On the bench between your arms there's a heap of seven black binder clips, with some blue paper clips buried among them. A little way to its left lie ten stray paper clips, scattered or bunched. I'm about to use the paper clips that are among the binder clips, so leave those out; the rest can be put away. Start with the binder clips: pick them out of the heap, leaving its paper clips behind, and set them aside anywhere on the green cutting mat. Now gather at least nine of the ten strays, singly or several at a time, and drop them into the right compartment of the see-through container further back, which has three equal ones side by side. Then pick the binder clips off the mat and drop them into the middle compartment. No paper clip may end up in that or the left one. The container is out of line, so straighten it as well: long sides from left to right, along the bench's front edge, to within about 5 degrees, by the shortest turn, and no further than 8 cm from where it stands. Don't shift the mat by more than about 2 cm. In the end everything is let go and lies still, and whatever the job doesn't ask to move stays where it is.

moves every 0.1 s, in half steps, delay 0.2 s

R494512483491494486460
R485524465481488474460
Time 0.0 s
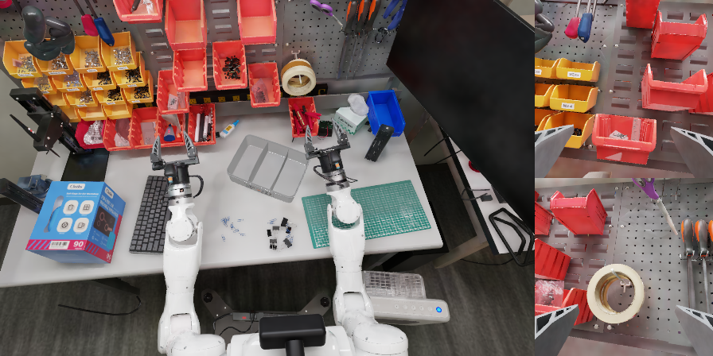C561 R536701413472454584596490526079e563758274 L417699400486458590599493512079e428754258

R482530440472484460471
R474538424465478450491
R473536417465476446500
R474536419467476445500
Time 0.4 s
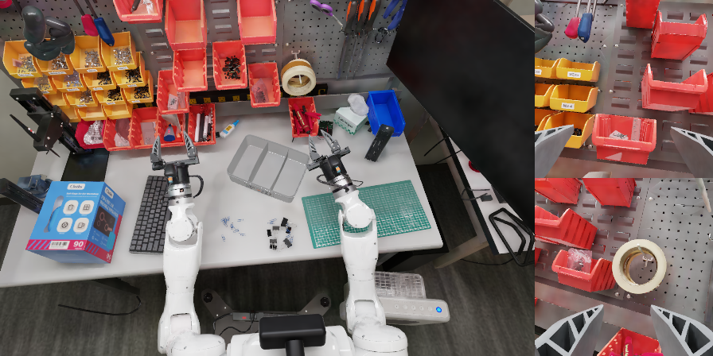C561 R533709405455479587589475539037e573758271 L417699400486458590599493512079e428754258

R472534420467476445500
R472536420465476446500
R473536422465476446500
R475538425465476446500
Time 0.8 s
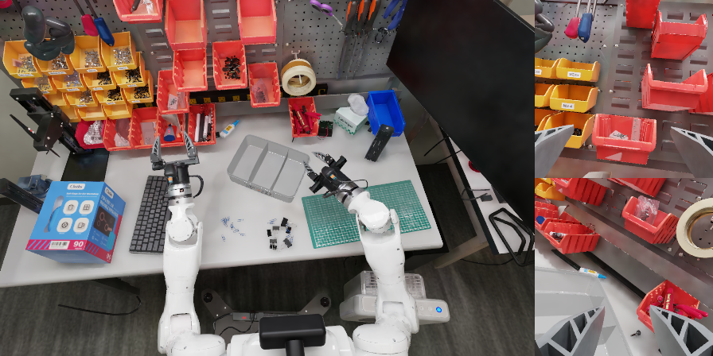C561 R527720388441525577566459564037e593747274 L417699400486458590599493512079e428754258

R476538427465476446500
R480542432466472448500
R490522465480488468500
R491524462478492464500e536270520
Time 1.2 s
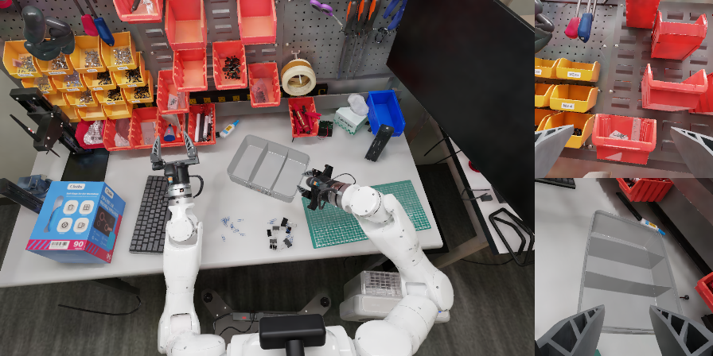C561 R521729371446566552534461585037e607723286 L417699400486458590599493512079e428754258

R490544434465486446500e486242536
R497558415455480431500e432236548
R513564412452480419500e384258554
R522562412451480413500e341286553
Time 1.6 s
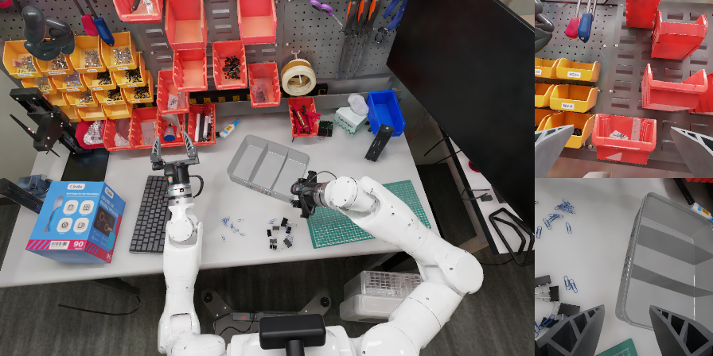C561 R512736358457585530512472595037e603689296 L417699400486458590599493512079e428754258

R522552422455480417500e312332542
R516522472481490456500
R508506503498500487500
R504498505
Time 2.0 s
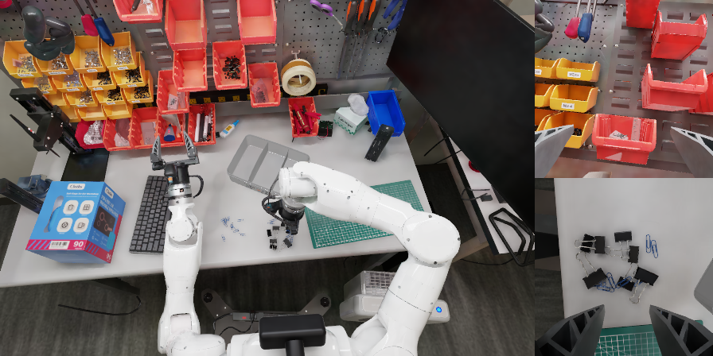C561 R514746343500600500490500600037e582661304 L417699400486458590599493512079e428754258

hold
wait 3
R494506496500482500500
R489512492500466500500
R481520485500448500500
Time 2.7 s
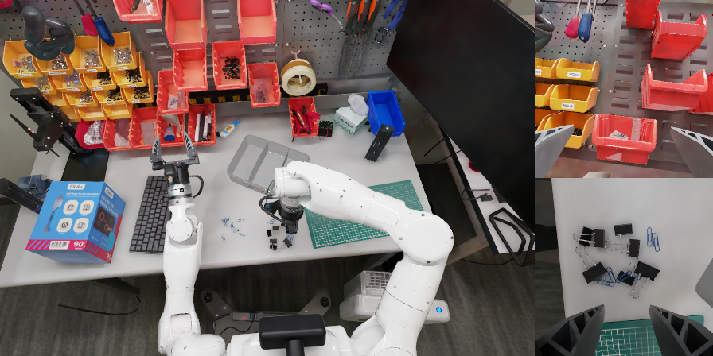C561 R514746343500600501488499599037e579659304 L417699400486458590599493512079e428754258

R477526480498432501500e482488500
R475530476497428499500e479490502
R478526482501432497500
R477528480499430498500
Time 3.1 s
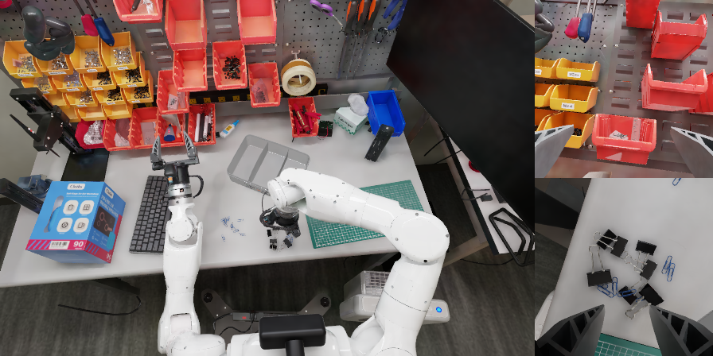C561 R509751340499600500443499582037e576659305 L417699400486458590599493512079e428754258

R475528476500428500500
R473528477500430500500
R472528478498430501500
R472528478498430501500
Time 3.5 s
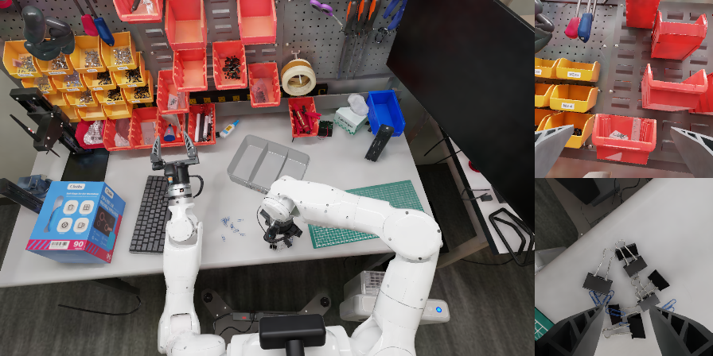C561 R505756337500600501412500547037e573659306 L417699400486458590599493512079e428754258

R472526478500430500500
R481516485500460500500
R492506493498490501500
hold
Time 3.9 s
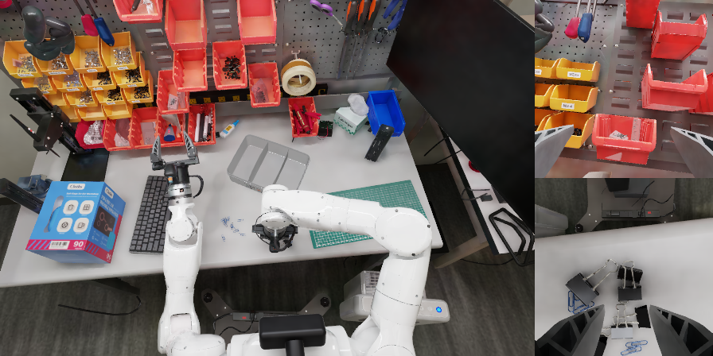C561 R500761333500600501400500499037e571662308 L417699400486458590599493512079e428754258

hold
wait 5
R500506500
R498512501
R501512502
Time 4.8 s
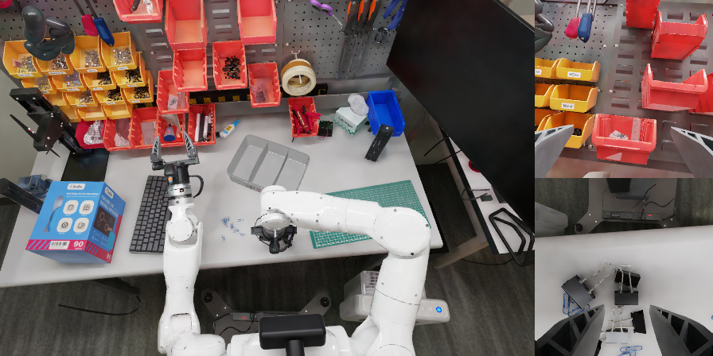C561 R499761333500600500400500498037e570662308 L417699400486458590599493512079e428754258

R501512502
R501514502
R503514501
R503514501
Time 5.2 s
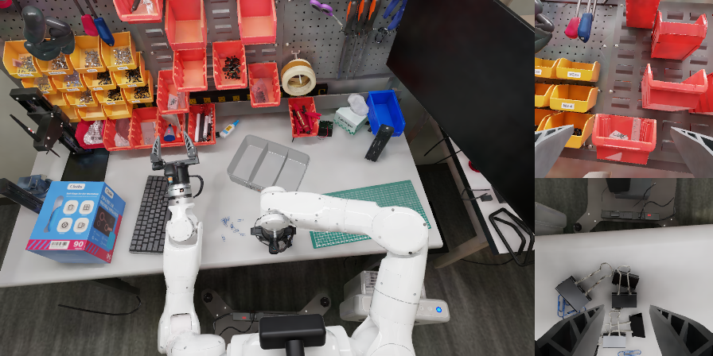C561 R498764333499600500400499497037e570663309 L417699400486458590599493512079e428754258

R503514501
R502512499
R502512499
R502516499
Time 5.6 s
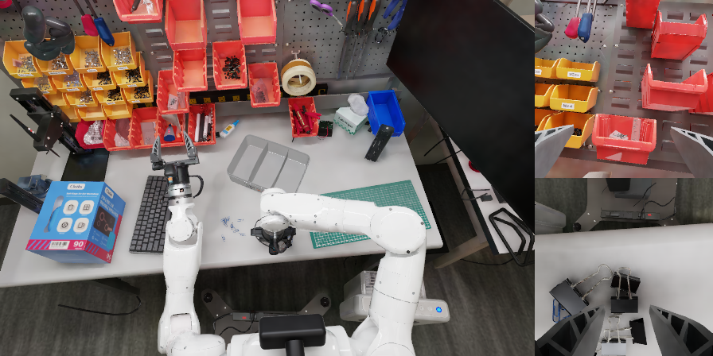C561 R499766333499600500400499498037e569665309 L417699400486458590599493512079e428754258

R502514499
R502512499
R503510501
R503512501
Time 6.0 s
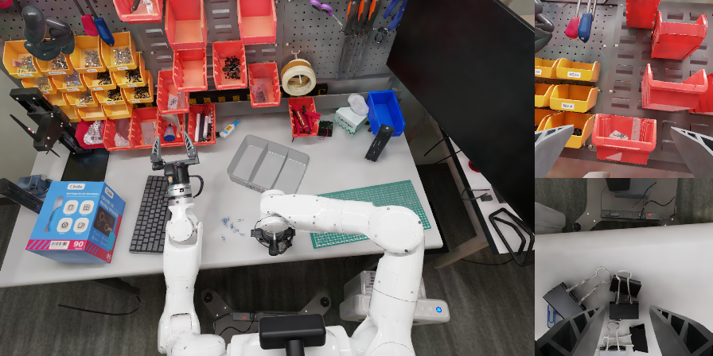C561 R498768333499600500400499497037e569666310 L417699400486458590599493512079e428754258

R503512501
R502512499
R502512499
R503512501
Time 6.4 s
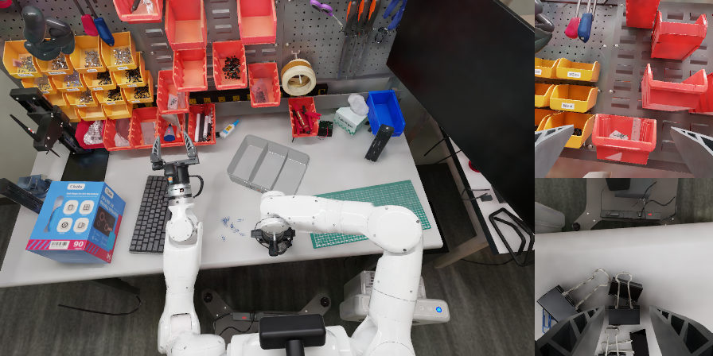C561 R498771333499600500400499498037e569667310 L417699400486458590599493512079e428754258

R503512501
R503512501
R500500500
hold
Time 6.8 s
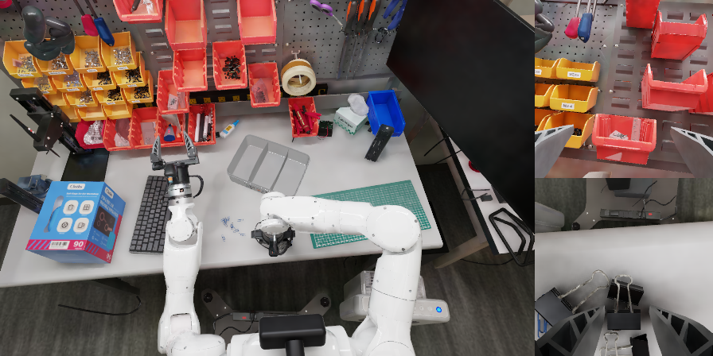C561 R498772333499600500400499498037e568667310 L417699400486458590599493512079e428754258

R502500499
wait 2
R502498499
R502496499
R503496501502502499464
R500498500502502499464
R500498500500500500477
R502498499500498500477
R500498500500500500477
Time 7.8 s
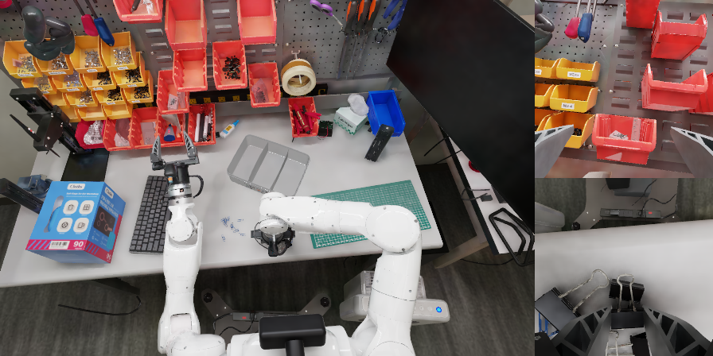C561 R498771333500600500400500498024e568667310 L417699400486458590599493512079e428754258

R500484500
R500470500
R499448503
R501432502
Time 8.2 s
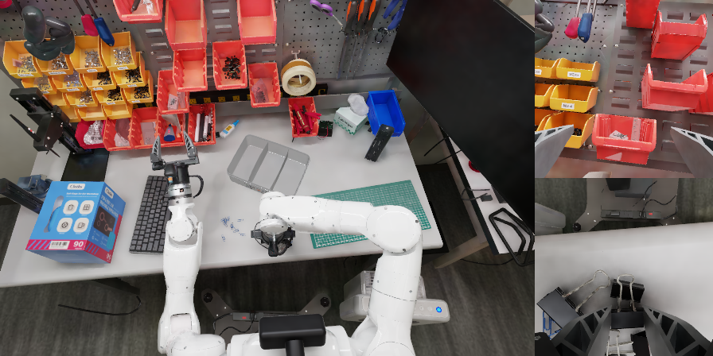C561 R499768333500600500400500499024e569665310 L417699400486458590599493512079e428754258

R497454504
R497486504
hold
hold
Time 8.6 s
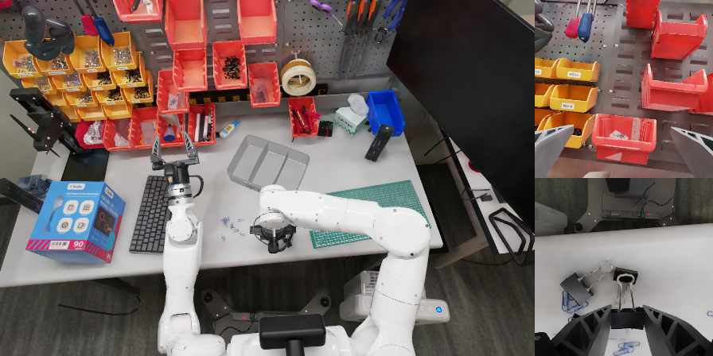C561 R498760333500600501400500498024e571662308 L417699400486458590599493512079e428754258

R525500506500516500490
R550500511500534500490
R580500519499554498490
R599502521497566499490
R606502522500570500490
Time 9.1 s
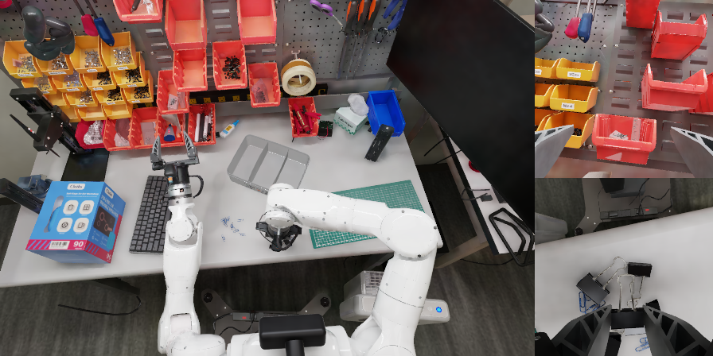C561 R508760335500600500403500523024e577662305 L417699400486458590599493512079e428754258

R606500522500570500490
R603500521500568500490
R603500521500570500490
R603502519498570501490
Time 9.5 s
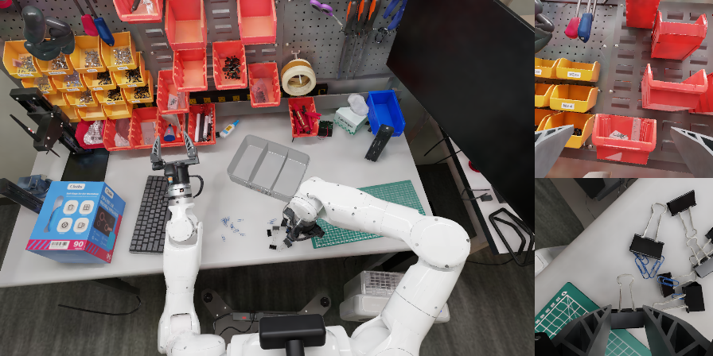C561 R527760340500600501423500564024e590662300 L417699400486458590599493512079e428754258

R603500521498570501490
R595510523500562500490
R588518522500556500490
R567536514500530500490
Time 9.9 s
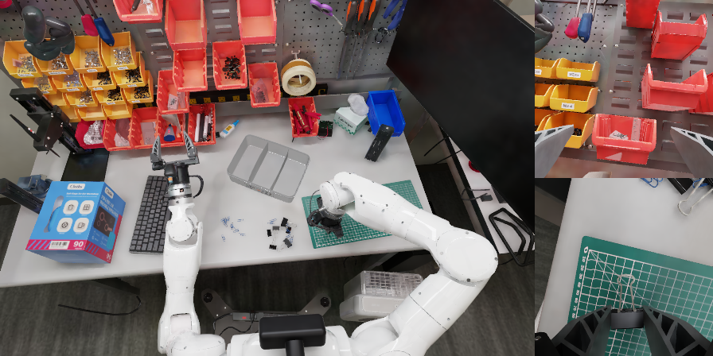C561 R551761345500600500470500595024e602665293 L417699400486458590599493512079e428754258

R548550512500508500490
R526542503
R510526502
R501514502500500500514
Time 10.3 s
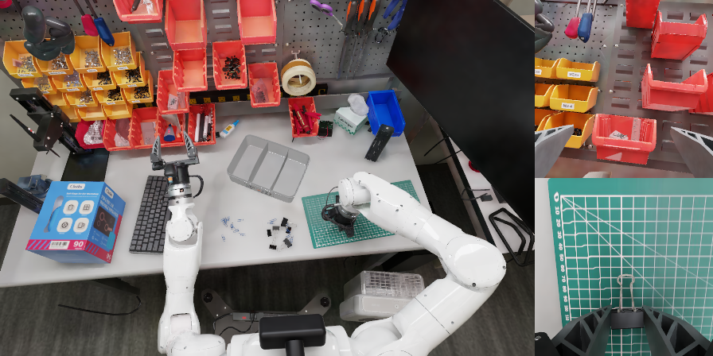C561 R560767347500600500483500599024e607669290 L417699400486458590599493512079e428754258

R502508499500500500508
R501504502500500500505
hold
hold
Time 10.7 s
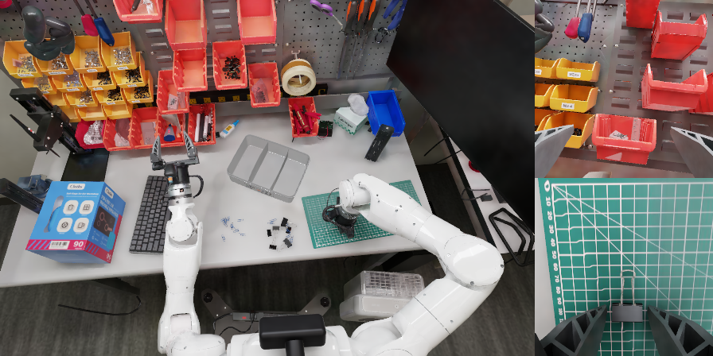C561 R561770347500600500483500599032e607670291 L417699400486458590599493512079e428754258

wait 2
R500482500
R499464498
R462454490502488499509
R424456477500476500509
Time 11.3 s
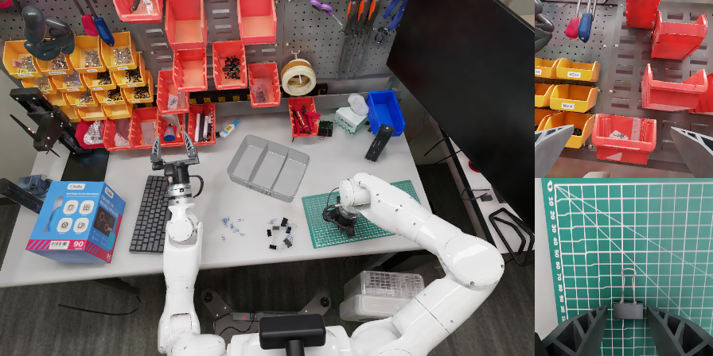C561 R561768347500600499483501599032e606669291 L417699400486458590599493512079e428754258

R391476464500466500506
R381494460500462500500
R374504455500460500500
R374504456501462502500
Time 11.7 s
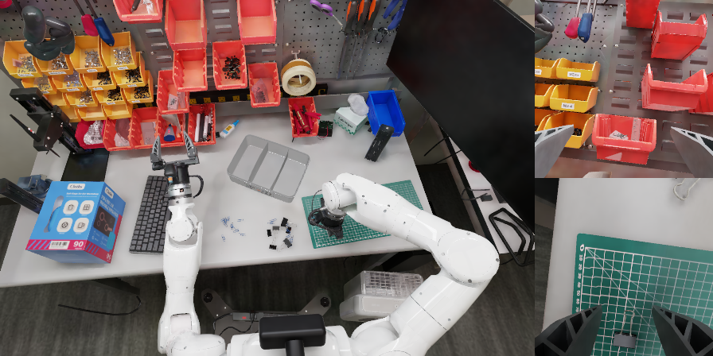C561 R541762341501600500463500593041e598664295 L417699400486458590599493512079e428754258

R376504456500462500500
R377504457500462500500
R426502476500478500500e453510527
R479500493e489512510
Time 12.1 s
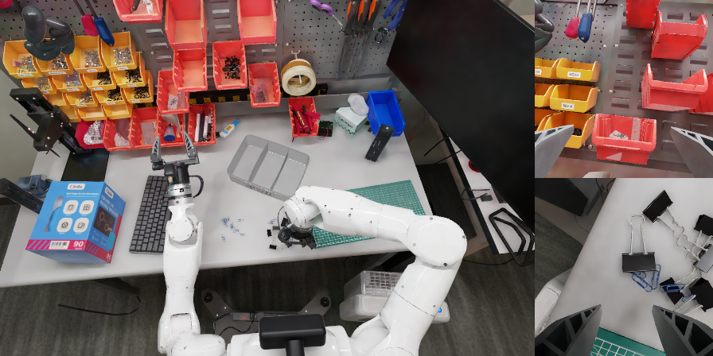C561 R515762332500600500438500579041e586663303 L417699400486458590599493512079e428754258

hold
hold
hold
R501514502
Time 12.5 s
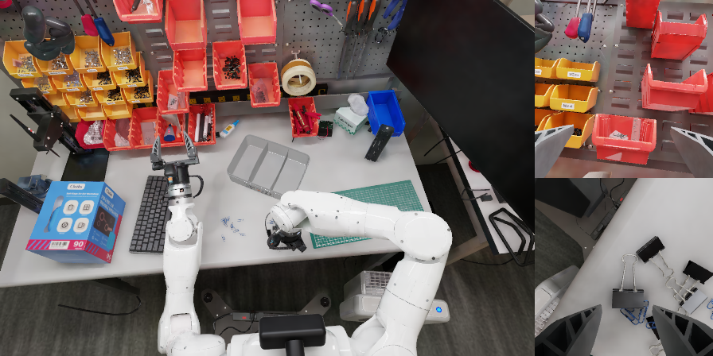C561 R513763331500600501436500577041e581664306 L417699400486458590599493512079e428754258

R504526503498502501500
R504532503
R502532504
R501526502
R502520499
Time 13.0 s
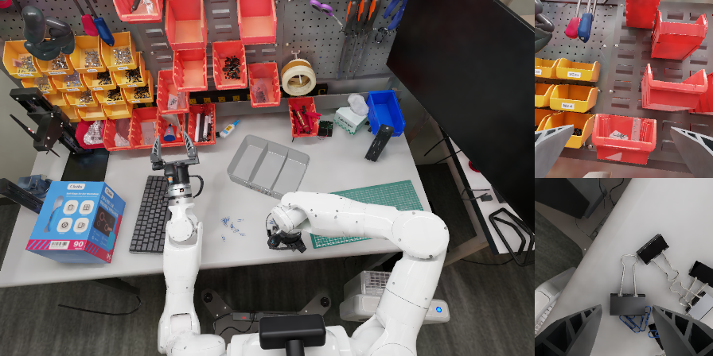C561 R513767332500600500437500578041e581666307 L417699400486458590599493512079e428754258

R500514500
R500510500
R500504500500500500460
R501502502500500500460
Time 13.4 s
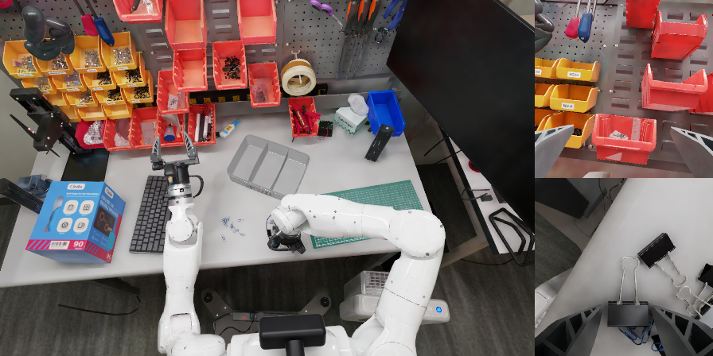C561 R513771332500600500437500578041e581668308 L417699400486458590599493512079e428754258

R501502502500500500469
R501502502500500500469
R500502500502500499470
R502486499
R502470499
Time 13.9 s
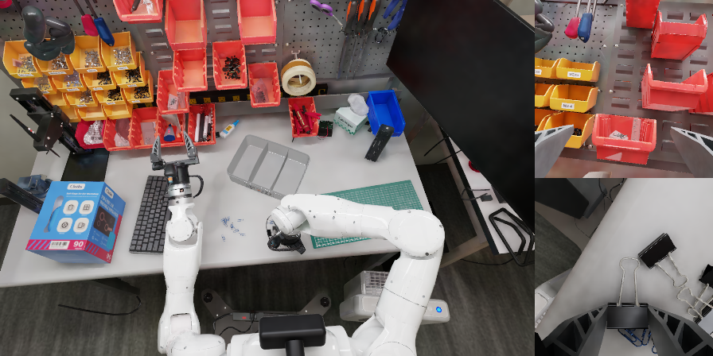C561 R513771332500600500437500578032e581667307 L417699400486458590599493512079e428754258

R498446501
R498430501
R498454505
R498484505
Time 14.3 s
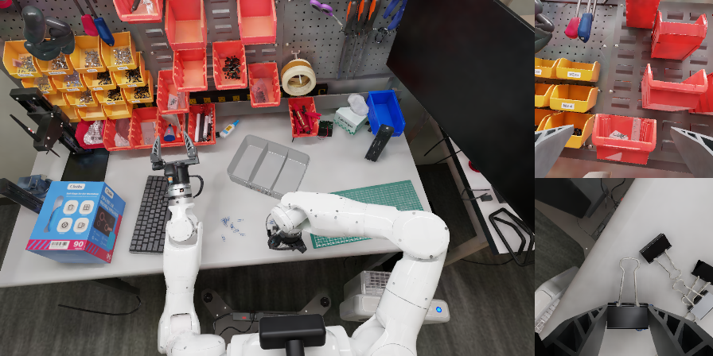C561 R513762331501600499437501578032e581665306 L417699400486458590599493512079e428754258

hold
hold
R527498514498510501490
R552498530498518501490
R588500553500530500490
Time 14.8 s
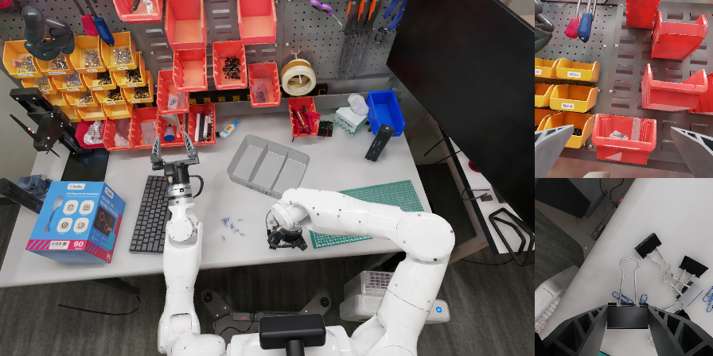C561 R515760333500600500439500579032e584663304 L417699400486458590599493512079e428754258

R611500564502538499490
R620500569500540500490
R617500568500540500490
R615508567500540500490
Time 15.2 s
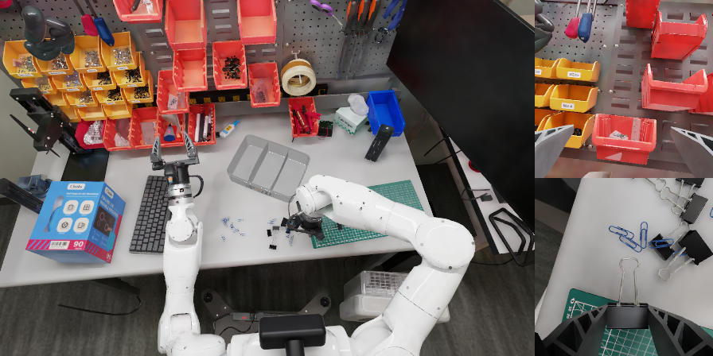C561 R536760345500600499460500592032e594665299 L417699400486458590599493512079e428754258

R608516563500538500490
R578536542500522500490
R548552526
R522542509
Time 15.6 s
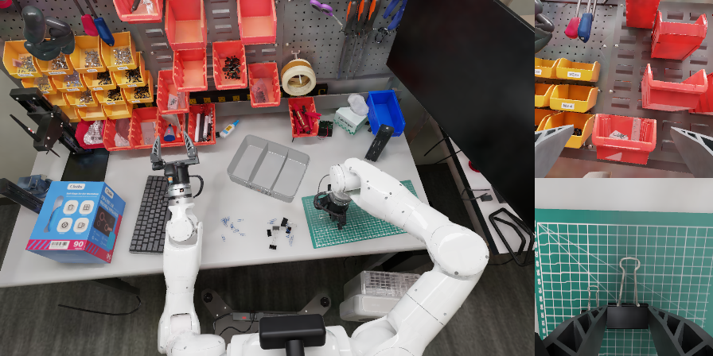C561 R556764357499600500482500598032e600669297 L417699400486458590599493512079e428754258

R508526503
R500512500500500500514
R500508500500500500508
R501504502500500500505
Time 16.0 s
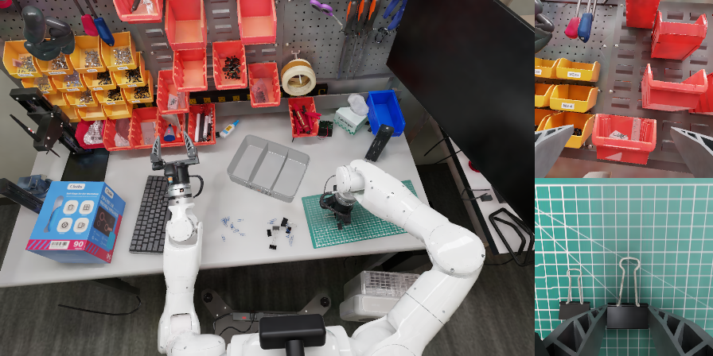C561 R559770358499600499483500599033e601672297 L417699400486458590599493512079e428754258

hold
hold
hold
hold
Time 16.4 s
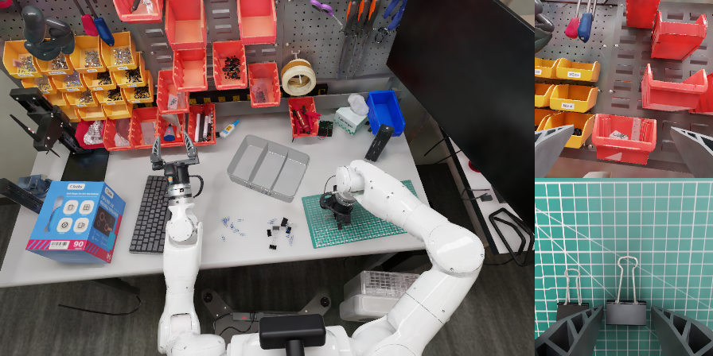C561 R559770358499600500483500599039e601671297 L417699400486458590599493512079e428754258

R497482499
R497464499
R461454497502510499500
R422454491502522499500
R387474482502528499500
R373494481502534499500
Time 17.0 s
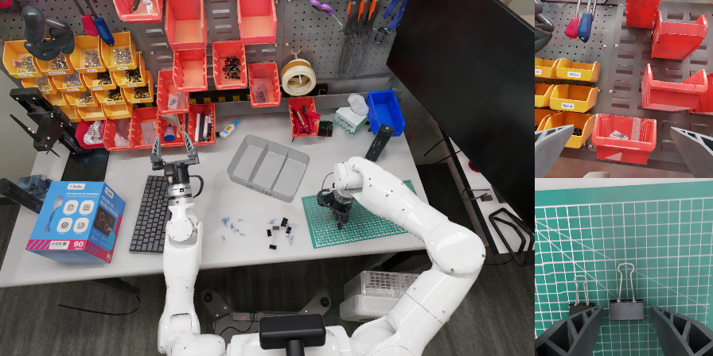C561 R552763357500600499492501600039e597669299 L417699400486458590599493512079e428754258

R368506475500534500500
R369506477500534500500
R369504477501534502500
R373500486503544496500e327404491
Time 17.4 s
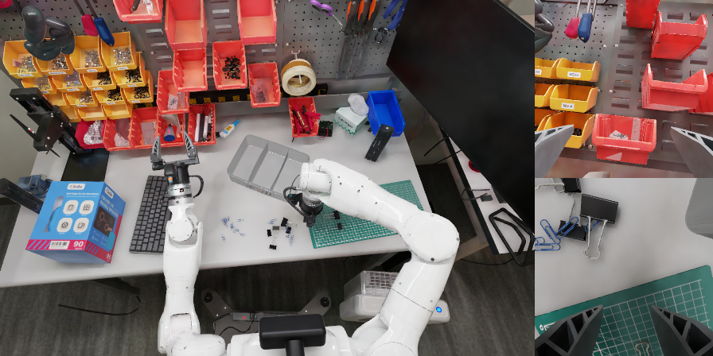C561 R525763352499600499517501599039e582666305 L417699400486458590599493512079e428754258

R413500495504534494500e369434490
R453498505505522493500e417462489
R491496509505508496500e471484494
R504498505
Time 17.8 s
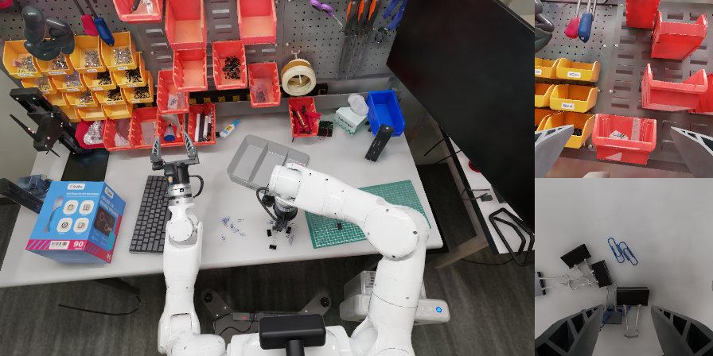C561 R509763349500600500534500594039e564657306 L417699400486458590599493512079e428754258

hold
hold
hold
R499504503
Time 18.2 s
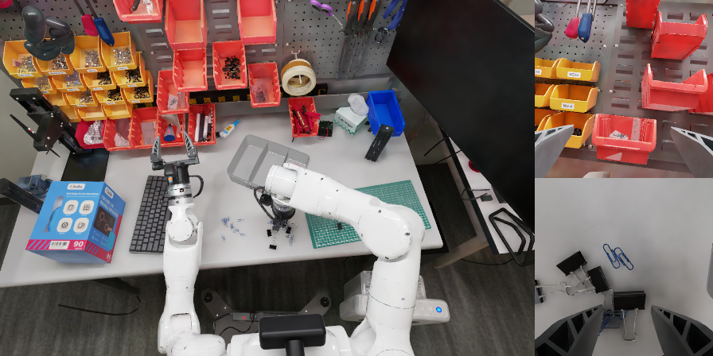C561 R509763350501600500535500594039e562656305 L417699400486458590599493512079e428754258

R499510503
R499512503
R499512503e471482490
R499514503e463478487
R507506505
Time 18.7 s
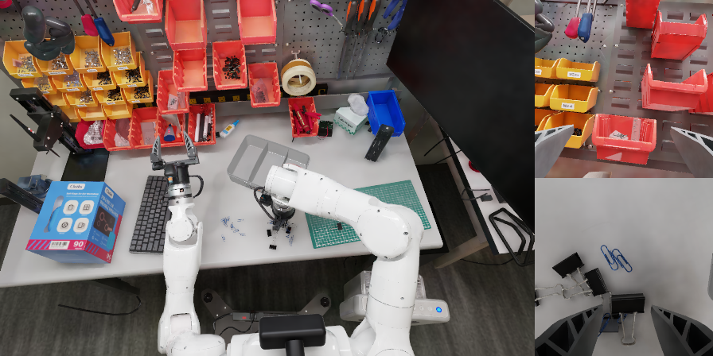C561 R509765350500600500535500594039e561656306 L417699400486458590599493512079e428754258

R504508503
R501512502e473488491
R500512500e467484487
R506508504
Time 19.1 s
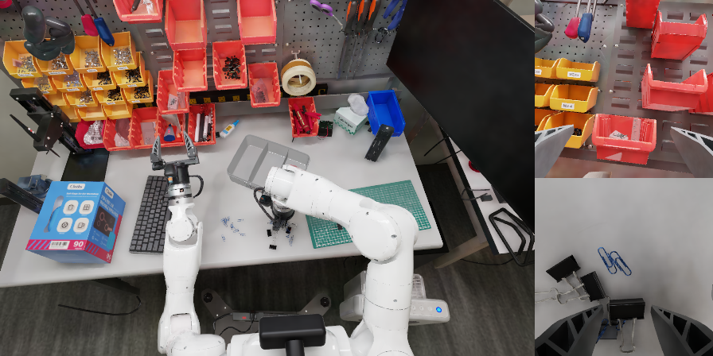C561 R508768350499600500535500594039e555653304 L417699400486458590599493512079e428754258

R503510501
R500508500e476492492
R499510498e470490488
R505508502
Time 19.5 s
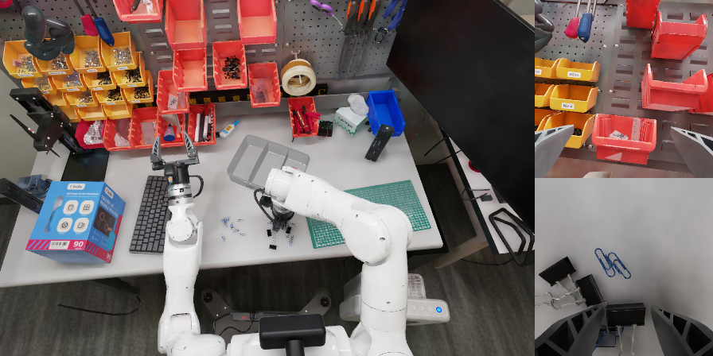C561 R508769351500600500535500594039e551652303 L417699400486458590599493512079e428754258

R504506500
hold
hold
hold
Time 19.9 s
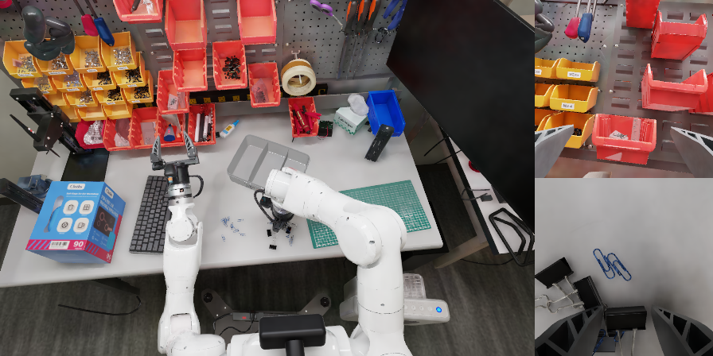C561 R509770351501600500535499594039e548651302 L417699400486458590599493512079e428754258

R499502498498502501461
R500502500499502503461
R500486500499502503470
R502470499500500500470e481478480
R499446503500500500470e478466468
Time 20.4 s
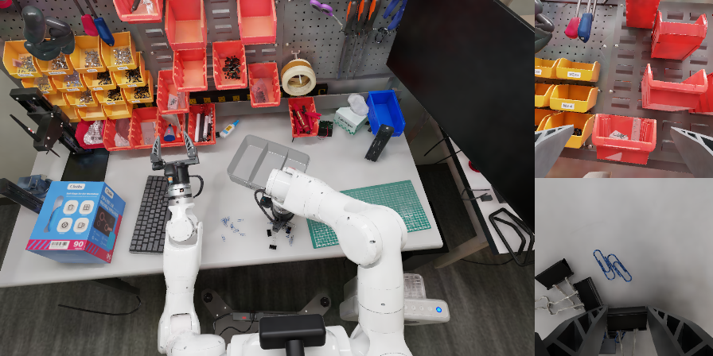C561 R509770351500600500536500593031e548651301 L417699400486458590599493512079e428754258

R502430504
R502454508
R499484507
hold
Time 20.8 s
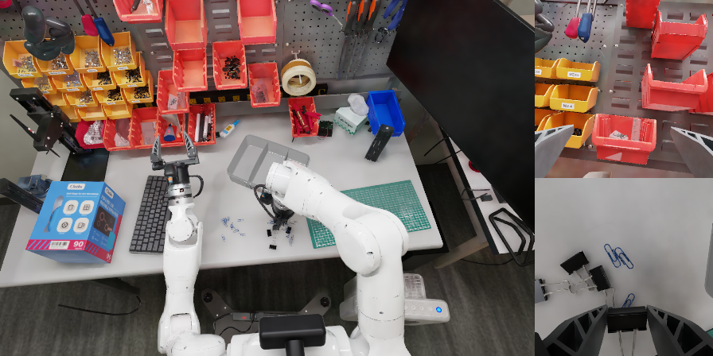C561 R509760351500600500536500593031e547646297 L417699400486458590599493512079e428754258

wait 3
R528498511500490500490
R555498522500480500490
R594500534502472499490
R616500542500462500490
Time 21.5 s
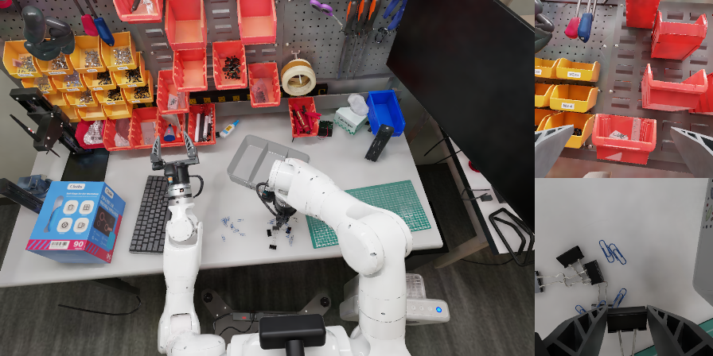C561 R513759353500600500530500595031e549645297 L417699400486458590599493512079e428754258

R626500545499462498490
R625500546502462499490
R619508544500464500490e570524515
R617514544499466498490e569532518
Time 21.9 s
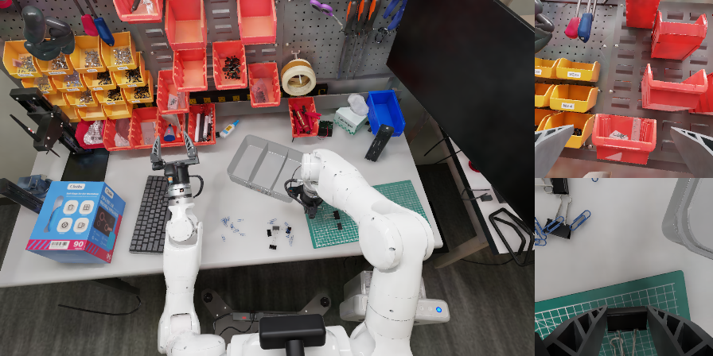C561 R539759363500600501497499600031e561647299 L417699400486458590599493512079e428754258

R577534531500482500490
R547548519
R521540506
R507524501
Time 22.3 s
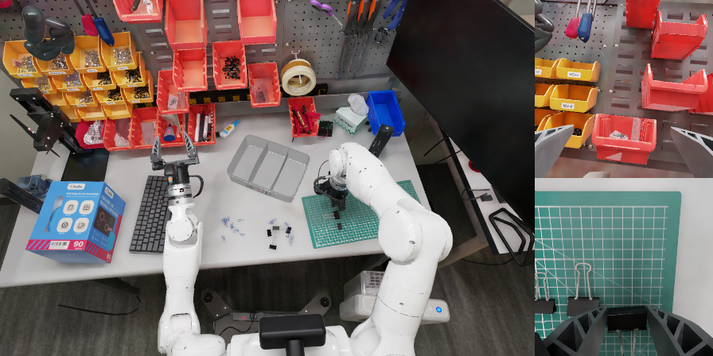C561 R556765369500600501482500598031e570652302 L417699400486458590599493512079e428754258

R499512503500500500514
R500508500500500500508
R498502501500498500505
hold
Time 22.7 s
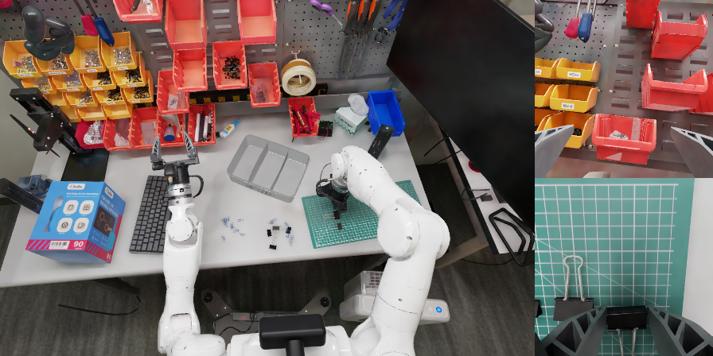C561 R557769370500600500483500599040e571654303 L417699400486458590599493512079e428754258

hold
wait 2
R498482501
R497464499
R460458482503514501500
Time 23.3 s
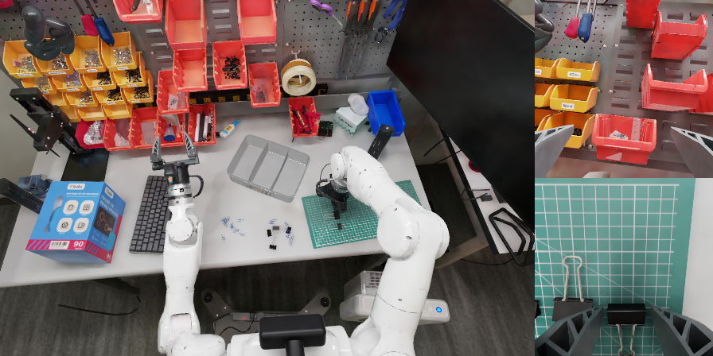C561 R557768369501600499482501598039e570653302 L417699400486458590599493512079e428754258

R423464460501528502500
R395484440499530503500
R388498434501534502500
R386504429500534500500e486490494
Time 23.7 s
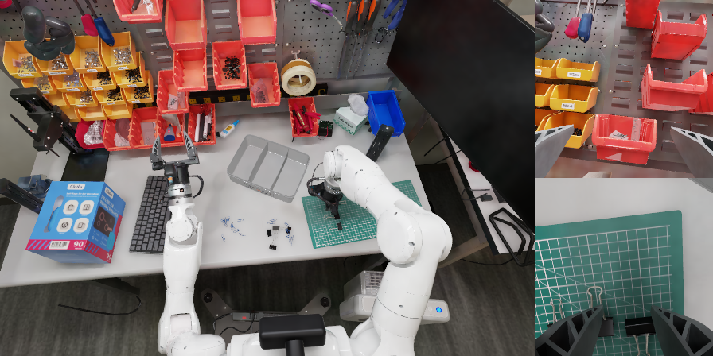C561 R544761363500600501500499600039e567648299 L417699400486458590599493512079e428754258

R386502431500534500500e486496498
R381502429499534503500
R387504428498532501500
R435502458498516501500
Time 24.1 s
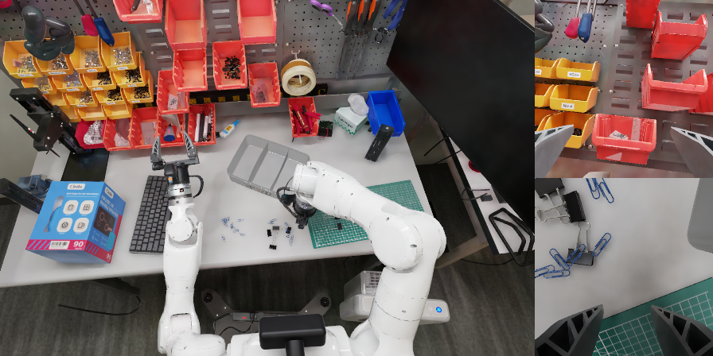C561 R521762349500600501529499596039e563646298 L417699400486458590599493512079e428754258

R482502486e483496497
Re491496495
hold
hold
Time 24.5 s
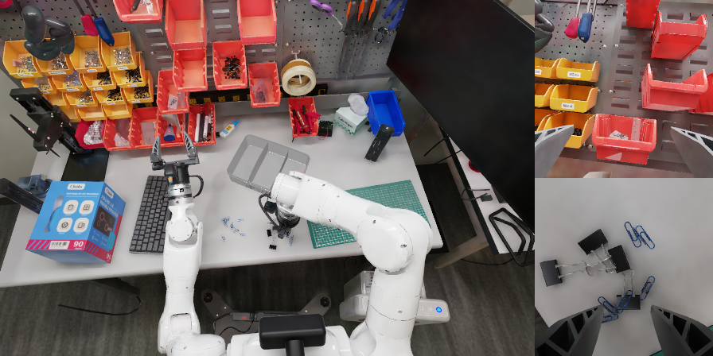C561 R512763343500600500535500594039e558645298 L417699400486458590599493512079e428754258

hold
R502504499500500500495
R504510498500500500495
R504512498e473490491
R505516497e463490489
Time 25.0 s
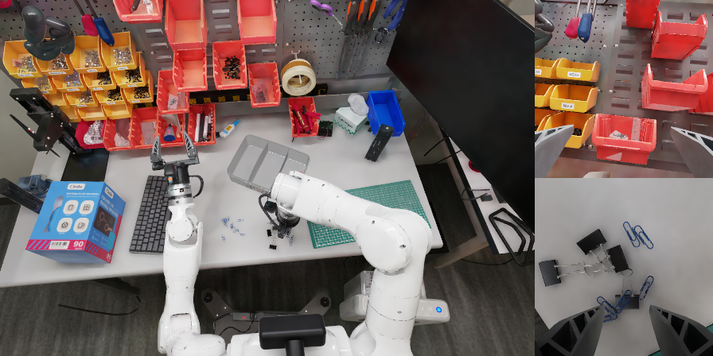C561 R513763343499600500535500594034e557645297 L417699400486458590599493512079e428754258

R509514500
R506512499
R501514497
R501516497e476500496
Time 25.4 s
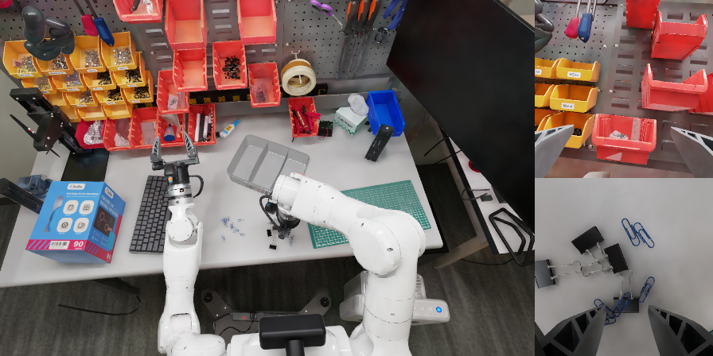C561 R513765343499600500536500593034e553644296 L417699400486458590599493512079e428754258

R503516496e472498493
R506512499
R504514498
R501512497
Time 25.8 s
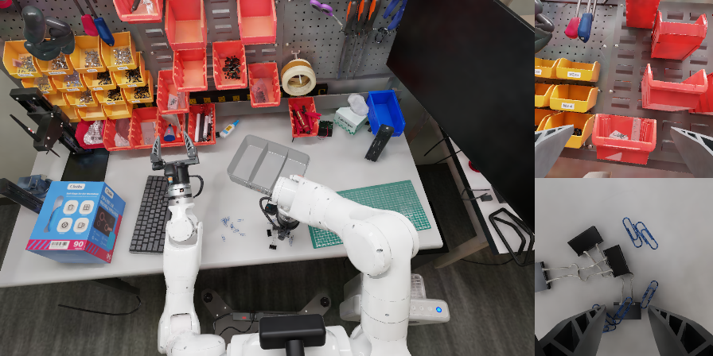C561 R513768343499600500535500593034e550644296 L417699400486458590599493512079e428754258

R502512499
R502514499
R502512499e484502499
R502506499e485498496
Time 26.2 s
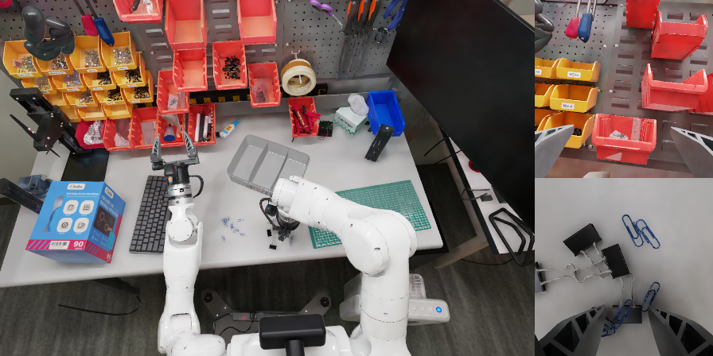C561 R513770343499600500535500593034e549645297 L417699400486458590599493512079e428754258

hold
hold
hold
hold
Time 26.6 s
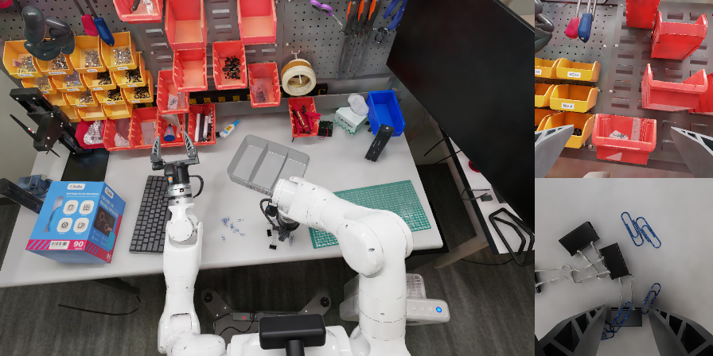C561 R513771343500600500536500593034e548645296 L417699400486458590599493512079e428754258

R499500498499500498466
R499500498499500498466
R500484500500500500477
R500470500500500500477
R499448503502500499477
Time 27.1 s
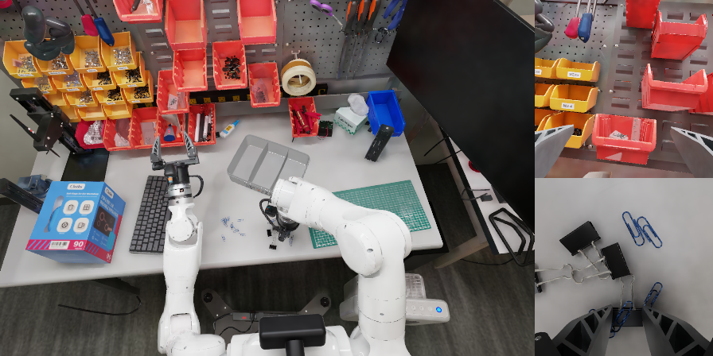C561 R513770343500600500535500593024e547645296 L417699400486458590599493512079e428754258

R498432501
R497454504
R498486505e491494491
Re489498496
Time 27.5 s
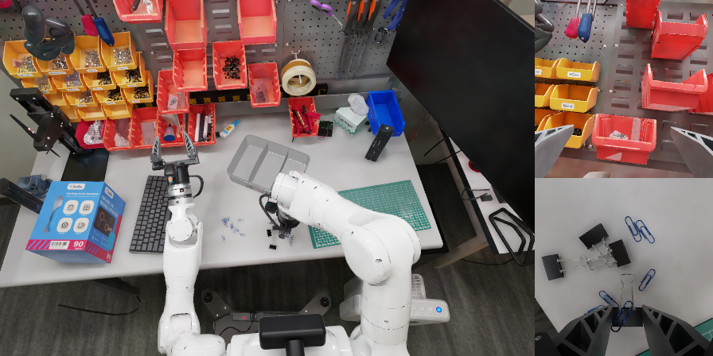C561 R513760343500600500536499593024e548640292 L417699400486458590599493512079e428754258

hold
hold
hold
hold
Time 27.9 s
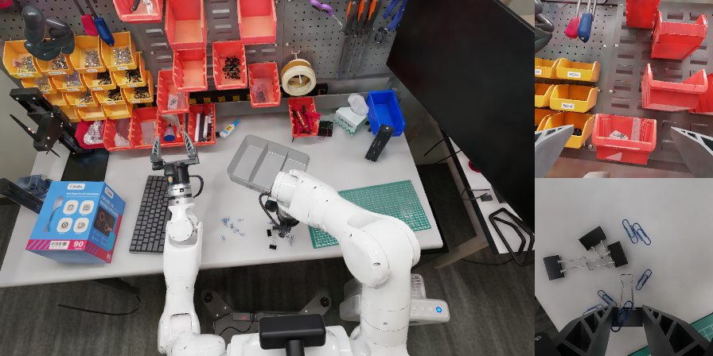C561 R513760343500600500535500593024e547639290 L417699400486458590599493512079e428754258

R502502504511500495490
R504504509522500491490
R503508507533500486490
R508510512542500482490
R509512509544498481490
R512512510544498481490e458500478
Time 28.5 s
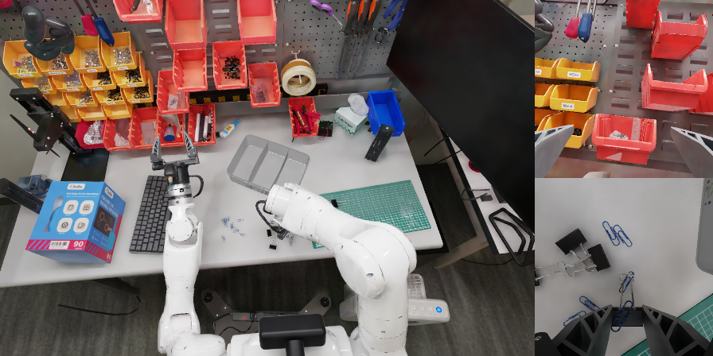C561 R514761347509596525536473590024e541637285 L417699400486458590599493512079e428754258

R512512510544498481490e462512494
R504516505542498482490
R503514496523498487490
R502508495502498495490e497506508
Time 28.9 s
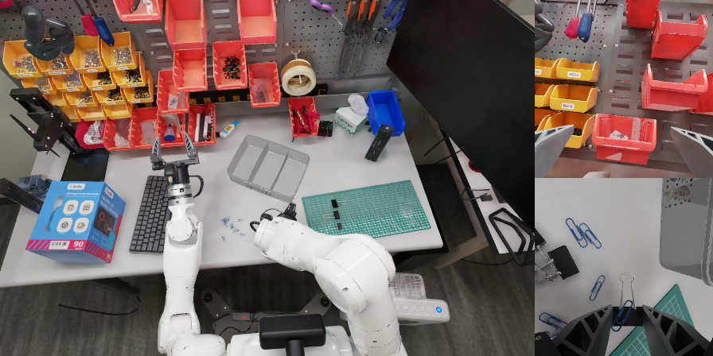C561 R516762351520583553531444577024e533637280 L417699400486458590599493512079e428754258

Re515500513
hold
hold
hold
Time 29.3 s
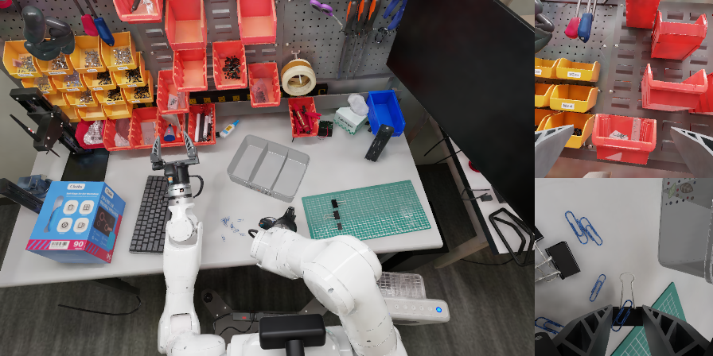C561 R516764350523579557528439574024e530638280 L417699400486458590599493512079e428754258

hold
R496500497498496514490
R493502495496492529490
R499504489490490545490e630478530
R498506487487486555490e663488534
R502512481484486559490
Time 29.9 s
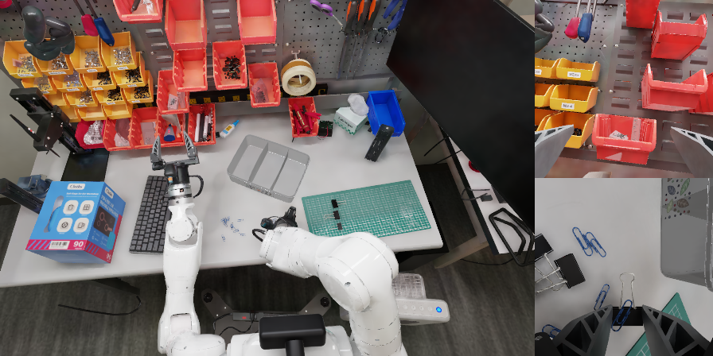C561 R513763350502583556534447577024e543636282 L417699400486458590599493512079e428754258

R501512479484486559490
R502510481484488559490
R504510485484488559490
R502512486484486559490e623576520
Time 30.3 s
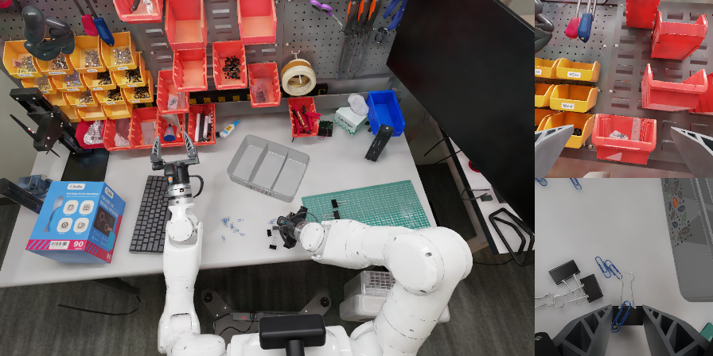C561 R510763348462580547542469586024e570638287 L417699400486458590599493512079e428754258

R505512491486486558490e613594523
R503512492484488559490
R501512493484488559490
R505512497492494533490
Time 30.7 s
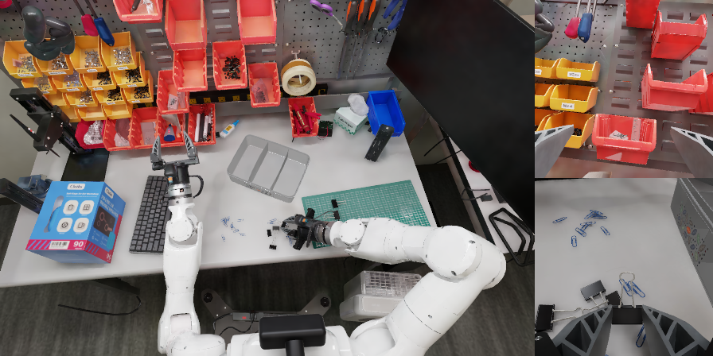C561 R508764345425558532537497593024e593653291 L417699400486458590599493512079e428754258

R507512501498500505490
hold
hold
hold
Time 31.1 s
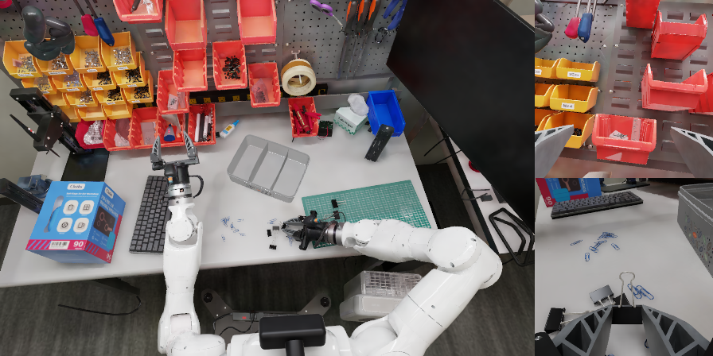C561 R508765344414544526533509594024e601664293 L417699400486458590599493512079e428754258

hold
R516498497499492485490
R533498495499486470490
R555488498501480453490
R571490495502474439490
R572484498503470437490
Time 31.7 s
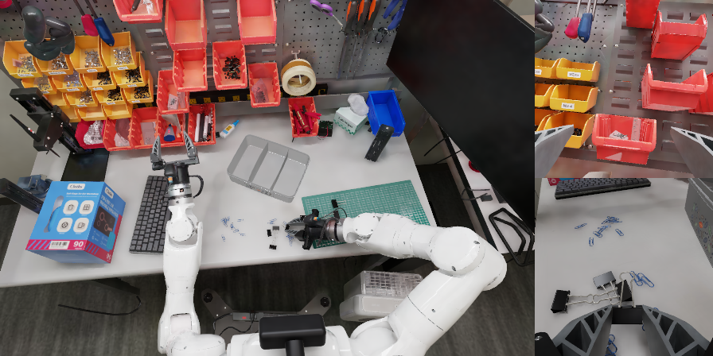C561 R515766342423562517525504597024e596655291 L417699400486458590599493512079e428754258

R575486499502470435490e429434477
R574484497502470435490e426446480
R568482498502470439490
R568490498501470437490
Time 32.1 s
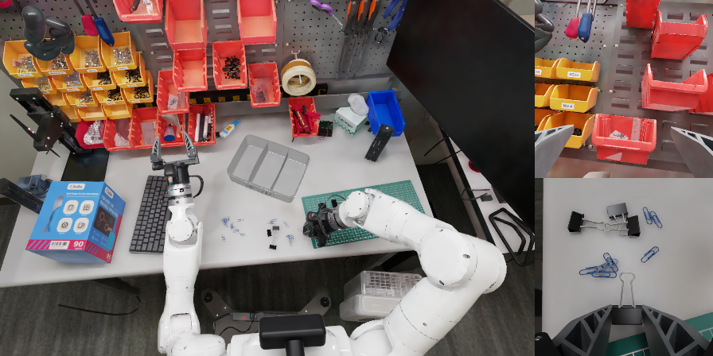C561 R530764341454589504505498600024e583642286 L417699400486458590599493512079e428754258

R567494496502472435490
R552516497501482462490
R540540496500492487490
R528540493
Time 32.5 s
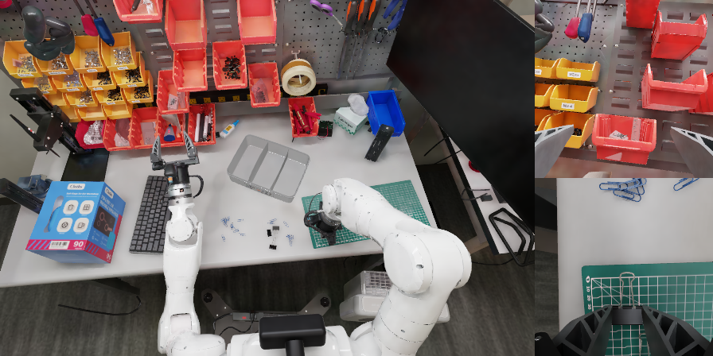C561 R544763340498600501483499598024e564635286 L417699400486458590599493512079e428754258

R508526494e511512514
R502512499500500500514e513508509
R499508498500502500508
R499504498500502500505
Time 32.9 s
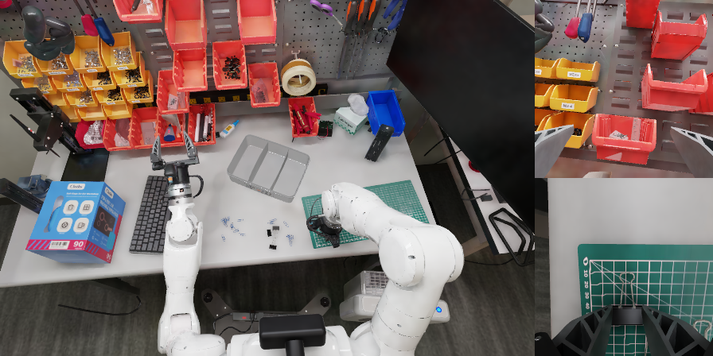C561 R548769339500600500482500598025e564637288 L417699400486458590599493512079e428754258

R499504498
hold
hold
hold
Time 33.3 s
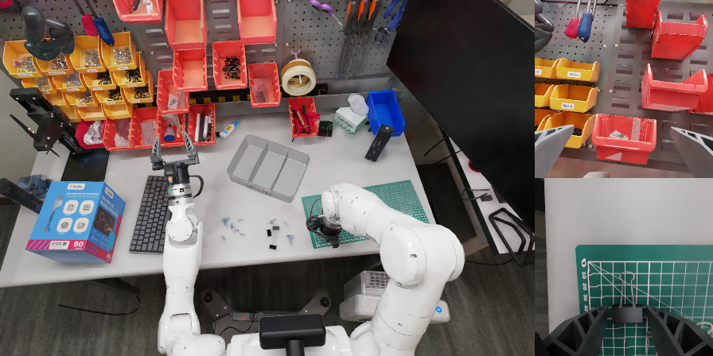C561 R548770339500600500483500598031e564637288 L417699400486458590599493512079e428754258

R499482498
R498464501
R478456506500482500500
R460456508501464502500
R439474512501446502500
R426492513500436500500
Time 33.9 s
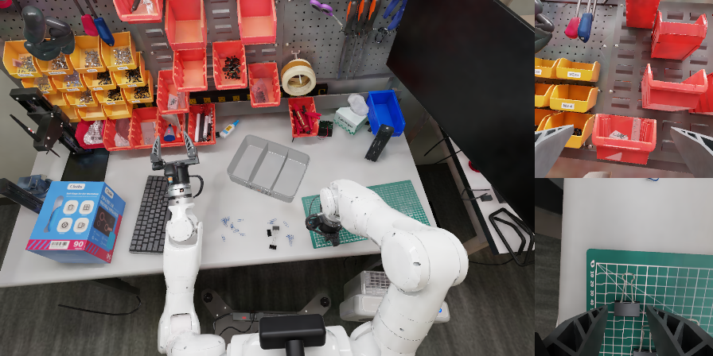C561 R544762339500600499470500595031e563635286 L417699400486458590599493512079e428754258

R422502509500434500500
R422502509500434500500e483518524
R421504512500434500500e484520528
R417504511501434502500
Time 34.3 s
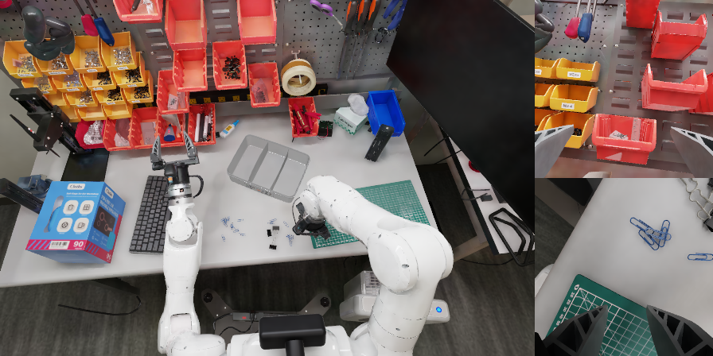C561 R528761342500600500428500570031e557637288 L417699400486458590599493512079e428754258

R420502510500434500500
R418502511500434500500
R419502512501434502500
R421502512501434502500e481532529
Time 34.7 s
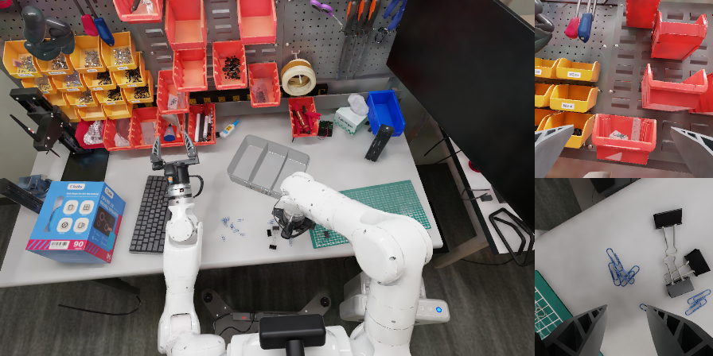C561 R512762344500600499403500526031e552641293 L417699400486458590599493512079e428754258

R453502509501464502500e493522521
R481502502501494502500
hold
hold
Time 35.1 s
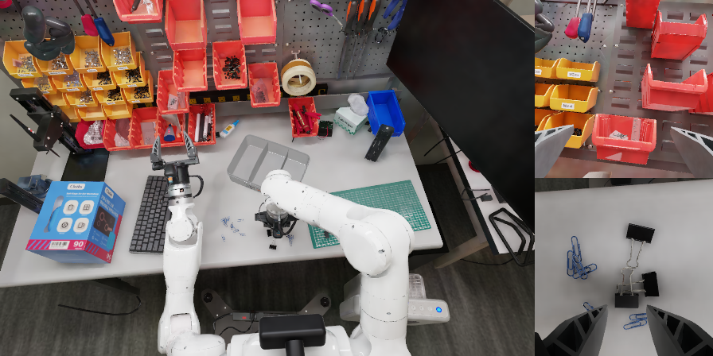C561 R501762345499600500400499498031e549645297 L417699400486458590599493512079e428754258

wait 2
R504514503
R505528506501498497500
R504534503
R501532502
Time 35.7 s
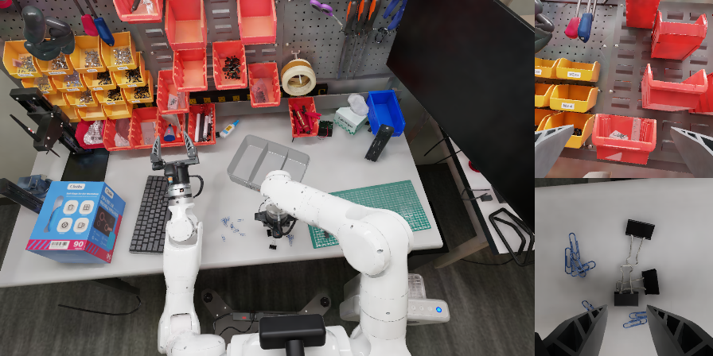C561 R502764346500600500400500498031e548646297 L417699400486458590599493512079e428754258

R501526502
R500522500
R500514500
R501508502
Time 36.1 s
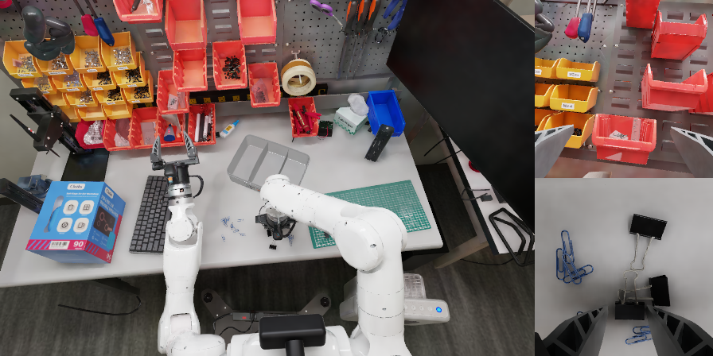C561 R502770346500600500400500497031e547649299 L417699400486458590599493512079e428754258

R501504502500500500469
R501502502500502500469
R499502503500502500477
R499502503500500500477
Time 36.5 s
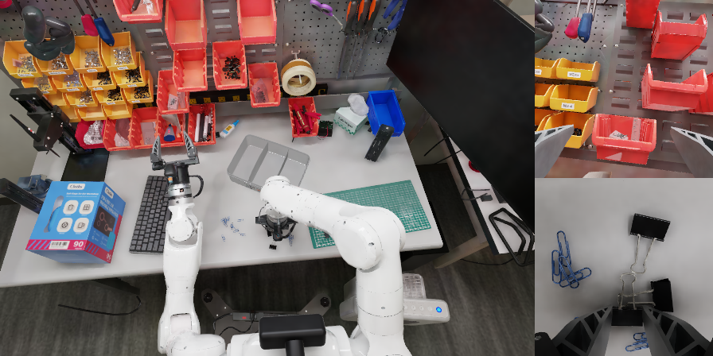C561 R502771346500600500400500498024e547649300 L417699400486458590599493512079e428754258

R500502500500500500477
R500486500
R500472500
R498446501
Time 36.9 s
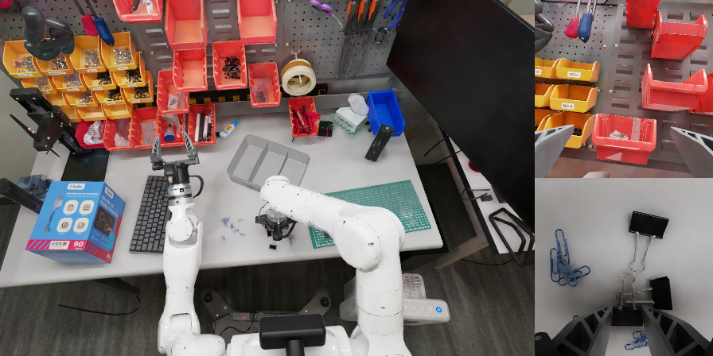C561 R502771346501600500400501498024e547648299 L417699400486458590599493512079e428754258

R498430501
R497452504e520486490
R497484504e516498501
R496500497
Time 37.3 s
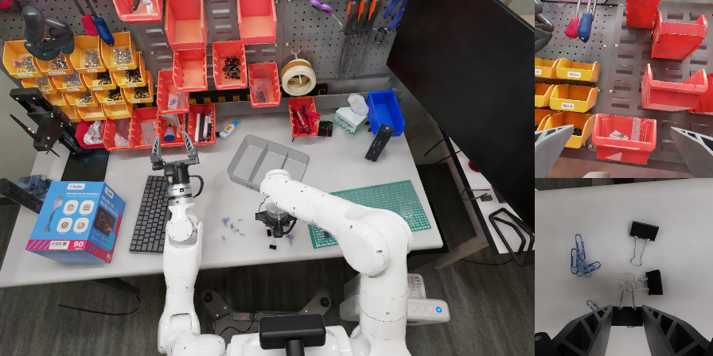C561 R502760346501600500400501498024e549645297 L417699400486458590599493512079e428754258

hold
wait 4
R516500501500516500490
R533500504500534500490
R557498508500552500490
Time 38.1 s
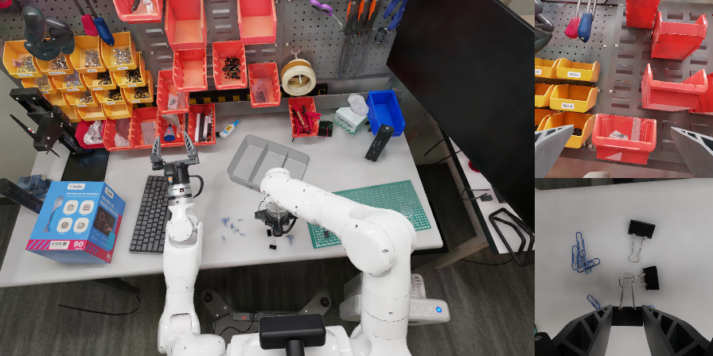C561 R503760346500600500400500503024e551644296 L417699400486458590599493512079e428754258

R571498508500564500490
R577498507500568500490
R575500508500568500490e547496497
R575500508499568498490e550500498
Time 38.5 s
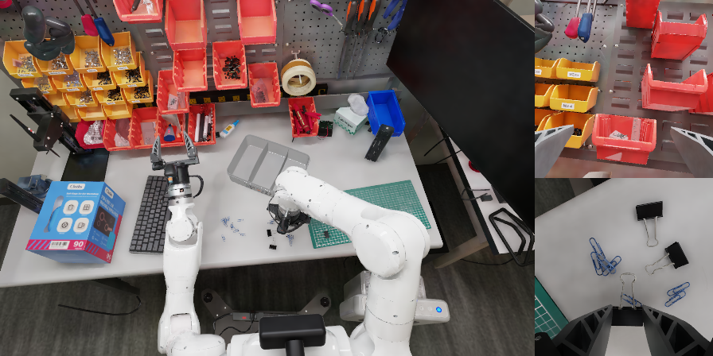C561 R515760347499600500411499546024e557643295 L417699400486458590599493512079e428754258

R571500505498568501490
R571500505500568500490
R572498507500570500490
R566506508500564500490
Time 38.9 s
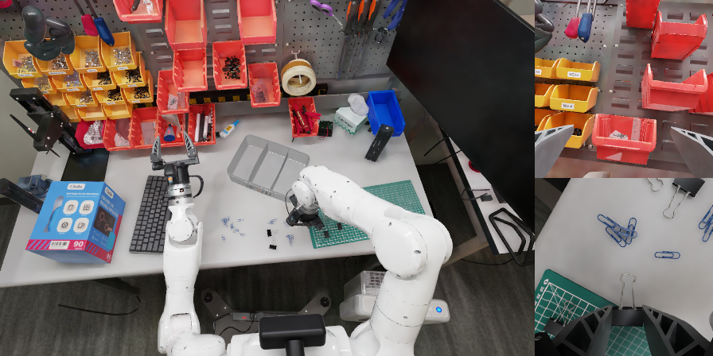C561 R531760349500600500446500584024e566642294 L417699400486458590599493512079e428754258

R562514510500558500490
R549536505500532500490e537522511
R540552505500508500490e534530519
R517542498
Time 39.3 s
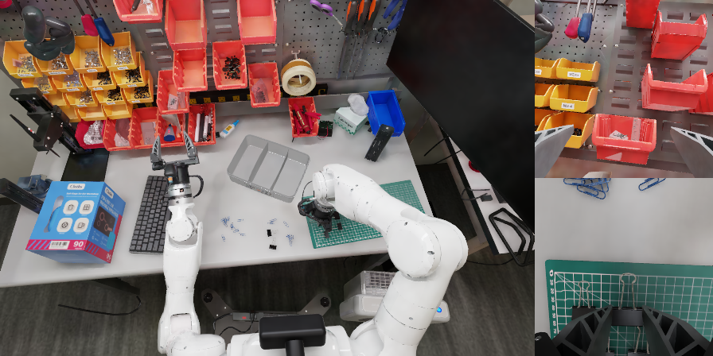C561 R542762350500600500480500598024e571643293 L417699400486458590599493512079e428754258

R506524499
R501512502502500499514
R501508502500500500508
R501504502500500500505
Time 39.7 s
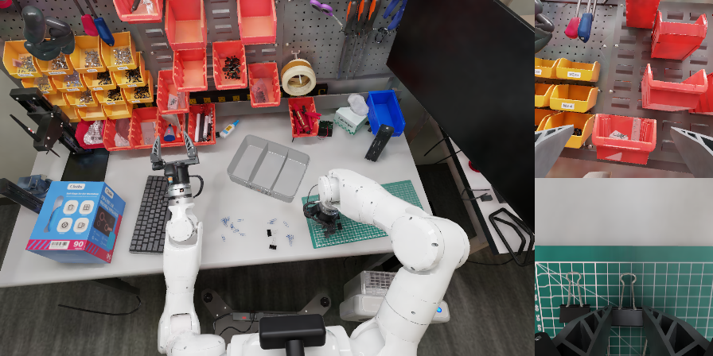C561 R546770350500600500482500598025e575647296 L417699400486458590599493512079e428754258

hold
hold
hold
R501482502
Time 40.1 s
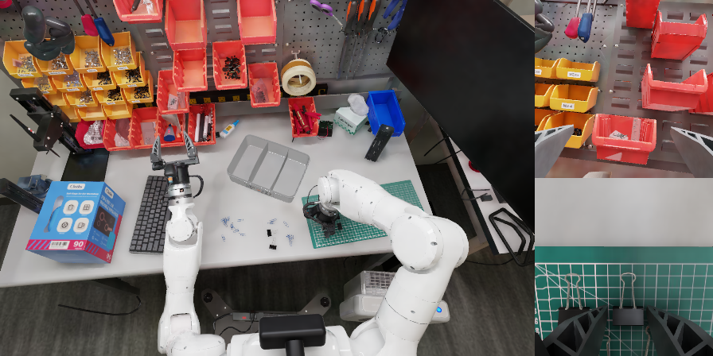C561 R546770350500600499482500598031e574647296 L417699400486458590599493512079e428754258

R498464501
R454462493
R413468485
R384484476500494500500
R377498475
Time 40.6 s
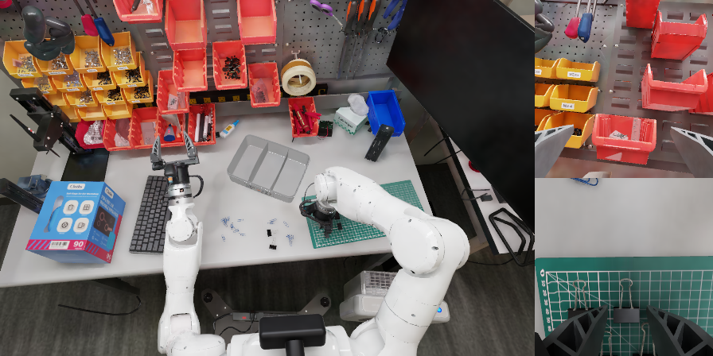C561 R537764349500600500483500599031e570645295 L417699400486458590599493512079e428754258

R372504475e448520525
R373504477e449526527
R368504475
R368504475501496502500
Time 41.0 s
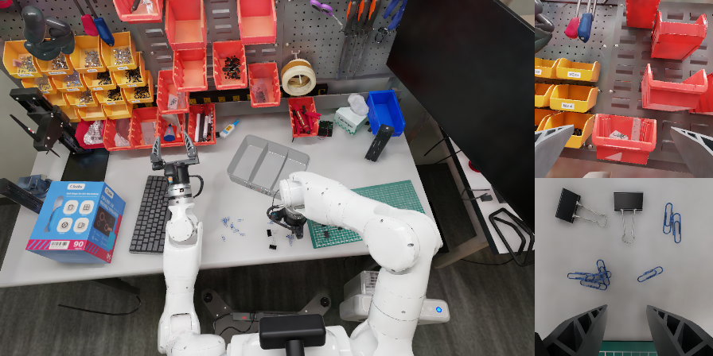C561 R516764344501600500482500598031e560646298 L417699400486458590599493512079e428754258

R423502488
R477500498
R500498504
hold
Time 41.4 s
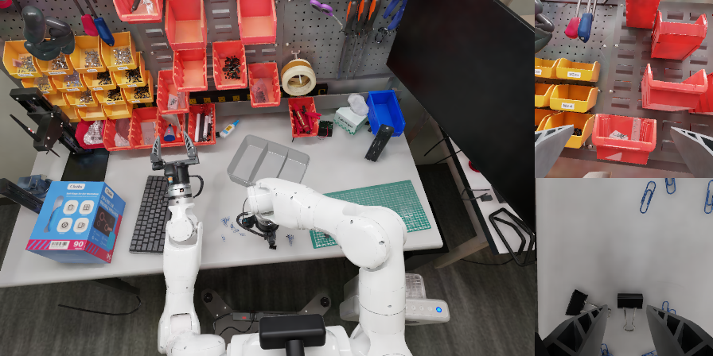C561 R496764340500600500480500598031e548650301 L417699400486458590599493512079e428754258

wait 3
R496510502
R490522503
R493528499
R496526497
R499520498
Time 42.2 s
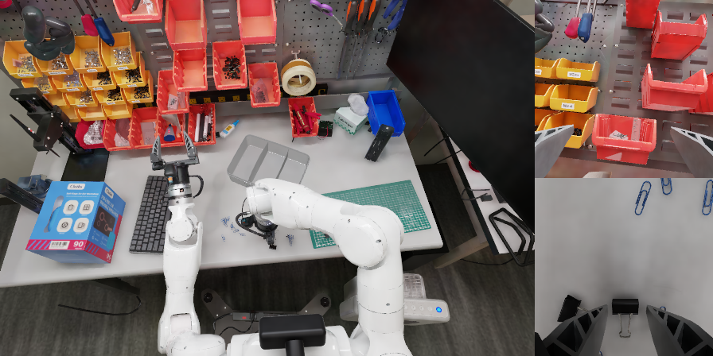C561 R495767341500600500480500598031e548651302 L417699400486458590599493512079e428754258

R499516498
R499510498
R497508499
R497504499500500500469
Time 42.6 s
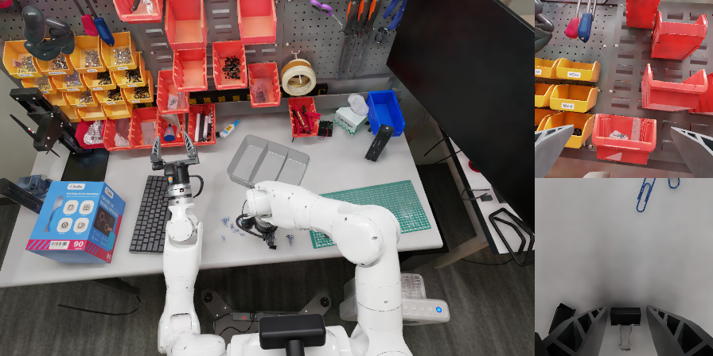C561 R495771341500600500480500598031e547653303 L417699400486458590599493512079e428754258

R499502498500500500469
R499502498500500500477
R499502498500500500477
R499500498500500500477
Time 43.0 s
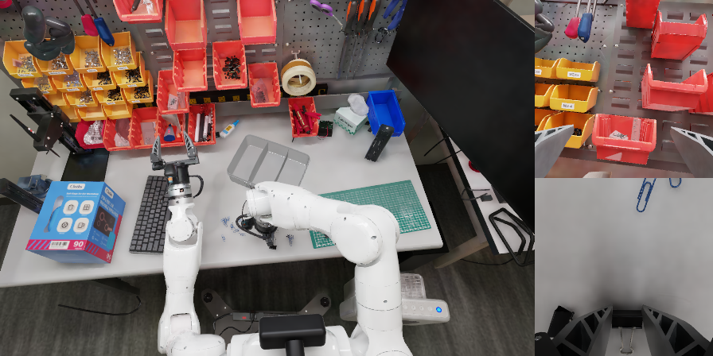C561 R495771341500600501481500598024e547653303 L417699400486458590599493512079e428754258

R499486498
R499472498
R497446499
R498430501
R497454504
R498484505
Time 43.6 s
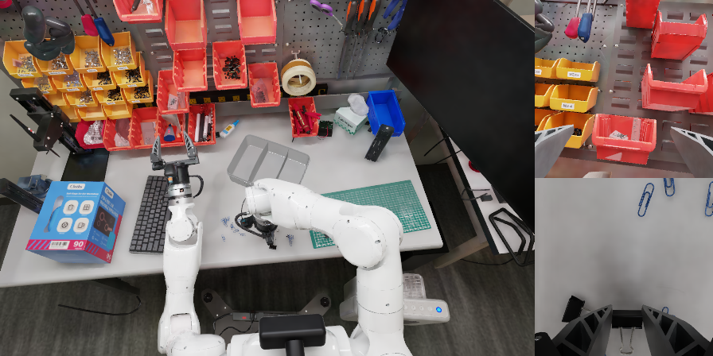C561 R495764340501600500481500598024e547650301 L417699400486458590599493512079e428754258

hold
hold
R528498513
R559498525
R598500541
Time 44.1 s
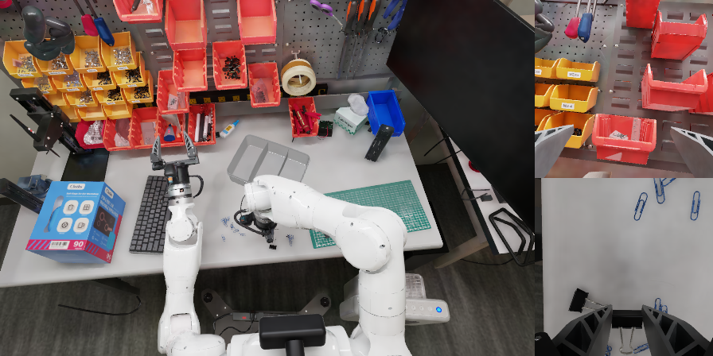C561 R496760341500600500480500598024e551648299 L417699400486458590599493512079e428754258

R619500549500504500490
R630500553
R628502549e581514503
R623508547e576524505
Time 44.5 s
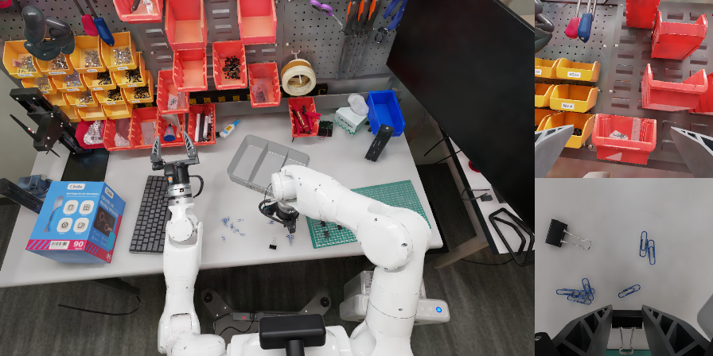C561 R519760351500600501481499598024e562648299 L417699400486458590599493512079e428754258

R613518545
R583536533
R554552520
R521542507
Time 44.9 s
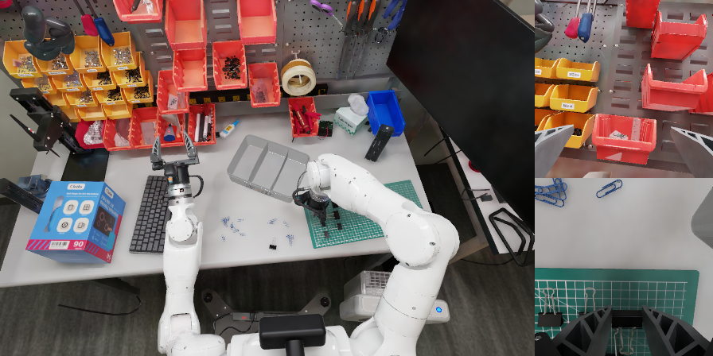C561 R541763360500600501482499598024e574651300 L417699400486458590599493512079e428754258

R508526503
R499512503500502500514
R500508500500502500508
R501504502500500500505
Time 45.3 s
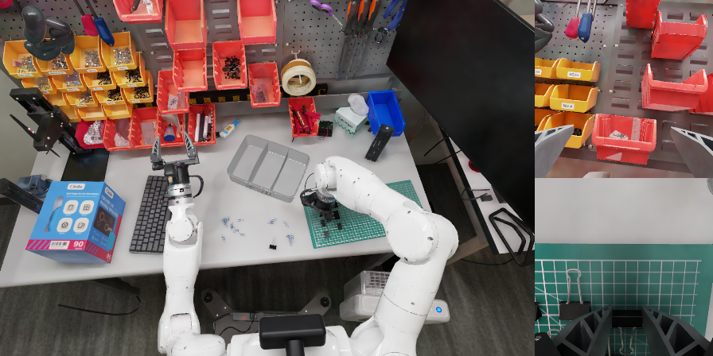C561 R544769361500600500482500598025e576654302 L417699400486458590599493512079e428754258

hold
hold
hold
hold
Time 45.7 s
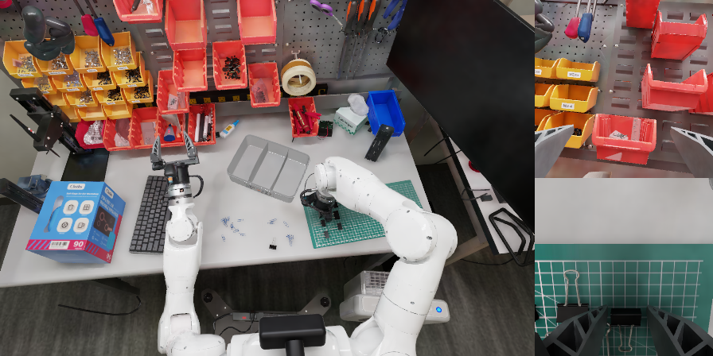C561 R544770361500600500483500598031e575654302 L417699400486458590599493512079e428754258

R497482499
R496464497
R466462481500476500505
R437472457500454500505
R417486438500440500500
R411496432500434500500
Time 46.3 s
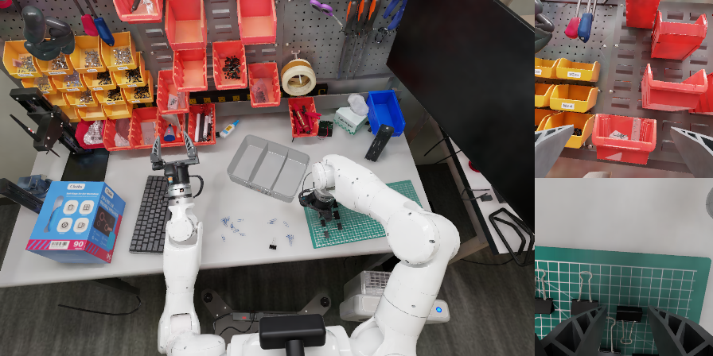C561 R538764357500600500466500594036e574651300 L417699400486458590599493512079e428754258

R405502428500432500500e480490496
R406502430500432500500e479496502
R404502426498432501500
R404504426498432501500
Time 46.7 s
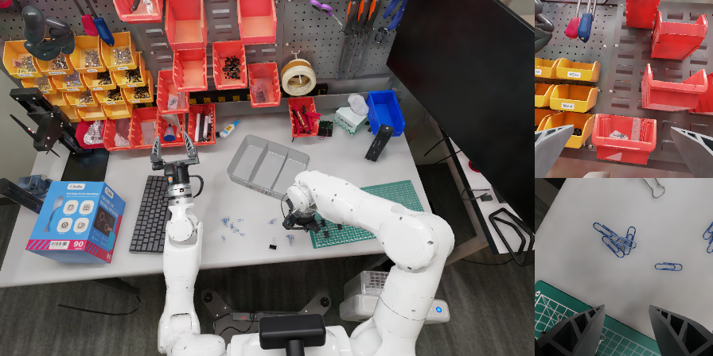C561 R522764345501600501430500571036e569648298 L417699400486458590599493512079e428754258

R406502430499434503500
R409502431500434500500
R447502459500462500500
R481502485498490501500e499508507
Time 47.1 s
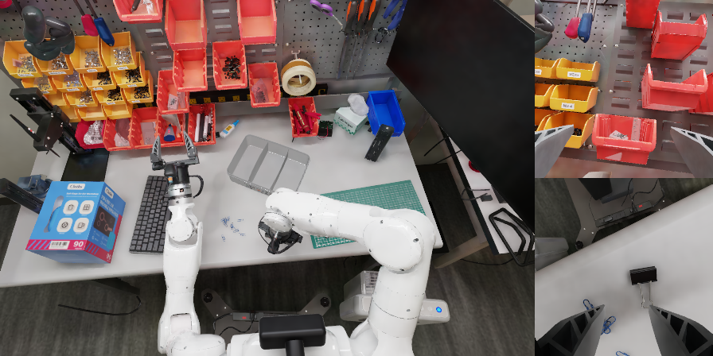C561 R501764329501600500403501523036e561647299 L417699400486458590599493512079e428754258

Re510508506
hold
hold
hold
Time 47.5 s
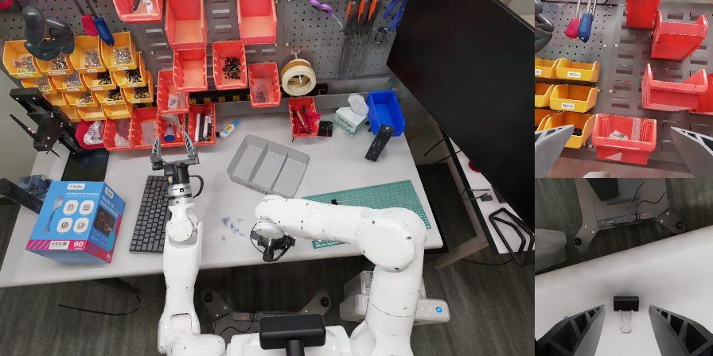C561 R498765327501600499402501519036e558647300 L417699400486458590599493512079e428754258

hold
R499508498503500501500
R500518496
R503526492
R505528496
R503522496
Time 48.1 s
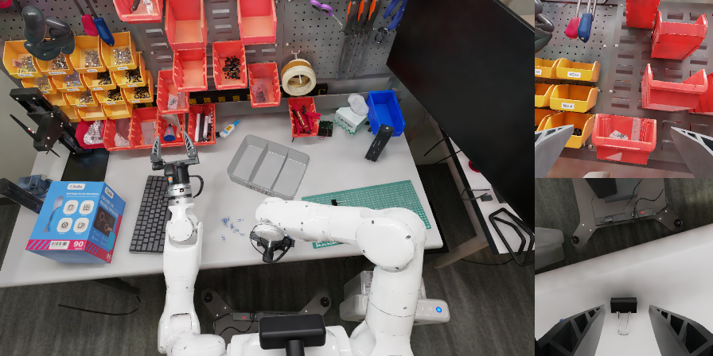C561 R498766327500600501402499519036e558648300 L417699400486458590599493512079e428754258

R503516496
R501512497
R501510497
R501506497500500500465
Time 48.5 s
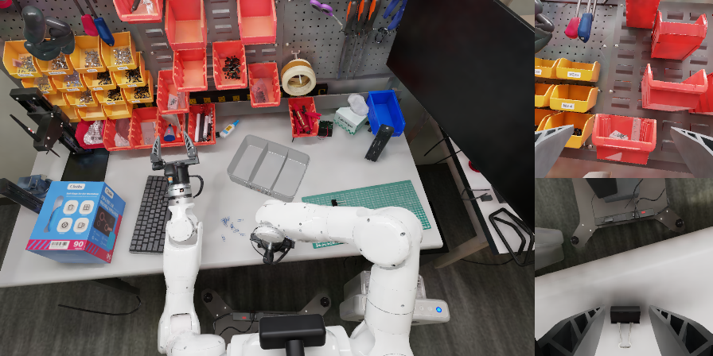C561 R498770327500600501402500519036e557649301 L417699400486458590599493512079e428754258

R502504499500500500465
R501502497500500500477
R503502496500500500477
R503502496500500500477
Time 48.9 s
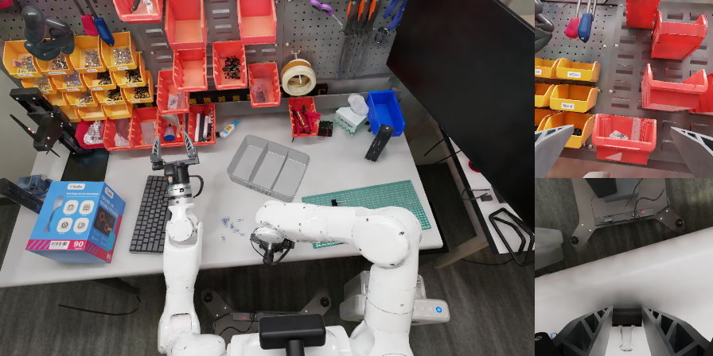C561 R498771327500600501402499519024e557650301 L417699400486458590599493512079e428754258

R501488497
R503472496
R498446501
R498430501
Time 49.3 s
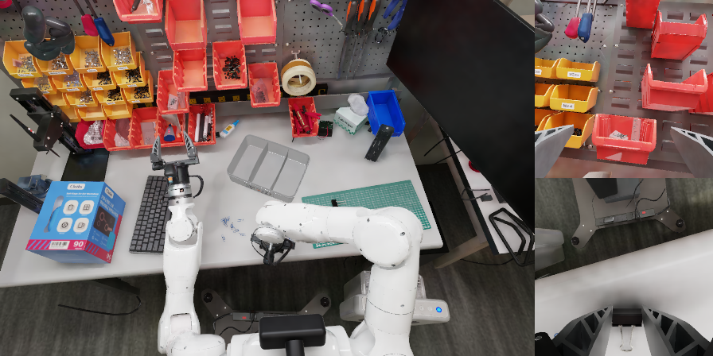C561 R499769327500600501402500519024e558648300 L417699400486458590599493512079e428754258

R495454504e520490490
R496484506e512502501
hold
hold
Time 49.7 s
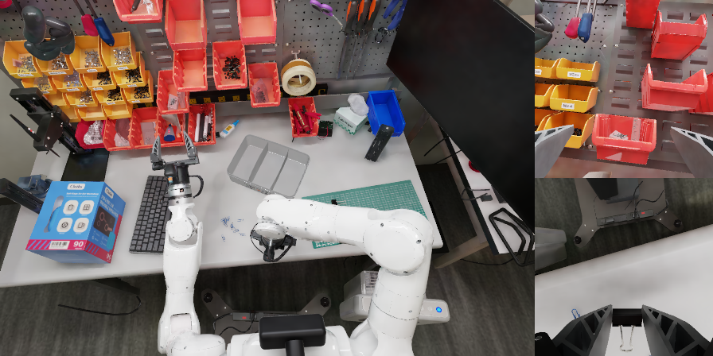C561 R499760327500600501402500519024e561646298 L417699400486458590599493512079e428754258

hold
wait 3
R519498522500518500490 L509514482486506509460
R541498543500536500490 L517528465472512516460
R568500572498556501490 L527538440459520525463
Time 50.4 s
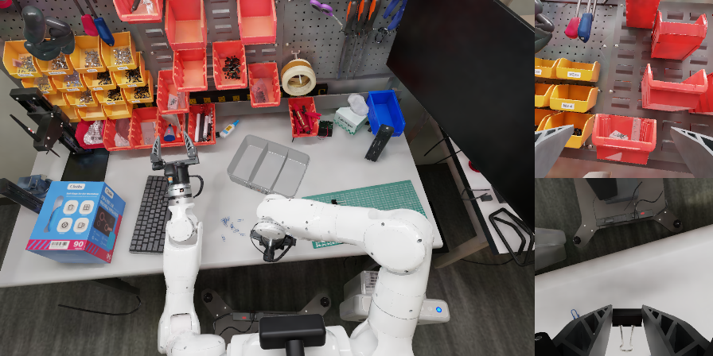C561 R500760328500600501403499524024e563646298 L418700399488462592599496511065e425753254

R582502587498570501490 L537548424447526532482
R590502594500574500490 L536546418446528535493
R587502589500572500490e539532517 L537546420448526534500
R588502591500574500490e534536519 L535550421446526535500
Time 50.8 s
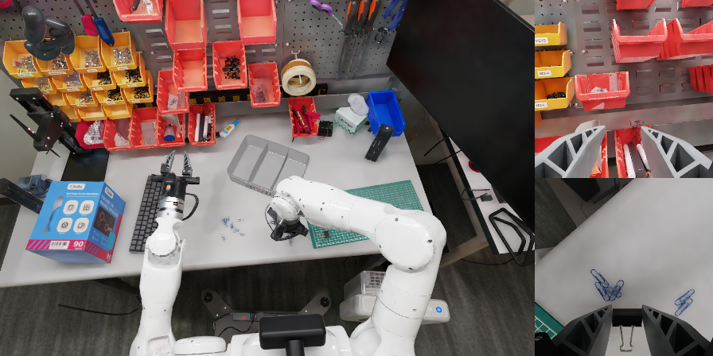C561 R515760345500600501424499565024e569650300 L425711385510498599598516490028e410744241

R584504591498574501490 L535550421446528535500
R582510587498568501490 L531548423446526535500
R578518582500562500490 L531548423446526535500
R557538559500534500490 L532548424448526534500e446338517
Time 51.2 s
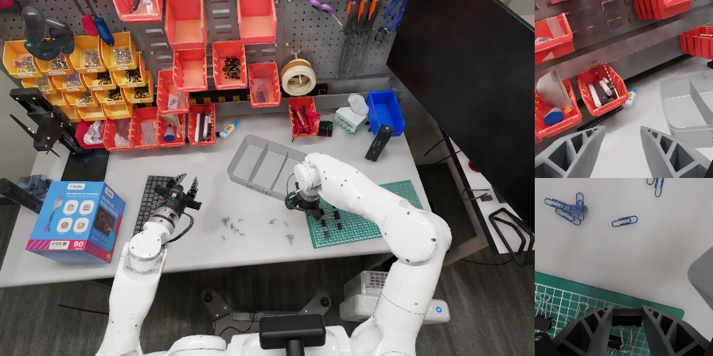C561 R533760363500600500468500595024e574656304 L433724369524543587587530461028e396722236

R537552540500508500490 L530548428447526532500e463308525
R519542517 L527558423441526535500
R507526505e506520508 L524560422440526538500
R499512503500500500514e506512504 L525560423442526537500e574276571
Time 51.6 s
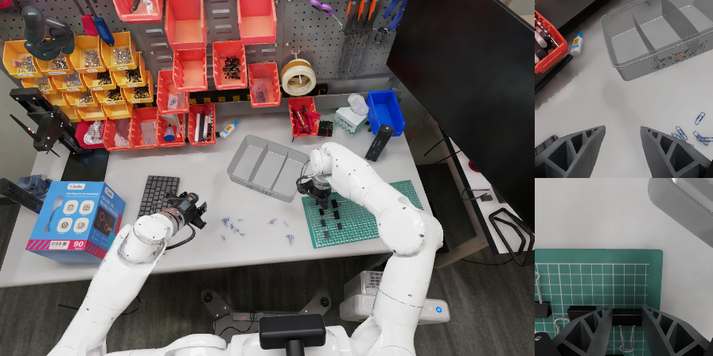C561 R542768372500600500483500598024e574663307 L441735352525579556569526433028e391686242

R498508501501500502508 L526558425443526534500e604304587
R499502503500500500505 L512558423445524538500
L523558424444526536500
L517534456468516520500e582450569
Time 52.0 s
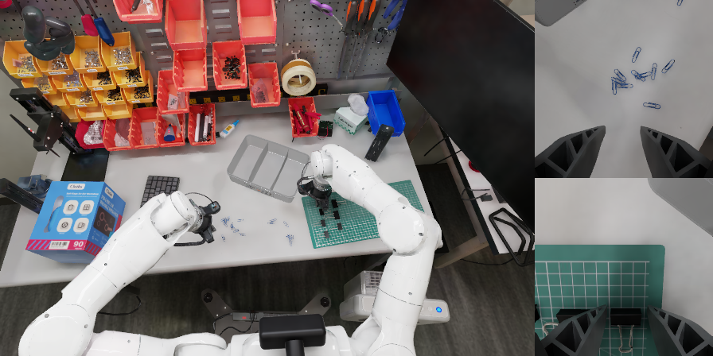C561 R542770372500600500483500598032e575665308 L447746335508599514549509413028e404651256

L505512491492504506500e535480521
L495500503
hold
hold
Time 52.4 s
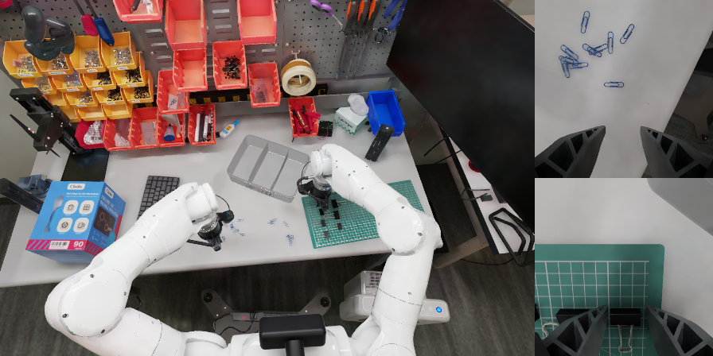C561 R542770372500600500483500598031e575665308 L449751330500600500542500409028e416642267

hold
hold
R499484498 L513510514500506500489
R499466498 L525518528499512498489
R508444498503500501505 L540530545499520498494
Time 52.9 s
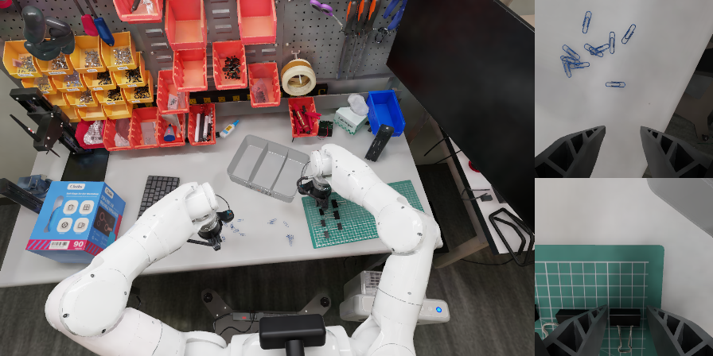C561 R542769372500600499483501598031e575664308 L450751331500600500541500409023e418642270

R517434494501500502505 L550536558500524500500e560506569
R538440486 L556540560500526500500e564512573
R557452479 L552540561501526502500
R567462472 L552542561500526500500
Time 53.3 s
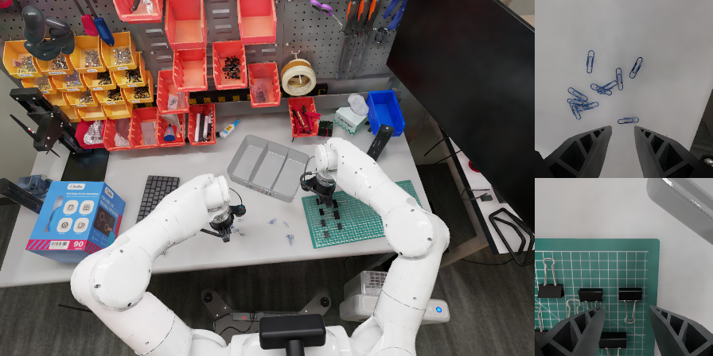C561 R546758370499600500482500598036e579659304 L460758342501600500525500403018e427645281

R568468471 L554540561500526500500
R570470470 L530524534500514500500
R569470469 L512508510
R567470470
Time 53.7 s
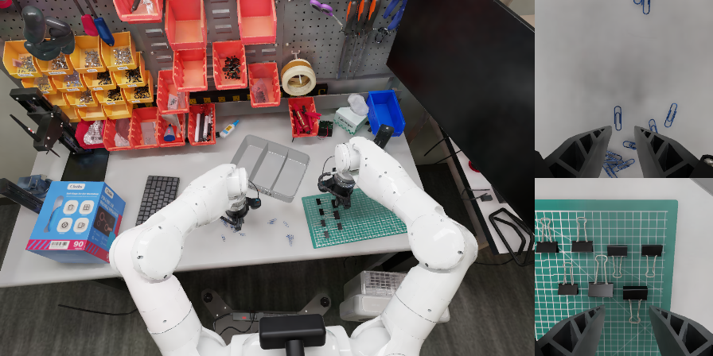C561 R560751365499600500482500598036e589654296 L469765352500600500510500400018e436649291

R566472470
R539482483
R511494495
hold
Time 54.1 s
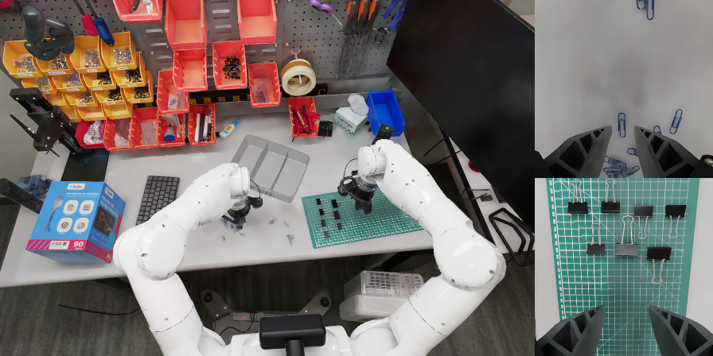C561 R572746360499600500483500599036e596652289 L469765353501600500510500400018e437650292

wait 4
L498506501
L496512502
L496512502
L495512503498500501500
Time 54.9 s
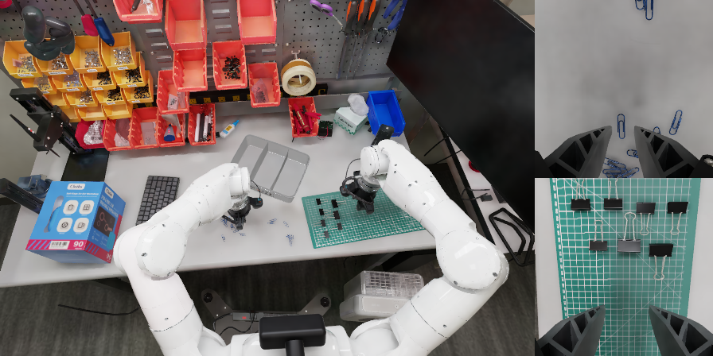C561 R572746359499600500482500598036e597652288 L469766353501600500509500400018e437651293

L495514503
L496512500
L498512501
L498514501
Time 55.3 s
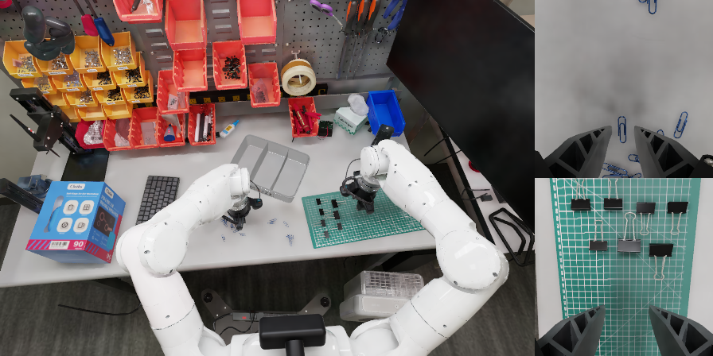C561 R572746359499600500482500598036e597652288 L469768353501600499509499400018e437652294

L498512501
L498510501
L498510501
L498510501
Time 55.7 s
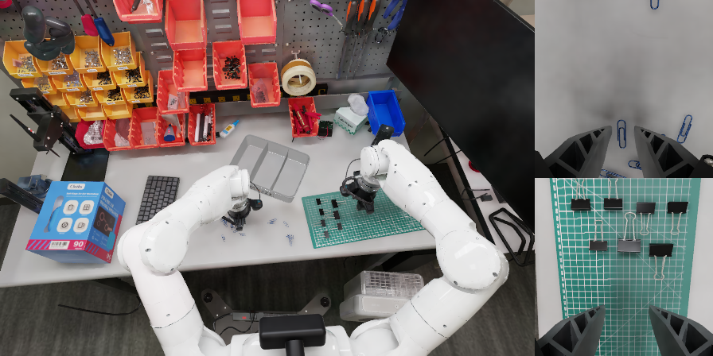C561 R572746359499600500482500598036e597652288 L469770353500600499509499400018e437653295

L498510501
L498510501
L500500500
hold
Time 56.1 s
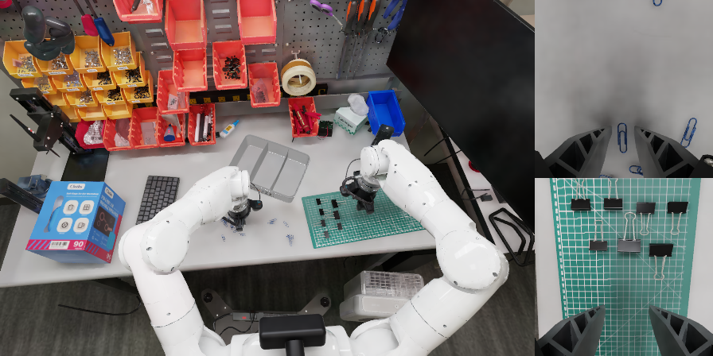C561 R572746359499600500482500598036e597652288 L469772353501600499509499400018e437654295

L500498500
hold
L500500500
L498502501
L498502501503500501482
L498502501503500501482
L499502498500500500495
L497500499500500500495
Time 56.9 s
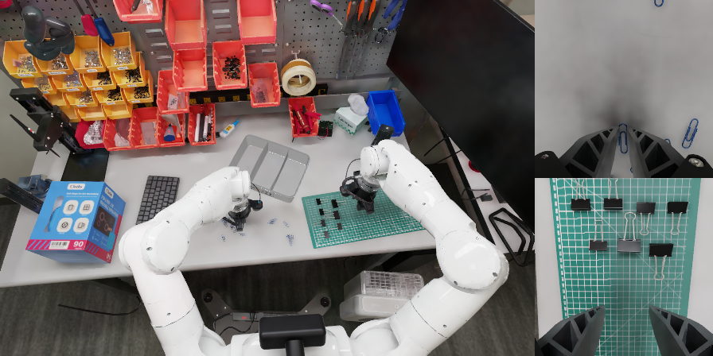C561 R572746359500600500482500598036e597652288 L469772353500600500509500400006e437654295

L497500499500500500495
hold
L498490501
L498480501
L500464500
L501454502
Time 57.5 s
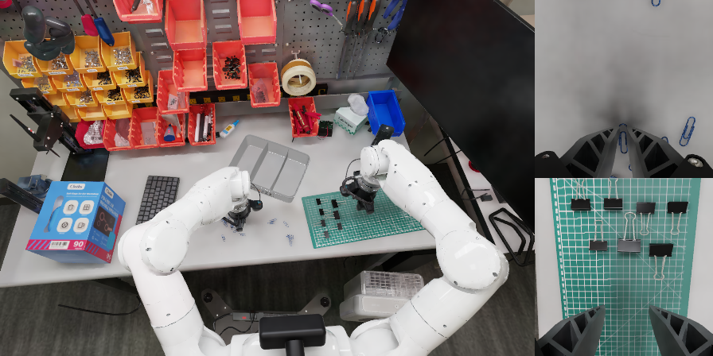C561 R572746359500600500482500598036e597652288 L469770353500600500509500400005e437652294

L499470503
L500490504
hold
hold
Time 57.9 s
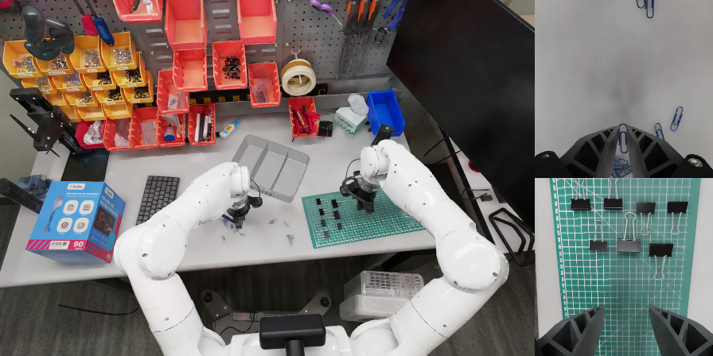C561 R572746359500600500483500598036e597652288 L469764353500600500509500400005e437650292

L518488509503484496495
L536478516506468495495
L564468527511452490495
L578460533514442487495
L585456534512440483495
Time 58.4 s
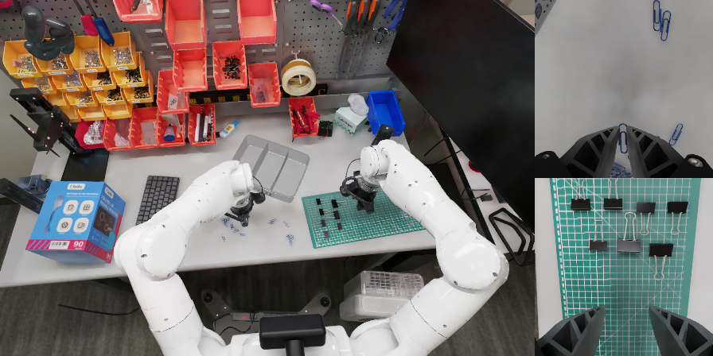C561 R572746359500600500483500598036e597652288 L474761355502600503527503404005e437650292

L585456534511440481495e533486500
L583458538508440480495e557468494
L573458545509436482495
L571464568507444483495
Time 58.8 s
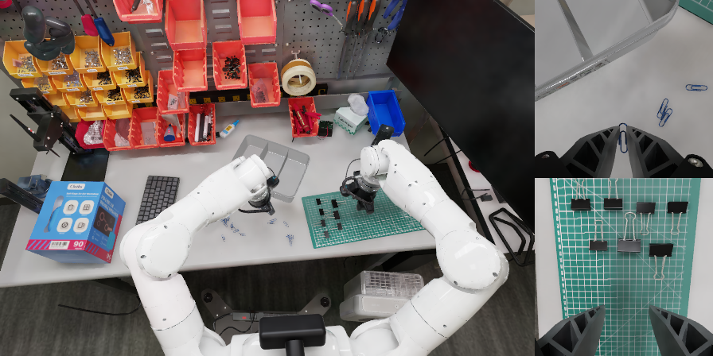C561 R572746359500600500483500598036e597652288 L491753362511598513566503425005e441650293

L572472585506454486495e592508520
L564488605506468488495e588540535
L554498612505474491495
L529502568502484495495
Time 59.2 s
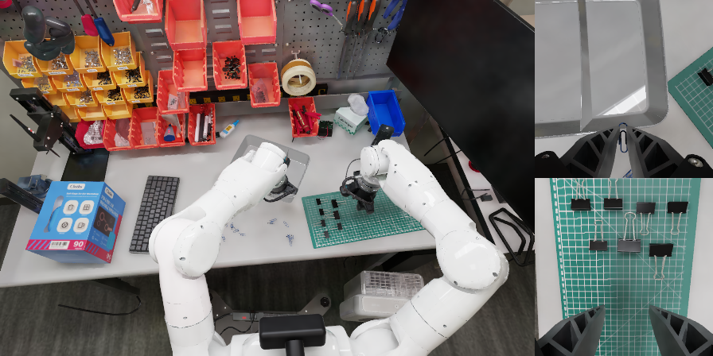C561 R572746359500600500483500598036e597652288 L509747378517596523589495455005e457650296

L509502522
L497500504
hold
hold
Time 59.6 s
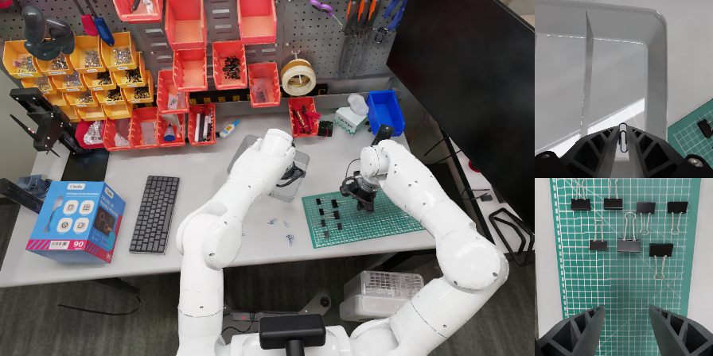C561 R572746359500600500483500598036e597652288 L512747387518595525592493462005e465657301

L498526505503502505495
L496552511505504511495
L495564509506506513495
L496562511506506513495
L497546504503502507514
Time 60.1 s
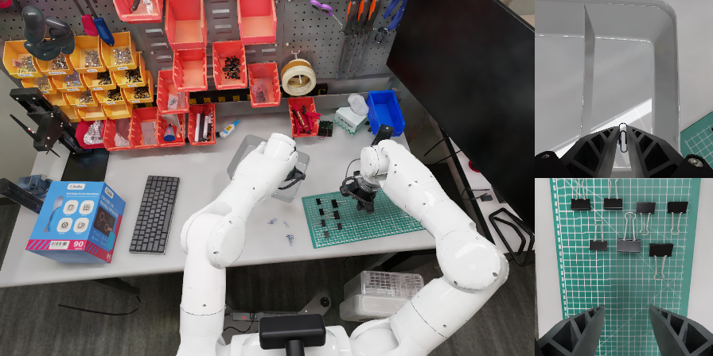C561 R572746359500600500483500598036e597652288 L512755389513595528591500459005e467659302

L500528500501500502511
L498510501500500500508e490512507
L498504501e489510505
hold
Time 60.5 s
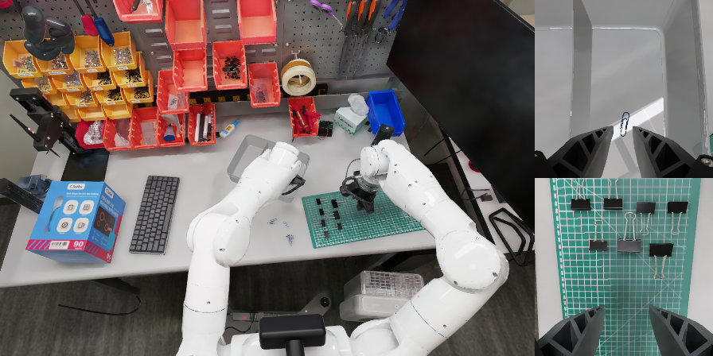C561 R572746359500600500483500598036e597652288 L511761390510595530591504458016e468662303

hold
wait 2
L498472496498502501500
L497442493498504501500
L482422467502512504500
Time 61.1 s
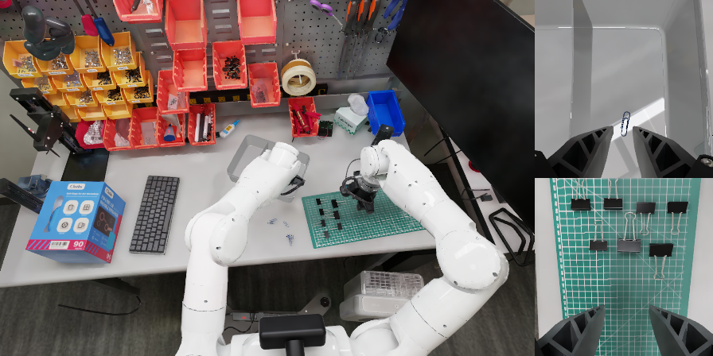C561 R572746359500600500483500598036e597652288 L511761389510595529591503458016e466662303

L463426429499520507500
L450462402495526509500
L442494395495530509500
L442518404491546513500
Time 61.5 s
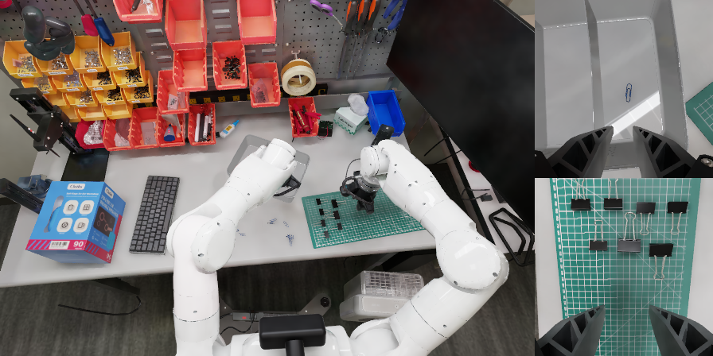C561 R572746359500600500483500598036e597652288 L505748379509596527585506448016e460651297

L446522422489562519500e462480476
L450530433488564517500e480484481
L439532438488562517500
L437534439486562513500
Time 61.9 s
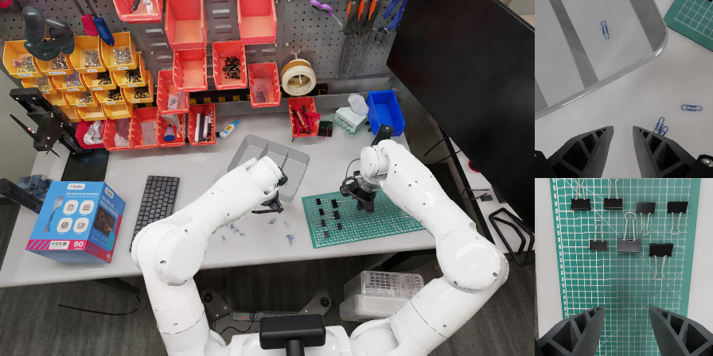C561 R572746359500600500483500598036e597652288 L493751362507598518559511420016e448644290

L439534438486564511500
L436532437486564511500
L436532437485564510500
L445536447489544505500
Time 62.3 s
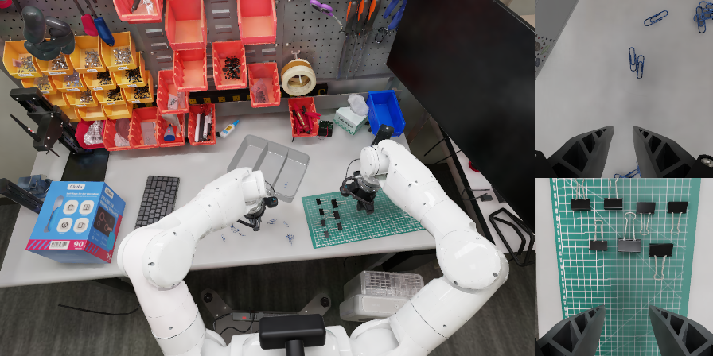C561 R572746359500600500483500598036e597652288 L481758349503600507512507401016e442643288

L451542455493522503500
L474526475496510502500
L493508490
hold
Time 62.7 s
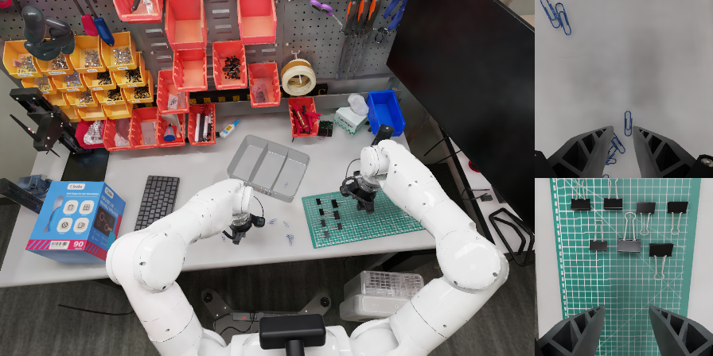C561 R572746359500600500483500598036e597652288 L470766339500600499483499401016e439642286

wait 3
L499508503
L499518503503498501500
L498522501
L500522496
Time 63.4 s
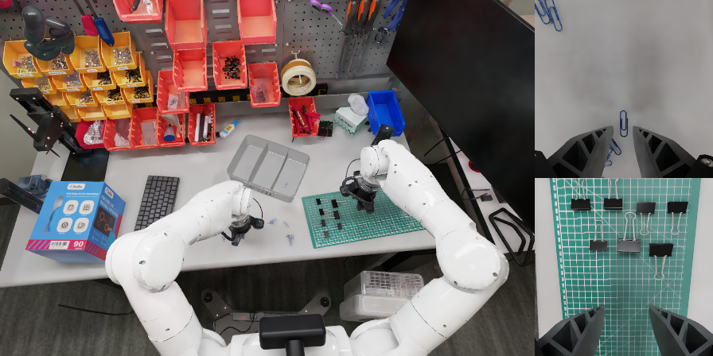C561 R572746359500600500483500598036e597652288 L471767340500600500483500401016e438643286

L498518496
L498512496
L499508498
L499508498
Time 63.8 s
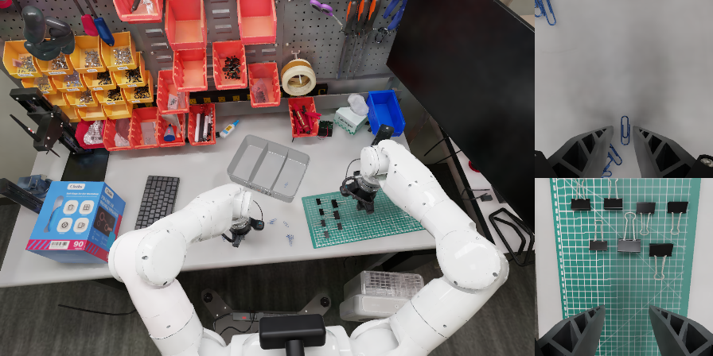C561 R572746359500600500483500598036e597652288 L470771340500600501483501401016e438644288

L499504498498500501484
L499502498498500501484
L499502498500500500495
hold
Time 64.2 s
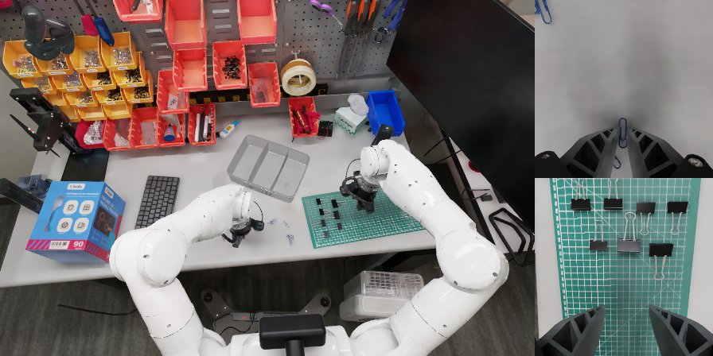C561 R572746359500600500483500598036e597652288 L470772340500600501483501401005e439645289

hold
L499490498
L499480498
L501464502
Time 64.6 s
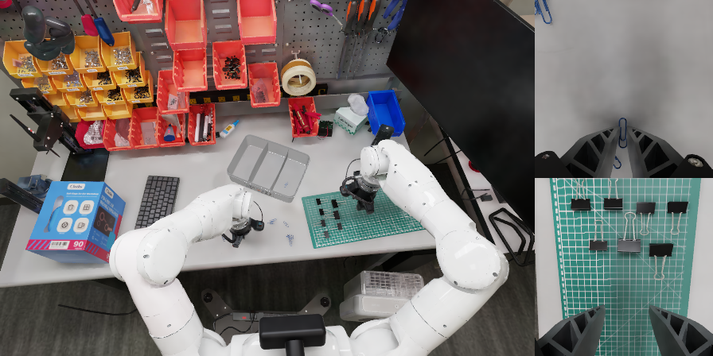C561 R572746359500600500483500598036e597652288 L470771339500600500483500401005e439644288

L501454502
L504470503
L504488505
hold
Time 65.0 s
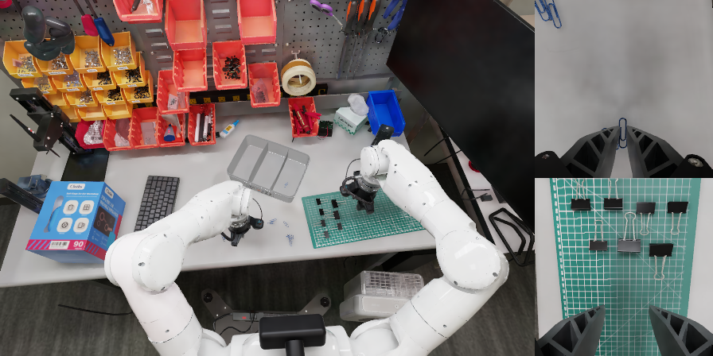C561 R572746359500600500483500598036e597652288 L470765339500600500483500401005e438642285

hold
L516490515504484498496
L532482529505470497496
L549472547510456493496
L559466558514442491495
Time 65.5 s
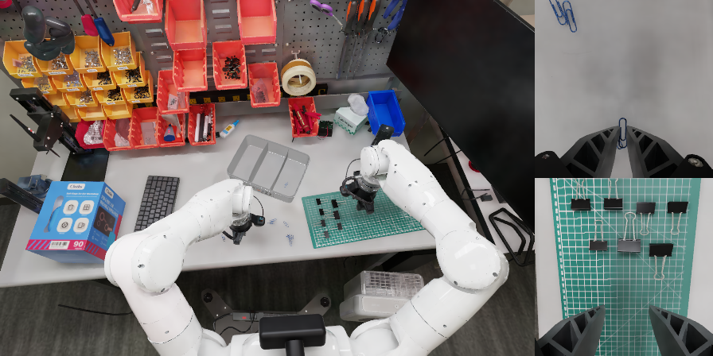C561 R572746359500600500483500598036e597652288 L472763341500600501492501400005e439642285

L564462563513438489496
L565464562512440488496
L564464563514442487496
L565464560511442486496
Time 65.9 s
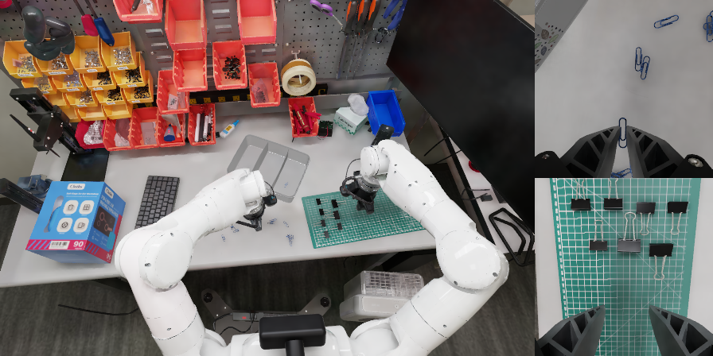C561 R572746359500600500483500598036e597652288 L484756352504599511535509407005e443643288

L561468562510442484496e566490504
L557470568511440481496e582486500
L546474586510454488495
L551482600508470494495
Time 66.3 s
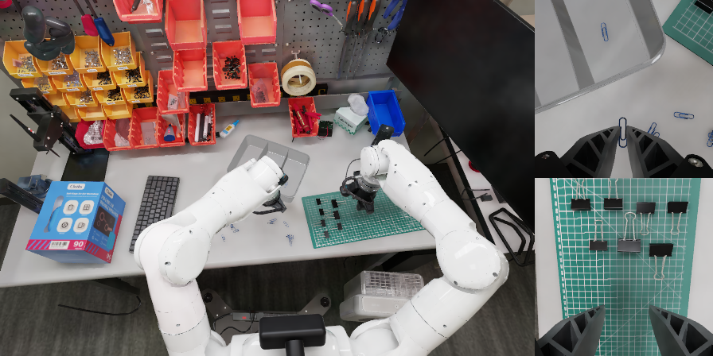C561 R572746359500600500483500598036e597652288 L500749366510597522578506437005e454645292

L552508599504474494495
L548528595503476492495
L526558563504484494495
L510576531503490496495
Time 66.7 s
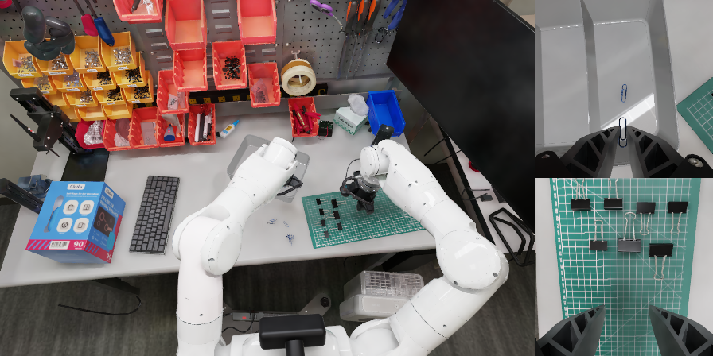C561 R572746359500600500483500598036e597652288 L509748383510596527588504453005e466651297

L501560506499496498514
L500534500498500501511
L498512501500500500508
L498504501e489508505
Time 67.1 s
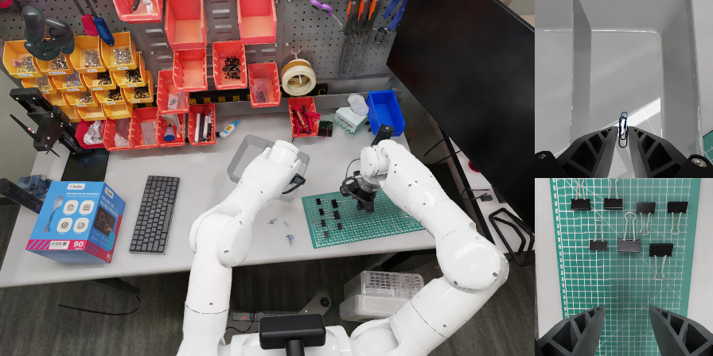C561 R572746359500600500483500598036e597652288 L512760389511595529591502458012e470662303

Le489506505
hold
hold
hold
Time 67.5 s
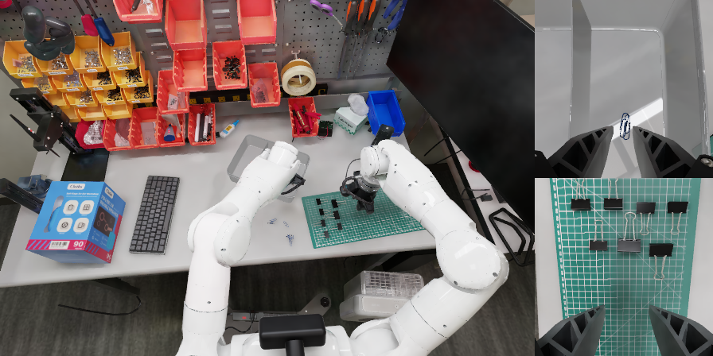C561 R572746359500600500483500598036e597652288 L512761390512595529591502458016e469662303

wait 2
L498472496
L497444493499502503500
L483426466499508503500
L469426437497512504500
L448460412496512506500
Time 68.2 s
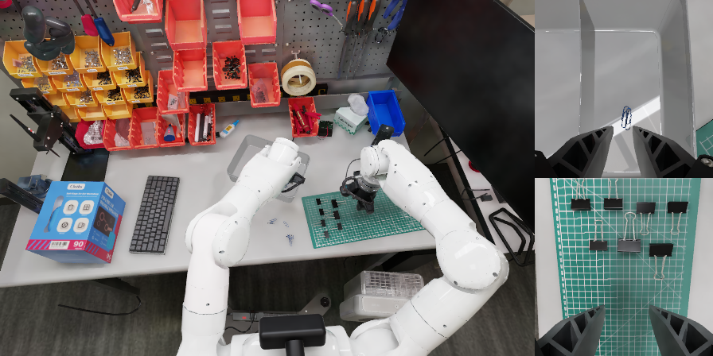C561 R572746359500600500483500598036e597652288 L511754387510596528590503457016e467658301

L442492399496514506500
L428520397488532512500
L421530410484548517500
L419540419483552515500
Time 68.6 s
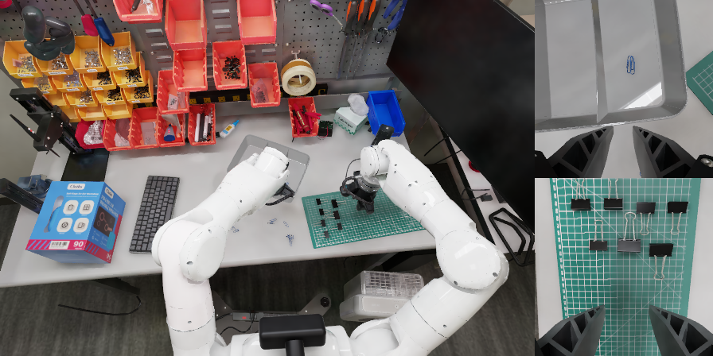C561 R572746359500600500483500598036e597652288 L499748370508597524584506446016e456644292

L420546423480554514500e456498488
L418548422478552510500e480492485
L405546428479552512500
L423544442486534507500
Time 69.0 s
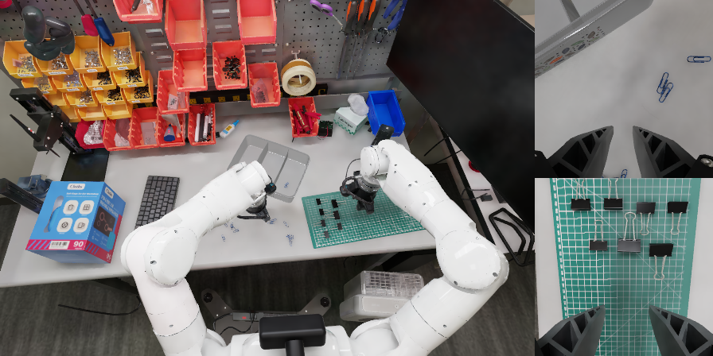C561 R572746359500600500483500598036e597652288 L482757354504600509555506417016e443644289

L444544454491516504500
L472526474496506502500
L493508490
hold
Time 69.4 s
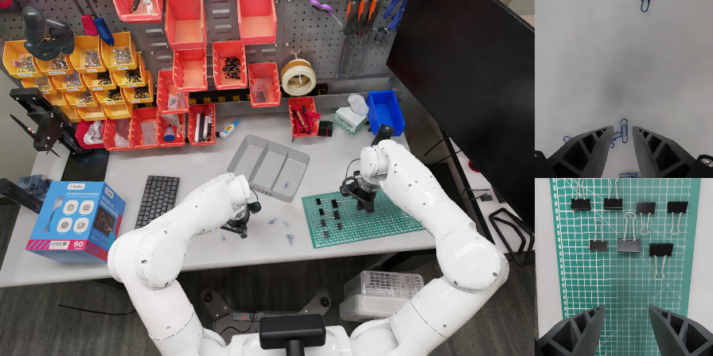C561 R572746359500600500483500598036e597652288 L468765343499600500535500406016e438644288

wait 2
L501510502
L502520504499502498500
L501526502
L498524501
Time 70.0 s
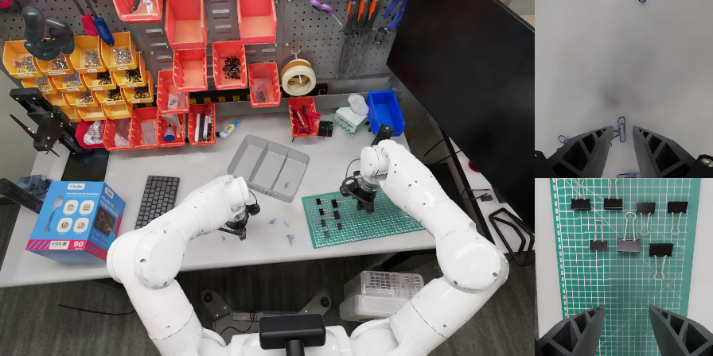C561 R572746359500600500483500598036e597652288 L468767343500600500535500406016e438644288

L498518501
L499512498
L500508500
L500506500
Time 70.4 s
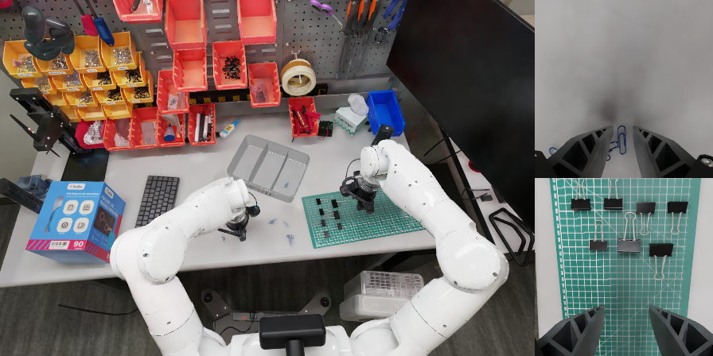C561 R572746359500600500483500598036e597652288 L467771343500600500534500406016e438647290

L500504500500500500485
L500502500500500500484
L499502498500500500495
L499502498500500500495
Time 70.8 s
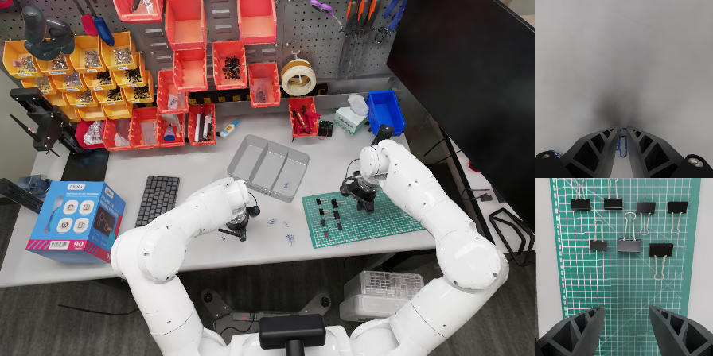C561 R572746359500600500483500598036e597652288 L467772344500600500534500406006e438647290

L499502498500500500495
L499492498
L499482498
L500464500
L498454501
L499470503
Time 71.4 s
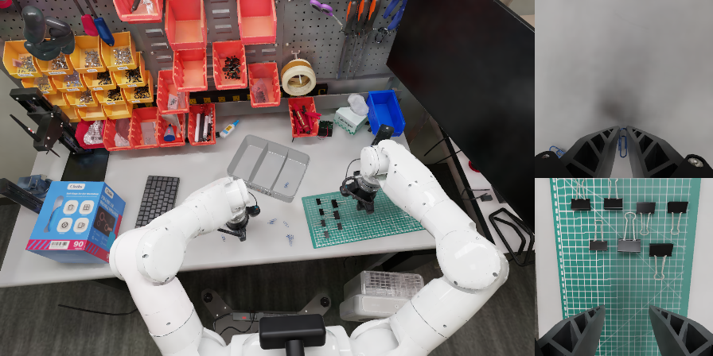C561 R572746359500600500483500598036e597652288 L468769343500600499534499406006e438646289

L499490503
hold
hold
L519488517504488498495
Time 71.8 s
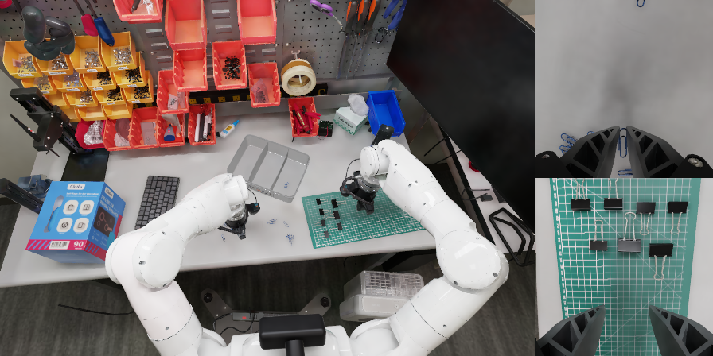C561 R572746359500600500483500598036e597652288 L467765343500600500534500406006e438644287

L540478532509476496495
L567464552514464493495
L583456562515456490495
L591454569519454489495e567484505
L589454568516454488495e584478499
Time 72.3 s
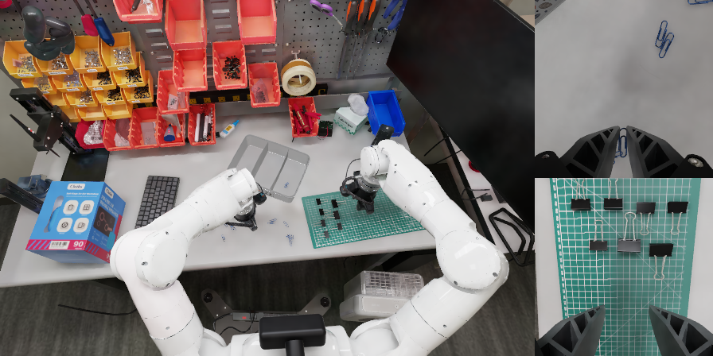C561 R572746359500600500483500598036e597652288 L480758353504600509558505419006e443643288

L577454576517454489495
L575458581518452487495
L570472589513466489495
L560482597508482494495
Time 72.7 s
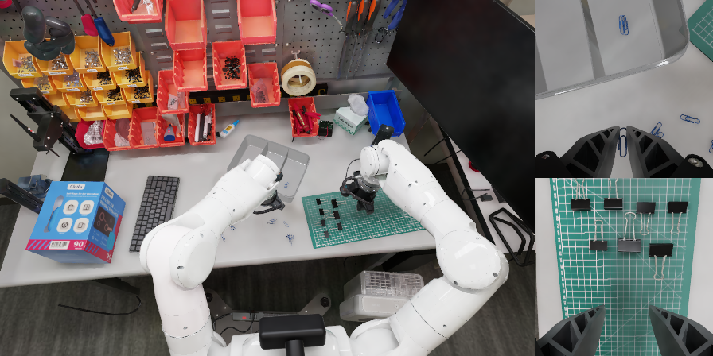C561 R572746359500600500483500598036e597652288 L498749367509597523584505446006e457643290

L552510597506486495495
L546532591504486494495
L527560556503490496495
L513576531503494496495
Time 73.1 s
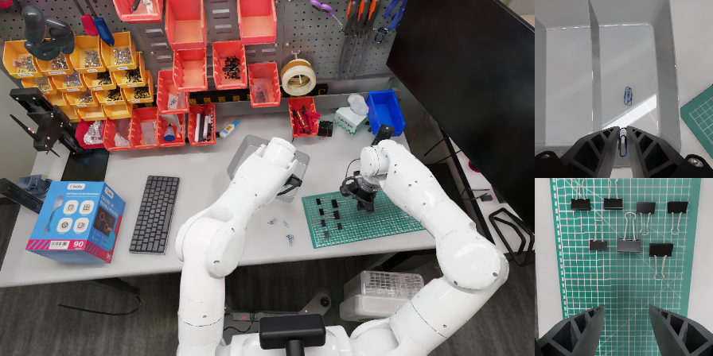C561 R572746359500600500483500598036e597652288 L510749386510596528590503456006e468652297

L503558507499498498514e491540522
L498534501498498501511e485524514
L504512500499500498507
L504506498
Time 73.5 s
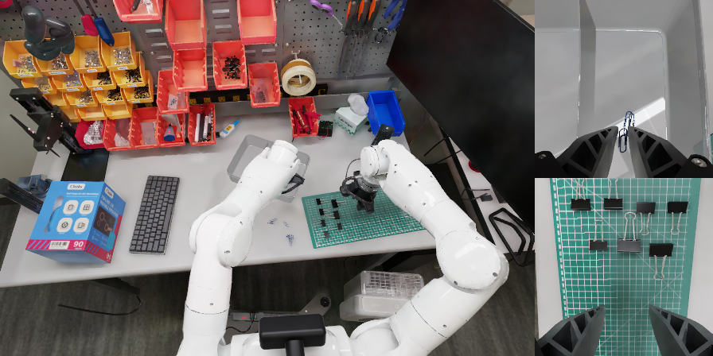C561 R572746359500600500483500598036e597652288 L511760390510595529591503459012e470661303

hold
hold
hold
L500472496
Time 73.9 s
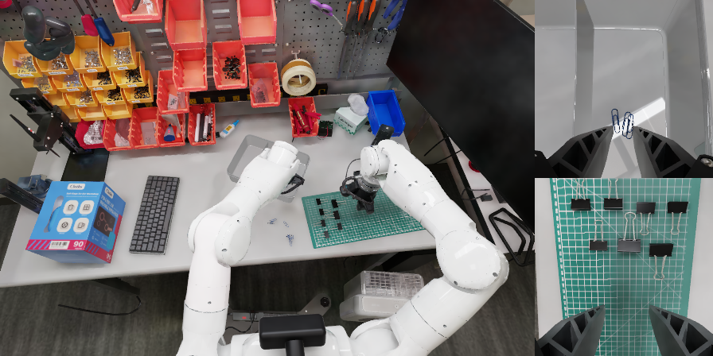C561 R572746359500600500483500598036e597652288 L511761390511595529591502458016e468661302

L498442492
L481426460498500501521
L463432423495500504521
L439466405494502505511
L425498401493504503500e423438451
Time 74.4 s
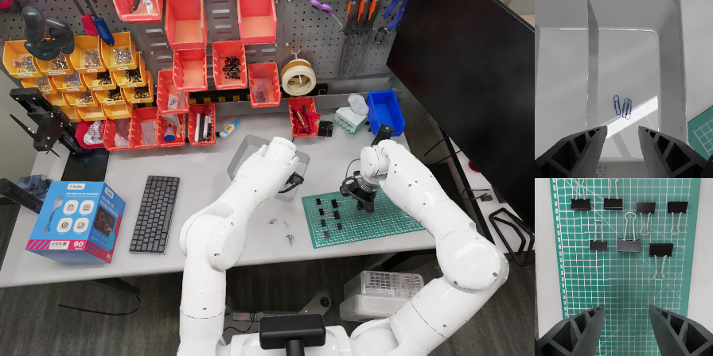C561 R572746359500600500483500598036e597652288 L508750383510596527591502458030e465654299

L404524416486504507500e422472471
L396534437482506509500
L386540453481506507500
L384544458479504508500
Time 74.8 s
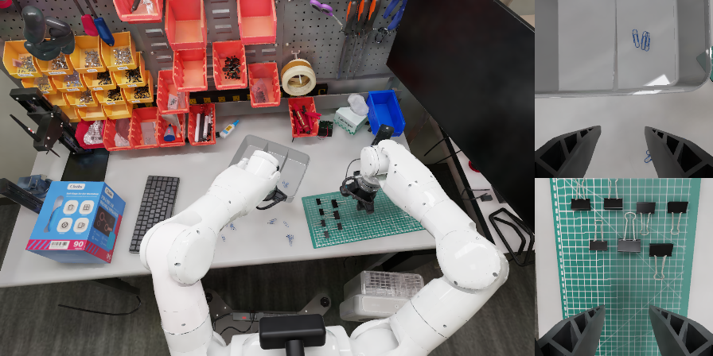C561 R572746359500600500483500598036e597652288 L491750366507598520589503455036e451643290

L385546460479502508500e457516503
L387546459480504505500e465516501
L399546467485502505500
L421548474491500504500
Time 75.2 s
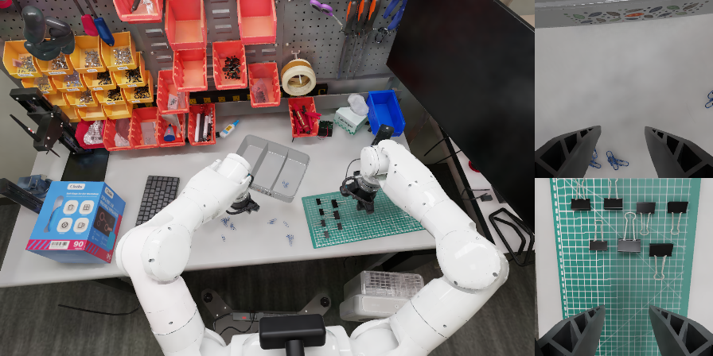C561 R572746359500600500483500598036e597652288 L465760357502600504587501450036e439647290

L462530485
L490510494e510496502
Le516492501
L496498502
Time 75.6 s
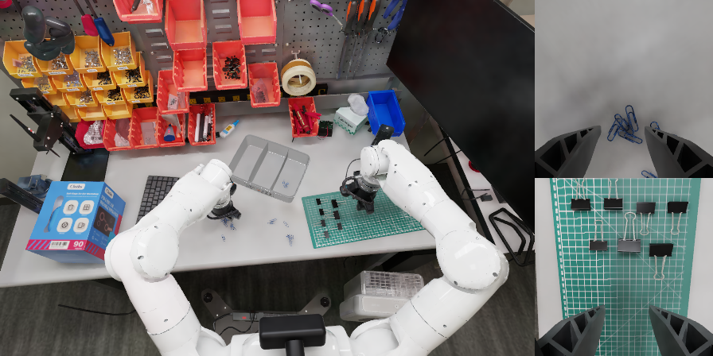C561 R572746359500600500483500598036e597652288 L455766353500600500587500450036e434649291

hold
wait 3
L498510501500484500500
L499520503499470498500
L496524500498482501500
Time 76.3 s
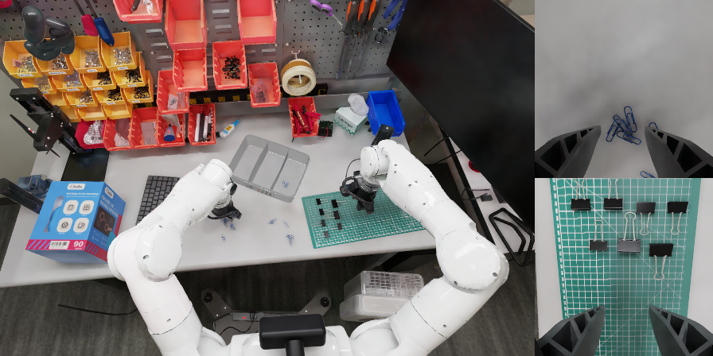C561 R572746359500600500483500598036e597652288 L455766354500600500588500452036e436649291

L496524500e537498511
L497518499e539494508
L492510497
L496506500
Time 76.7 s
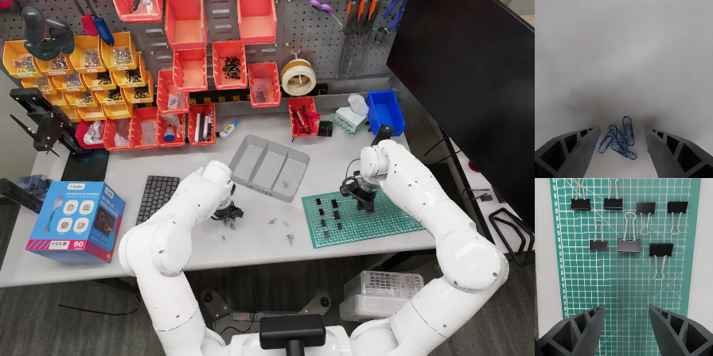C561 R572746359500600500483500598036e597652288 L455771354501600500592499462036e441649293

L500506500
L499504498500500500495e519496502
L499502498500500500495e518494500
L497502499501502502490
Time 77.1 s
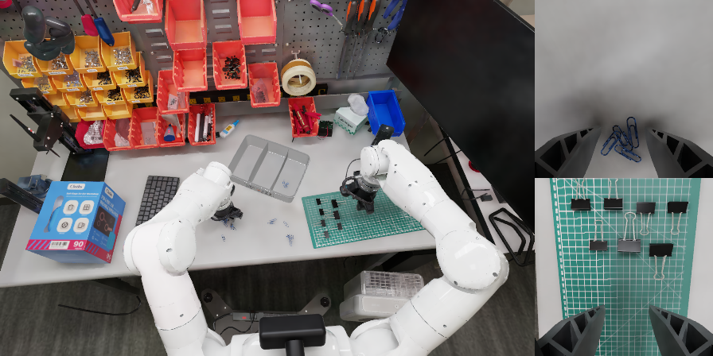C561 R572746359500600500483500598036e597652288 L455772354501600500593499462034e443649293

L497502499500500500490
L496502497500500500490
L499502498500500500490
L499502498500500500490
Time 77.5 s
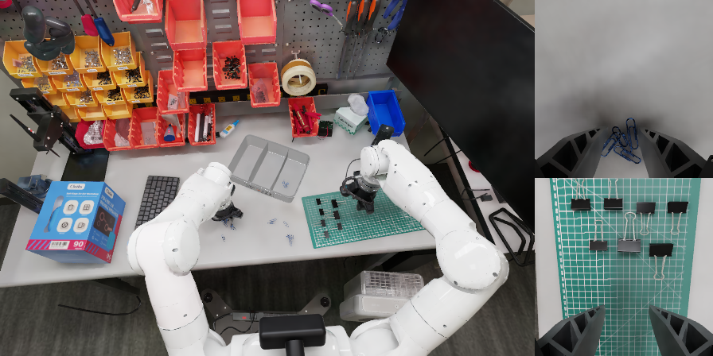C561 R572746359500600500483500598036e597652288 L455772354501600500592499462022e445648293

L497502499498500501491
L497502499498500501493
L499502498500502500495
L499502498500500500495
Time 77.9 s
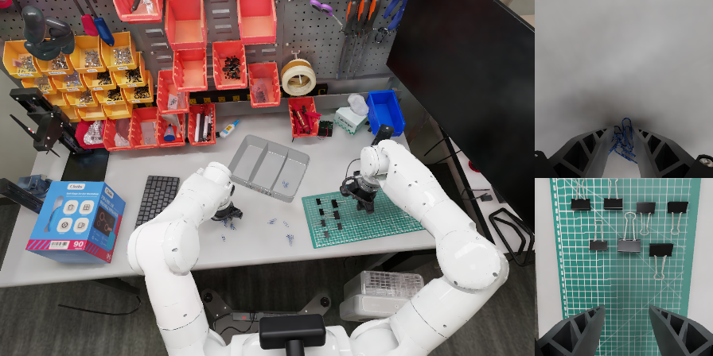C561 R572746359500600500483500598036e597652288 L455772354501600500593499462015e445648293

L499492498500500500505
L499482498
L501464502
L502454504e524474482
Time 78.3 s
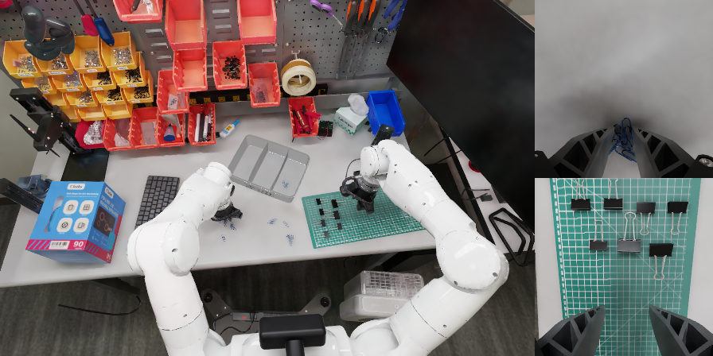C561 R572746359500600500483500598036e597652288 L454770354500600500592500462015e445647293

L503468505e525480488
L495488504
hold
hold
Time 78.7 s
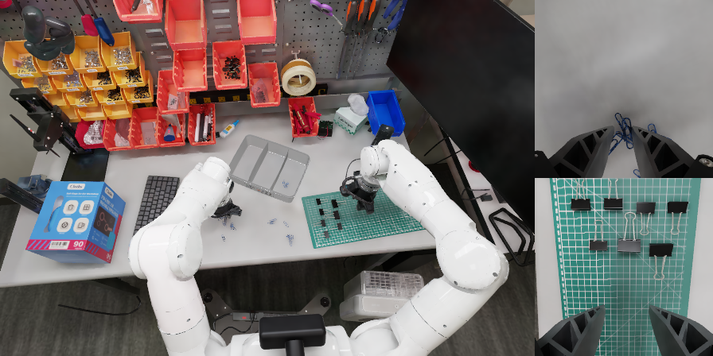C561 R572746359500600500483500598036e597652288 L454765354500600500592500462015e448644291

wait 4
L529488508505500497500
L555478518508502494500
L586466527512504492500
L604460536515502490500e555480485
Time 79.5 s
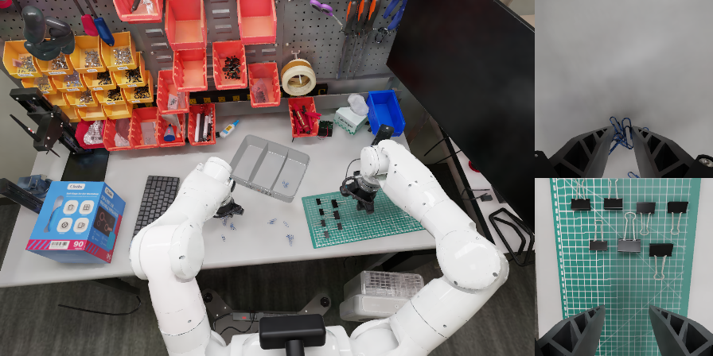C561 R572746359500600500483500598036e597652288 L460762355503600503592498461015e451643290

L613456536517504489500e558480483
L609456536518504491500
L610456540520502490500
L611456542519504489500
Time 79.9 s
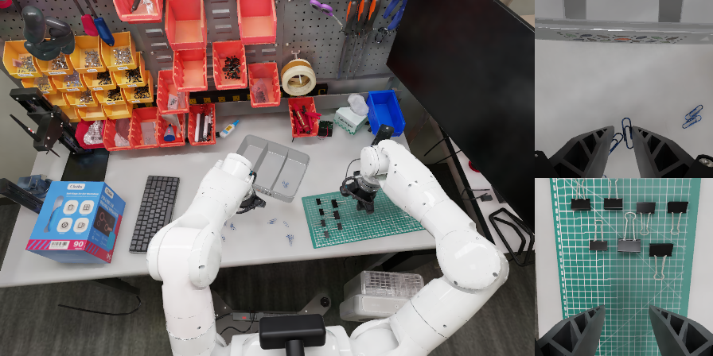C561 R572746359500600500483500598036e597652288 L483754363511598514592496460015e460640287

L602466559514504491500
L594476579511502495500
L578504591509502496500e512568561
L566522595506502495500e502588572
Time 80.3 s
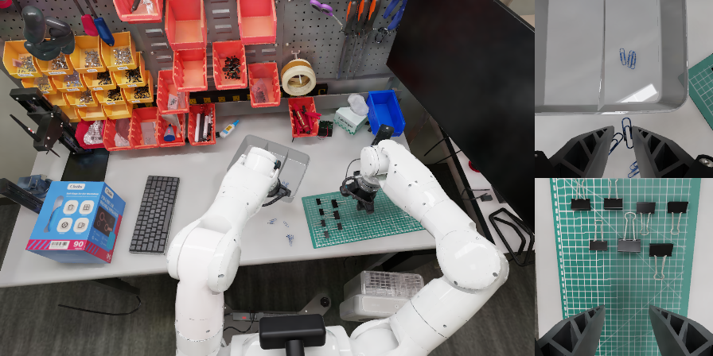C561 R572746359500600500483500598036e597652288 L504747375517595525591495458015e468643290

L544554563504500494500
L526576534
L506562508500500500514
L500536500500500500510e477524518
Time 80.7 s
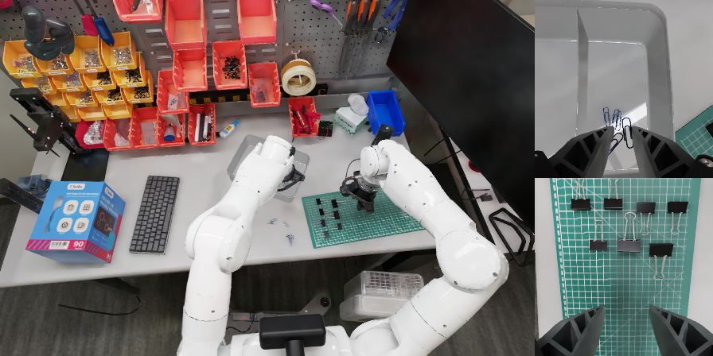C561 R572746359500600500483500598036e597652288 L514756389520594528590494457015e470656299

L497512499500500500505e477514511
L506506495
hold
hold
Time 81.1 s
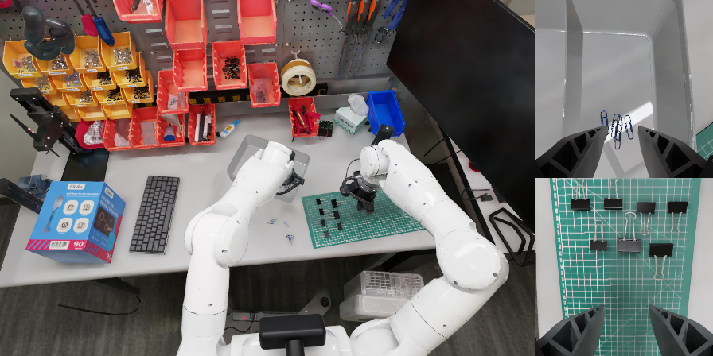C561 R572746359500600500483500598036e597652288 L514760389520594529590494457025e468660302

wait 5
L496470495499504503500
L494438492500508504500
L472428460503522507495
L448438421504536513495
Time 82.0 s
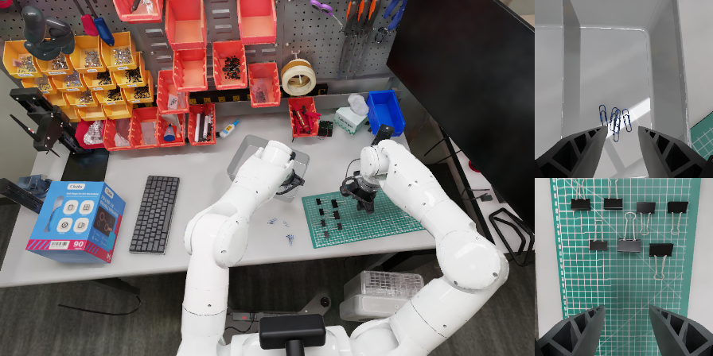C561 R572746359500600500483500598036e597652288 L513755387519594527589495454025e466655299

L431472404502544517495
L429498408502548517500
L434516428498556519500
L443516452499564521500
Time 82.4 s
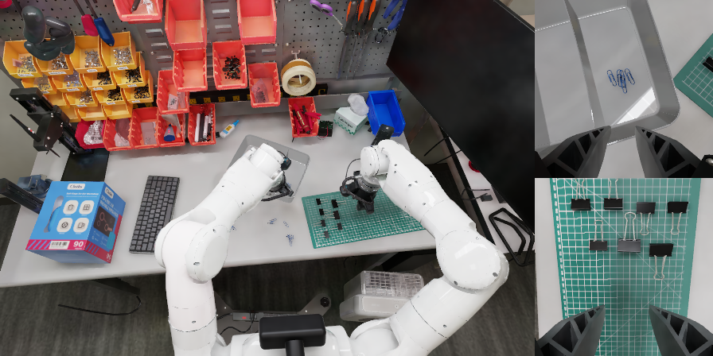C561 R572746359500600500483500598036e597652288 L499748371516596524570506429019e457644291

L442518468499566521500
L437520471498566519500
L434522474497568517500
L433524472497568517500
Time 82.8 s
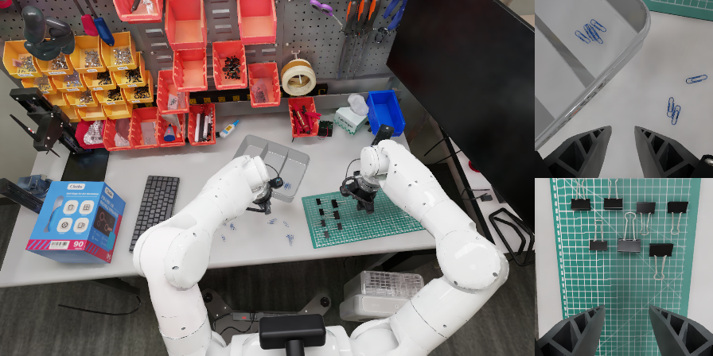C561 R572746359500600500483500598036e597652288 L487752363512598516524513404019e451641288

L434524474496568515500
L436522473494568516500e471506501
L434522474494566514500e468510502
L441524471492568511500
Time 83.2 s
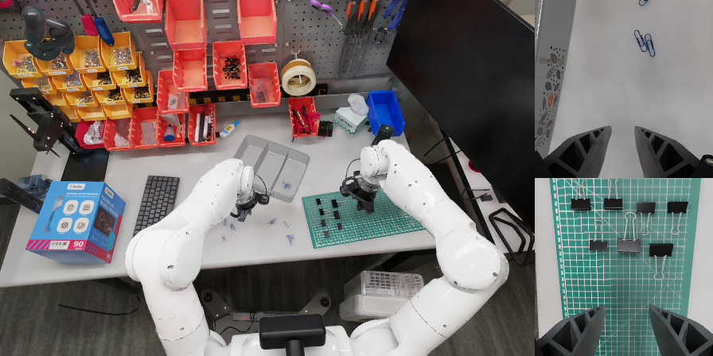C561 R572746359500600500483500598036e597652288 L473756358506599509470511405019e447641287

L438524472492568511500
L439524474491566509500
L444532476493546503500
L447540477495528503500
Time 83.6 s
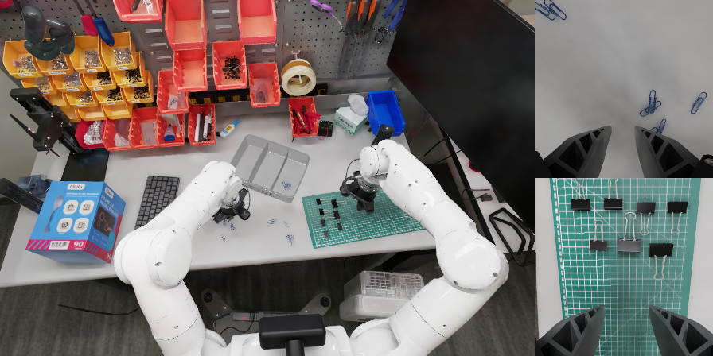C561 R572746359500600500483500598036e597652288 L461761353500600502426501433019e441643287

L470526484496512502500
L494510492
hold
hold
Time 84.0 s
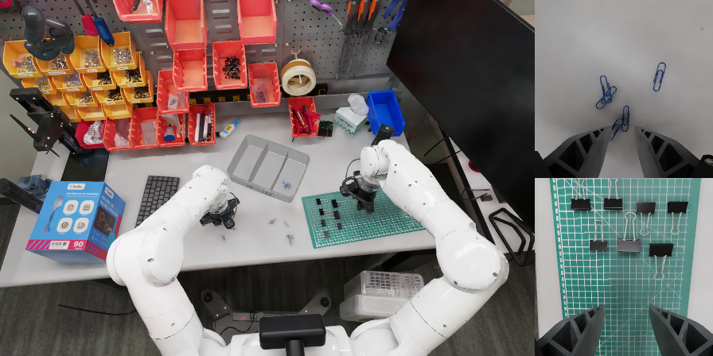C561 R572746359500600500483500598036e597652288 L454766350499600499418499442019e438644288

hold
L504510498501506497507
L504520498501512497507
L503526496499508498505
L503524496
L500516500
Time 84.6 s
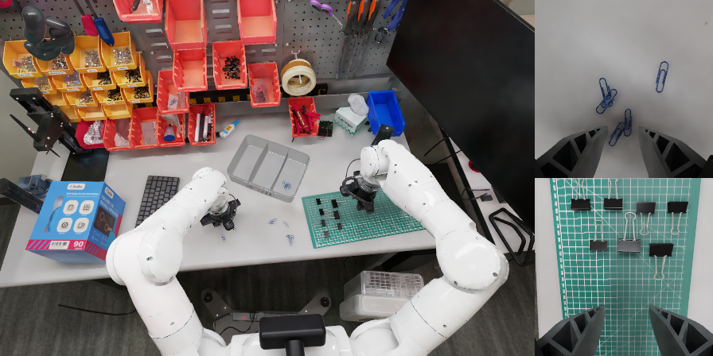C561 R572746359500600500483500598036e597652288 L454769350500600500415500447025e437646289

L500510500
L500506500
L500504500
L500504500500500500495
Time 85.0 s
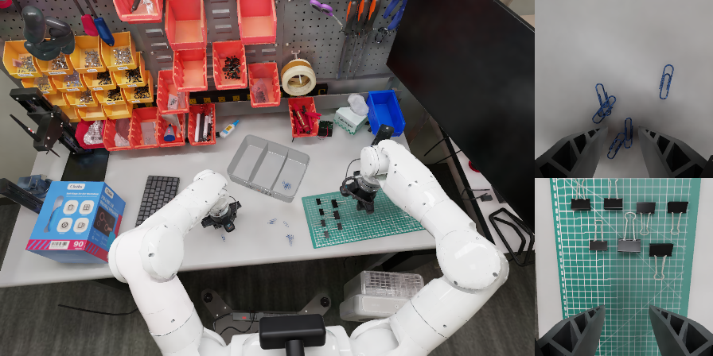C561 R572746359500600500483500598036e597652288 L455772350501600500415500447025e437647290

L500504500500500500495
L500504500500500500490
L500502500500500500490
L502502499500500500491
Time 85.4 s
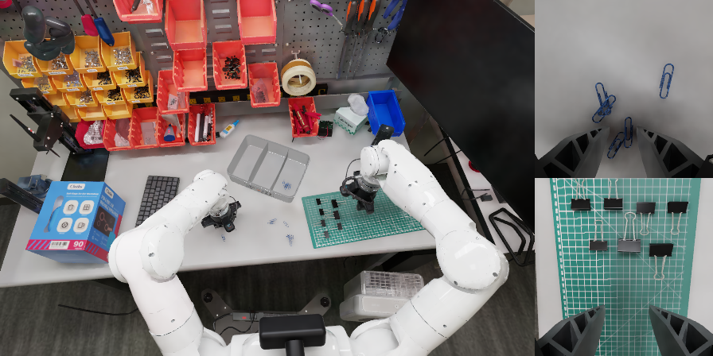C561 R572746359500600500483500598036e597652288 L454772350500600500415500447021e437647290

L500496500500500500493
L499496498500500500494
L499498498500500500495
L499500498500500500495
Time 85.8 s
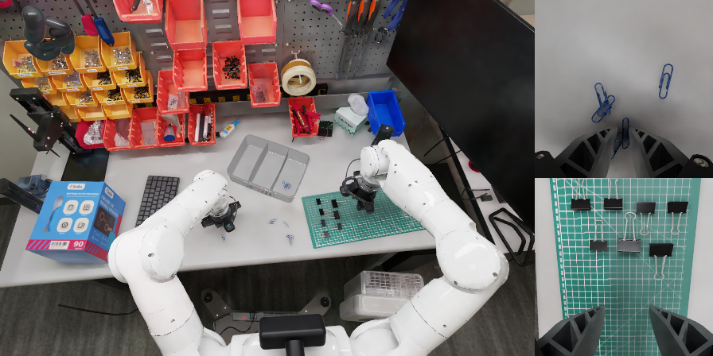C561 R572746359500600500483500598036e597652288 L454771350501600500415500447006e437647290

hold
hold
hold
L500488500500500500505
L500478500
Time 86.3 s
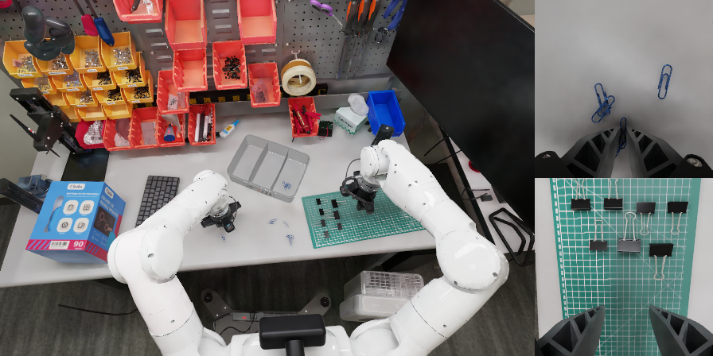C561 R572746359500600500483500598036e597652288 L454771349501600500416500447005e437646289

L501464502
L501456502
L502470504
L502488504
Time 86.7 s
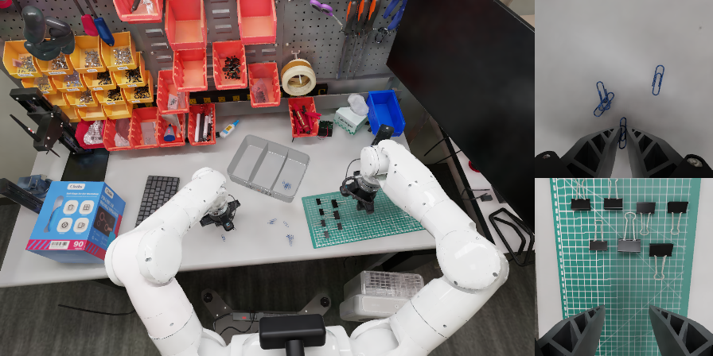C561 R572746359500600500483500598036e597652288 L454765349500600499416500447005e437644287

hold
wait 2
L516494506502484499500
L530488512504466498500
L550482520507450497500
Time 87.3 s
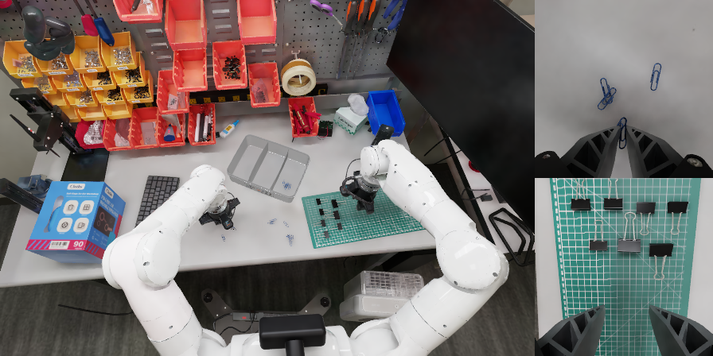C561 R572746359500600500483500598036e597652288 L455763350501600500419501442005e438643286

L560478527509436496500
L563476525508434494500
L564474527507434492500
L564474527506434490500
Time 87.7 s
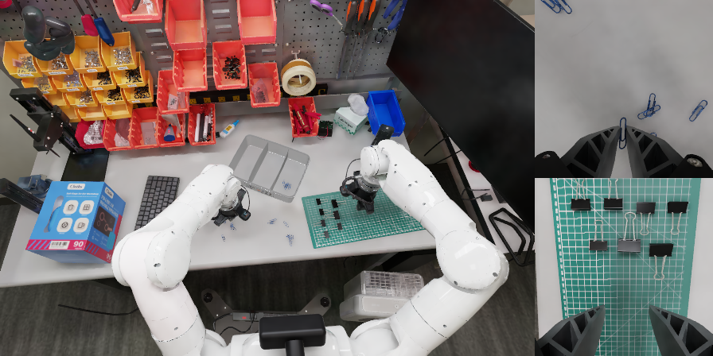C561 R572746359500600500483500598036e597652288 L465760354503600506447507415005e443641286

L567476528506434490500
L567476528508434489500
L567476528507434488500e507508510
L567476528505434487500e503512514
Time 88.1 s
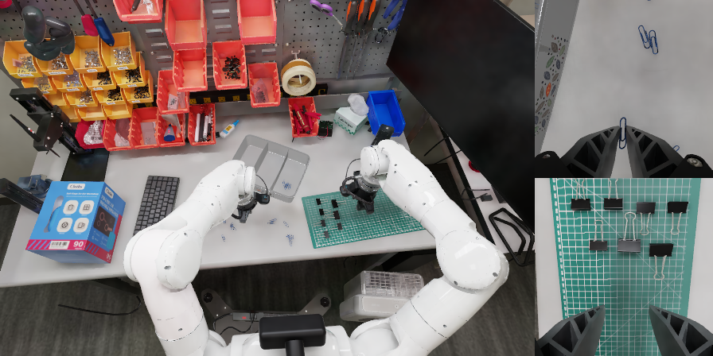C561 R572746359500600500483500598036e597652288 L480754360506599514504514401005e448641287

L571478528505436482500
L566480530505438482500
L558482532505436482500
L563484552504442485500e565510515
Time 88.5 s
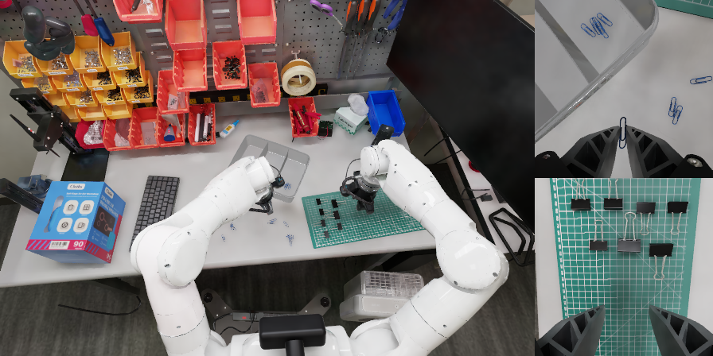C561 R572746359500600500483500598036e597652288 L493749366509597521553513417005e452643290

L568488572502450486500e591522523
L558504596506454488500
L548522608504458489500
L530558572501472493500
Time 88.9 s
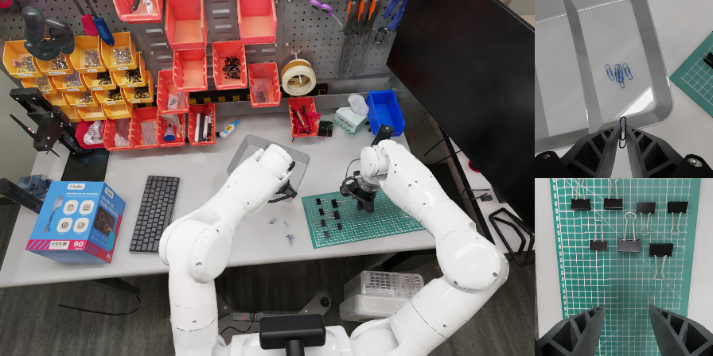C561 R572746359500600500483500598036e597652288 L507747379511596527583506445005e464649295

L515580540502482495500
L503564512499492498514
L499536503500498500512e487524515
L499512503501500502507e484512508
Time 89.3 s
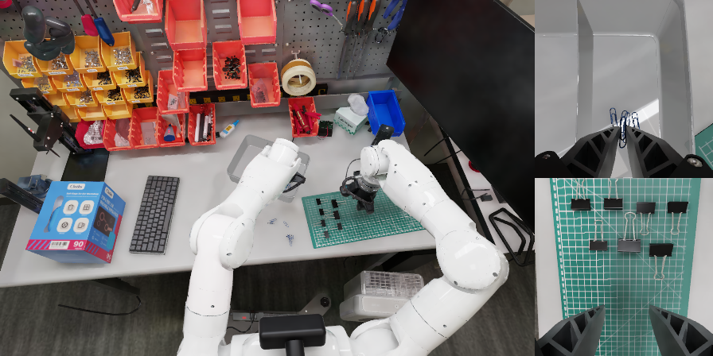C561 R572746359500600500483500598036e597652288 L512760389511595528591502458009e471660302

L505506496
hold
hold
hold
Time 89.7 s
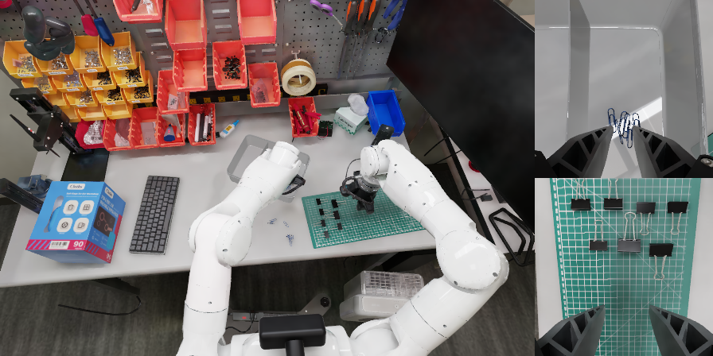C561 R572746359500600500483500598036e597652288 L512761389511595529591502458016e469663303

hold
hold
hold
hold
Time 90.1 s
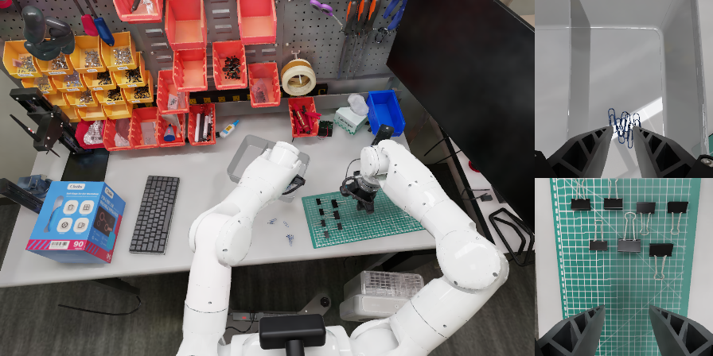C561 R572746359500600500483500598036e597652288 L512761389511595529591503458016e469662303

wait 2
L498470496500504500500
L497438493501508502500
L476424460501524506507
L458432423499538512507
L442466404498546514500
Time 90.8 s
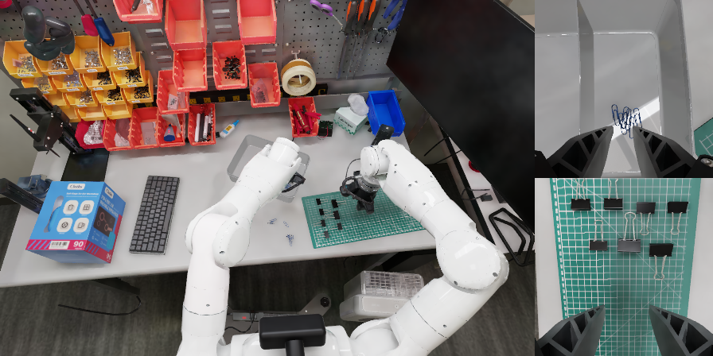C561 R572746359500600500483500598036e597652288 L509752386510595528586506450019e465656299

L439496401498552514500
L447514419494558516500e458462463
L461514448495564518500e484478477
L454516465496566520500
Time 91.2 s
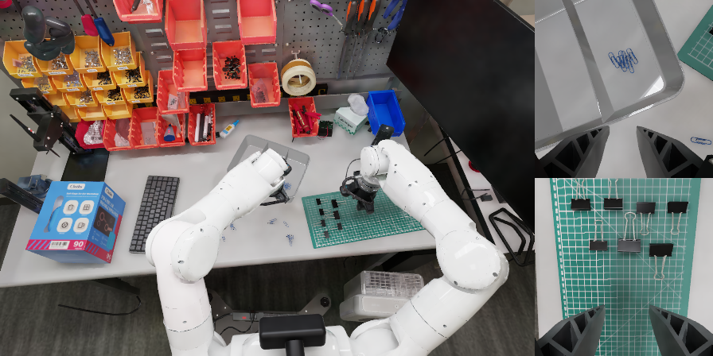C561 R572746359500600500483500598036e597652288 L498748370509597524564513424022e454644292

L453518467494566516500
L449520469494568516500
L448520470494568514500
L450520471493566512500
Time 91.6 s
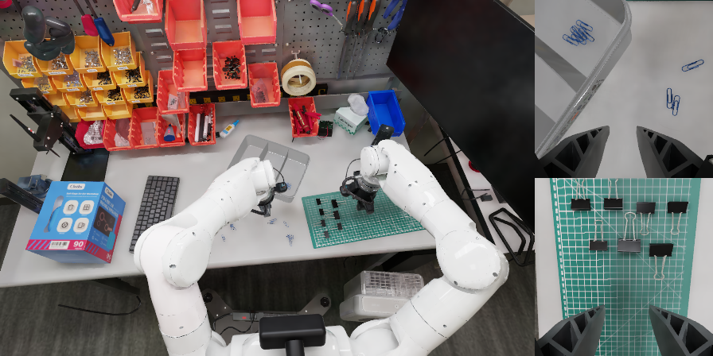C561 R572746359500600500483500598036e597652288 L489752362506598517509516402022e450641288

L450520471493564512500
L450520471494566512500
L450520471494568510500
L449520469492566511500
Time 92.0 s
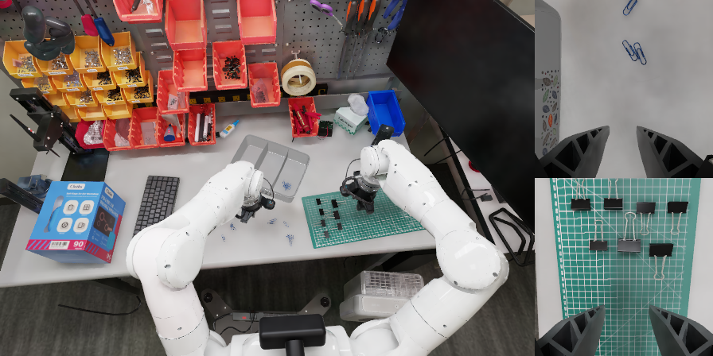C561 R572746359500600500483500598036e597652288 L479757357504599510457511410022e447641287

L450520471491566509500
L452520470492568506500e460512499
L450522471491568504500e455516499
L458530469492546502500
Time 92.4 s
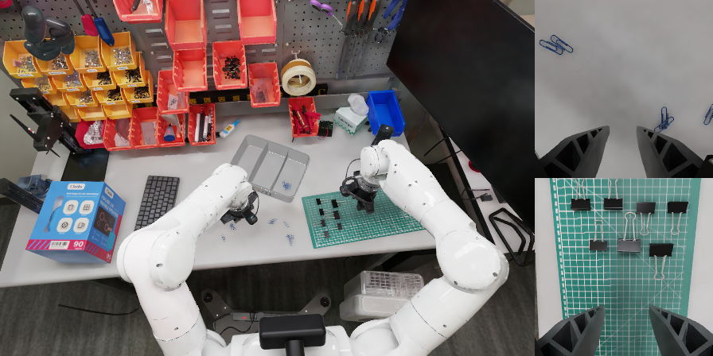C561 R572746359500600500483500598036e597652288 L468760351500600504417502444022e442642287

L457538472496524502500
L474526479496512500500
L492508488
hold
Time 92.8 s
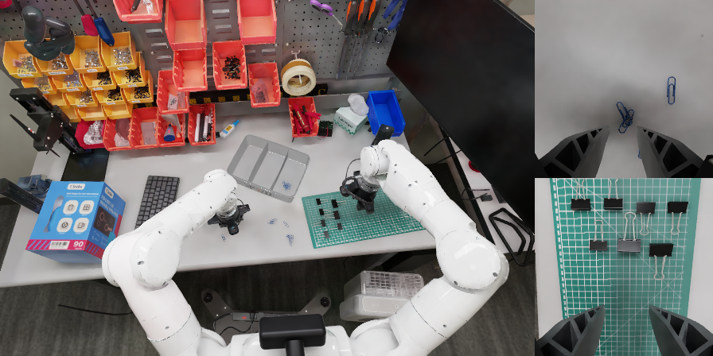C561 R572746359500600500483500598036e597652288 L461766346500600500406500466022e436644287

hold
hold
L500510500
L502520499500498500500
L501524497
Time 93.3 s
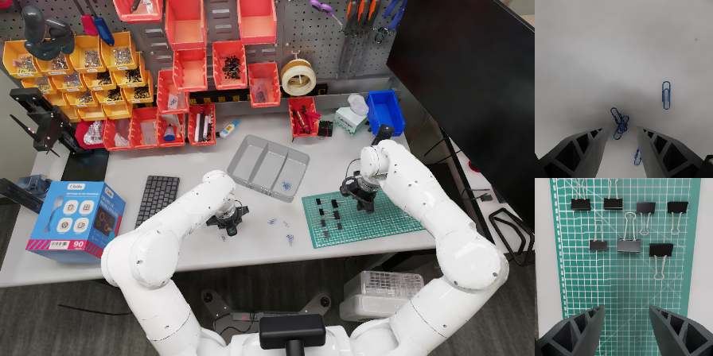C561 R572746359500600500483500598036e597652288 L461767346500600500406500466022e435645287

L500522496
L498516496
L499512498
L499508498
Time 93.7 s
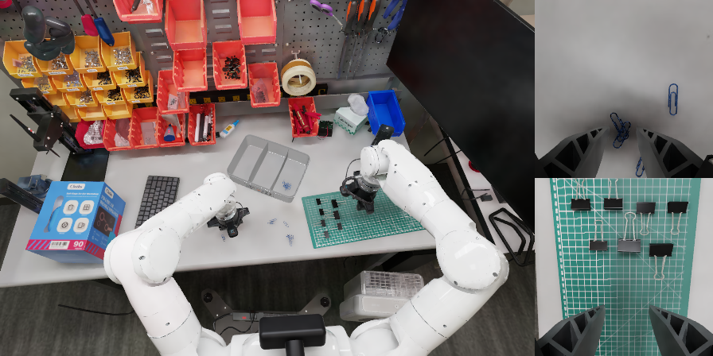C561 R572746359500600500483500598036e597652288 L461771346500600500406500465022e435646289

L499506498
L499504498501500502495
L499504498500500500495
L501502497500500500490
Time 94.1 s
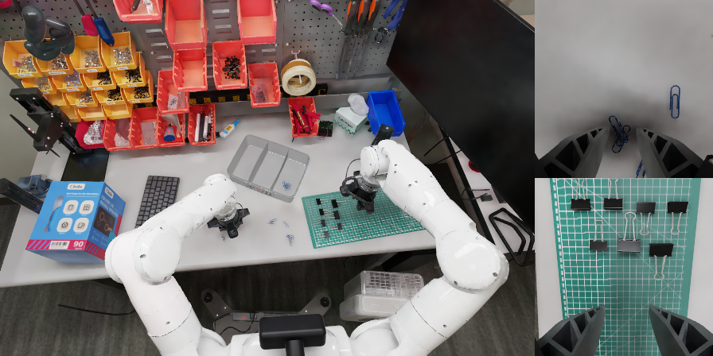C561 R572746359500600500483500598036e597652288 L461772346500600500406500465021e435647289

L501502497500500500491
L501502497500500500493
L501502497500500500495
L501502497500500500495
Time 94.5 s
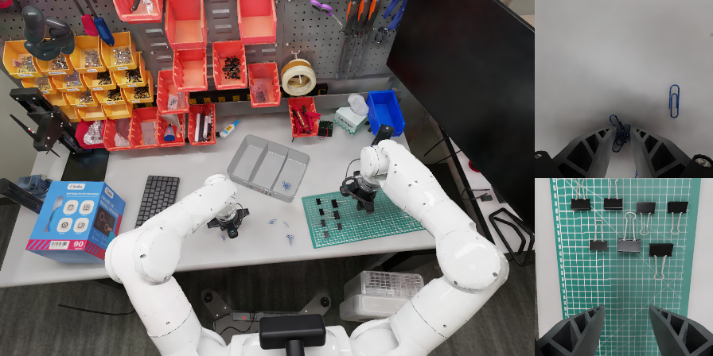C561 R572746359500600500483500598036e597652288 L461772346500600500406500465009e436647289

L501502497500500500495
L501502497499500498495
L501502497499500498495
L501492497500500500505
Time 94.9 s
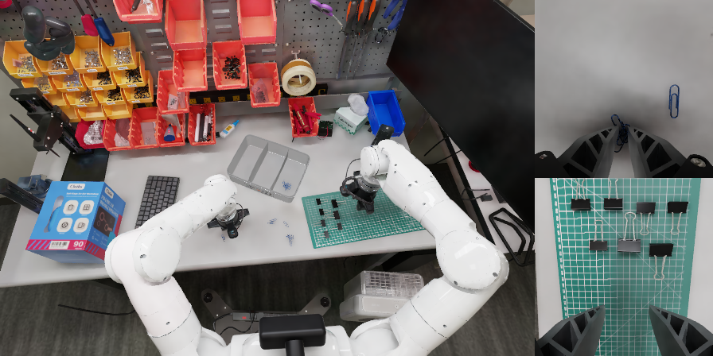C561 R572746359500600500483500598036e597652288 L461772346500600501406500465008e435647289

L501482497
L500464500
L501454502
L500468504
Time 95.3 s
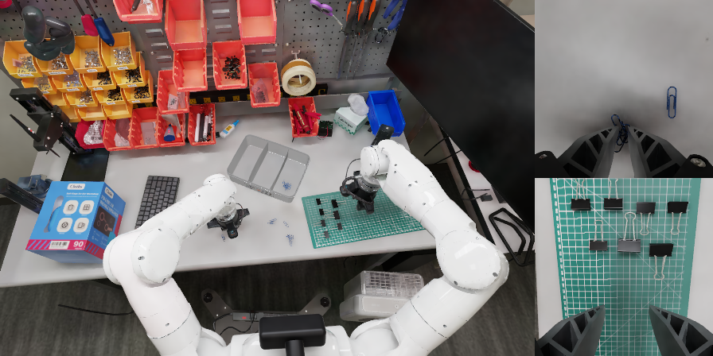C561 R572746359500600500483500598036e597652288 L461769346500600500406500465008e435646288

L500488504
hold
hold
L511492508502482499500
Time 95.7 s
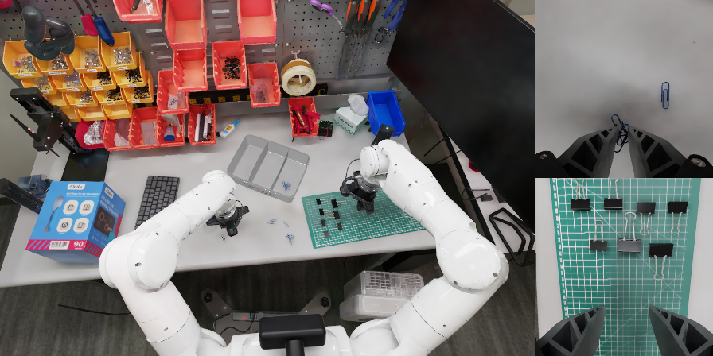C561 R572746359500600500483500598036e597652288 L461765346500600500406500465008e436643286

L522488514504466498500
L534482524505450497500
L543478528506438495500
L546474531508436494500
L547476528507436492500
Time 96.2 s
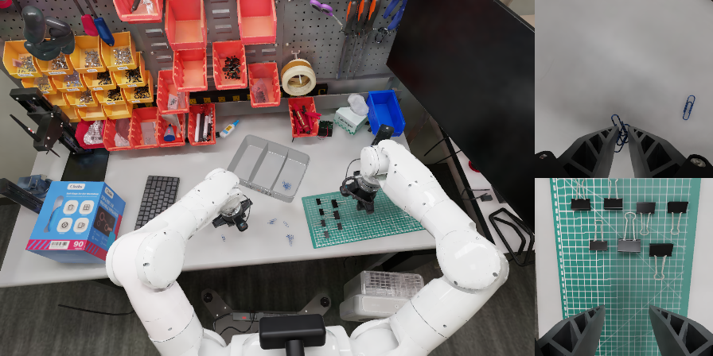C561 R572746359500600500483500598036e597652288 L468762350502600504426505433008e440642286

L549476527505436493500
L547476528505436491500
L549478527506436488500
L550478529506434488500
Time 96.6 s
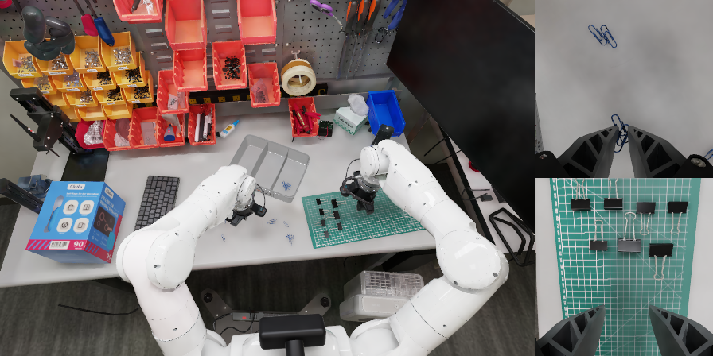C561 R572746359500600500483500598036e597652288 L478757356505599510468511406008e445641287

L552478528503436488500
L552478528505438487500e500512513
L550478529504436485500e498514514
L553478528502436481500
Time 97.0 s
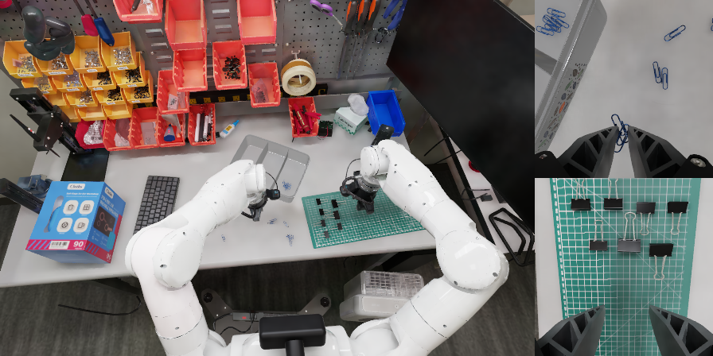C561 R572746359500600500483500598036e597652288 L486753361507599516512515402008e447642288

L547480533503438483500
L545484534503438483500
L553488554501444484500e563510516
L559488576499452485500e590522525
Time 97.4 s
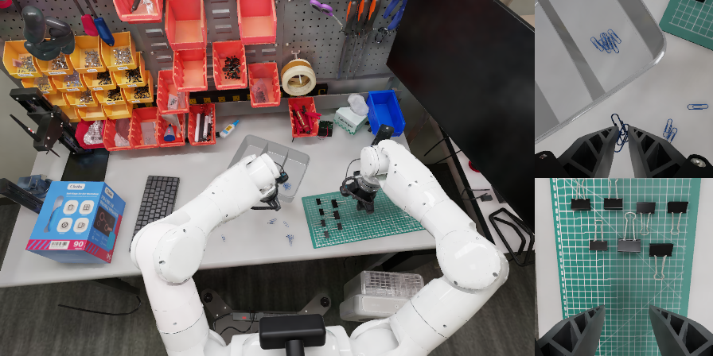C561 R572746359500600500483500598036e597652288 L496749367510597522559512420008e449645292

L550504598503454488500
L544522605503456488500
L529558568500470491500
L511578537502482495500
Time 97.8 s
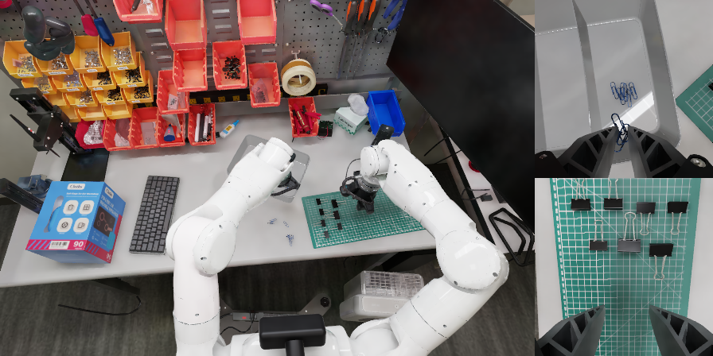C561 R572746359500600500483500598036e597652288 L510749385513596526587501451008e464653298

L501562511499490498514
L500534500498498501510
L499510503500500500505
hold
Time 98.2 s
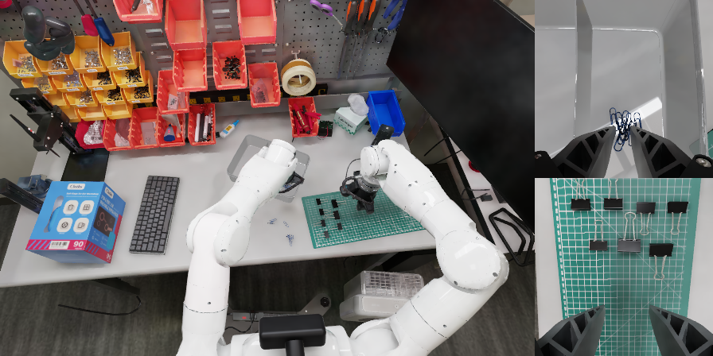C561 R572746359500600500483500598036e597652288 L511760390513595528591499458015e468662303

hold
hold
hold
hold
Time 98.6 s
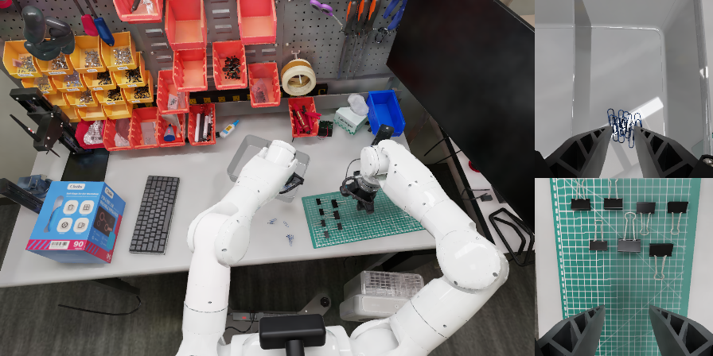C561 R572746359500600500483500598036e597652288 L511761390513595528591499458018e469662303

L498470496501504502500
L497440493500508504500
L480426459502524508500
L463430424501536511500
L448464401500542513500
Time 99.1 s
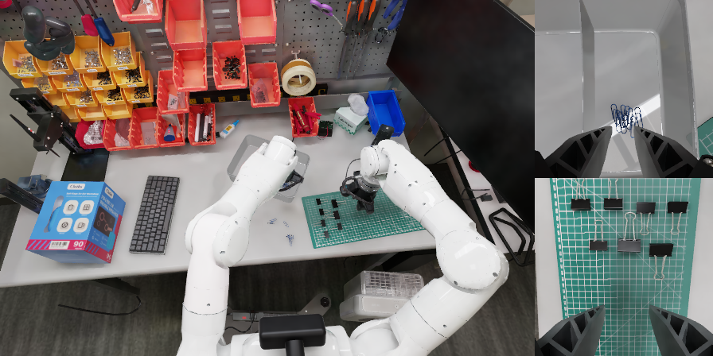C561 R572746359500600500483500598036e597652288 L510754387512595527588502453018e467658301

L443494396500546513500
L445514409495556518500
L453512436495564518500e474472470
L453516449497566517500e484480477
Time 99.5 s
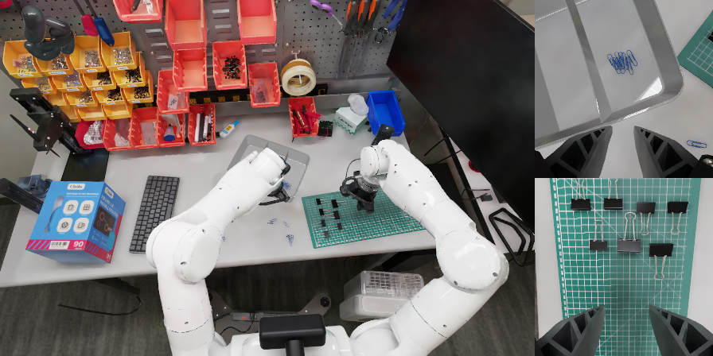C561 R572746359500600500483500598036e597652288 L498748370510597524567511427018e455643291

L437518457498566519500
L441520455494566516500
L442520457494564516500
L442520457496564515500
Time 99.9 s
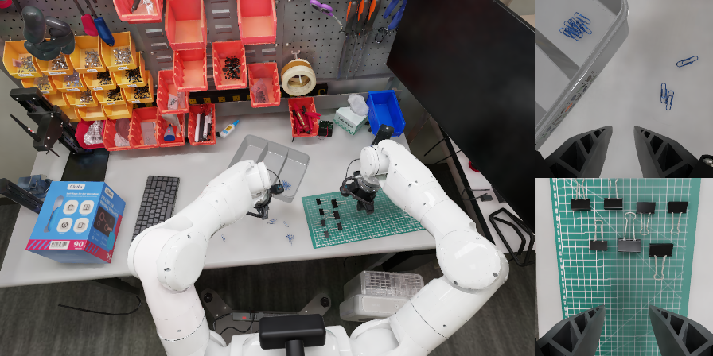C561 R572746359500600500483500598036e597652288 L486752359508598516514515402018e448640286

L442520457495566513500
L442518457494566512500
L440518458494566510500
L442520459494564510500e462504490
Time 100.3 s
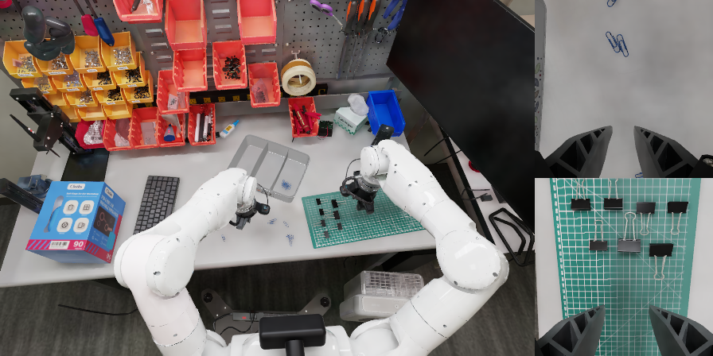C561 R572746359500600500483500598036e597652288 L474756350505599510462511408018e443638283

L443520461494562510500
L449520458492564506500
L447518459491566504500
L450528462493546503500
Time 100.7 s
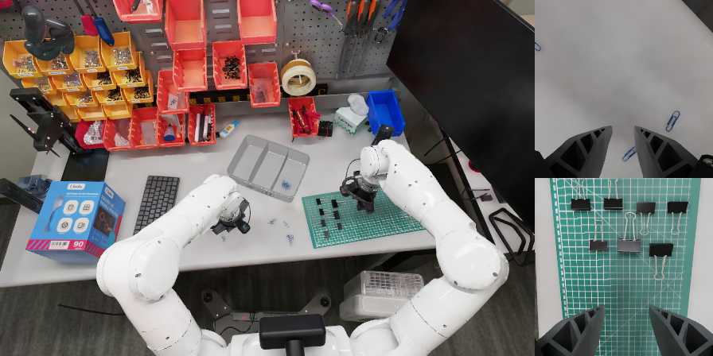C561 R572746359500600500483500598036e597652288 L462761342501600504422503438018e436639281

L456536468496524502500
L476524478497510499500
L496508491
hold
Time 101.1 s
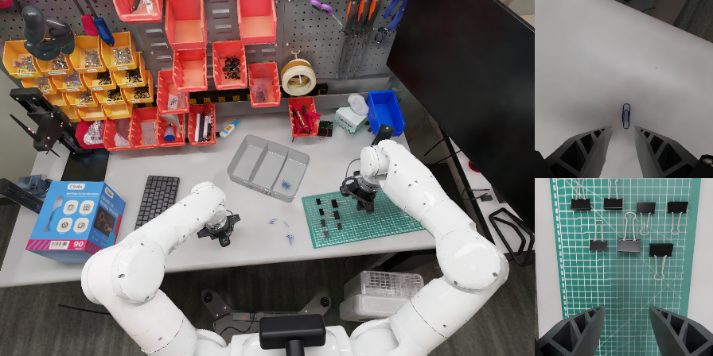C561 R572746359500600500483500598036e597652288 L453766336499600500410499457018e431640279

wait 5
L505510496
L507520492
L505524493
L501522497
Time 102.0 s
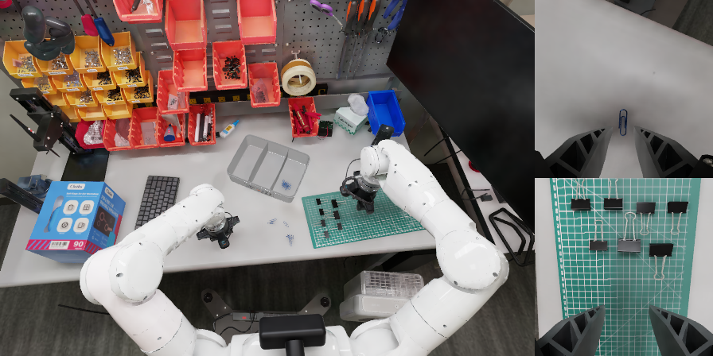C561 R572746359500600500483500598036e597652288 L454768335500600500410500457018e430641280

L500516500
L500510500
L498506501
L499504503
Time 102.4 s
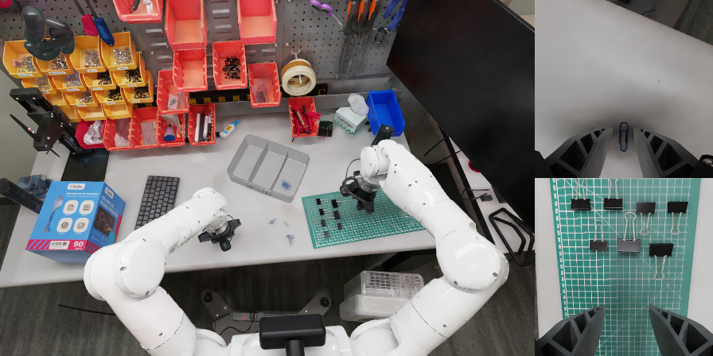C561 R572746359500600500483500598036e597652288 L454771335500600500409500457018e430642282

L499502503500500500483
L498502501500500500483
L500502500500500500494
hold
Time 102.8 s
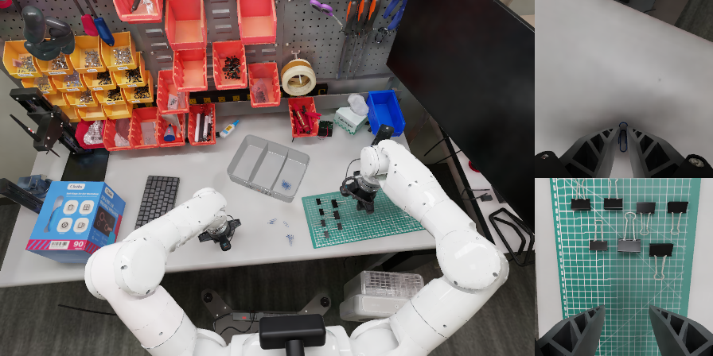C561 R572746359500600500483500598036e597652288 L454772335500600500409500458005e430642282

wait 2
L500492500
L499482498
L498464501
L498454501
L497470504
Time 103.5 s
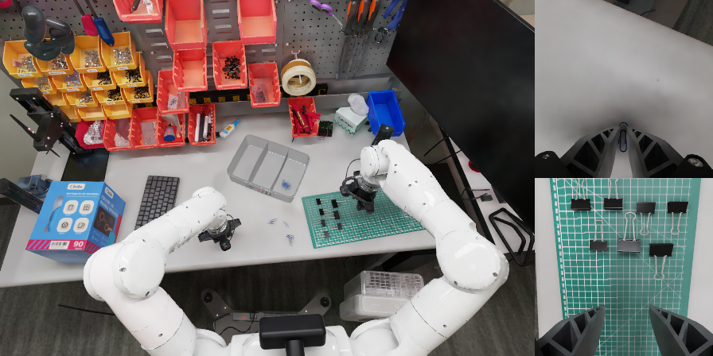C561 R572746359500600500483500598036e597652288 L454768335500600499409500458005e430641280

L498488505
L498498501
hold
L514492511504482498496
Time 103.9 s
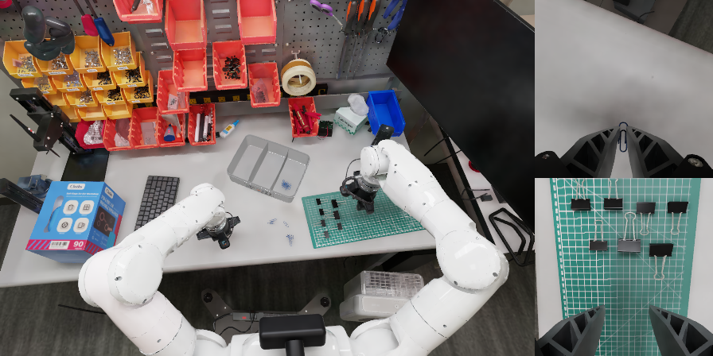C561 R572746359500600500483500598036e597652288 L454765335500600500409500458005e431639278

L528488522506464499496
L546480535508446498496
L558476545508432494496
L560476546508430494496
L559476545507432492496
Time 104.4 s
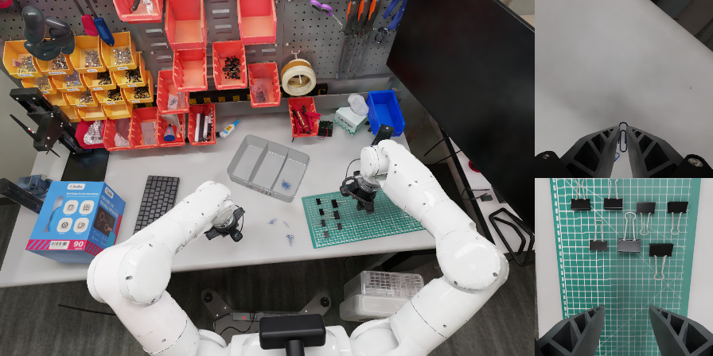C561 R572746359500600500483500598036e597652288 L464761342502600505434506426005e436638280

L564476545506432490496
L563476547506428490496
L566476548507430488496
L565476546506432486496e511516523
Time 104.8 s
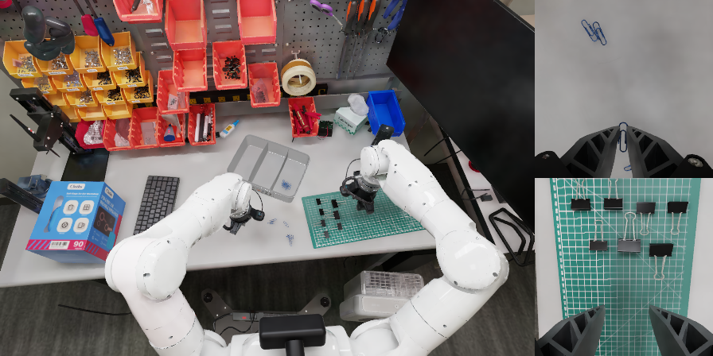C561 R572746359500600500483500598036e597652288 L475757350504599511476512404005e442638283

L562476546506432486496e508520525
L567476546506434484496
L565478546505434482496
L564480549504432480496
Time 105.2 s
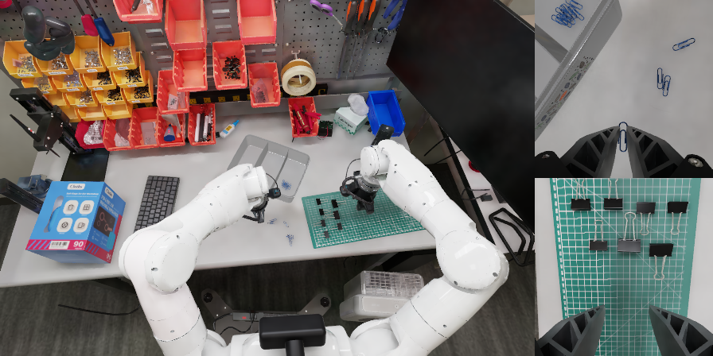C561 R572746359500600500483500598036e597652288 L487751360506598519530516406005e446641287

L564482564502436481495e569514522
L565484580503444483495e592520524
L555500604505448487495
L551520615505452487496
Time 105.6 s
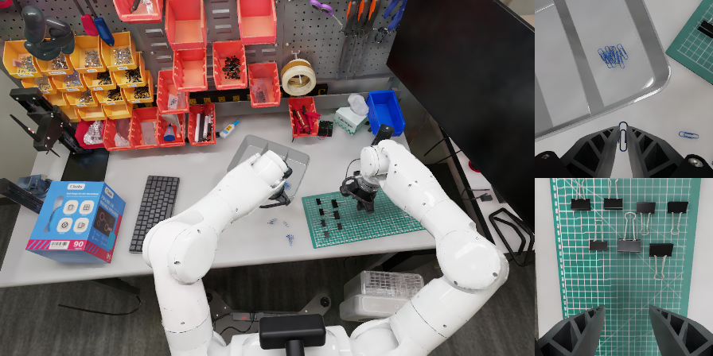C561 R572746359500600500483500598036e597652288 L504747373510596525576508436005e457647294

L532556580502468490495
L514582542502480495495
L502566513499490498514
L500536500498498501511
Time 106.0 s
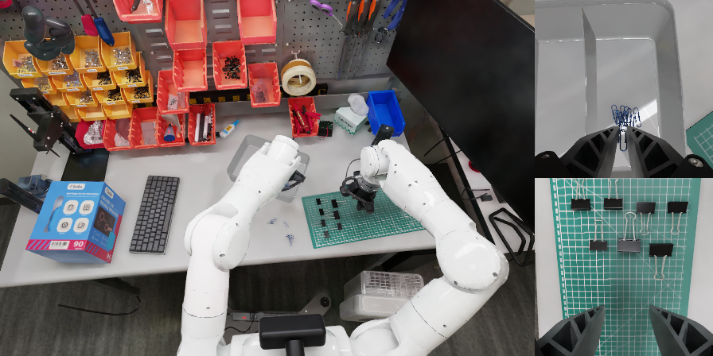C561 R572746359500600500483500598036e597652288 L511756390511595530591503458005e469658301

L499510503500500500508e487510506
Le487506504
hold
hold
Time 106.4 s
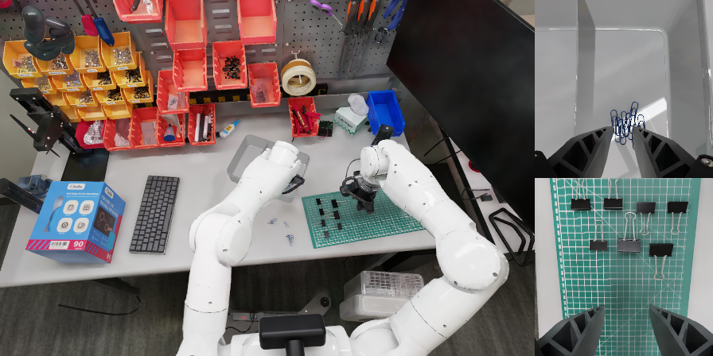C561 R572746359500600500483500598036e597652288 L511761390511595529591503459016e469663303

hold
hold
hold
L498470496501504502500
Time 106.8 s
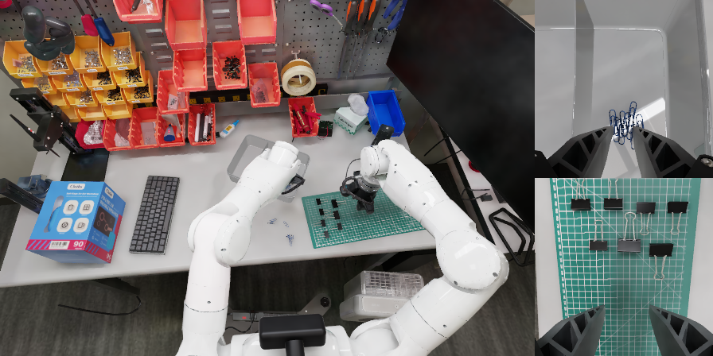C561 R572746359500600500483500598036e597652288 L511761390511595529591503459016e468662303

L497440493502510504500
L480426459502526508500
L462432421500542513500
L445464404499550516500
L438496404499556516500
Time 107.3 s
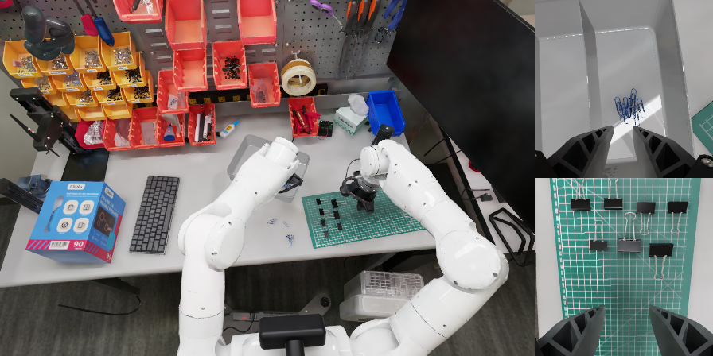C561 R572746359500600500483500598036e597652288 L506749382509596528581509442016e463653298

L445514424494560516500e458462465
L461512452494564516500e487478477
L452512474496566520500
L451516477495566518500
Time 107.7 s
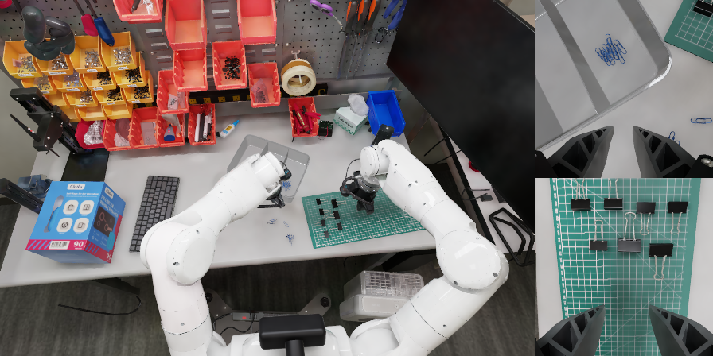C561 R572746359500600500483500598036e597652288 L496749368509597523551515416016e453643290

L448518481497564517500
L448518481496564515500
L448518481495566513500
L447518481495566513500
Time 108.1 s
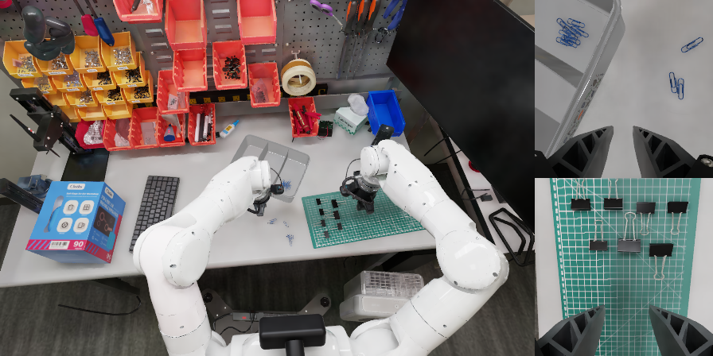C561 R572746359500600500483500598036e597652288 L486753364506598517495517402016e450642289

L448516481494566512500
L449516482494566512500
L447518483494566512500
L450520480494566510500e466514503
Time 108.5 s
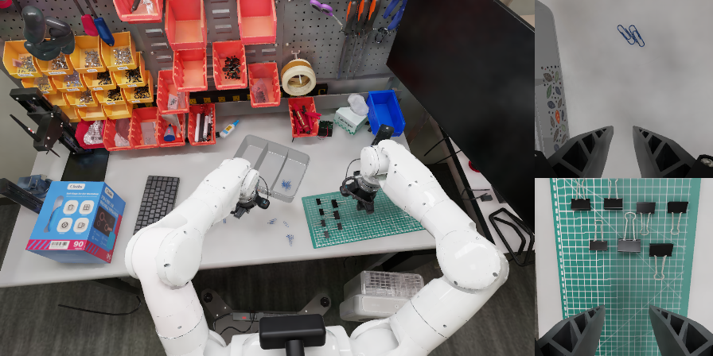C561 R572746359500600500483500598036e597652288 L476755361504599512450512414016e447642288

L450520480493566508500e460516504
L455520480491568504500
L454520482491568504500
L453520485493564503500
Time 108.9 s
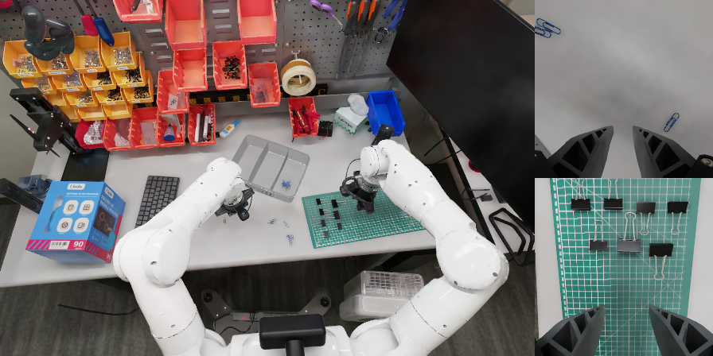C561 R572746359500600500483500598036e597652288 L465760356501600505410503457016e439645288

L456528483494544501500
L459536484496524500500
L479524488497510499500
L498508492
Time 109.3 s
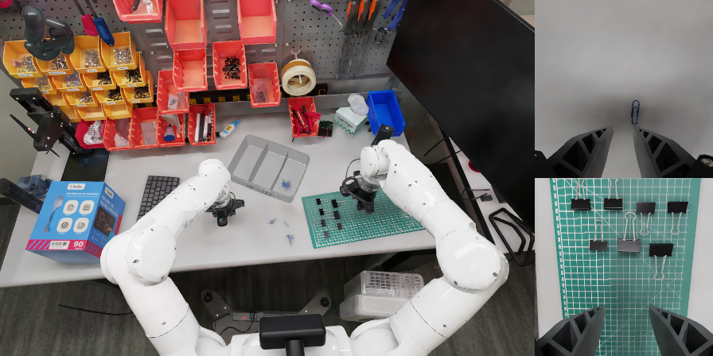C561 R572746359500600500483500598036e597652288 L454765354499600501401499490016e432649289

L503500496
hold
hold
hold
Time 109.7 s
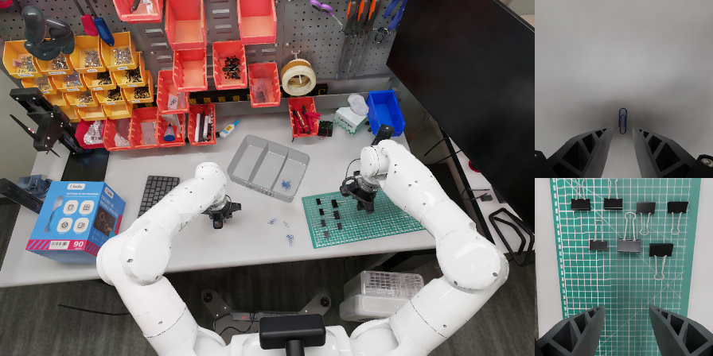C561 R572746359500600500483500598036e597652288 L453766353500600500400500491016e430650289

hold
L503508496
L502518495
L502524495
L500524496
L501518497
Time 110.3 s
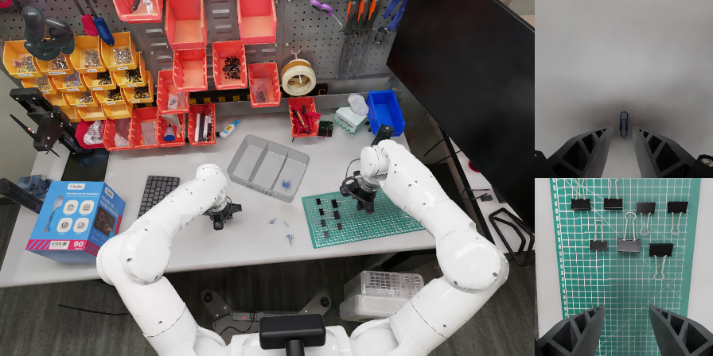C561 R572746359500600500483500598036e597652288 L454769352500600501400500491016e429651289

L501512497
L500508500
L500506500
L500504500500500500484
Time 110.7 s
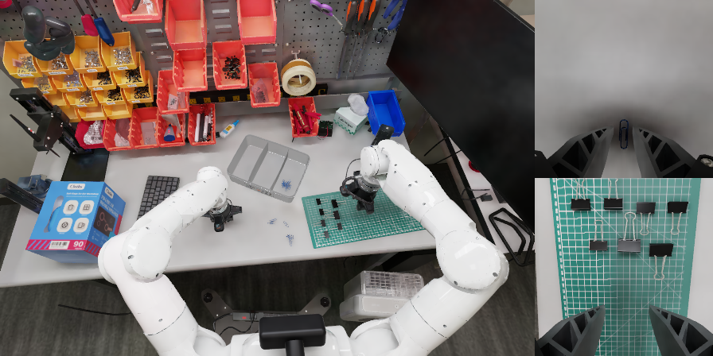C561 R572746359500600500483500598036e597652288 L454771352500600500400500491016e429652290

L500502500500500500484
L500502500500500500495
L500502500500500500495
L500502500500500500495
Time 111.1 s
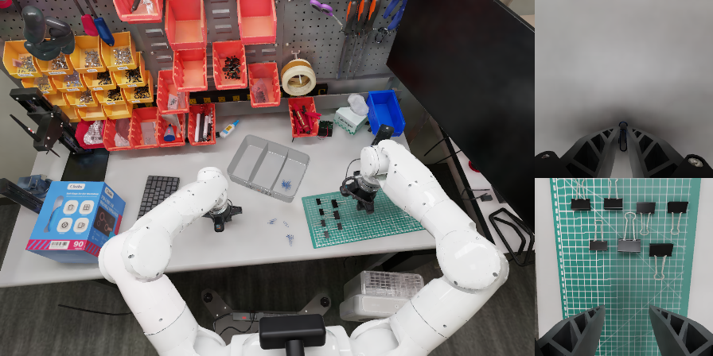C561 R572746359500600500483500598036e597652288 L454771352500600500400500491005e429652290

L500492500
L500480500
L498464501
L498454501
L498470501
L497490504
hold
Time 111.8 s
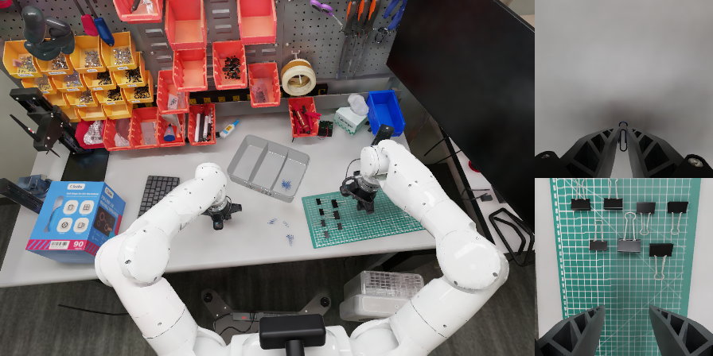C561 R572746359500600500483500598036e597652288 L454764352500600500400500491005e430649288

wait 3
L511494504502482499495
L526490507504464498495
L538482515505448497495
L548480517505434497495
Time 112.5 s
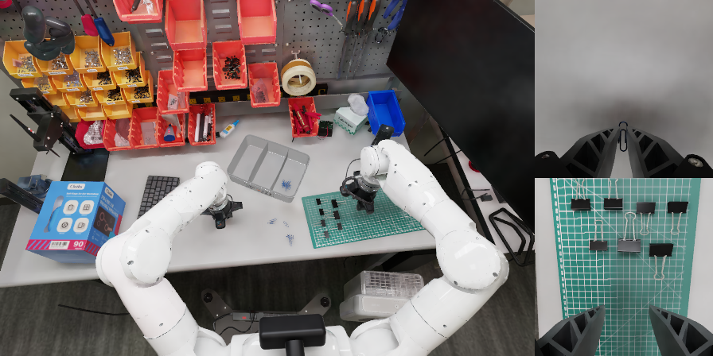C561 R572746359500600500483500598036e597652288 L456764353501600501402501481005e432648288

L551478518507428497495
L552478519506428495495
L553478517505430493495
L556476519507430492495
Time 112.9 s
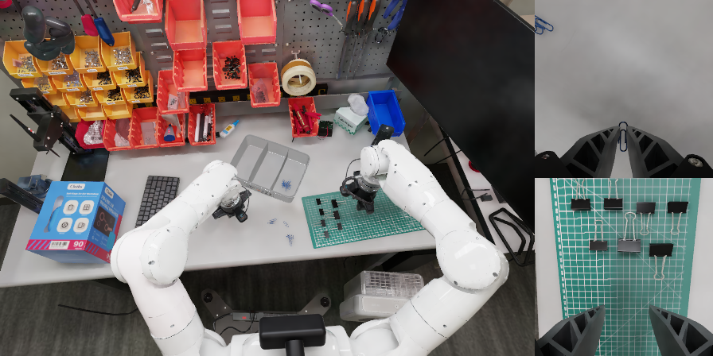C561 R572746359500600500483500598036e597652288 L468760357503600507429507430005e441643288

L556476519506432490495
L556478519506434488495e511500504
L555478522505432487495e507504505
L561478520504432485495
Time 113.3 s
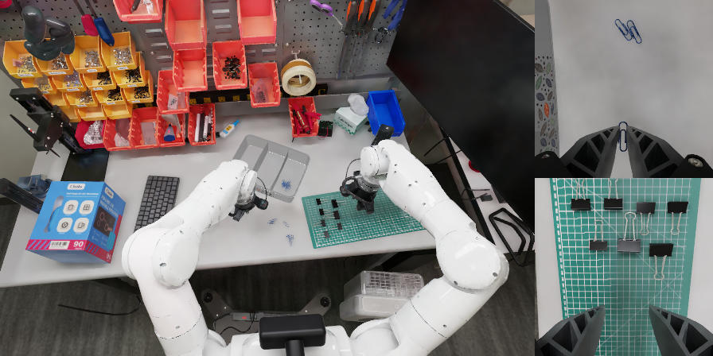C561 R572746359500600500483500598036e597652288 L478755361504599513475514404005e446642288

L559478520506430484495
L561478520506430484495
L557482521503432483495
L554482525502432481495
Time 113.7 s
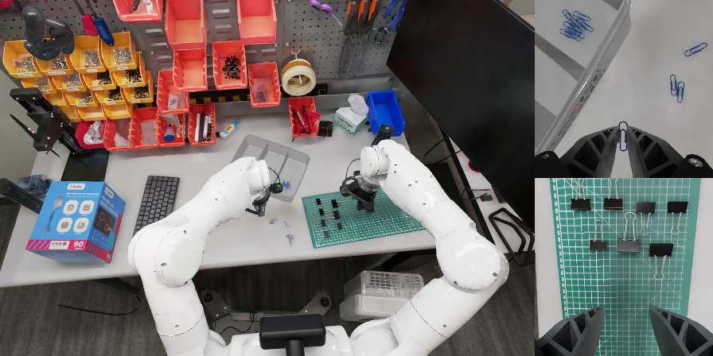C561 R572746359500600500483500598036e597652288 L489751364507598519524517404005e448643290

L557484544502436481495
L565486562503440483495e577514521
L565504588503444483495e598538533
L552518612505446487496
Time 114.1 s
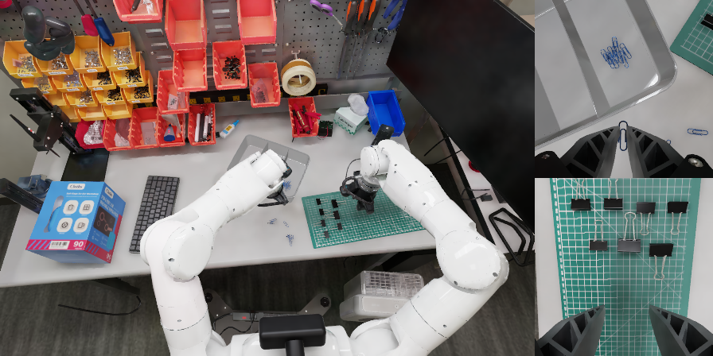C561 R572746359500600500483500598036e597652288 L504748373511597524574509433005e455649295

L528554582502462490496
L514580542501478493495
L500564513499488498514
L500534500498498501511
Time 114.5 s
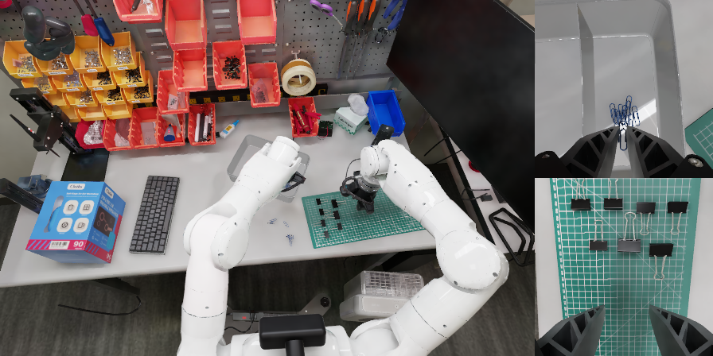C561 R572746359500600500483500598036e597652288 L511757389511595529590503457005e469658301

L501510502500500500508
L499504503e491506504
Le490504503
hold
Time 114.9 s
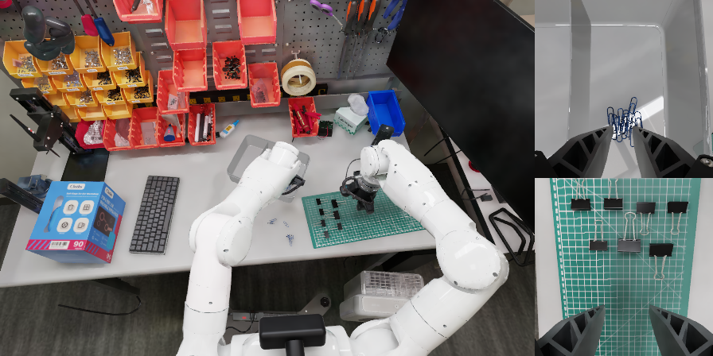C561 R572746359500600500483500598036e597652288 L511761389510595529591503458015e469663303

hold
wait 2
R477538476502502499500 L496468495
R455576448502506499500 L497436493
R445594429497504499500 L471410476501514497512
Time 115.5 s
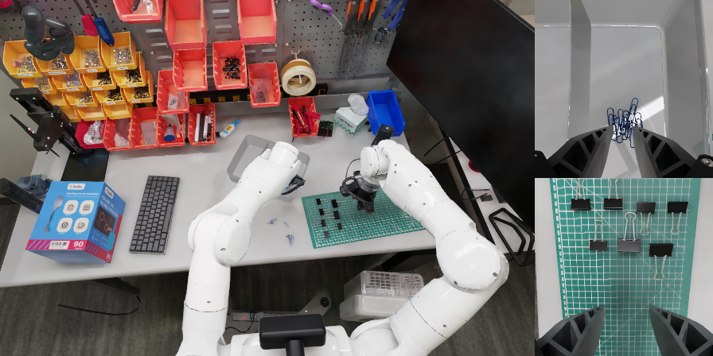C561 R570748359500600502484498599036e597653288 L511760388510596528591503458016e466660302

R445592431497504499500 L441406455500528496512
R466554457 L408432438498538492507
R489516481 L400464426497548490500
L392482419497550488500
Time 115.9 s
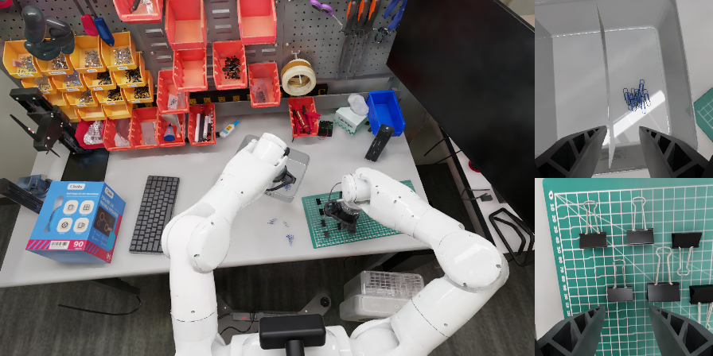C561 R561763348501600501488499599036e599655288 L501744383516595527584502445027e456651297

L395480420498550487500e392478432
L389482423502548486500e407486427
L385482427505546487500
L385482427506544486500
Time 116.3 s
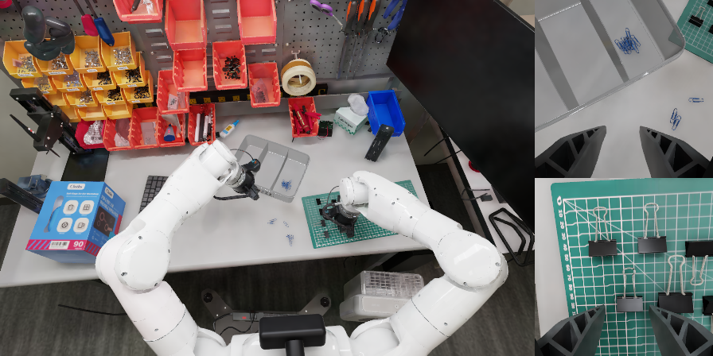C561 R560765346500600500487500599036e599655289 L476739366534593516553496415027e427647283

L386480426508546485500
L386480429510544484500
L385480433514542482500
L433486463508522489500
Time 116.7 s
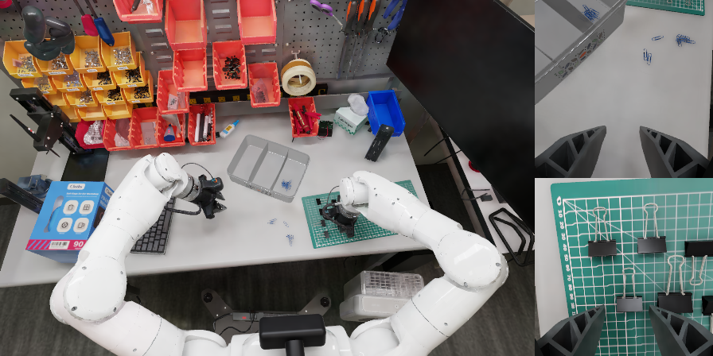C561 R560764347500600500487500599036e599655289 L452735350548587507519497402027e411650270

L479496494
L503496501
L503498501
L504498498
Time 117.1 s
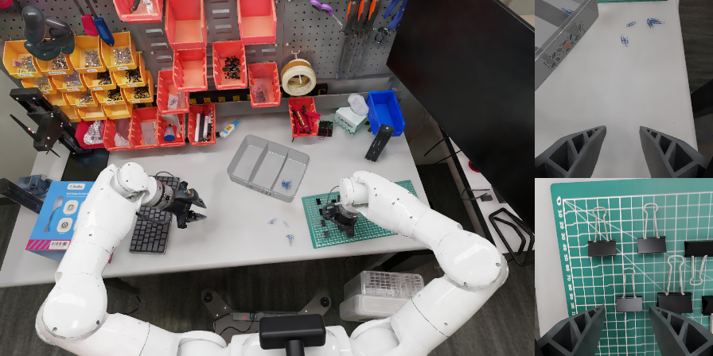C561 R560764347500600500487500599036e599655289 L443734345552585505510500400027e404654264

L504498498
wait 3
R499506503500494500500
R499512503500490500500
R501512502500492500500
R503512501
R502516499498498501500
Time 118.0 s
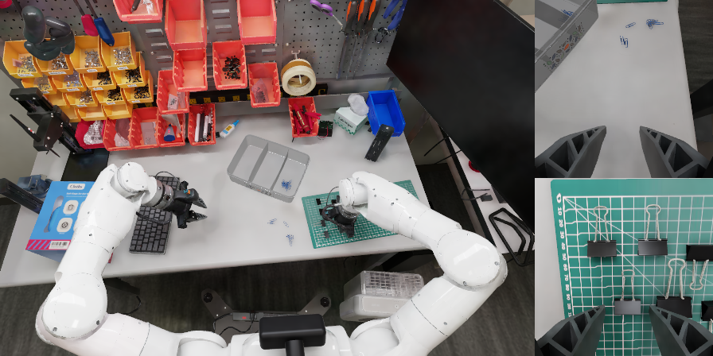C561 R560766347500600501482499598036e599656289 L444734345553585505509500400027e404654264

R501514497
R502514499
R503516501
R504512498
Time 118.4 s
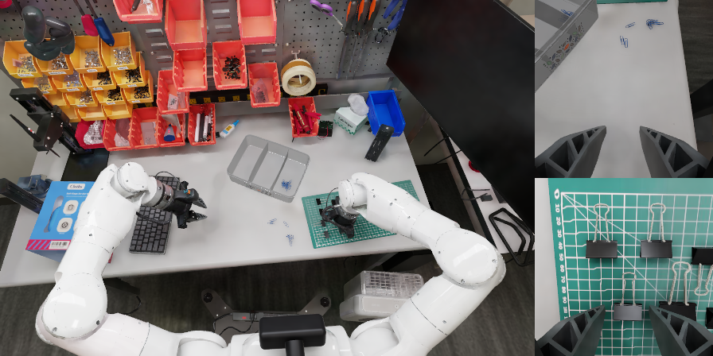C561 R560768347500600501481499598036e599656290 L444734345553585505509500400027e404654264

R504508498
R502510499
R502514499
R502514499
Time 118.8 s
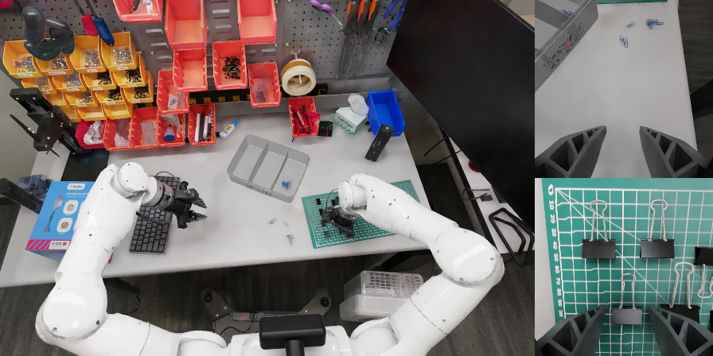C561 R560770347500600501481499598036e599657291 L444734345553585505509500400027e404654264

R502512499
R502512499
R500500500
hold
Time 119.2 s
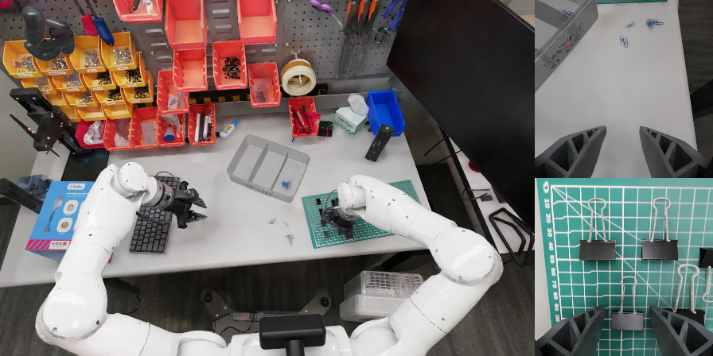C561 R560771347500600501481499598037e599658291 L444734345553585505509500400027e404654264

R502500499
hold
R502498499
R502496499
R500498500500500500464
R500500500500500500464
R500500500498500501477
R499500498498500501477
R501502497499500498477
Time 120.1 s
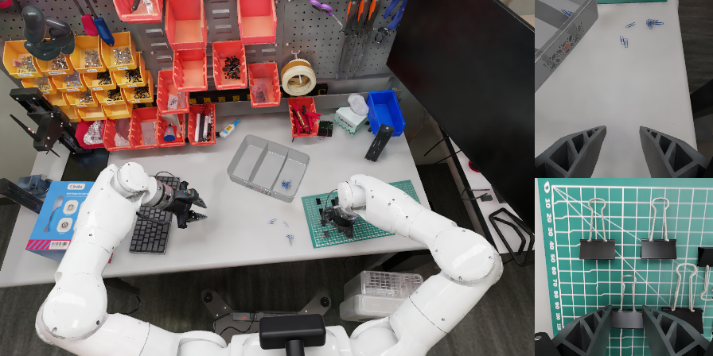C561 R560771347499600500481500598024e598658291 L444734345553585505509500400027e404654264

R501486497
R499472498
R499452503
R499442503
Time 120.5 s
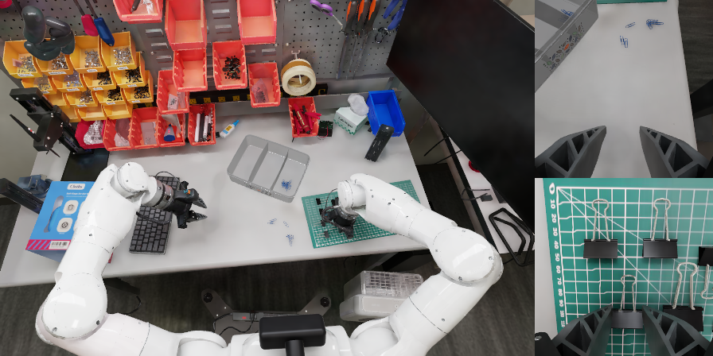C561 R560768347500600500481500598024e598656290 L444734345553585505509500400027e404654264

R498460505
R498486505
hold
hold
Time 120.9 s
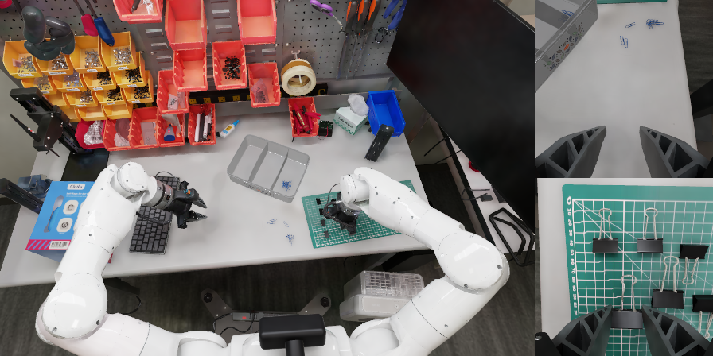C561 R560761347500600500481500598024e598653288 L444734345553585505509500400027e404654264

R471486509504506503490
R444474518509514505490
R411460532517520507490
R387452537519526511490
R376450538520526513490
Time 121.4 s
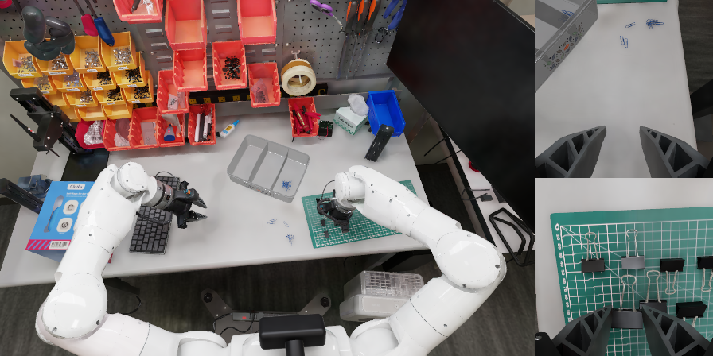C561 R552757350498600505490495599024e596653289 L444734345553585505509500400027e404654264

R376452542520526513490
R373464541520528513490
R372476542519528515490
R368488539518526518490
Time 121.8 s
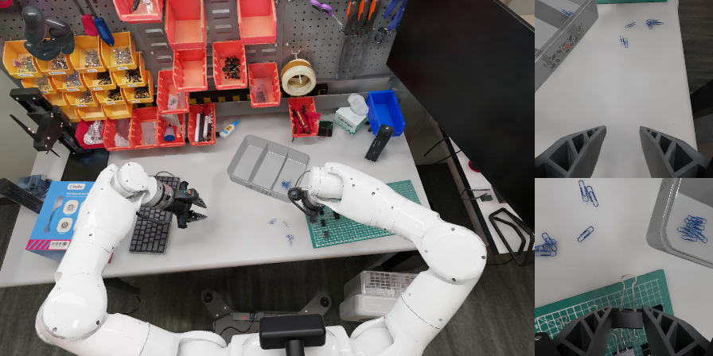C561 R528747359493598521513480597024e588652295 L444734345553585505509500400027e404654264

R366490540519528520490e422506536
R394492565515526517490e419506530
R418494593515524517490
R465498621511520513490
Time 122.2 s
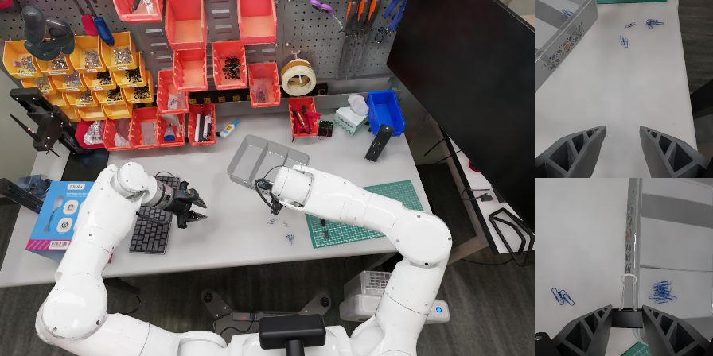C561 R501744368486592536536471589024e575656303 L444734345553585505509500400027e404654264

R497502628506512508490
R517500641506512508490e441530520
R515502637506512508490e425538519
R517498585506510504490
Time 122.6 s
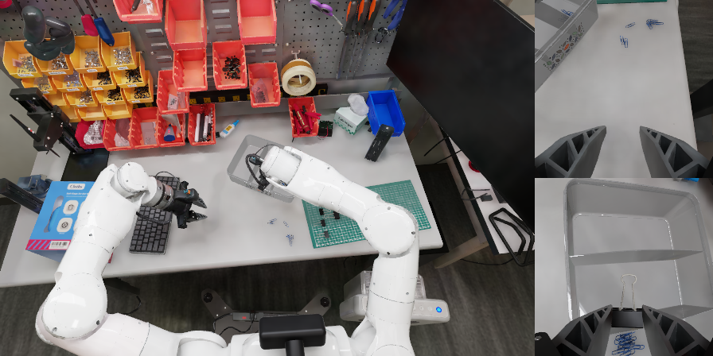C561 R494744392482588544548469582024e563662309 L444734345553585505509500400027e404654264

R511500528
hold
hold
hold
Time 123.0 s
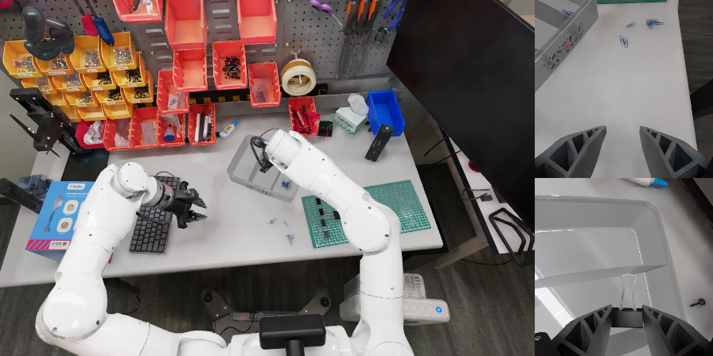C561 R496744406482586547553468579024e555667311 L444734345553585505509500400027e404654264

hold
R498530505501498502490
R496560511502498504490
R503580510500500504490
R500578509499500507490
R503554505500500504514
R505530502500500500507
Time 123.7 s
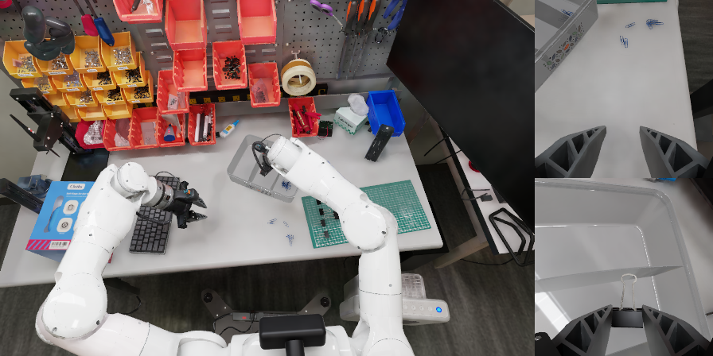C561 R494757409478585548553470579024e556673313 L444734345553585505509500400027e404654264

R503510501
R502504499
hold
hold
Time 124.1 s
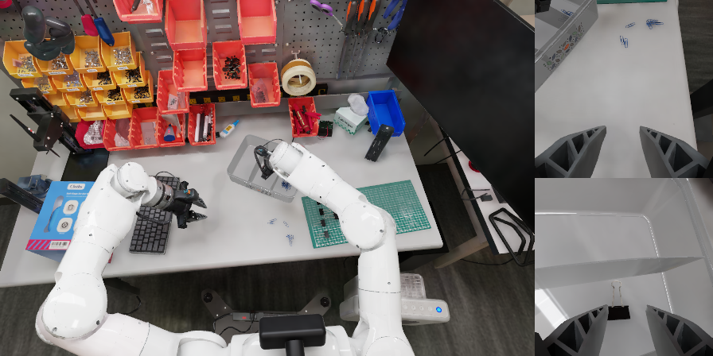C561 R495761409478585548553470579031e556675314 L444734345553585505509500400027e404654264

R502470495
R504442489499498498500
R502428450498494496506
R502432412497492493506
R494462383497490493500
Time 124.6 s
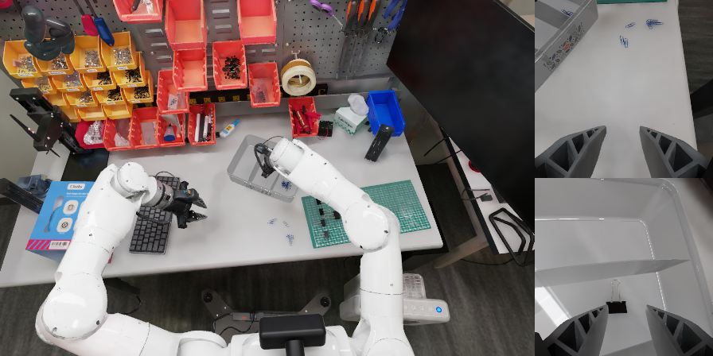C561 R496754406478586547552470580032e559671312 L444734345553585505509500400027e404654264

R493486375497490495500
R511504370491486491500
R529500381491484486500e535442457
R573500431485470478500e520446459
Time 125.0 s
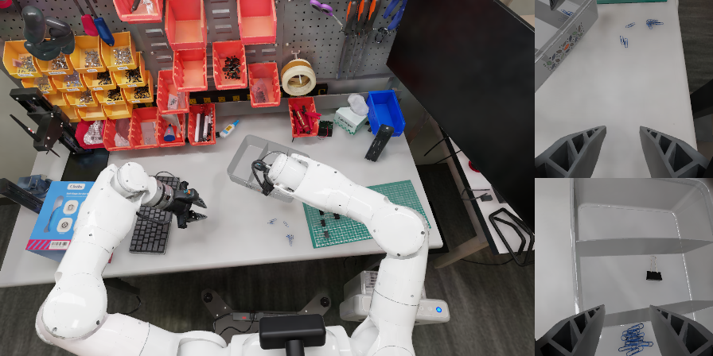C561 R497748380480589541544470585036e570658306 L444734345553585505509500400027e404654264

R614504474476456469500
R645506505473456467500
R656506509470454466500e490488494
R652534511469454468500
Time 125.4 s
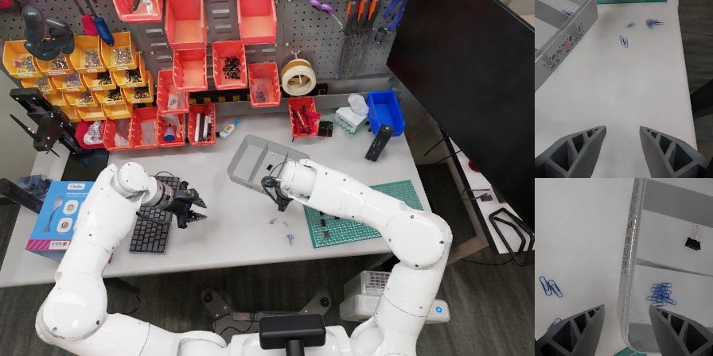C561 R512749370486596524516478596036e573652301 L444734345553585505509500400027e404654264

R631562514470456475500
R593574508480474485500
R568568507489488492500
R534538501495496498500
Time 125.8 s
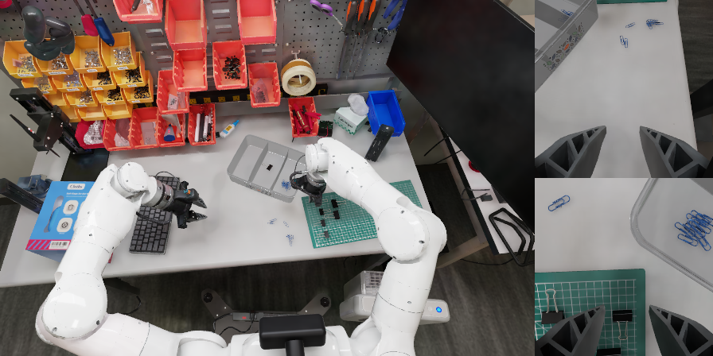C561 R538759372499600502483497598036e571655304 L444734345553585505509500400027e404654264

R511512499e511512504
hold
hold
hold
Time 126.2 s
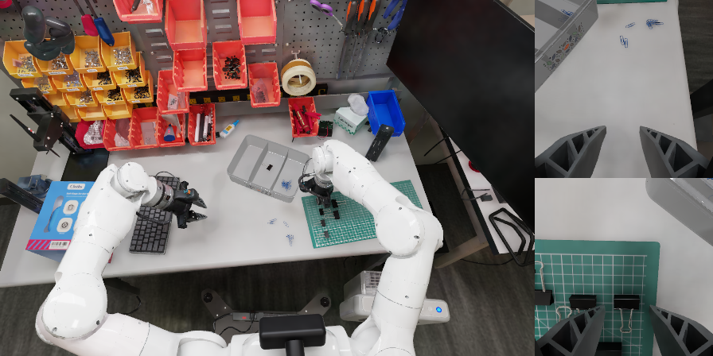C561 R542764372500600500481500598036e572660306 L444734345553585505509500400027e404654264

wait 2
R502510499
R504520498499498498500
R504526498
R500526500
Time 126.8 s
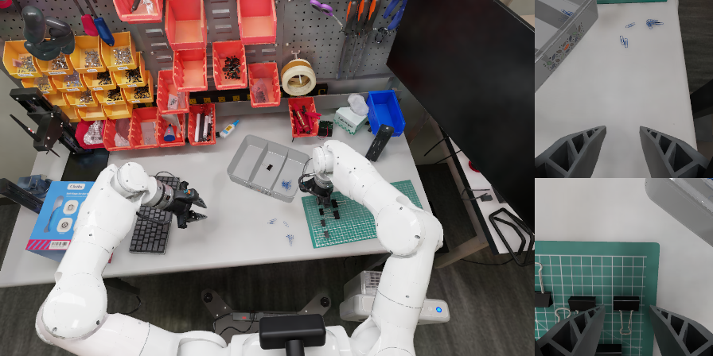C561 R543766372500600500481500598036e572660307 L444734345553585505509500400027e404654264

R500520500
R500514500
R500510500
R500508500
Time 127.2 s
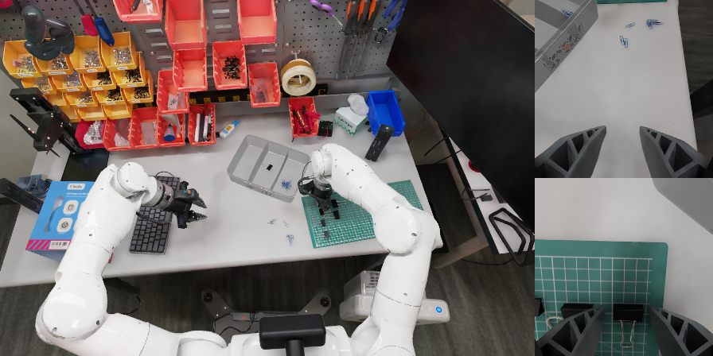C561 R543770372500600500480500598036e572662308 L444734345553585505509500400027e404654264

R500506500502500499464
R501502502502500499464
R502500499500500500477
R502500499500500500477
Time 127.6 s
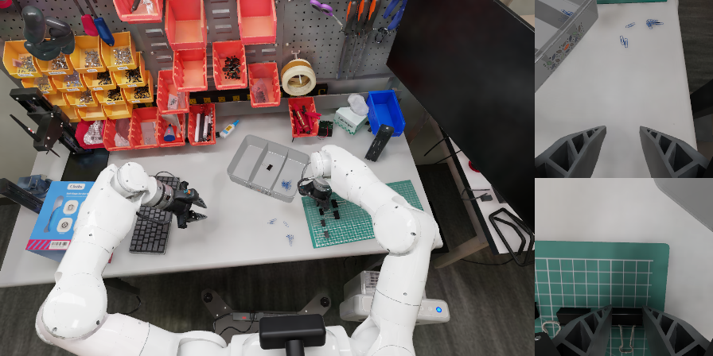C561 R542771372500600500481500598024e572663308 L444734345553585505509500400027e404654264

R502500499500500500477
R502486499
R500470500
R499452503
R496442502
R495460504
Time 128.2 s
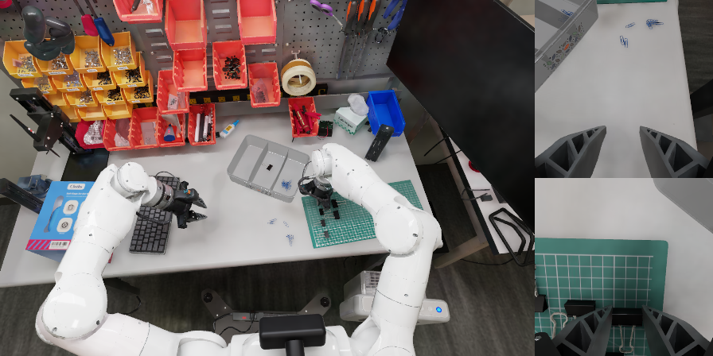C561 R543766371501600499481501598024e572661307 L444734345553585505509500400027e404654264

R497486504
hold
hold
R478474500505506502490
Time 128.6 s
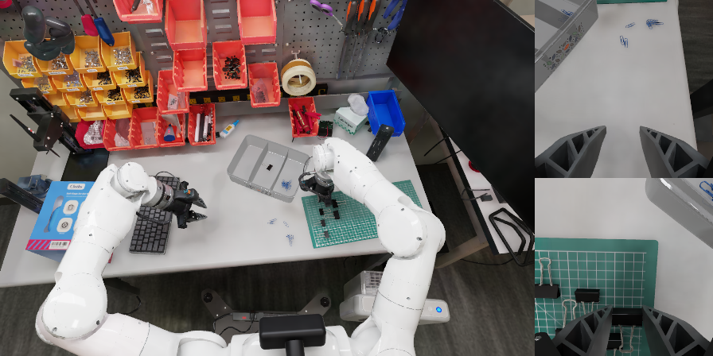C561 R543761372501600500481500598024e572658305 L444734345553585505509500400027e404654264

R458450500508514503490
R426422503517522507490
R404412500522528509490
R378438497527534514490
R362472496530540516490
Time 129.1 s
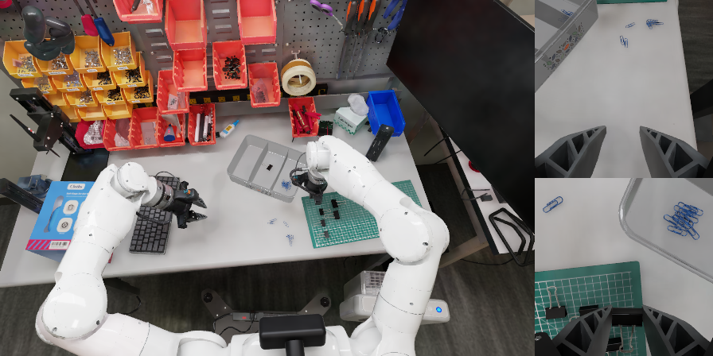C561 R533750372498600509496491600024e571653302 L444734345553585505509500400027e404654264

R359492488527540520490e499526521
R356494487527538523490
R395498531521532521490
R424496572520530519490e444522523
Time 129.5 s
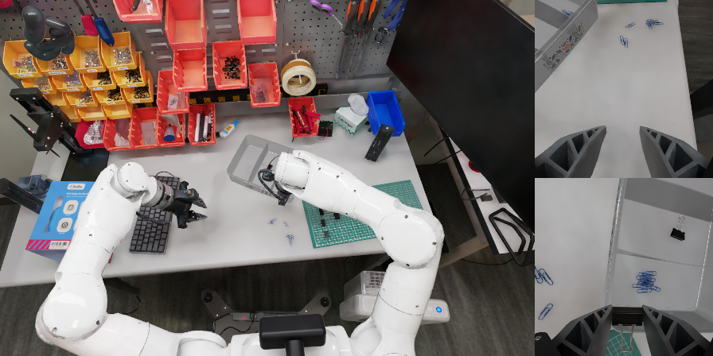C561 R504743373491594534531470590024e567652302 L444734345553585505509500400027e404654264

R476500607513520514490e446522517
R521498634509512505490
R528526622504510505490
R518550596505510506490
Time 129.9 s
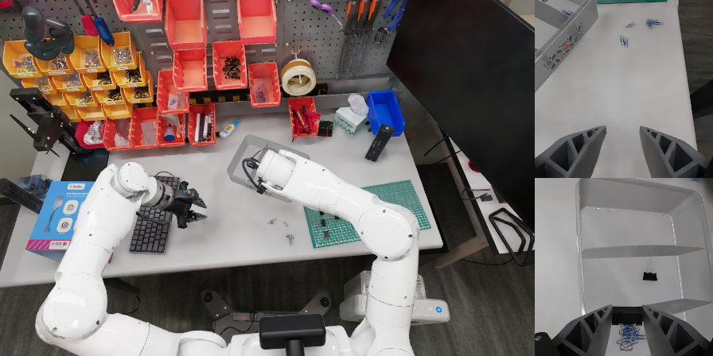C561 R495742393487588545547465581024e559659307 L444734345553585505509500400027e404654264

R510580553502508504490
R502592523501504502490e482548518
R498568505501502502514e486526509
R503534501500502500507
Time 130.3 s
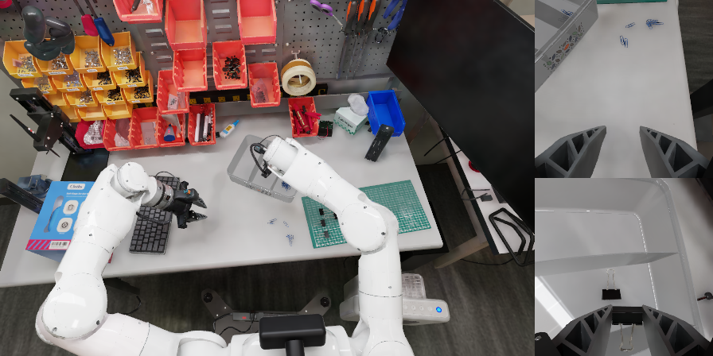C561 R497756406486587548552465578024e554669312 L444734345553585505509500400027e404654264

R501510502
R500504500
hold
hold
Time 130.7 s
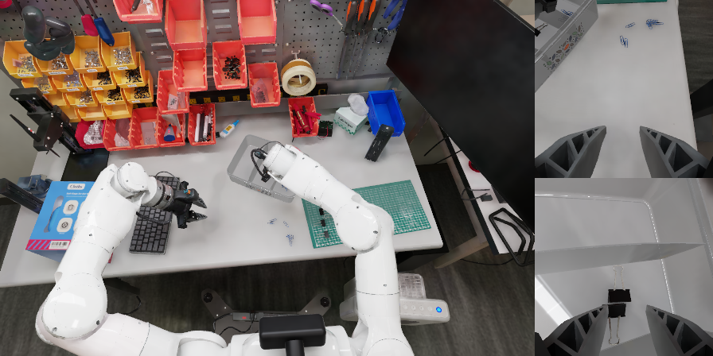C561 R497760406487587548552465578031e553671313 L444734345553585505509500400027e404654264

R501472493499498498500
R502446486
R500436449498496496506
R495448407495492494506
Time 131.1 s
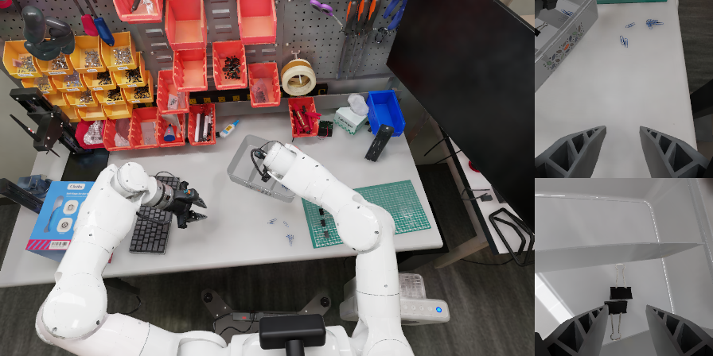C561 R498757405487587547552465578031e554669312 L444734345553585505509500400027e404654264

R488472384495490494500
R489490376496492495500
R514502378488484490500e528438457
R541502387485478487500e525436450
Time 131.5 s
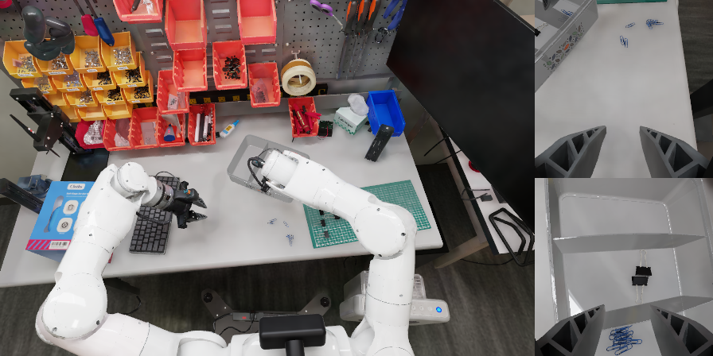C561 R497749383489589544547466581036e562656305 L444734345553585505509500400027e404654264

R589502432481472480500
R615506462476464478500
R626510481474466479500
R625512484473466482500e520490486
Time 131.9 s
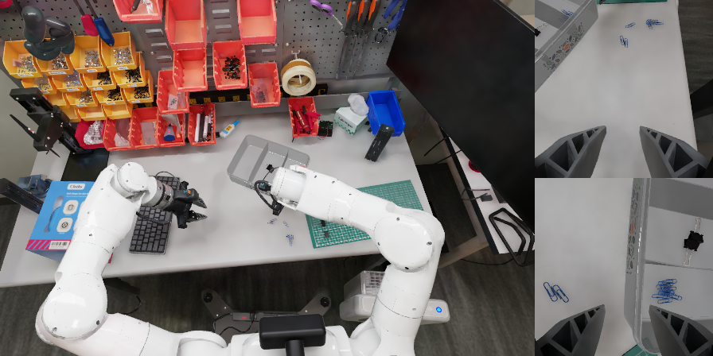C561 R512751366492596527522475594036e568648299 L444734345553585505509500400027e404654264

R620534486472466484500
R616552488471466485500
R594560488480476490500
R573554494489490496500
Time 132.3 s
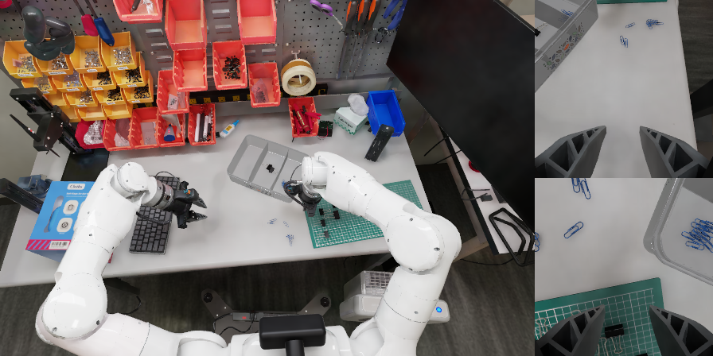C561 R535757362499600505492495600036e573648298 L444734345553585505509500400027e404654264

R537530493495496498500
R513510498
Re507506501
Re507506501
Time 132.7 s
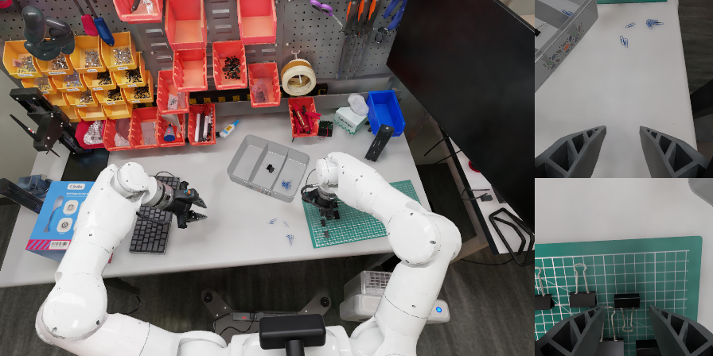C561 R545764361501600500488500599036e575652300 L444734345553585505509500400027e404654264

hold
hold
hold
hold
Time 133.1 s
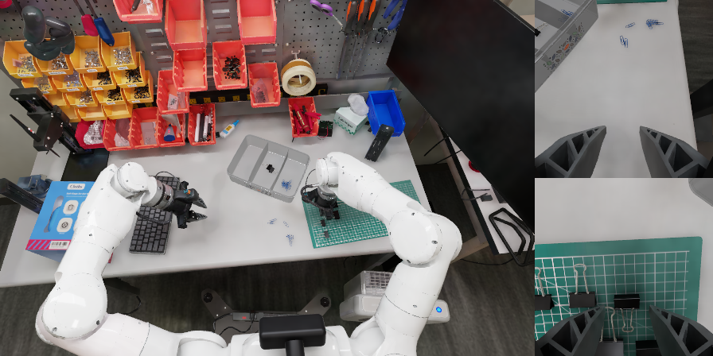C561 R545764361501600500487500599036e576653301 L444734345553585505509500400027e404654264

R499510498
R499522498
R498528496
R498526496
R499520498
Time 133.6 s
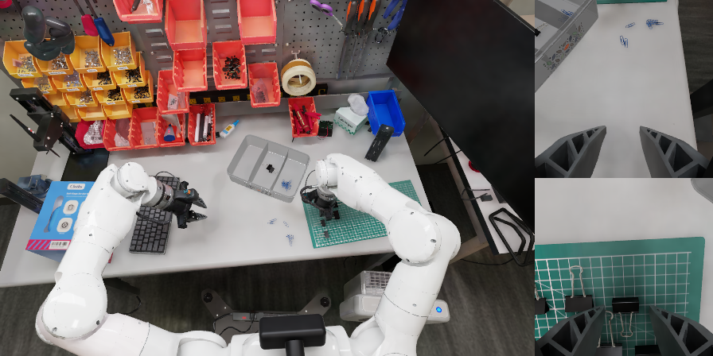C561 R545767362501600501488500599036e576654301 L444734345553585505509500400027e404654264

R501516497
R499510498
R499508498
R501506497498500501464
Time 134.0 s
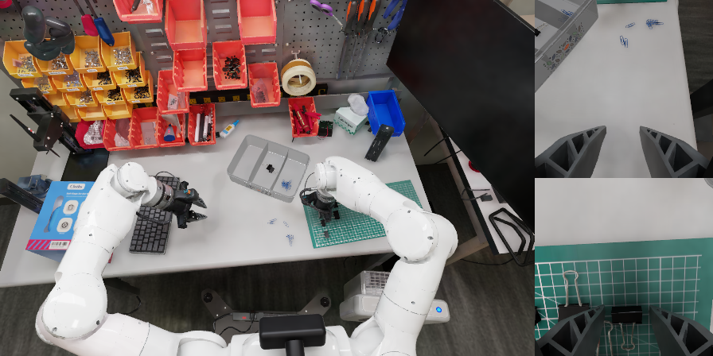C561 R544770361501600500488500599036e576655302 L444734345553585505509500400027e404654264

R501504497498500501464
R502502499500500500477
R502502499500500500477
R500502500500500500477
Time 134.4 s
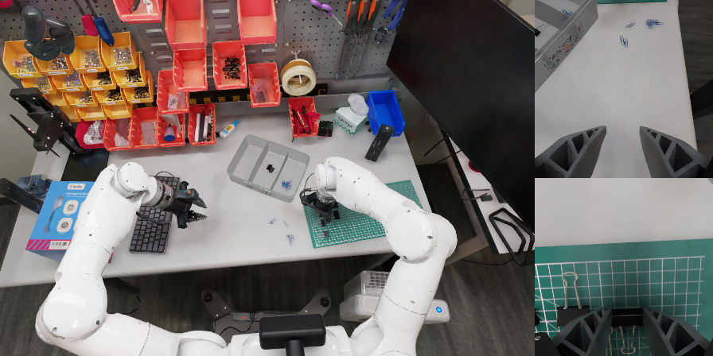C561 R544771361500600500487500599024e576655303 L444734345553585505509500400027e404654264

R500486500
R502472499
R501450502
R498440501
R497462504
R497486504e509500496
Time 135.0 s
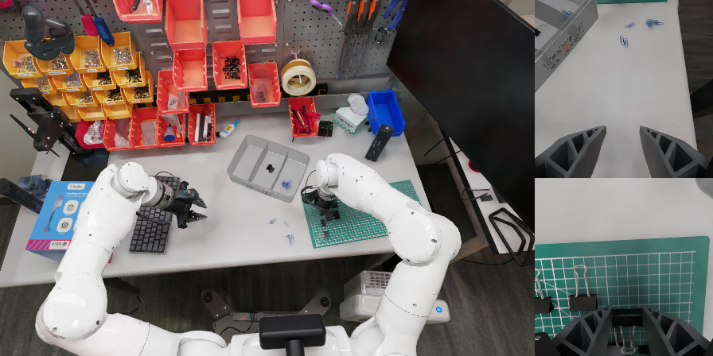C561 R545763361501600499488501599024e577653301 L444734345553585505509500400027e404654264

Re509504500
hold
hold
hold
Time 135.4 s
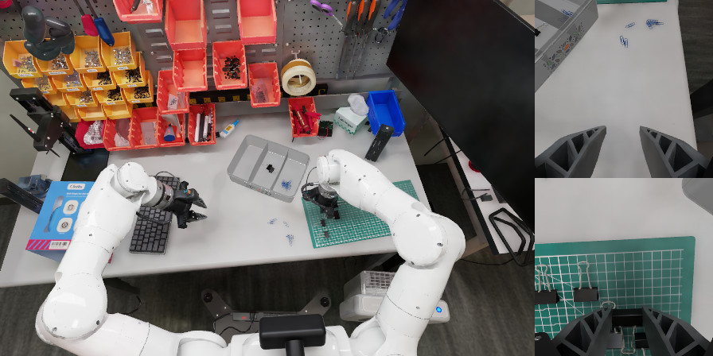C561 R545761361500600500488500599024e577652299 L444734345553585505509500400027e404654264

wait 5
R480480505504506503490
R461458508509512505490
R434428516513516509490
R417412518516522510490
R399428525520528515490
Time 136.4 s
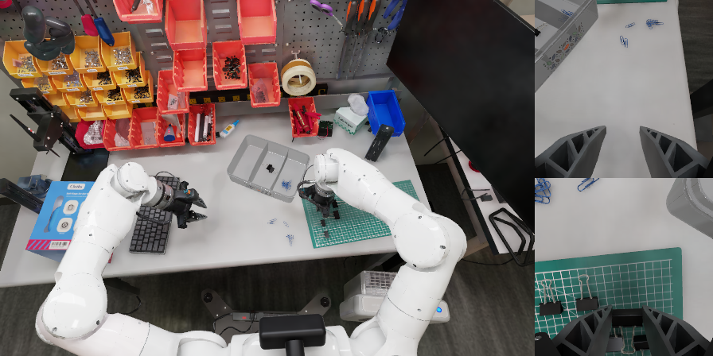C561 R539755362498600503495497600024e577650298 L444734345553585505509500400027e404654264

R383454525522530518490e491502504
R376480520519530520490e489516519
R371490518518530523490
R376494524518532524490
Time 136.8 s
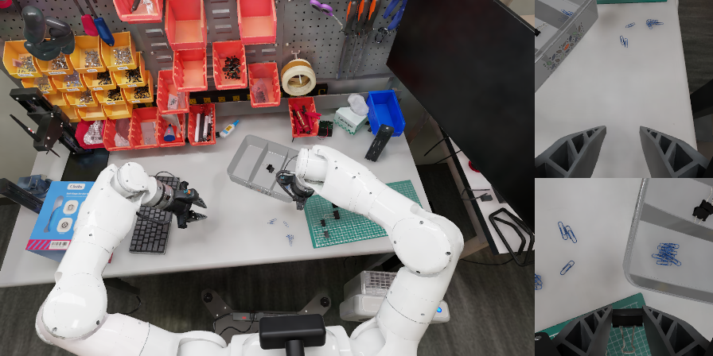C561 R514742368488597521522482596024e573649298 L444734345553585505509500400027e404654264

R379494530517532525490
R433498568511520517490e449516523
R483498608507510510490e443518521
R522498638507512505490
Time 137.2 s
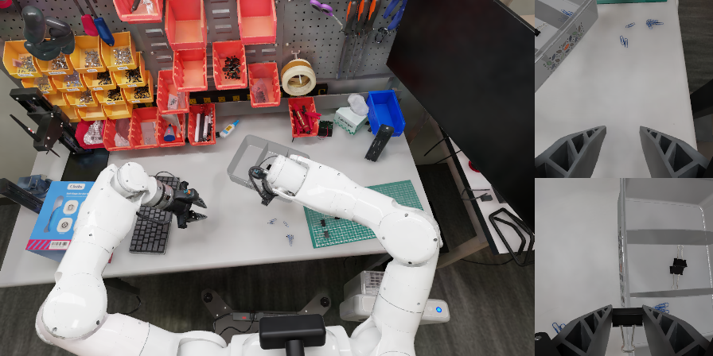C561 R493741373479592534543477587024e569654303 L444734345553585505509500400027e404654264

R519504631503512507490
R513534596504510505490
R507564561504506503490
R500584527501504502490
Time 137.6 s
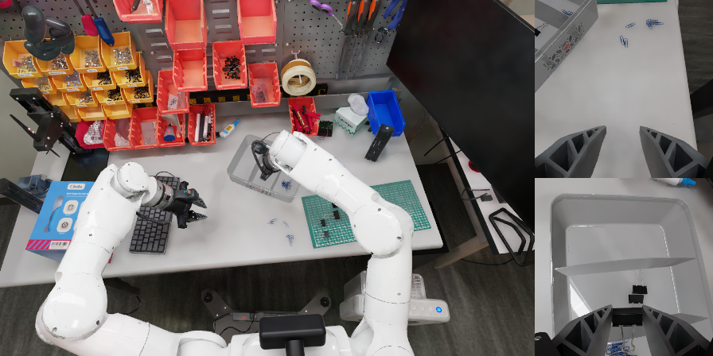C561 R495743400476589540551476583024e558663309 L444734345553585505509500400027e404654264

R498586514
R495560504501502502514
R499532503500500500507
R502508504
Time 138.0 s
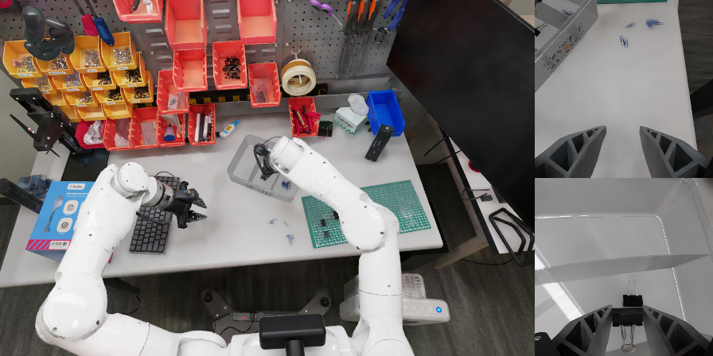C561 R494759403476588541553477582025e555671313 L444734345553585505509500400027e404654264

hold
hold
hold
hold
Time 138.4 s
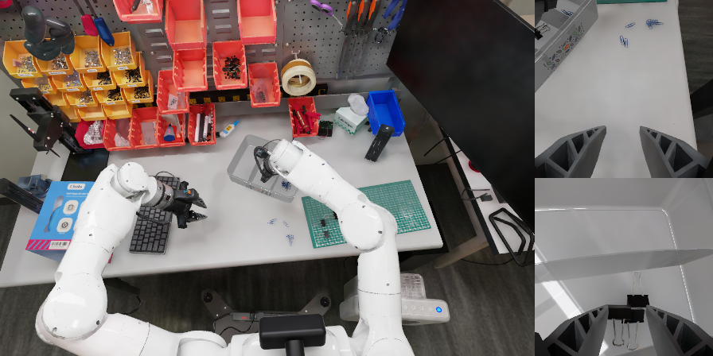C561 R494760403476588540552477582031e555673313 L444734345553585505509500400027e404654264

hold
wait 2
R502470495
R505438487499498498500
R503428443498494496511
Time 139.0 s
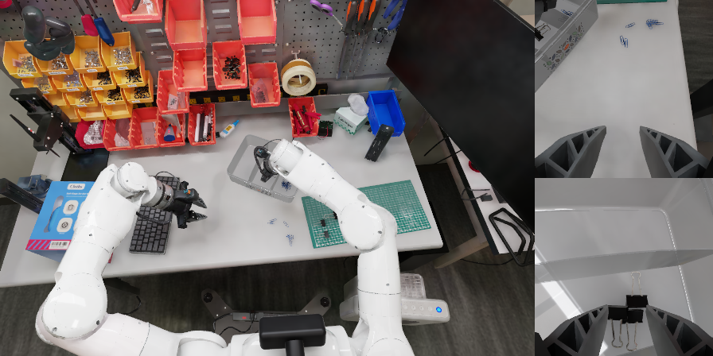C561 R494760403477588540552476582031e556671313 L444734345553585505509500400027e404654264

R503440401497492495511
R500470371495488494506
R503490363496488491500
R551504389490478485500e544448459
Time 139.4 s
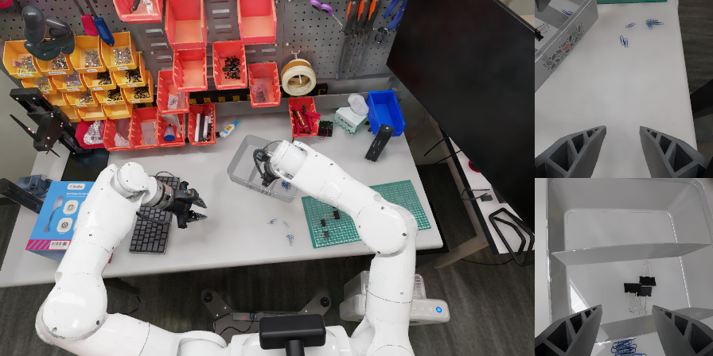C561 R496748390478590538549476584041e563660308 L444734345553585505509500400027e404654264

R593504422485466478500e541452456
R635506470485468474500
R636508492484466477500
R641518503483468479500
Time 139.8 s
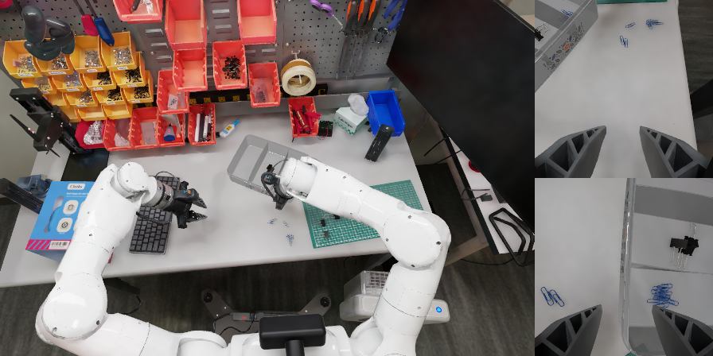C561 R509748370483595527528478594041e573651300 L444734345553585505509500400027e404654264

R639528504483468479500
R636544501480466481500
R631554501479464484500e522540523
R610558502485476487500e528544522
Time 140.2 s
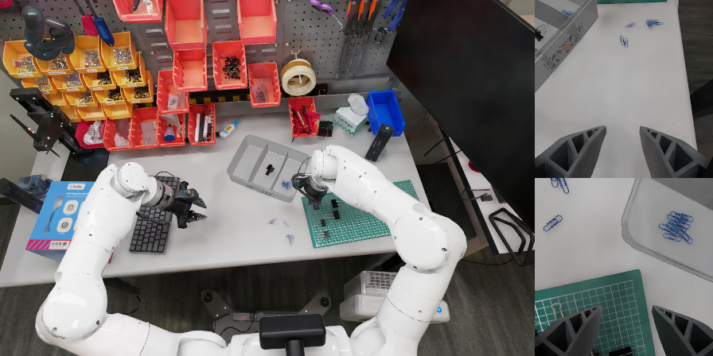C561 R536753369493599511498489599041e577650298 L444734345553585505509500400027e404654264

R584556499490488494500
R541532498495496498500
R514510497
hold
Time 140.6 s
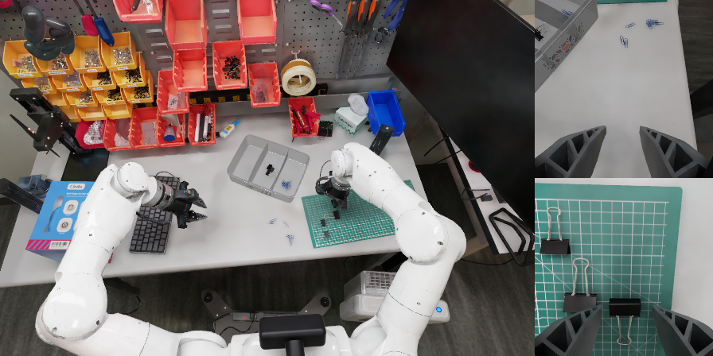C561 R558764369500600501481499598041e581657302 L444734345553585505509500400027e404654264

hold
R497510499
R497520499498498501500
R496526497
R498524501
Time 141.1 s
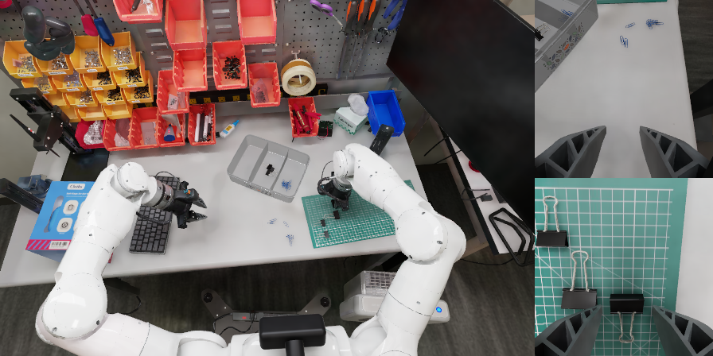C561 R558765369500600500481500598041e581658302 L444734345553585505509500400027e404654264

R498518501
R500514500
R500510500
R500508500
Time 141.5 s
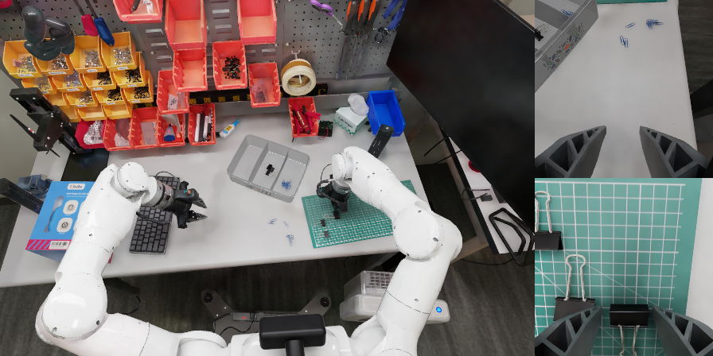C561 R557770369500600500481500598041e581660304 L444734345553585505509500400027e404654264

R500504500500500500460
R500502500500500500460
R500502500500500500470
R500502500500500500470
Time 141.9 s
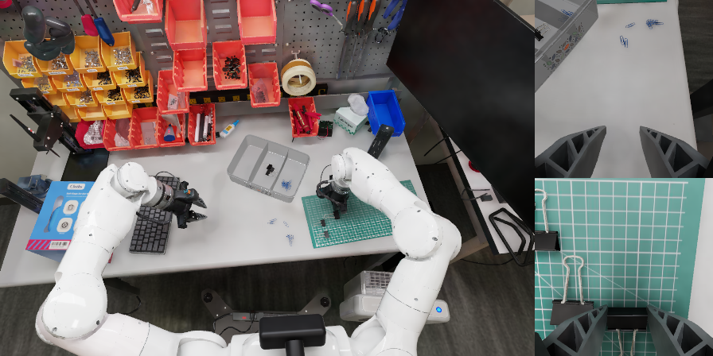C561 R557770369500600500481500598031e581660304 L444734345553585505509500400027e404654264

R500502500500500500470
R500486500
R500472500
R499450503
R498440501
R497460504
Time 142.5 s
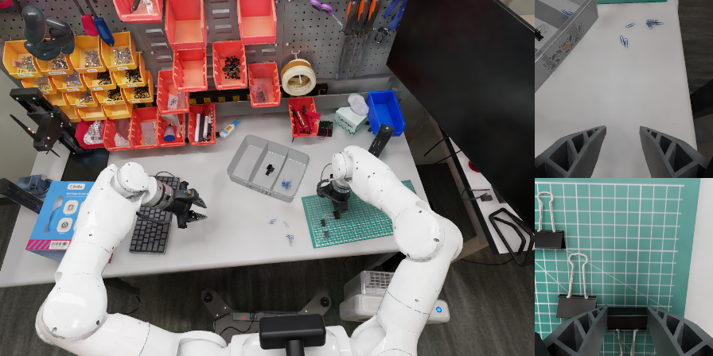C561 R558766369500600499481501598031e581659303 L444734345553585505509500400027e404654264

R497486504
hold
hold
hold
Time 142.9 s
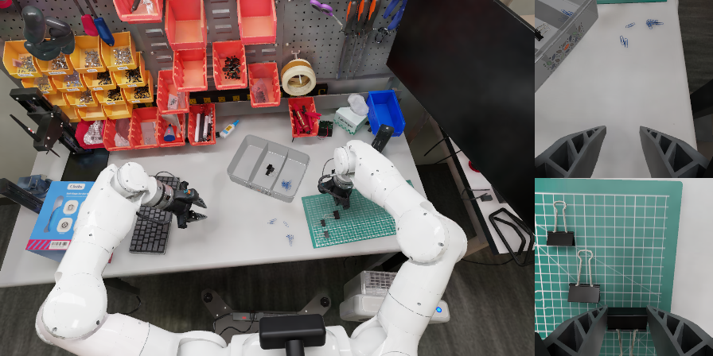C561 R557761369500600500481500598031e581655301 L444734345553585505509500400027e404654264

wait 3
R473480500505506502490
R447464501509514505490
R412440502514520506490
R394430502518526509490
R378432501520526513490
R376442500518528514490
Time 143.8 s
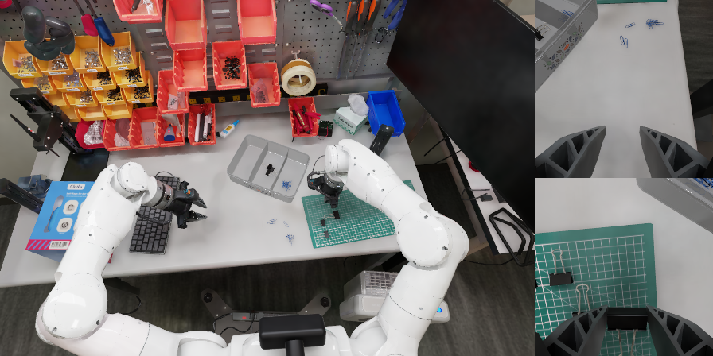C561 R544752370497600508495492600031e579652299 L444734345553585505509500400027e404654264

R369466499516530515490e486506511
R363486502519530515490e485522523
R360498495517528521490
R361496492515528522490
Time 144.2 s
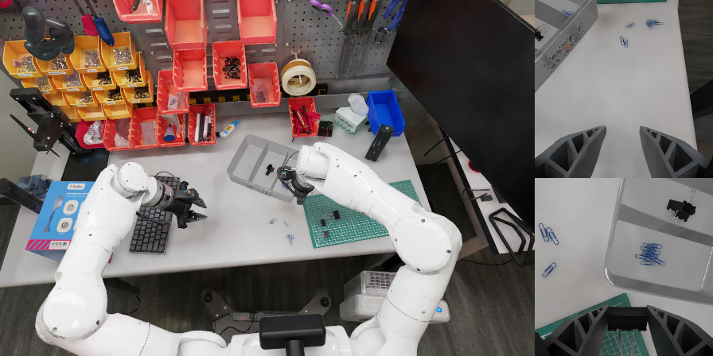C561 R518742371490597524520479596031e575650299 L444734345553585505509500400027e404654264

R398498536511524517490
R430500581509520514490e427518524
R475498623510518511490e427520520
R505500638508512507490
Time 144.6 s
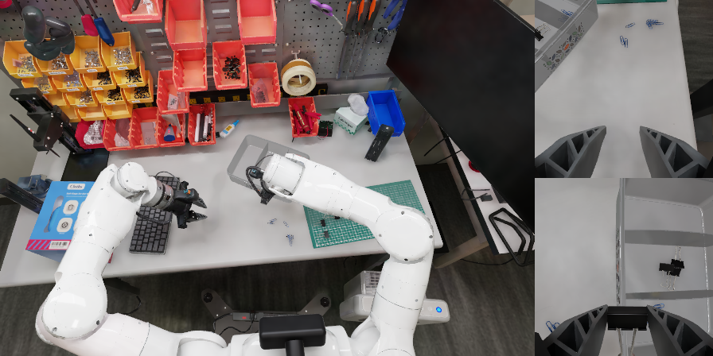C561 R492741379482591536544474586031e566658306 L444734345553585505509500400027e404654264

R513532609504512505490
R505562575504510503490
R500588536501504502490
R502596519501504502490
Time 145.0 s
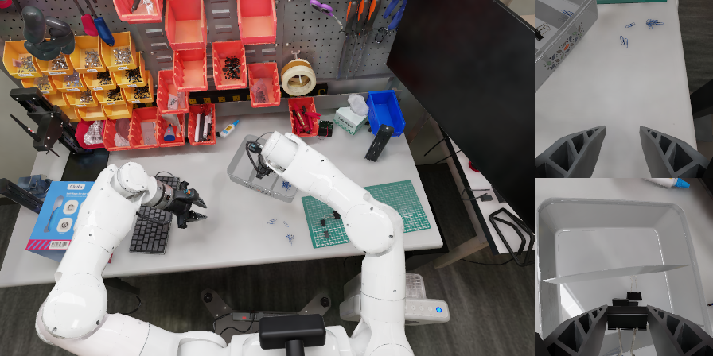C561 R491747401480589542551473582031e555666311 L444734345553585505509500400027e404654264

R503568505500502500514
R504536498500502500507e489506501
R501510502500500500505e490494498
R508504503
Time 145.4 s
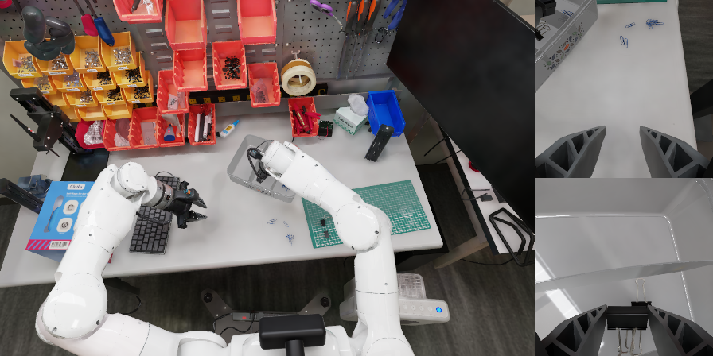C561 R490760403479588542553474581039e552673313 L444734345553585505509500400027e404654264

R506500504
R504502500
hold
R504502500
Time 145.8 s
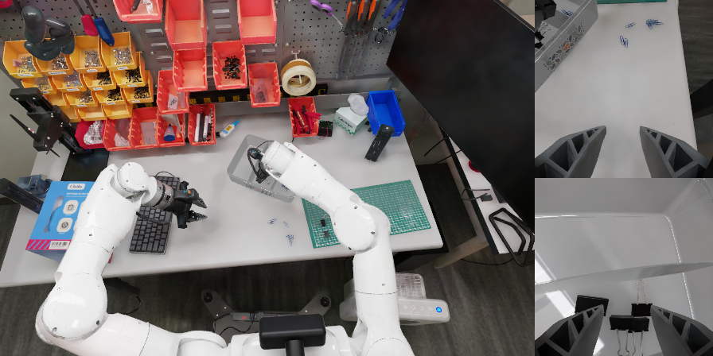C561 R491760403480588542552473581038e551673313 L444734345553585505509500400027e404654264

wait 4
R503472492
R504444485499498498500
R504432449498494496500
R509444409497492495500
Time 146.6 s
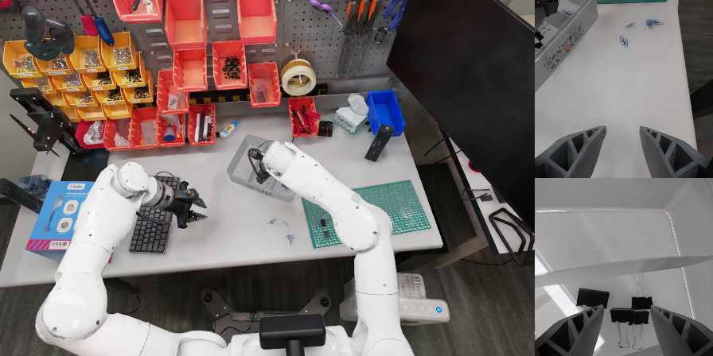C561 R492756401481589541552473581038e554669311 L444734345553585505509500400027e404654264

R508470383497490495500
R508488374497488493500e549432459
R535502381492480488500e540436454
R567500399489474483500
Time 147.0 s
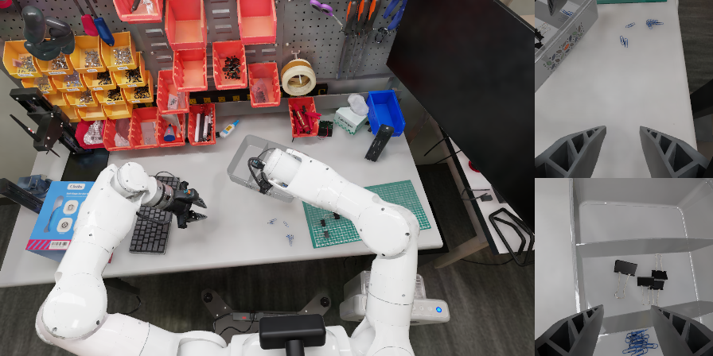C561 R495749379482591538545474585038e564656305 L444734345553585505509500400027e404654264

R598504426485470478500
R611506444481464478500
R620514458479462479500
R618522459479462479500e524482475
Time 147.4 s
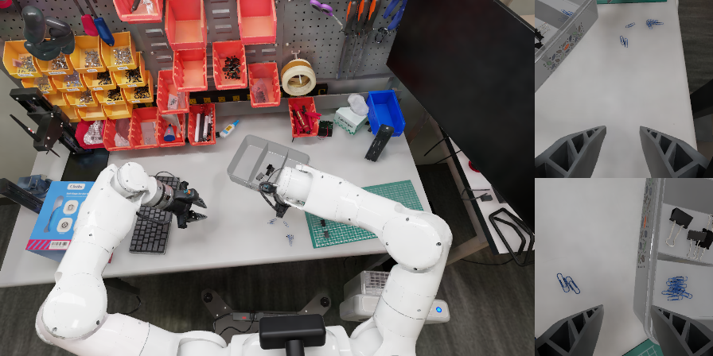C561 R510751363488596526524478595038e572648298 L444734345553585505509500400027e404654264

R615536458478462482500e520494486
R611546459476460483500
R593550466483474488500
R571548477491488495500
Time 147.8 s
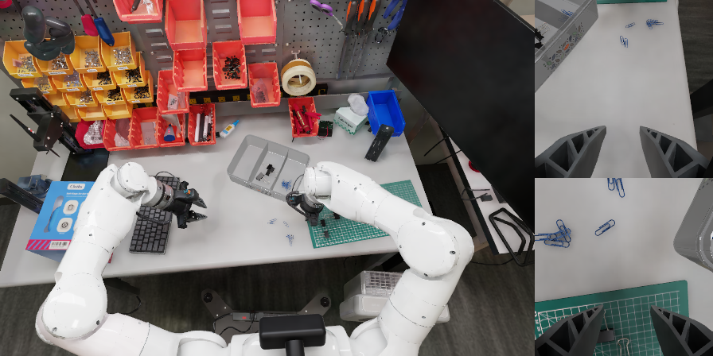C561 R533757354496600507491493599038e578646294 L444734345553585505509500400027e404654264

R535528485495494498500
R509508496
hold
hold
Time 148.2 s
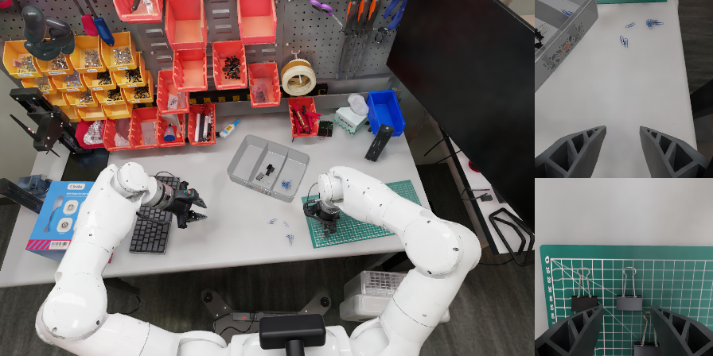C561 R545764350501600500481500598038e581648295 L444734345553585505509500400027e404654264

hold
R500510504
R501520506501498502500
R500524504
R501522502
R503518501
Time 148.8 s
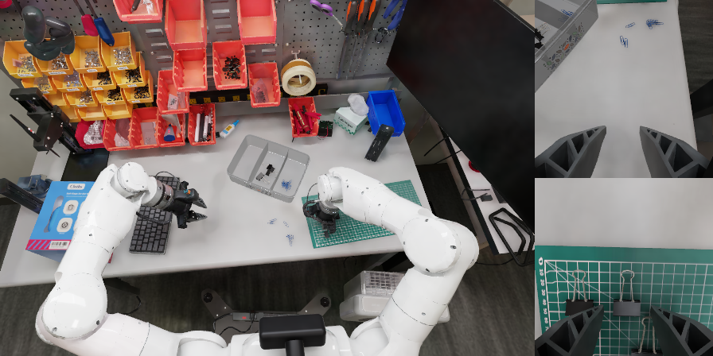C561 R545767350500600500480500598038e581649296 L444734345553585505509500400027e404654264

R503514501
R503510501
R503508501
R501504502502500499462
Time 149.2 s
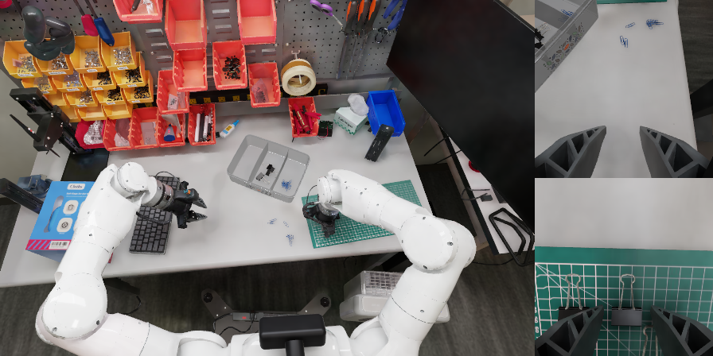C561 R545770350499600500480500598038e581651297 L444734345553585505509500400027e404654264

R501502502502500499462
R502502499500500500477
R502500499500500500477
R502500499500500500477
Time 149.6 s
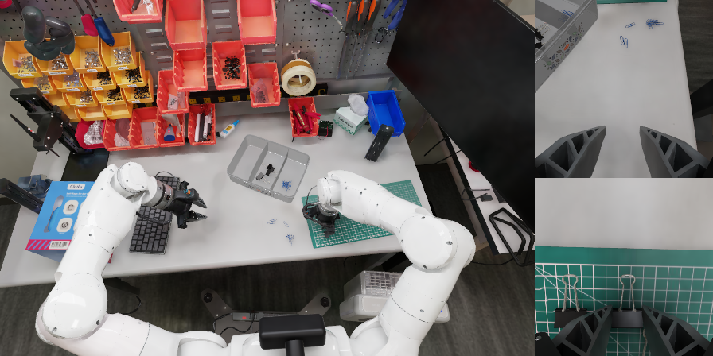C561 R545771351500600501480499598024e581651297 L444734345553585505509500400027e404654264

R502486499
R502470499
R499452503
R498442501
R497462504
R498486505
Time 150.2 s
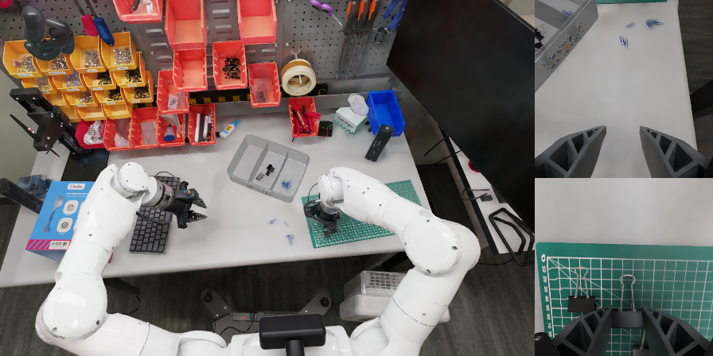C561 R546763350500600500480500598024e581648295 L444734345553585505509500400027e404654264

hold
hold
R474486510504508503490
R451474519509516505490
R420458532515522508490
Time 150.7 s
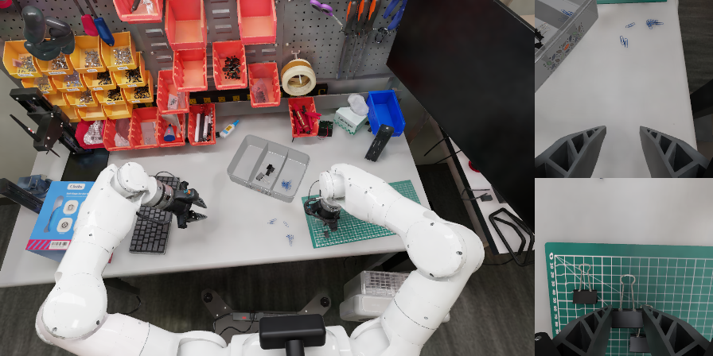C561 R544760351499600501483499599024e581646293 L444734345553585505509500400027e404654264

R403448538516528510490
R392454543519532511490
R389466545520532513490e471514523
R386480540517532516490e470522530
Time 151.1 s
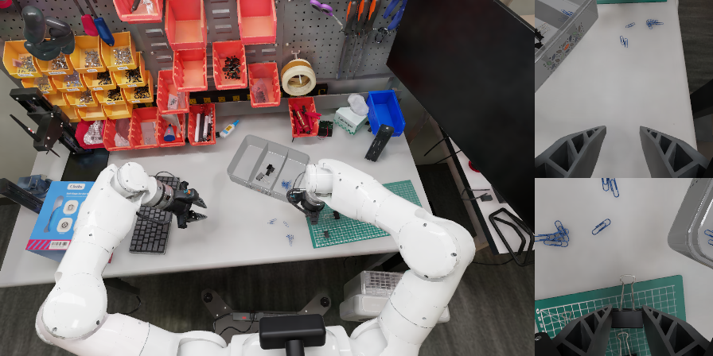C561 R528752357495599512502488599024e576646294 L444734345553585505509500400027e404654264

R382488541516532519490
R390494549517534521490
R395496558518536523490
R434500583510524515490e434522523
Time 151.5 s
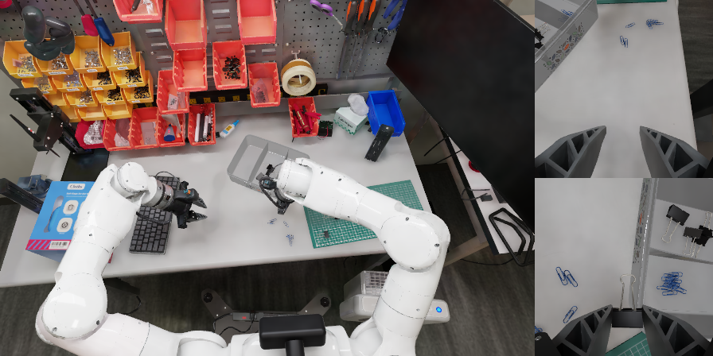C561 R502747369486595530533476591024e567650301 L444734345553585505509500400027e404654264

R468500604504512509490e428526521
R504510623507514505490
R508526612505514506490
R505556571503510505490
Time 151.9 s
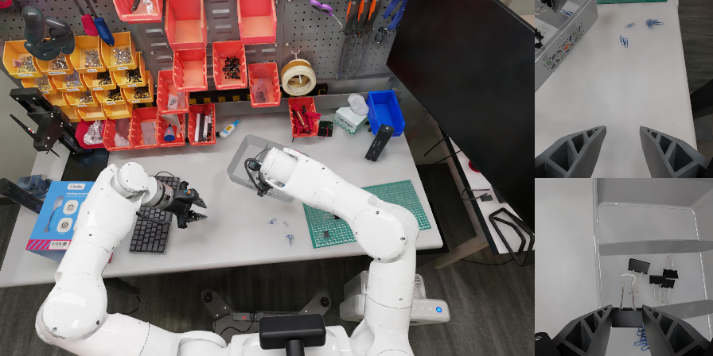C561 R493747389482591537548475584024e557658306 L444734345553585505509500400027e404654264

R500574538504506503490
R500562509500502500514
R500534500498500501507
R499510503
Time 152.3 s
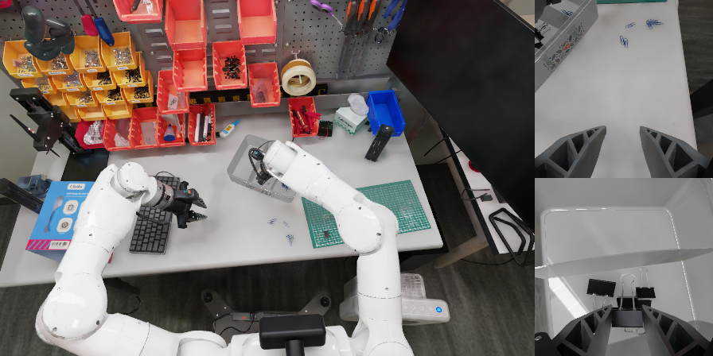C561 R493759398481590539552475582025e552667311 L444734345553585505509500400027e404654264

R503506501e490496498
Re489494496
hold
hold
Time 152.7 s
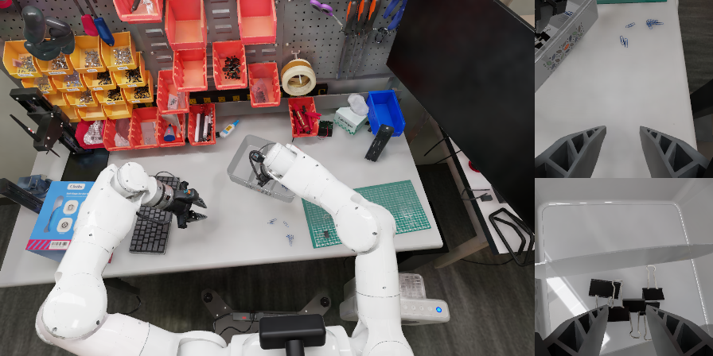C561 R493760399481590539553476581031e552668311 L444734345553585505509500400027e404654264

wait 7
R502468495499500498500
R504438489499498498500
R504430449500494496513
R509442404497492493513
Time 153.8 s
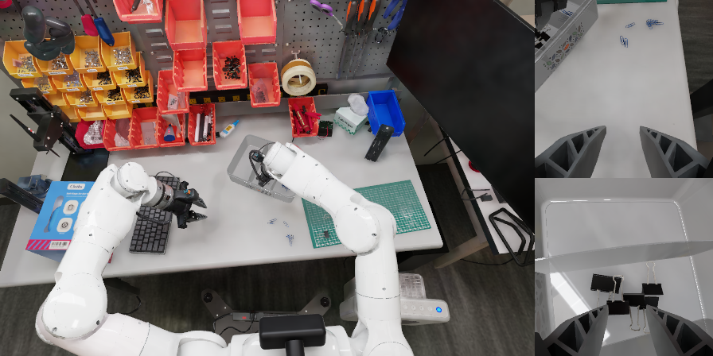C561 R494757397482591538552476582031e552665310 L444734345553585505509500400027e404654264

R514470378495488494507
R524490375497488493500
R567504401489478486500e550450456
R605504433483468479500e545462460
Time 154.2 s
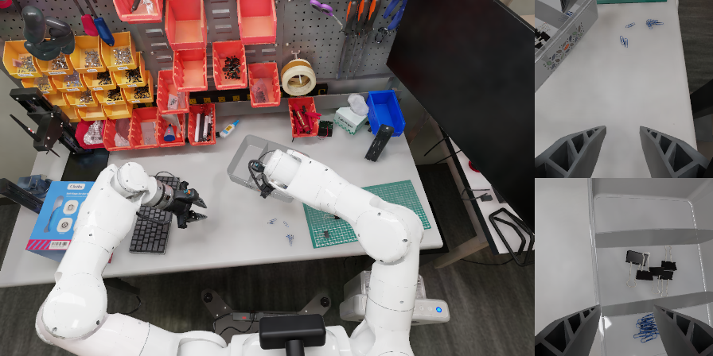C561 R497748375484592535545476586043e562651302 L444734345553585505509500400027e404654264

R635506468485470478500
R632510474485470483500
R632522478483470484500
R632532478481470485500
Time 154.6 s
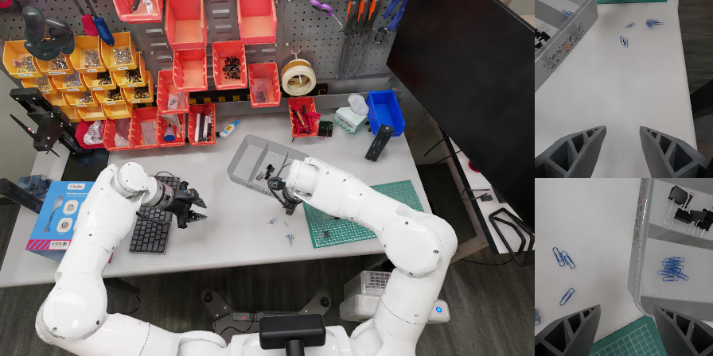C561 R521750364491598520518482597043e571645295 L444734345553585505509500400027e404654264

R630542479480470485500
R629544482480470485500
R606550484487480491500e543530510
R585550488493490495500e548532508
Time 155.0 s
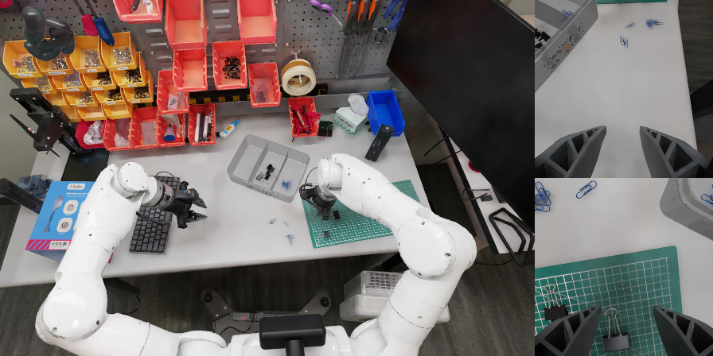C561 R547758359498600504492496600043e578646294 L444734345553585505509500400027e404654264

R539532490495496498500
R511510495
hold
hold
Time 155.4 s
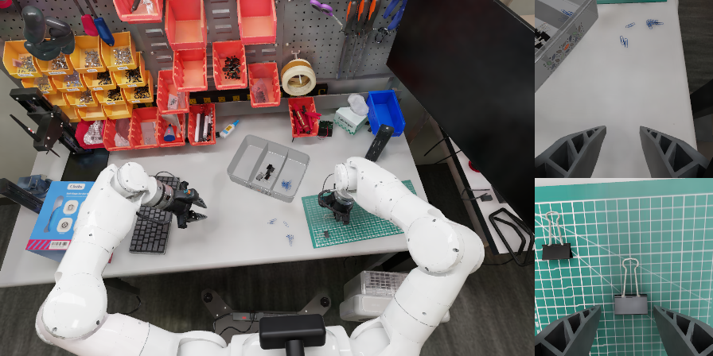C561 R558764357501600500488500599043e584650295 L444734345553585505509500400027e404654264

hold
R503510507501500502500
R508520512
R508526507
R505526502
R503522501
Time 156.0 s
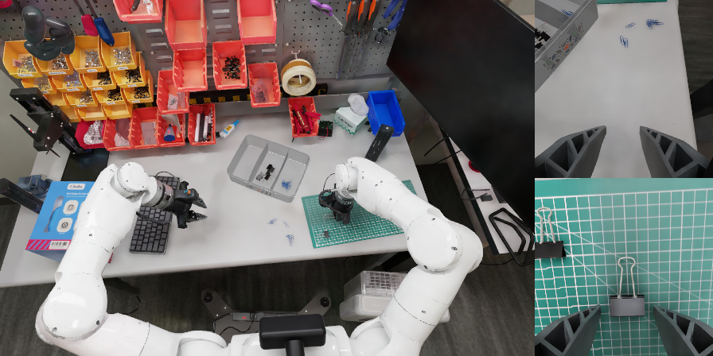C561 R559766358500600500488500599043e584651296 L444734345553585505509500400027e404654264

R502516499
R501512502
R501510502
R501506502501500502460
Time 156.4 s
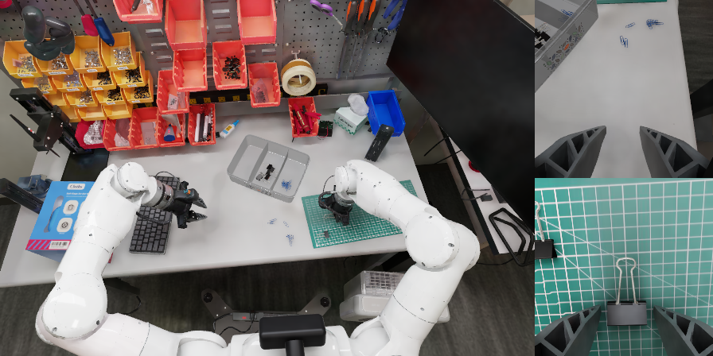C561 R559770358500600500488500599043e584653298 L444734345553585505509500400027e404654264

R501502502501500502460
R502500499500500500470
R502500499500500500470
R502500499500500500470
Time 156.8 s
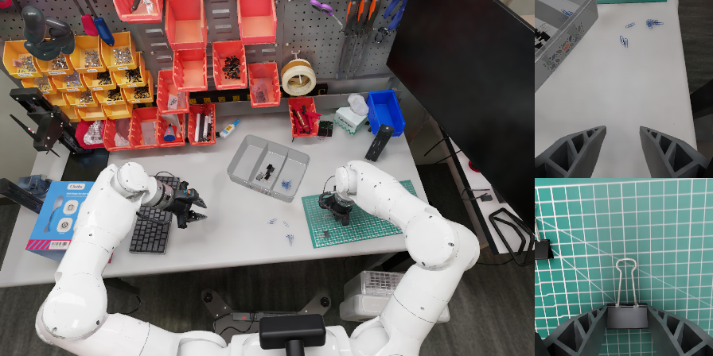C561 R559771359500600500488500599031e584653298 L444734345553585505509500400027e404654264

R502486499
R500470500
R499452503
R499442503
R498462505
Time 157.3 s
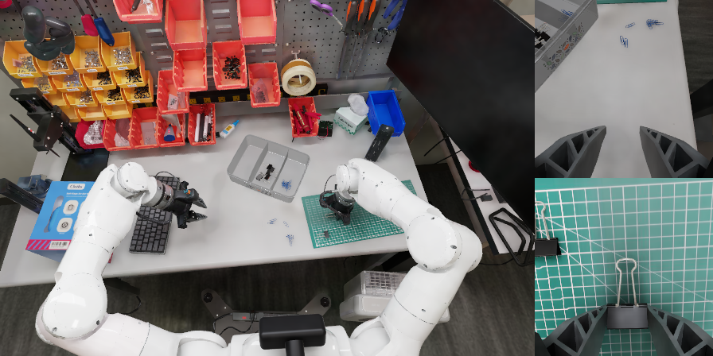C561 R559767358500600500488500599031e584652296 L444734345553585505509500400027e404654264

R497488504
hold
hold
hold
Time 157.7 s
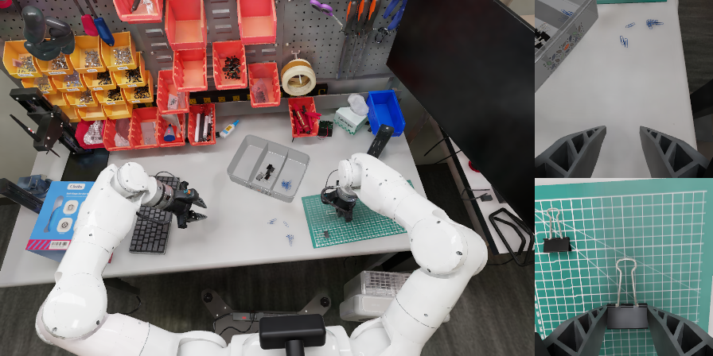C561 R559761359500600500488500599031e584649294 L444734345553585505509500400027e404654264

hold
R471490505504506503490
R441480511508512503490
R404466518513518505490
R383460521515524508490
R375460523516524510490
R375462523516526510490e472506516
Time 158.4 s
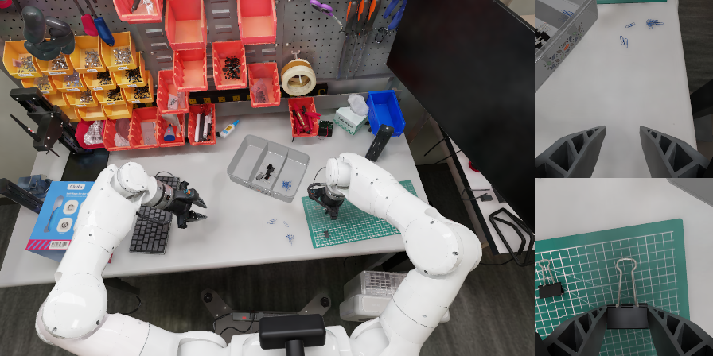C561 R542755362496600509503491600031e579648295 L444734345553585505509500400027e404654264

R373472522516526510490e467514525
R366480522515524513490
R366488522514526515490
R367492524514526515490
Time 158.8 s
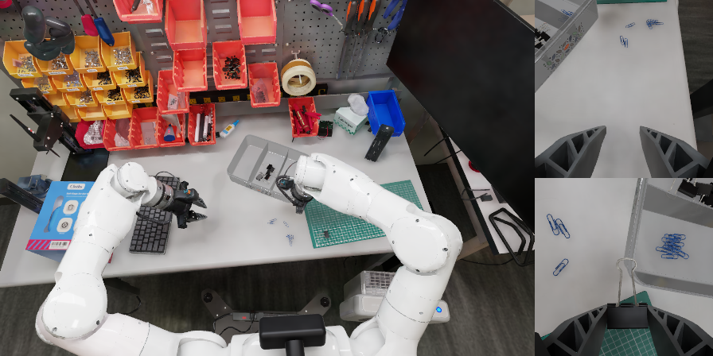C561 R516749367492597522525481595031e571649299 L444734345553585505509500400027e404654264

R401496557513524514490e425518523
R432496593511522513490e421522520
R488500626511518508490
R512510630508512507490
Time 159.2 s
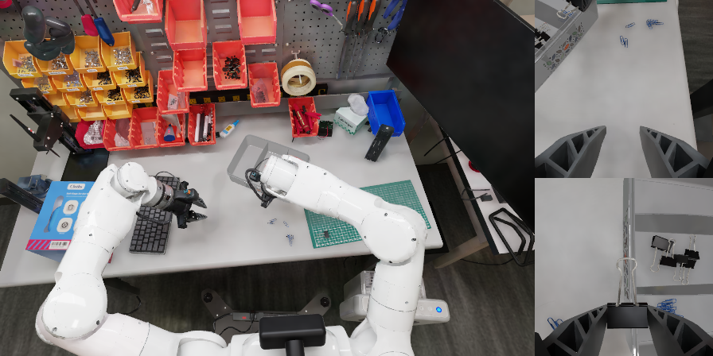C561 R495747375487594531542476588031e560654304 L444734345553585505509500400027e404654264

R519544593504512505490
R506572553504510505490
R500562518501504502514
R502534504498500501507e483508502
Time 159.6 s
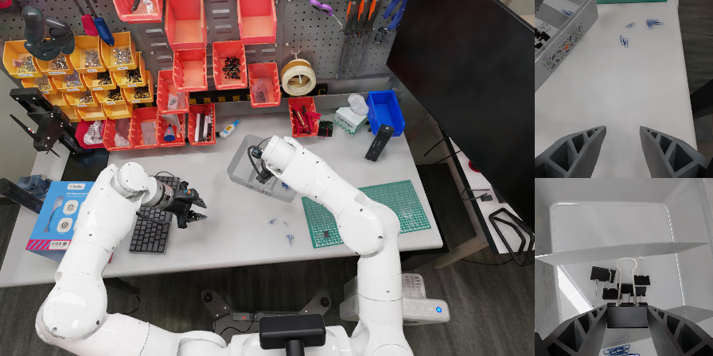C561 R495755398486591538551474582031e551664310 L444734345553585505509500400027e404654264

R500510504500500500505e486496498
R509502505
R504498503
hold
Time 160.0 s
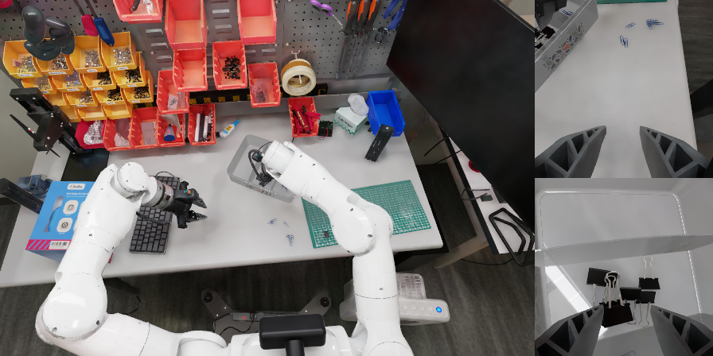C561 R496759398486592538551474582038e549667311 L444734345553585505509500400027e404654264

hold
R502472495
R504442489499498498500
R501436446498492496500
R501450406497490495500
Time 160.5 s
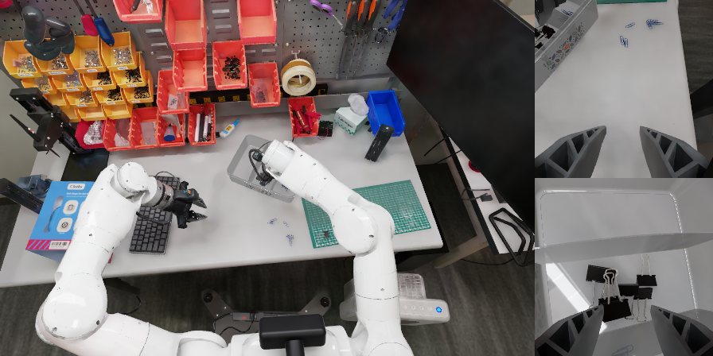C561 R496756397486592537551474582038e551664309 L444734345553585505509500400027e404654264

R503476378493488495500
R512494374495488494500e535428448
R550506387489480487500e536438449
R587506404484470481500
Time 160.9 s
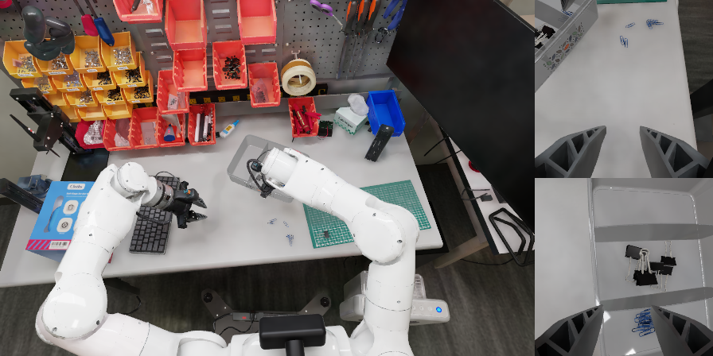C561 R497748378487593534545475586038e558651302 L444734345553585505509500400027e404654264

R606510426483470484500
R607516432482468486500
R612528437481468485500e546484471
R610536438481468485500e540490476
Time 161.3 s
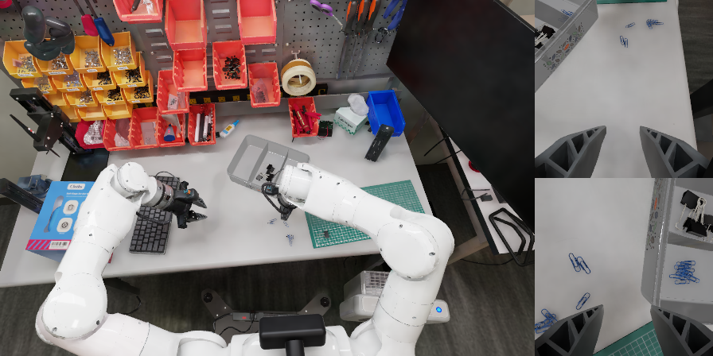C561 R517750357492598519519483597038e569642293 L444734345553585505509500400027e404654264

R609544436480468487500
R607546437480468490500
R590546447485480492500
R569546460491490495500
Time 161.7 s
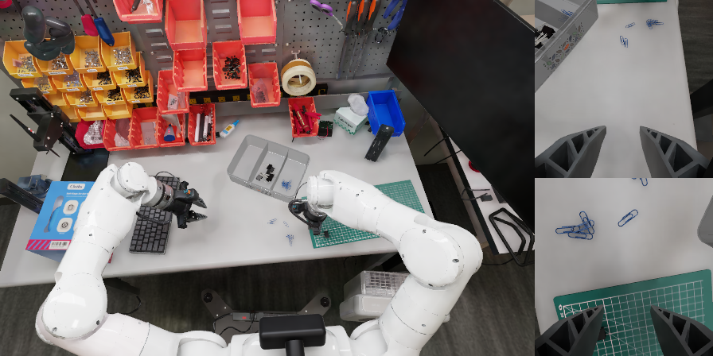C561 R539758345498600504492495600038e578641289 L444734345553585505509500400027e404654264

R535528476496494500500
R511510490e513508500
hold
hold
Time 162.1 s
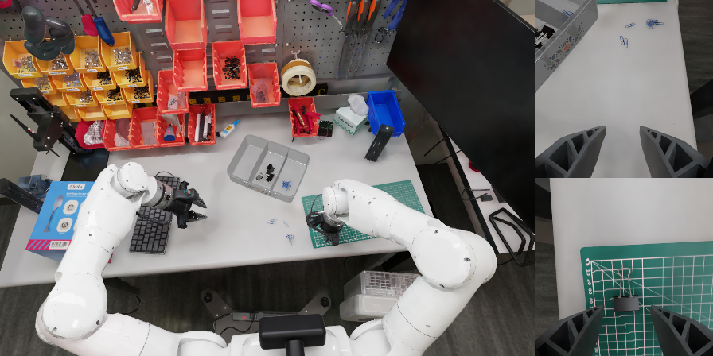C561 R548764340500600501487499599038e582642288 L444734345553585505509500400027e404654264

hold
hold
R503512496497492499500
R504520494497484499500
R504524498499492498500
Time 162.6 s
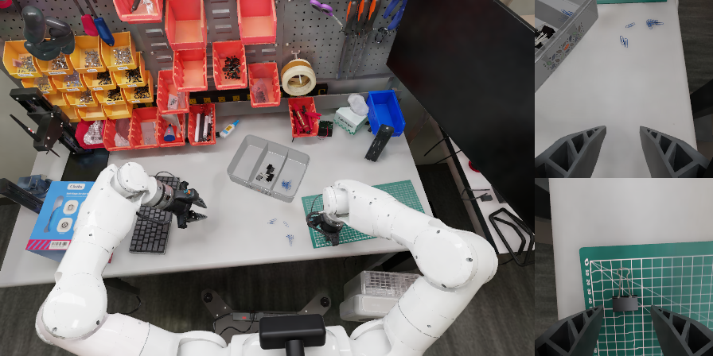C561 R547764340500600500486500599038e583643288 L444734345553585505509500400027e404654264

R502524499
R502520499
R502514499
R500510500
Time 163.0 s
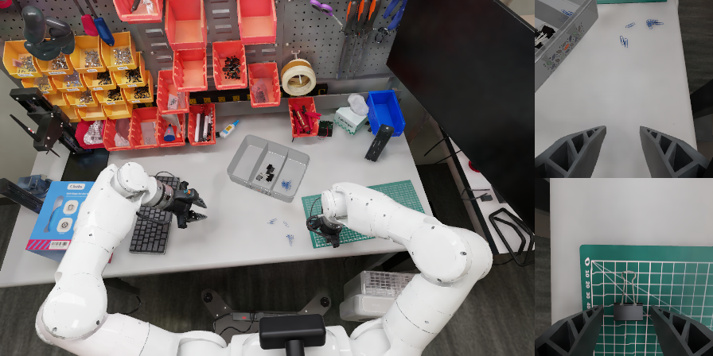C561 R548769339500600500481500598038e582645291 L444734345553585505509500400027e404654264

R500508500
R500504500500500500462
R500502500500500500462
R501500502500500500477
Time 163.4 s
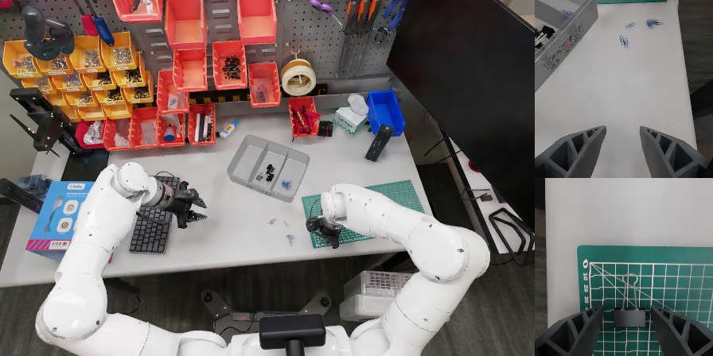C561 R548771339500600500481501598024e582645292 L444734345553585505509500400027e404654264

R501500502500500500477
R501500502500500500477
R501486502
R500470500
R500452504
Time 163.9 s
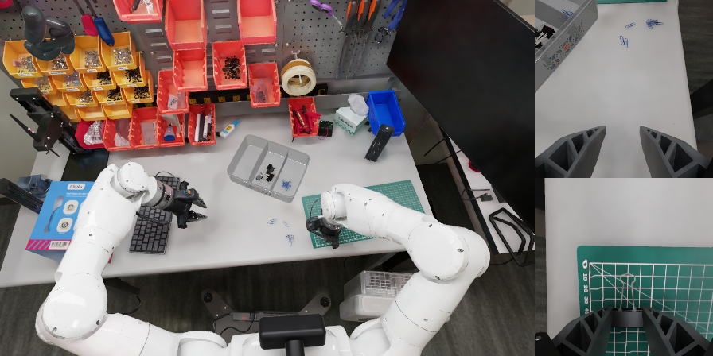C561 R548770338500600499481501598024e582645291 L444734345553585505509500400027e404654264

R497442504
R496460506
R498484505
Re509504500
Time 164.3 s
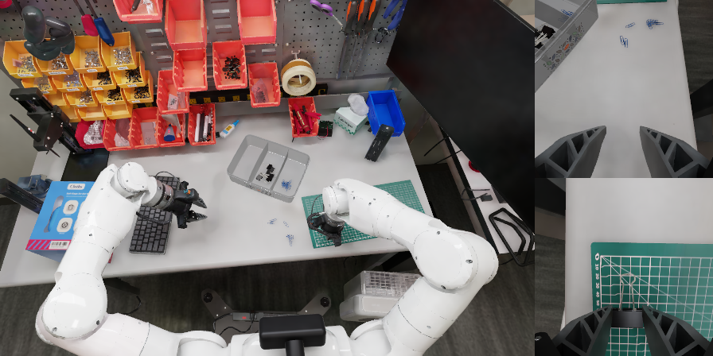C561 R548762339501600499481501598024e583642287 L444734345553585505509500400027e404654264

hold
hold
hold
hold
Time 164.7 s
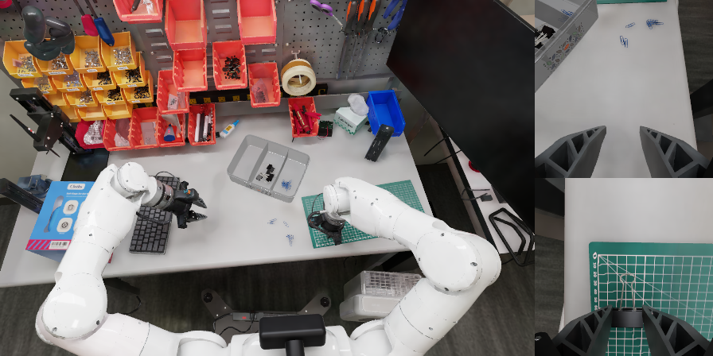C561 R548761339500600500481500598024e583642287 L444734345553585505509500400027e404654264

R474490515505508502490
R448482530511516504490
R415468550517522507490
R396460561518530509490
R386460567519530511490
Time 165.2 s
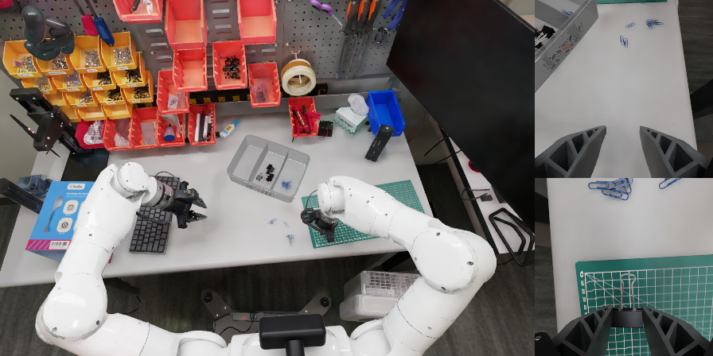C561 R541758343499600505490495599024e581642288 L444734345553585505509500400027e404654264

R386462567520530513490e462516532
R386470564520532515490e458520533
R383478566519532517490
R388486572518532518490
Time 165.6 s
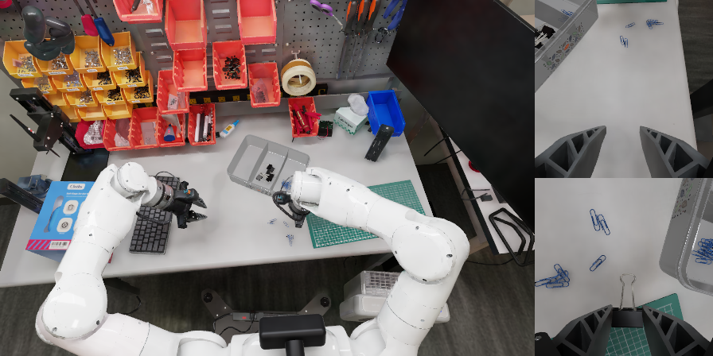C561 R518751356494598519515482597024e572644294 L444734345553585505509500400027e404654264

R393490578519532520490
R431494600514524515490e428528526
R465496619507516510490e429538528
R501504635508516507490
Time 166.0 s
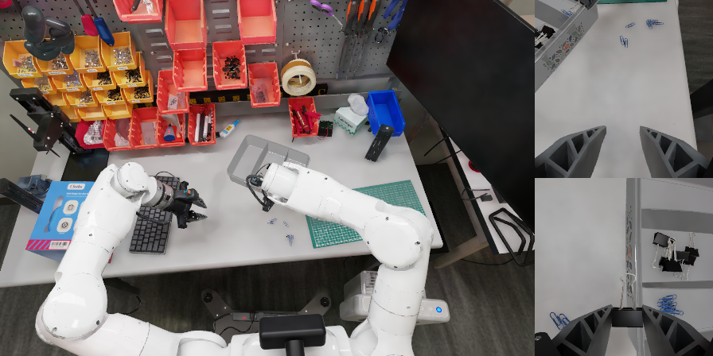C561 R495748372487593534540474588024e561650301 L444734345553585505509500400027e404654264

R509520629508514507490
R509552587504512505490
R501576548504508503490
R500562518501504502514
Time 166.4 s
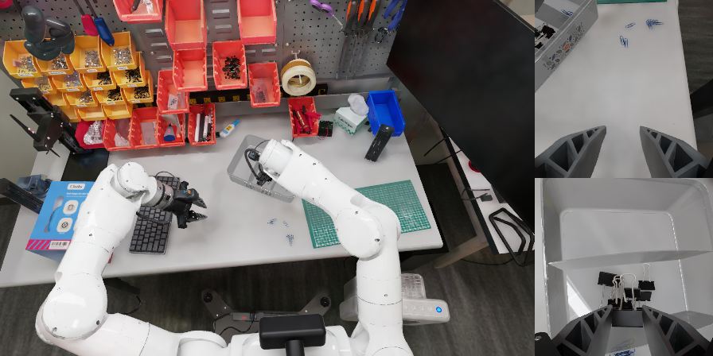C561 R493752398485590541551472581024e549661308 L444734345553585505509500400027e404654264

R503534505500502500507
R503508505
R504502503
R504498503
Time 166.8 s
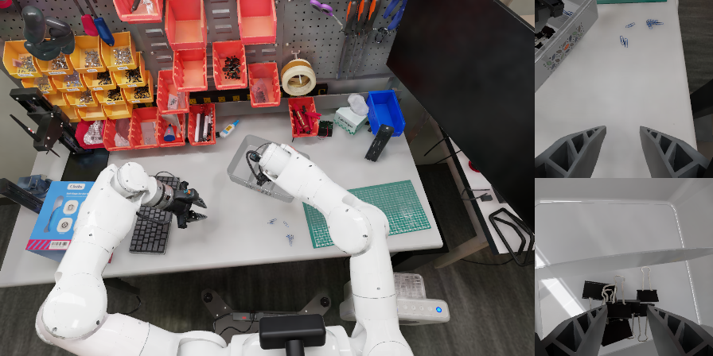C561 R493761400485590541552472581031e548668311 L444734345553585505509500400027e404654264

R504498503
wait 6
R502460486492496497500
R505420473486492494500
R497422453483490493500
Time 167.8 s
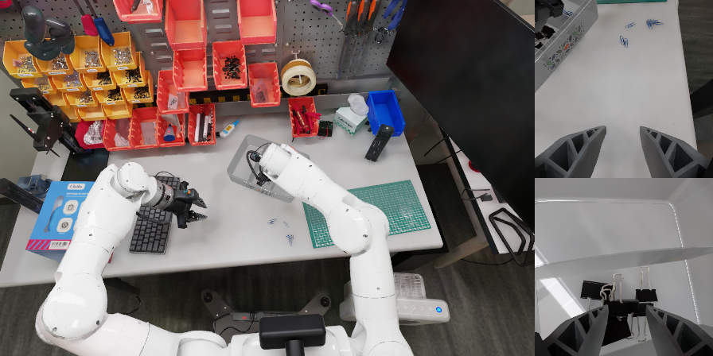C561 R494759398486592537550474582031e547666310 L444734345553585505509500400027e404654264

R491456422478488491500
R484488408478488491500
R484500412480488492500
R488506448487492495500e481484485
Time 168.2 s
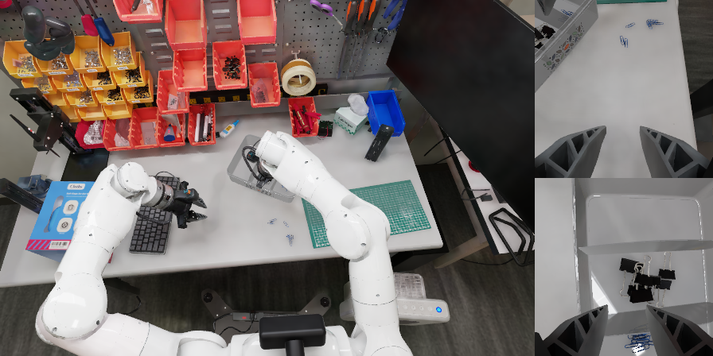C561 R492748384489597523543484589031e544660306 L444734345553585505509500400027e404654264

R496502487e485492492
R504498503
hold
hold
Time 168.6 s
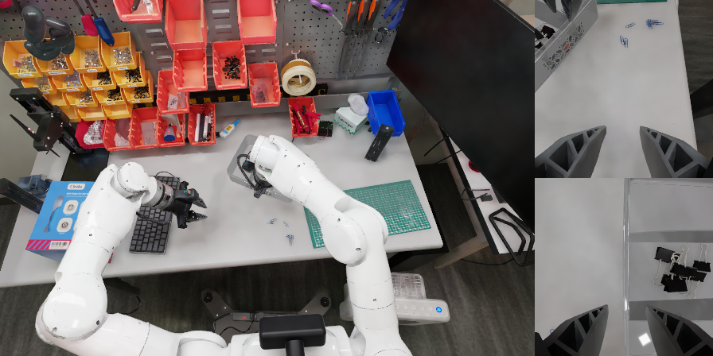C561 R491749377490598517539488591031e542657304 L444734345553585505509500400027e404654264

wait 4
R493510503502504499500
R486522509502506499500
R487534506
R495536507
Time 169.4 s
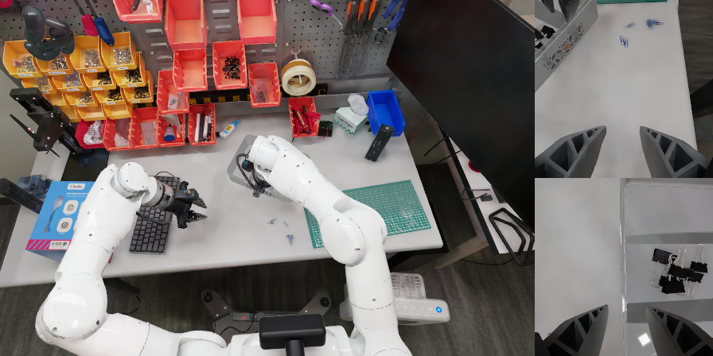C561 R490750378491598518541487590031e541658304 L444734345553585505509500400027e404654264

R498530505e485510501
R500524504e483506497
R506512504502500499470
R504504503500502500470
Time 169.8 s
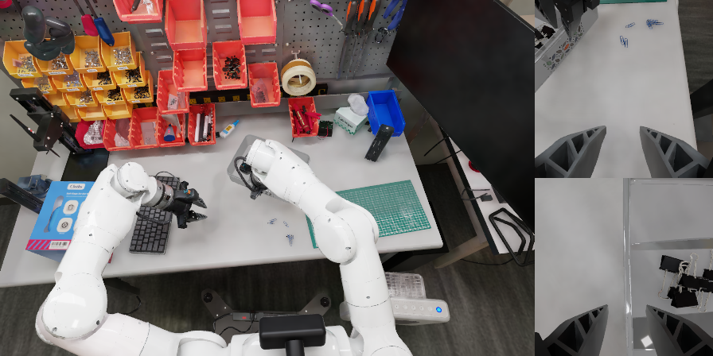C561 R488756379491598518541488590031e538661306 L444734345553585505509500400027e404654264

R502500499499502498485
hold
hold
R504500503
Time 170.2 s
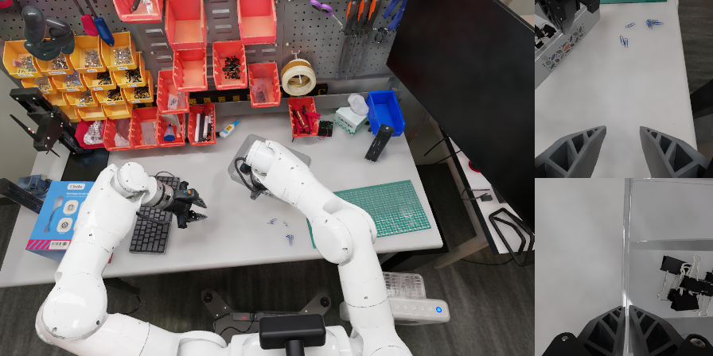C561 R488757379491598517542488590003e537662306 L444734345553585505509500400027e404654264

R504500503
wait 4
R504494500501498502498
R507490501501494502498
R509490500500490500498
R509494496498488501498
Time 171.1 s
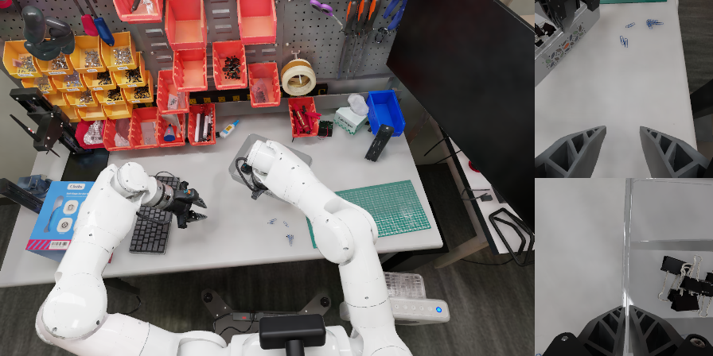C561 R490756380491598518540487591003e538661305 L444734345553585505509500400027e404654264

R515498495498486501498
R518498496500482500498
R521498497500478500498
R523498498500478500498
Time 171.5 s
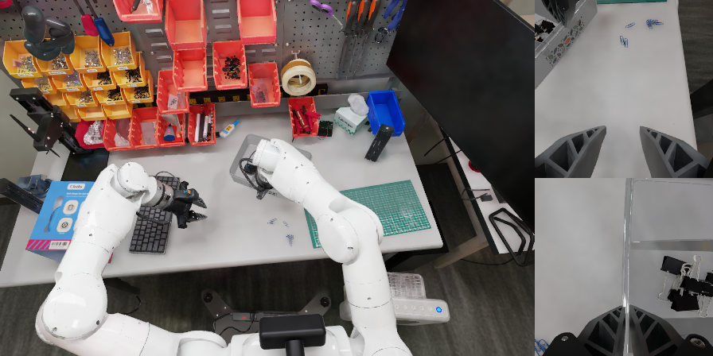C561 R493756379489598517530487595003e541659305 L444734345553585505509500400027e404654264

R526498499500476500498
R526498499498476501498
R526498499498476501498
R525498501500476500498
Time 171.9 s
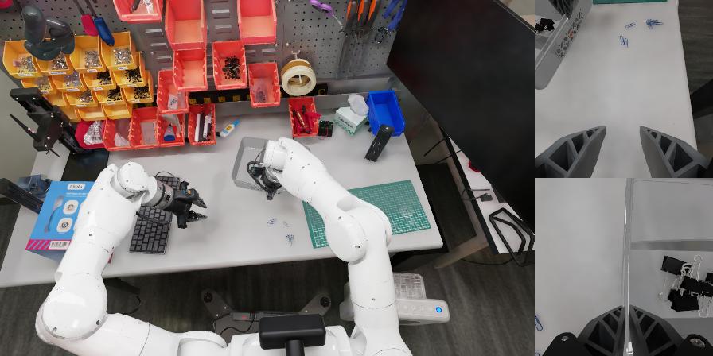C561 R498756379486598514513488598003e545657305 L444734345553585505509500400027e404654264

R521498501500480500498
R519498502500482500498
R516498501500484500498
R512498503498486501499
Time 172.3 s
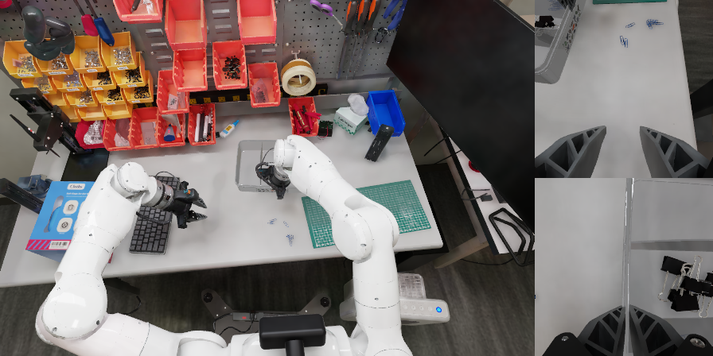C561 R503756380484598512497487599003e548657306 L444734345553585505509500400027e404654264

R507502501498490501499
R504504503
hold
hold
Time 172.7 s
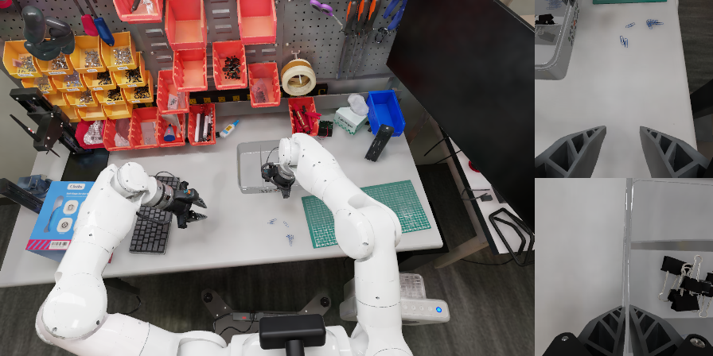C561 R505756381483598510490488599003e549658306 L444734345553585505509500400027e404654264

hold
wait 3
R499500498500498500523
R499500498500498500523
R500500500500500500514
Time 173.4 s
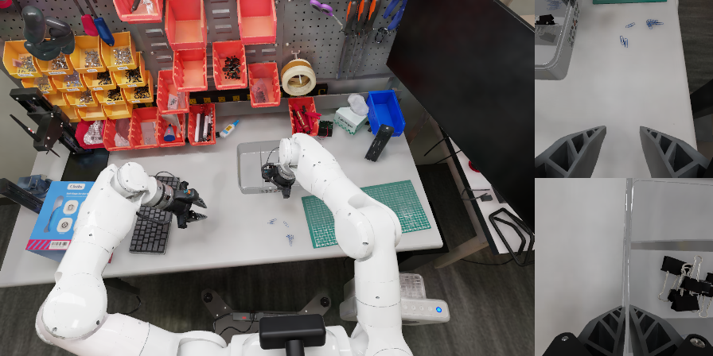C561 R505756381483598510489488599010e549658306 L444734345553585505509500400027e404654264

R501502497
hold
hold
hold
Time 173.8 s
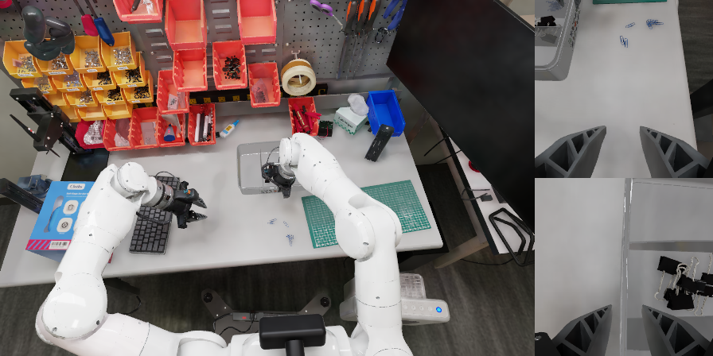C561 R505756381483598511489488599024e549657306 L444734345553585505509500400027e404654264

R501484497
R505468496
R516444488504500500524
R529432477506500499524
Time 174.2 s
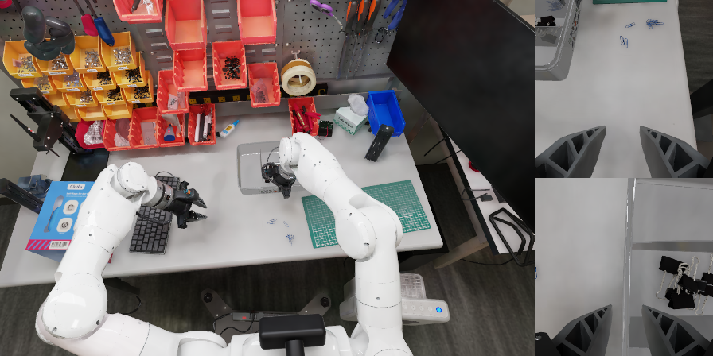C561 R505754380483598510489488599024e550655305 L444734345553585505509500400027e404654264

R548424461516502497512
R565428446524506495500
R572428432524506495500e585418396
R573432431524504495500e586438394
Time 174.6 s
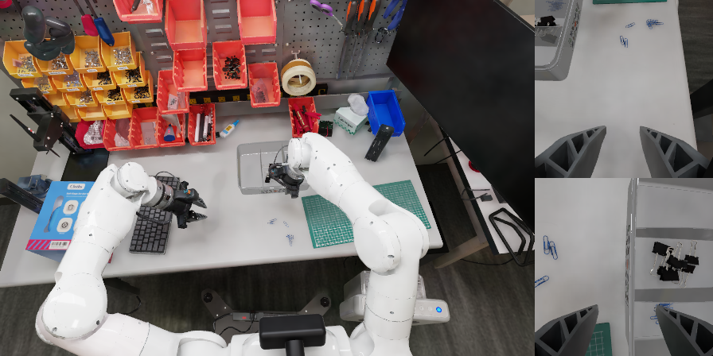C561 R515739374485596522491476597047e559642292 L444734345553585505509500400027e404654264

R535460458513500498500
R510490484
R504502498
hold
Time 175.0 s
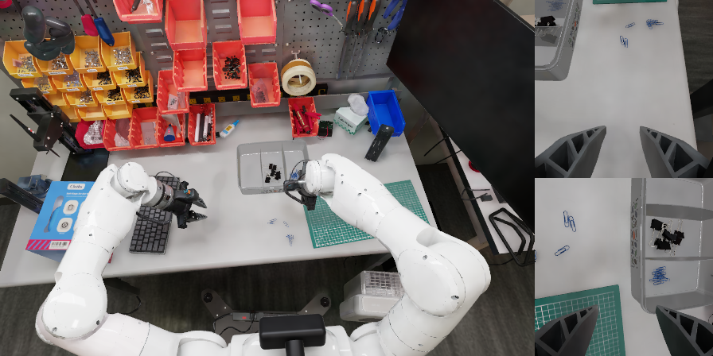C561 R524730365487594532492467594047e570632278 L444734345553585505509500400027e404654264

hold
hold
hold
hold
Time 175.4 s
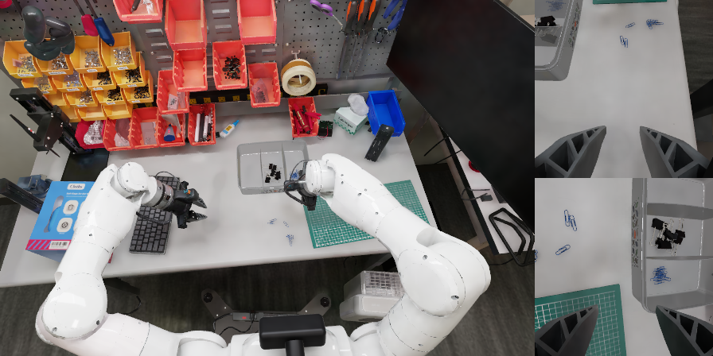C561 R524730365488594532492467594047e570632278 L444734345553585505509500400027e404654264

hold
hold
hold
hold
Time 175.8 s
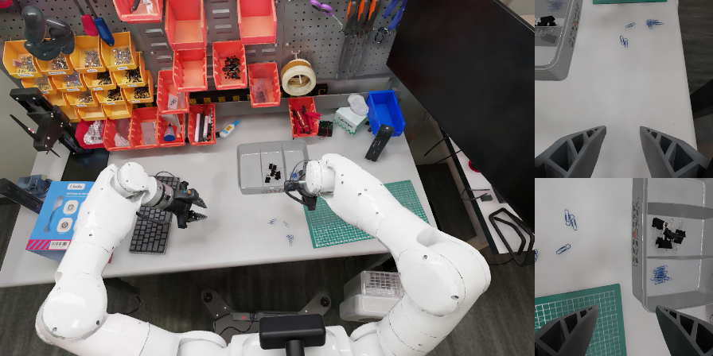C561 R524730365488594532492467594047e570632278 L444734345553585505509500400027e404654264

hold
hold
hold
hold
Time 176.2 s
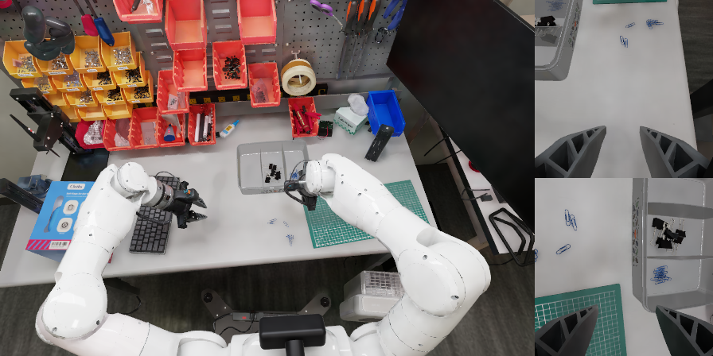C561 R524730365488594532492467594047e570632278 L444734345553585505509500400027e404654264

done
